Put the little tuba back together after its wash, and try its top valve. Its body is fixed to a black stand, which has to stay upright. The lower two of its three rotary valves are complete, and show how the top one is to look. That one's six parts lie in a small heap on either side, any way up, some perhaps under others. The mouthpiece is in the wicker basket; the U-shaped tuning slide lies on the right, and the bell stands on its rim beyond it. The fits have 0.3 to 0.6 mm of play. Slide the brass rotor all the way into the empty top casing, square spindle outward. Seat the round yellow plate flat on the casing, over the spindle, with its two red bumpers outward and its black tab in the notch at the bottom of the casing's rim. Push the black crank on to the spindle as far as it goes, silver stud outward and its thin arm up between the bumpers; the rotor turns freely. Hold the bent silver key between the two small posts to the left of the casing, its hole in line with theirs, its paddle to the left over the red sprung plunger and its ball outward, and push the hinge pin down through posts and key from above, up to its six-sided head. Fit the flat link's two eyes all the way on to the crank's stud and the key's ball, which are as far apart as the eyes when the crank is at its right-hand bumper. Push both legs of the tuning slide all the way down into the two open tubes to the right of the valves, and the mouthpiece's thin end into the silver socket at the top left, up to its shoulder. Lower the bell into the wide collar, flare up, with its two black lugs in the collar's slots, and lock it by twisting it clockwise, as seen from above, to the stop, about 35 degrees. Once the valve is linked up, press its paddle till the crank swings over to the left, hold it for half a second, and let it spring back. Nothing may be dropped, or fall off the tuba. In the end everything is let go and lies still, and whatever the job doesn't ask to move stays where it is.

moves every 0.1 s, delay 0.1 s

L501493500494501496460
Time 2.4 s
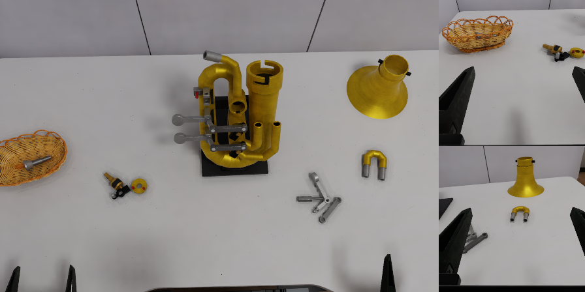C568 R586690274503488599600508498094 L419699270498505600600501502094

L503486501487501493460
L505477505482501491460
L504475508478500489472
L505474517472499487485
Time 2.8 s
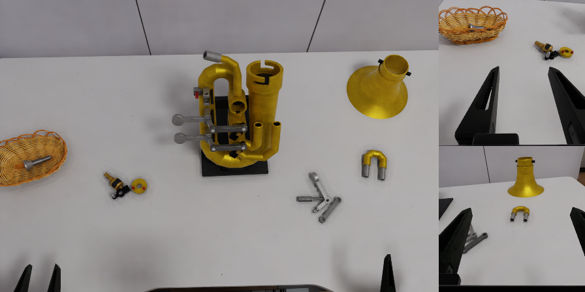C568 R586690274503488599600508498094 L420693270500521598599489502042

L508473524469499486495
L509477536465497486500
L509482543463495486500
L511492551461493487500
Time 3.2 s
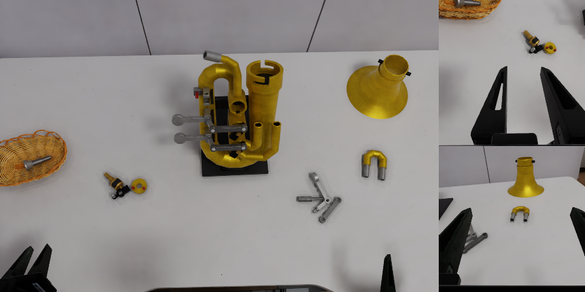C568 R586690274503488599600508498094 L422682278506554584594470513032

L513498557460491487500
L515511562458489488500
L516521566456487489500
L517535565456486492500
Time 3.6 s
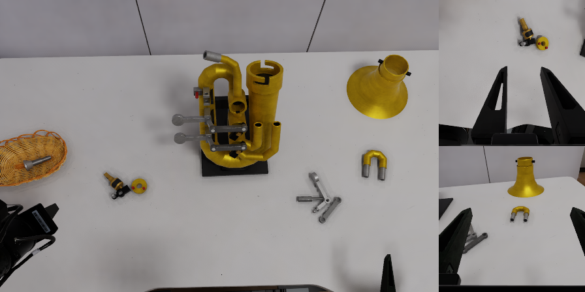C568 R586690274503488599600508498094 L425679294510582557585464538032

L518546563456485494500
L517554555459486496500
L516559547462487498500
L514559535468489499500
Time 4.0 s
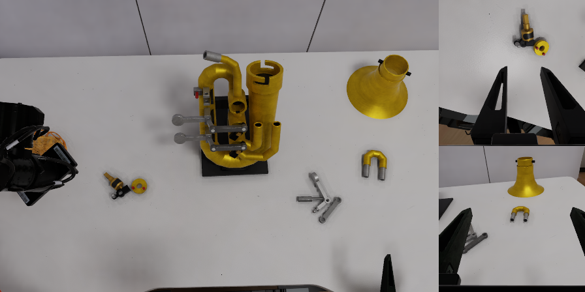C568 R586690274503488599600508498094 L429689311512597521573477564032

L512555526474491500500
L508547514483495501500
L507540507489497501500
L505530500494498500500
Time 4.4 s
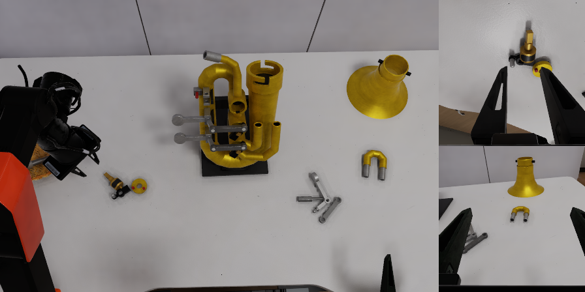C568 R586690274503488599600508498094 L433707320512599494565497576032

L504525496497500500500
L502514496
L502503497
hold
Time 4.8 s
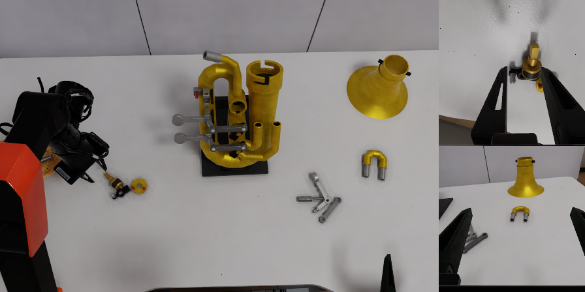C568 R586690274503488599600508498094 L434715319512599489564500577032

hold
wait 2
L503508503
L505515505
L505517504
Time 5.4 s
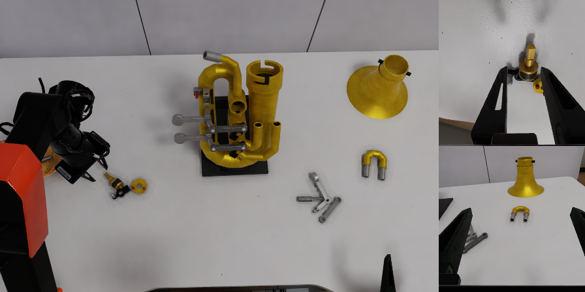C568 R586690274503488599600508498094 L435716320512599491564499577032

L504516502
L504513502
L503511500
L502510499
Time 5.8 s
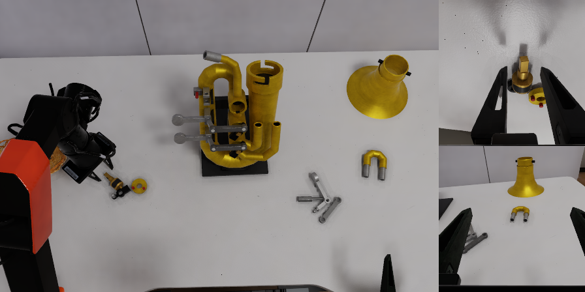C568 R586690274503488599600508498094 L436721321512599491564499577032

L501510498
L501509498
L501509498
L501506498
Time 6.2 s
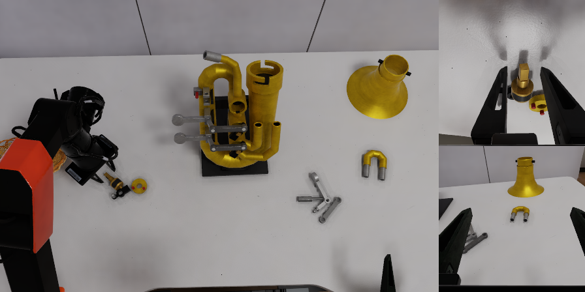C568 R586690274503488599600508498094 L437724321512599491564499577032

L501504499
L500502499
hold
hold
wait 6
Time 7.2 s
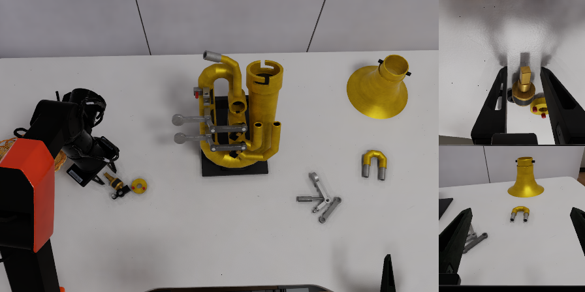C568 R586690274503488599600508498094 L437725321512599490564500577032

L500500500500499500468
L500500500500499500468
L500500500500500500484
L500500501500500500492
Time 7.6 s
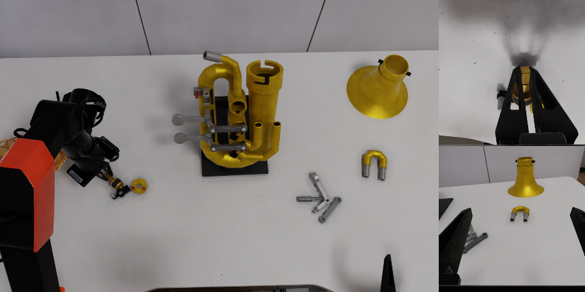C568 R586690274503488599600508498094 L437725321512599490564500577009

L500500501500500500492
L500500500500500500492
L500494500
L500487500
L500475501
L501467502
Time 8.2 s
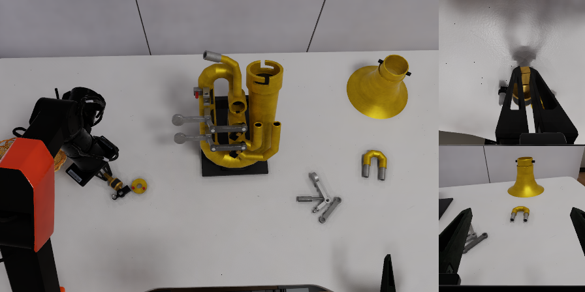C568 R586690274503488599600508498094 L437724320512599489564501577008

L501477503
L500490503
L500497501
L500498501
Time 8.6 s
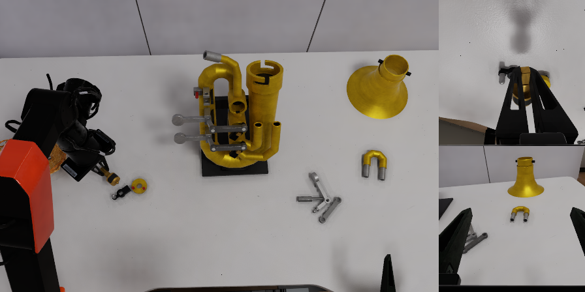C568 R586690274503488599600508498094 L437716321512599490564500577009

L500498500
L500498500
hold
L507493501503506498492
L514487502507513495492
L522481501510518493492
L525477501512520492492
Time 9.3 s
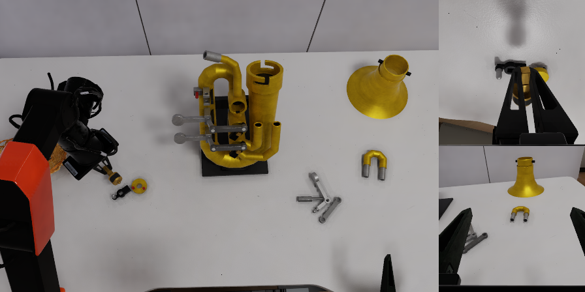C568 R586690274503488599600508498094 L440713321515599493573494568009

L529472499515525491492
L532468498518528490492
L534463494519530490492
L534462490519531491492
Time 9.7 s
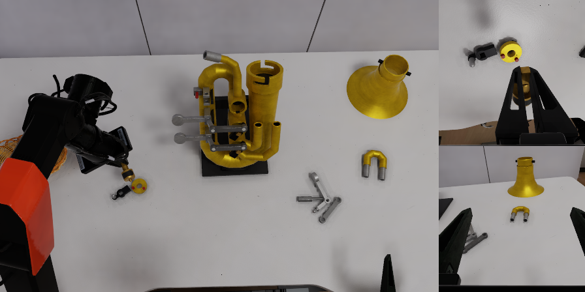C568 R586690274503488599600508498094 L452704322527596505590473533009

L533463489520530491492
L533462489521530490492
L532464489522530491492
L531467489522529492492
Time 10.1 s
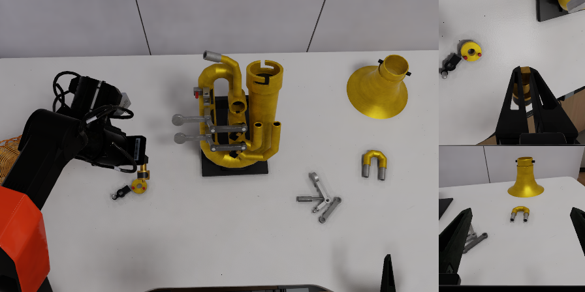C568 R586690274503488599600508498094 L463692319541590514591461489009

L530470490522529492492
L529473491522529492492
L528476493523528492492
L528477493524527493492
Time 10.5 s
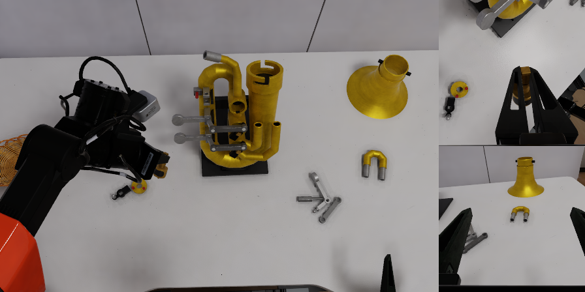C568 R586690274503488599600508498094 L477679317559578521568466435009

L527479495525527493492
L527481496525527492492
L526485499525525493492
L526487500526524493492
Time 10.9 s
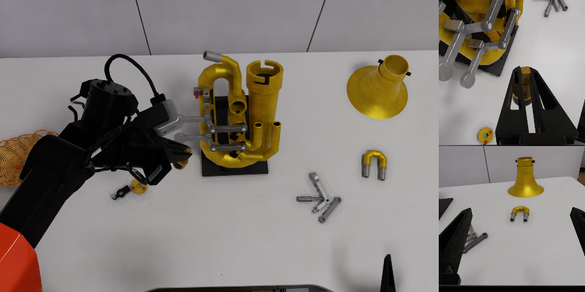C568 R586690274503488599600508498094 L488671316574564521533492406009

L526489501527523493492
L525493502527523493492
L524495503527522493492
L523497504528521493492
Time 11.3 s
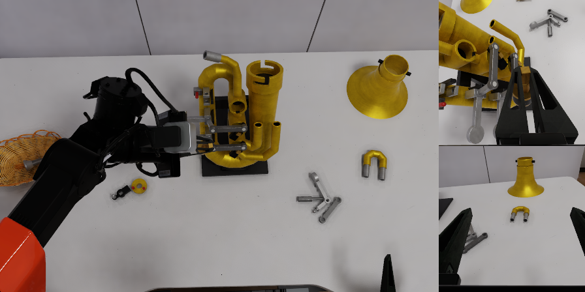C568 R586690274503488599600508498094 L498665317585550517501531405009

L522498502528520493492
L521498500527519493492
L517499499524516494492
L515500499521514494492
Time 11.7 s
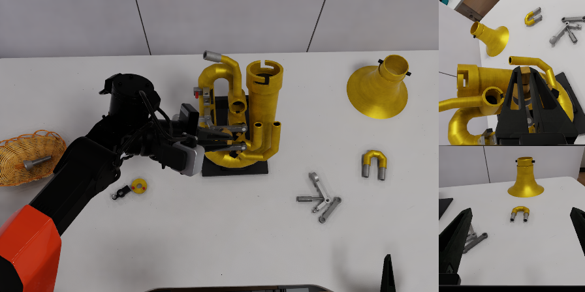C568 R586690274503488599600508498094 L506663318593537509480568429009

L512501501517511495492
L509502503515509496492
L506505508511507497492
L505508513508505497492
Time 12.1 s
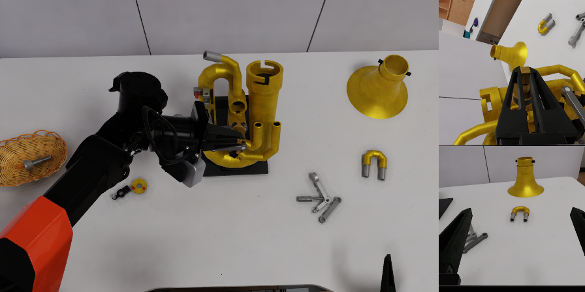C568 R586690274503488599600508498094 L510663319595530504476583450009

L502510518505502498492
L499510521
L499506514
L500502506
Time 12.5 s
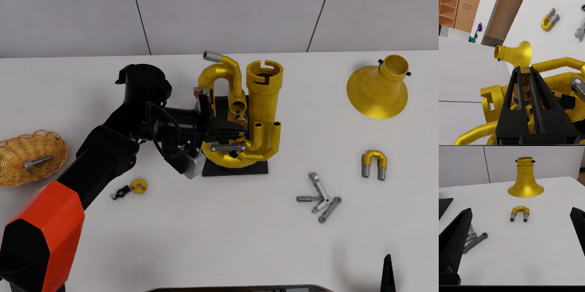C568 R586690274503488599600508498094 L511666323596528501475587457009

hold
L500497501
L500498501
hold
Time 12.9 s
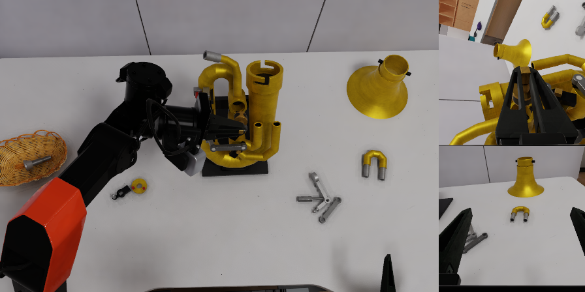C568 R586690274503488599600508498094 L511667325596528501475587457009

hold
hold
L501500500499502499492
L502501500498503498492
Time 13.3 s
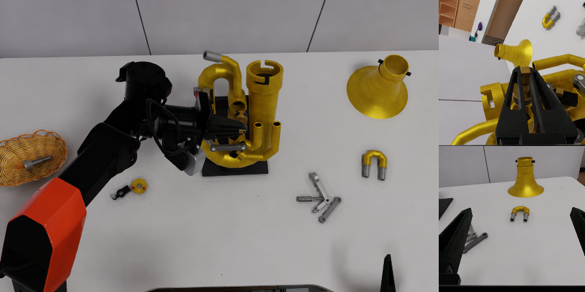C568 R586690274503488599600508498094 L511667325596528501475587457009

L502505507
L501509512
L500509514
L500507510
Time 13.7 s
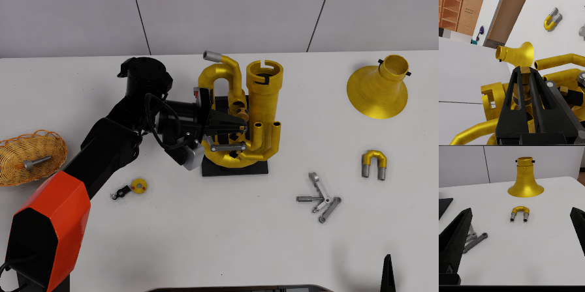C568 R586690274503488599600508498094 L511668327597526499476587457009

L500505507
L500503505
L500503505
L499503505
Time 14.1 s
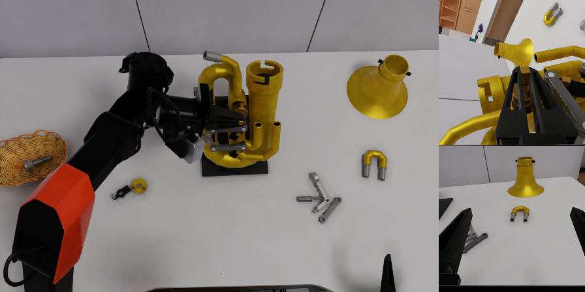C568 R586690274503488599600508498094 L511669330597526499476587457009

L500503504
L500503504
L500504504
L499504505
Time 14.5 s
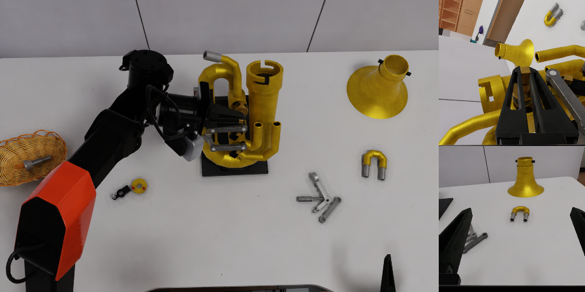C568 R586690274503488599600508498094 L511669331597526498476587457009

L499505506
L498505506
L498505506
L498505506
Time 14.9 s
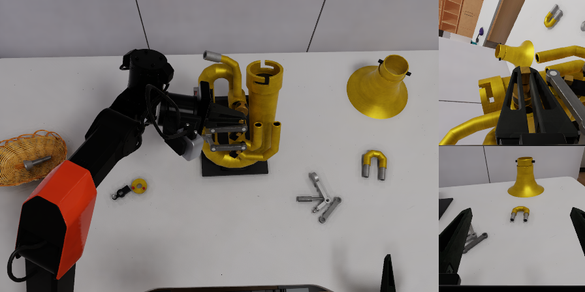C568 R586690274503488599600508498094 L511669331597525497476587457009

L498505506
L498505506
L498505506
L498505506
L498505506
L498504506
L498504506
L498504506
L498505506
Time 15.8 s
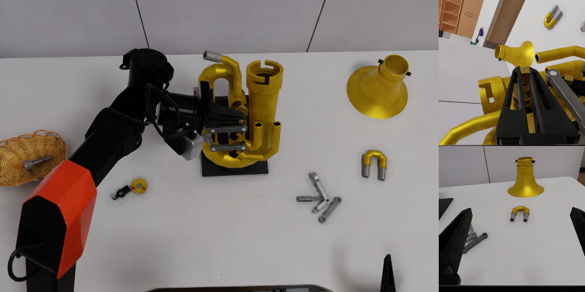C568 R586690274503488599600508498094 L511669331597525496476587457009

L498505506
L498504506
L502503504499492503492
L505501503499486504492
L503498497501489503492
L499497492501496501492
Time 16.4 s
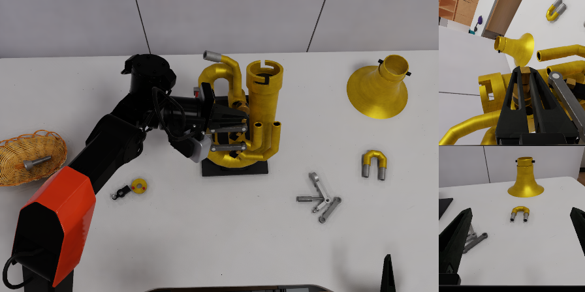C568 R586690274503488599600508498094 L512669331596527504477586454009

L497496490
L498495488
L499494487
L499491485
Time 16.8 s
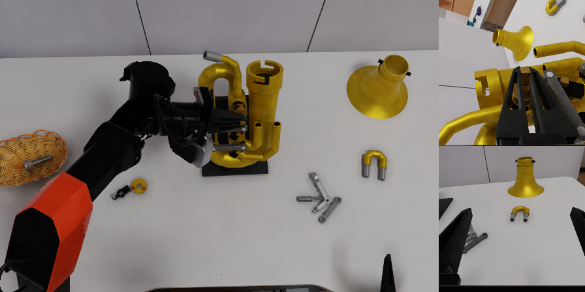C568 R586690274503488599600508498094 L512670330595530509478585453009

L500490484
L501490485
L502491487
L502493490
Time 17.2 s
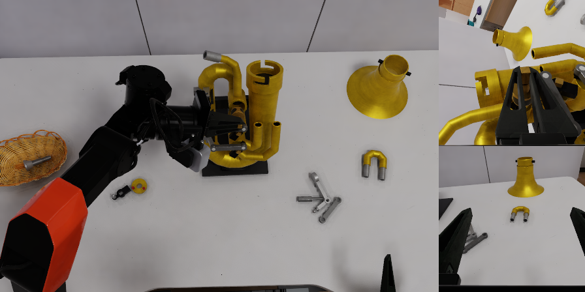C568 R586690274503488599600508498094 L510669329595530510478585453009

L502494491
L503495491
L503494491
L503494491
L502496493
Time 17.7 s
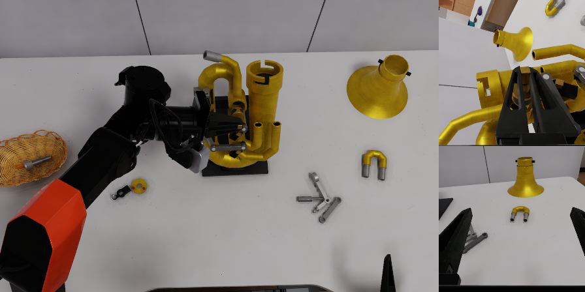C568 R586690274503488599600508498094 L510669328595529510479586453009

L501497495
L501499497
hold
hold
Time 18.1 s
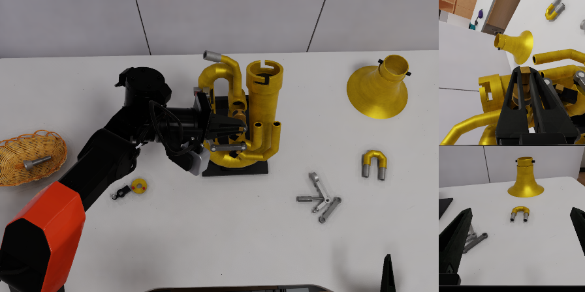C568 R586690274503488599600508498094 L511668327595529509478586453009

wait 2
L500501503
L499503505
L499504508
L500504509
L499505511
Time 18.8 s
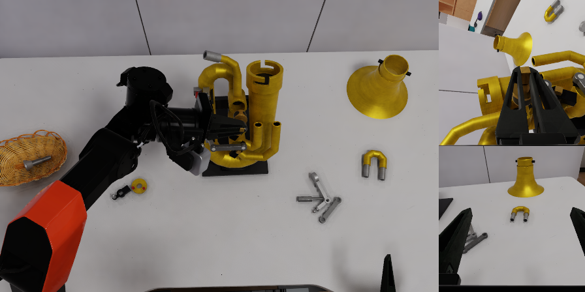C568 R586690274503488599600508498094 L511668327596529507478586453009

L499504508
L499502506
L499500503
L499500503
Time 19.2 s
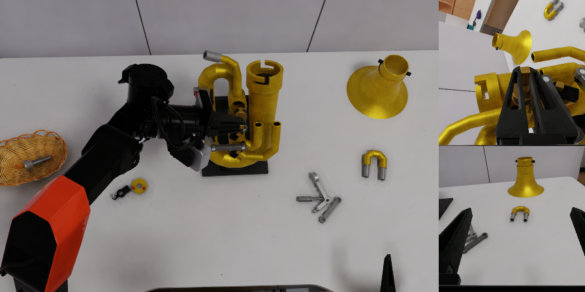C568 R586690274503488599600508498094 L511669328595529507478585453009

L499500503
L499500503
L499500503
hold
hold
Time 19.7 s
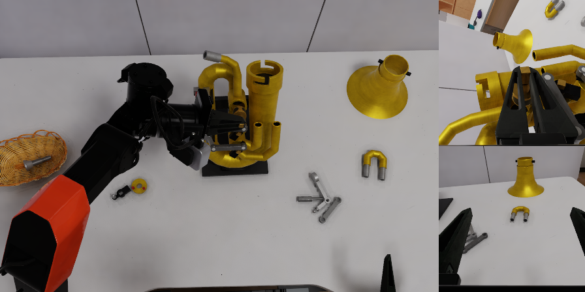C568 R586690274503488599600508498094 L511669329595529508478586453009

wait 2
L500500500502499500492
L499500501503499500492
L499501502
L500501504
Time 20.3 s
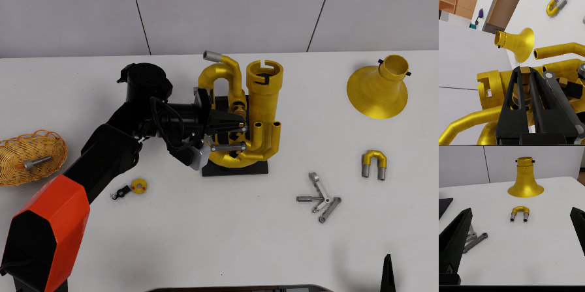C568 R586690274503488599600508498094 L511669329595528509478587455009

L499502506
L499502506
L499503505
L500504504
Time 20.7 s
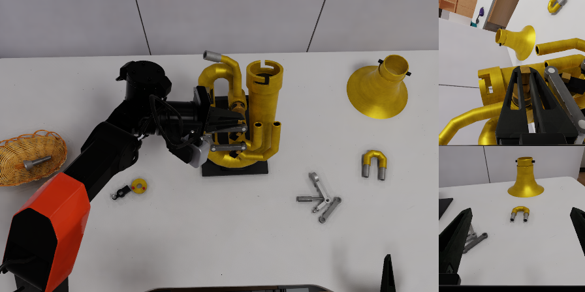C568 R586690274503488599600508498094 L511670331595529509478587455009

L500503503
L500502504
L499502504
L499502503
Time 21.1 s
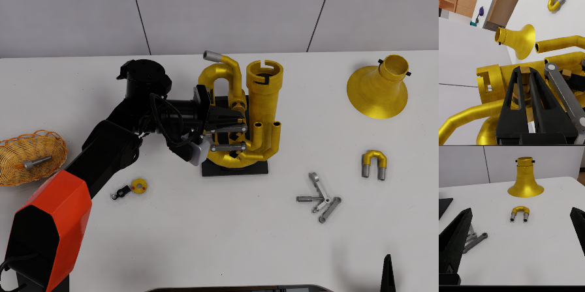C568 R586690274503488599600508498094 L511670332595528509478587455009

L499502503
L499501502
L499501502
L499501502
L499501502
hold
L499500501
L500499500
hold
L501499500
L502499500
L503499500
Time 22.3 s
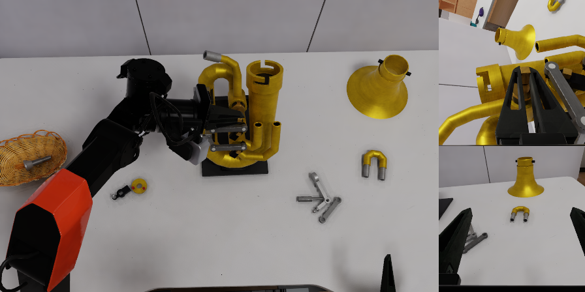C568 R586690274503488599600508498094 L511671332595528509478587455009

L502500500
L501501501
hold
hold
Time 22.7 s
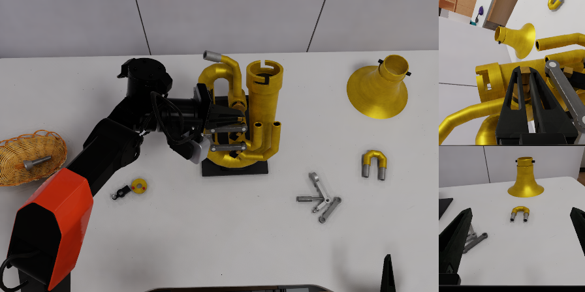C568 R586690274503488599600508498094 L511671333595529510478587455009

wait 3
L500500502500502501492
L499502504500503503492
L499502505499503503492
L500503506
L500504507
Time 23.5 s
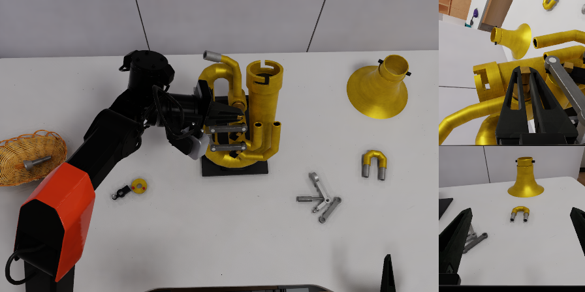C568 R586690274503488599600508498094 L511671334595532506474586455009

L500504506
L500503504
L499502502
hold
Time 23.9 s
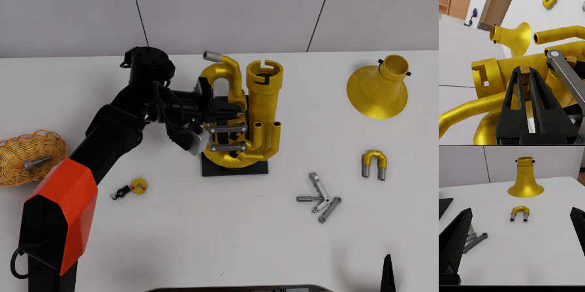C568 R586690274503488599600508498094 L511672336595532506474585455009

hold
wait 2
L499501500501499500492
L501500500
L502501501
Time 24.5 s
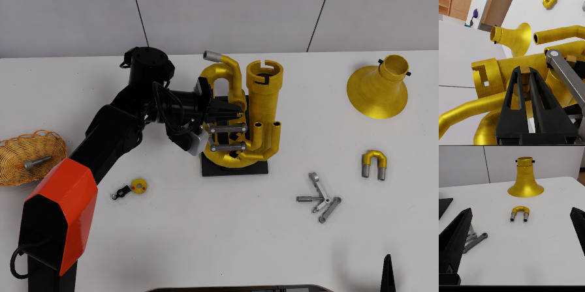C568 R586690274503488599600508498094 L510672336595531505474586456009

L501501502
L499500502
L499501502
L500502503
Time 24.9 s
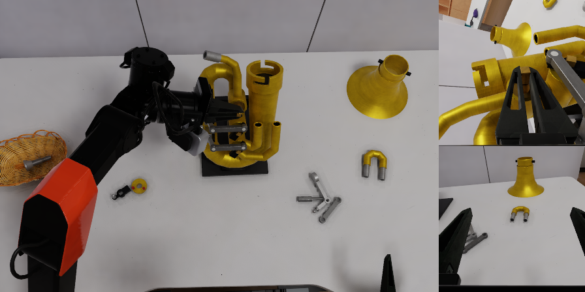C568 R586690274503488599600508498094 L510672336595531506474586456009

L500501503
L500501503
L500501503
L500501502
L500502503
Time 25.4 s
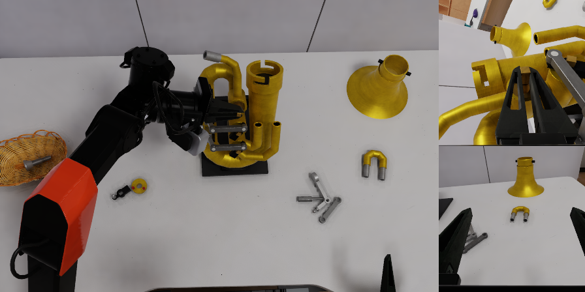C568 R586690274503488599600508498094 L510672336595531505474586455009

L500502502
L500501502
L500501502
L500501502
L500501502
L500501502
L500501502
L500501502
L500501502500499501514
L500501502500499501510
L500502501499499501506
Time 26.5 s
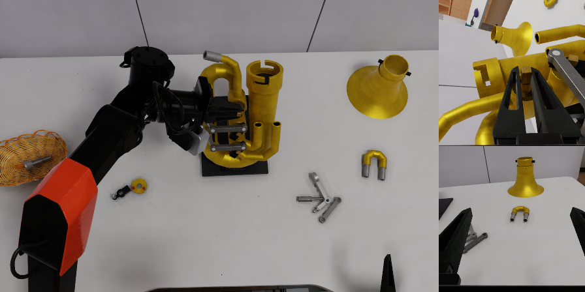C568 R586690274503488599600508498094 L511672336595531506474586457015

L499505500
L499504500
L499503500
R500493503493500500482 L491499500
R500487506485500501482 L481496500
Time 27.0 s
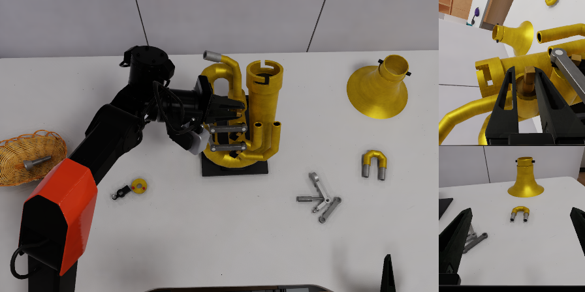C568 R586690274503488599600508498094 L511672336595531507474586457018

R501479512479500502490 L486478498505497501500
R501478516475501502500 L497461496511493502500
R500478527470500502500 L510442494516489501540
R504478536466502503500 L521430488519489499540
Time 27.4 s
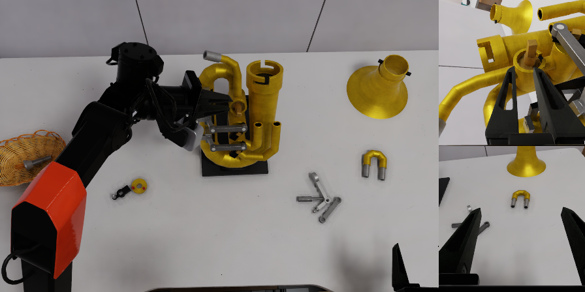C568 R586683278503520598600508495077 L505668341590538521474587458026

R504485547463501503500 L524428475516488498525
R503492553462501503500 L518431470513486498506
R504505557461501504500 L501468465502485505500
R504514559462501504500 L488505463491485512500
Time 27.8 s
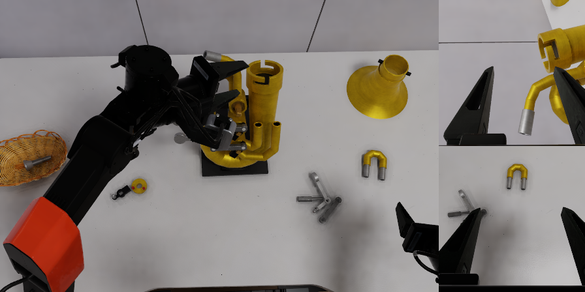C568 R587678293504560580599507490077 L509648340581535548479593468058

R505526555464502503500 L480533466484490515500
R505533552466502503500 L481542469482495514500
R504539543470502503500 L477545472482496515500
R504542537473502503500 L475544472483497515500
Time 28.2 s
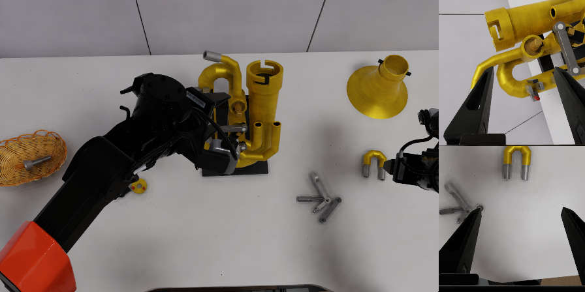C568 R587688315503593536599503486077 L500662329558562553469577444058

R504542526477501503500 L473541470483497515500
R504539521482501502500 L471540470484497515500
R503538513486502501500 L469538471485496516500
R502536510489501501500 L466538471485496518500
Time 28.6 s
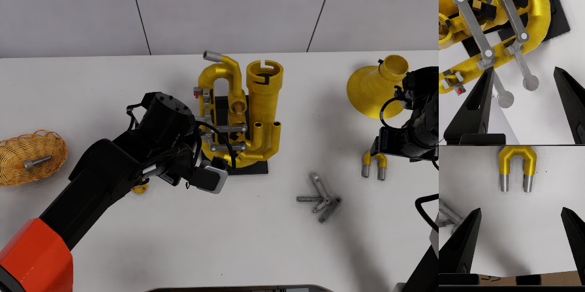C568 R588702324501600508599500484077 L490679322540582542460556427058

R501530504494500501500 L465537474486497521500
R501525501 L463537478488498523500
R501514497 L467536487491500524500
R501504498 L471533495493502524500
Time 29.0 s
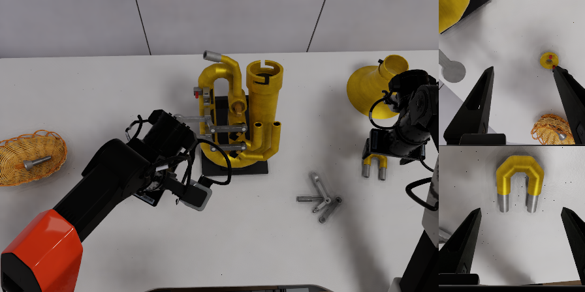C568 R588715327501600499599499483077 L472696313504596526452525416058

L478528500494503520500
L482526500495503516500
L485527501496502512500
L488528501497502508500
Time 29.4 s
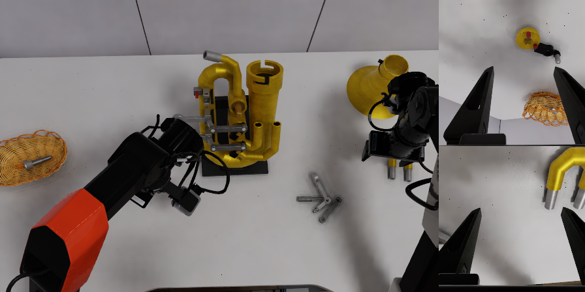C568 R588715326501600498599499483077 L462706314478595521446506416058

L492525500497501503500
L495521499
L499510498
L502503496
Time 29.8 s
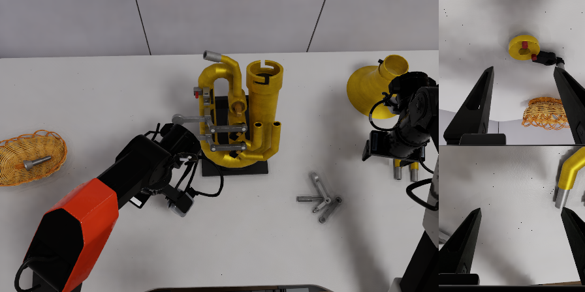C568 R588715326500600499599499483077 L457716316470593519446499416058

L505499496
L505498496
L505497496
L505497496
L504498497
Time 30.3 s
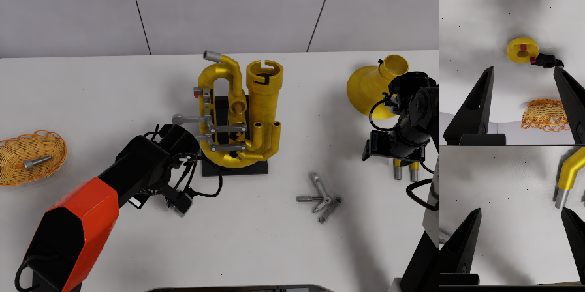C568 R588715326500600499599499483077 L456718315470594518446499416058

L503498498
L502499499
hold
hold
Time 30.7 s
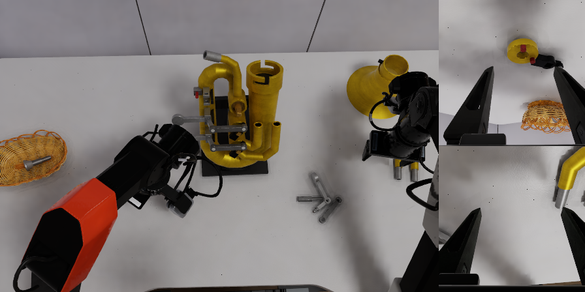C568 R588715326500600499599499483077 L457717315471594518446499416058

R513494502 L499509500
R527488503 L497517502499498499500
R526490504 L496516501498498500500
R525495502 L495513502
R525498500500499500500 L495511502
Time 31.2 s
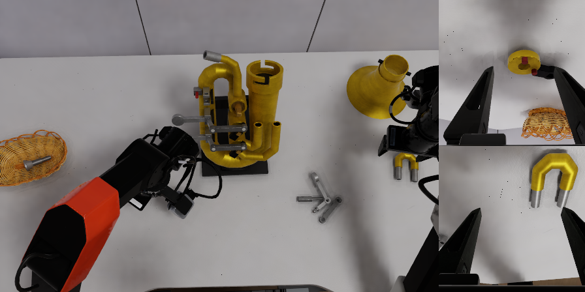C568 R595711328500600500599500483077 L457721315472594518446500416058

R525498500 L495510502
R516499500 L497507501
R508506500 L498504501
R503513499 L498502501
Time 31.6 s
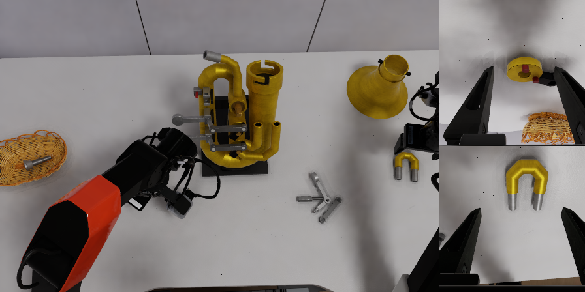C568 R604710328500600501599500484077 L456724316472594517446499416058

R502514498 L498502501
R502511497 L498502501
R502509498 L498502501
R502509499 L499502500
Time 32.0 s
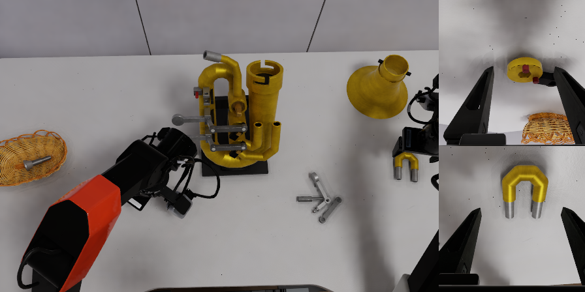C568 R605715328500600500599501484077 L456724316472594517446499416058

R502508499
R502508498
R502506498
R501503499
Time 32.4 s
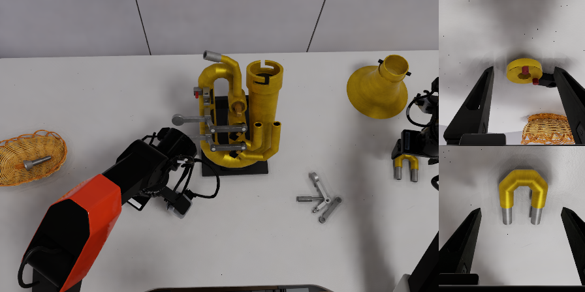C568 R605718328500600500599501484077 L456725316472594517446499416058

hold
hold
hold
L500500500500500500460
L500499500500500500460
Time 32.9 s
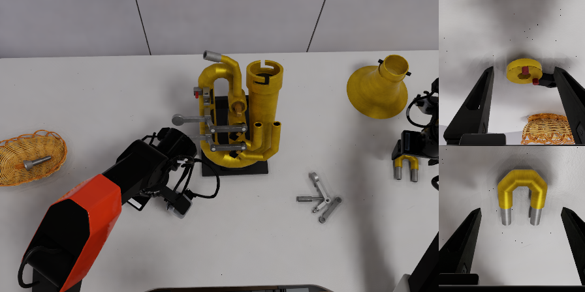C568 R605718328500600500599500484077 L456725316472594517446499416050

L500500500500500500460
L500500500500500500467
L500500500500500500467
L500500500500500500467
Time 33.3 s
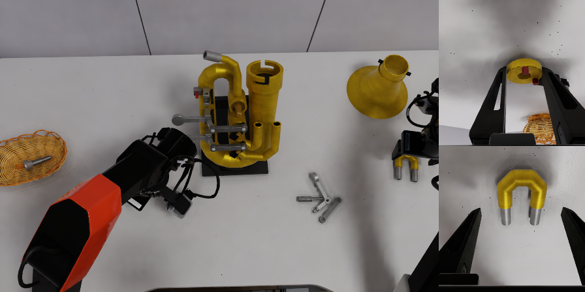C568 R605718328500600500599500484077 L456725316472594517446499416034

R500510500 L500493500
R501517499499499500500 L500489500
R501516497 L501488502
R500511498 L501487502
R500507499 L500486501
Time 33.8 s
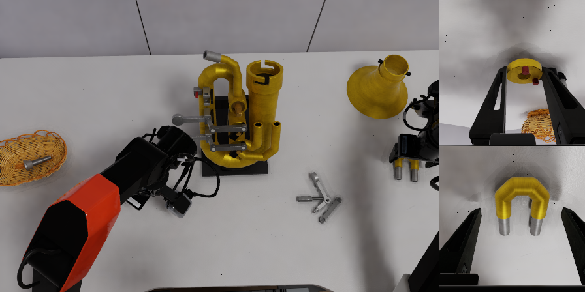C568 R606722328500600500599500485077 L455722315471594516447497416034

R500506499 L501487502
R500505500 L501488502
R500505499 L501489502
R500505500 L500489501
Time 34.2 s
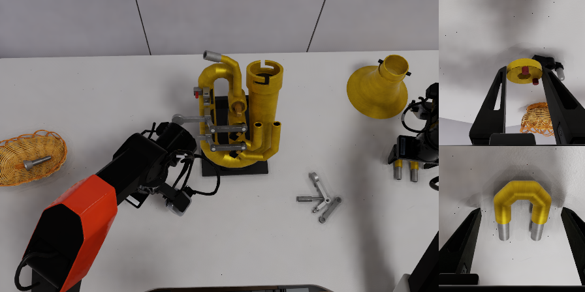C568 R606724328500600500599500485077 L456718315471594516447498416034

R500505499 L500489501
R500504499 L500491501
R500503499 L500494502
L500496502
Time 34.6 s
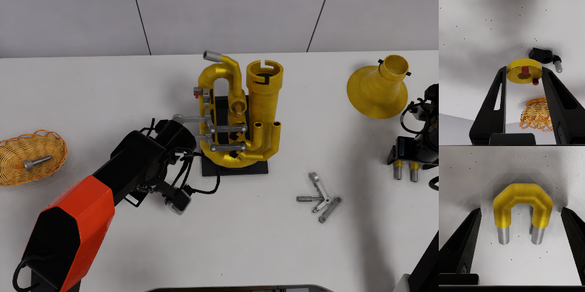C568 R606725328500600500599500485077 L456716315471594516447498415034

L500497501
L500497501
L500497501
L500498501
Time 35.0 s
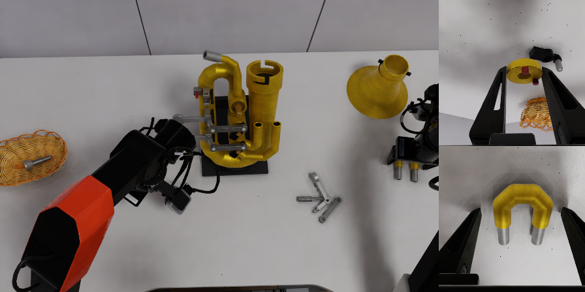C568 R606726328500600500599500485077 L455715316471594516447498415034

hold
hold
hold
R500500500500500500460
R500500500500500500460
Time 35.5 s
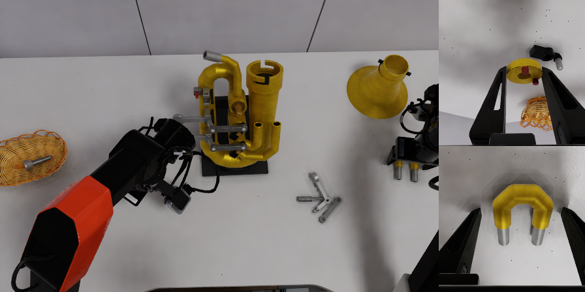C568 R606726328500600499599500485069 L455715316471594516447498415034

R500500500500500500460
R500500500500500500460
R500500500500500500460
R500500500500500500460
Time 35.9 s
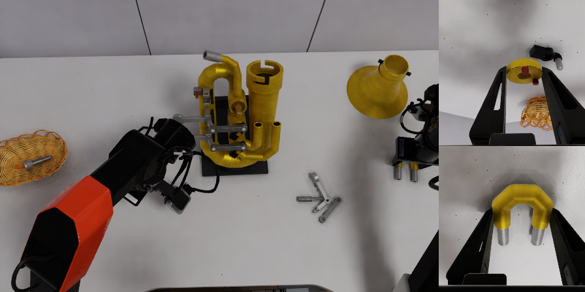C568 R606726328500600499599500485051 L455715316471594516447498415034

R500493500 L504497500504494497490
R500486500 L507494500508487495490
R500475501 L510490499510484493490
R501467502 L512490498511482492490
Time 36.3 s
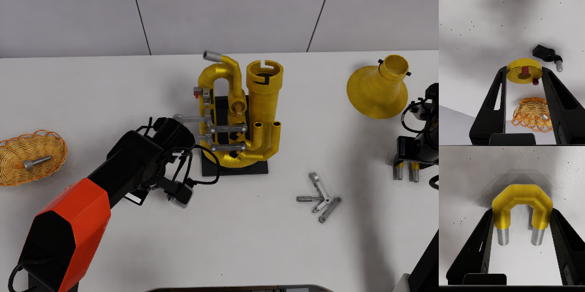C568 R606724327500600498599500485051 L456714317473594519456505410034

R501477503 L514488497513478490490
R501490503 L516486497514476488490
R500497500 L517484496515475486490
L518483495515474484490
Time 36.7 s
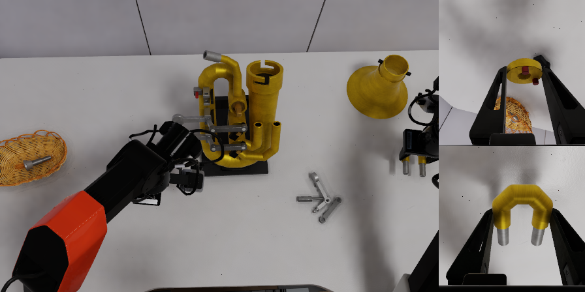C568 R606716328500600499599500485051 L461709317478593528491527404034

L518482495514474482490
L518482496513474481490
L519481497512475480490
L520481497511475479490
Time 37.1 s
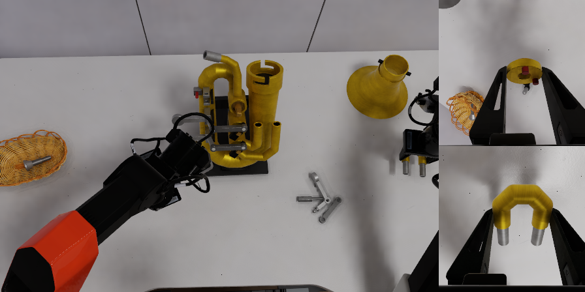C568 R606716328500600499599500485051 L469701316488590542544543421034

L522480499510475478490
L523479500509476477490
L524478502508476476490
L525478502508476476490
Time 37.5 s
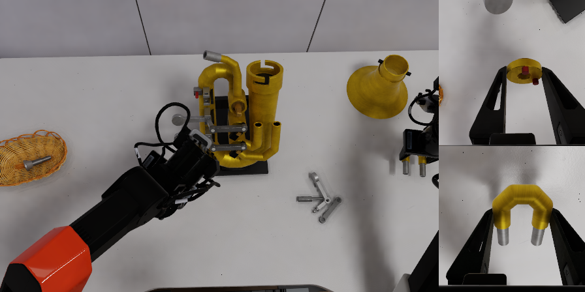C568 R606716328500600499599500485051 L477694316498585552582531453034

L526477504507477475490
L527478503505478474490
L528477505504478473490
L529478506503479473490
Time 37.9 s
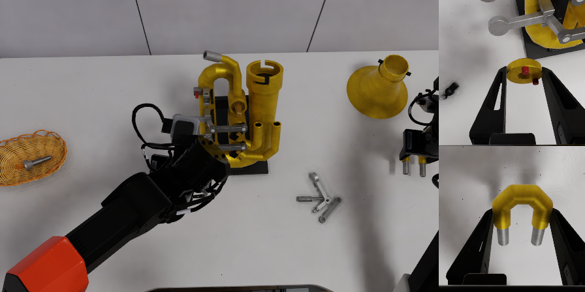C568 R606716328500600499599500485051 L484685318507579561599504485034

L529479506502480473490
L529479506502480472490
L528479505501481472490
L527480503499482473490
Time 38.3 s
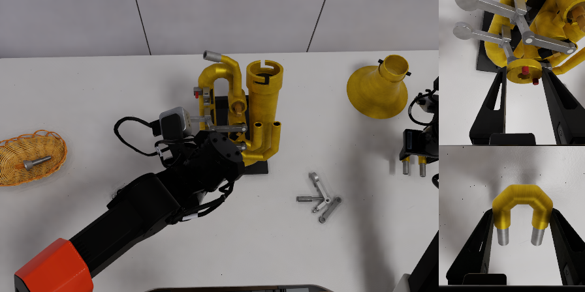C568 R606716328500600499599500485051 L496674321518570569589458519034

L523483502499485476490
L520486502499488479490
L516491503498490483490
L514492504499492486490
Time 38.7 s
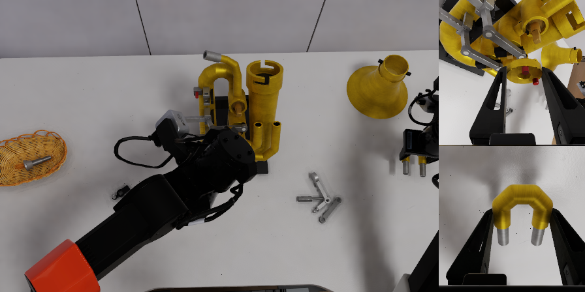C568 R606716328500600499599500485051 L503667322524563574565433536034

L512500509499494489490
L510505514499496492490
L505511517499498496490
L501515518
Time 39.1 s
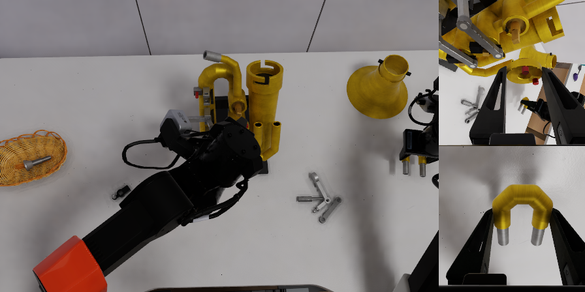C568 R606716328500600499599500485051 L508665326529558576548422541033

L500512511
L501507504
L502505500
L501503500
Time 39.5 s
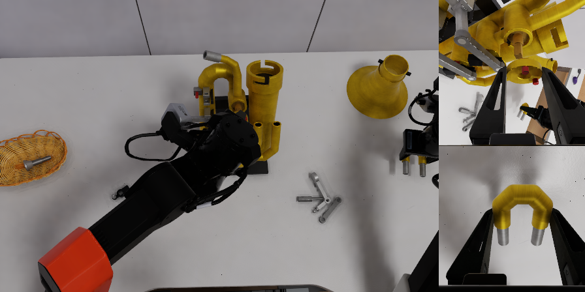C568 R606716328500600499599500485051 L507667329528558576548423542033

L501503500
L501503500
L501502500
L501502500
L501502500
hold
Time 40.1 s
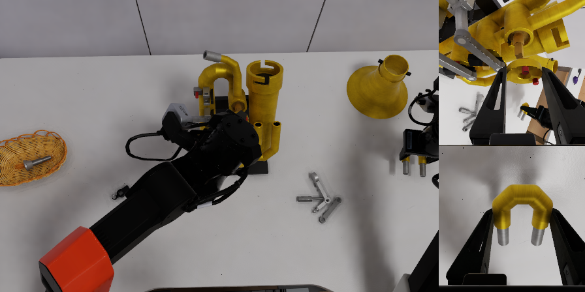C568 R606716328500600499599500485051 L508668330528559576548423542033

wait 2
L499502500
L499503500502501501490
L499504502
L498501503
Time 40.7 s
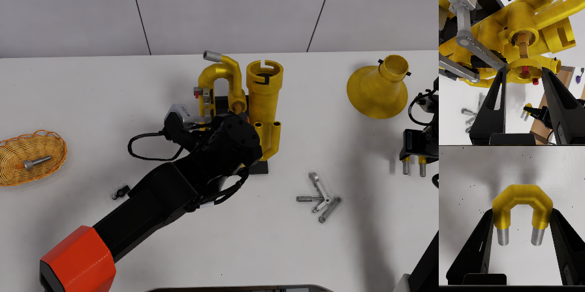C568 R606716328500600499599500485051 L508670330529559576549423541033

L498499503
L498500504
L499500504
L499501504
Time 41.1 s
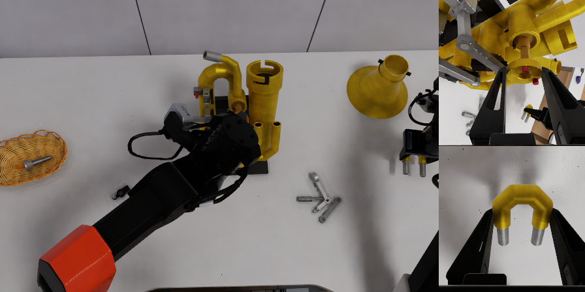C568 R606716328500600499599500485051 L508670331529558576549423540033

L499501504
L498501503
L498501503
L499501502
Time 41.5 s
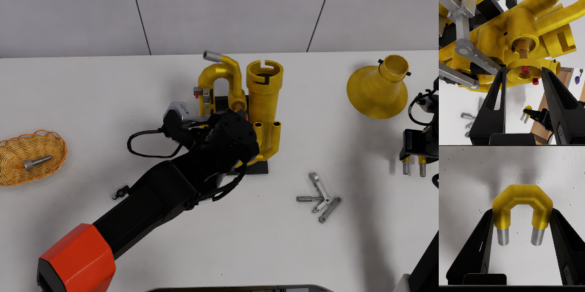C568 R606716328500600499599500485051 L508671332529558576549423540033

hold
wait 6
L499499500
L500498499
L500497500
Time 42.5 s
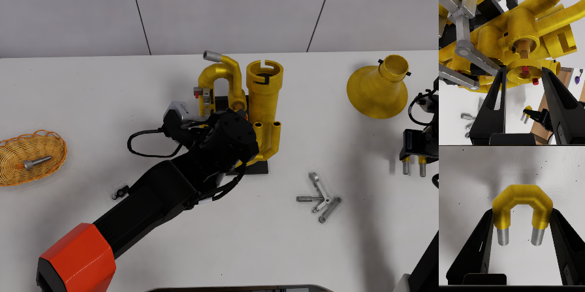C568 R606716328500600499599500485051 L508671332529558576549423540033

L501496501
L502496501
L502497501
L501499501
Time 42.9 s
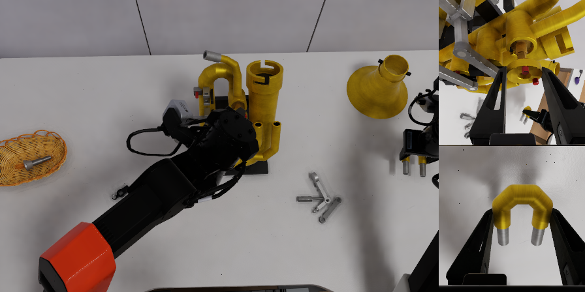C568 R606716328500600499599500485051 L507670332529558576549423540033

L500501501
hold
hold
hold
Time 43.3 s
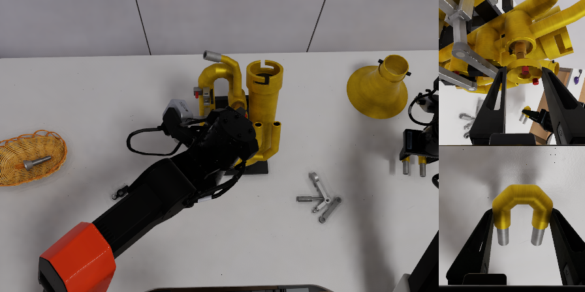C568 R606716328500600499599500485051 L508670332529558577549422540033

hold
L500501501499498501490
L501502502499496501490
L502503505500497501490
L501506507
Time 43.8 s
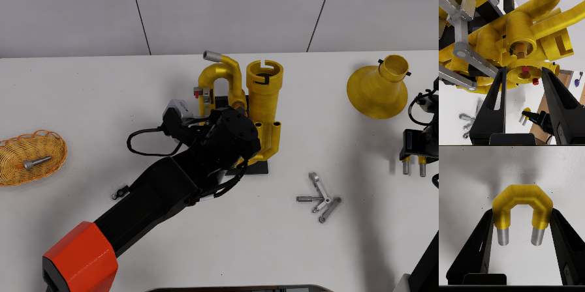C568 R606716328500600499599500485051 L507670332527558576548423542033

L500506507
L500506509
L499507511
L499508512
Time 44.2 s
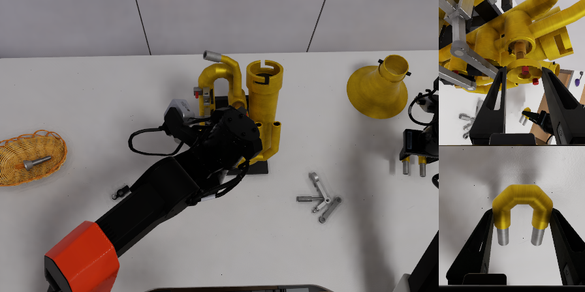C568 R606716328500600499599500485051 L508670332527558577549423541033

L498509513
L498509513
L498509512
L498508512500497501490
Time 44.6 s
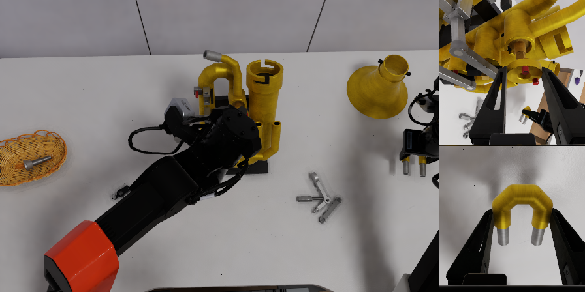C568 R606716328500600499599500485051 L508670333528558576549423541033

L498508511500497501490
L498509511500497501490
L498509511500497501490
L498509511500497501490
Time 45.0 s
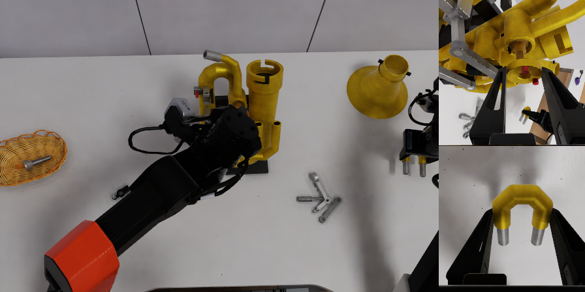C568 R606716328500600499599500485051 L508670333528558576549423541033

L498508511500497501490
L498508511500497500490
L498509511500497501490
L498509511500497501490
L498508511500497501490
L498508511500497501490
L497506506500495500490
L496503501501492500490
L496503501501494501490
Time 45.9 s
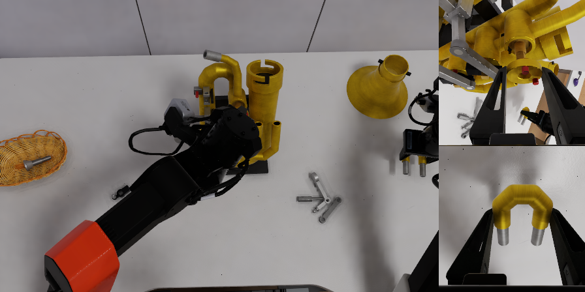C568 R606716328500600499599500485051 L508670333527558577547422542033

L499505502500497502490
L500504503
L501503503500500503490
L500502504500501506490
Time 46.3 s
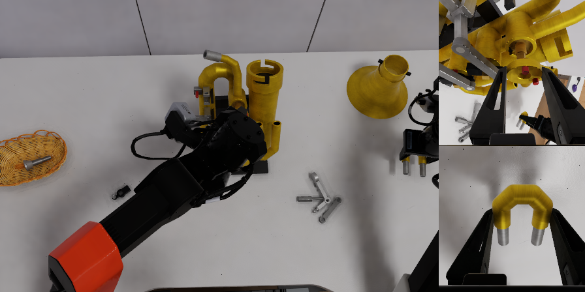C568 R606716328500600499599500485051 L508670333524558578547423543033

L498502504499501505490
L498502505
L496503504500497499490
L496504503500496496490
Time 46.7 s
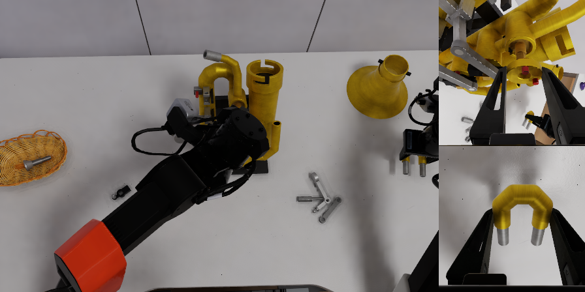C568 R606716328500600499599500485051 L508670333524559577551425542033

L496505506500497498490
L497506509
L497507511
L497508513500498502490
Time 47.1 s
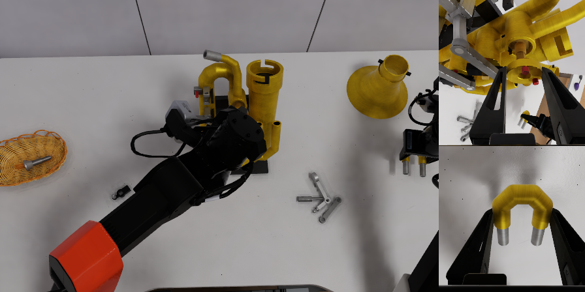C568 R606716328500600499599500485051 L508670333525558577548423542033

L497508513500498502490
L497508512500497502490
L497508512500497501490
L497509512500497501490
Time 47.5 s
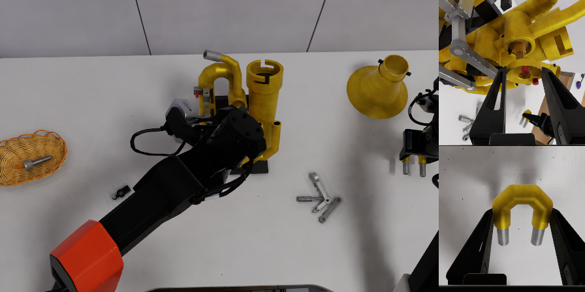C568 R606716328500600499599500485051 L508670333525558577549424542033

L497508512500497501490
L497508512500497501490
L497508512500497501490
L497508512500497501490
L497508512500497501490
L497508512500497501490
L497508512500497501490
L497508512500497501490
L497508512501497501490
L496506506500496499490
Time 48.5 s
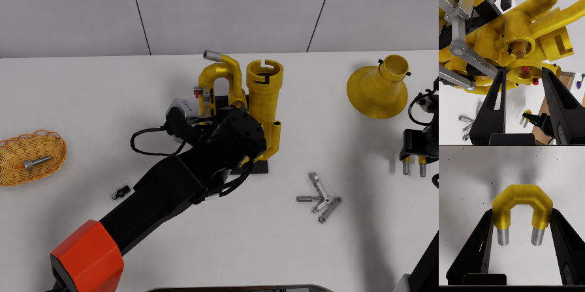C568 R606716328500600499599500485051 L508670333525559577549424542033

L495504501500495497490
L496504501500496499490
L497504501
L500504502
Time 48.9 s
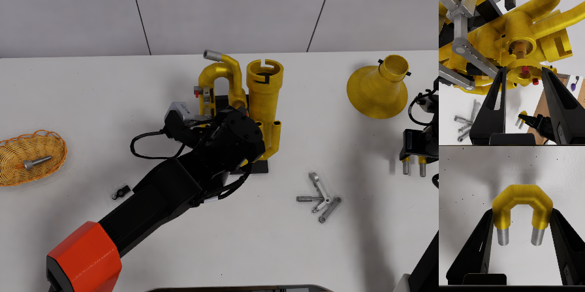C568 R606716328500600499599500485051 L508670333525557578546422543033

L500502503500500504490
L500502504500501506490
L499501504500500505490
L497501504
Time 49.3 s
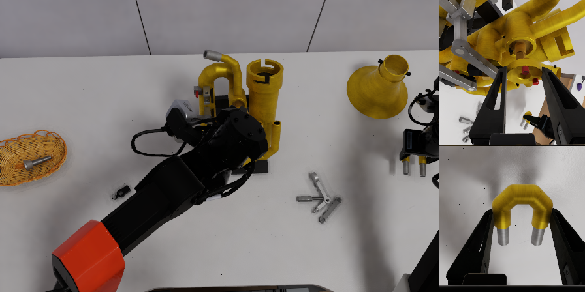C568 R606716328500600499599500485051 L508670333524559577550424542033

L497503503500498499490
L496505503500496496490
L495505505500497498490
L496506508
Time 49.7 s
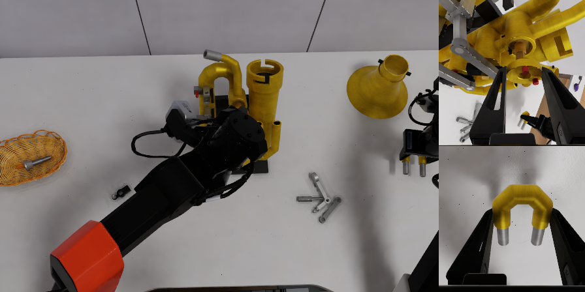C568 R606716328500600499599500485051 L508670333525558578547423542033

L497507511
L497508512499498502490
L497508512499498502490
L497509512500497502490
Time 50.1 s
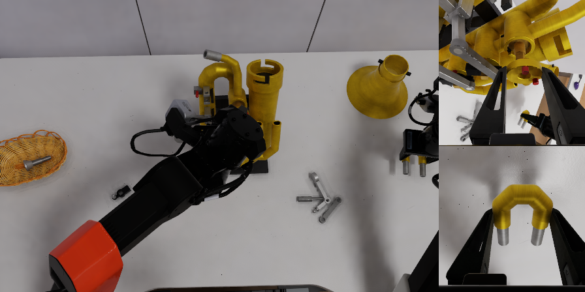C568 R606716328500600499599500485051 L508670333526558577548423542033

L497508512500497501490
L497508511500497501490
L497508511500497501490
L497508511500497501490
L497508511500497501490
L497508512500497501490
L497508512500497501490
L497508511500497501490
L497508511500497501490
L497508512500497501490
L497508512500497501490
L496506506500496500490
L495504500500496499490
L497505501500496500490
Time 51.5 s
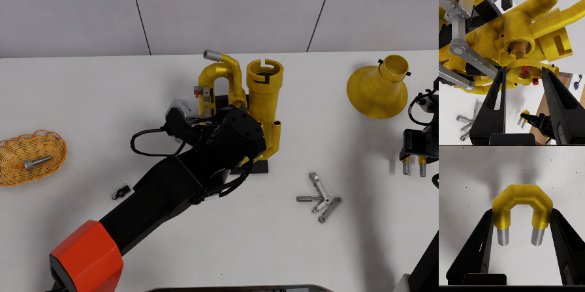C568 R606716328500600499599500485051 L508670333525558577547423542033

L499505501
L500503503500500504490
L501501504499502506490
L499501504499501505490
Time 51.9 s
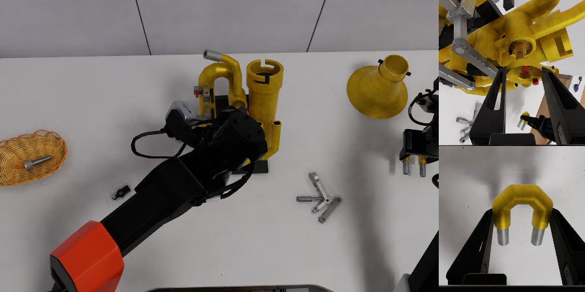C568 R606716328500600499599500485051 L508670333524558578547423542033

L498502504
L496504503500498499490
L495505502500496496490
L495505505500496497490
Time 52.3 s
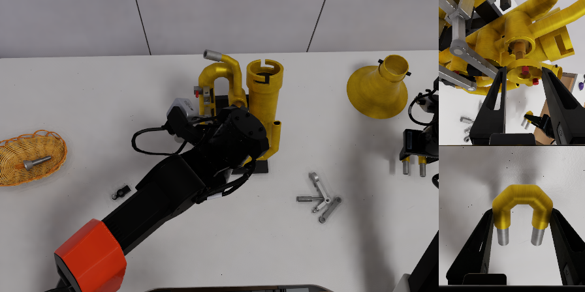C568 R606716328500600499599500485051 L508670333524559577549424542033

L496506508500498501490
L497507511
L497508512499499502490
L497509512
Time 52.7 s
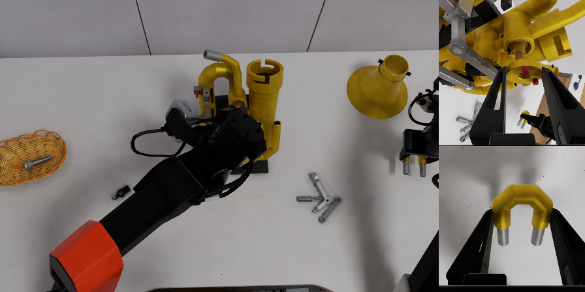C568 R606716328500600499599500485051 L508670333526558577548423542033

L497509511500497502490
L497509511500497502490
L497508511500497502490
L497509511500497501490
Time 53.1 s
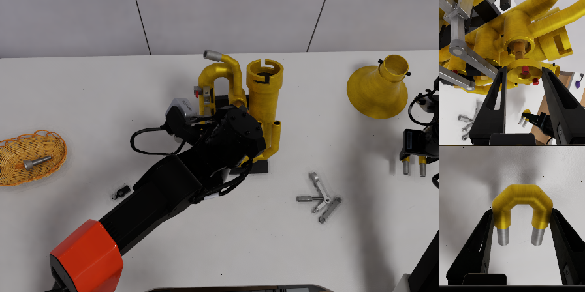C568 R606716328500600499599500485051 L508670333526558577549423542033

L497509511500496501490
L497508511500496501490
L497509511500497502490
L497509511500497502490
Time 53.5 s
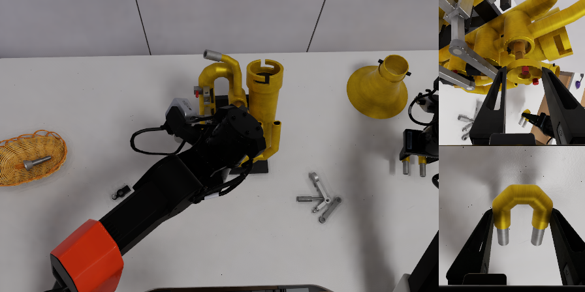C568 R606716328500600499599500485051 L508670333526559577549423542033

L497509511500497501490
L497509511500497501490
L497509511500497501490
L497509511500497501490
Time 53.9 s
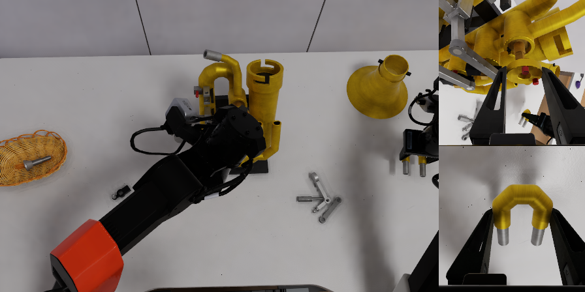C568 R606716328500600499599500485051 L508670333526559577549423542033

L496507505500496500490
L495505500500495498490
L497505500500496499490
L500505501
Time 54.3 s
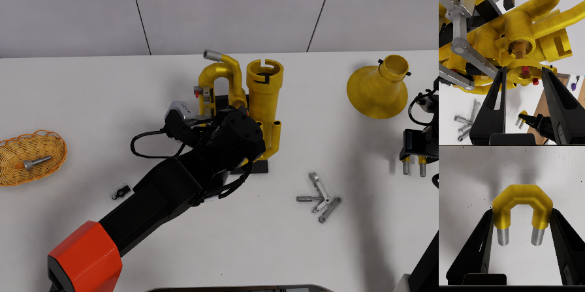C568 R606716328500600499599500485051 L508670333525557578546422543033

L501503503500500504490
L501502504500501507490
L499502504499501505490
L497502504
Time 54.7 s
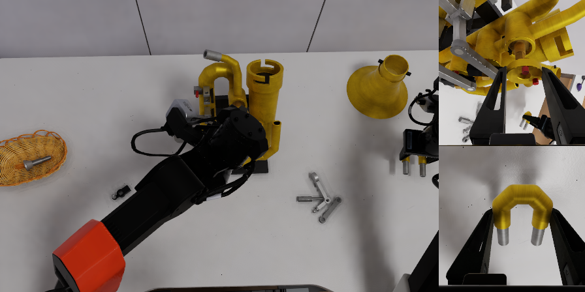C568 R606716328500600499599500485051 L508670333524559577549424542033

L495503503500498499490
L494505502500496496490
L495506505500496498490
L496506508
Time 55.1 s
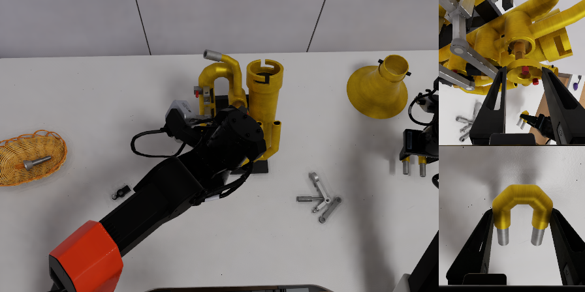C568 R606716328500600499599500485051 L508670333525558578547422542033

L498507510499499503490
L498509512499499503490
L497509512
L497509511500497501490
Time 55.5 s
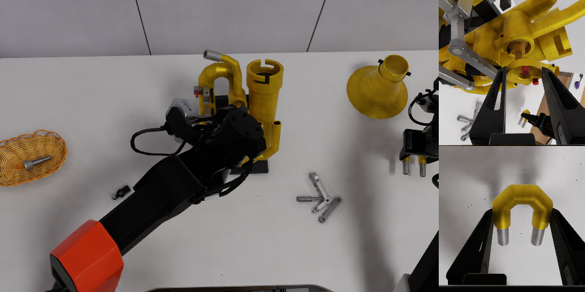C568 R606716328500600499599500485051 L508670333526558577548423542033

L497509511500497501490
L497509511500497501490
L497509511500497501490
L497509511500497501490
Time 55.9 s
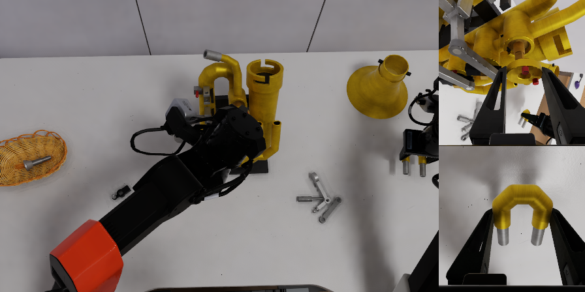C568 R606716328500600499599500485051 L508670333526558577548423542033

L497509511500497501490
L497509511500497502490
L497509511500497502490
L497509511500497501490
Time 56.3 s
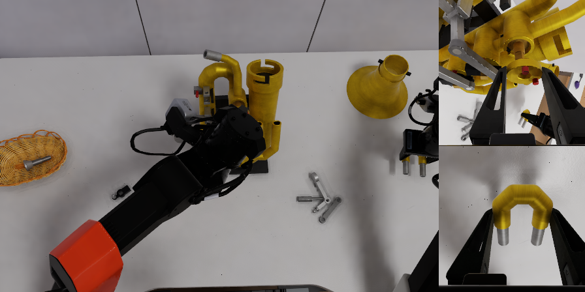C568 R606716328500600499599500485051 L508670333526558577548423542033

L497509511500497501490
L497509511500497501490
L497509511500497501490
L497508510500497501490
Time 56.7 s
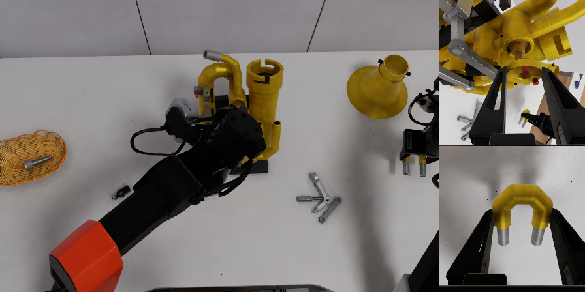C568 R606716328500600499599500485051 L508670333526558577548423542033

L497508508500497501490
L497507508500497501490
L497507509500497502490
L497508509499497502490
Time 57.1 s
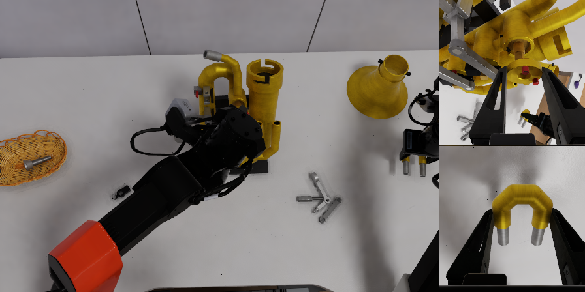C568 R606716328500600499599500485051 L508670333526558577548423541033

L497508509499497501490
L497508509500497501490
L497508509500497501490
L497508509500497501490
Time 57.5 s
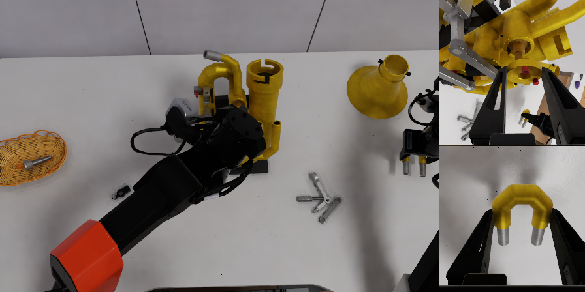C568 R606716328500600499599500485051 L508670333526558577548423542033

L497507509500497501490
L497508509500497501490
L497508509500497501490
L497508509500497502490
L497508509500497502490
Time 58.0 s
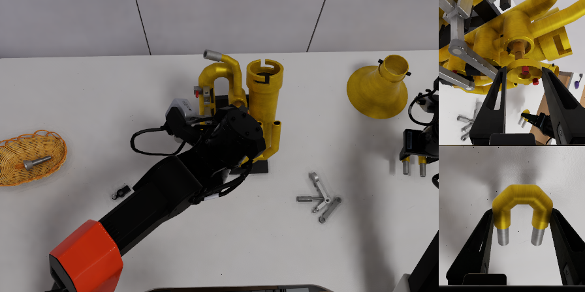C568 R606716328500600499599500485051 L508670333526558577548423542033

L497508509500497501490
L497506506499498500490
L498505503
L498504502499499499490
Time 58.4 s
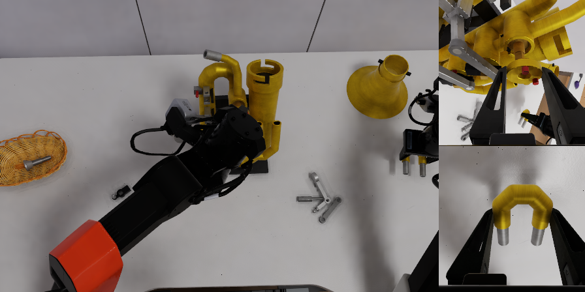C568 R606716328500600499599500485051 L508670333526558577548423542033

L498505501
L498505501
L498505501
L499506501
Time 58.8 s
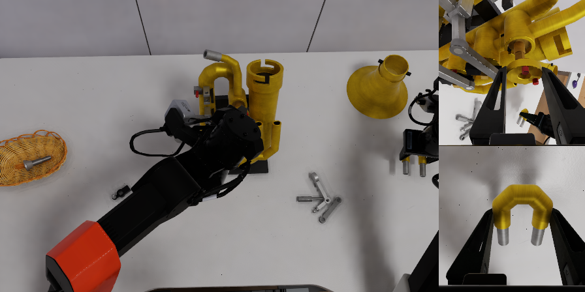C568 R606716328500600499599500485051 L508670333527558577547422542033

L499505501
L499505502
L499505502
L499504502
L499504502
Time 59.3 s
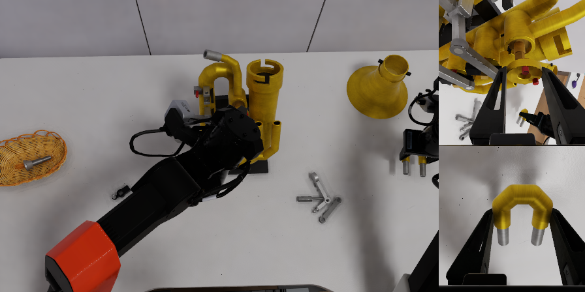C568 R606716328500600499599500485051 L508670333527557577547422542033

L499504502
L499504502
L500504502
L500503501
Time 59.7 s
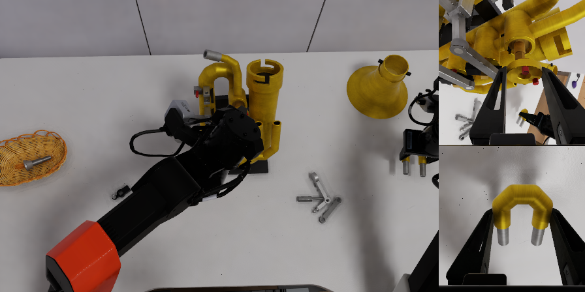C568 R606716328500600499599500485051 L508670333527558577547422542033

L500503501
L500503501
L500503501
L499503501
L500503501
L500503501
L500503501
L500502500
L500503499
L500504499
L500505498
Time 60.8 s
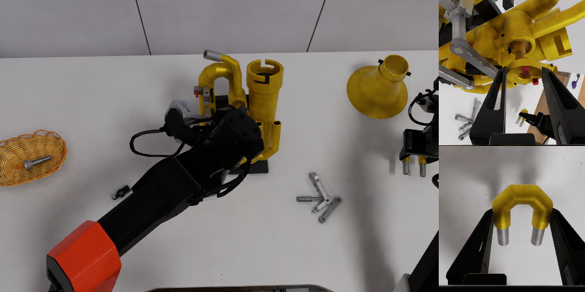C568 R606716328500600499599500485051 L508670333527558577546422542033

L500506498
L499506499
L499506500
L499506500
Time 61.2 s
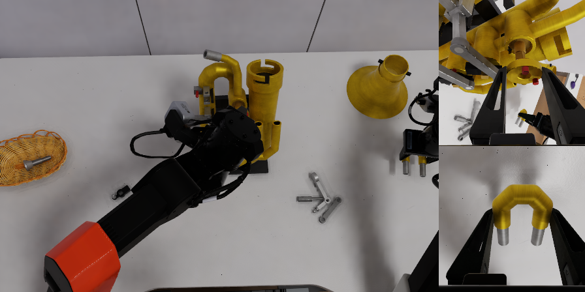C568 R606716328500600499599500485051 L508670333527557578546421542033

L499505500
L499506500
L499506500
L499506500
L499506500
L499505500
L499506500
L499505500
L499506500
L499506500
L499505500
L499506500
L499505499
L500504499
L499505498
L499506498
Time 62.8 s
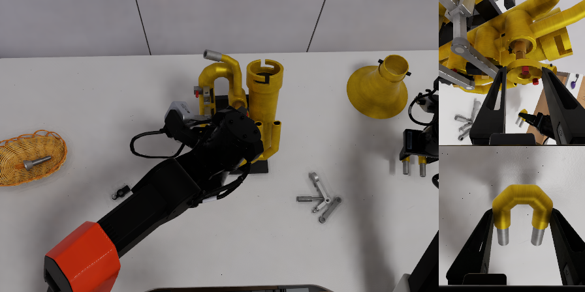C568 R606716328500600499599500485051 L508670333527557578546422542033

L499506498
L499506498
L499502495
L499502495
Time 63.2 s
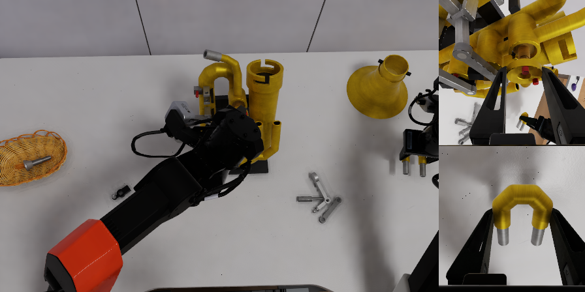C568 R606716328500600499599500485051 L508672334526557578546422542033

L499501494
L499501494
L499501494
L499501494
L499501494
L499501494
L499501494
L499501494
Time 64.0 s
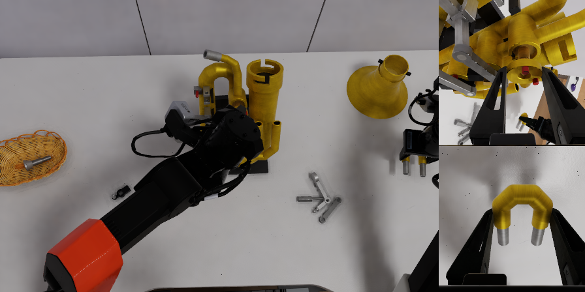C568 R606716328500600499599500485051 L508672334526557578545421542033

L499501495
L499501495
L499501496
L499502497
L499502497
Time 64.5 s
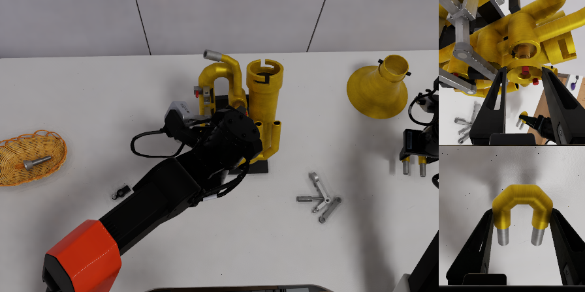C568 R606716328500600499599500485051 L508672334526557578545421542033

L499502497
L499502497
L499502497
L499502497
L499502497
L499502497
L500501500499500502490
L500501503498500503490
L501501505
L501502507
L501503508
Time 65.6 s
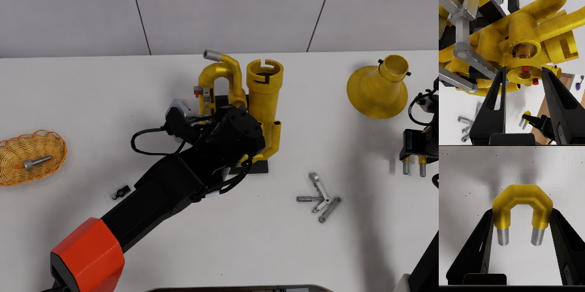C568 R606716328500600499599500485051 L508672334525559576548424544033

L500503508
L500503507
L500502506
L500501504
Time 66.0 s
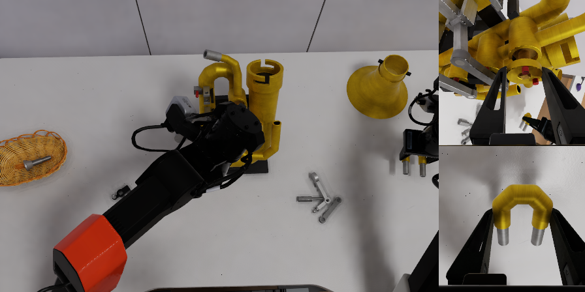C568 R606716328500600499599500485051 L508672335525560576548424544033

L500501503
L500501503
L500501503
L500501503
L500501502
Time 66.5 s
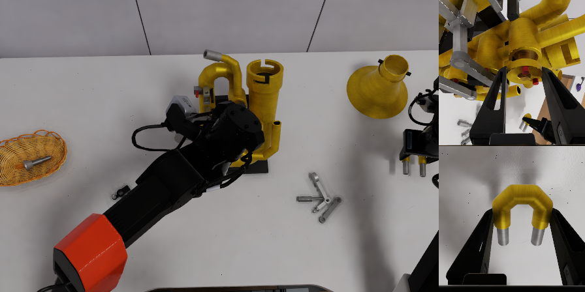C568 R606716328500600499599500485051 L508673336525559576548424544033

L500501502
L500501502
hold
hold
hold
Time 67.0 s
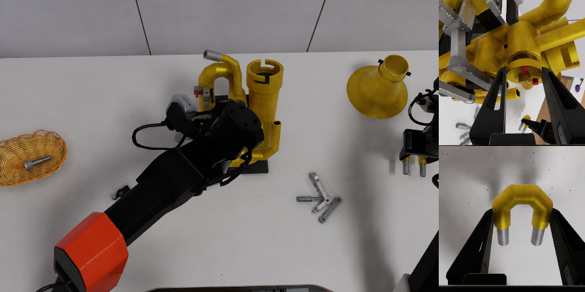C568 R606716328500600499599500485051 L508673337525559577547423543033

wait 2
L500501501
L501502503500500499490
L501502504
L500502504
L500502503500499497490
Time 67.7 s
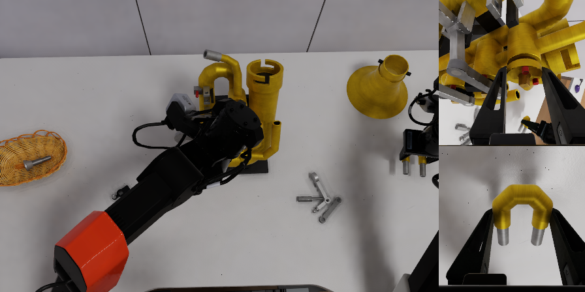C568 R606716328500600499599500485051 L508673338525559577547423543033

L500502503500498495490
L500501501499501501490
L500501501499504506490
L500502502499501502490
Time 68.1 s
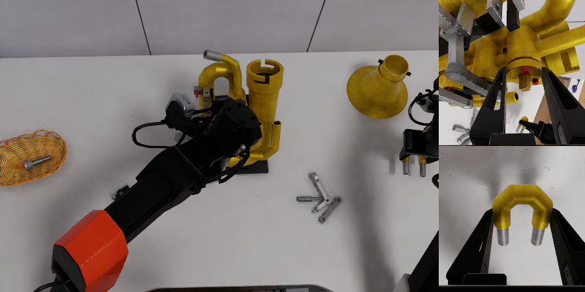C568 R606716328500600499599500485051 L508674338526559577547423543033

L500502502500498496490
L500502502500498497490
L499502501499500500490
L500502501
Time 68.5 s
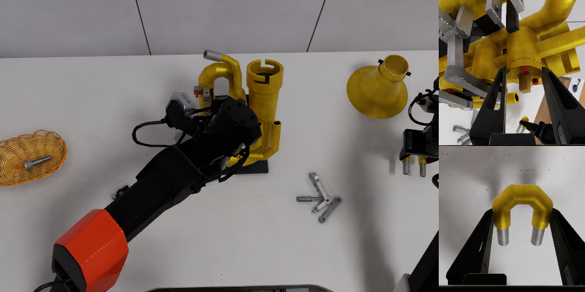C568 R606716328500600499599500485051 L508674339526558577546422543033

L499502501
L499502501
L500502501
hold
hold
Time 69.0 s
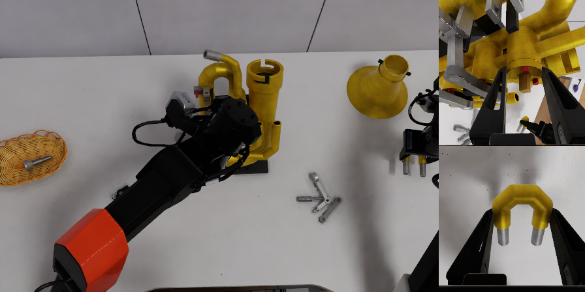C568 R606716328500600499599500485051 L508674339526559577546423543033

hold
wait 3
L499501501500500500514
L499501501500500500510
L500501501500500500507
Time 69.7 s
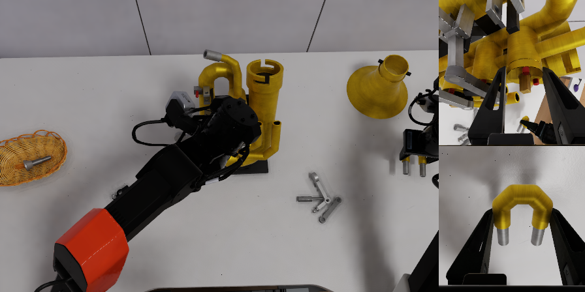C568 R606716328500600499599500485051 L507674339526559576546423544039

L503497497
L504497496
L503497497
R489492508504497495490 L499491490
R478483516509494489490 L497486483
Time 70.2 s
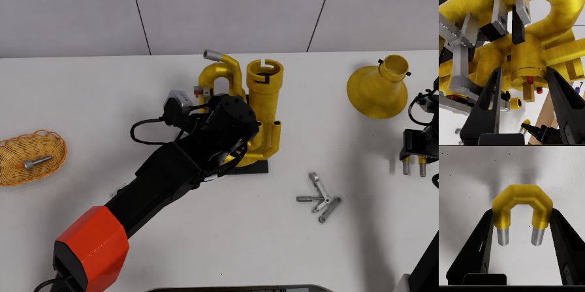C568 R606716328500600499599500485051 L507675340525560576546423545042

R467476520513491488490 L490490469496498498500
R464474518514490488490 L483497459491495497500
R464473515515491489490 L477513454485492497500
R462472514516492491490 L476527451481490497500
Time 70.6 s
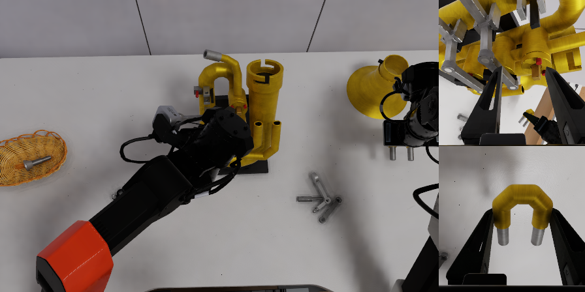C568 R595707335517597518599484493051 L502675329521566572540427555042

R460471512517492492490 L473519459485486494500
R459471511517492493490 L470512460487485493500
R457471509517492494490 L465512465487482495500
R456471509518493495490 L461514470486479497500
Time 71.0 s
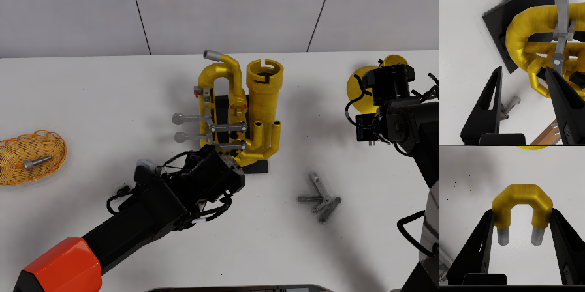C568 R580695339524587542597475497051 L490691311509583555523445580042

R454472507519493497490 L459516484485475498500
R454473506519493499490 L457517497484471499500
R453473503519493501490 L458515517484469500500
R452474501519493502490 L461515530483469500500
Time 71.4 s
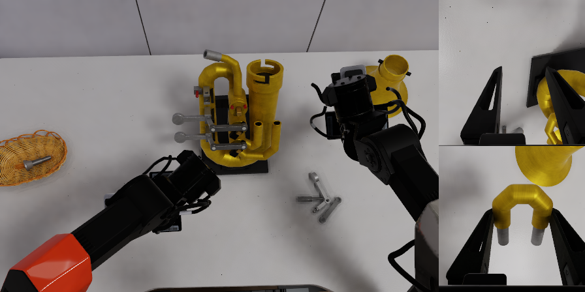C568 R564684342522572566596472498051 L473700303492595531490468594042

R452475498518493503490 L465515537486470499500
R451476497518494504490 L466517536487472499500
R451477494518494506490 L471517529490478498500
R451478491517493508490 L474516524492481498500
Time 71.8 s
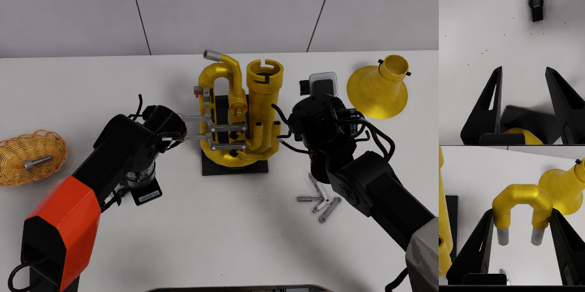C568 R546674342514553584598478498051 L458707312484599502454491588042

R454479487516494509490 L480518515494486498500
R455480484516495510490 L483520510497490499500
R460490485514495509490 L489519503499494499500
R466499488511495508490 L494515498501498499500
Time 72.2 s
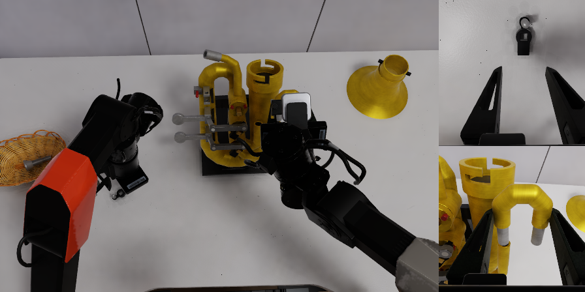C568 R529665337502533594600492501051 L449716314485598487440501580042

R482511496505497505490 L498506501
R493519502 L501496505504500498500
R499514503 L503493508505499498500
R500508502 L503494508505499498500
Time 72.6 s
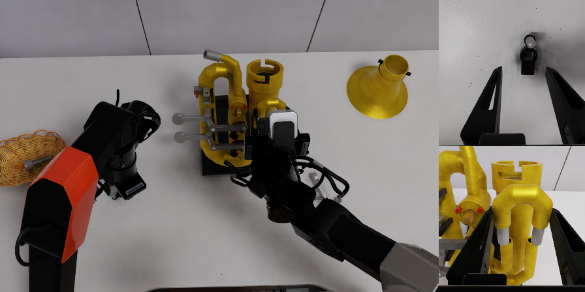C568 R522668335497526596600498504051 L448720312484597484439503579042

R500502502 L503494509505500498500
L503494509505500498500
L502495507504500498500
L501496504503500499500
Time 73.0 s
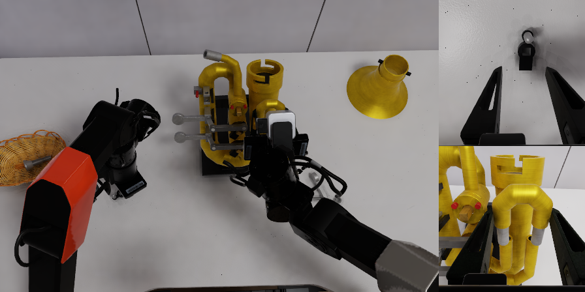C568 R522669335497527596600498504051 L448720313485598486439502579042

L500498502
hold
hold
hold
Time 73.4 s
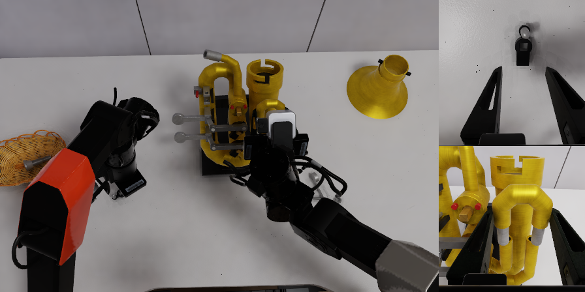C568 R522669336497526596600498504051 L448719314486598488439501579042

hold
R501501503 L499506499
R501503506 L499511499
R501504507 L498512498
R501504505500500501490 L498510498500500502500
R501503504 L498507498
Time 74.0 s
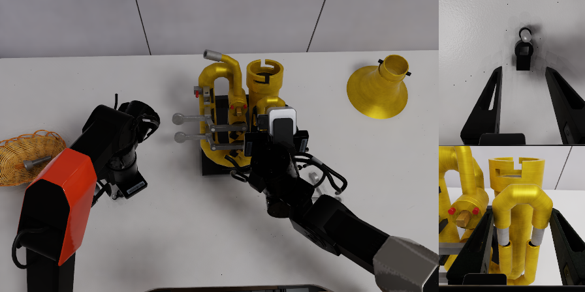C568 R522670337497526596600499504051 L448722314486598489439500579042

R501503501 L499506498
R501503499 L498507498
R500503498 L498508498
R499503498 L499507498
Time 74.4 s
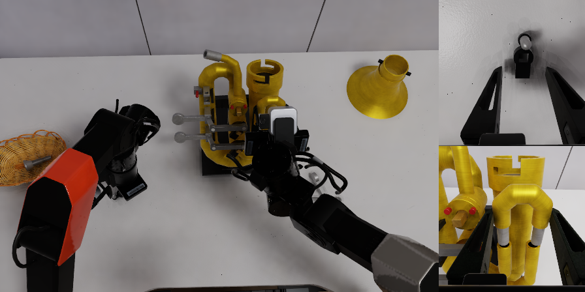C568 R523671338496526596600500504051 L448724314485598489439499579042

R499502499 L499504498
L499501499
hold
hold
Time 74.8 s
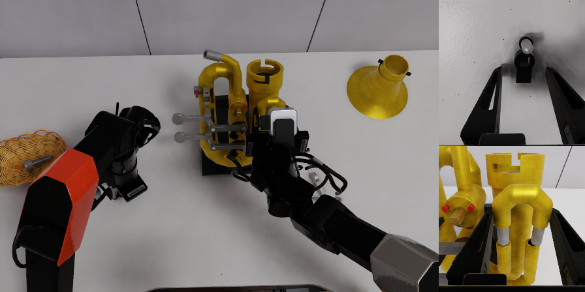C568 R523672338496526596600500504051 L447726313485598489439499579042

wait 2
L500501499499500500460
L500500499500500500460
L501500500500500500474
L500500499500500500488
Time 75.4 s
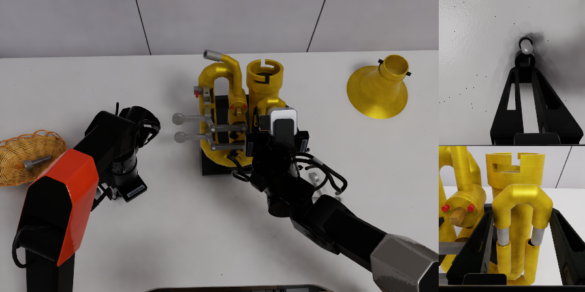C568 R523672338496526596600500504051 L447726313484598489439499579013

L500501500500500500488
L500501500500500500488
R499504500 L500494500
R498509500 L500487500
R499508500 L501480501
R499507501 L501479502
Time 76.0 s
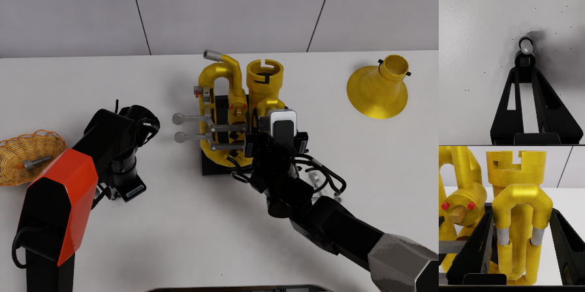C568 R523673338496526596600500504051 L447723313484598488439500579013

R500503502 L501481502
R500502502 L501485502
L501489502
R501502502 L501494502
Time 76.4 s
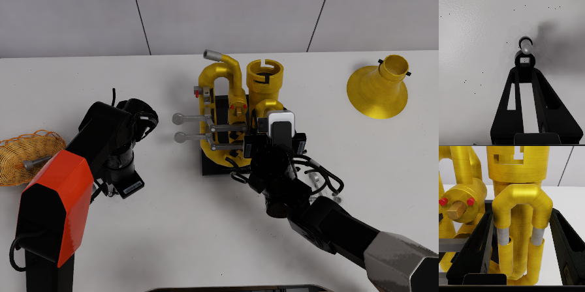C568 R522675338496526596600500504051 L447717313484598488439500579013

R501503503 L501498501
R501503503 L500499501
R502503502
R502504503
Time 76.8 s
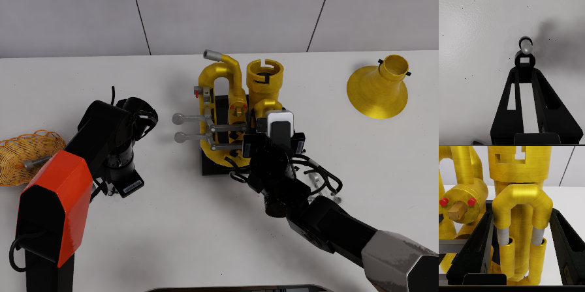C568 R522675339496526597600501504051 L447717313484598488439499579013

R502506504
R502506502
R502505500
R502505501492500498490
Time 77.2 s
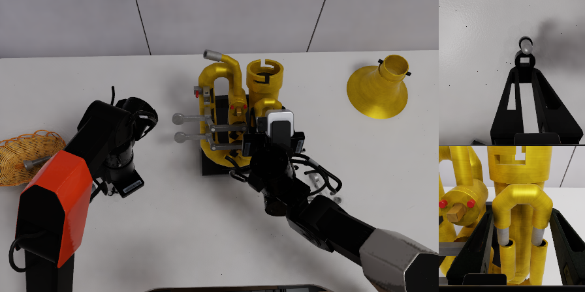C568 R522675339496525597600501504051 L447716313484598488439499579013

R502506502486500498490
R502507502483500498490
R502508503483500498490
R502507502489500498490
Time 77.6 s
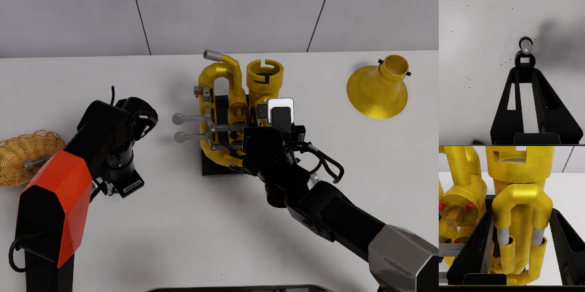C568 R522676340495541591600501504051 L447716313484598489439499579013

R502506501495500498490
R502505501
R502505501
R502505501
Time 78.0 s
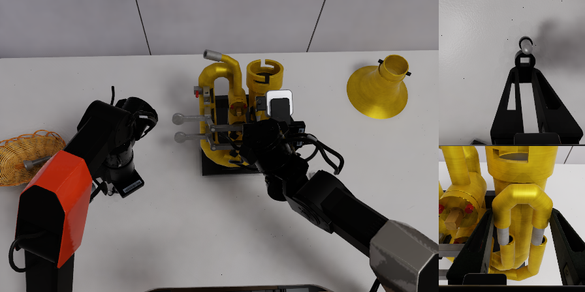C568 R522676340495546589600501505051 L447716313484598489439499579013

R502505500
R502505500
R502504500
R502504500
R501504500
R501504500
R501503500
R501503499
R501503499
R501503499
R501503499
R501502499
R501502500
R500502500
R500502499
R501502500
R500502500
R500502500
R500501500
R500500500
R502501501
R503501502
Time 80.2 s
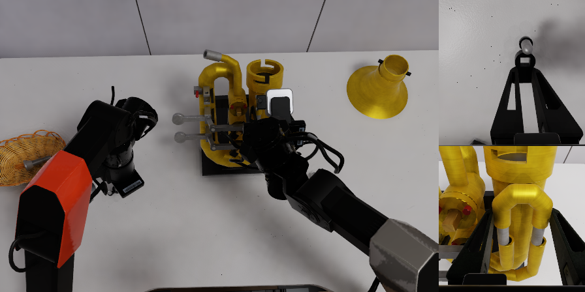C568 R522676341496546589600500505051 L447716313484598489439499579013

R503501502
R502501502
R501494503503501501490
R500494502503501501490
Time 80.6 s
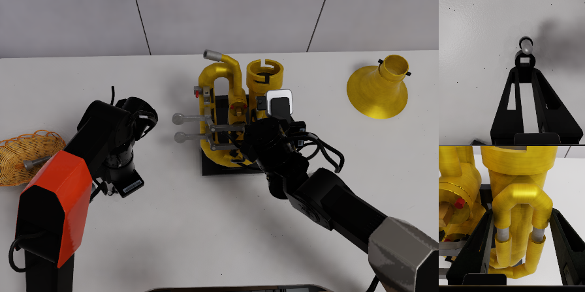C568 R523679340496549587600499506051 L447716313484598489439499579013

R500494502
R500494503
R501493503503501502490
R501493503503501502490
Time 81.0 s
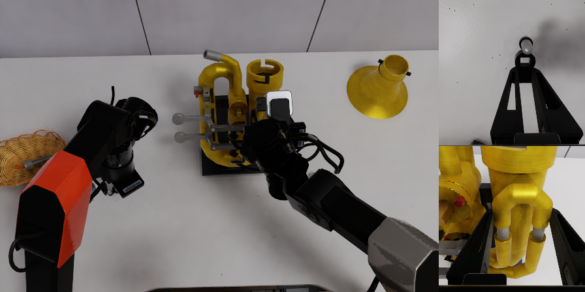C568 R523679340496549587600499506051 L447716313484598489439499579013

R500493503
R500493503
R501493503
R500494503
R500494503
R500495502
R501495502
R501495502
R500495502
R500495502
R501495502
R501495502
R500495502
R500495502
R501496502
R501496502
R501496502
R500499499502501500490
R500502497503501500490
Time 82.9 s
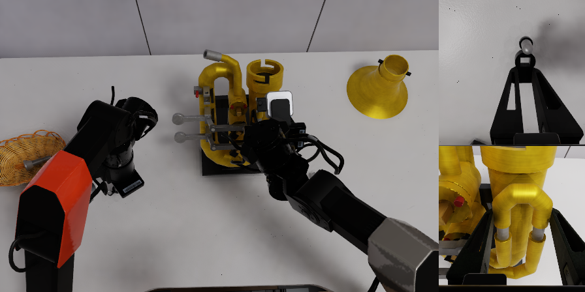C568 R523679340496548588600499505051 L447716313484598489439499579014

R500503497
R500505496
R499507495
R499508495
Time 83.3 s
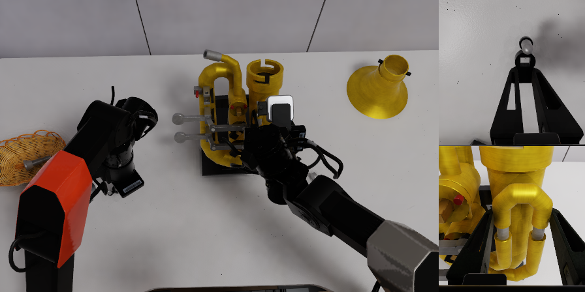C568 R523679340497545589600500504051 L447716313484598489439499579014

R499510495
R499512494
R499513493498499498490
R498514493497499497490
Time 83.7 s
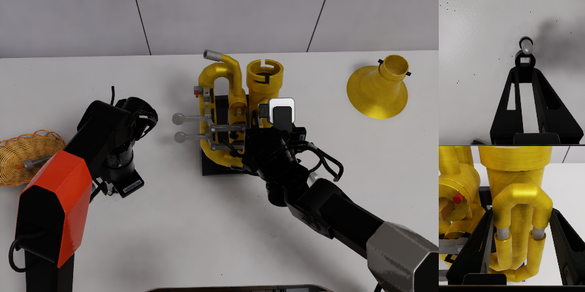C568 R523679340496542591600502503051 L447716313484598489439499579014

R498514493496499497490
R499514493496499497490
R499514493496499497490
R499514493496499497490
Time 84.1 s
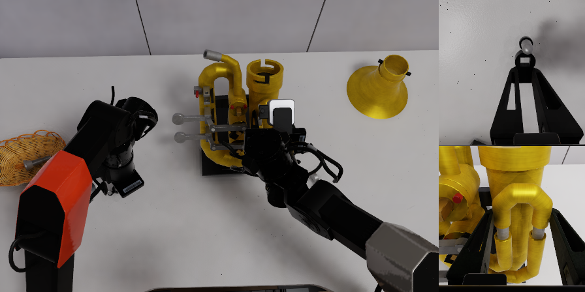C568 R523679340497541591600502503051 L447716313484598489439499579014

R498514493496499497490
R498514493495498497490
R499513494496499497490
R499513494496499497490
R499513494496499497490
R499513494496499497490
R499513494496498497490
R499513494496498497490
R499513494495499497490
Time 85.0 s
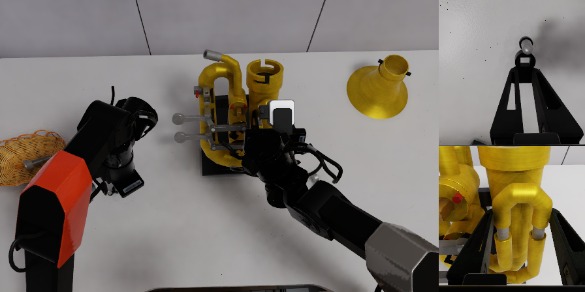C568 R523679340497541591600502502051 L447716313484598489439499579014

R499506497496499497490
R499499500497498496490
R498500499497498497490
R497499498
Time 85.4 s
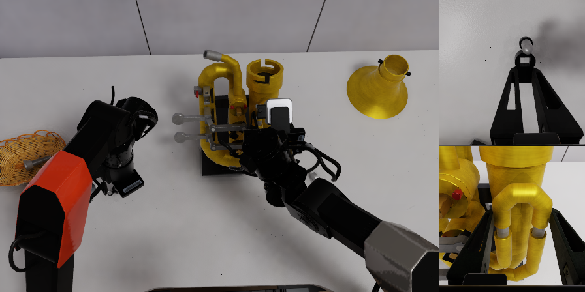C568 R523680339498544590600499503051 L447716313484598489439499579014

R499499498500498501490
R500500498500496502490
R500501499500498501490
R500499502501502499490
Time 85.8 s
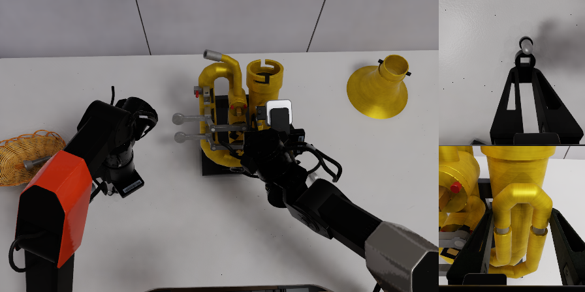C568 R523681339496545589600499505051 L447716313484598489439499579014

R498499501501503498490
R497500500501504498490
R497500499500500500490
R498500497500497502490
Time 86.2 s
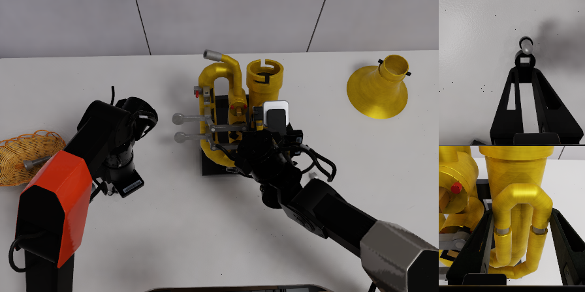C568 R523681339500544590600497501051 L447716313484598489439499579014

R499502497500497502490
R499502497
R499501497
R498503497
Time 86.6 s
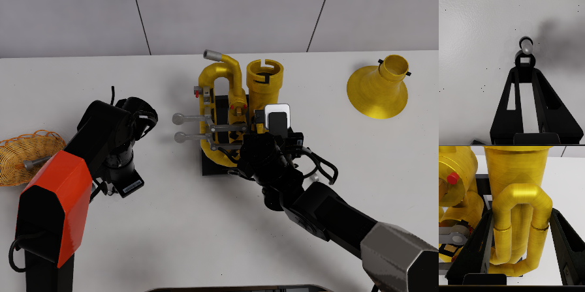C568 R523683338498544590600498503051 L447716313484598489439499579014

R498503497
R498505497
R498505497
R498504497
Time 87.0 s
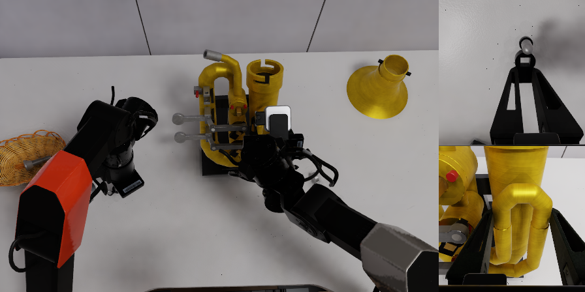C568 R523683338498543590600499503051 L447716313484598489439499579014

R498504497
R498504497
R498504497
R498504497
R499504497
R499504497
R499503497
R500504498
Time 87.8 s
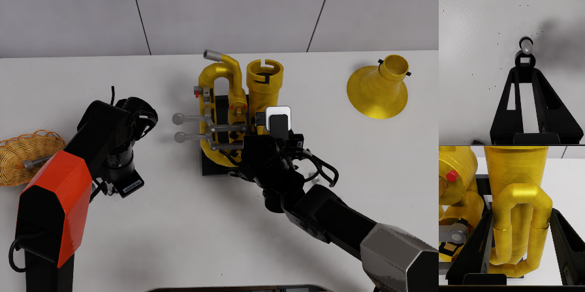C568 R523683338498542591600499503051 L447716313484598489439499579014

R500504498
R499503498
R499503497
R499504497
R500504498
R500503498
R499503498499499500514
R499504497499499499509
R499503498499499499506
R497492502
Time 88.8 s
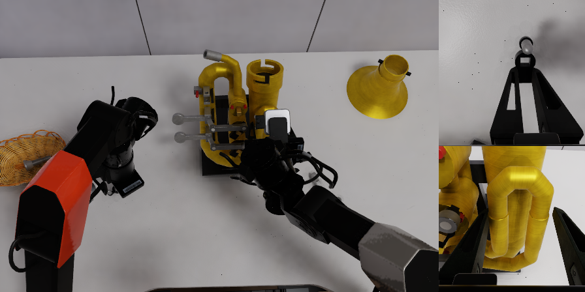C568 R524687337499546589600497503060 L447716313484598489439499579014

R497489502503500503500
R497491502502500502500
R498490493 L504498502502507500490
R499489485 L507496503504514500490
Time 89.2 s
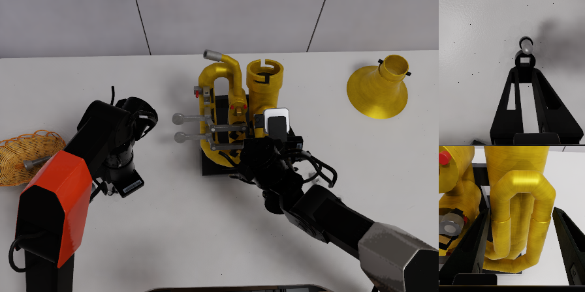C568 R523686337498545589600497503060 L447716313484598489440499580014

R506496477496498498500 L510493504507519500490
R515504475491496494500 L512491503508522500490
R522513478487495492472 L515488503509526501490
R525518482486495491472 L517486503511529502490
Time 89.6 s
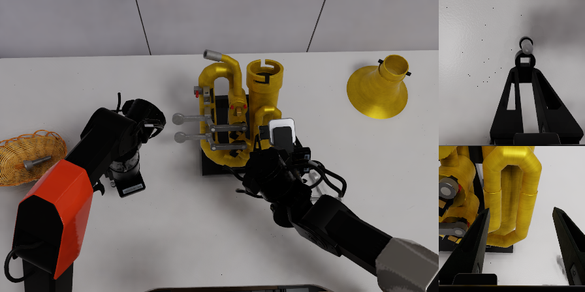C568 R527686329498552585599492508054 L451714316482598503465490593014

R529521484485496492485 L520484502512531503490
R529521484484495493500 L521481501513532505490
R529519484484496494500 L524478502514533506490
R529519484484496494500 L525477502513533506490
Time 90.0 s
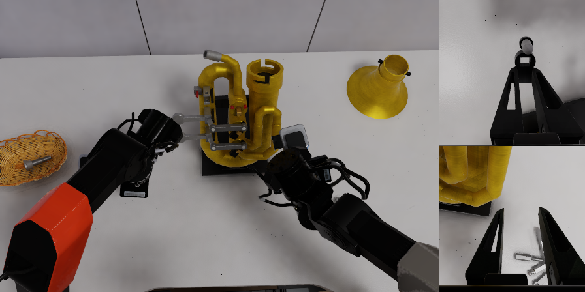C568 R537694322498570572597483520033 L458708319482594528512474596014

R528518484483496496500 L527475503514531507490
R527517484483497497500 L528474505515530508490
R526515485483497499500 L532471505515530510490
R524513486483496501500 L533469506516529511490
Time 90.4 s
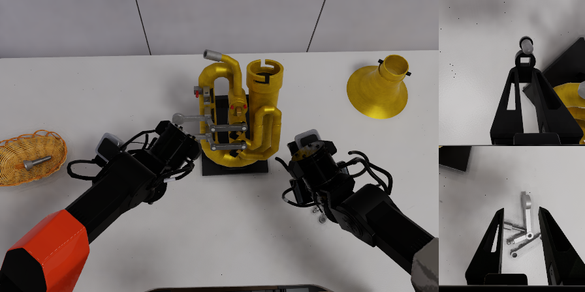C568 R547702315498585552593483532033 L468698322488585552557463573014

R522512487483496503500 L538466507517529512490
R521513486483497504500 L541462507517527513490
R515527493487499503500 L542461506517525513490
R509539500491500503500 L542462506517523514490
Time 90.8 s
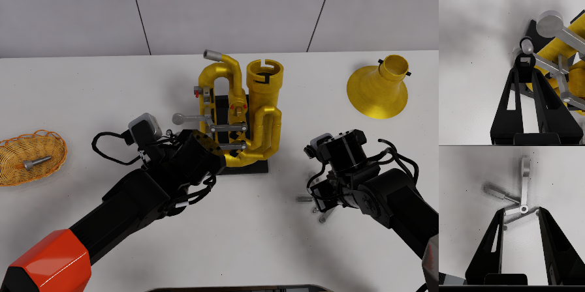C568 R554707310492595531591494541033 L481683326498569573588466535014

R505530500494500501500 L537469503515518513490
R504513499497501500500 L534473501513515511490
L529480499511512510490
L526483499510510508490
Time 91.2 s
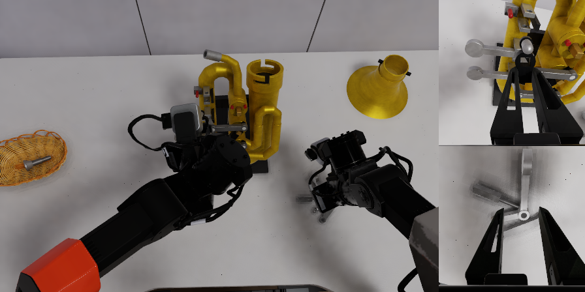C568 R556717310491597524591498542033 L493671328505555584598480507014

L525495501507507506490
L524503504505505504490
L519513505502503503490
L515518506
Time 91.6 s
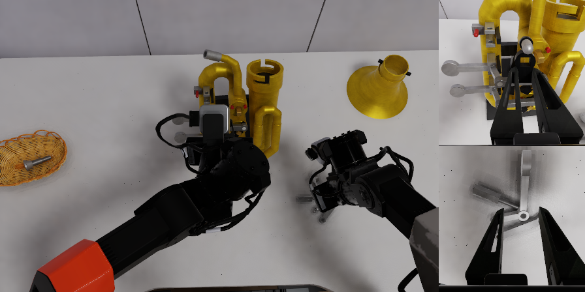C568 R556717310491597524591498542033 L503667329510545589599489495014

L508513504
L504509501
L502505500
L502502499
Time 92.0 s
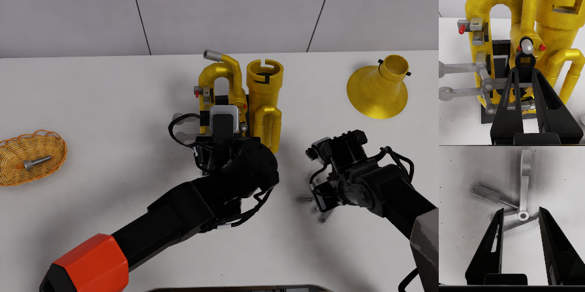C568 R556717310490597524591499542033 L505670331510545589599490494014

L501502499
L501502499
hold
hold
hold
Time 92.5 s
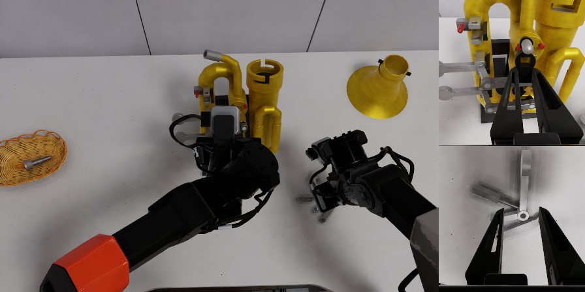C568 R556717310490597524591499542033 L505670330510545589599490494014

hold
R499508506 L502503502501501499490
R499516510 L504505504
R499519510499501500500 L503506504501501499490
R500513505 L502503503
R500510503 L501503501
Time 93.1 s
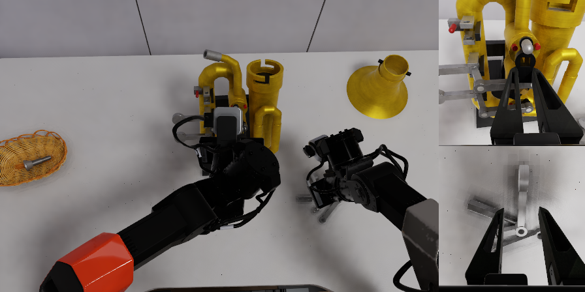C568 R555721313490596525591499541033 L507672332511543589599489493014

R499511503 L502501500
R499512502 L502501500
R500508500
R500504499 L502502501
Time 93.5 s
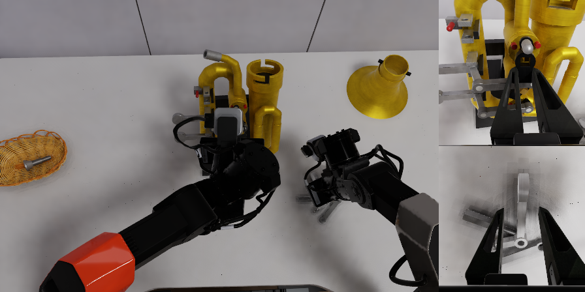C568 R555724315490596525591499541033 L507673332512543589599489493014

L503502501
L503503501
L502504500
L503504500
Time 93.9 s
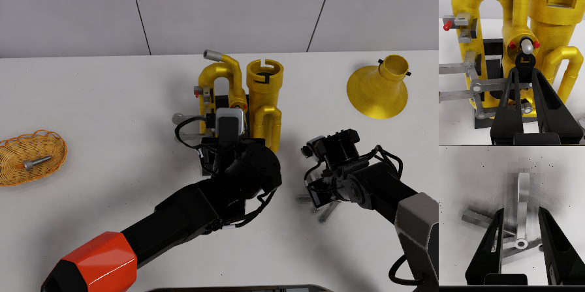C568 R555725314490596525591499541033 L508673332512543589599489493014

L503504500
L502504501
L501504502
L500504503504496502490
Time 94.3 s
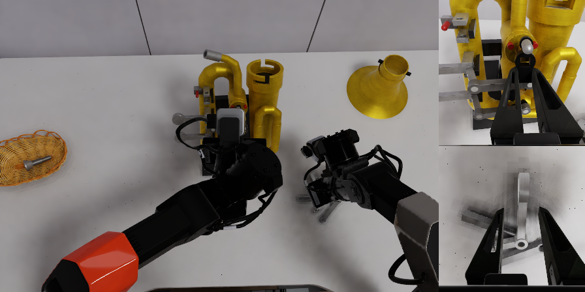C568 R555725314490596525591499541033 L508673332512543590599488493014

L500504503508491505490
L500505503509490506490
L501505503509490506490
L501504502505494504490
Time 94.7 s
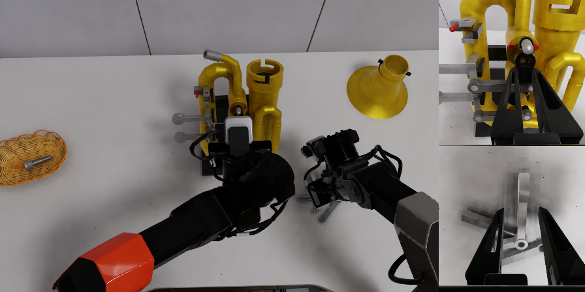C568 R555725314490596525591499541033 L508674333499533595600494503014

L502504501
L500503501
L500502501
L500502502
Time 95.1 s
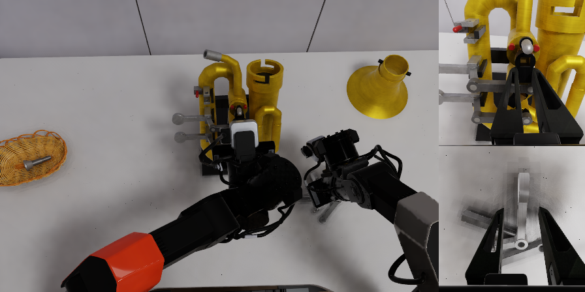C568 R555725314490596525591499541033 L508674333495530595600496507014

L500502501
L500502501
L500502501
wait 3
R500500501500500500468
R500500500500500500468
R500500500500500500483
R500500500500500500494
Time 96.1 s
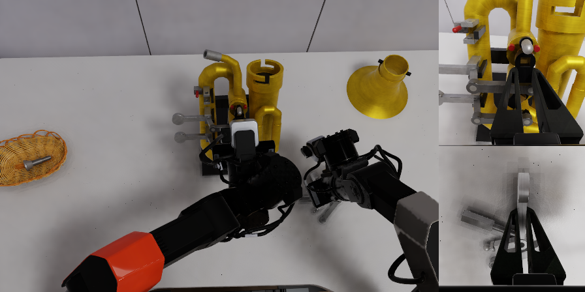C568 R555725314490596524591499541007 L508674333495530595600496507014

R500500500500500500494
R500500500500500500494
R502493500 L500501502500504507490
R504487500 L500501505500507513490
R504483501 L499501504500507511490
R502482502 L498499503500504507490
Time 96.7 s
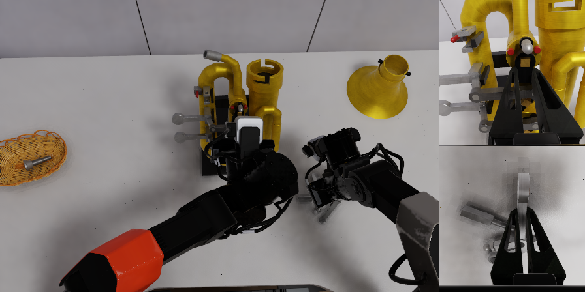C568 R556724314491597523591499541007 L508675335496530595600507502014

R501484502 L499498501500503505490
R501487502 L499498501500503504490
R501489501 L499498501501502503490
R501490501 L499498500501502502490
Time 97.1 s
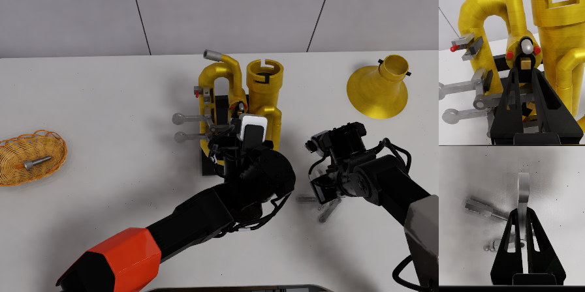C568 R556718314491597524591499541007 L508675336498530595598518496014

R501492501
R500496501 L499500501500504507490
R500498500 L498500502500507513490
L498500501500508514490
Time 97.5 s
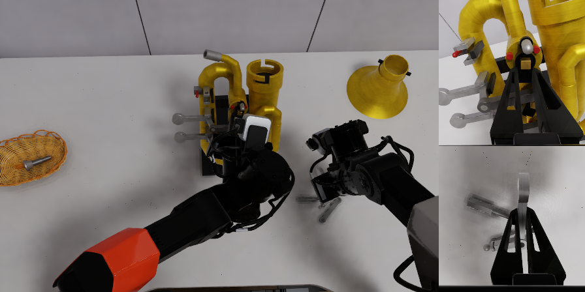C568 R556716314491597524591499541007 L508675336500530595596527491014

L498500501500509515490
L498500501500508515490
L498500501499508514490
L499500501499505508490
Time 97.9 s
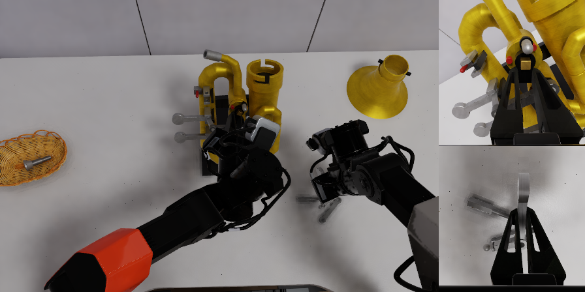C568 R556716314490597524591499541007 L507675336504532595585549480014

hold
hold
hold
L500501501500500499514
L500500501500500499507
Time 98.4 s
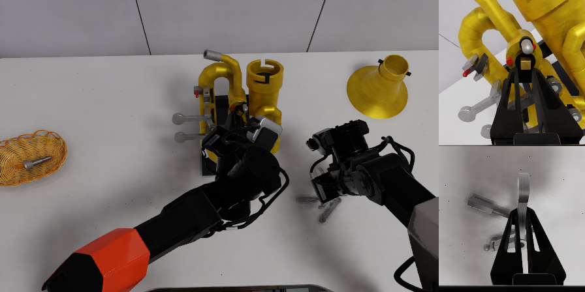C568 R556716314490597524591499541007 L507675336506533594582552477015

hold
L500502499
hold
hold
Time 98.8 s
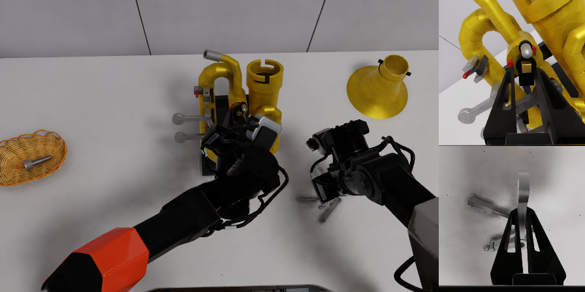C568 R556716314490597524591499541007 L507674337506532594583551477020

hold
R497496500505495498494 L499498491
R493492500509491497494 L498495483
R488488497513487495494 L498493479497502496500
R486487496514485494494 L499491478495503490500
R482483494517482493494 L499491485492504485500
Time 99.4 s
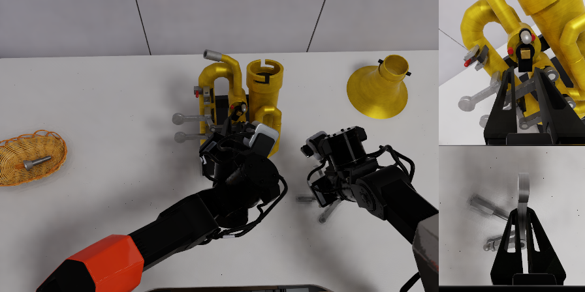C568 R554712315491593536585488552007 L506674332507535593585547476020

R480479493521480492494 L500490492491504480500
R477474491524479492494 L497485496488503476500
R475471491525479493494 L494484497486503473500
R471467493526480493494 L493481495484502471500
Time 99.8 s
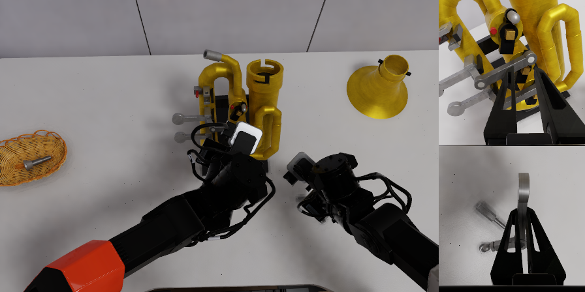C568 R548704313488581557568465564007 L508676327522546586591522465020

R469465495527480493494 L493479492482501471500
R466462496526482494494 L492479490480500472500
R465461496526485495494 L493479489479500472500
R466463496523487496494 L493478488479500473500
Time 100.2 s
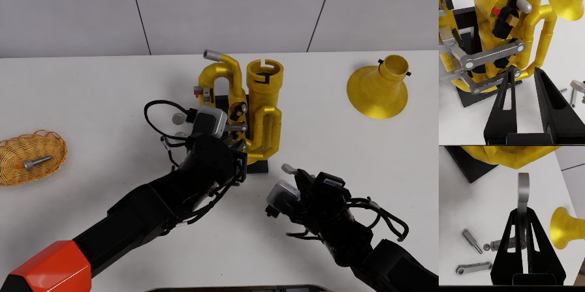C568 R537689312477556579546434560007 L507675323545555570589473464020

R468466495520489497494 L492479487478500475500
R474470494517492499494 L491480486476500476500
R477474493514494500494 L491479486476500477500
R483481493511496499494 L491479486476500479500
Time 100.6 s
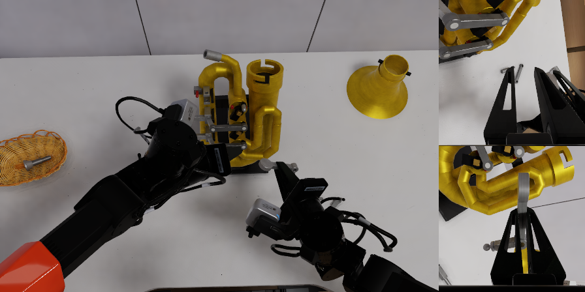C568 R524673311465529589534415541007 L507670316569556546568428485020

R486484493509497499494 L490478485475500480500
R491493495504498500494 L490479487478501483500
R495499497 L490480489481501486500
R498501499 L492482490484501489500
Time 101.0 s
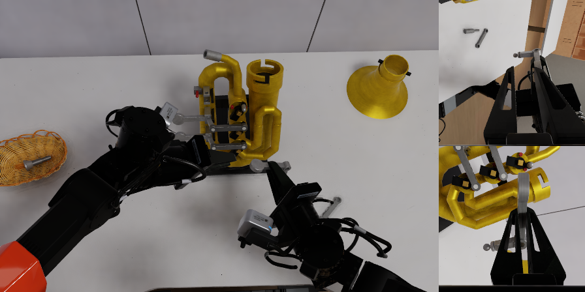C568 R521667309462520591533411533007 L505665309584548524546413515020

R498502499 L494484491487501491500
R498502499 L500488494490501492500
R498502499 L505491495492501493500
R498501500 L512496498497500496500
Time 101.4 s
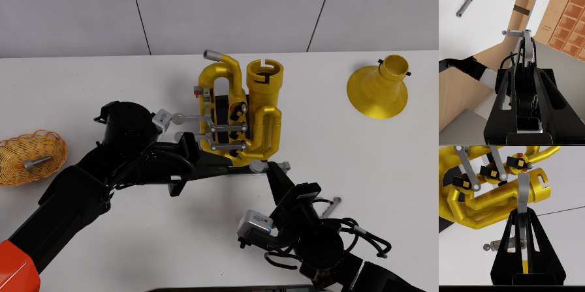C568 R520667309462520590533411533007 L504662305590542513536413533020

R499501500 L516500501
L512500500
L505498499
L501494500
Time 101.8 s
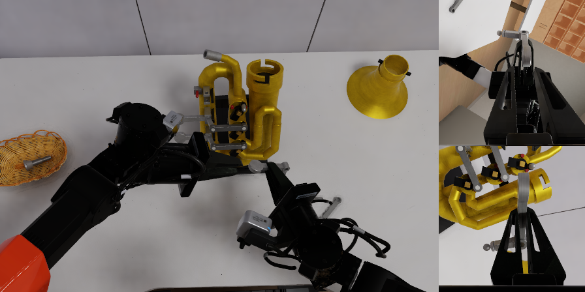C568 R520667309462520590533412533007 L508664306591541512535413535020

L501493500
L501492500
L501492500
L500494500
L500495500
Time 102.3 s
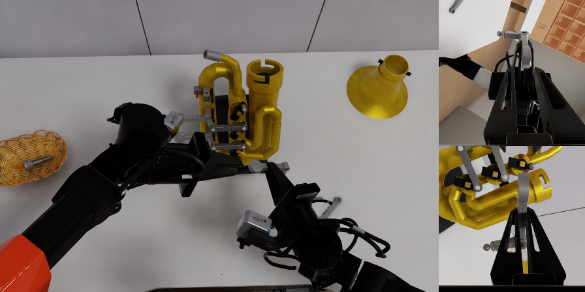C568 R520667309462520590533412533007 L508664306590541512535413535020

L500496500
L500497500
hold
hold
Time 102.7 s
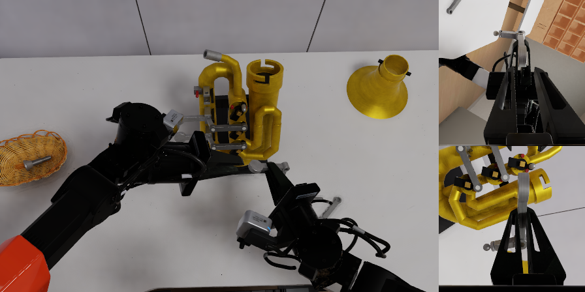C568 R520667309462520590533412533007 L508663306591540513534412534020

hold
L506503500
L511505501500500499500
L513507501
L511511502499501500500
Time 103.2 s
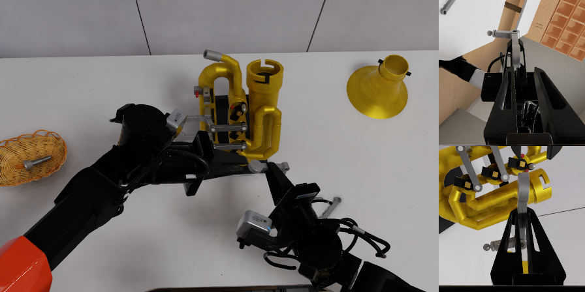C568 R520667309462520590533412533007 L510662306591538514532411533020

L508510501
L507509501
L508508501
L509509501
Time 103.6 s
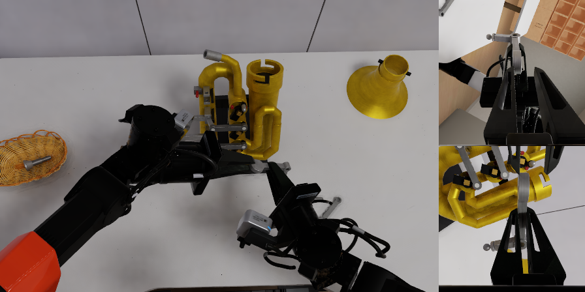C568 R521668309463520591532411533007 L513663307592538514532411533020

R498499499 L511510500
R497498499 L509509500
R496497498 L508508499
R495496498 L507507498
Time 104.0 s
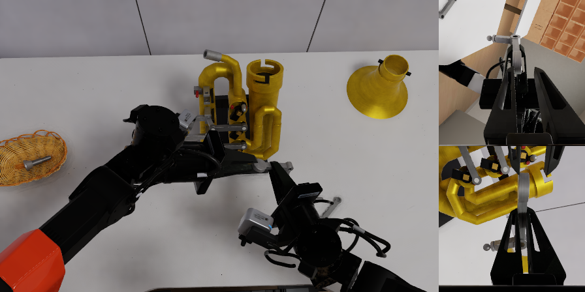C568 R522669309465521591532411533007 L514664307591538514532411533020

R494496498501497501494 L507506498
R494496498501497501494 L507507498
R494496498501497501494 L506507498
R494496497501497501494 L506507498
R494496497501497501494 L506507498
R494496497501497502494 L506507498
R494496497501497501494 L506506498
R494496497 L506506498
R494496497 L506507498
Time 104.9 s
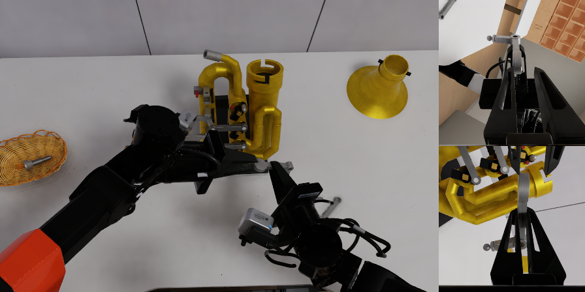C568 R522669309465521591532411532007 L514664308591538514532411533020

R494496497 L506507498
R494496497 L506507498499501500480
R494496497 L506507498499501500480
R493499497500497501494 L506504499500502500493
R493497497500497501494 L506505498
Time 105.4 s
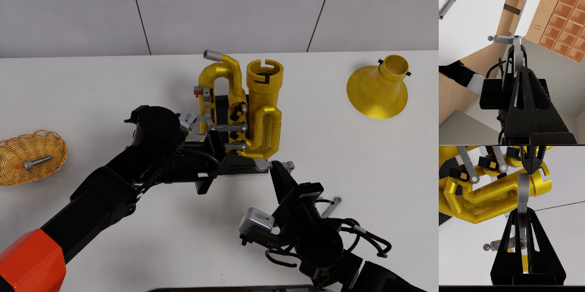C568 R522668310466520592532411532007 L514664308592537514531411534000

R493497497500497501494 L505506498
R493497497500497501494 L505506498
R493497497500497501494 L505506498
R493497497500497502494 L505506498
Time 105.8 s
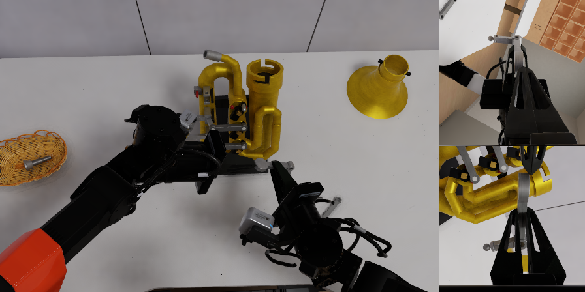C568 R522668310466521592532411532007 L514664308591538514531411534000

R493497497501497502494 L505506498
R493497497501497501494 L505505498
R493497497500497501494 L505506498
R493497497500497501494 L505506498
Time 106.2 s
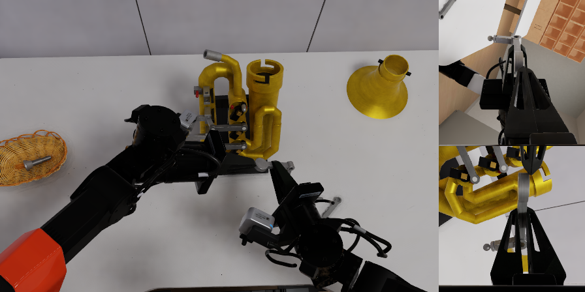C568 R522668310466521592533411532007 L514664308591538514531411534000

R493497497501497501494 L505506498
R493497497501497501494 L505506498
R493497497501497501494 L505506498
R493497497500497501494 L505505498
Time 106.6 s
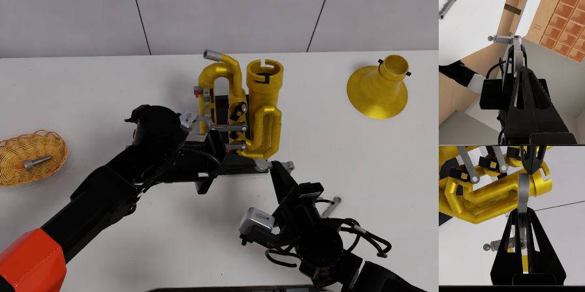C568 R522668310466521592533411532007 L515664308591538514531411534000

R493497497500497501494 L505505498
R493497497500497501494 L505506498
R493497497501497501494 L505506498
R493497497501497501494 L500504498
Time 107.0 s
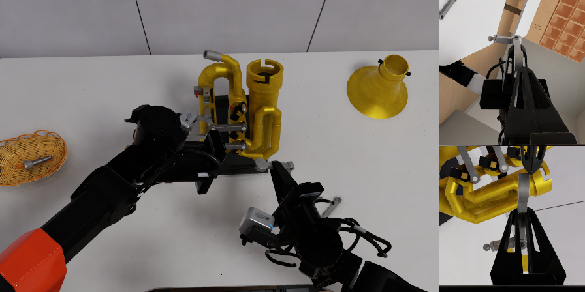C568 R522669310466521592533411532007 L515664308591538514532411534000

R493497497501497501494 L496502497
R493497497500497501494 L493500497
R495498498 L493500498
R498498499 L493500499500500500530
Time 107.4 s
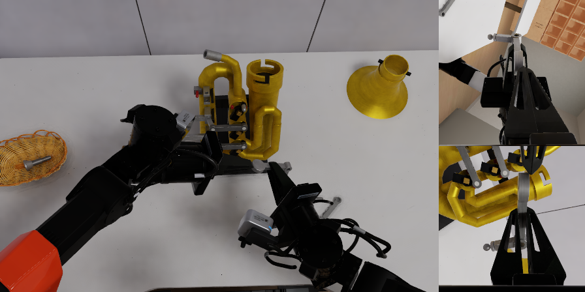C568 R521668309463520591533411533007 L513664307592538513532411533000

L493501500500500500530
R502499501 L492502500499500501520
R504499503 L492503500
R505501502 L494501501
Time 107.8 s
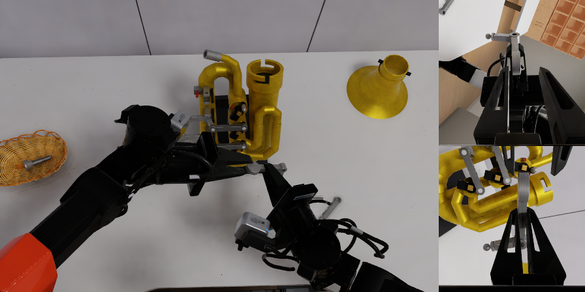C568 R519667308461520590532412534007 L511663306592538512532411533029

R505503502 L496500502
R504503501 L496500502
R503502501 L496500502
R503501501 L496499502
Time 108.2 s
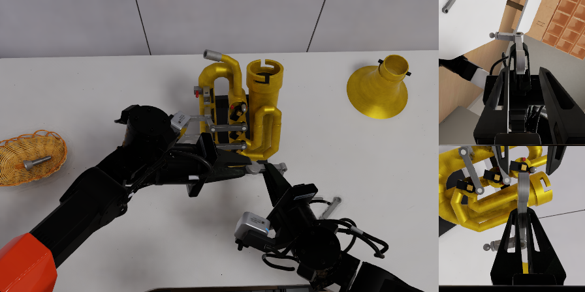C568 R519667308461520590532412534007 L511664306592538512533412533029

R502501501 L497499501
hold
hold
hold
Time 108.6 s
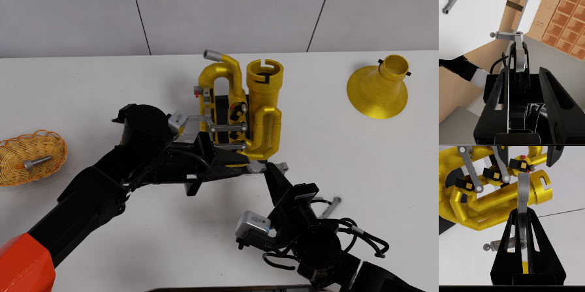C568 R520668308462520590532411534007 L510663306592538512533411533029

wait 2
L502503500500499500500
L504506501
L507507501
L509506501
L509505500
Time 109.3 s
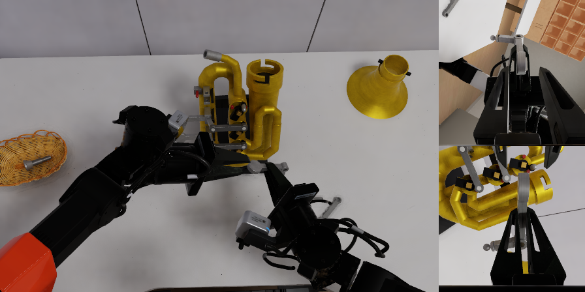C568 R520668309462520590532411534007 L511664307592538514532411533029

L508506501
L509505501
L508504501
L507504500
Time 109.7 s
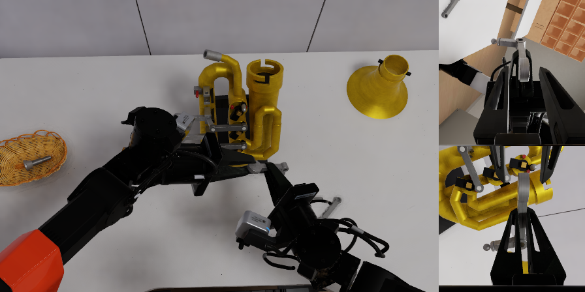C568 R520668309462520590532411534007 L513666307591538513532411534029

L507502501
L505501501
L504501501
L503500500
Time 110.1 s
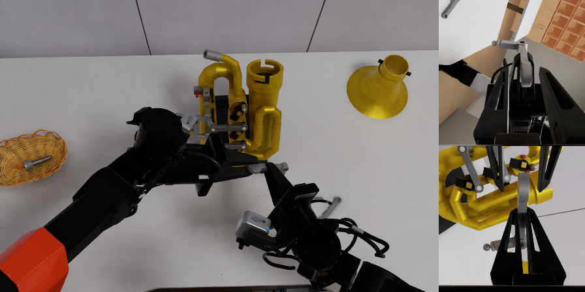C568 R520668309462520590532411534007 L515667307591538513532412534029

L502500500
L502500500
L502500500
hold
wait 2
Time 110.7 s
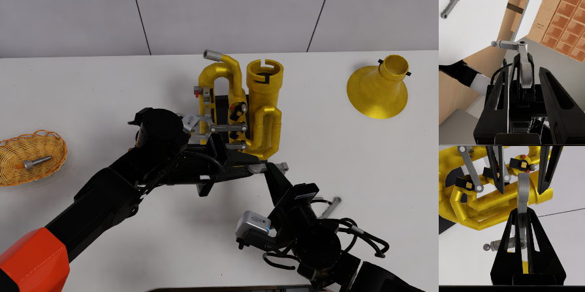C568 R520668309462520590532411534007 L515667307591538513532412534029

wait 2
L500500500499500500471
L500500500499500500471
L500500500500500500485
L500500500500500500493
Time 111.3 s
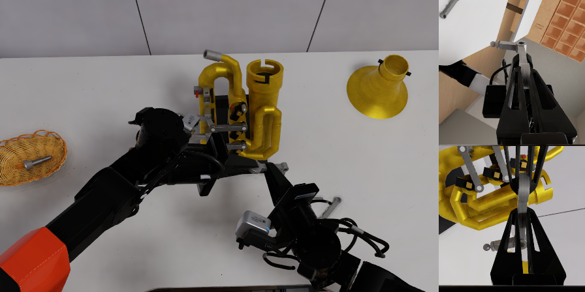C568 R520668309462520590532411534007 L515666307591538513532412534008

L500500500500500500493
L500500500500500500493
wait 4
R500500500500500500514
R500500500500500500510
R500500500500500500506
hold
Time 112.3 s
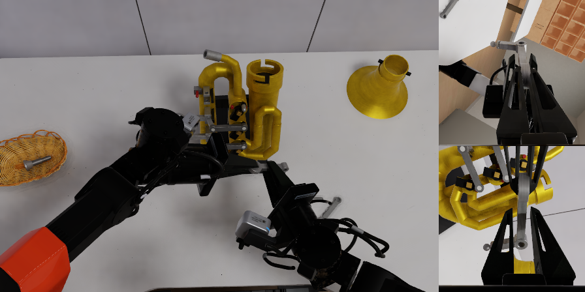C568 R520668309462520590532411534017 L515667307591538513532412534008

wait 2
R503498491
R505496483
R509495467
R512496457
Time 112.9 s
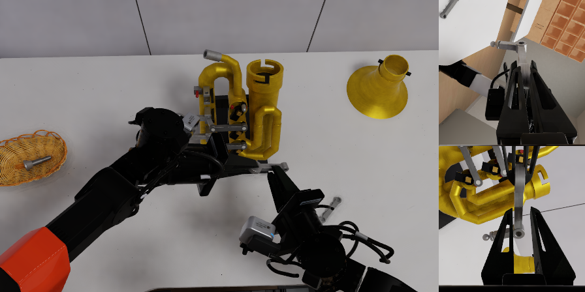C568 R522667305464520591533411533017 L515667307591538513532412534008

R515502456498497498519 L499500502507503499493
R517508460496496495519 L497500504514506499493
R513519479493496488510 L495500505519507499493
R507526495490495483500 L494500507522508499493
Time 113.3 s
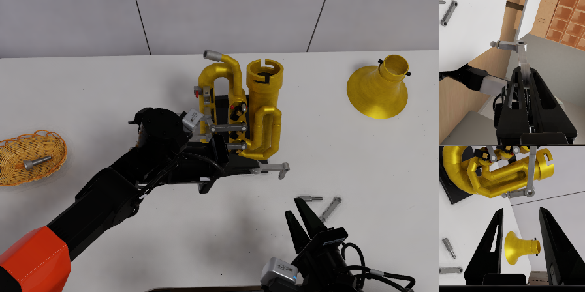C568 R530669290464526589527411537034 L515666308592536513533408518008

R509536507485496480500 L493500508527510499493
R512542513481497478500 L492500510531510499493
R519547514475499480500 L490500510533510499493
R523551512470500482500 L490500509534510498493
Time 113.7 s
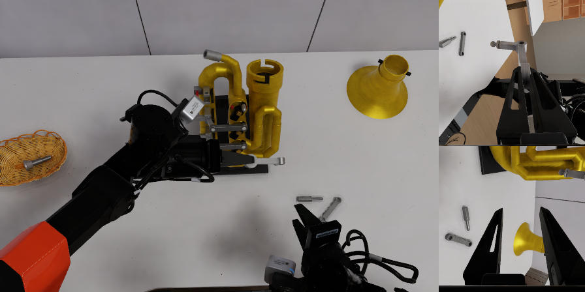C568 R534684291468555577498418558035 L513666310594531512533410472008

R527547507467501487500 L489500509534509498493
R528543503465502492500 L489500509534509499493
R525532501467504498500 L488498508534509499493
R522526500468506503500 L489498509535508499493
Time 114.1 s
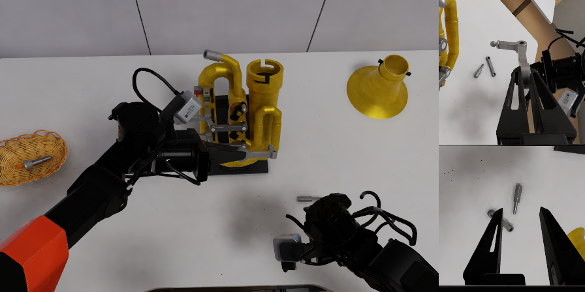C568 R543702292478588542485455588035 L510665313596524512525437426008

R516516501473506506500 L489500509535507499493
R513509503478506507500 L489500508535507499493
R508504508483505508500 L488501508535507499493
R507502511486505507500 L488501509535506499493
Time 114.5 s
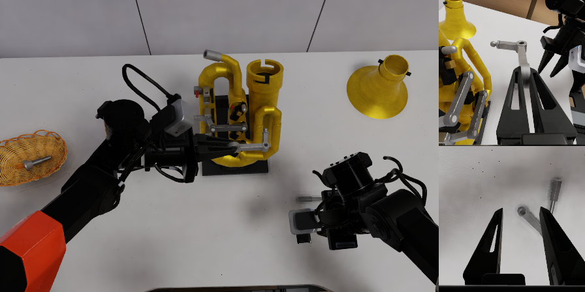C568 R548708292473596509492488599035 L506664316598518511514486402008

R505503527491504505500 L489501510535505499493
R504503541495503504500 L489501509535505500493
R499514538497502502500 L489502509535505500493
R496524529 L489501509534505499493
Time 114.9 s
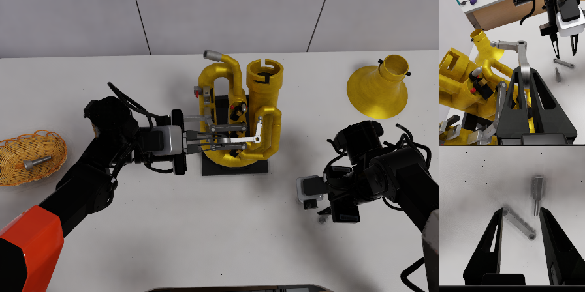C568 R550709303466594501497498600035 L503663319599513511505539408008

R493526513 L489502510534504499493
R492523503 L489503510535504500493
R495514497 L489503510535504500493
R497505498 L489502510535503499493
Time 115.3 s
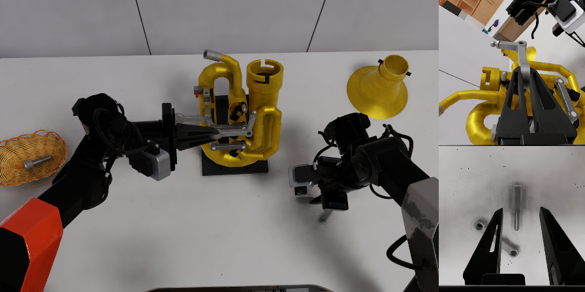C568 R548717309466594500498499600035 L499663321599509509498581442008

R498501499 L489503510535503499493
R498501499 L489504510535503499493
R498501499 L488504510535502499493
R498501499 L488505510535501500493
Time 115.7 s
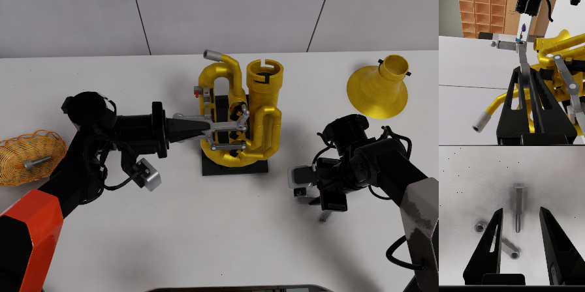C568 R547718309466594500498499600035 L495662324600504507496600494008

L488504509535501500493
L488503508535502499493
L488504507535502499493
L488506508534501499493
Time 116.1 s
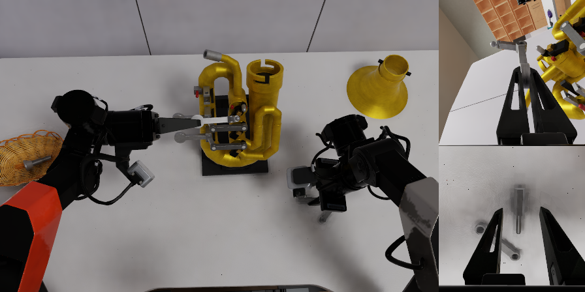C568 R547718308466594499498500600035 L492662326600502506496591541008

L489506507530501499493
L490506507526500500493
L491507507520500500493
L491506508516500500493
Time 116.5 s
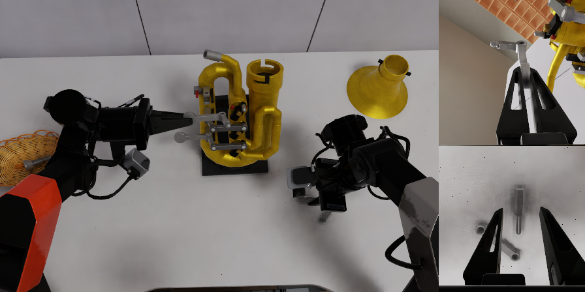C568 R547718308466594499498500600035 L488664328600500504497560580008

L491509513513500500493
L491511517510500500493
L491512520505500500493
L492513520
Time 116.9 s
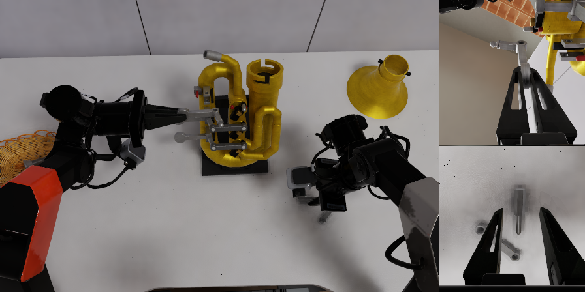C568 R547718308466594499498500600035 L485667332600500503497545589008

L495509513
L497505506
L498501502
L498499501
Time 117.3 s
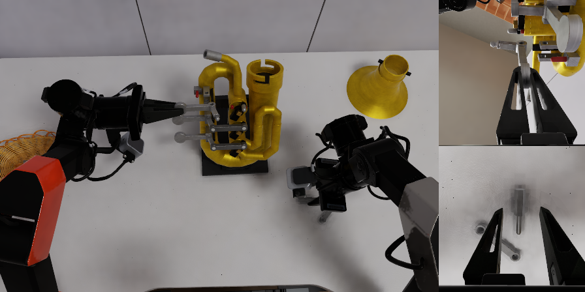C568 R547718308466594499498500600035 L483670336600500503497545589008

L498499501
L498499501
hold
hold
hold
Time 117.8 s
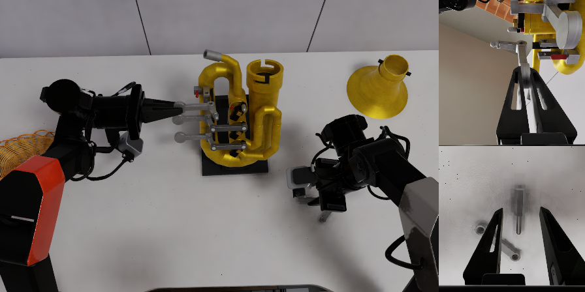C568 R547718308466594499498500600035 L483670336600500503497545589008

hold
R498506500 L499499499499500500493
R496511500 L497499499498500501493
R496513498 L497500499
R497511498 L497498499498500501493
R498508499 L498498499
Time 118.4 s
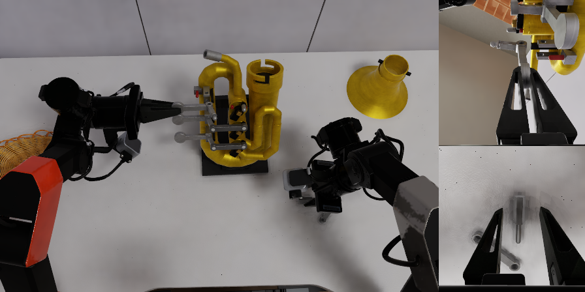C568 R546721308466594500498500600035 L482670336600501503497547588008

R499508499 L498498500
R498508499 L499500501
R498508499 L499501502
R498507499 L499502503
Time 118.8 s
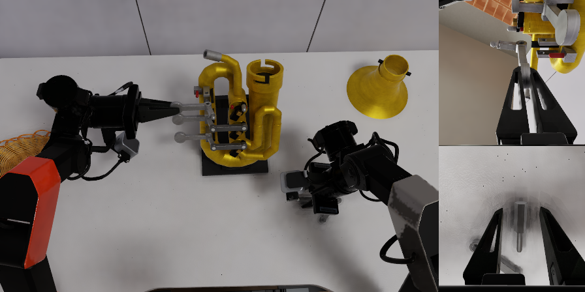C568 R545724308466594500498500600035 L481670336600502503496548588008

R499505499 L499502502
R500502499 L500502501
R501502499
R501502499
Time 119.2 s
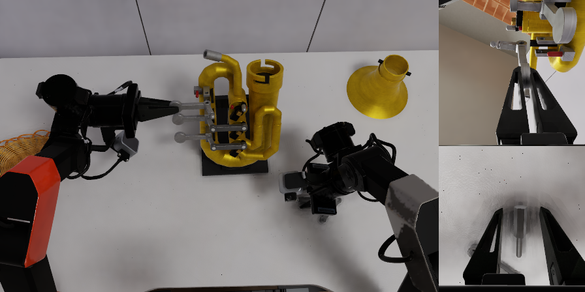C568 R544725308466594500498499600035 L481670337600502503496547588008

R501502499
R501502499
R500502499
R500502499
R500501499
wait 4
R500501499500501500465
R500501499500501500465
R500500500500500500480
R500500500500500500489
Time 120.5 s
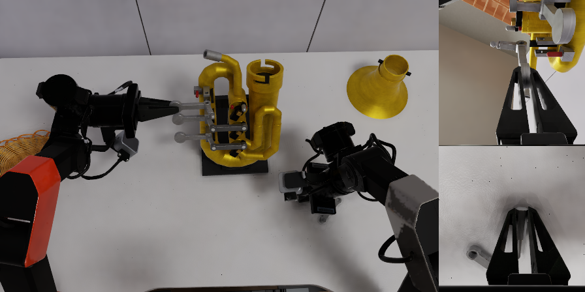C568 R544725309465594501498499600012 L481670337600502503496547588008

R500500500500500500489
R500500500500500500489
R500494500 L500501500
R500487500 L499502501
R500481501 L499502502
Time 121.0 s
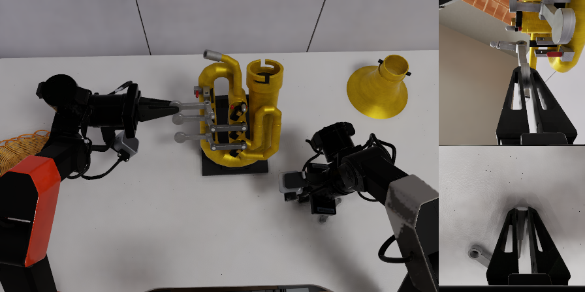C568 R544725308466594499498501600012 L481670337600502503496547588008

R499478504 L499502503
R499479505503500501490 L498502503
R499481505503500501490 L498501503
R499483504503500501490 L498500503
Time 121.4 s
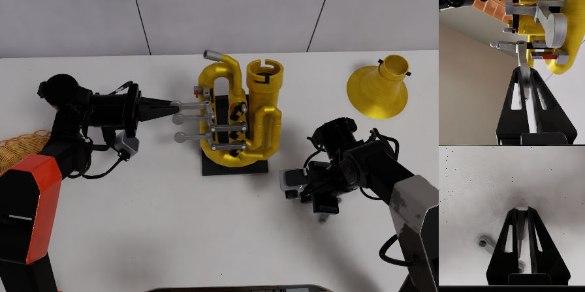C568 R544720308466594497498502600012 L481671337600502503496548588008

R499484504503500501490 L498500502
R500488504503500501490 L498500503
R500491504503500501490 L498501504
R500493503 L499501504
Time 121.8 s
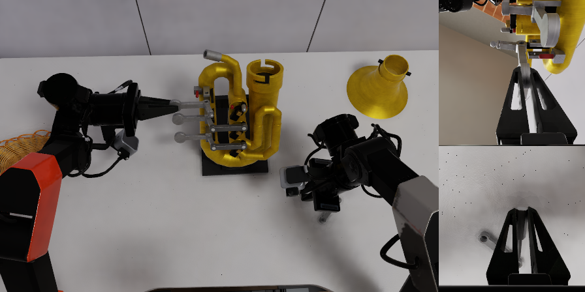C568 R544718308466594497498502600012 L481672338600502503496548588008

R500493503 L499501504
R500493503503500501490 L498500503
R500493503503500501490 L498501504
R500494503 L498501504
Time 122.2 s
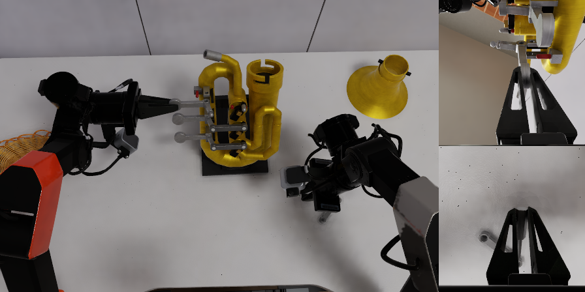C568 R544717308466594498498501600012 L481672339600502502497547588008

R500497502 L498500503
L498500503
L498500503
L498500503
L498500503
L498500503
L498500503
L498501502
L499501502
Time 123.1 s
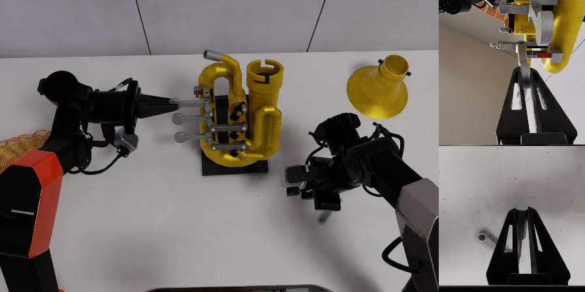C568 R544716308465594500498500600012 L480672339600502502498547588008

L499501502
L499501502
L499501501
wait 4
L500500501
L500499500
hold
L500498500
L500498501
L500497501
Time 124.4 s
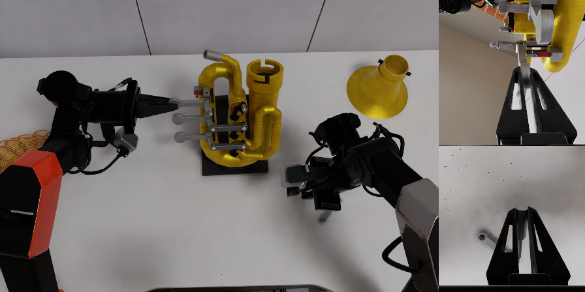C568 R544716308465594500498500600012 L480672339600502502497547588008

L500499501
L500500502
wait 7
L500499501
L500499500
L500498500
L500497501
L500497501
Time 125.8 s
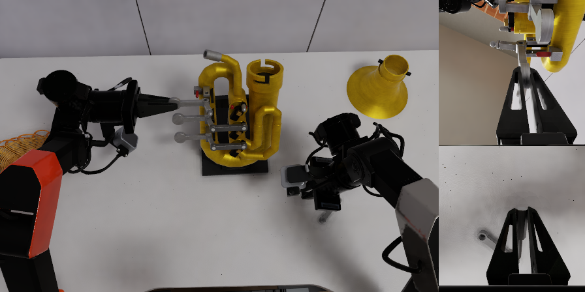C568 R544716308465594500498500600012 L480672339600502502498547588008

L500496501
L501497498
L504496492501504500493
L504495491501504500493
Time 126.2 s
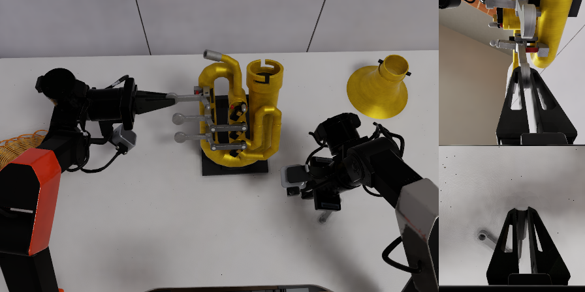C568 R544716308465594500498500600012 L479673342600502506494549587008

L504495491502504500493
L505495491502504500493
L504495491502504500493
L504494491502504500493
L504494491502504500493
L504496492501503500493
L504497493501503500493
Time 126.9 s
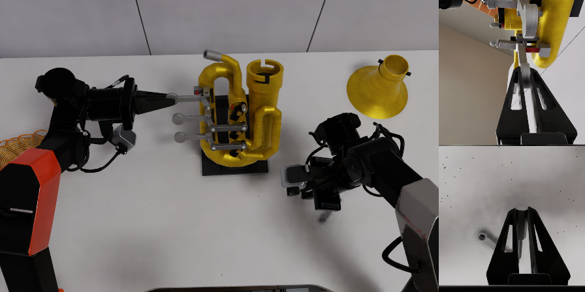C568 R544716308465594500498500600012 L479672342600502506494549587008

L503497495
L502498497
L502499498
L501499498
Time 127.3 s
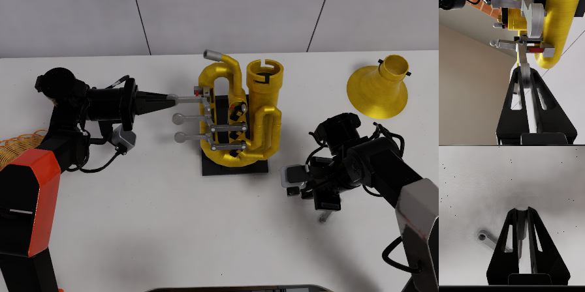C568 R544716308465594500498500600012 L479672341600502504495549587008

hold
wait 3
L500498495501500499493
L500496491
L503494489
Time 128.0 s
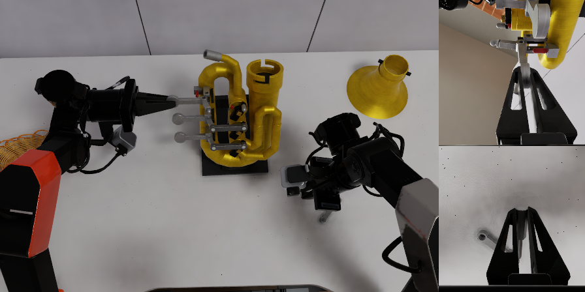C568 R544716308465594500498500600011 L479671340600501503496548588008

L505494490
L506496492
L505498494
L504499495
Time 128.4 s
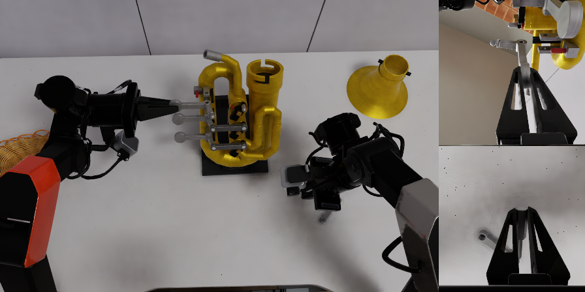C568 R544716308465594500498500600011 L481668336600501503497547588008

L504499495
L504499495
L503499496
L501501498
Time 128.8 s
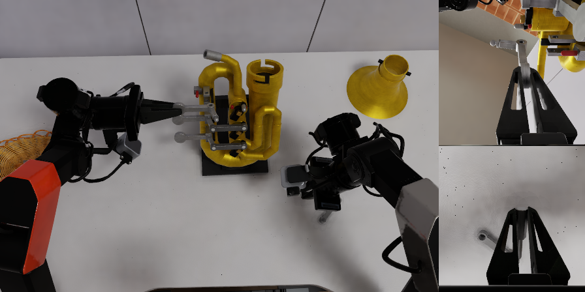C568 R544716308465594500498500600011 L483667334600501503497547588008

L500502500
L500503501
L500503501
L500503501
L500502501
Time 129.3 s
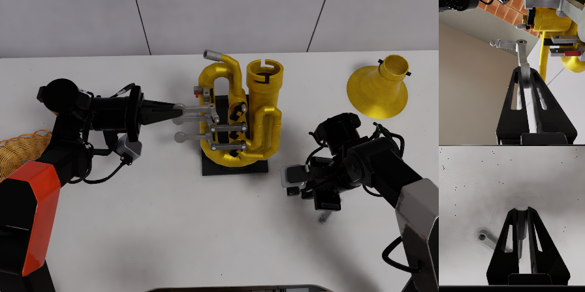C568 R544716308465594500498500600011 L483667334600501503497547588008

hold
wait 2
L499502503
L499504505
L498505507
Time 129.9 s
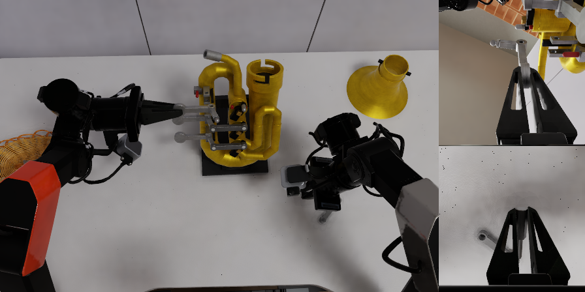C568 R544716308465594500498500600011 L483667334600501503497547588008

L498504508
L497503507
L497502505
L498501504
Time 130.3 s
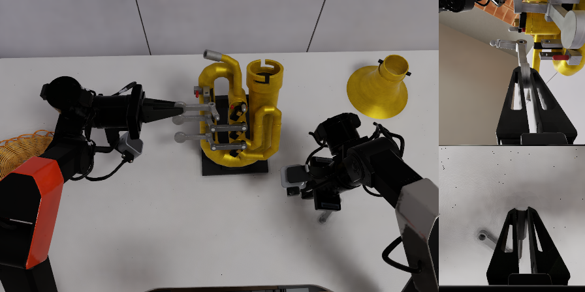C568 R544716308465594500498500600011 L483669336600501503497548588008

L498499502
L498498501
L498499501
L499498501
L499499501
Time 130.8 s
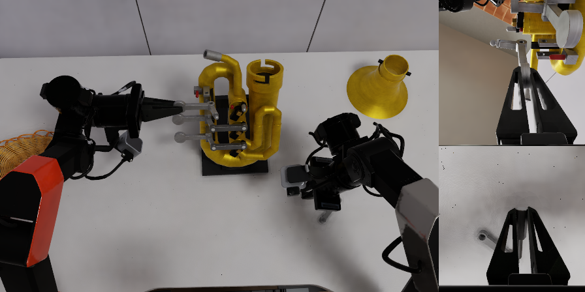C568 R544716308465594500498500600011 L483670337600501503497548588008

hold
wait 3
L498501500
L497502501501499500493
L497504504
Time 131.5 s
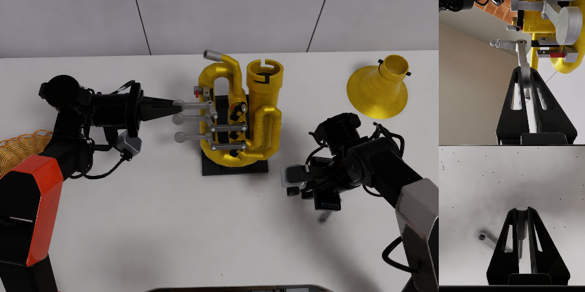C568 R544716308465594500498500600011 L482669337600501503497547588008

L498505505
L498505505
L499504504
L499503504
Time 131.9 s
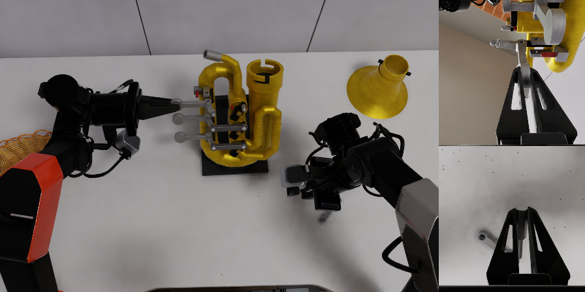C568 R544716308465594500498500600011 L481671338600501504496547588008

L499502504
L500502504
L500502503
L499502503
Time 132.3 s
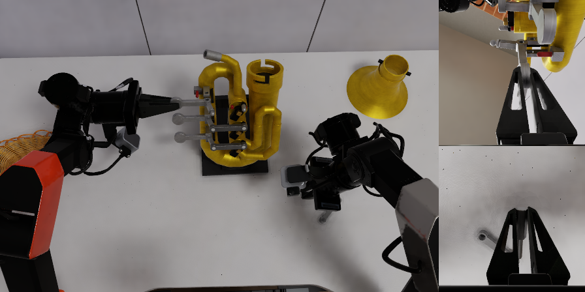C568 R544716308465594500498500600011 L481671339600501503496547588008

L499502503
L499502503
L499502503
L499502503
L499501503
L499501503
L499501503
L499501502
L499501502
L499501502
L499501502
L499501502
L499501502
L499501502
L499501502
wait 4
L500500501
L500499500
hold
L500498501
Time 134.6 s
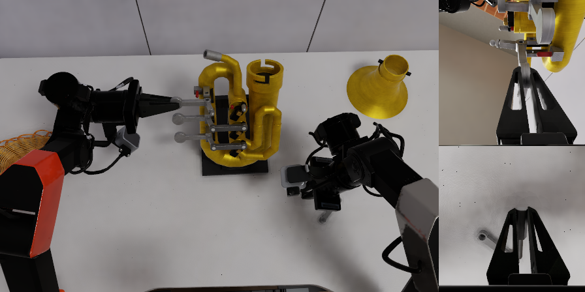C568 R544716308465594500498500600011 L481671339600501503497546589008

L500497501
L500497501
L500498502
L500499502
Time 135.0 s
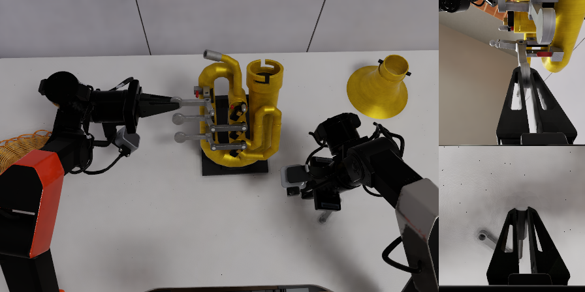C568 R544716308465594500498500600011 L481671339600501503497547588008

L500499502
L500499502
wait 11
L500499501
L500498500
L500498500
L500497501
L500496501
L500496501
L500497501
L500499502
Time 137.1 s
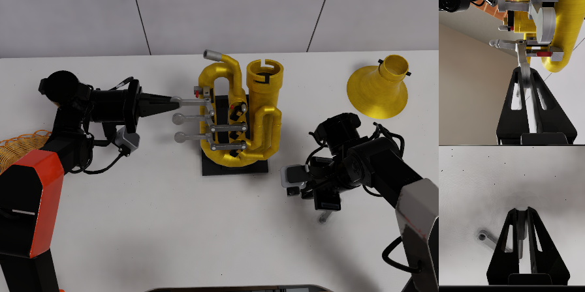C568 R544716308465594500498500600011 L481671339600501503497547588008

L500499502
L500499502
L501497496501503499493
L504493490502505499493
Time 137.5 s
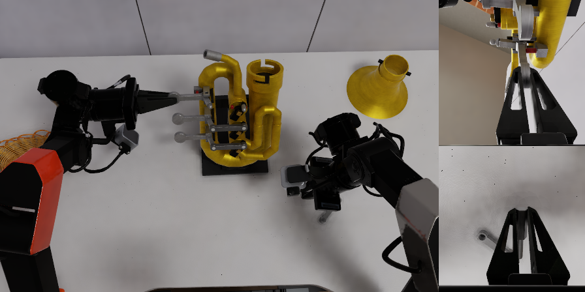C568 R544716308465594500498500600011 L480673343600501507493549587008

L504495492503503500493
L504496493502503500493
L502496495
L502497496
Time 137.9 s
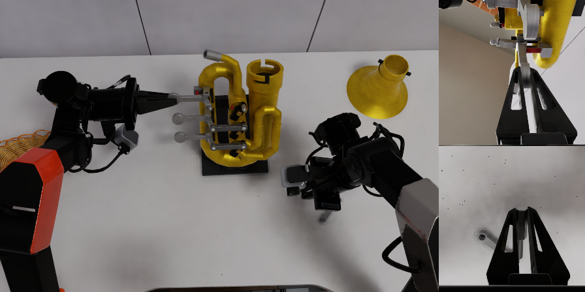C568 R544716308465594500498500600011 L480672342600501506495548587008

L501499498
L501499498
hold
hold
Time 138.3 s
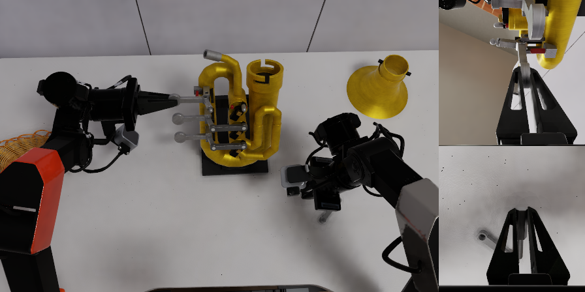C568 R544716308465594500498500600011 L480672341600500504496547588008

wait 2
L501501501501499499493
L503503502501499497493
L502504504
L501505506
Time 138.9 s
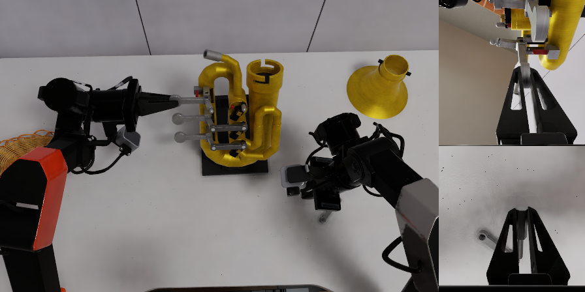C568 R544716308465594500498500600011 L481672341600498504498547588008

L500503505
L500502504
L499502503
L499502503
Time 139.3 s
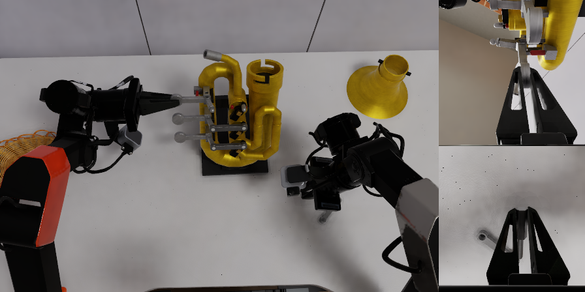C568 R544716308465594500498500600011 L481672341600498504498546589008

L499502503
L500501503
L500501502
L500501502
hold
L500497495
L501493488499499500493
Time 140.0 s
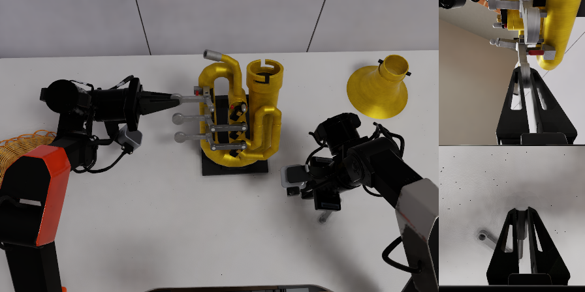C568 R544716308465594500498500600011 L481672342600498505497546589008

L501492486
L502491484
L502492486
L502493486
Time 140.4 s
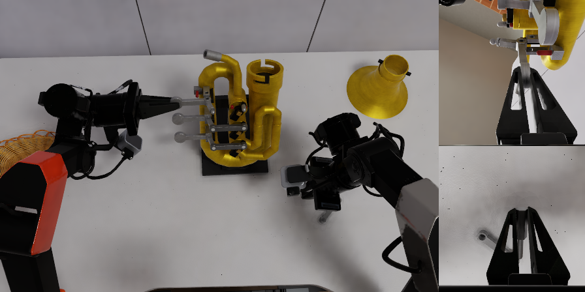C568 R544716308465594500498500600011 L481671339600498507495548588008

L502495487
L501496488
L501496488
L501497489
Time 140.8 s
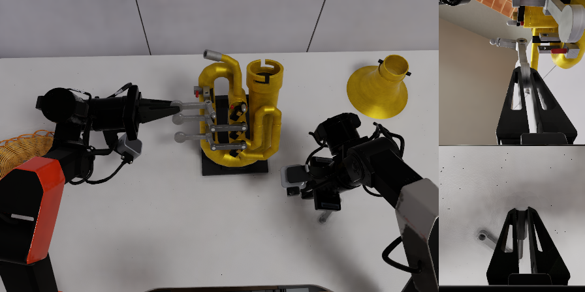C568 R544716308465594500498500600011 L482669336600497507495547588008

L501499491
L501500494
L501501495
L501501495
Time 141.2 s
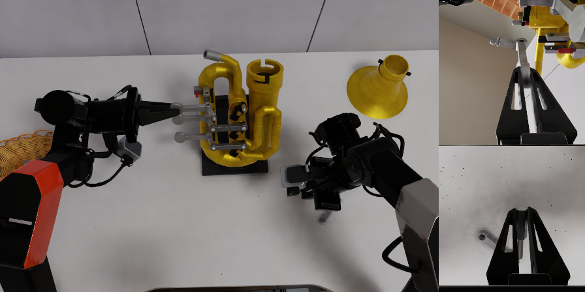C568 R544716308465594500498500600011 L482668335600497507495547588008

L501501495
L501501496
L501500497
L501500497
hold
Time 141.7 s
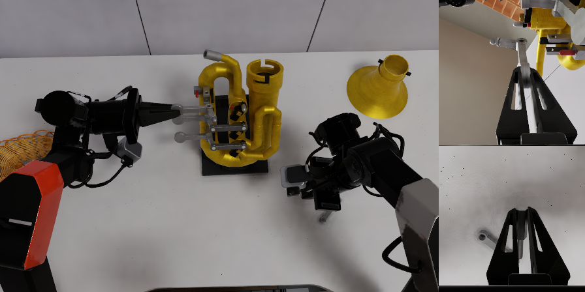C568 R544716308465594500498500600011 L482668334600498506496547588008

hold
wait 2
L499502503
L498503505
L497504507
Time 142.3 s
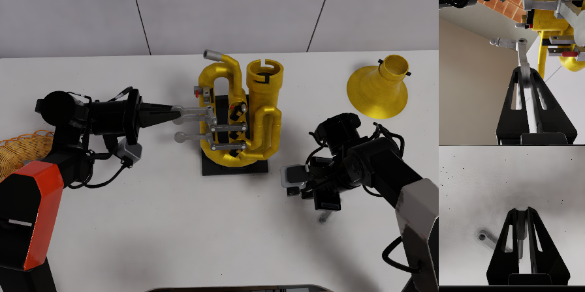C568 R544716308465594500498500600011 L482668333600498505497547588008

L497505509
L497505510
L497503508
L498502505
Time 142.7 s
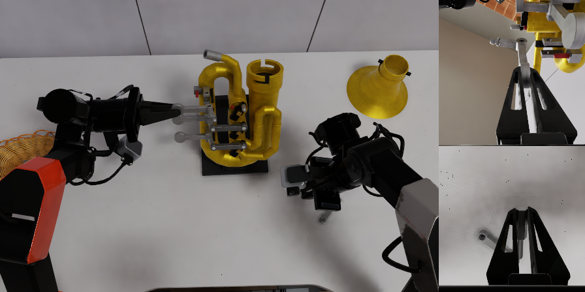C568 R544716308465594500498500600011 L482670335600498504497547588008

L498500503
L498500503
L498500503
L499500503
L499500502
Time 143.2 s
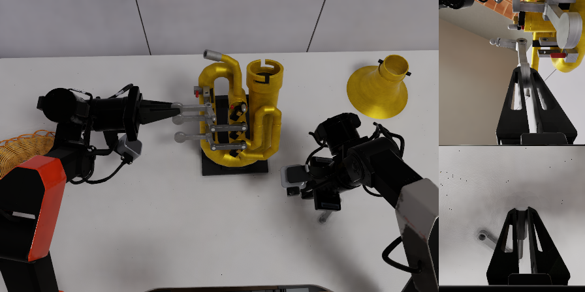C568 R544716308465594500498500600011 L482670336600498505497547588008

hold
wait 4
L501500501500499501493
L500501504
L499501505
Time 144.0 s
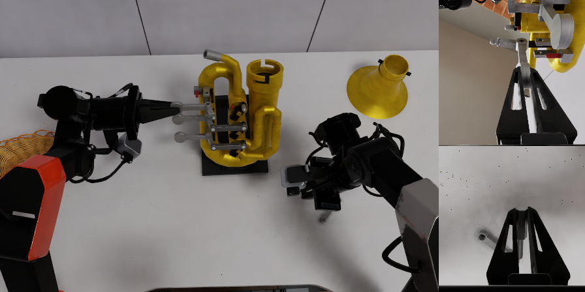C568 R544716308465594500498500600011 L482671337600499505496547588008

L498502505
L498504505
L499505505
L499504504
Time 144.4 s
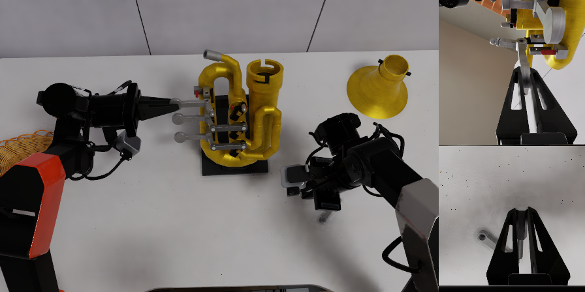C568 R544716308465594500498500600011 L481671338600498506495547588008

L500503503
L499503503
L499503503
L499503502
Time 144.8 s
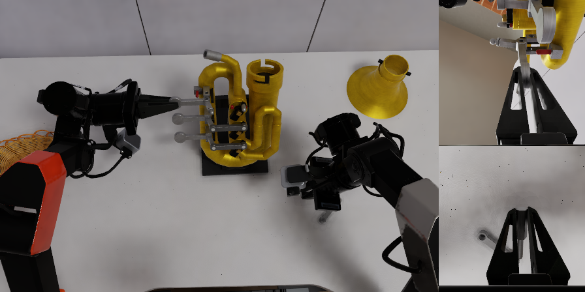C568 R544716308465594500498500600011 L481671339600498506496547588008

L500502501
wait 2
L500501501499501500493
L500501502499503501493
L500502504
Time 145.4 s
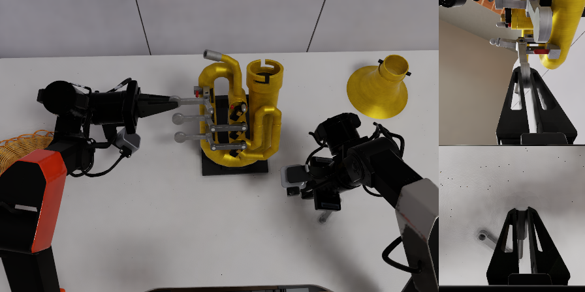C568 R544716308465594500498500600011 L480671340600499505496547588008

L499503505
L499504505
L500503504
L500502502
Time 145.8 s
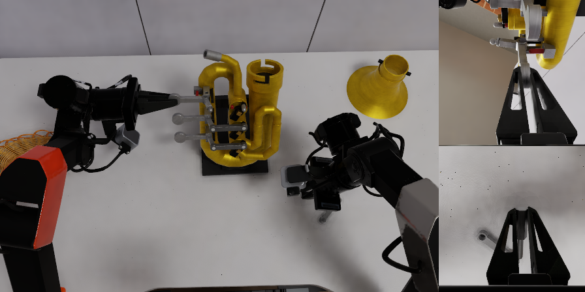C568 R544716308465594500498500600011 L480672342600499504497547588008

hold
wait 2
L502500502499501502493
L504499504500502505493
L504497502499502504493
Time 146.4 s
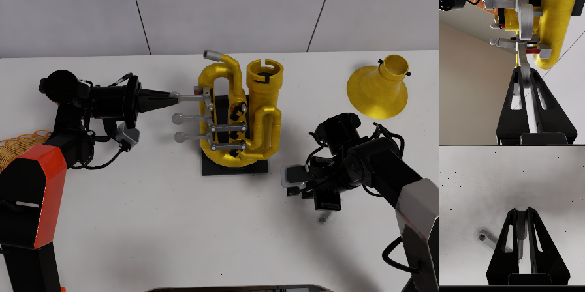C568 R544716308465594500498500600011 L480672343600501502497546589008

L503497501497500502493
L502498502
L502498502
L502498502
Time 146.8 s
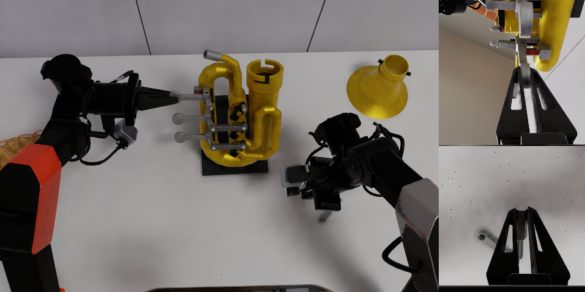C568 R544716308465594500498500600011 L480672343600504501498547588008

L502498502
L502498501
L502498501
L502499502
L502499502
L502499501
L502498501
L502499501
hold
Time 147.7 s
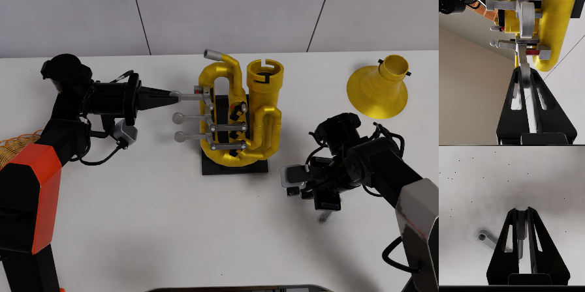C568 R544716308465594500498500600011 L480672343600504501497548588008

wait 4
L503499501501501502493
L505498501501503504493
L505496500500502503493
L504497499502502501493
L503498497502502501494
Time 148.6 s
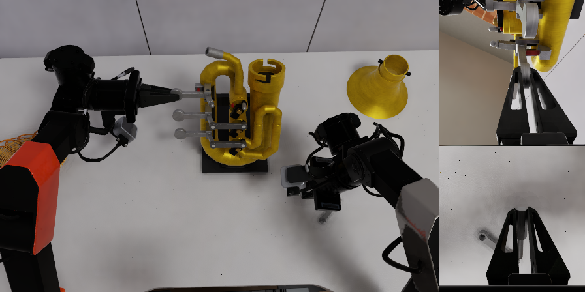C568 R544716308465594500498500600011 L481672344600506501496549587007

L503498497502502501494
L503498497502502501494
L503498497502502501494
L503498497502502501494
L503498497502502501494
L503498497502502501494
L503498497502502501494
L503498497502502501494
L503498497502502501494
L503498497502502501494
L505498499501503500494
L507498501501505501494
L506498500502505501494
L505498497502504501494
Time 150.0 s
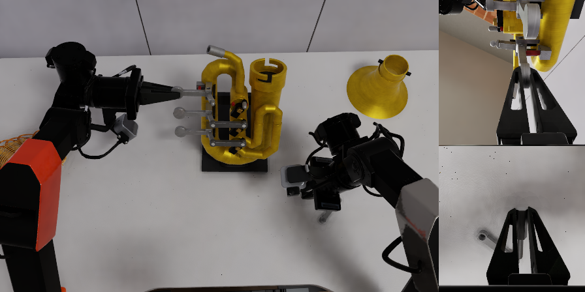C568 R544716308465594500498500600011 L481672345600506499498549587007

L504498496501503501494
L503498496501503501494
L503498496502502501493
L503498496502502501493
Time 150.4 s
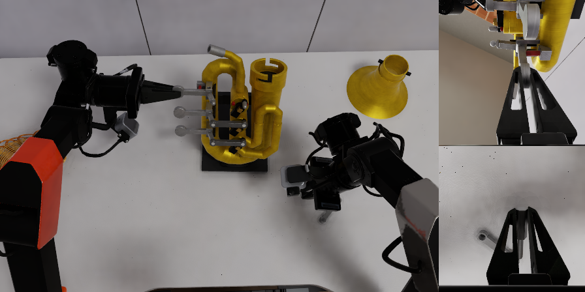C568 R544716308465594500498500600011 L482672346600506498499549587007

L503498496501502501493
L503497496501502501493
L503498496501502501494
L503498496
L503498496
L503498496
L503498496
L503498496500501499493
L502499497500500498493
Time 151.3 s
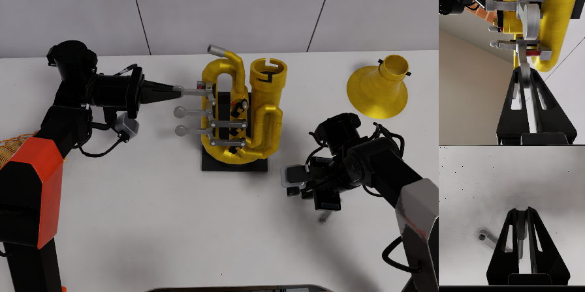C568 R544716308465594500498500600011 L482672346600506498499549587007

L501499497
L500500498501500498493
hold
L500500499501500498493
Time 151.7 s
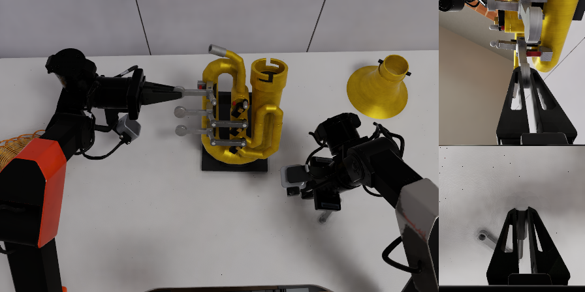C568 R544716308465594500498500600011 L482672345600504499499550587008

hold
L500500500502499498493
hold
hold
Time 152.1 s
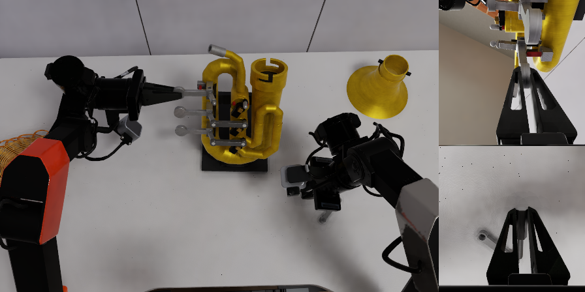C568 R544716308465594500498500600011 L482672345600502499500549587008

hold
hold
hold
hold
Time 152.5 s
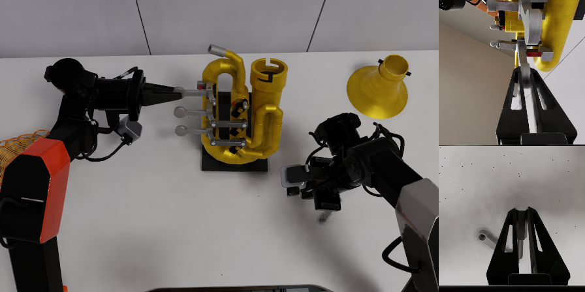C568 R544716308465594500498500600011 L482672345600501499500549587008

hold
hold
hold
R494489508505505496490
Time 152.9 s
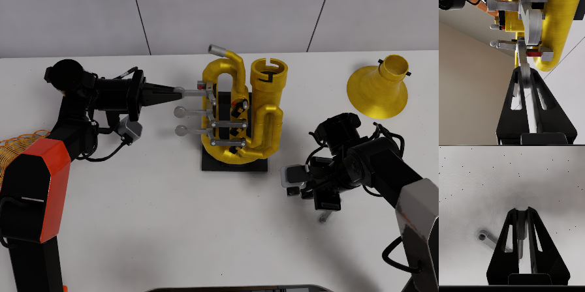C568 R544716308465594500498500600011 L482672345600501499500549587008

R487478516509509493490
R479465520515511494490
R478460521517514494490
R484455523520519496490
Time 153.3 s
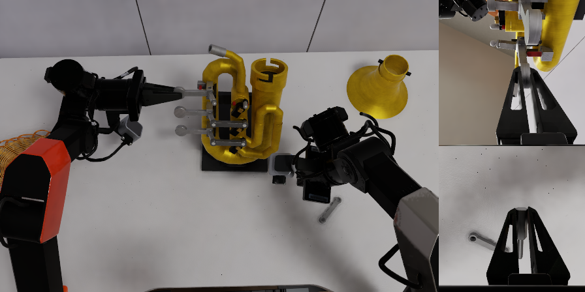C568 R540707315476595518515485598011 L482672345600501499500549587008

R490454526522522498490
R499453525523524501490
R503454525524526504490
R508454522524526507490
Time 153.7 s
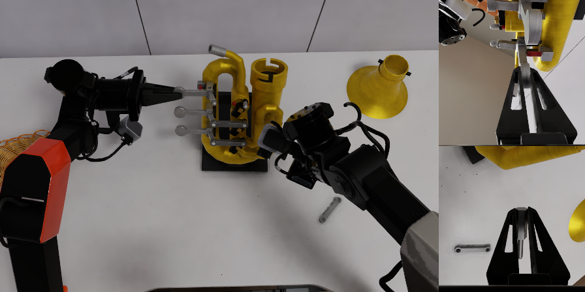C568 R538692324490587548542460581011 L482672345600501499500549587008

R509455520523525508490
R505455520524524512490
R498455521525522515490
R482459522524517518490
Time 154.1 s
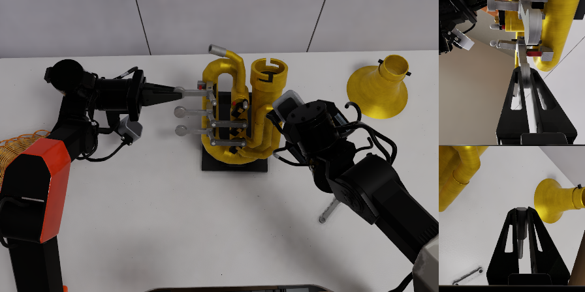C568 R543672335507562578577447535011 L482672345600501499500549587008

R469462525525513521490
R454474524521506521490
R445485521516500519490
R440491518513497518490
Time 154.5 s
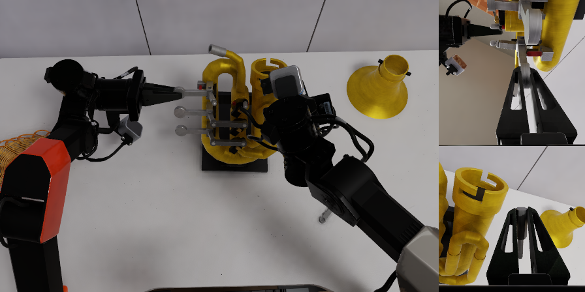C568 R530658344506537593595468507011 L482672345600501499500549587008

R439494516512495517490
R442497513510495516490
R446499510509495515490
R456500512507495512490
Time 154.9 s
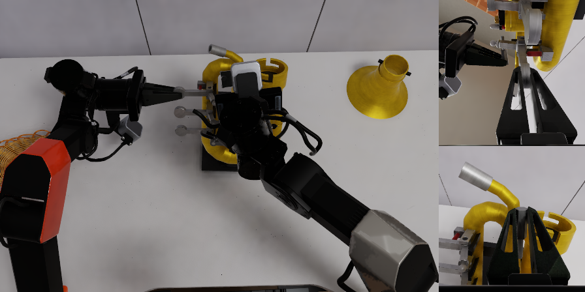C568 R508655349494522597599492508011 L482672345600501500500549587008

R464502515505496510490
R479503518503498506490
R489504520
R498505511
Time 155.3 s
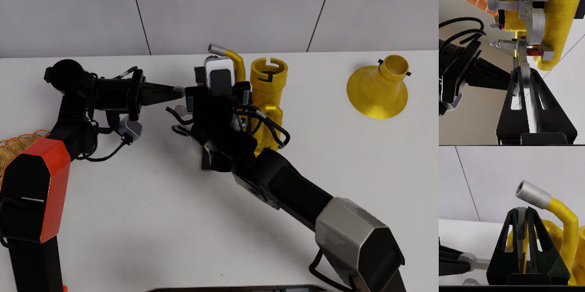C568 R496656354487516598599503513011 L482672345600501500499549587008

R501507501
R499505497
R499501498
R499499498
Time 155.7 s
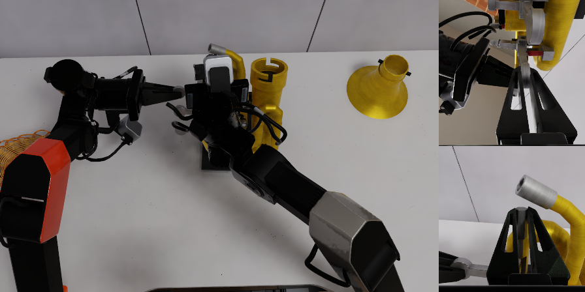C568 R496658357488516598599503512011 L482672345600501500499549587008

R499499498
R499498498
R499499499
hold
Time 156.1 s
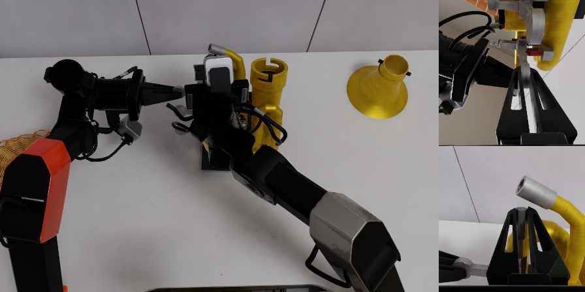C568 R496658356487515598599503512011 L482672345600501500499549587008

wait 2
R499494501501501502490
R499489501502502504490
R498494500501502503490
R498502498
R499503499
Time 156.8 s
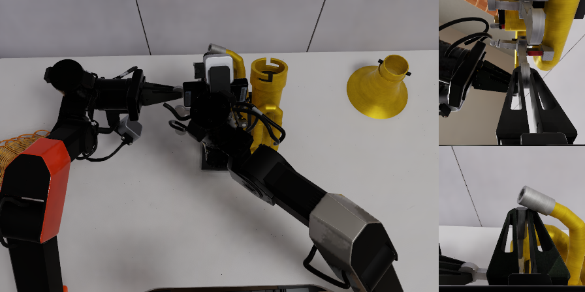C568 R495656356489514598599506510011 L482672345600501500499549587008

R499503500
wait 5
L500501500
R500502500
R500504499
R499506497
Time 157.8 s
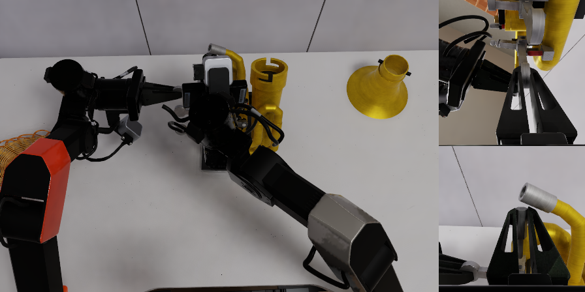C568 R495656356489514598599506510011 L482672345600501500499549587008

R499506496
R499504495
R500501497
R500500498
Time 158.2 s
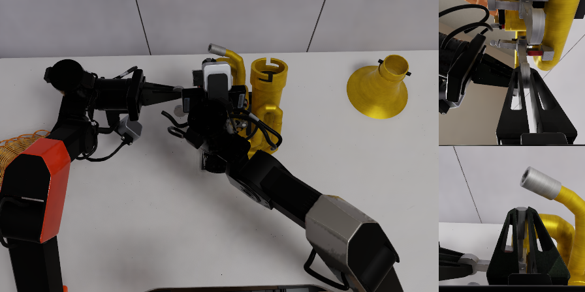C568 R495659355489514598599506510011 L482672345600501500499549587008

R500501498
R499502499
R499502499
R499502499
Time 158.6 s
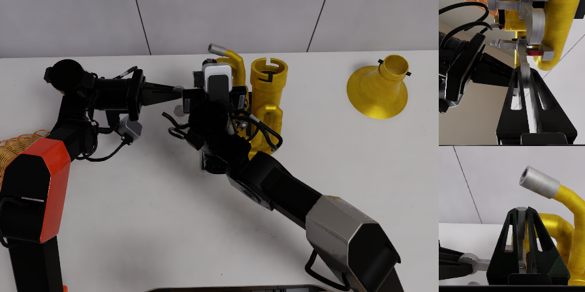C568 R495659354489513599599507510011 L482672345600501500499549587008

R499502499
R499502499
R499502499
hold
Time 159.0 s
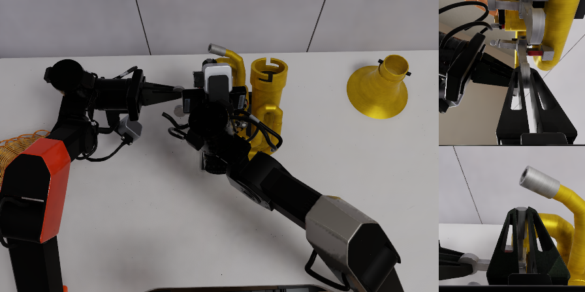C568 R495659354489513599599507510011 L482672345600501500499549587008

hold
R500500499 L500501501
R500499500 L500502502
R500499499 L500502502
R501497499 L500502501
R501496499 L500502501
R501495499 L500502501
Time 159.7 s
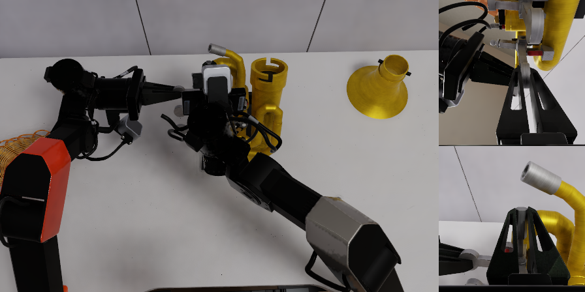C568 R495659354489514598599506510011 L482672346600501500500549587008

R501496499 L500502501
R501497500 L500502501
R500497500 L500502501
R501496500 L500502501
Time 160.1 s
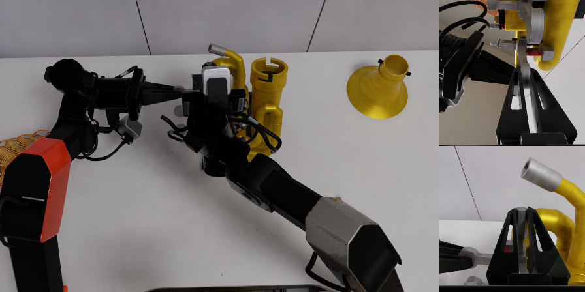C568 R495660353489515598599505510011 L482672346600501500500549587008

R501496501 L500502501
R501496501 L500502501
R501496501 L500502501
R501497500 L500502501
R501497500 L500502501
R500497501 L500502501
R501498500 L500502501
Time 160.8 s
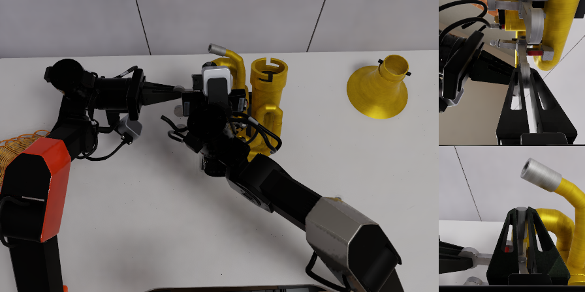C568 R495660353489514598599506510011 L482672346600501500500548587008

R501498500 L500502501
R501498500 L500502501
R501498500 L500502501
L500502501
L500502501
R500501500499500501490 L500502501
R500504499498499502490 L500502501
R500505499
R499506499
R499505498
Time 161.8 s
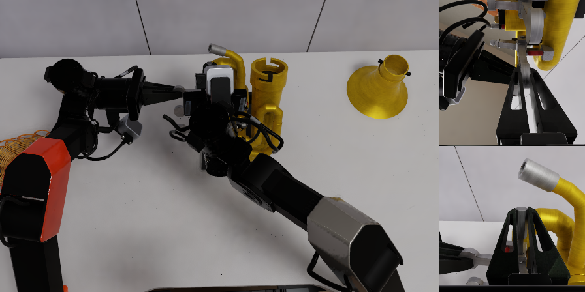C568 R495660354489515598599508510011 L482672346600501500500548588008

R499505499
R499505499
R499505499
R499505499
R499505499
R499504499
R499504499
R499504499
R499504499
R499503499
R499503499
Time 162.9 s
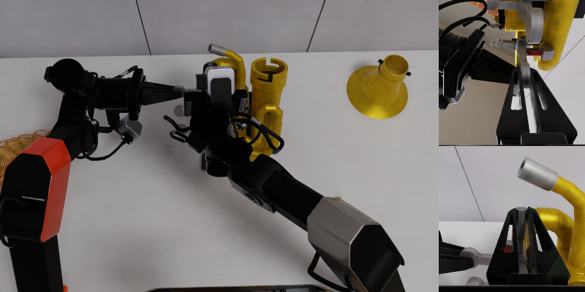C568 R495660353488514598599509510011 L482672346600501499500548588008

R499503499
R499503499
R499503499
R499503500
R499503500
R499503499
R499502499
R499502500
R499502500
R499502499
hold
R499502500
R500502500499501502490
R502501500500503505490
R499501501497500500490
R496502502493497494490
R496501501499496493490
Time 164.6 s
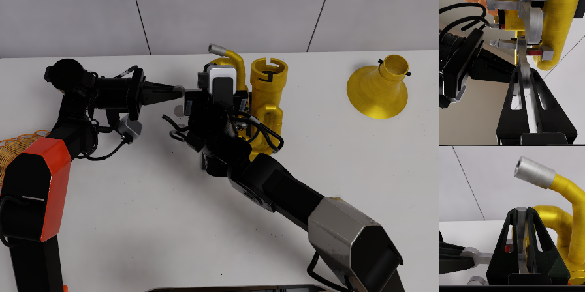C568 R495661353489518598599510509012 L482672346600501499500548588008

R497497501508497495490
R501496501510501504490
R504496501508504510490
R503497503499504508490
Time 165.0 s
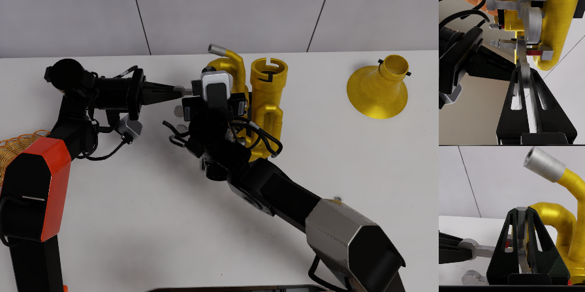C568 R495662352488513598599505511011 L482672346600501500500548588008

R502498506492502506490
R501493506498500502490
R500491504505498499490
R500491504505498500490
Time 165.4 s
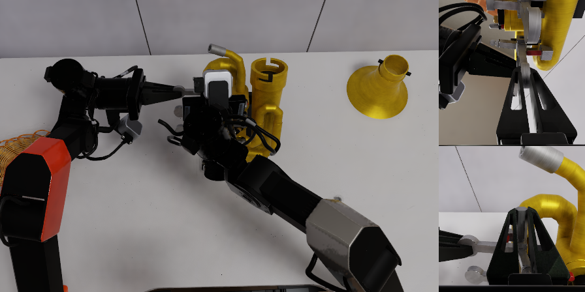C568 R495663352490519598599507509011 L482672346600501500500548588008

R501492505503500503490
R502492505503500503490
R502493505503500503490
R502492505502500503490
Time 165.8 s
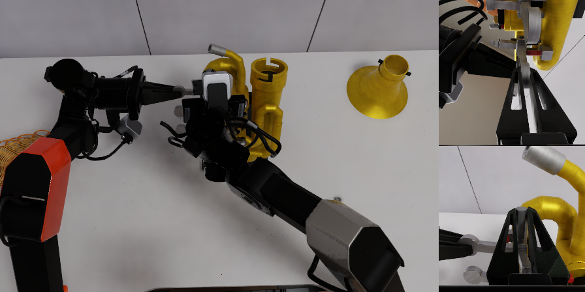C568 R495663352489518598599505511011 L482672346600501500500548588008

R502492505502501503490
R501493504502500503490
R501493504502500503490
R500495503
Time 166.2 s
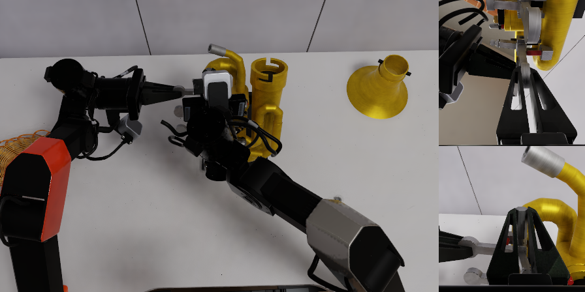C568 R495662352488517598599506511011 L482672346600501500500548588008

R500497501
hold
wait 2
R500501499
R500501498499499501490
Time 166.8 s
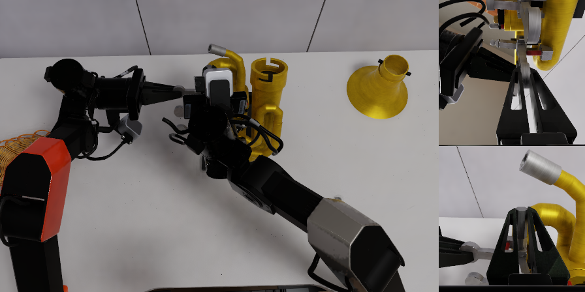C568 R495661353488516598599508511011 L482672346600501500500548588008

R500502497
R500504497
R500505496
R500506496
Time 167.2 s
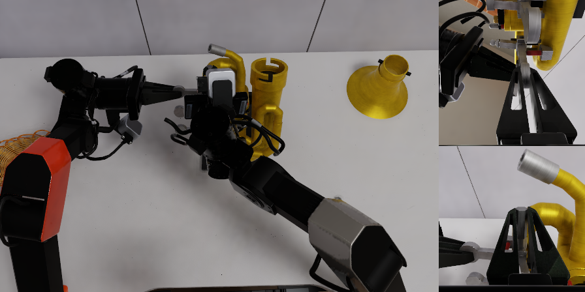C568 R495661352487516598599510511011 L482672346600501500500548588008

R500506497
R500504497
R500504498
R500503498
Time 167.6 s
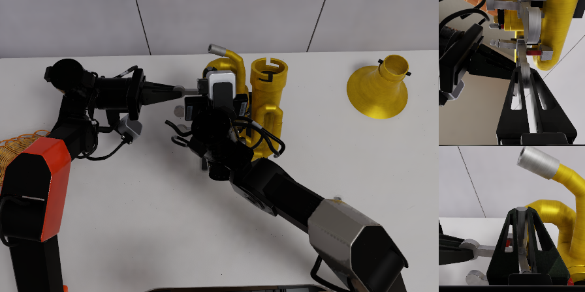C568 R495662352487516598599510512011 L482672346600501500500548588008

R500503498
R500503498
R500502498
hold
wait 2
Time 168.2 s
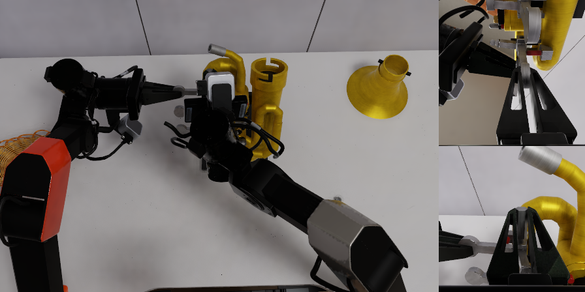C568 R495663352487516598599509512011 L482672346600501500500548588008

hold
L500500500499500500514
L500500500499500500510
L499500499500501500506
L494500501
L495500501
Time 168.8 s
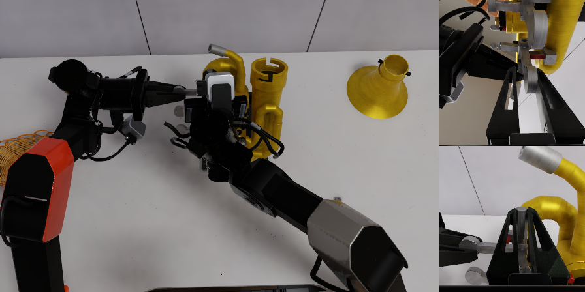C568 R495663352487517598599509511011 L484672345600501499500549587017

L496501501
R500502499499499500490 L487500502
R500503498499497501490 L479499502499499500500
R500504498 L479498507491496500500
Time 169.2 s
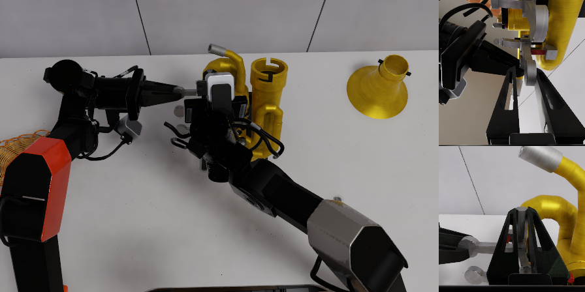C568 R495664351486517598599509512011 L481672345600501499501549587017

R500503499 L485496508484494500500
R500502500 L492494509480492499500
L495491510476491499500
L497491511472490498513
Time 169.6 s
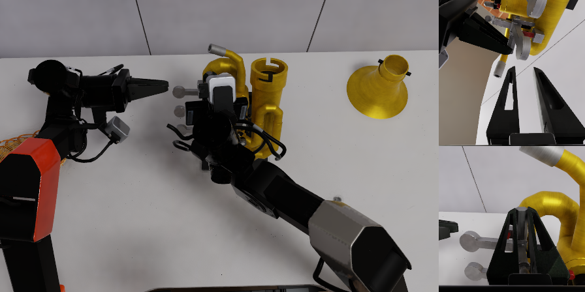C568 R495664351485517597599509514011 L476670349600500507495570572017

L497490512468488497513
L497491511468487497507
L497492510467487497500
L497493508467487496500
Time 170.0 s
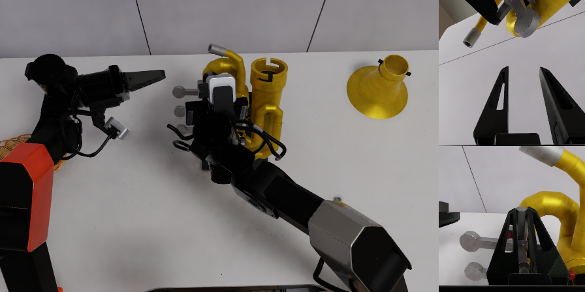C568 R495664351485517597599510514011 L474669355597502525490595529030

L497494506468487495500
L496497504468486495500
L496500502468486496500
L494501499468485496500
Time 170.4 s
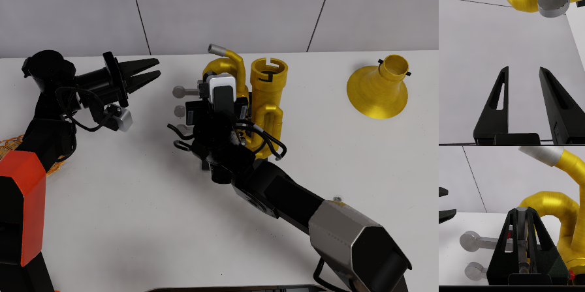C568 R495664351485517597599510514011 L471669359590511542499597477030

L493502498469484495500
L492503495470483495500
L491505493470483495500
L489506490470482495500
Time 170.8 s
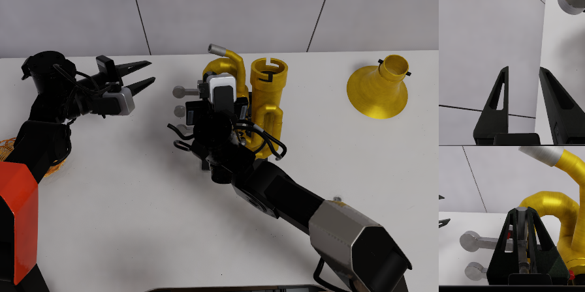C568 R495664351485517597599510514011 L467673359580527554518575436030

L487507488471481495500
L486508484472480495500
L485508482472479496500
L483509478473477496500
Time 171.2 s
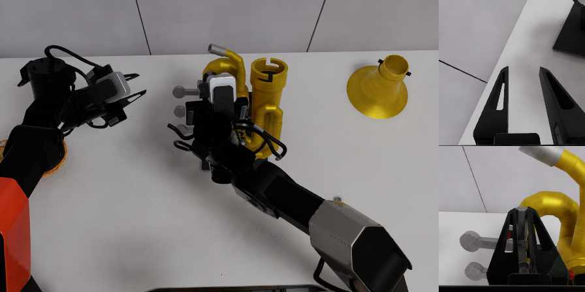C568 R495664351485517597599510514011 L461679354566546560547538420030

L481508476474476497500
L479508470475475498500
L478509468476474498500
L477507465478474499500
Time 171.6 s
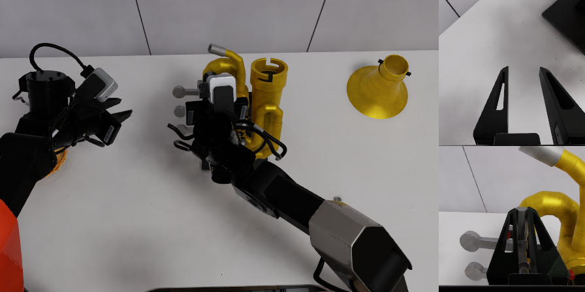C568 R495664351485517597599510514011 L452685344546566559576504436030

L475507462479473500500
L476505463482474501500
L477502464485477502500
L480501469488481503500
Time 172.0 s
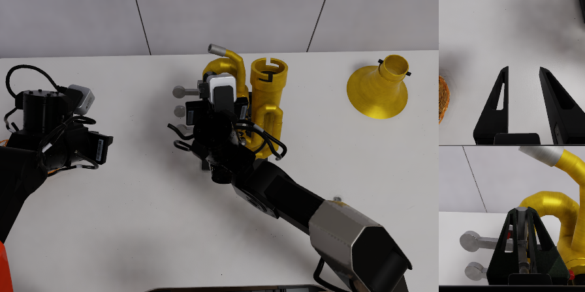C568 R495664351485517597599510514011 L442689329525583550595488472030

L483499473491483503500
L487498478493486502500
L488498480494489502500
L494498490498494502500
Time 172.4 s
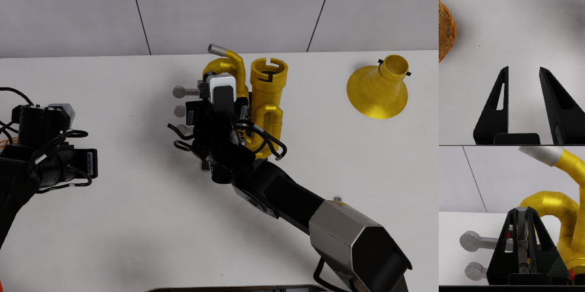C568 R495664351485517597599510514011 L436690319513589543599488496030

L499498497
hold
hold
hold
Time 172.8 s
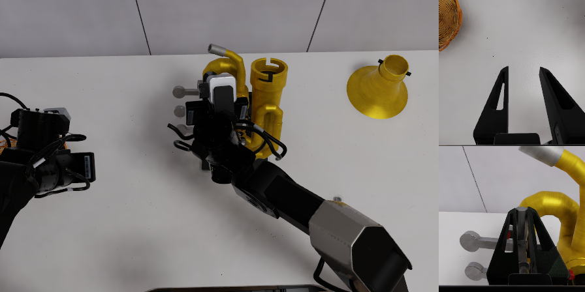C568 R495664351485517597599510514011 L434689316509591541599489501030

R500500499500500500514
R500500499500500500510
R500500500500500500506
R500497501
R501497501
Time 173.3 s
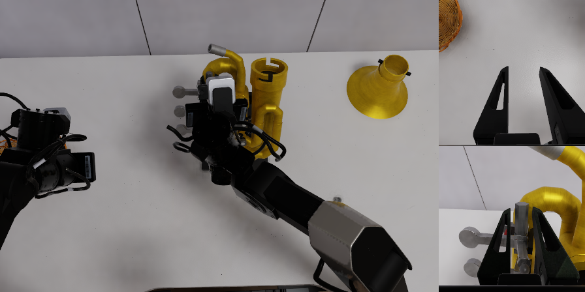C568 R495665351484518597599509514021 L435689316509590542599490501030

R501497501
R501496491 L495502503497494497500
R502495482 L490503506495487495500
R506488466501499501500 L485504510494481494500
R510481456503499502500 L483505512492478493500
R521485455501498502514 L479506513491474491500
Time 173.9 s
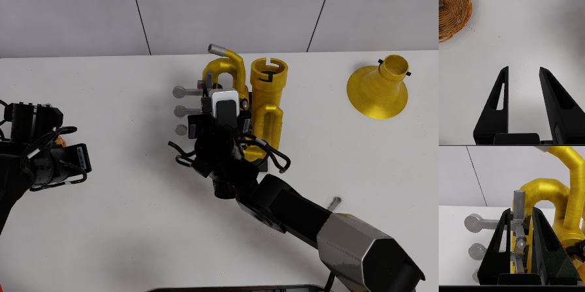C568 R496664345485518597599509514021 L432689318508592539597484518030

R529493458497497501514 L475508515490470490500
R538517475489499498508 L472510514489467490500
R541536490482500497500 L471511514489466490500
R545547498478502496500 L470512512489466490500
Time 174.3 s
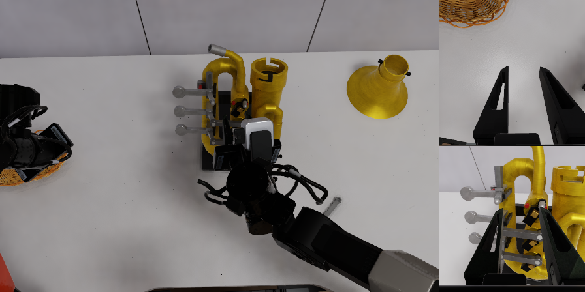C568 R508664329481525595598512516034 L422691322506595530573475564030

R546548498478504496500 L469513511489466491500
R545545493478506498500 L468514509489466491500
R545543489477508500500 L468514508489466491500
R545542484475509500500 L468515506490467491500
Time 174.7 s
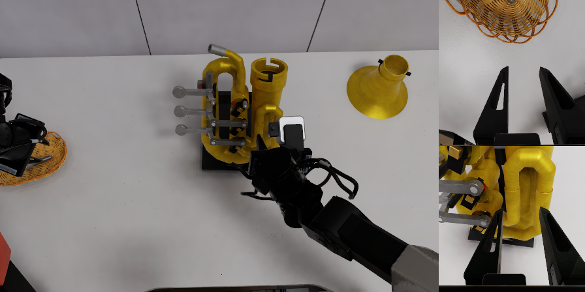C568 R524683327487555582599512508034 L410695324507598520529479593030

R545540480475510501500 L468517505490467491500
R544537474474512503500 L471517502490470492500
R544534469474513503500 L474517502491474494500
R542529464473515504500 L480515501493479495500
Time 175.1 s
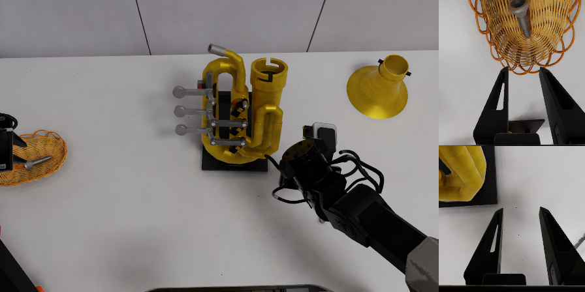C568 R541699318495582557598514489034 L399700325511599512483490598030

R540526459472517505500 L484514500494483495500
R535520457472519506500 L488517500496486496500
R532515455471521506500 L490520501497489497500
R524508463475519505500 L497522499497494498500
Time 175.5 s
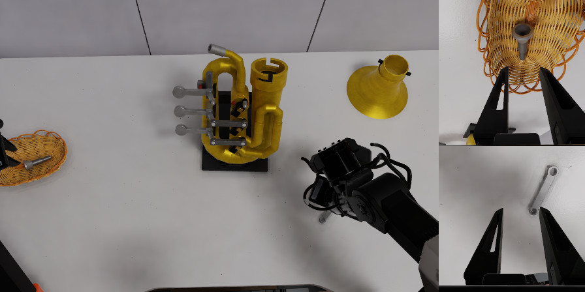C568 R556709302498598521591511460034 L394705325514599509460497592030

R517502471479517505500 L501522498
R510499482484514505500 L502514498
R508497489486512504500 L501504498
R505497512491508503500
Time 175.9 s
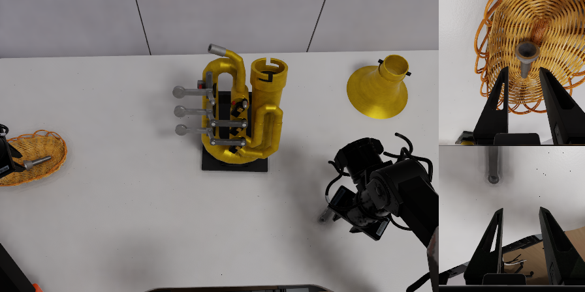C568 R562710291494600496580502441034 L393712325515599506457501590030

R502498532494506502500
R499510538497503502500
R499522533
R499525515
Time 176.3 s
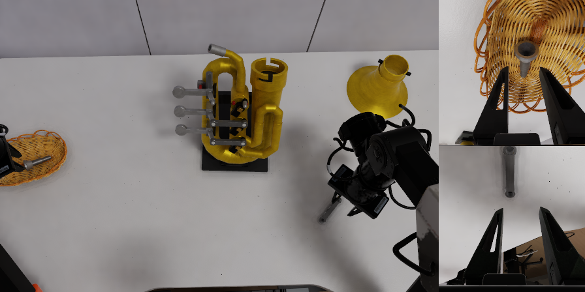C568 R562711301490599487575499434034 L393712325514599507457500590030

R499523502
R500513496
R500504498
hold
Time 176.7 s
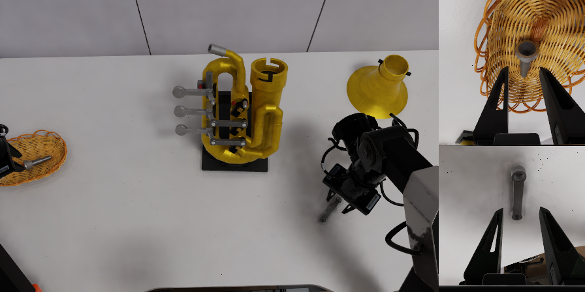C568 R561719303490598486575498434034 L394712325515599507457500590030

hold
R497509499 L503504502507501499494
R494518498500501501500 L505507503513502498494
R496515496 L504503498509502499500
R498512496 L502502498510501499500
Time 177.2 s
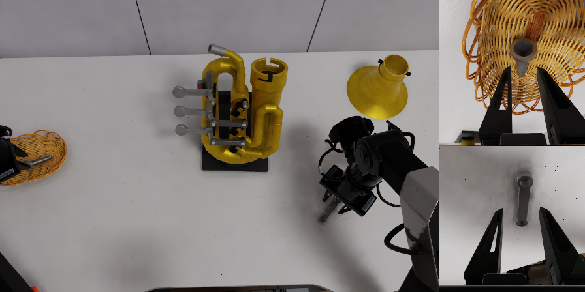C568 R560722303489598487574500433034 L395715326517597516458492590025

R498512497 L503505503515502498500
R499509497 L504509500512501499500
R500504498 L503508500508501500500
L503506501505501499500
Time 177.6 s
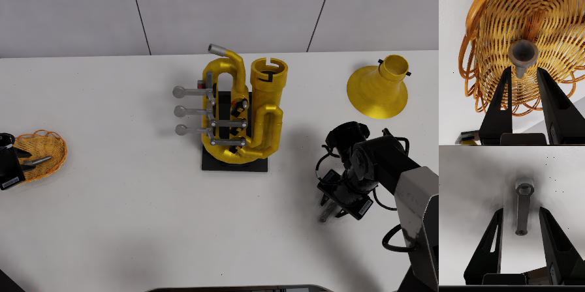C568 R560725302489598487574500433034 L397717328518593532460478589025

L502505501503501499500
L501505501
L500506501
L501507502
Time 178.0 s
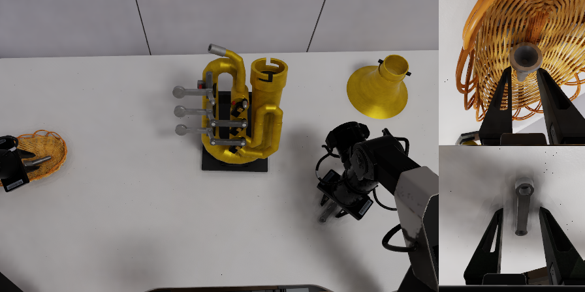C568 R560725302489598487574499433034 L397719328519591536460474588025

L502508502
L501506501
L501504500
L501503500
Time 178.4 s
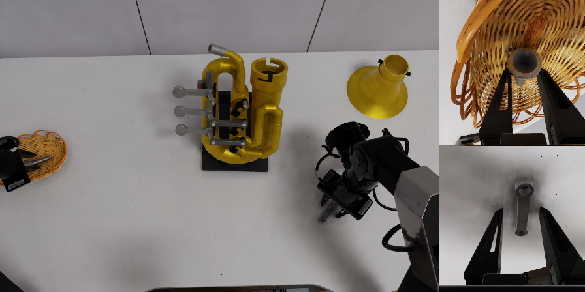C568 R560726302489598486574499433034 L397721329519591536460473588025

L501503500
L501503500
L501503500
L501503500
L500503500
L500503500
L500503500
L500502499
L500502499
L500502500
hold
L500502499
L500502499
L500502499
R499500500500500500466 L500502499499500500476
R499500499500500500466 L500502499499500500476
R500500500501500500481 L499501499500499501489
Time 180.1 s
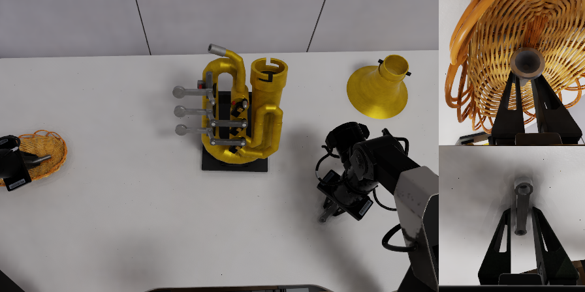C568 R560725302489598486574499433014 L398721329520591536460474588012

R500501501501500500492 L499500499500499501489
R500501501500500500492 L499501498499500500489
R500501501500500500492 L499501498
R500494501 L499495498
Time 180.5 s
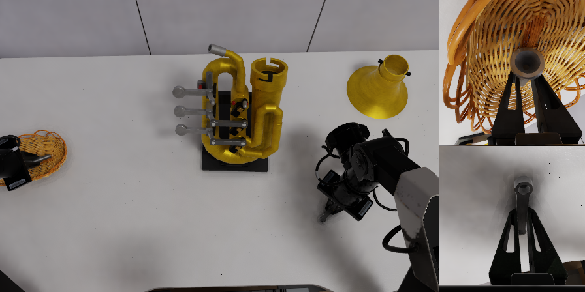C568 R560725302489598487574500433009 L397721329519591537460473588012

R500487500 L499490498
R500475500 L499481500
R500467500 L499472503
R500475502 L498469506504500501490
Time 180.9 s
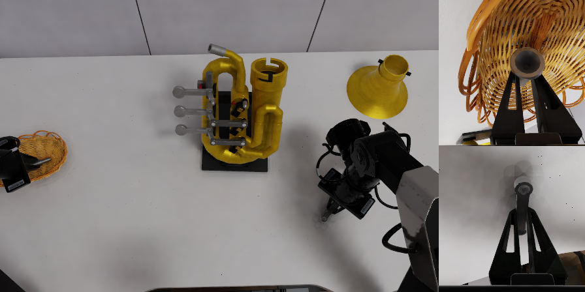C568 R560721301489598485574498433009 L398719327521593532460479589012

R500488502 L498472505505500501490
R501496499 L499476504505500501490
R501497499 L499479504504500501490
R501497499 L499480504504500501490
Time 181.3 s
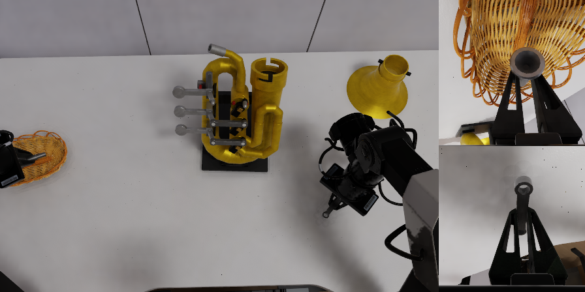C568 R559717302489598486574499433009 L398713328520592532460478589012

R501497499 L499481504504500501490
R501498499 L499482504504500501490
L499482504504500501490
L499483503504500501490
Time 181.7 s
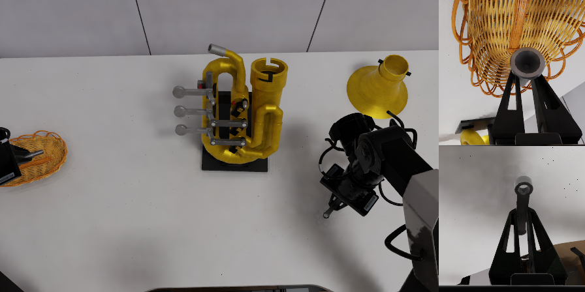C568 R559716302489598486574499433009 L398710328520592532460478589012

L499486503504500501490
L500489503504500501490
L500490503504500501490
L500490503503500500490
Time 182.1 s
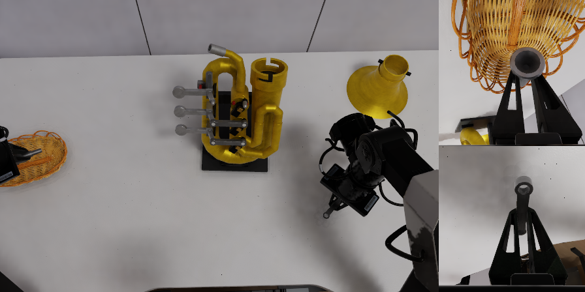C568 R559716302489598486574499433009 L398709328520592533460477589012

L500492502
L500495502
L500498501
hold
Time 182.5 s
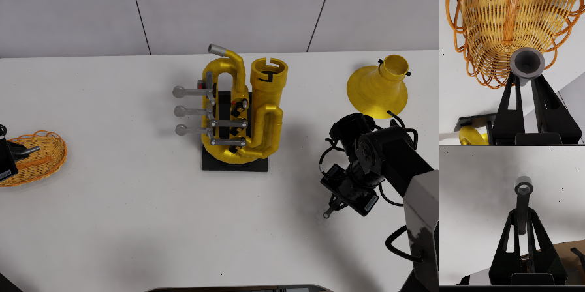C568 R559716302489598486574499433009 L397706329519592535460475588012

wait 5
R494492508506502496492
R488484516511504492492
R476473522518505491492
R471467523521506491492
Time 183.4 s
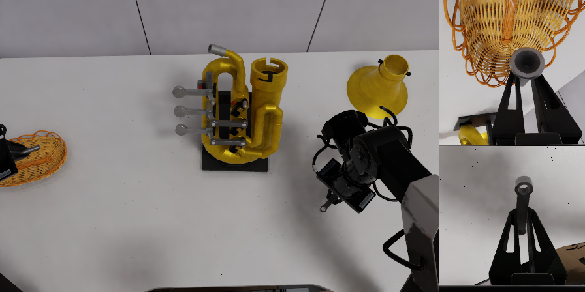C568 R557712306496600497570501429009 L397706329519592535460475588012

R465461522524507495492
R461458521525509498492
R458457520526509502492
R456457518526508505492
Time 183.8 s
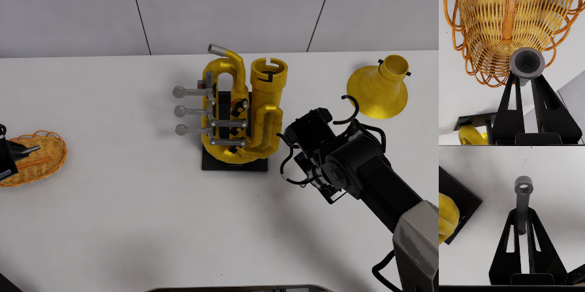C568 R544697314505595530559521422009 L397706329519592535460475588012

R455459517526508509492
R453460516525509513492
R453461514523509516492
R452462514523508517492
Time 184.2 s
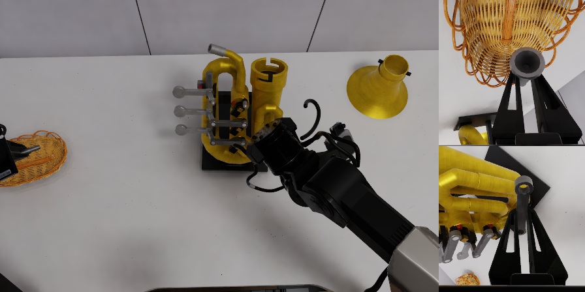C568 R528681321499579561541556428009 L397706329519592535460475588012

R455467511520508517492
R458471508517507517492
R465476507514505516492
R470480506511504515492
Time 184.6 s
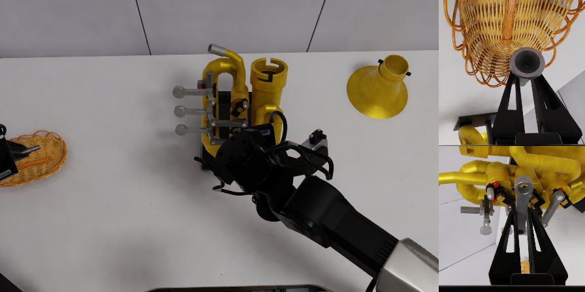C568 R512667325491559580515580442009 L397706329519592535460475588012

R478488509508503511492
R482494512506502508492
R491503515503502505492
R497508517
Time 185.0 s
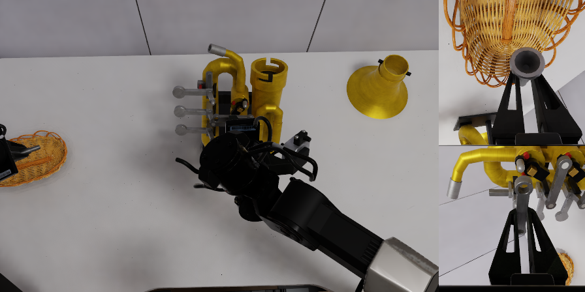C568 R504663329486549586500587451009 L397706329519592535460475588012

R501507512
R501504506
R499502501
hold
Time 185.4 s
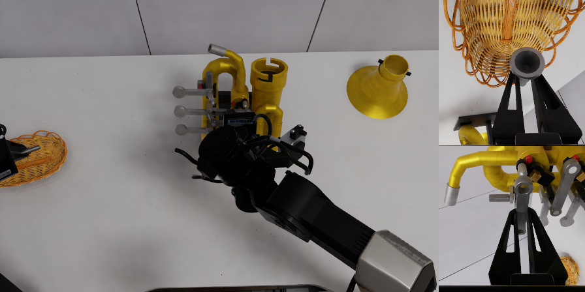C568 R504665332487548586499587451009 L397706329519592535460475588012

hold
hold
hold
R499501501502499500492
R499502501503499500492
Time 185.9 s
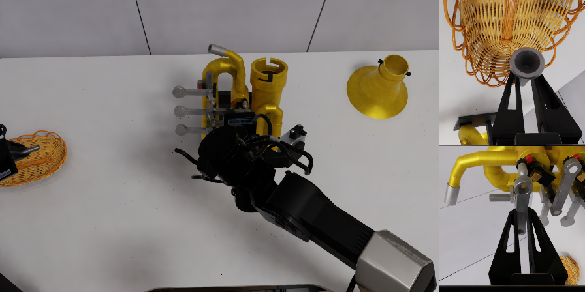C568 R504665332486548587499587451009 L397706329519592535460475588012

R501504504
R501501507
R501501507
R501502505
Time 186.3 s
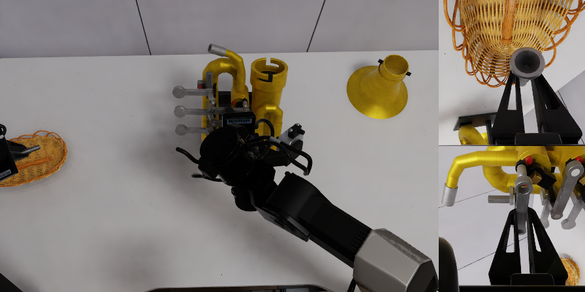C568 R503666333486546587499588453009 L397706329519592535460475588012

R500502504
R501502504
R501502504
R501502504
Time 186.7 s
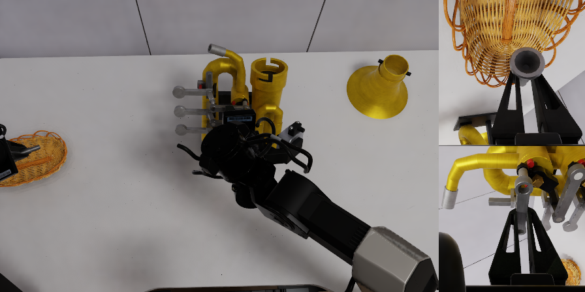C568 R503666335486546588499588453009 L397706329519592535460475588012

R500502504
R500502504
R500502503
R501501503
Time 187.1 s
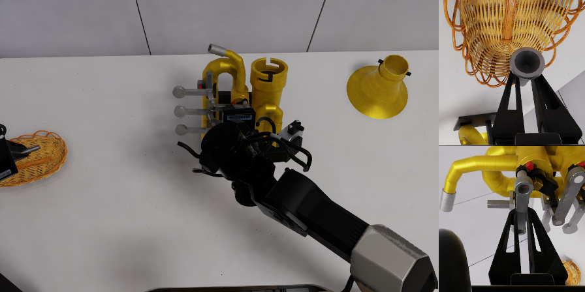C568 R503667335486546587499588453009 L397706329519592535460475588012

R501501504
R501501504
R501502504
R501501503
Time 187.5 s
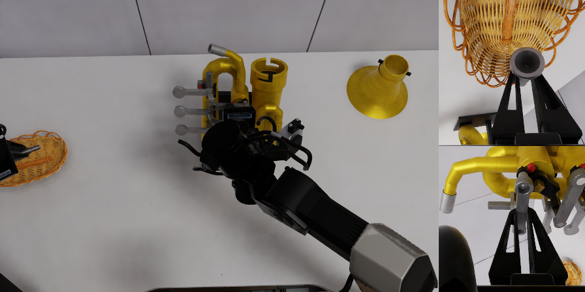C568 R503667336485546587499588453009 L397706329519592535460475588012

R501501503
R501500502
hold
hold
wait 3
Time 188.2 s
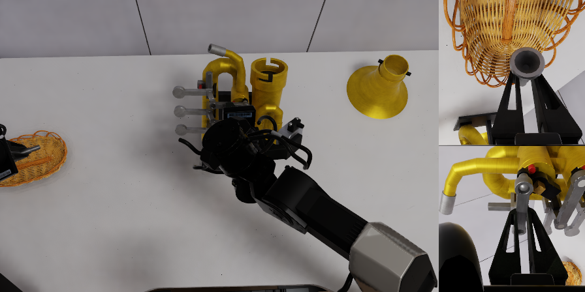C568 R503667337485546588499588453009 L397706329519592535460475588012

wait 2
R500501503502500500492
R500503505505500499492
R502504504504500499492
R502503502
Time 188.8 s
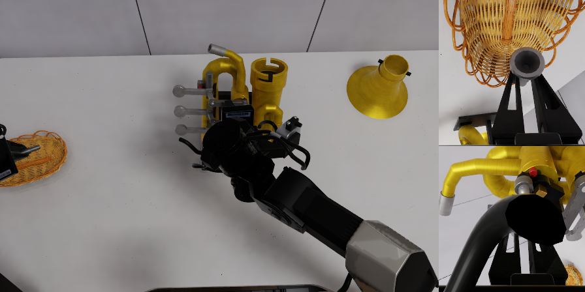C568 R503668338485543589500590457009 L397706329519592535460475588012

R502501502
R501501501
R501501501
R501501501
R501501501
R501501501
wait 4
R501501501500501500514
R501501501500501500510
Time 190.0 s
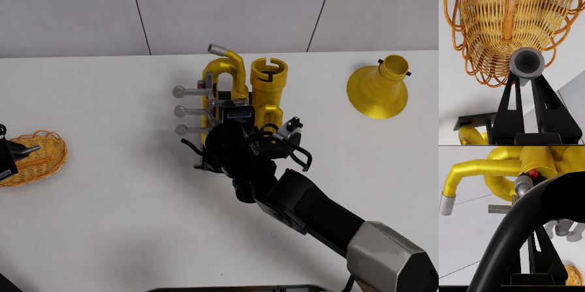C568 R503668338485542590500591458011 L397706329519592535460475588013

R500501500499500500506
R497499497
R497498497
R497498498
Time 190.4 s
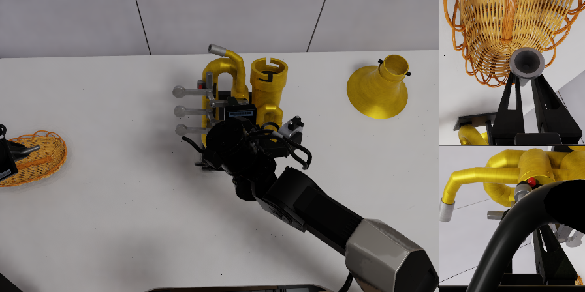C568 R504669339487542590500590457019 L397706329519592535460475588013

R499494490 L506496510505504503490
R501491480 L512492520510509506490
R507489465 L520487527514514508490
R514488455 L524485529516515508490
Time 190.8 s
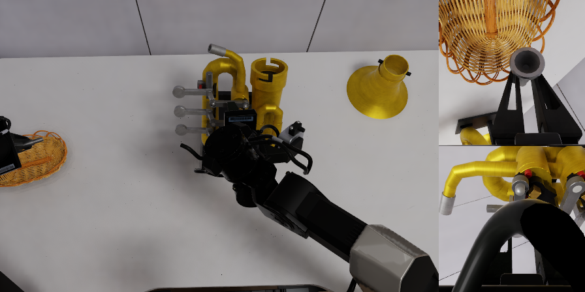C568 R504668336487543589500590456019 L399705333518590540466467588013

R526500464496501502540 L531480533519517509490
R536512477493503504540 L536476534520519510490
R544525503489505507540 L541472531521519510490
R546532522486506509534 L542471529521518509490
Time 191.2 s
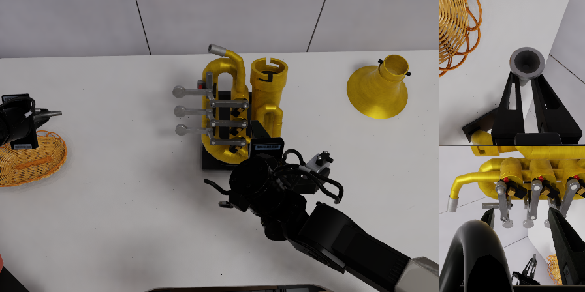C568 R515669323485548586494587451058 L411696349518578559496440580013

R550532532486509510521 L544468525521517509490
R550530531487510511508 L545468521520516508490
R551528529488510513500 L547466516521516507490
R551527526488510514500 L547466514521515507490
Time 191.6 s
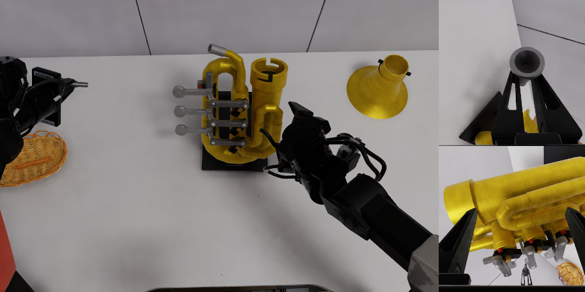C568 R532680334483562577476573436085 L427684360525562575522421558013

R553525523489510514500 L547465509520514506490
R553523520490510515500 L547465506520514506490
R554520517491510516500 L547463501520513505490
R554518514492510516500 L547462498520512504490
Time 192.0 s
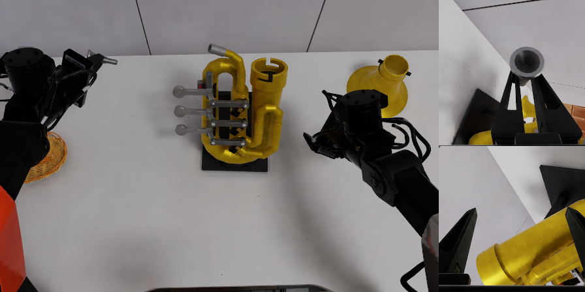C568 R550689343477569568455554429085 L445670365536542583539412527013

R554515511494510517500 L547462494520512504490
R553514508495510517500 L546462491520512503490
R553512505496510518500 L545462487520511502490
R553510503497510518500 L544463484520510502490
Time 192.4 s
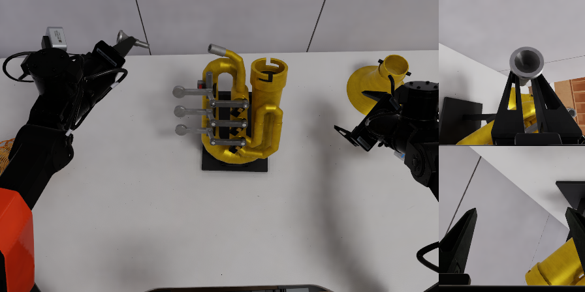C568 R569694348466568565436534431085 L463655364548521585547412495013

R554508501498510518500 L540469482517509502490
R554506501499510518500 L537474482515508501490
R555504502500510518500 L532485486511505500490
R555502503501510518500 L530495488508504500490
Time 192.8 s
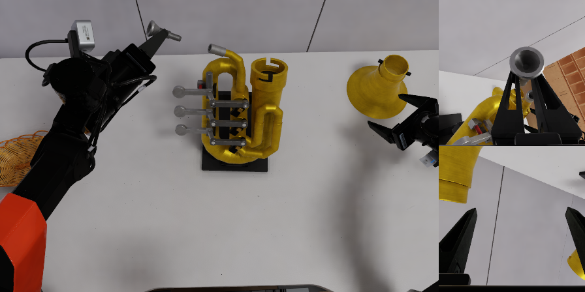C568 R588696349456559568422512439085 L478643359557503582547417470013

R542502524502508512500 L524505492504502500490
R527502544502506506500 L519512496
R501512553502501502500 L511511499
R485521553 L505507500
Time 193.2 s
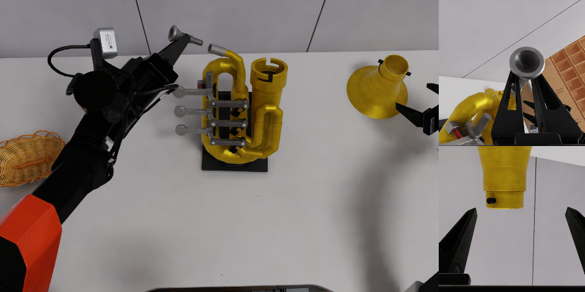C568 R602697361455551574415501448085 L487643356559498581546419464013

R484516532 L501502500
R492507512
R500498502
R501497501
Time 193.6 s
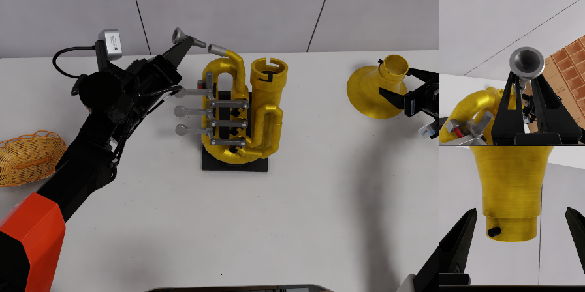C568 R597703371453551572416500446085 L487645356559499581547419464013

R501498500
hold
hold
hold
hold
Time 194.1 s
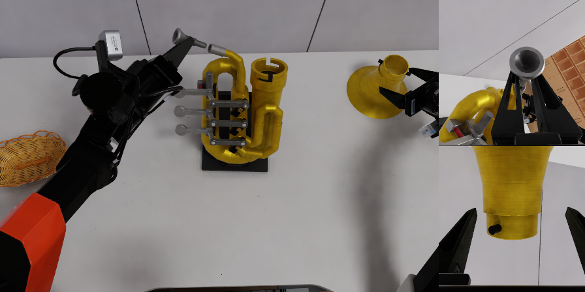C568 R597702371454551573416500446085 L488645356559499581547419465013

hold
R499504509501502501500 L500501501
R497507516 L500501501501500498490
R495510517500501500500 L500503501
R494510513 L500505501499499499490
R494508510 L500504501
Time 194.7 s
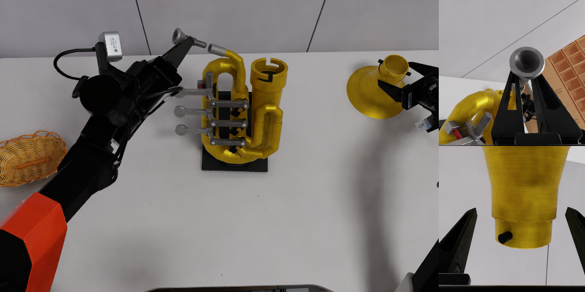C568 R597703376456550575414501449085 L488645356559496581545419463013

R494507508 L502502501
R493508507 L502502501
R493507506 L502502501
R495505504 L503503501
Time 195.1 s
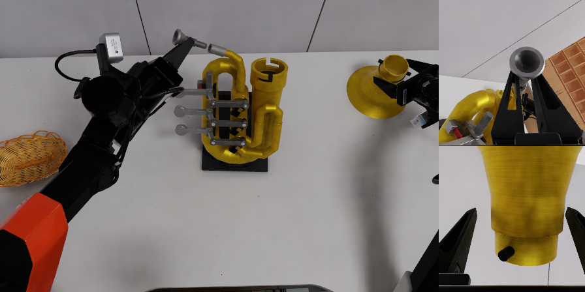C568 R596705379456549575414501449085 L488645356558497581545418464013

R497503502 L504504501
R498502501 L504505501
R497503500 L503505501
R498503500 L503505501
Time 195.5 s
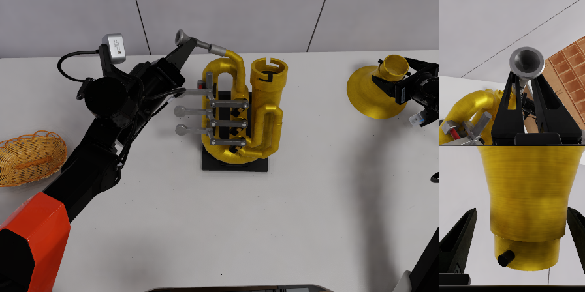C568 R595705380456549575414501449085 L489645356558496581545418464013

R498503500 L504505501
R498503500 L503504501
R498502500 L501504501
L501503501
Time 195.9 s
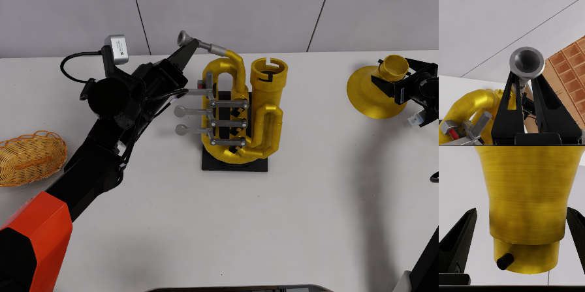C568 R595706380456549575414501449085 L489646356558496581545418464013

L501503501
L501503501
L501503501
L501502501
L500502501
hold
L500502500
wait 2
R500500500500500500460
R500500500500500500460
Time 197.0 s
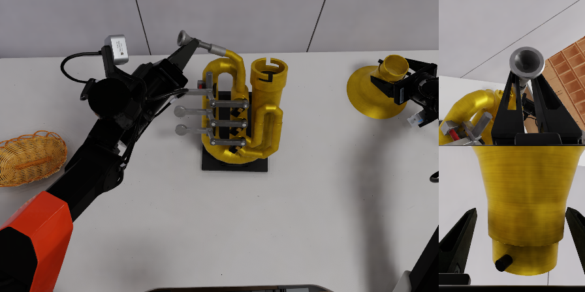C568 R595706380456550575414501449085 L489646356558496581545418464013

R500500500500500500460
R500500500500501500460
R500500500500500500460
R500500500500500500460
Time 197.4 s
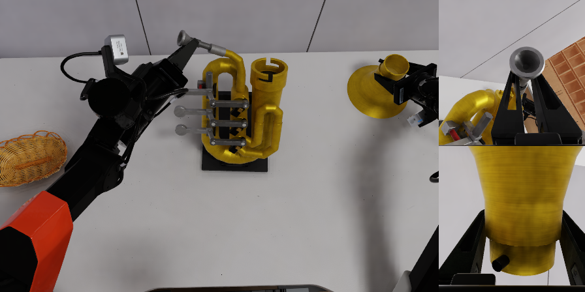C568 R595706380456550575414501449062 L489646356558496581545418464013

R500493500 L500500500
R500487499 L499499500
R500482500 L499499500
R501480501 L498497501
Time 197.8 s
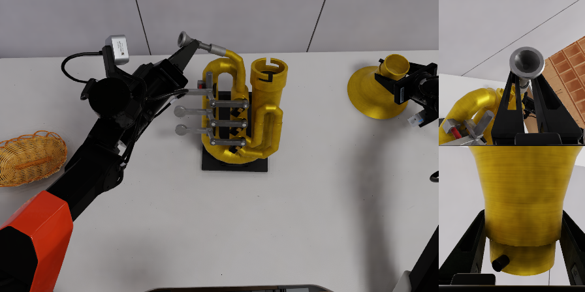C568 R595705380456551574414499449062 L490647356559497581545418464013

R501478502503500499490 L498497501
R501477502504500499490 L499497500
R500479502504500499490 L499498500
R500480502504500499490 L498498500
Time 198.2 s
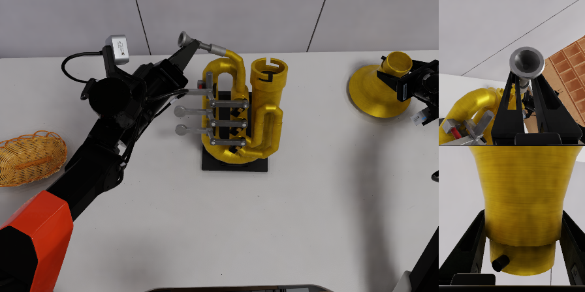C568 R595702379456552573414498449062 L490647356559497581545418464013

R500481502503500499490 L498498500
R500483502503500499490 L499499500
R500485502504499499490 L499500500
R500488501504499500490
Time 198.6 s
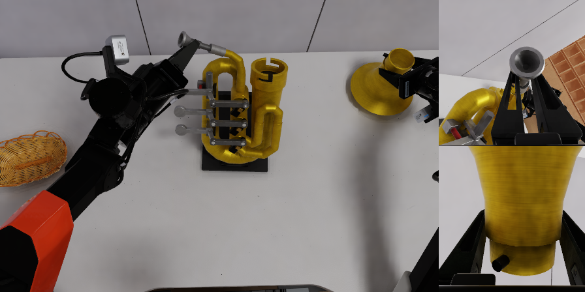C568 R595700380456552573414498450062 L490647356559497581545418464013

R499488501503500500490 L501500500
R500489501503500499490
R500489501503500499490
R500491501
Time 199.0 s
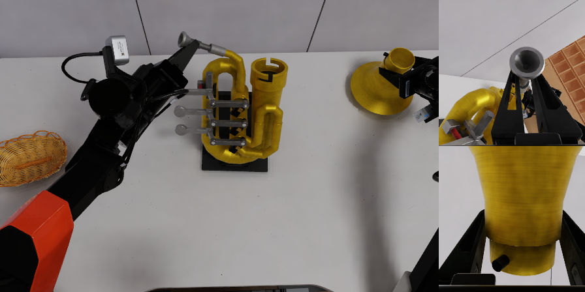C568 R595699380456552574414499450062 L490647356559496581545418464013

R500494501
R500497501
hold
hold
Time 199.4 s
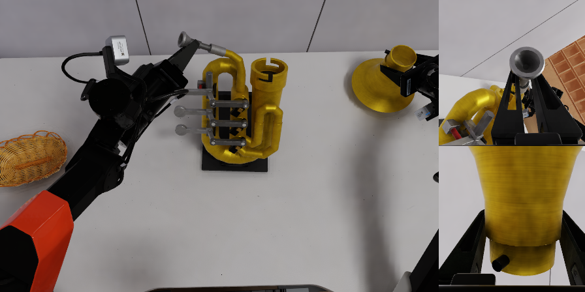C568 R595697380456551574414500450062 L490647356559496581545418464013

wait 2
L503502500
L506502499
L507503500
L508504500
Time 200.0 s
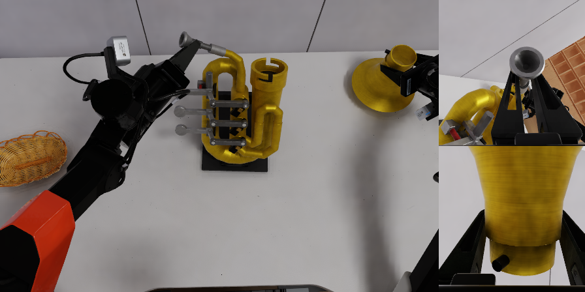C568 R595697380456551575414500450062 L490648356558496581545418464013

L506503500
L505503500
L505503500
L505503500
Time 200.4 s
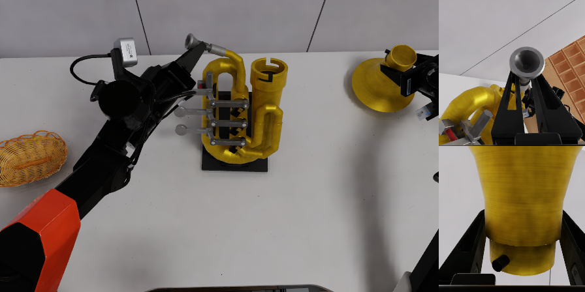C568 R595697380456551575414500450062 L493649356559497581545418464013

L505502500
L503501500
L502501500
L502501500
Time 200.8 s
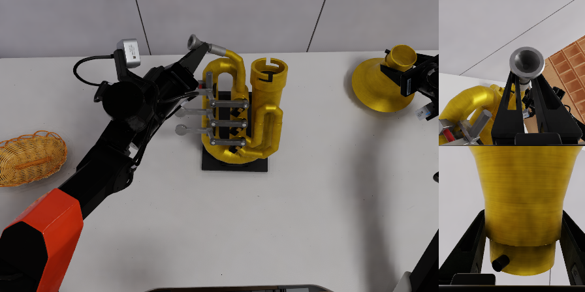C568 R595697380456551575414500450062 L493649356558497581545418464013

L502501500
L502501500
L502501500
L502502500
L502501500
L502502500
L502502500
L502502500
L502502500
L502502500
L502502500499500500514
L502502500499500500510
L502501499500500500506
L499497499
L499497499
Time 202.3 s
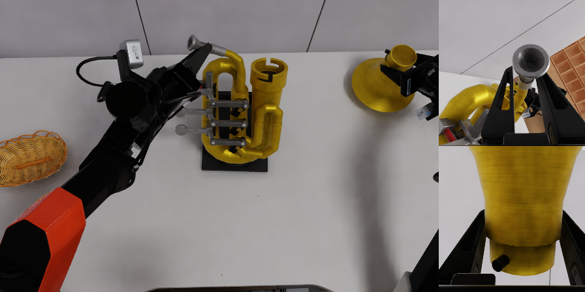C568 R595697380456550575414500450062 L494650357558497581545418465022

L499497499
R491505488499493499490 L493498492
R483509476498486497490 L488498485
R480511469496485498490 L484503480503499505500
R480509468496485499490 L482506477506499510500
R488505479498491500490 L488504484504499507500
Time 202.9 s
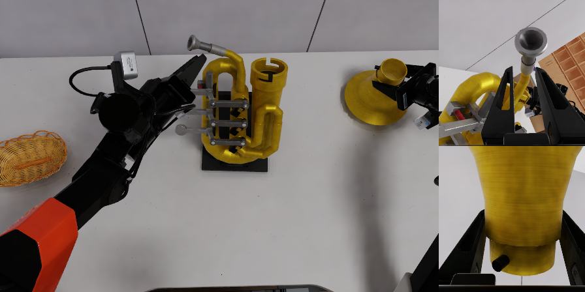C568 R589700371445553564425502434062 L491653351558499581550422463022

R488504479498491501490 L490505488505498508478
R484504472499487501490 L490509488508498512478
R488503477498491502490 L492509491504499509493
R488503476499491502490 L493508491504498510500
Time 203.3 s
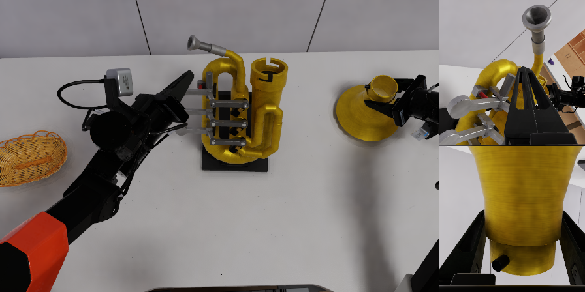C568 R583701362435554554437501423062 L487656347556501583561432459000

R483503470501487502490 L491511489507498514500
R488503477499492503490 L495509491504499509500
R493506484498496503490 L494509491504499509500
R493509485500495502490 L492512489507499514500
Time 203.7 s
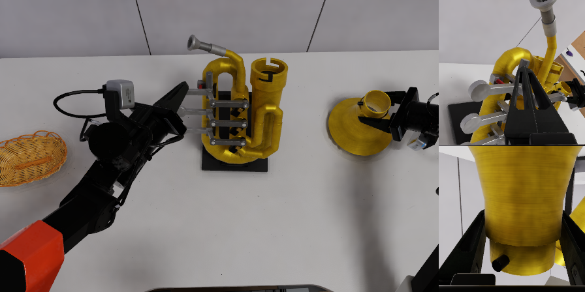C568 R578702353427551545448501415062 L485660344554505584572446457000

R495513489499496502490 L491516487507499516500
R499512494 L492514488506499514500
R500509498 L494508492504500509500
R501506498 L496506499503500505500
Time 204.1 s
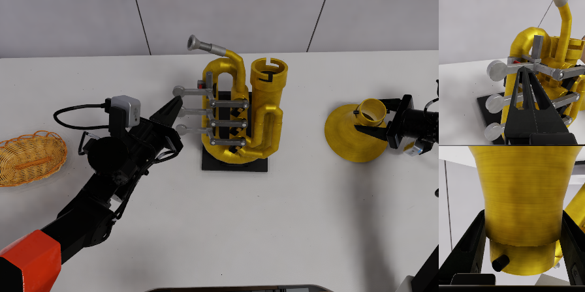C568 R576705350425550542452501413062 L482666340551509585582466454000

R501503498 L497506505502500503500
R501503498 L498509506501500503500
R501503498 L498511507500499503500
R501504498 L498510506500499503500
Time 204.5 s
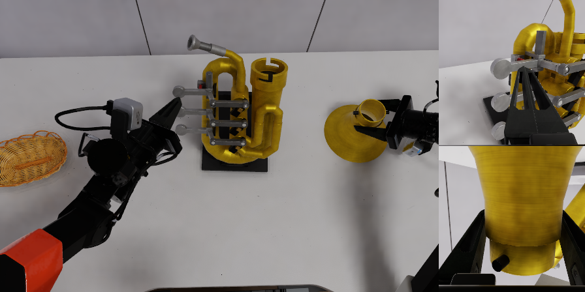C568 R576706350425550542452501412062 L482668340551509585583471453000

R501503498 L498509506501500503500
R501503498 L497508506501500503500
R500502499 L498508505
R500502499 L498505503
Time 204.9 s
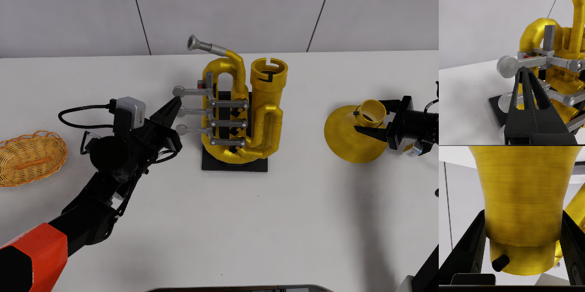C568 R576706350424550542452501413062 L481670342551510586584475453000

L499503502
L498502501
L499502501
L499501501
L499502501
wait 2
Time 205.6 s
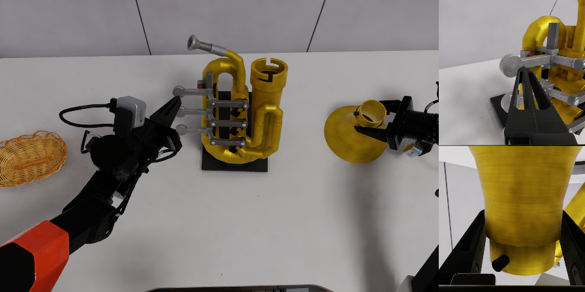C568 R576706350424549542452501413062 L481671343551510586585475453000

hold
hold
hold
R500500500500500500525
R500500500500500500525
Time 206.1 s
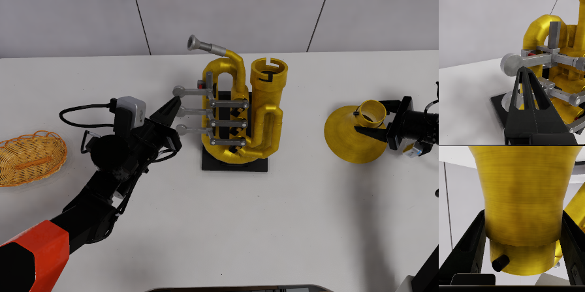C568 R576706350424550542452501413063 L481671343551510586585475453000

R500500500500500499520
hold
hold
hold
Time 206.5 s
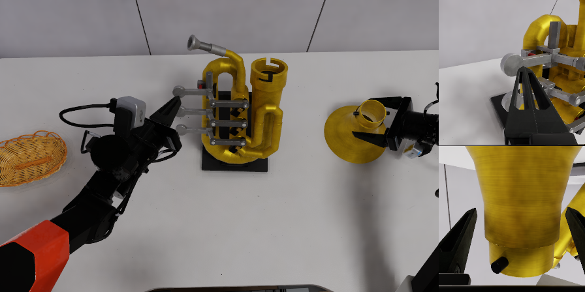C568 R576706350424550542451500413085 L481671343551510586585475453000

hold
R507495496 L498501504501500501500
R515490491500501500500 L497503509
R520490481501509501500 L498504510
R519492472502515502500 L500504509
R511495474501511501500 L501501506
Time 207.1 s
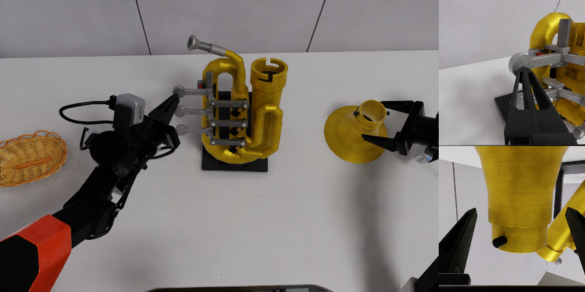C568 R582704345427549548446501416085 L480673345551511586585476453000

R508498478502512502500 L501502508
R508500479503517503500 L501503510
R506498480505518504500 L502504511
R504493488507517505500 L503505511
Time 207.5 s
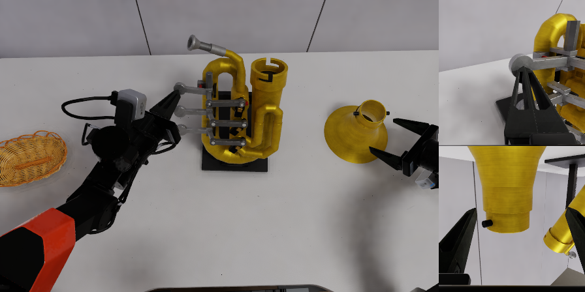C568 R586703337437545563429500429085 L480674348551510586585476452000

R498497499505511504500 L502504508
R493502505503505502500 L502502505
R491504509502502501500 L501501503
R491506508 L501500503
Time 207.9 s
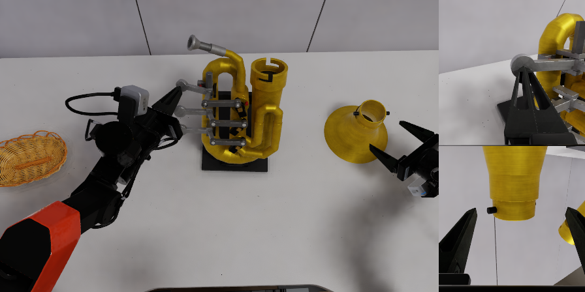C568 R586701337445537575419501441085 L481675350551510586585476452000

R492505506500501501500 L501500503
R494503506 L501500502
R494503506500501501500 L501500502
R494503506 L501500502
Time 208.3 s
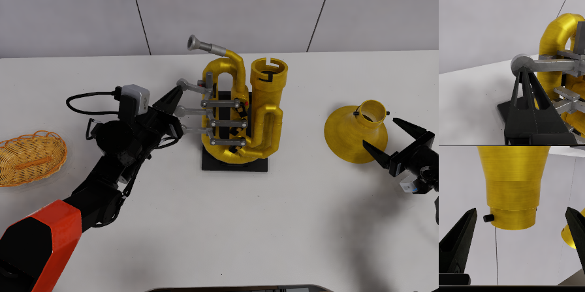C568 R583702340446536576418500442085 L481675351551510586585476452000

R495503503501500501500 L501500502
R497502501 L501500502
R498502500 L501500502
hold
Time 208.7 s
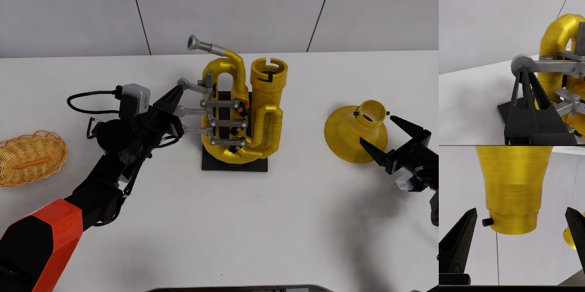C568 R582702341447535577418500443085 L481675351551510586585476452000

hold
hold
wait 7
R497507513 L498499497
R495512523 L497497494
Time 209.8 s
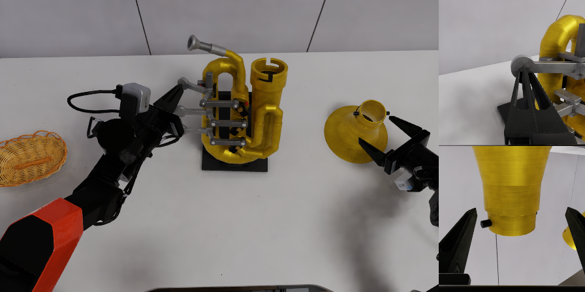C568 R582703342447535577418500443085 L481675351551510586585476452000

R495511519 L497496494
R494506514 L496496491
R493504514 L496494489
R494502510 L497492487
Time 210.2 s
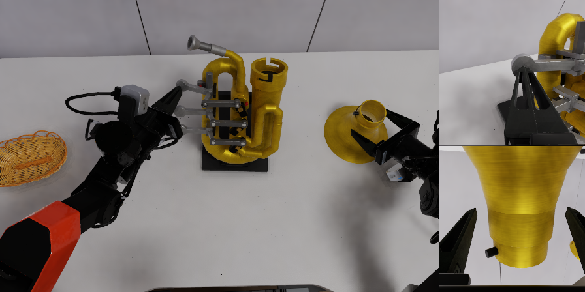C568 R579707349447535577418499443085 L481675350551510586585476453000

R497501504 L497491487
R500498501 L498491486
R501498501 L499491487
R501498501 L500492489
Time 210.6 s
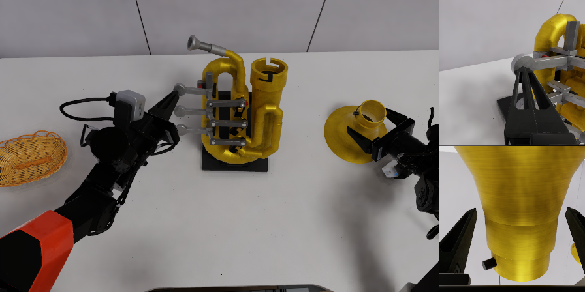C568 R578708350446535577418499443085 L480673346550511586585476453000

R500498501 L499493490
L499494490
L499494489
L500494490
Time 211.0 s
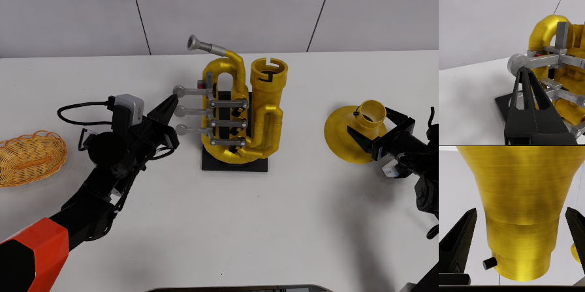C568 R578708350446535577418499443085 L480671344550510586585477453000

L499495493
L499496495
L499498496
L500499497
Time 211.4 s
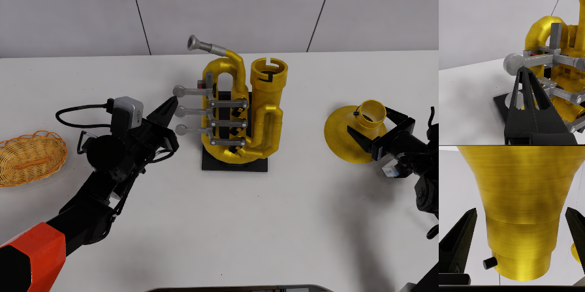C568 R578707350446535577418499443085 L480670342550510586585477453000

L500499497
L500498498
L499498498
L500499499
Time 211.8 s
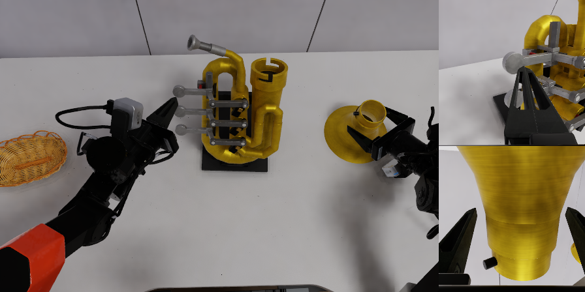C568 R578707350446535577418499443085 L480670342550510586585477453000

hold
hold
hold
R500500500501500500460
R500500500501500500460
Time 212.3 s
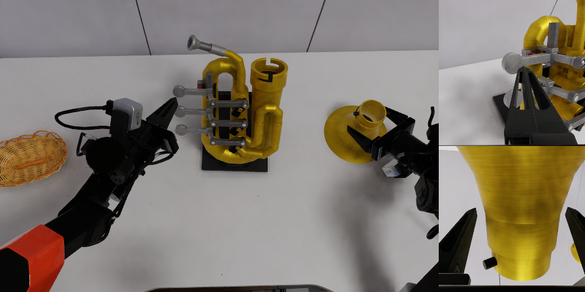C568 R578707351446535577418500443078 L480670342550510586585477453000

R500501499500500500460
R500502499500500501460
R500501499500500501460
R501502499499500500460
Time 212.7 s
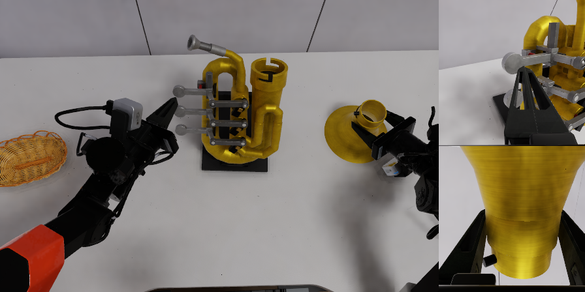C568 R578707351447534578418501443061 L480670342550510586585477453000

R501495500
R500488500
R500477499
R501466500
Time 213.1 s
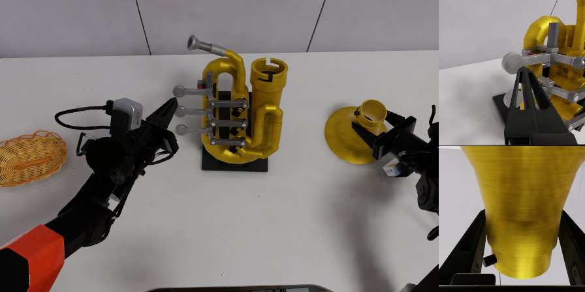C568 R578706351446536577418499443061 L480670342550510586585477453000

R501469503504500499490
R501477504506500499490
R501489502504500500490
R501492502503500499490
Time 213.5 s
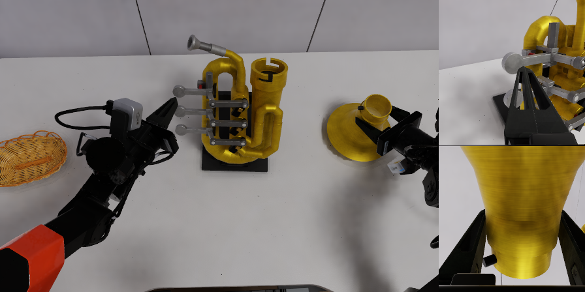C568 R578700350446537576418497443061 L480670342550510586585477453000

R500491502503500499490
R501491502504500499490
R500492502504499499490
R500495501
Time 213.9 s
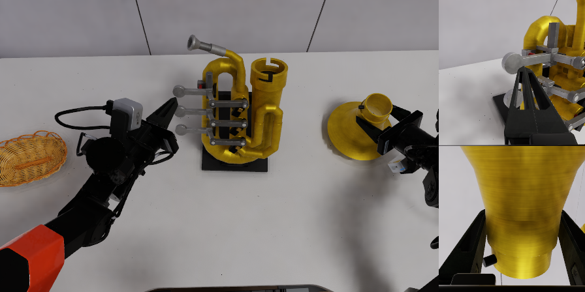C568 R578699350447535577418499443061 L480670342550510586585477453000

R500498500
hold
hold
hold
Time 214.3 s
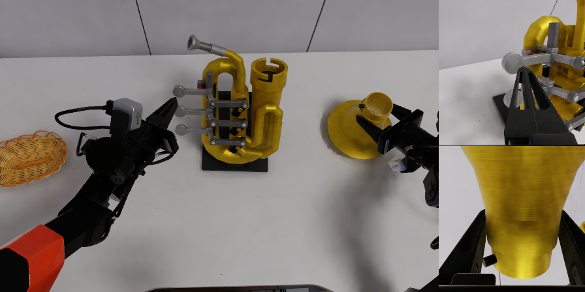C568 R578698350446535577418499443061 L480670342550510586585477453000

hold
R497496503504498495490
R494491506508495490490
R491486508512492486490
R489485509514491484490
R486482510517490481490
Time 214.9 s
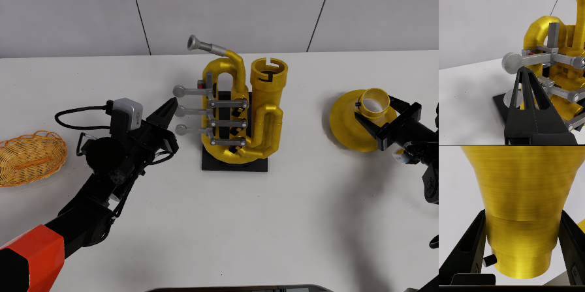C568 R577696352446533577423517438061 L480670342550510586585477453000

R484480512519489478490
R482478512521489477490
R481476512522489476490
R479476511523489476490
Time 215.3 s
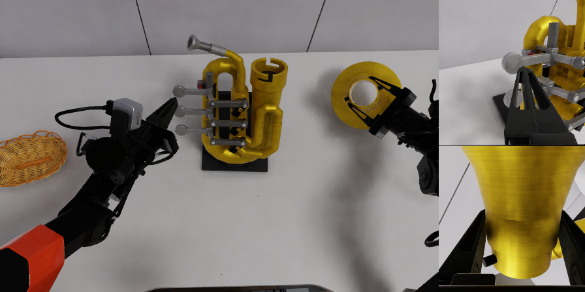C568 R571688356443528577444555438061 L480670342550510586585477453000

R478475511524489476490
R478477511524490477490
R478477512524490477490
R476479512524491477490
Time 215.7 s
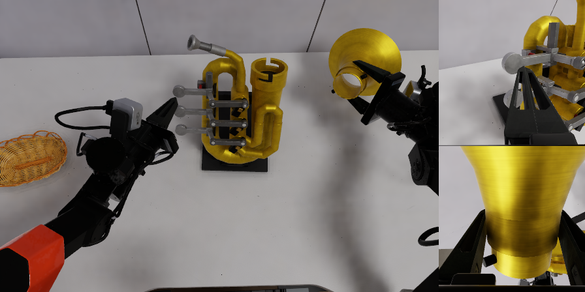C568 R562678360438521576484591462061 L480670342550510586585477453000

R475479512525492477490
R473479511526492478490
R473479511526492478490
R471480511526492478490
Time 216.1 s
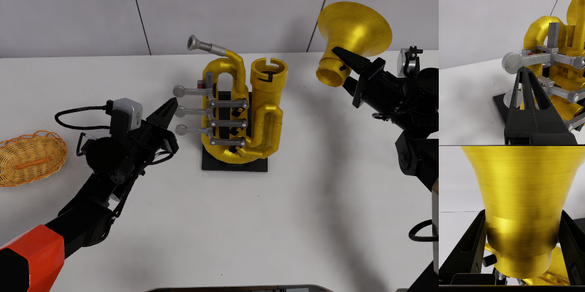C568 R552670364434513574519598500061 L480670342550510586585477453000

R470480511527493479490
R469481510527494480490
R469482509527495480490
R471484507525496483490
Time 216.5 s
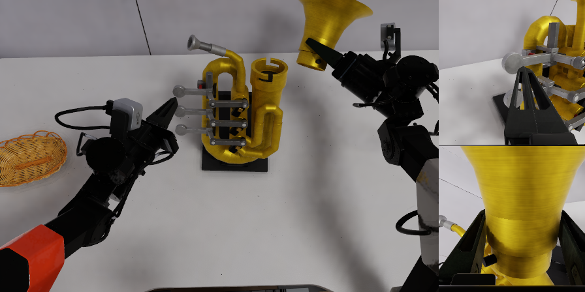C568 R541662367430504571545580540061 L480670342550510586585477453000

R473485505523496485490
R477488504519497488490
R480489504516498490490
R481493503514499492490
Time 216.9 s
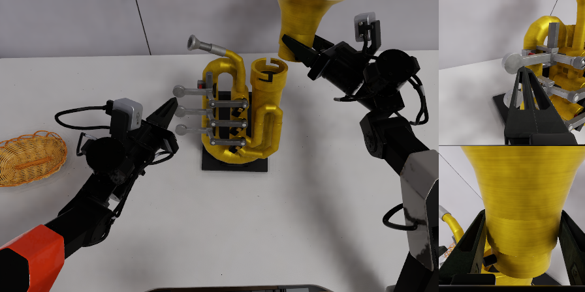C568 R531657369426497567556552564061 L480670342550510586585477453000

R480495502512499494490
R480503501506499496490
R480508501
R487509498
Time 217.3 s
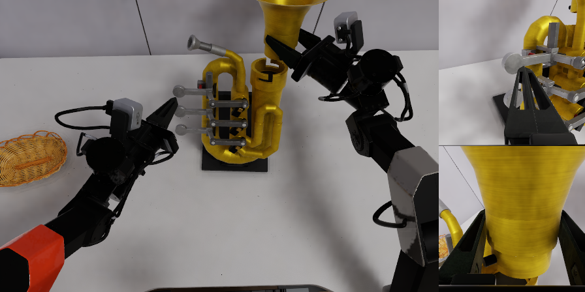C568 R524656369425494565559539571061 L480670342550510586585477453000

R492509494
R498506496
R499501498
R500496499
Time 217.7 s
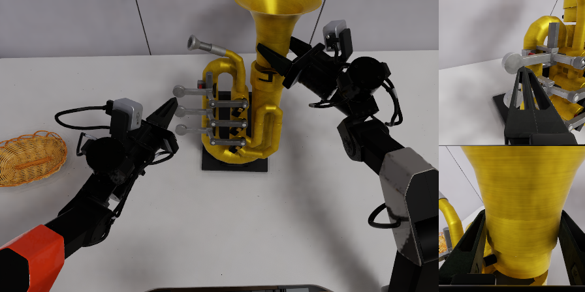C568 R521660367424495565558540571061 L480670342550510586585477453000

R500496500
R499497500
R499498500
R499498500
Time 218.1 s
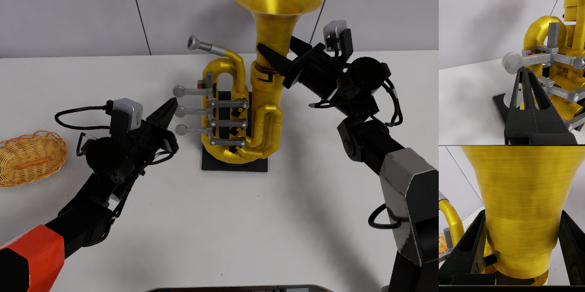C568 R521660367425495565559539571061 L480670342550510586585477453000

hold
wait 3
R500500498
R499500497500499501490
R498502495
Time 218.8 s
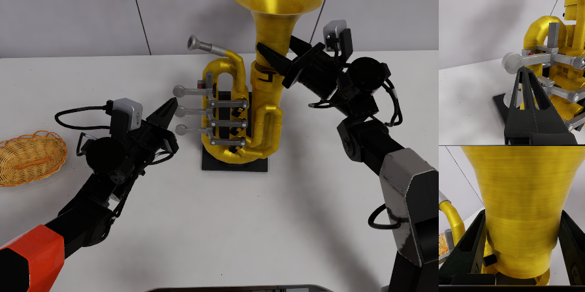C568 R521659367425494565558539571061 L480670342550510586585477453000

R498506495
R498507495
R499505497
R500503499
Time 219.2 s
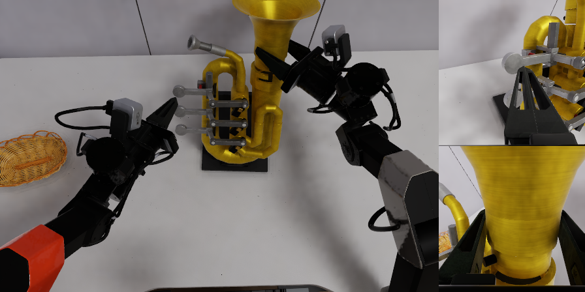C568 R520660365424493565558539572061 L480670342550510586585477453000

R500503499
R499505499
R499504499
R499504499
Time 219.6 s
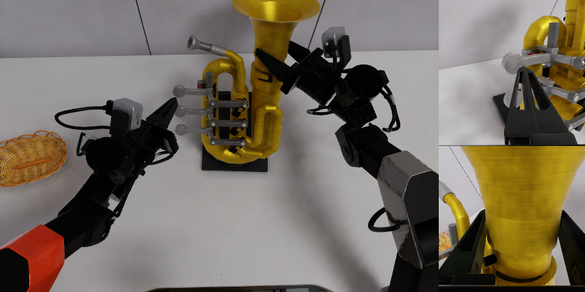C568 R520660365424493565558538572061 L480670342550510586585477453000

R499504500
R499504500
R499504500
R499505500
R499504500
R500504500
R500504500
R500503500
R500503500
R500503500
R500502500
R500502500
R500502500
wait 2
R500500500
R500499500
R501499499
R501498498
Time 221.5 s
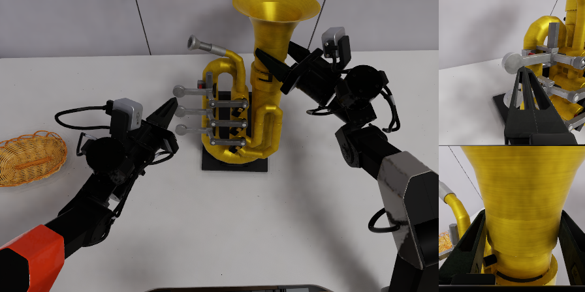C568 R520660365424493565558539572061 L480670342550510586585477453000

R501498498
R501497498
R501498499
R500499500
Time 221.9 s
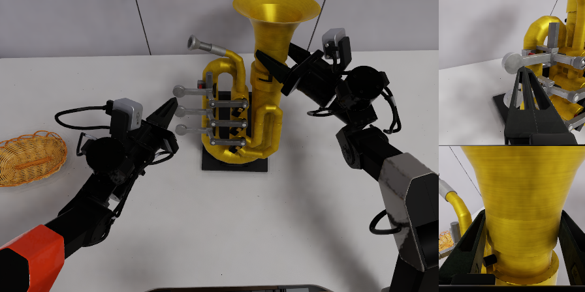C568 R521661364424494565558540571061 L480670342550510586585477453000

R500496501
R500495501
R500495501
R500495501
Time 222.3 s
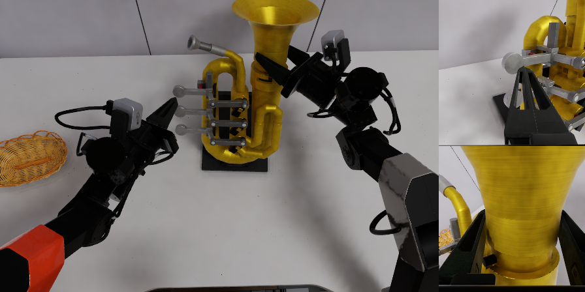C568 R520662364424495565558540571061 L480670342550510586585477453000

R500495501
R500495501
R500495501
R500495501
R500496501
R500496501
R500497500
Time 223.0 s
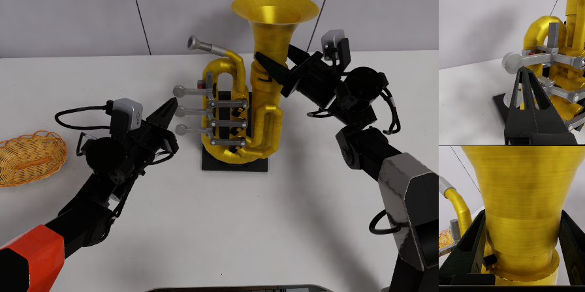C568 R520661364424494565557540571062 L480670342550510586585477453000

hold
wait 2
R500502499500501500490
R500504498501503500490
R500505497
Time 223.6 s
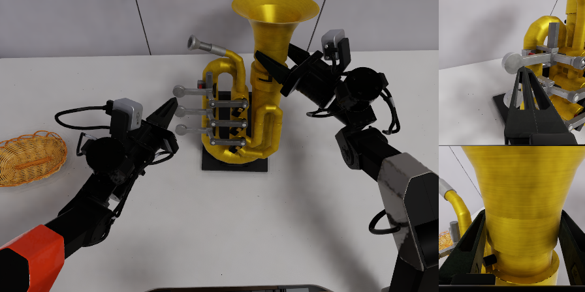C568 R520661364425493566559539571061 L480670342550510586585477453000

R499507497
R499506498
R499504498
R499504499
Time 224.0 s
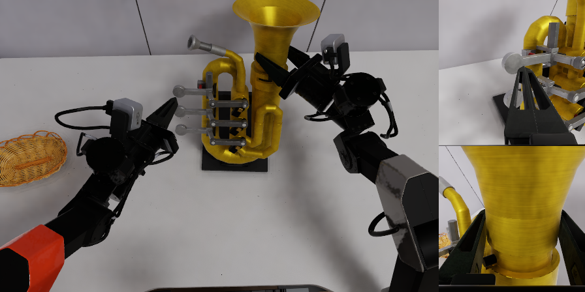C568 R521662364426492567560539570061 L480670342550510586585477453000

R499503499
R499503499
R500503499
R499503499
R500502499
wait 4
R500501499
R500504498
R499507496
R499507497
R498509497
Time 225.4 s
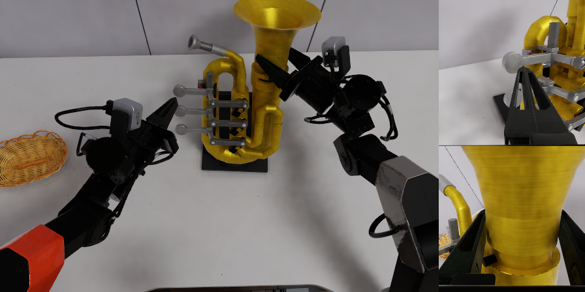C568 R521662363427491568560538570061 L480670342550510586585477453000

R498510496
R498511497
R498506499
R498504500
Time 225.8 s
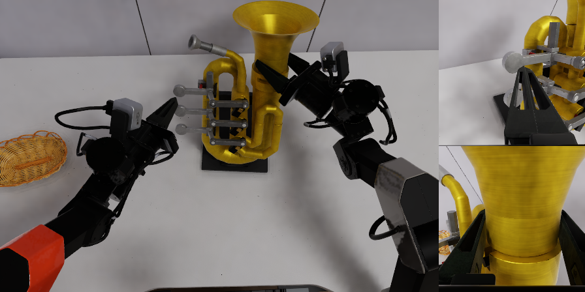C568 R521665362427492567560539570062 L480670342550510586585476453000

R498504500
R498504500
R498504500
R498504500
R498504500
R498503500
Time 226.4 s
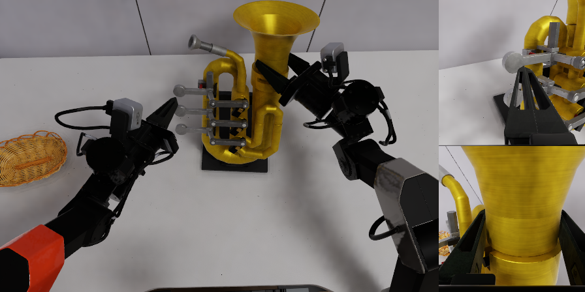C568 R521665362427492568560538570062 L480670342550510586585476453000

R498502499
R499502499
R499502500
R499502500
R499502499
R499502499
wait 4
R499502499499498500490
R499502498498497502490
R501503499498501499490
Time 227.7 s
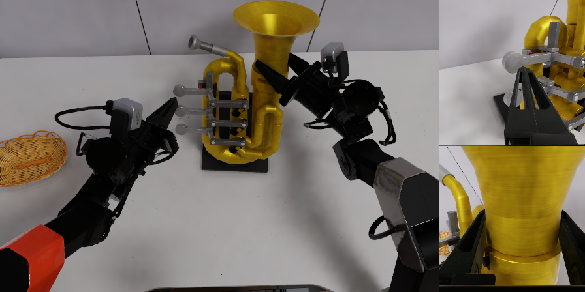C568 R521665362427491567560538570061 L480670342550510586585476453000

R502504500498506496490
R500505500498503498490
R497503499499497502490
R498505499499497501490
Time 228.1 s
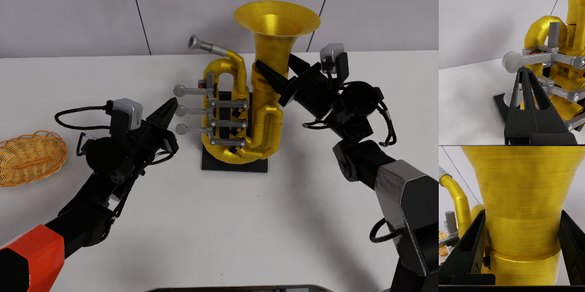C568 R521665362428493569562539569062 L480670342550510586585476453000

R499506499499500500490
R499506499
R499506499
R499506499
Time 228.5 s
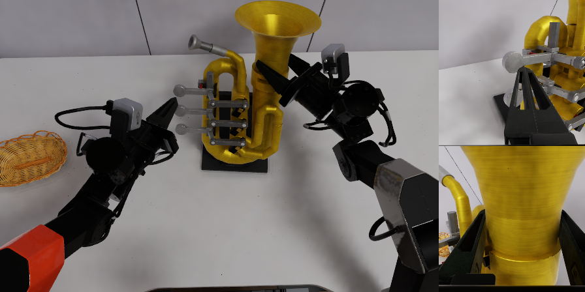C568 R521665362427491568561539569062 L480670342550510586585476453000

R498506499
R498506499
R499506499
R499506499
R498506499
R498506499
R499506499
R499506499
R498506499
R498506499
R498504498498497499490
R498501497497494500490
R501503499497500498490
R503504501498508495490
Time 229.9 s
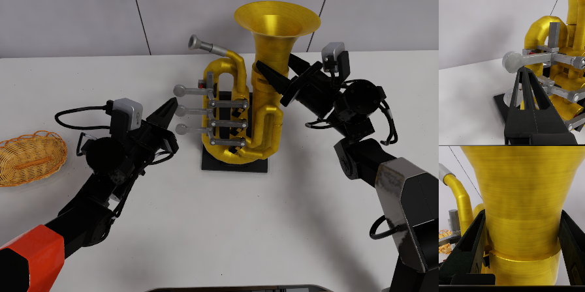C568 R521665361426492566559539571062 L480670342550510586585476453000

R500505501498503497490
R496503499499495502490
R498505499499496502490
R499507499499500500490
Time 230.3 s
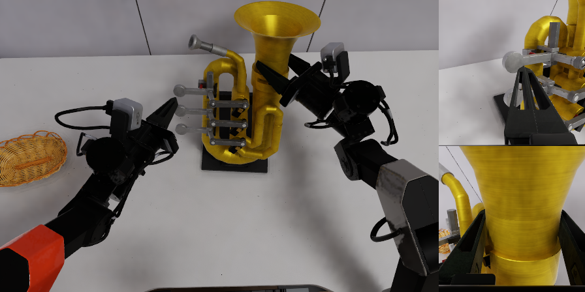C568 R521665361426493567560538570062 L480670342550510586585476453000

R499507499
R499507499
R499507499
R499507499
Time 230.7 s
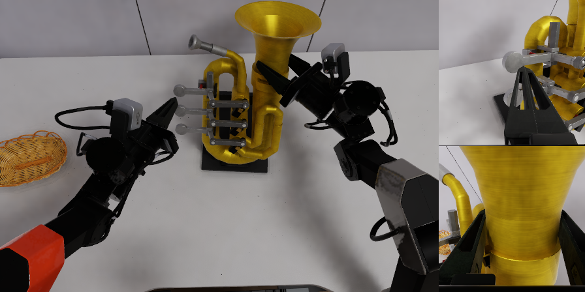C568 R521665361427492568560539570061 L480670342550510586585476453000

R498507499
R498507499
R498507499
R499507499
R499507499
R498507499
R498507499
R498507499
R499507499
R499505500498506495490
R500503500497511492490
R500503500497515491490
R499503501498515491490
R499503501498515491490
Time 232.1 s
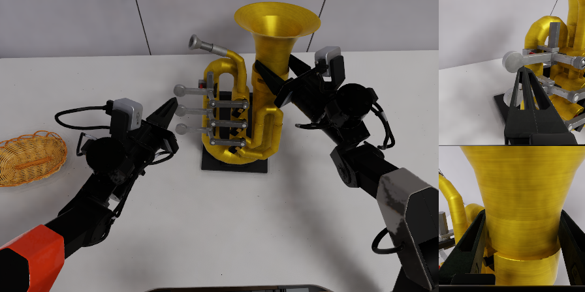C568 R522665361438500578574533558062 L480670342550510586585476453000

R499503501498516491490
R499503501498516492490
R499503500498515492490
R499502500498515492490
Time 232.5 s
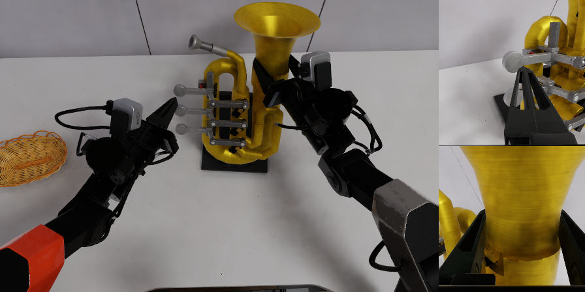C568 R522665362458507590589524539062 L480670342550510586585476453000

R499502500498515492490
R498502500499508495490
R497502500
R497502500
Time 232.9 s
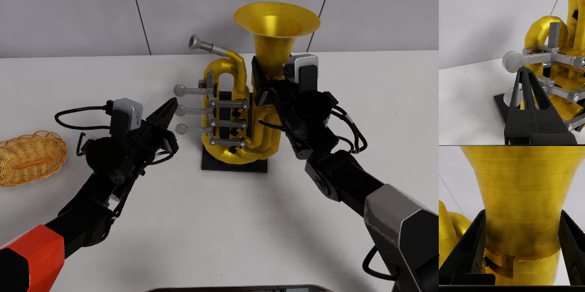C568 R523665362473511596595517525061 L480670342550510586585476453000

R497502500
R498502500
R498502500
R498502500
R498502500
R498502500
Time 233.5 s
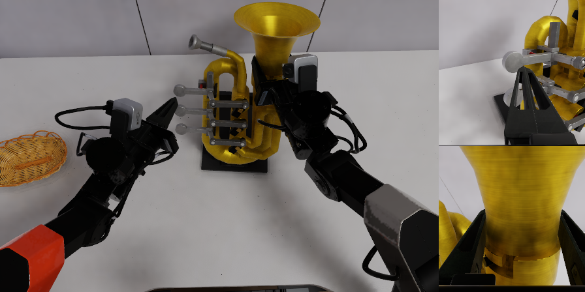C568 R523665362473511596596516525061 L480670342550510586585476453000

R498502500
R498502500
R498502500
R498502500
R498502500500500500516
R498502500499500500516
R498502500499500500512
R503502501
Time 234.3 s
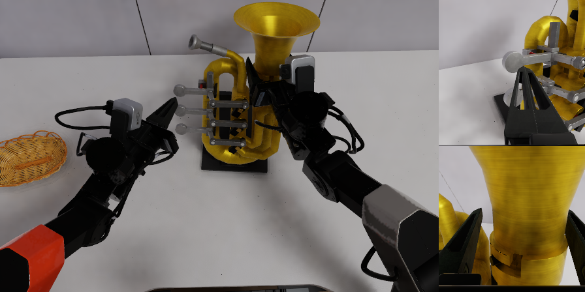C568 R522665362473511596595516525074 L480670342550510586585476453000

R503501501
R503501501
R504500494 L492499488
R505499488 L484497475
R507496478 L486494480
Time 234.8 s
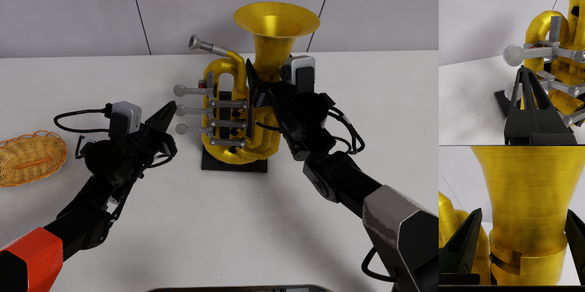C568 R522666361473512595595516525076 L478672339550512586585476453000

R508493473 L493490491
R506491479 L498495498
R507485482503501502500
R508486484504501502500
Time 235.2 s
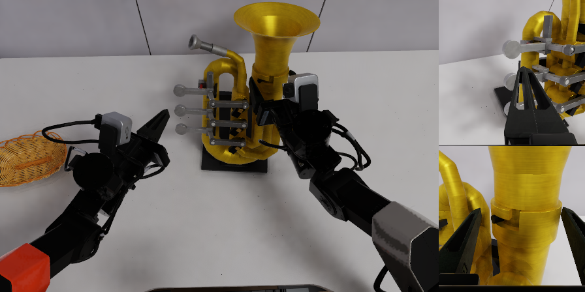C568 R523669353472516595596515525077 L476669335550510586585476453000

R509485486504501502500
R511486490503503502500
R512487492503503501500
R511487493503503501500
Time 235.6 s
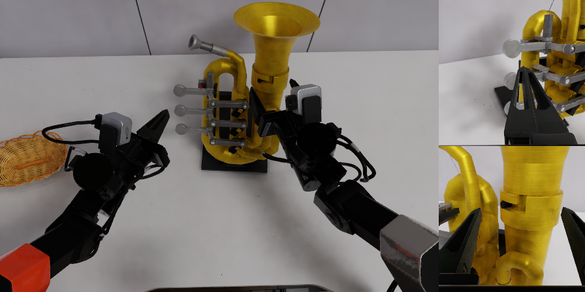C568 R523668348470515594595516527077 L476669335550510586585476453000

R512488494503503502500
R511488494503503502500
R512488494503503501500
R511487497503504502500
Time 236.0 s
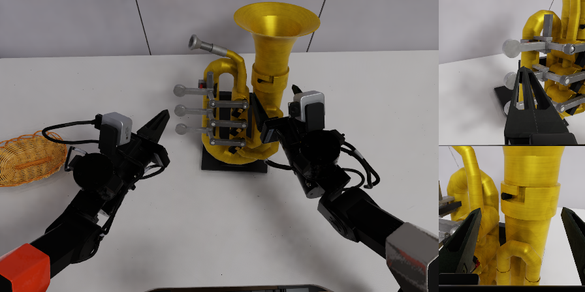C568 R524668345470516594595516528077 L476669335550510586585476453000

R510487500503504502500
R509488501503503501500
R509488501503503501500
R509488501503503502500
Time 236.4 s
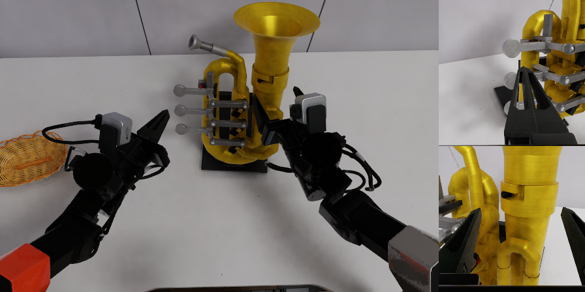C568 R525668344470516594595516527077 L476669335551510586585476453000

R509488501503503502500
R508491501502503501500
R506495502
R503497501
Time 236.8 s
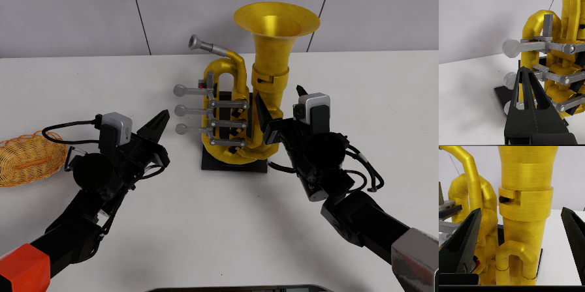C568 R526665343472514595595516526077 L476669335551510586585476453000

R502498501
hold
hold
hold
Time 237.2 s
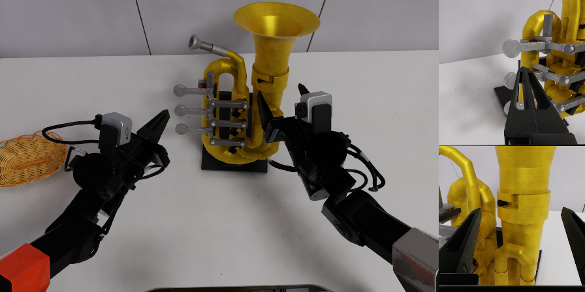C568 R526665344472513595595516525077 L476669335551510586585476453000

hold
L500500500500500500540
L500500500500500500540
L500500500500500500540
L500500500500500500528
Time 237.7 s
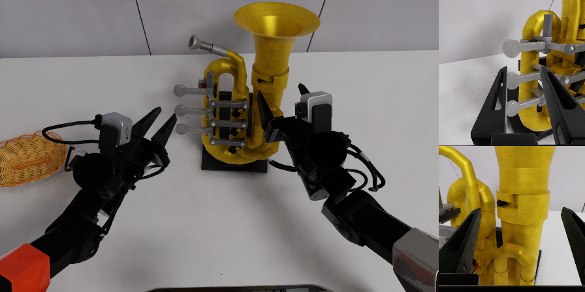C568 R526665344473513595595516525077 L476669335551510586585476453039

L500500500500500500515
L500500500500500500505
hold
hold
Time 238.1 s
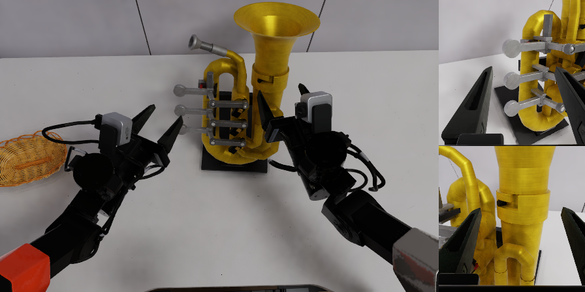C568 R526665344473513595595516525077 L476669335551510586585476453060

hold
hold
hold
hold
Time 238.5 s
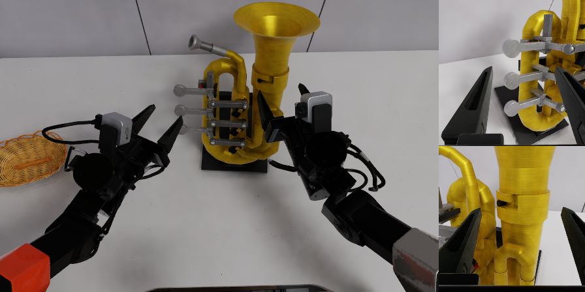C568 R526665344473513595595516525077 L476669335551510586585476453060

hold
hold
hold
hold
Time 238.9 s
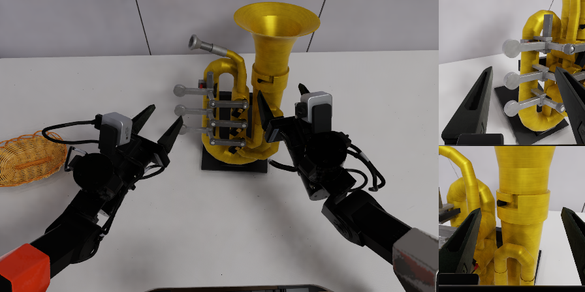C568 R526665344473513595595516525077 L476669335551510586585476453060

hold
hold
hold
hold
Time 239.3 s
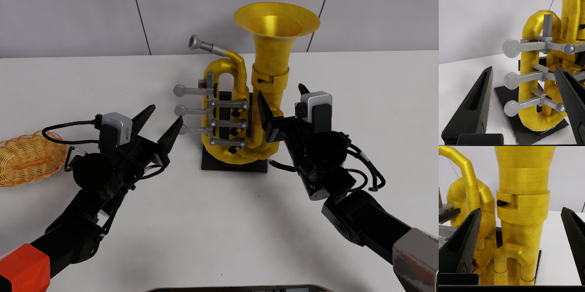C568 R526665344473513595595516525077 L476669335551510586585476453060

done
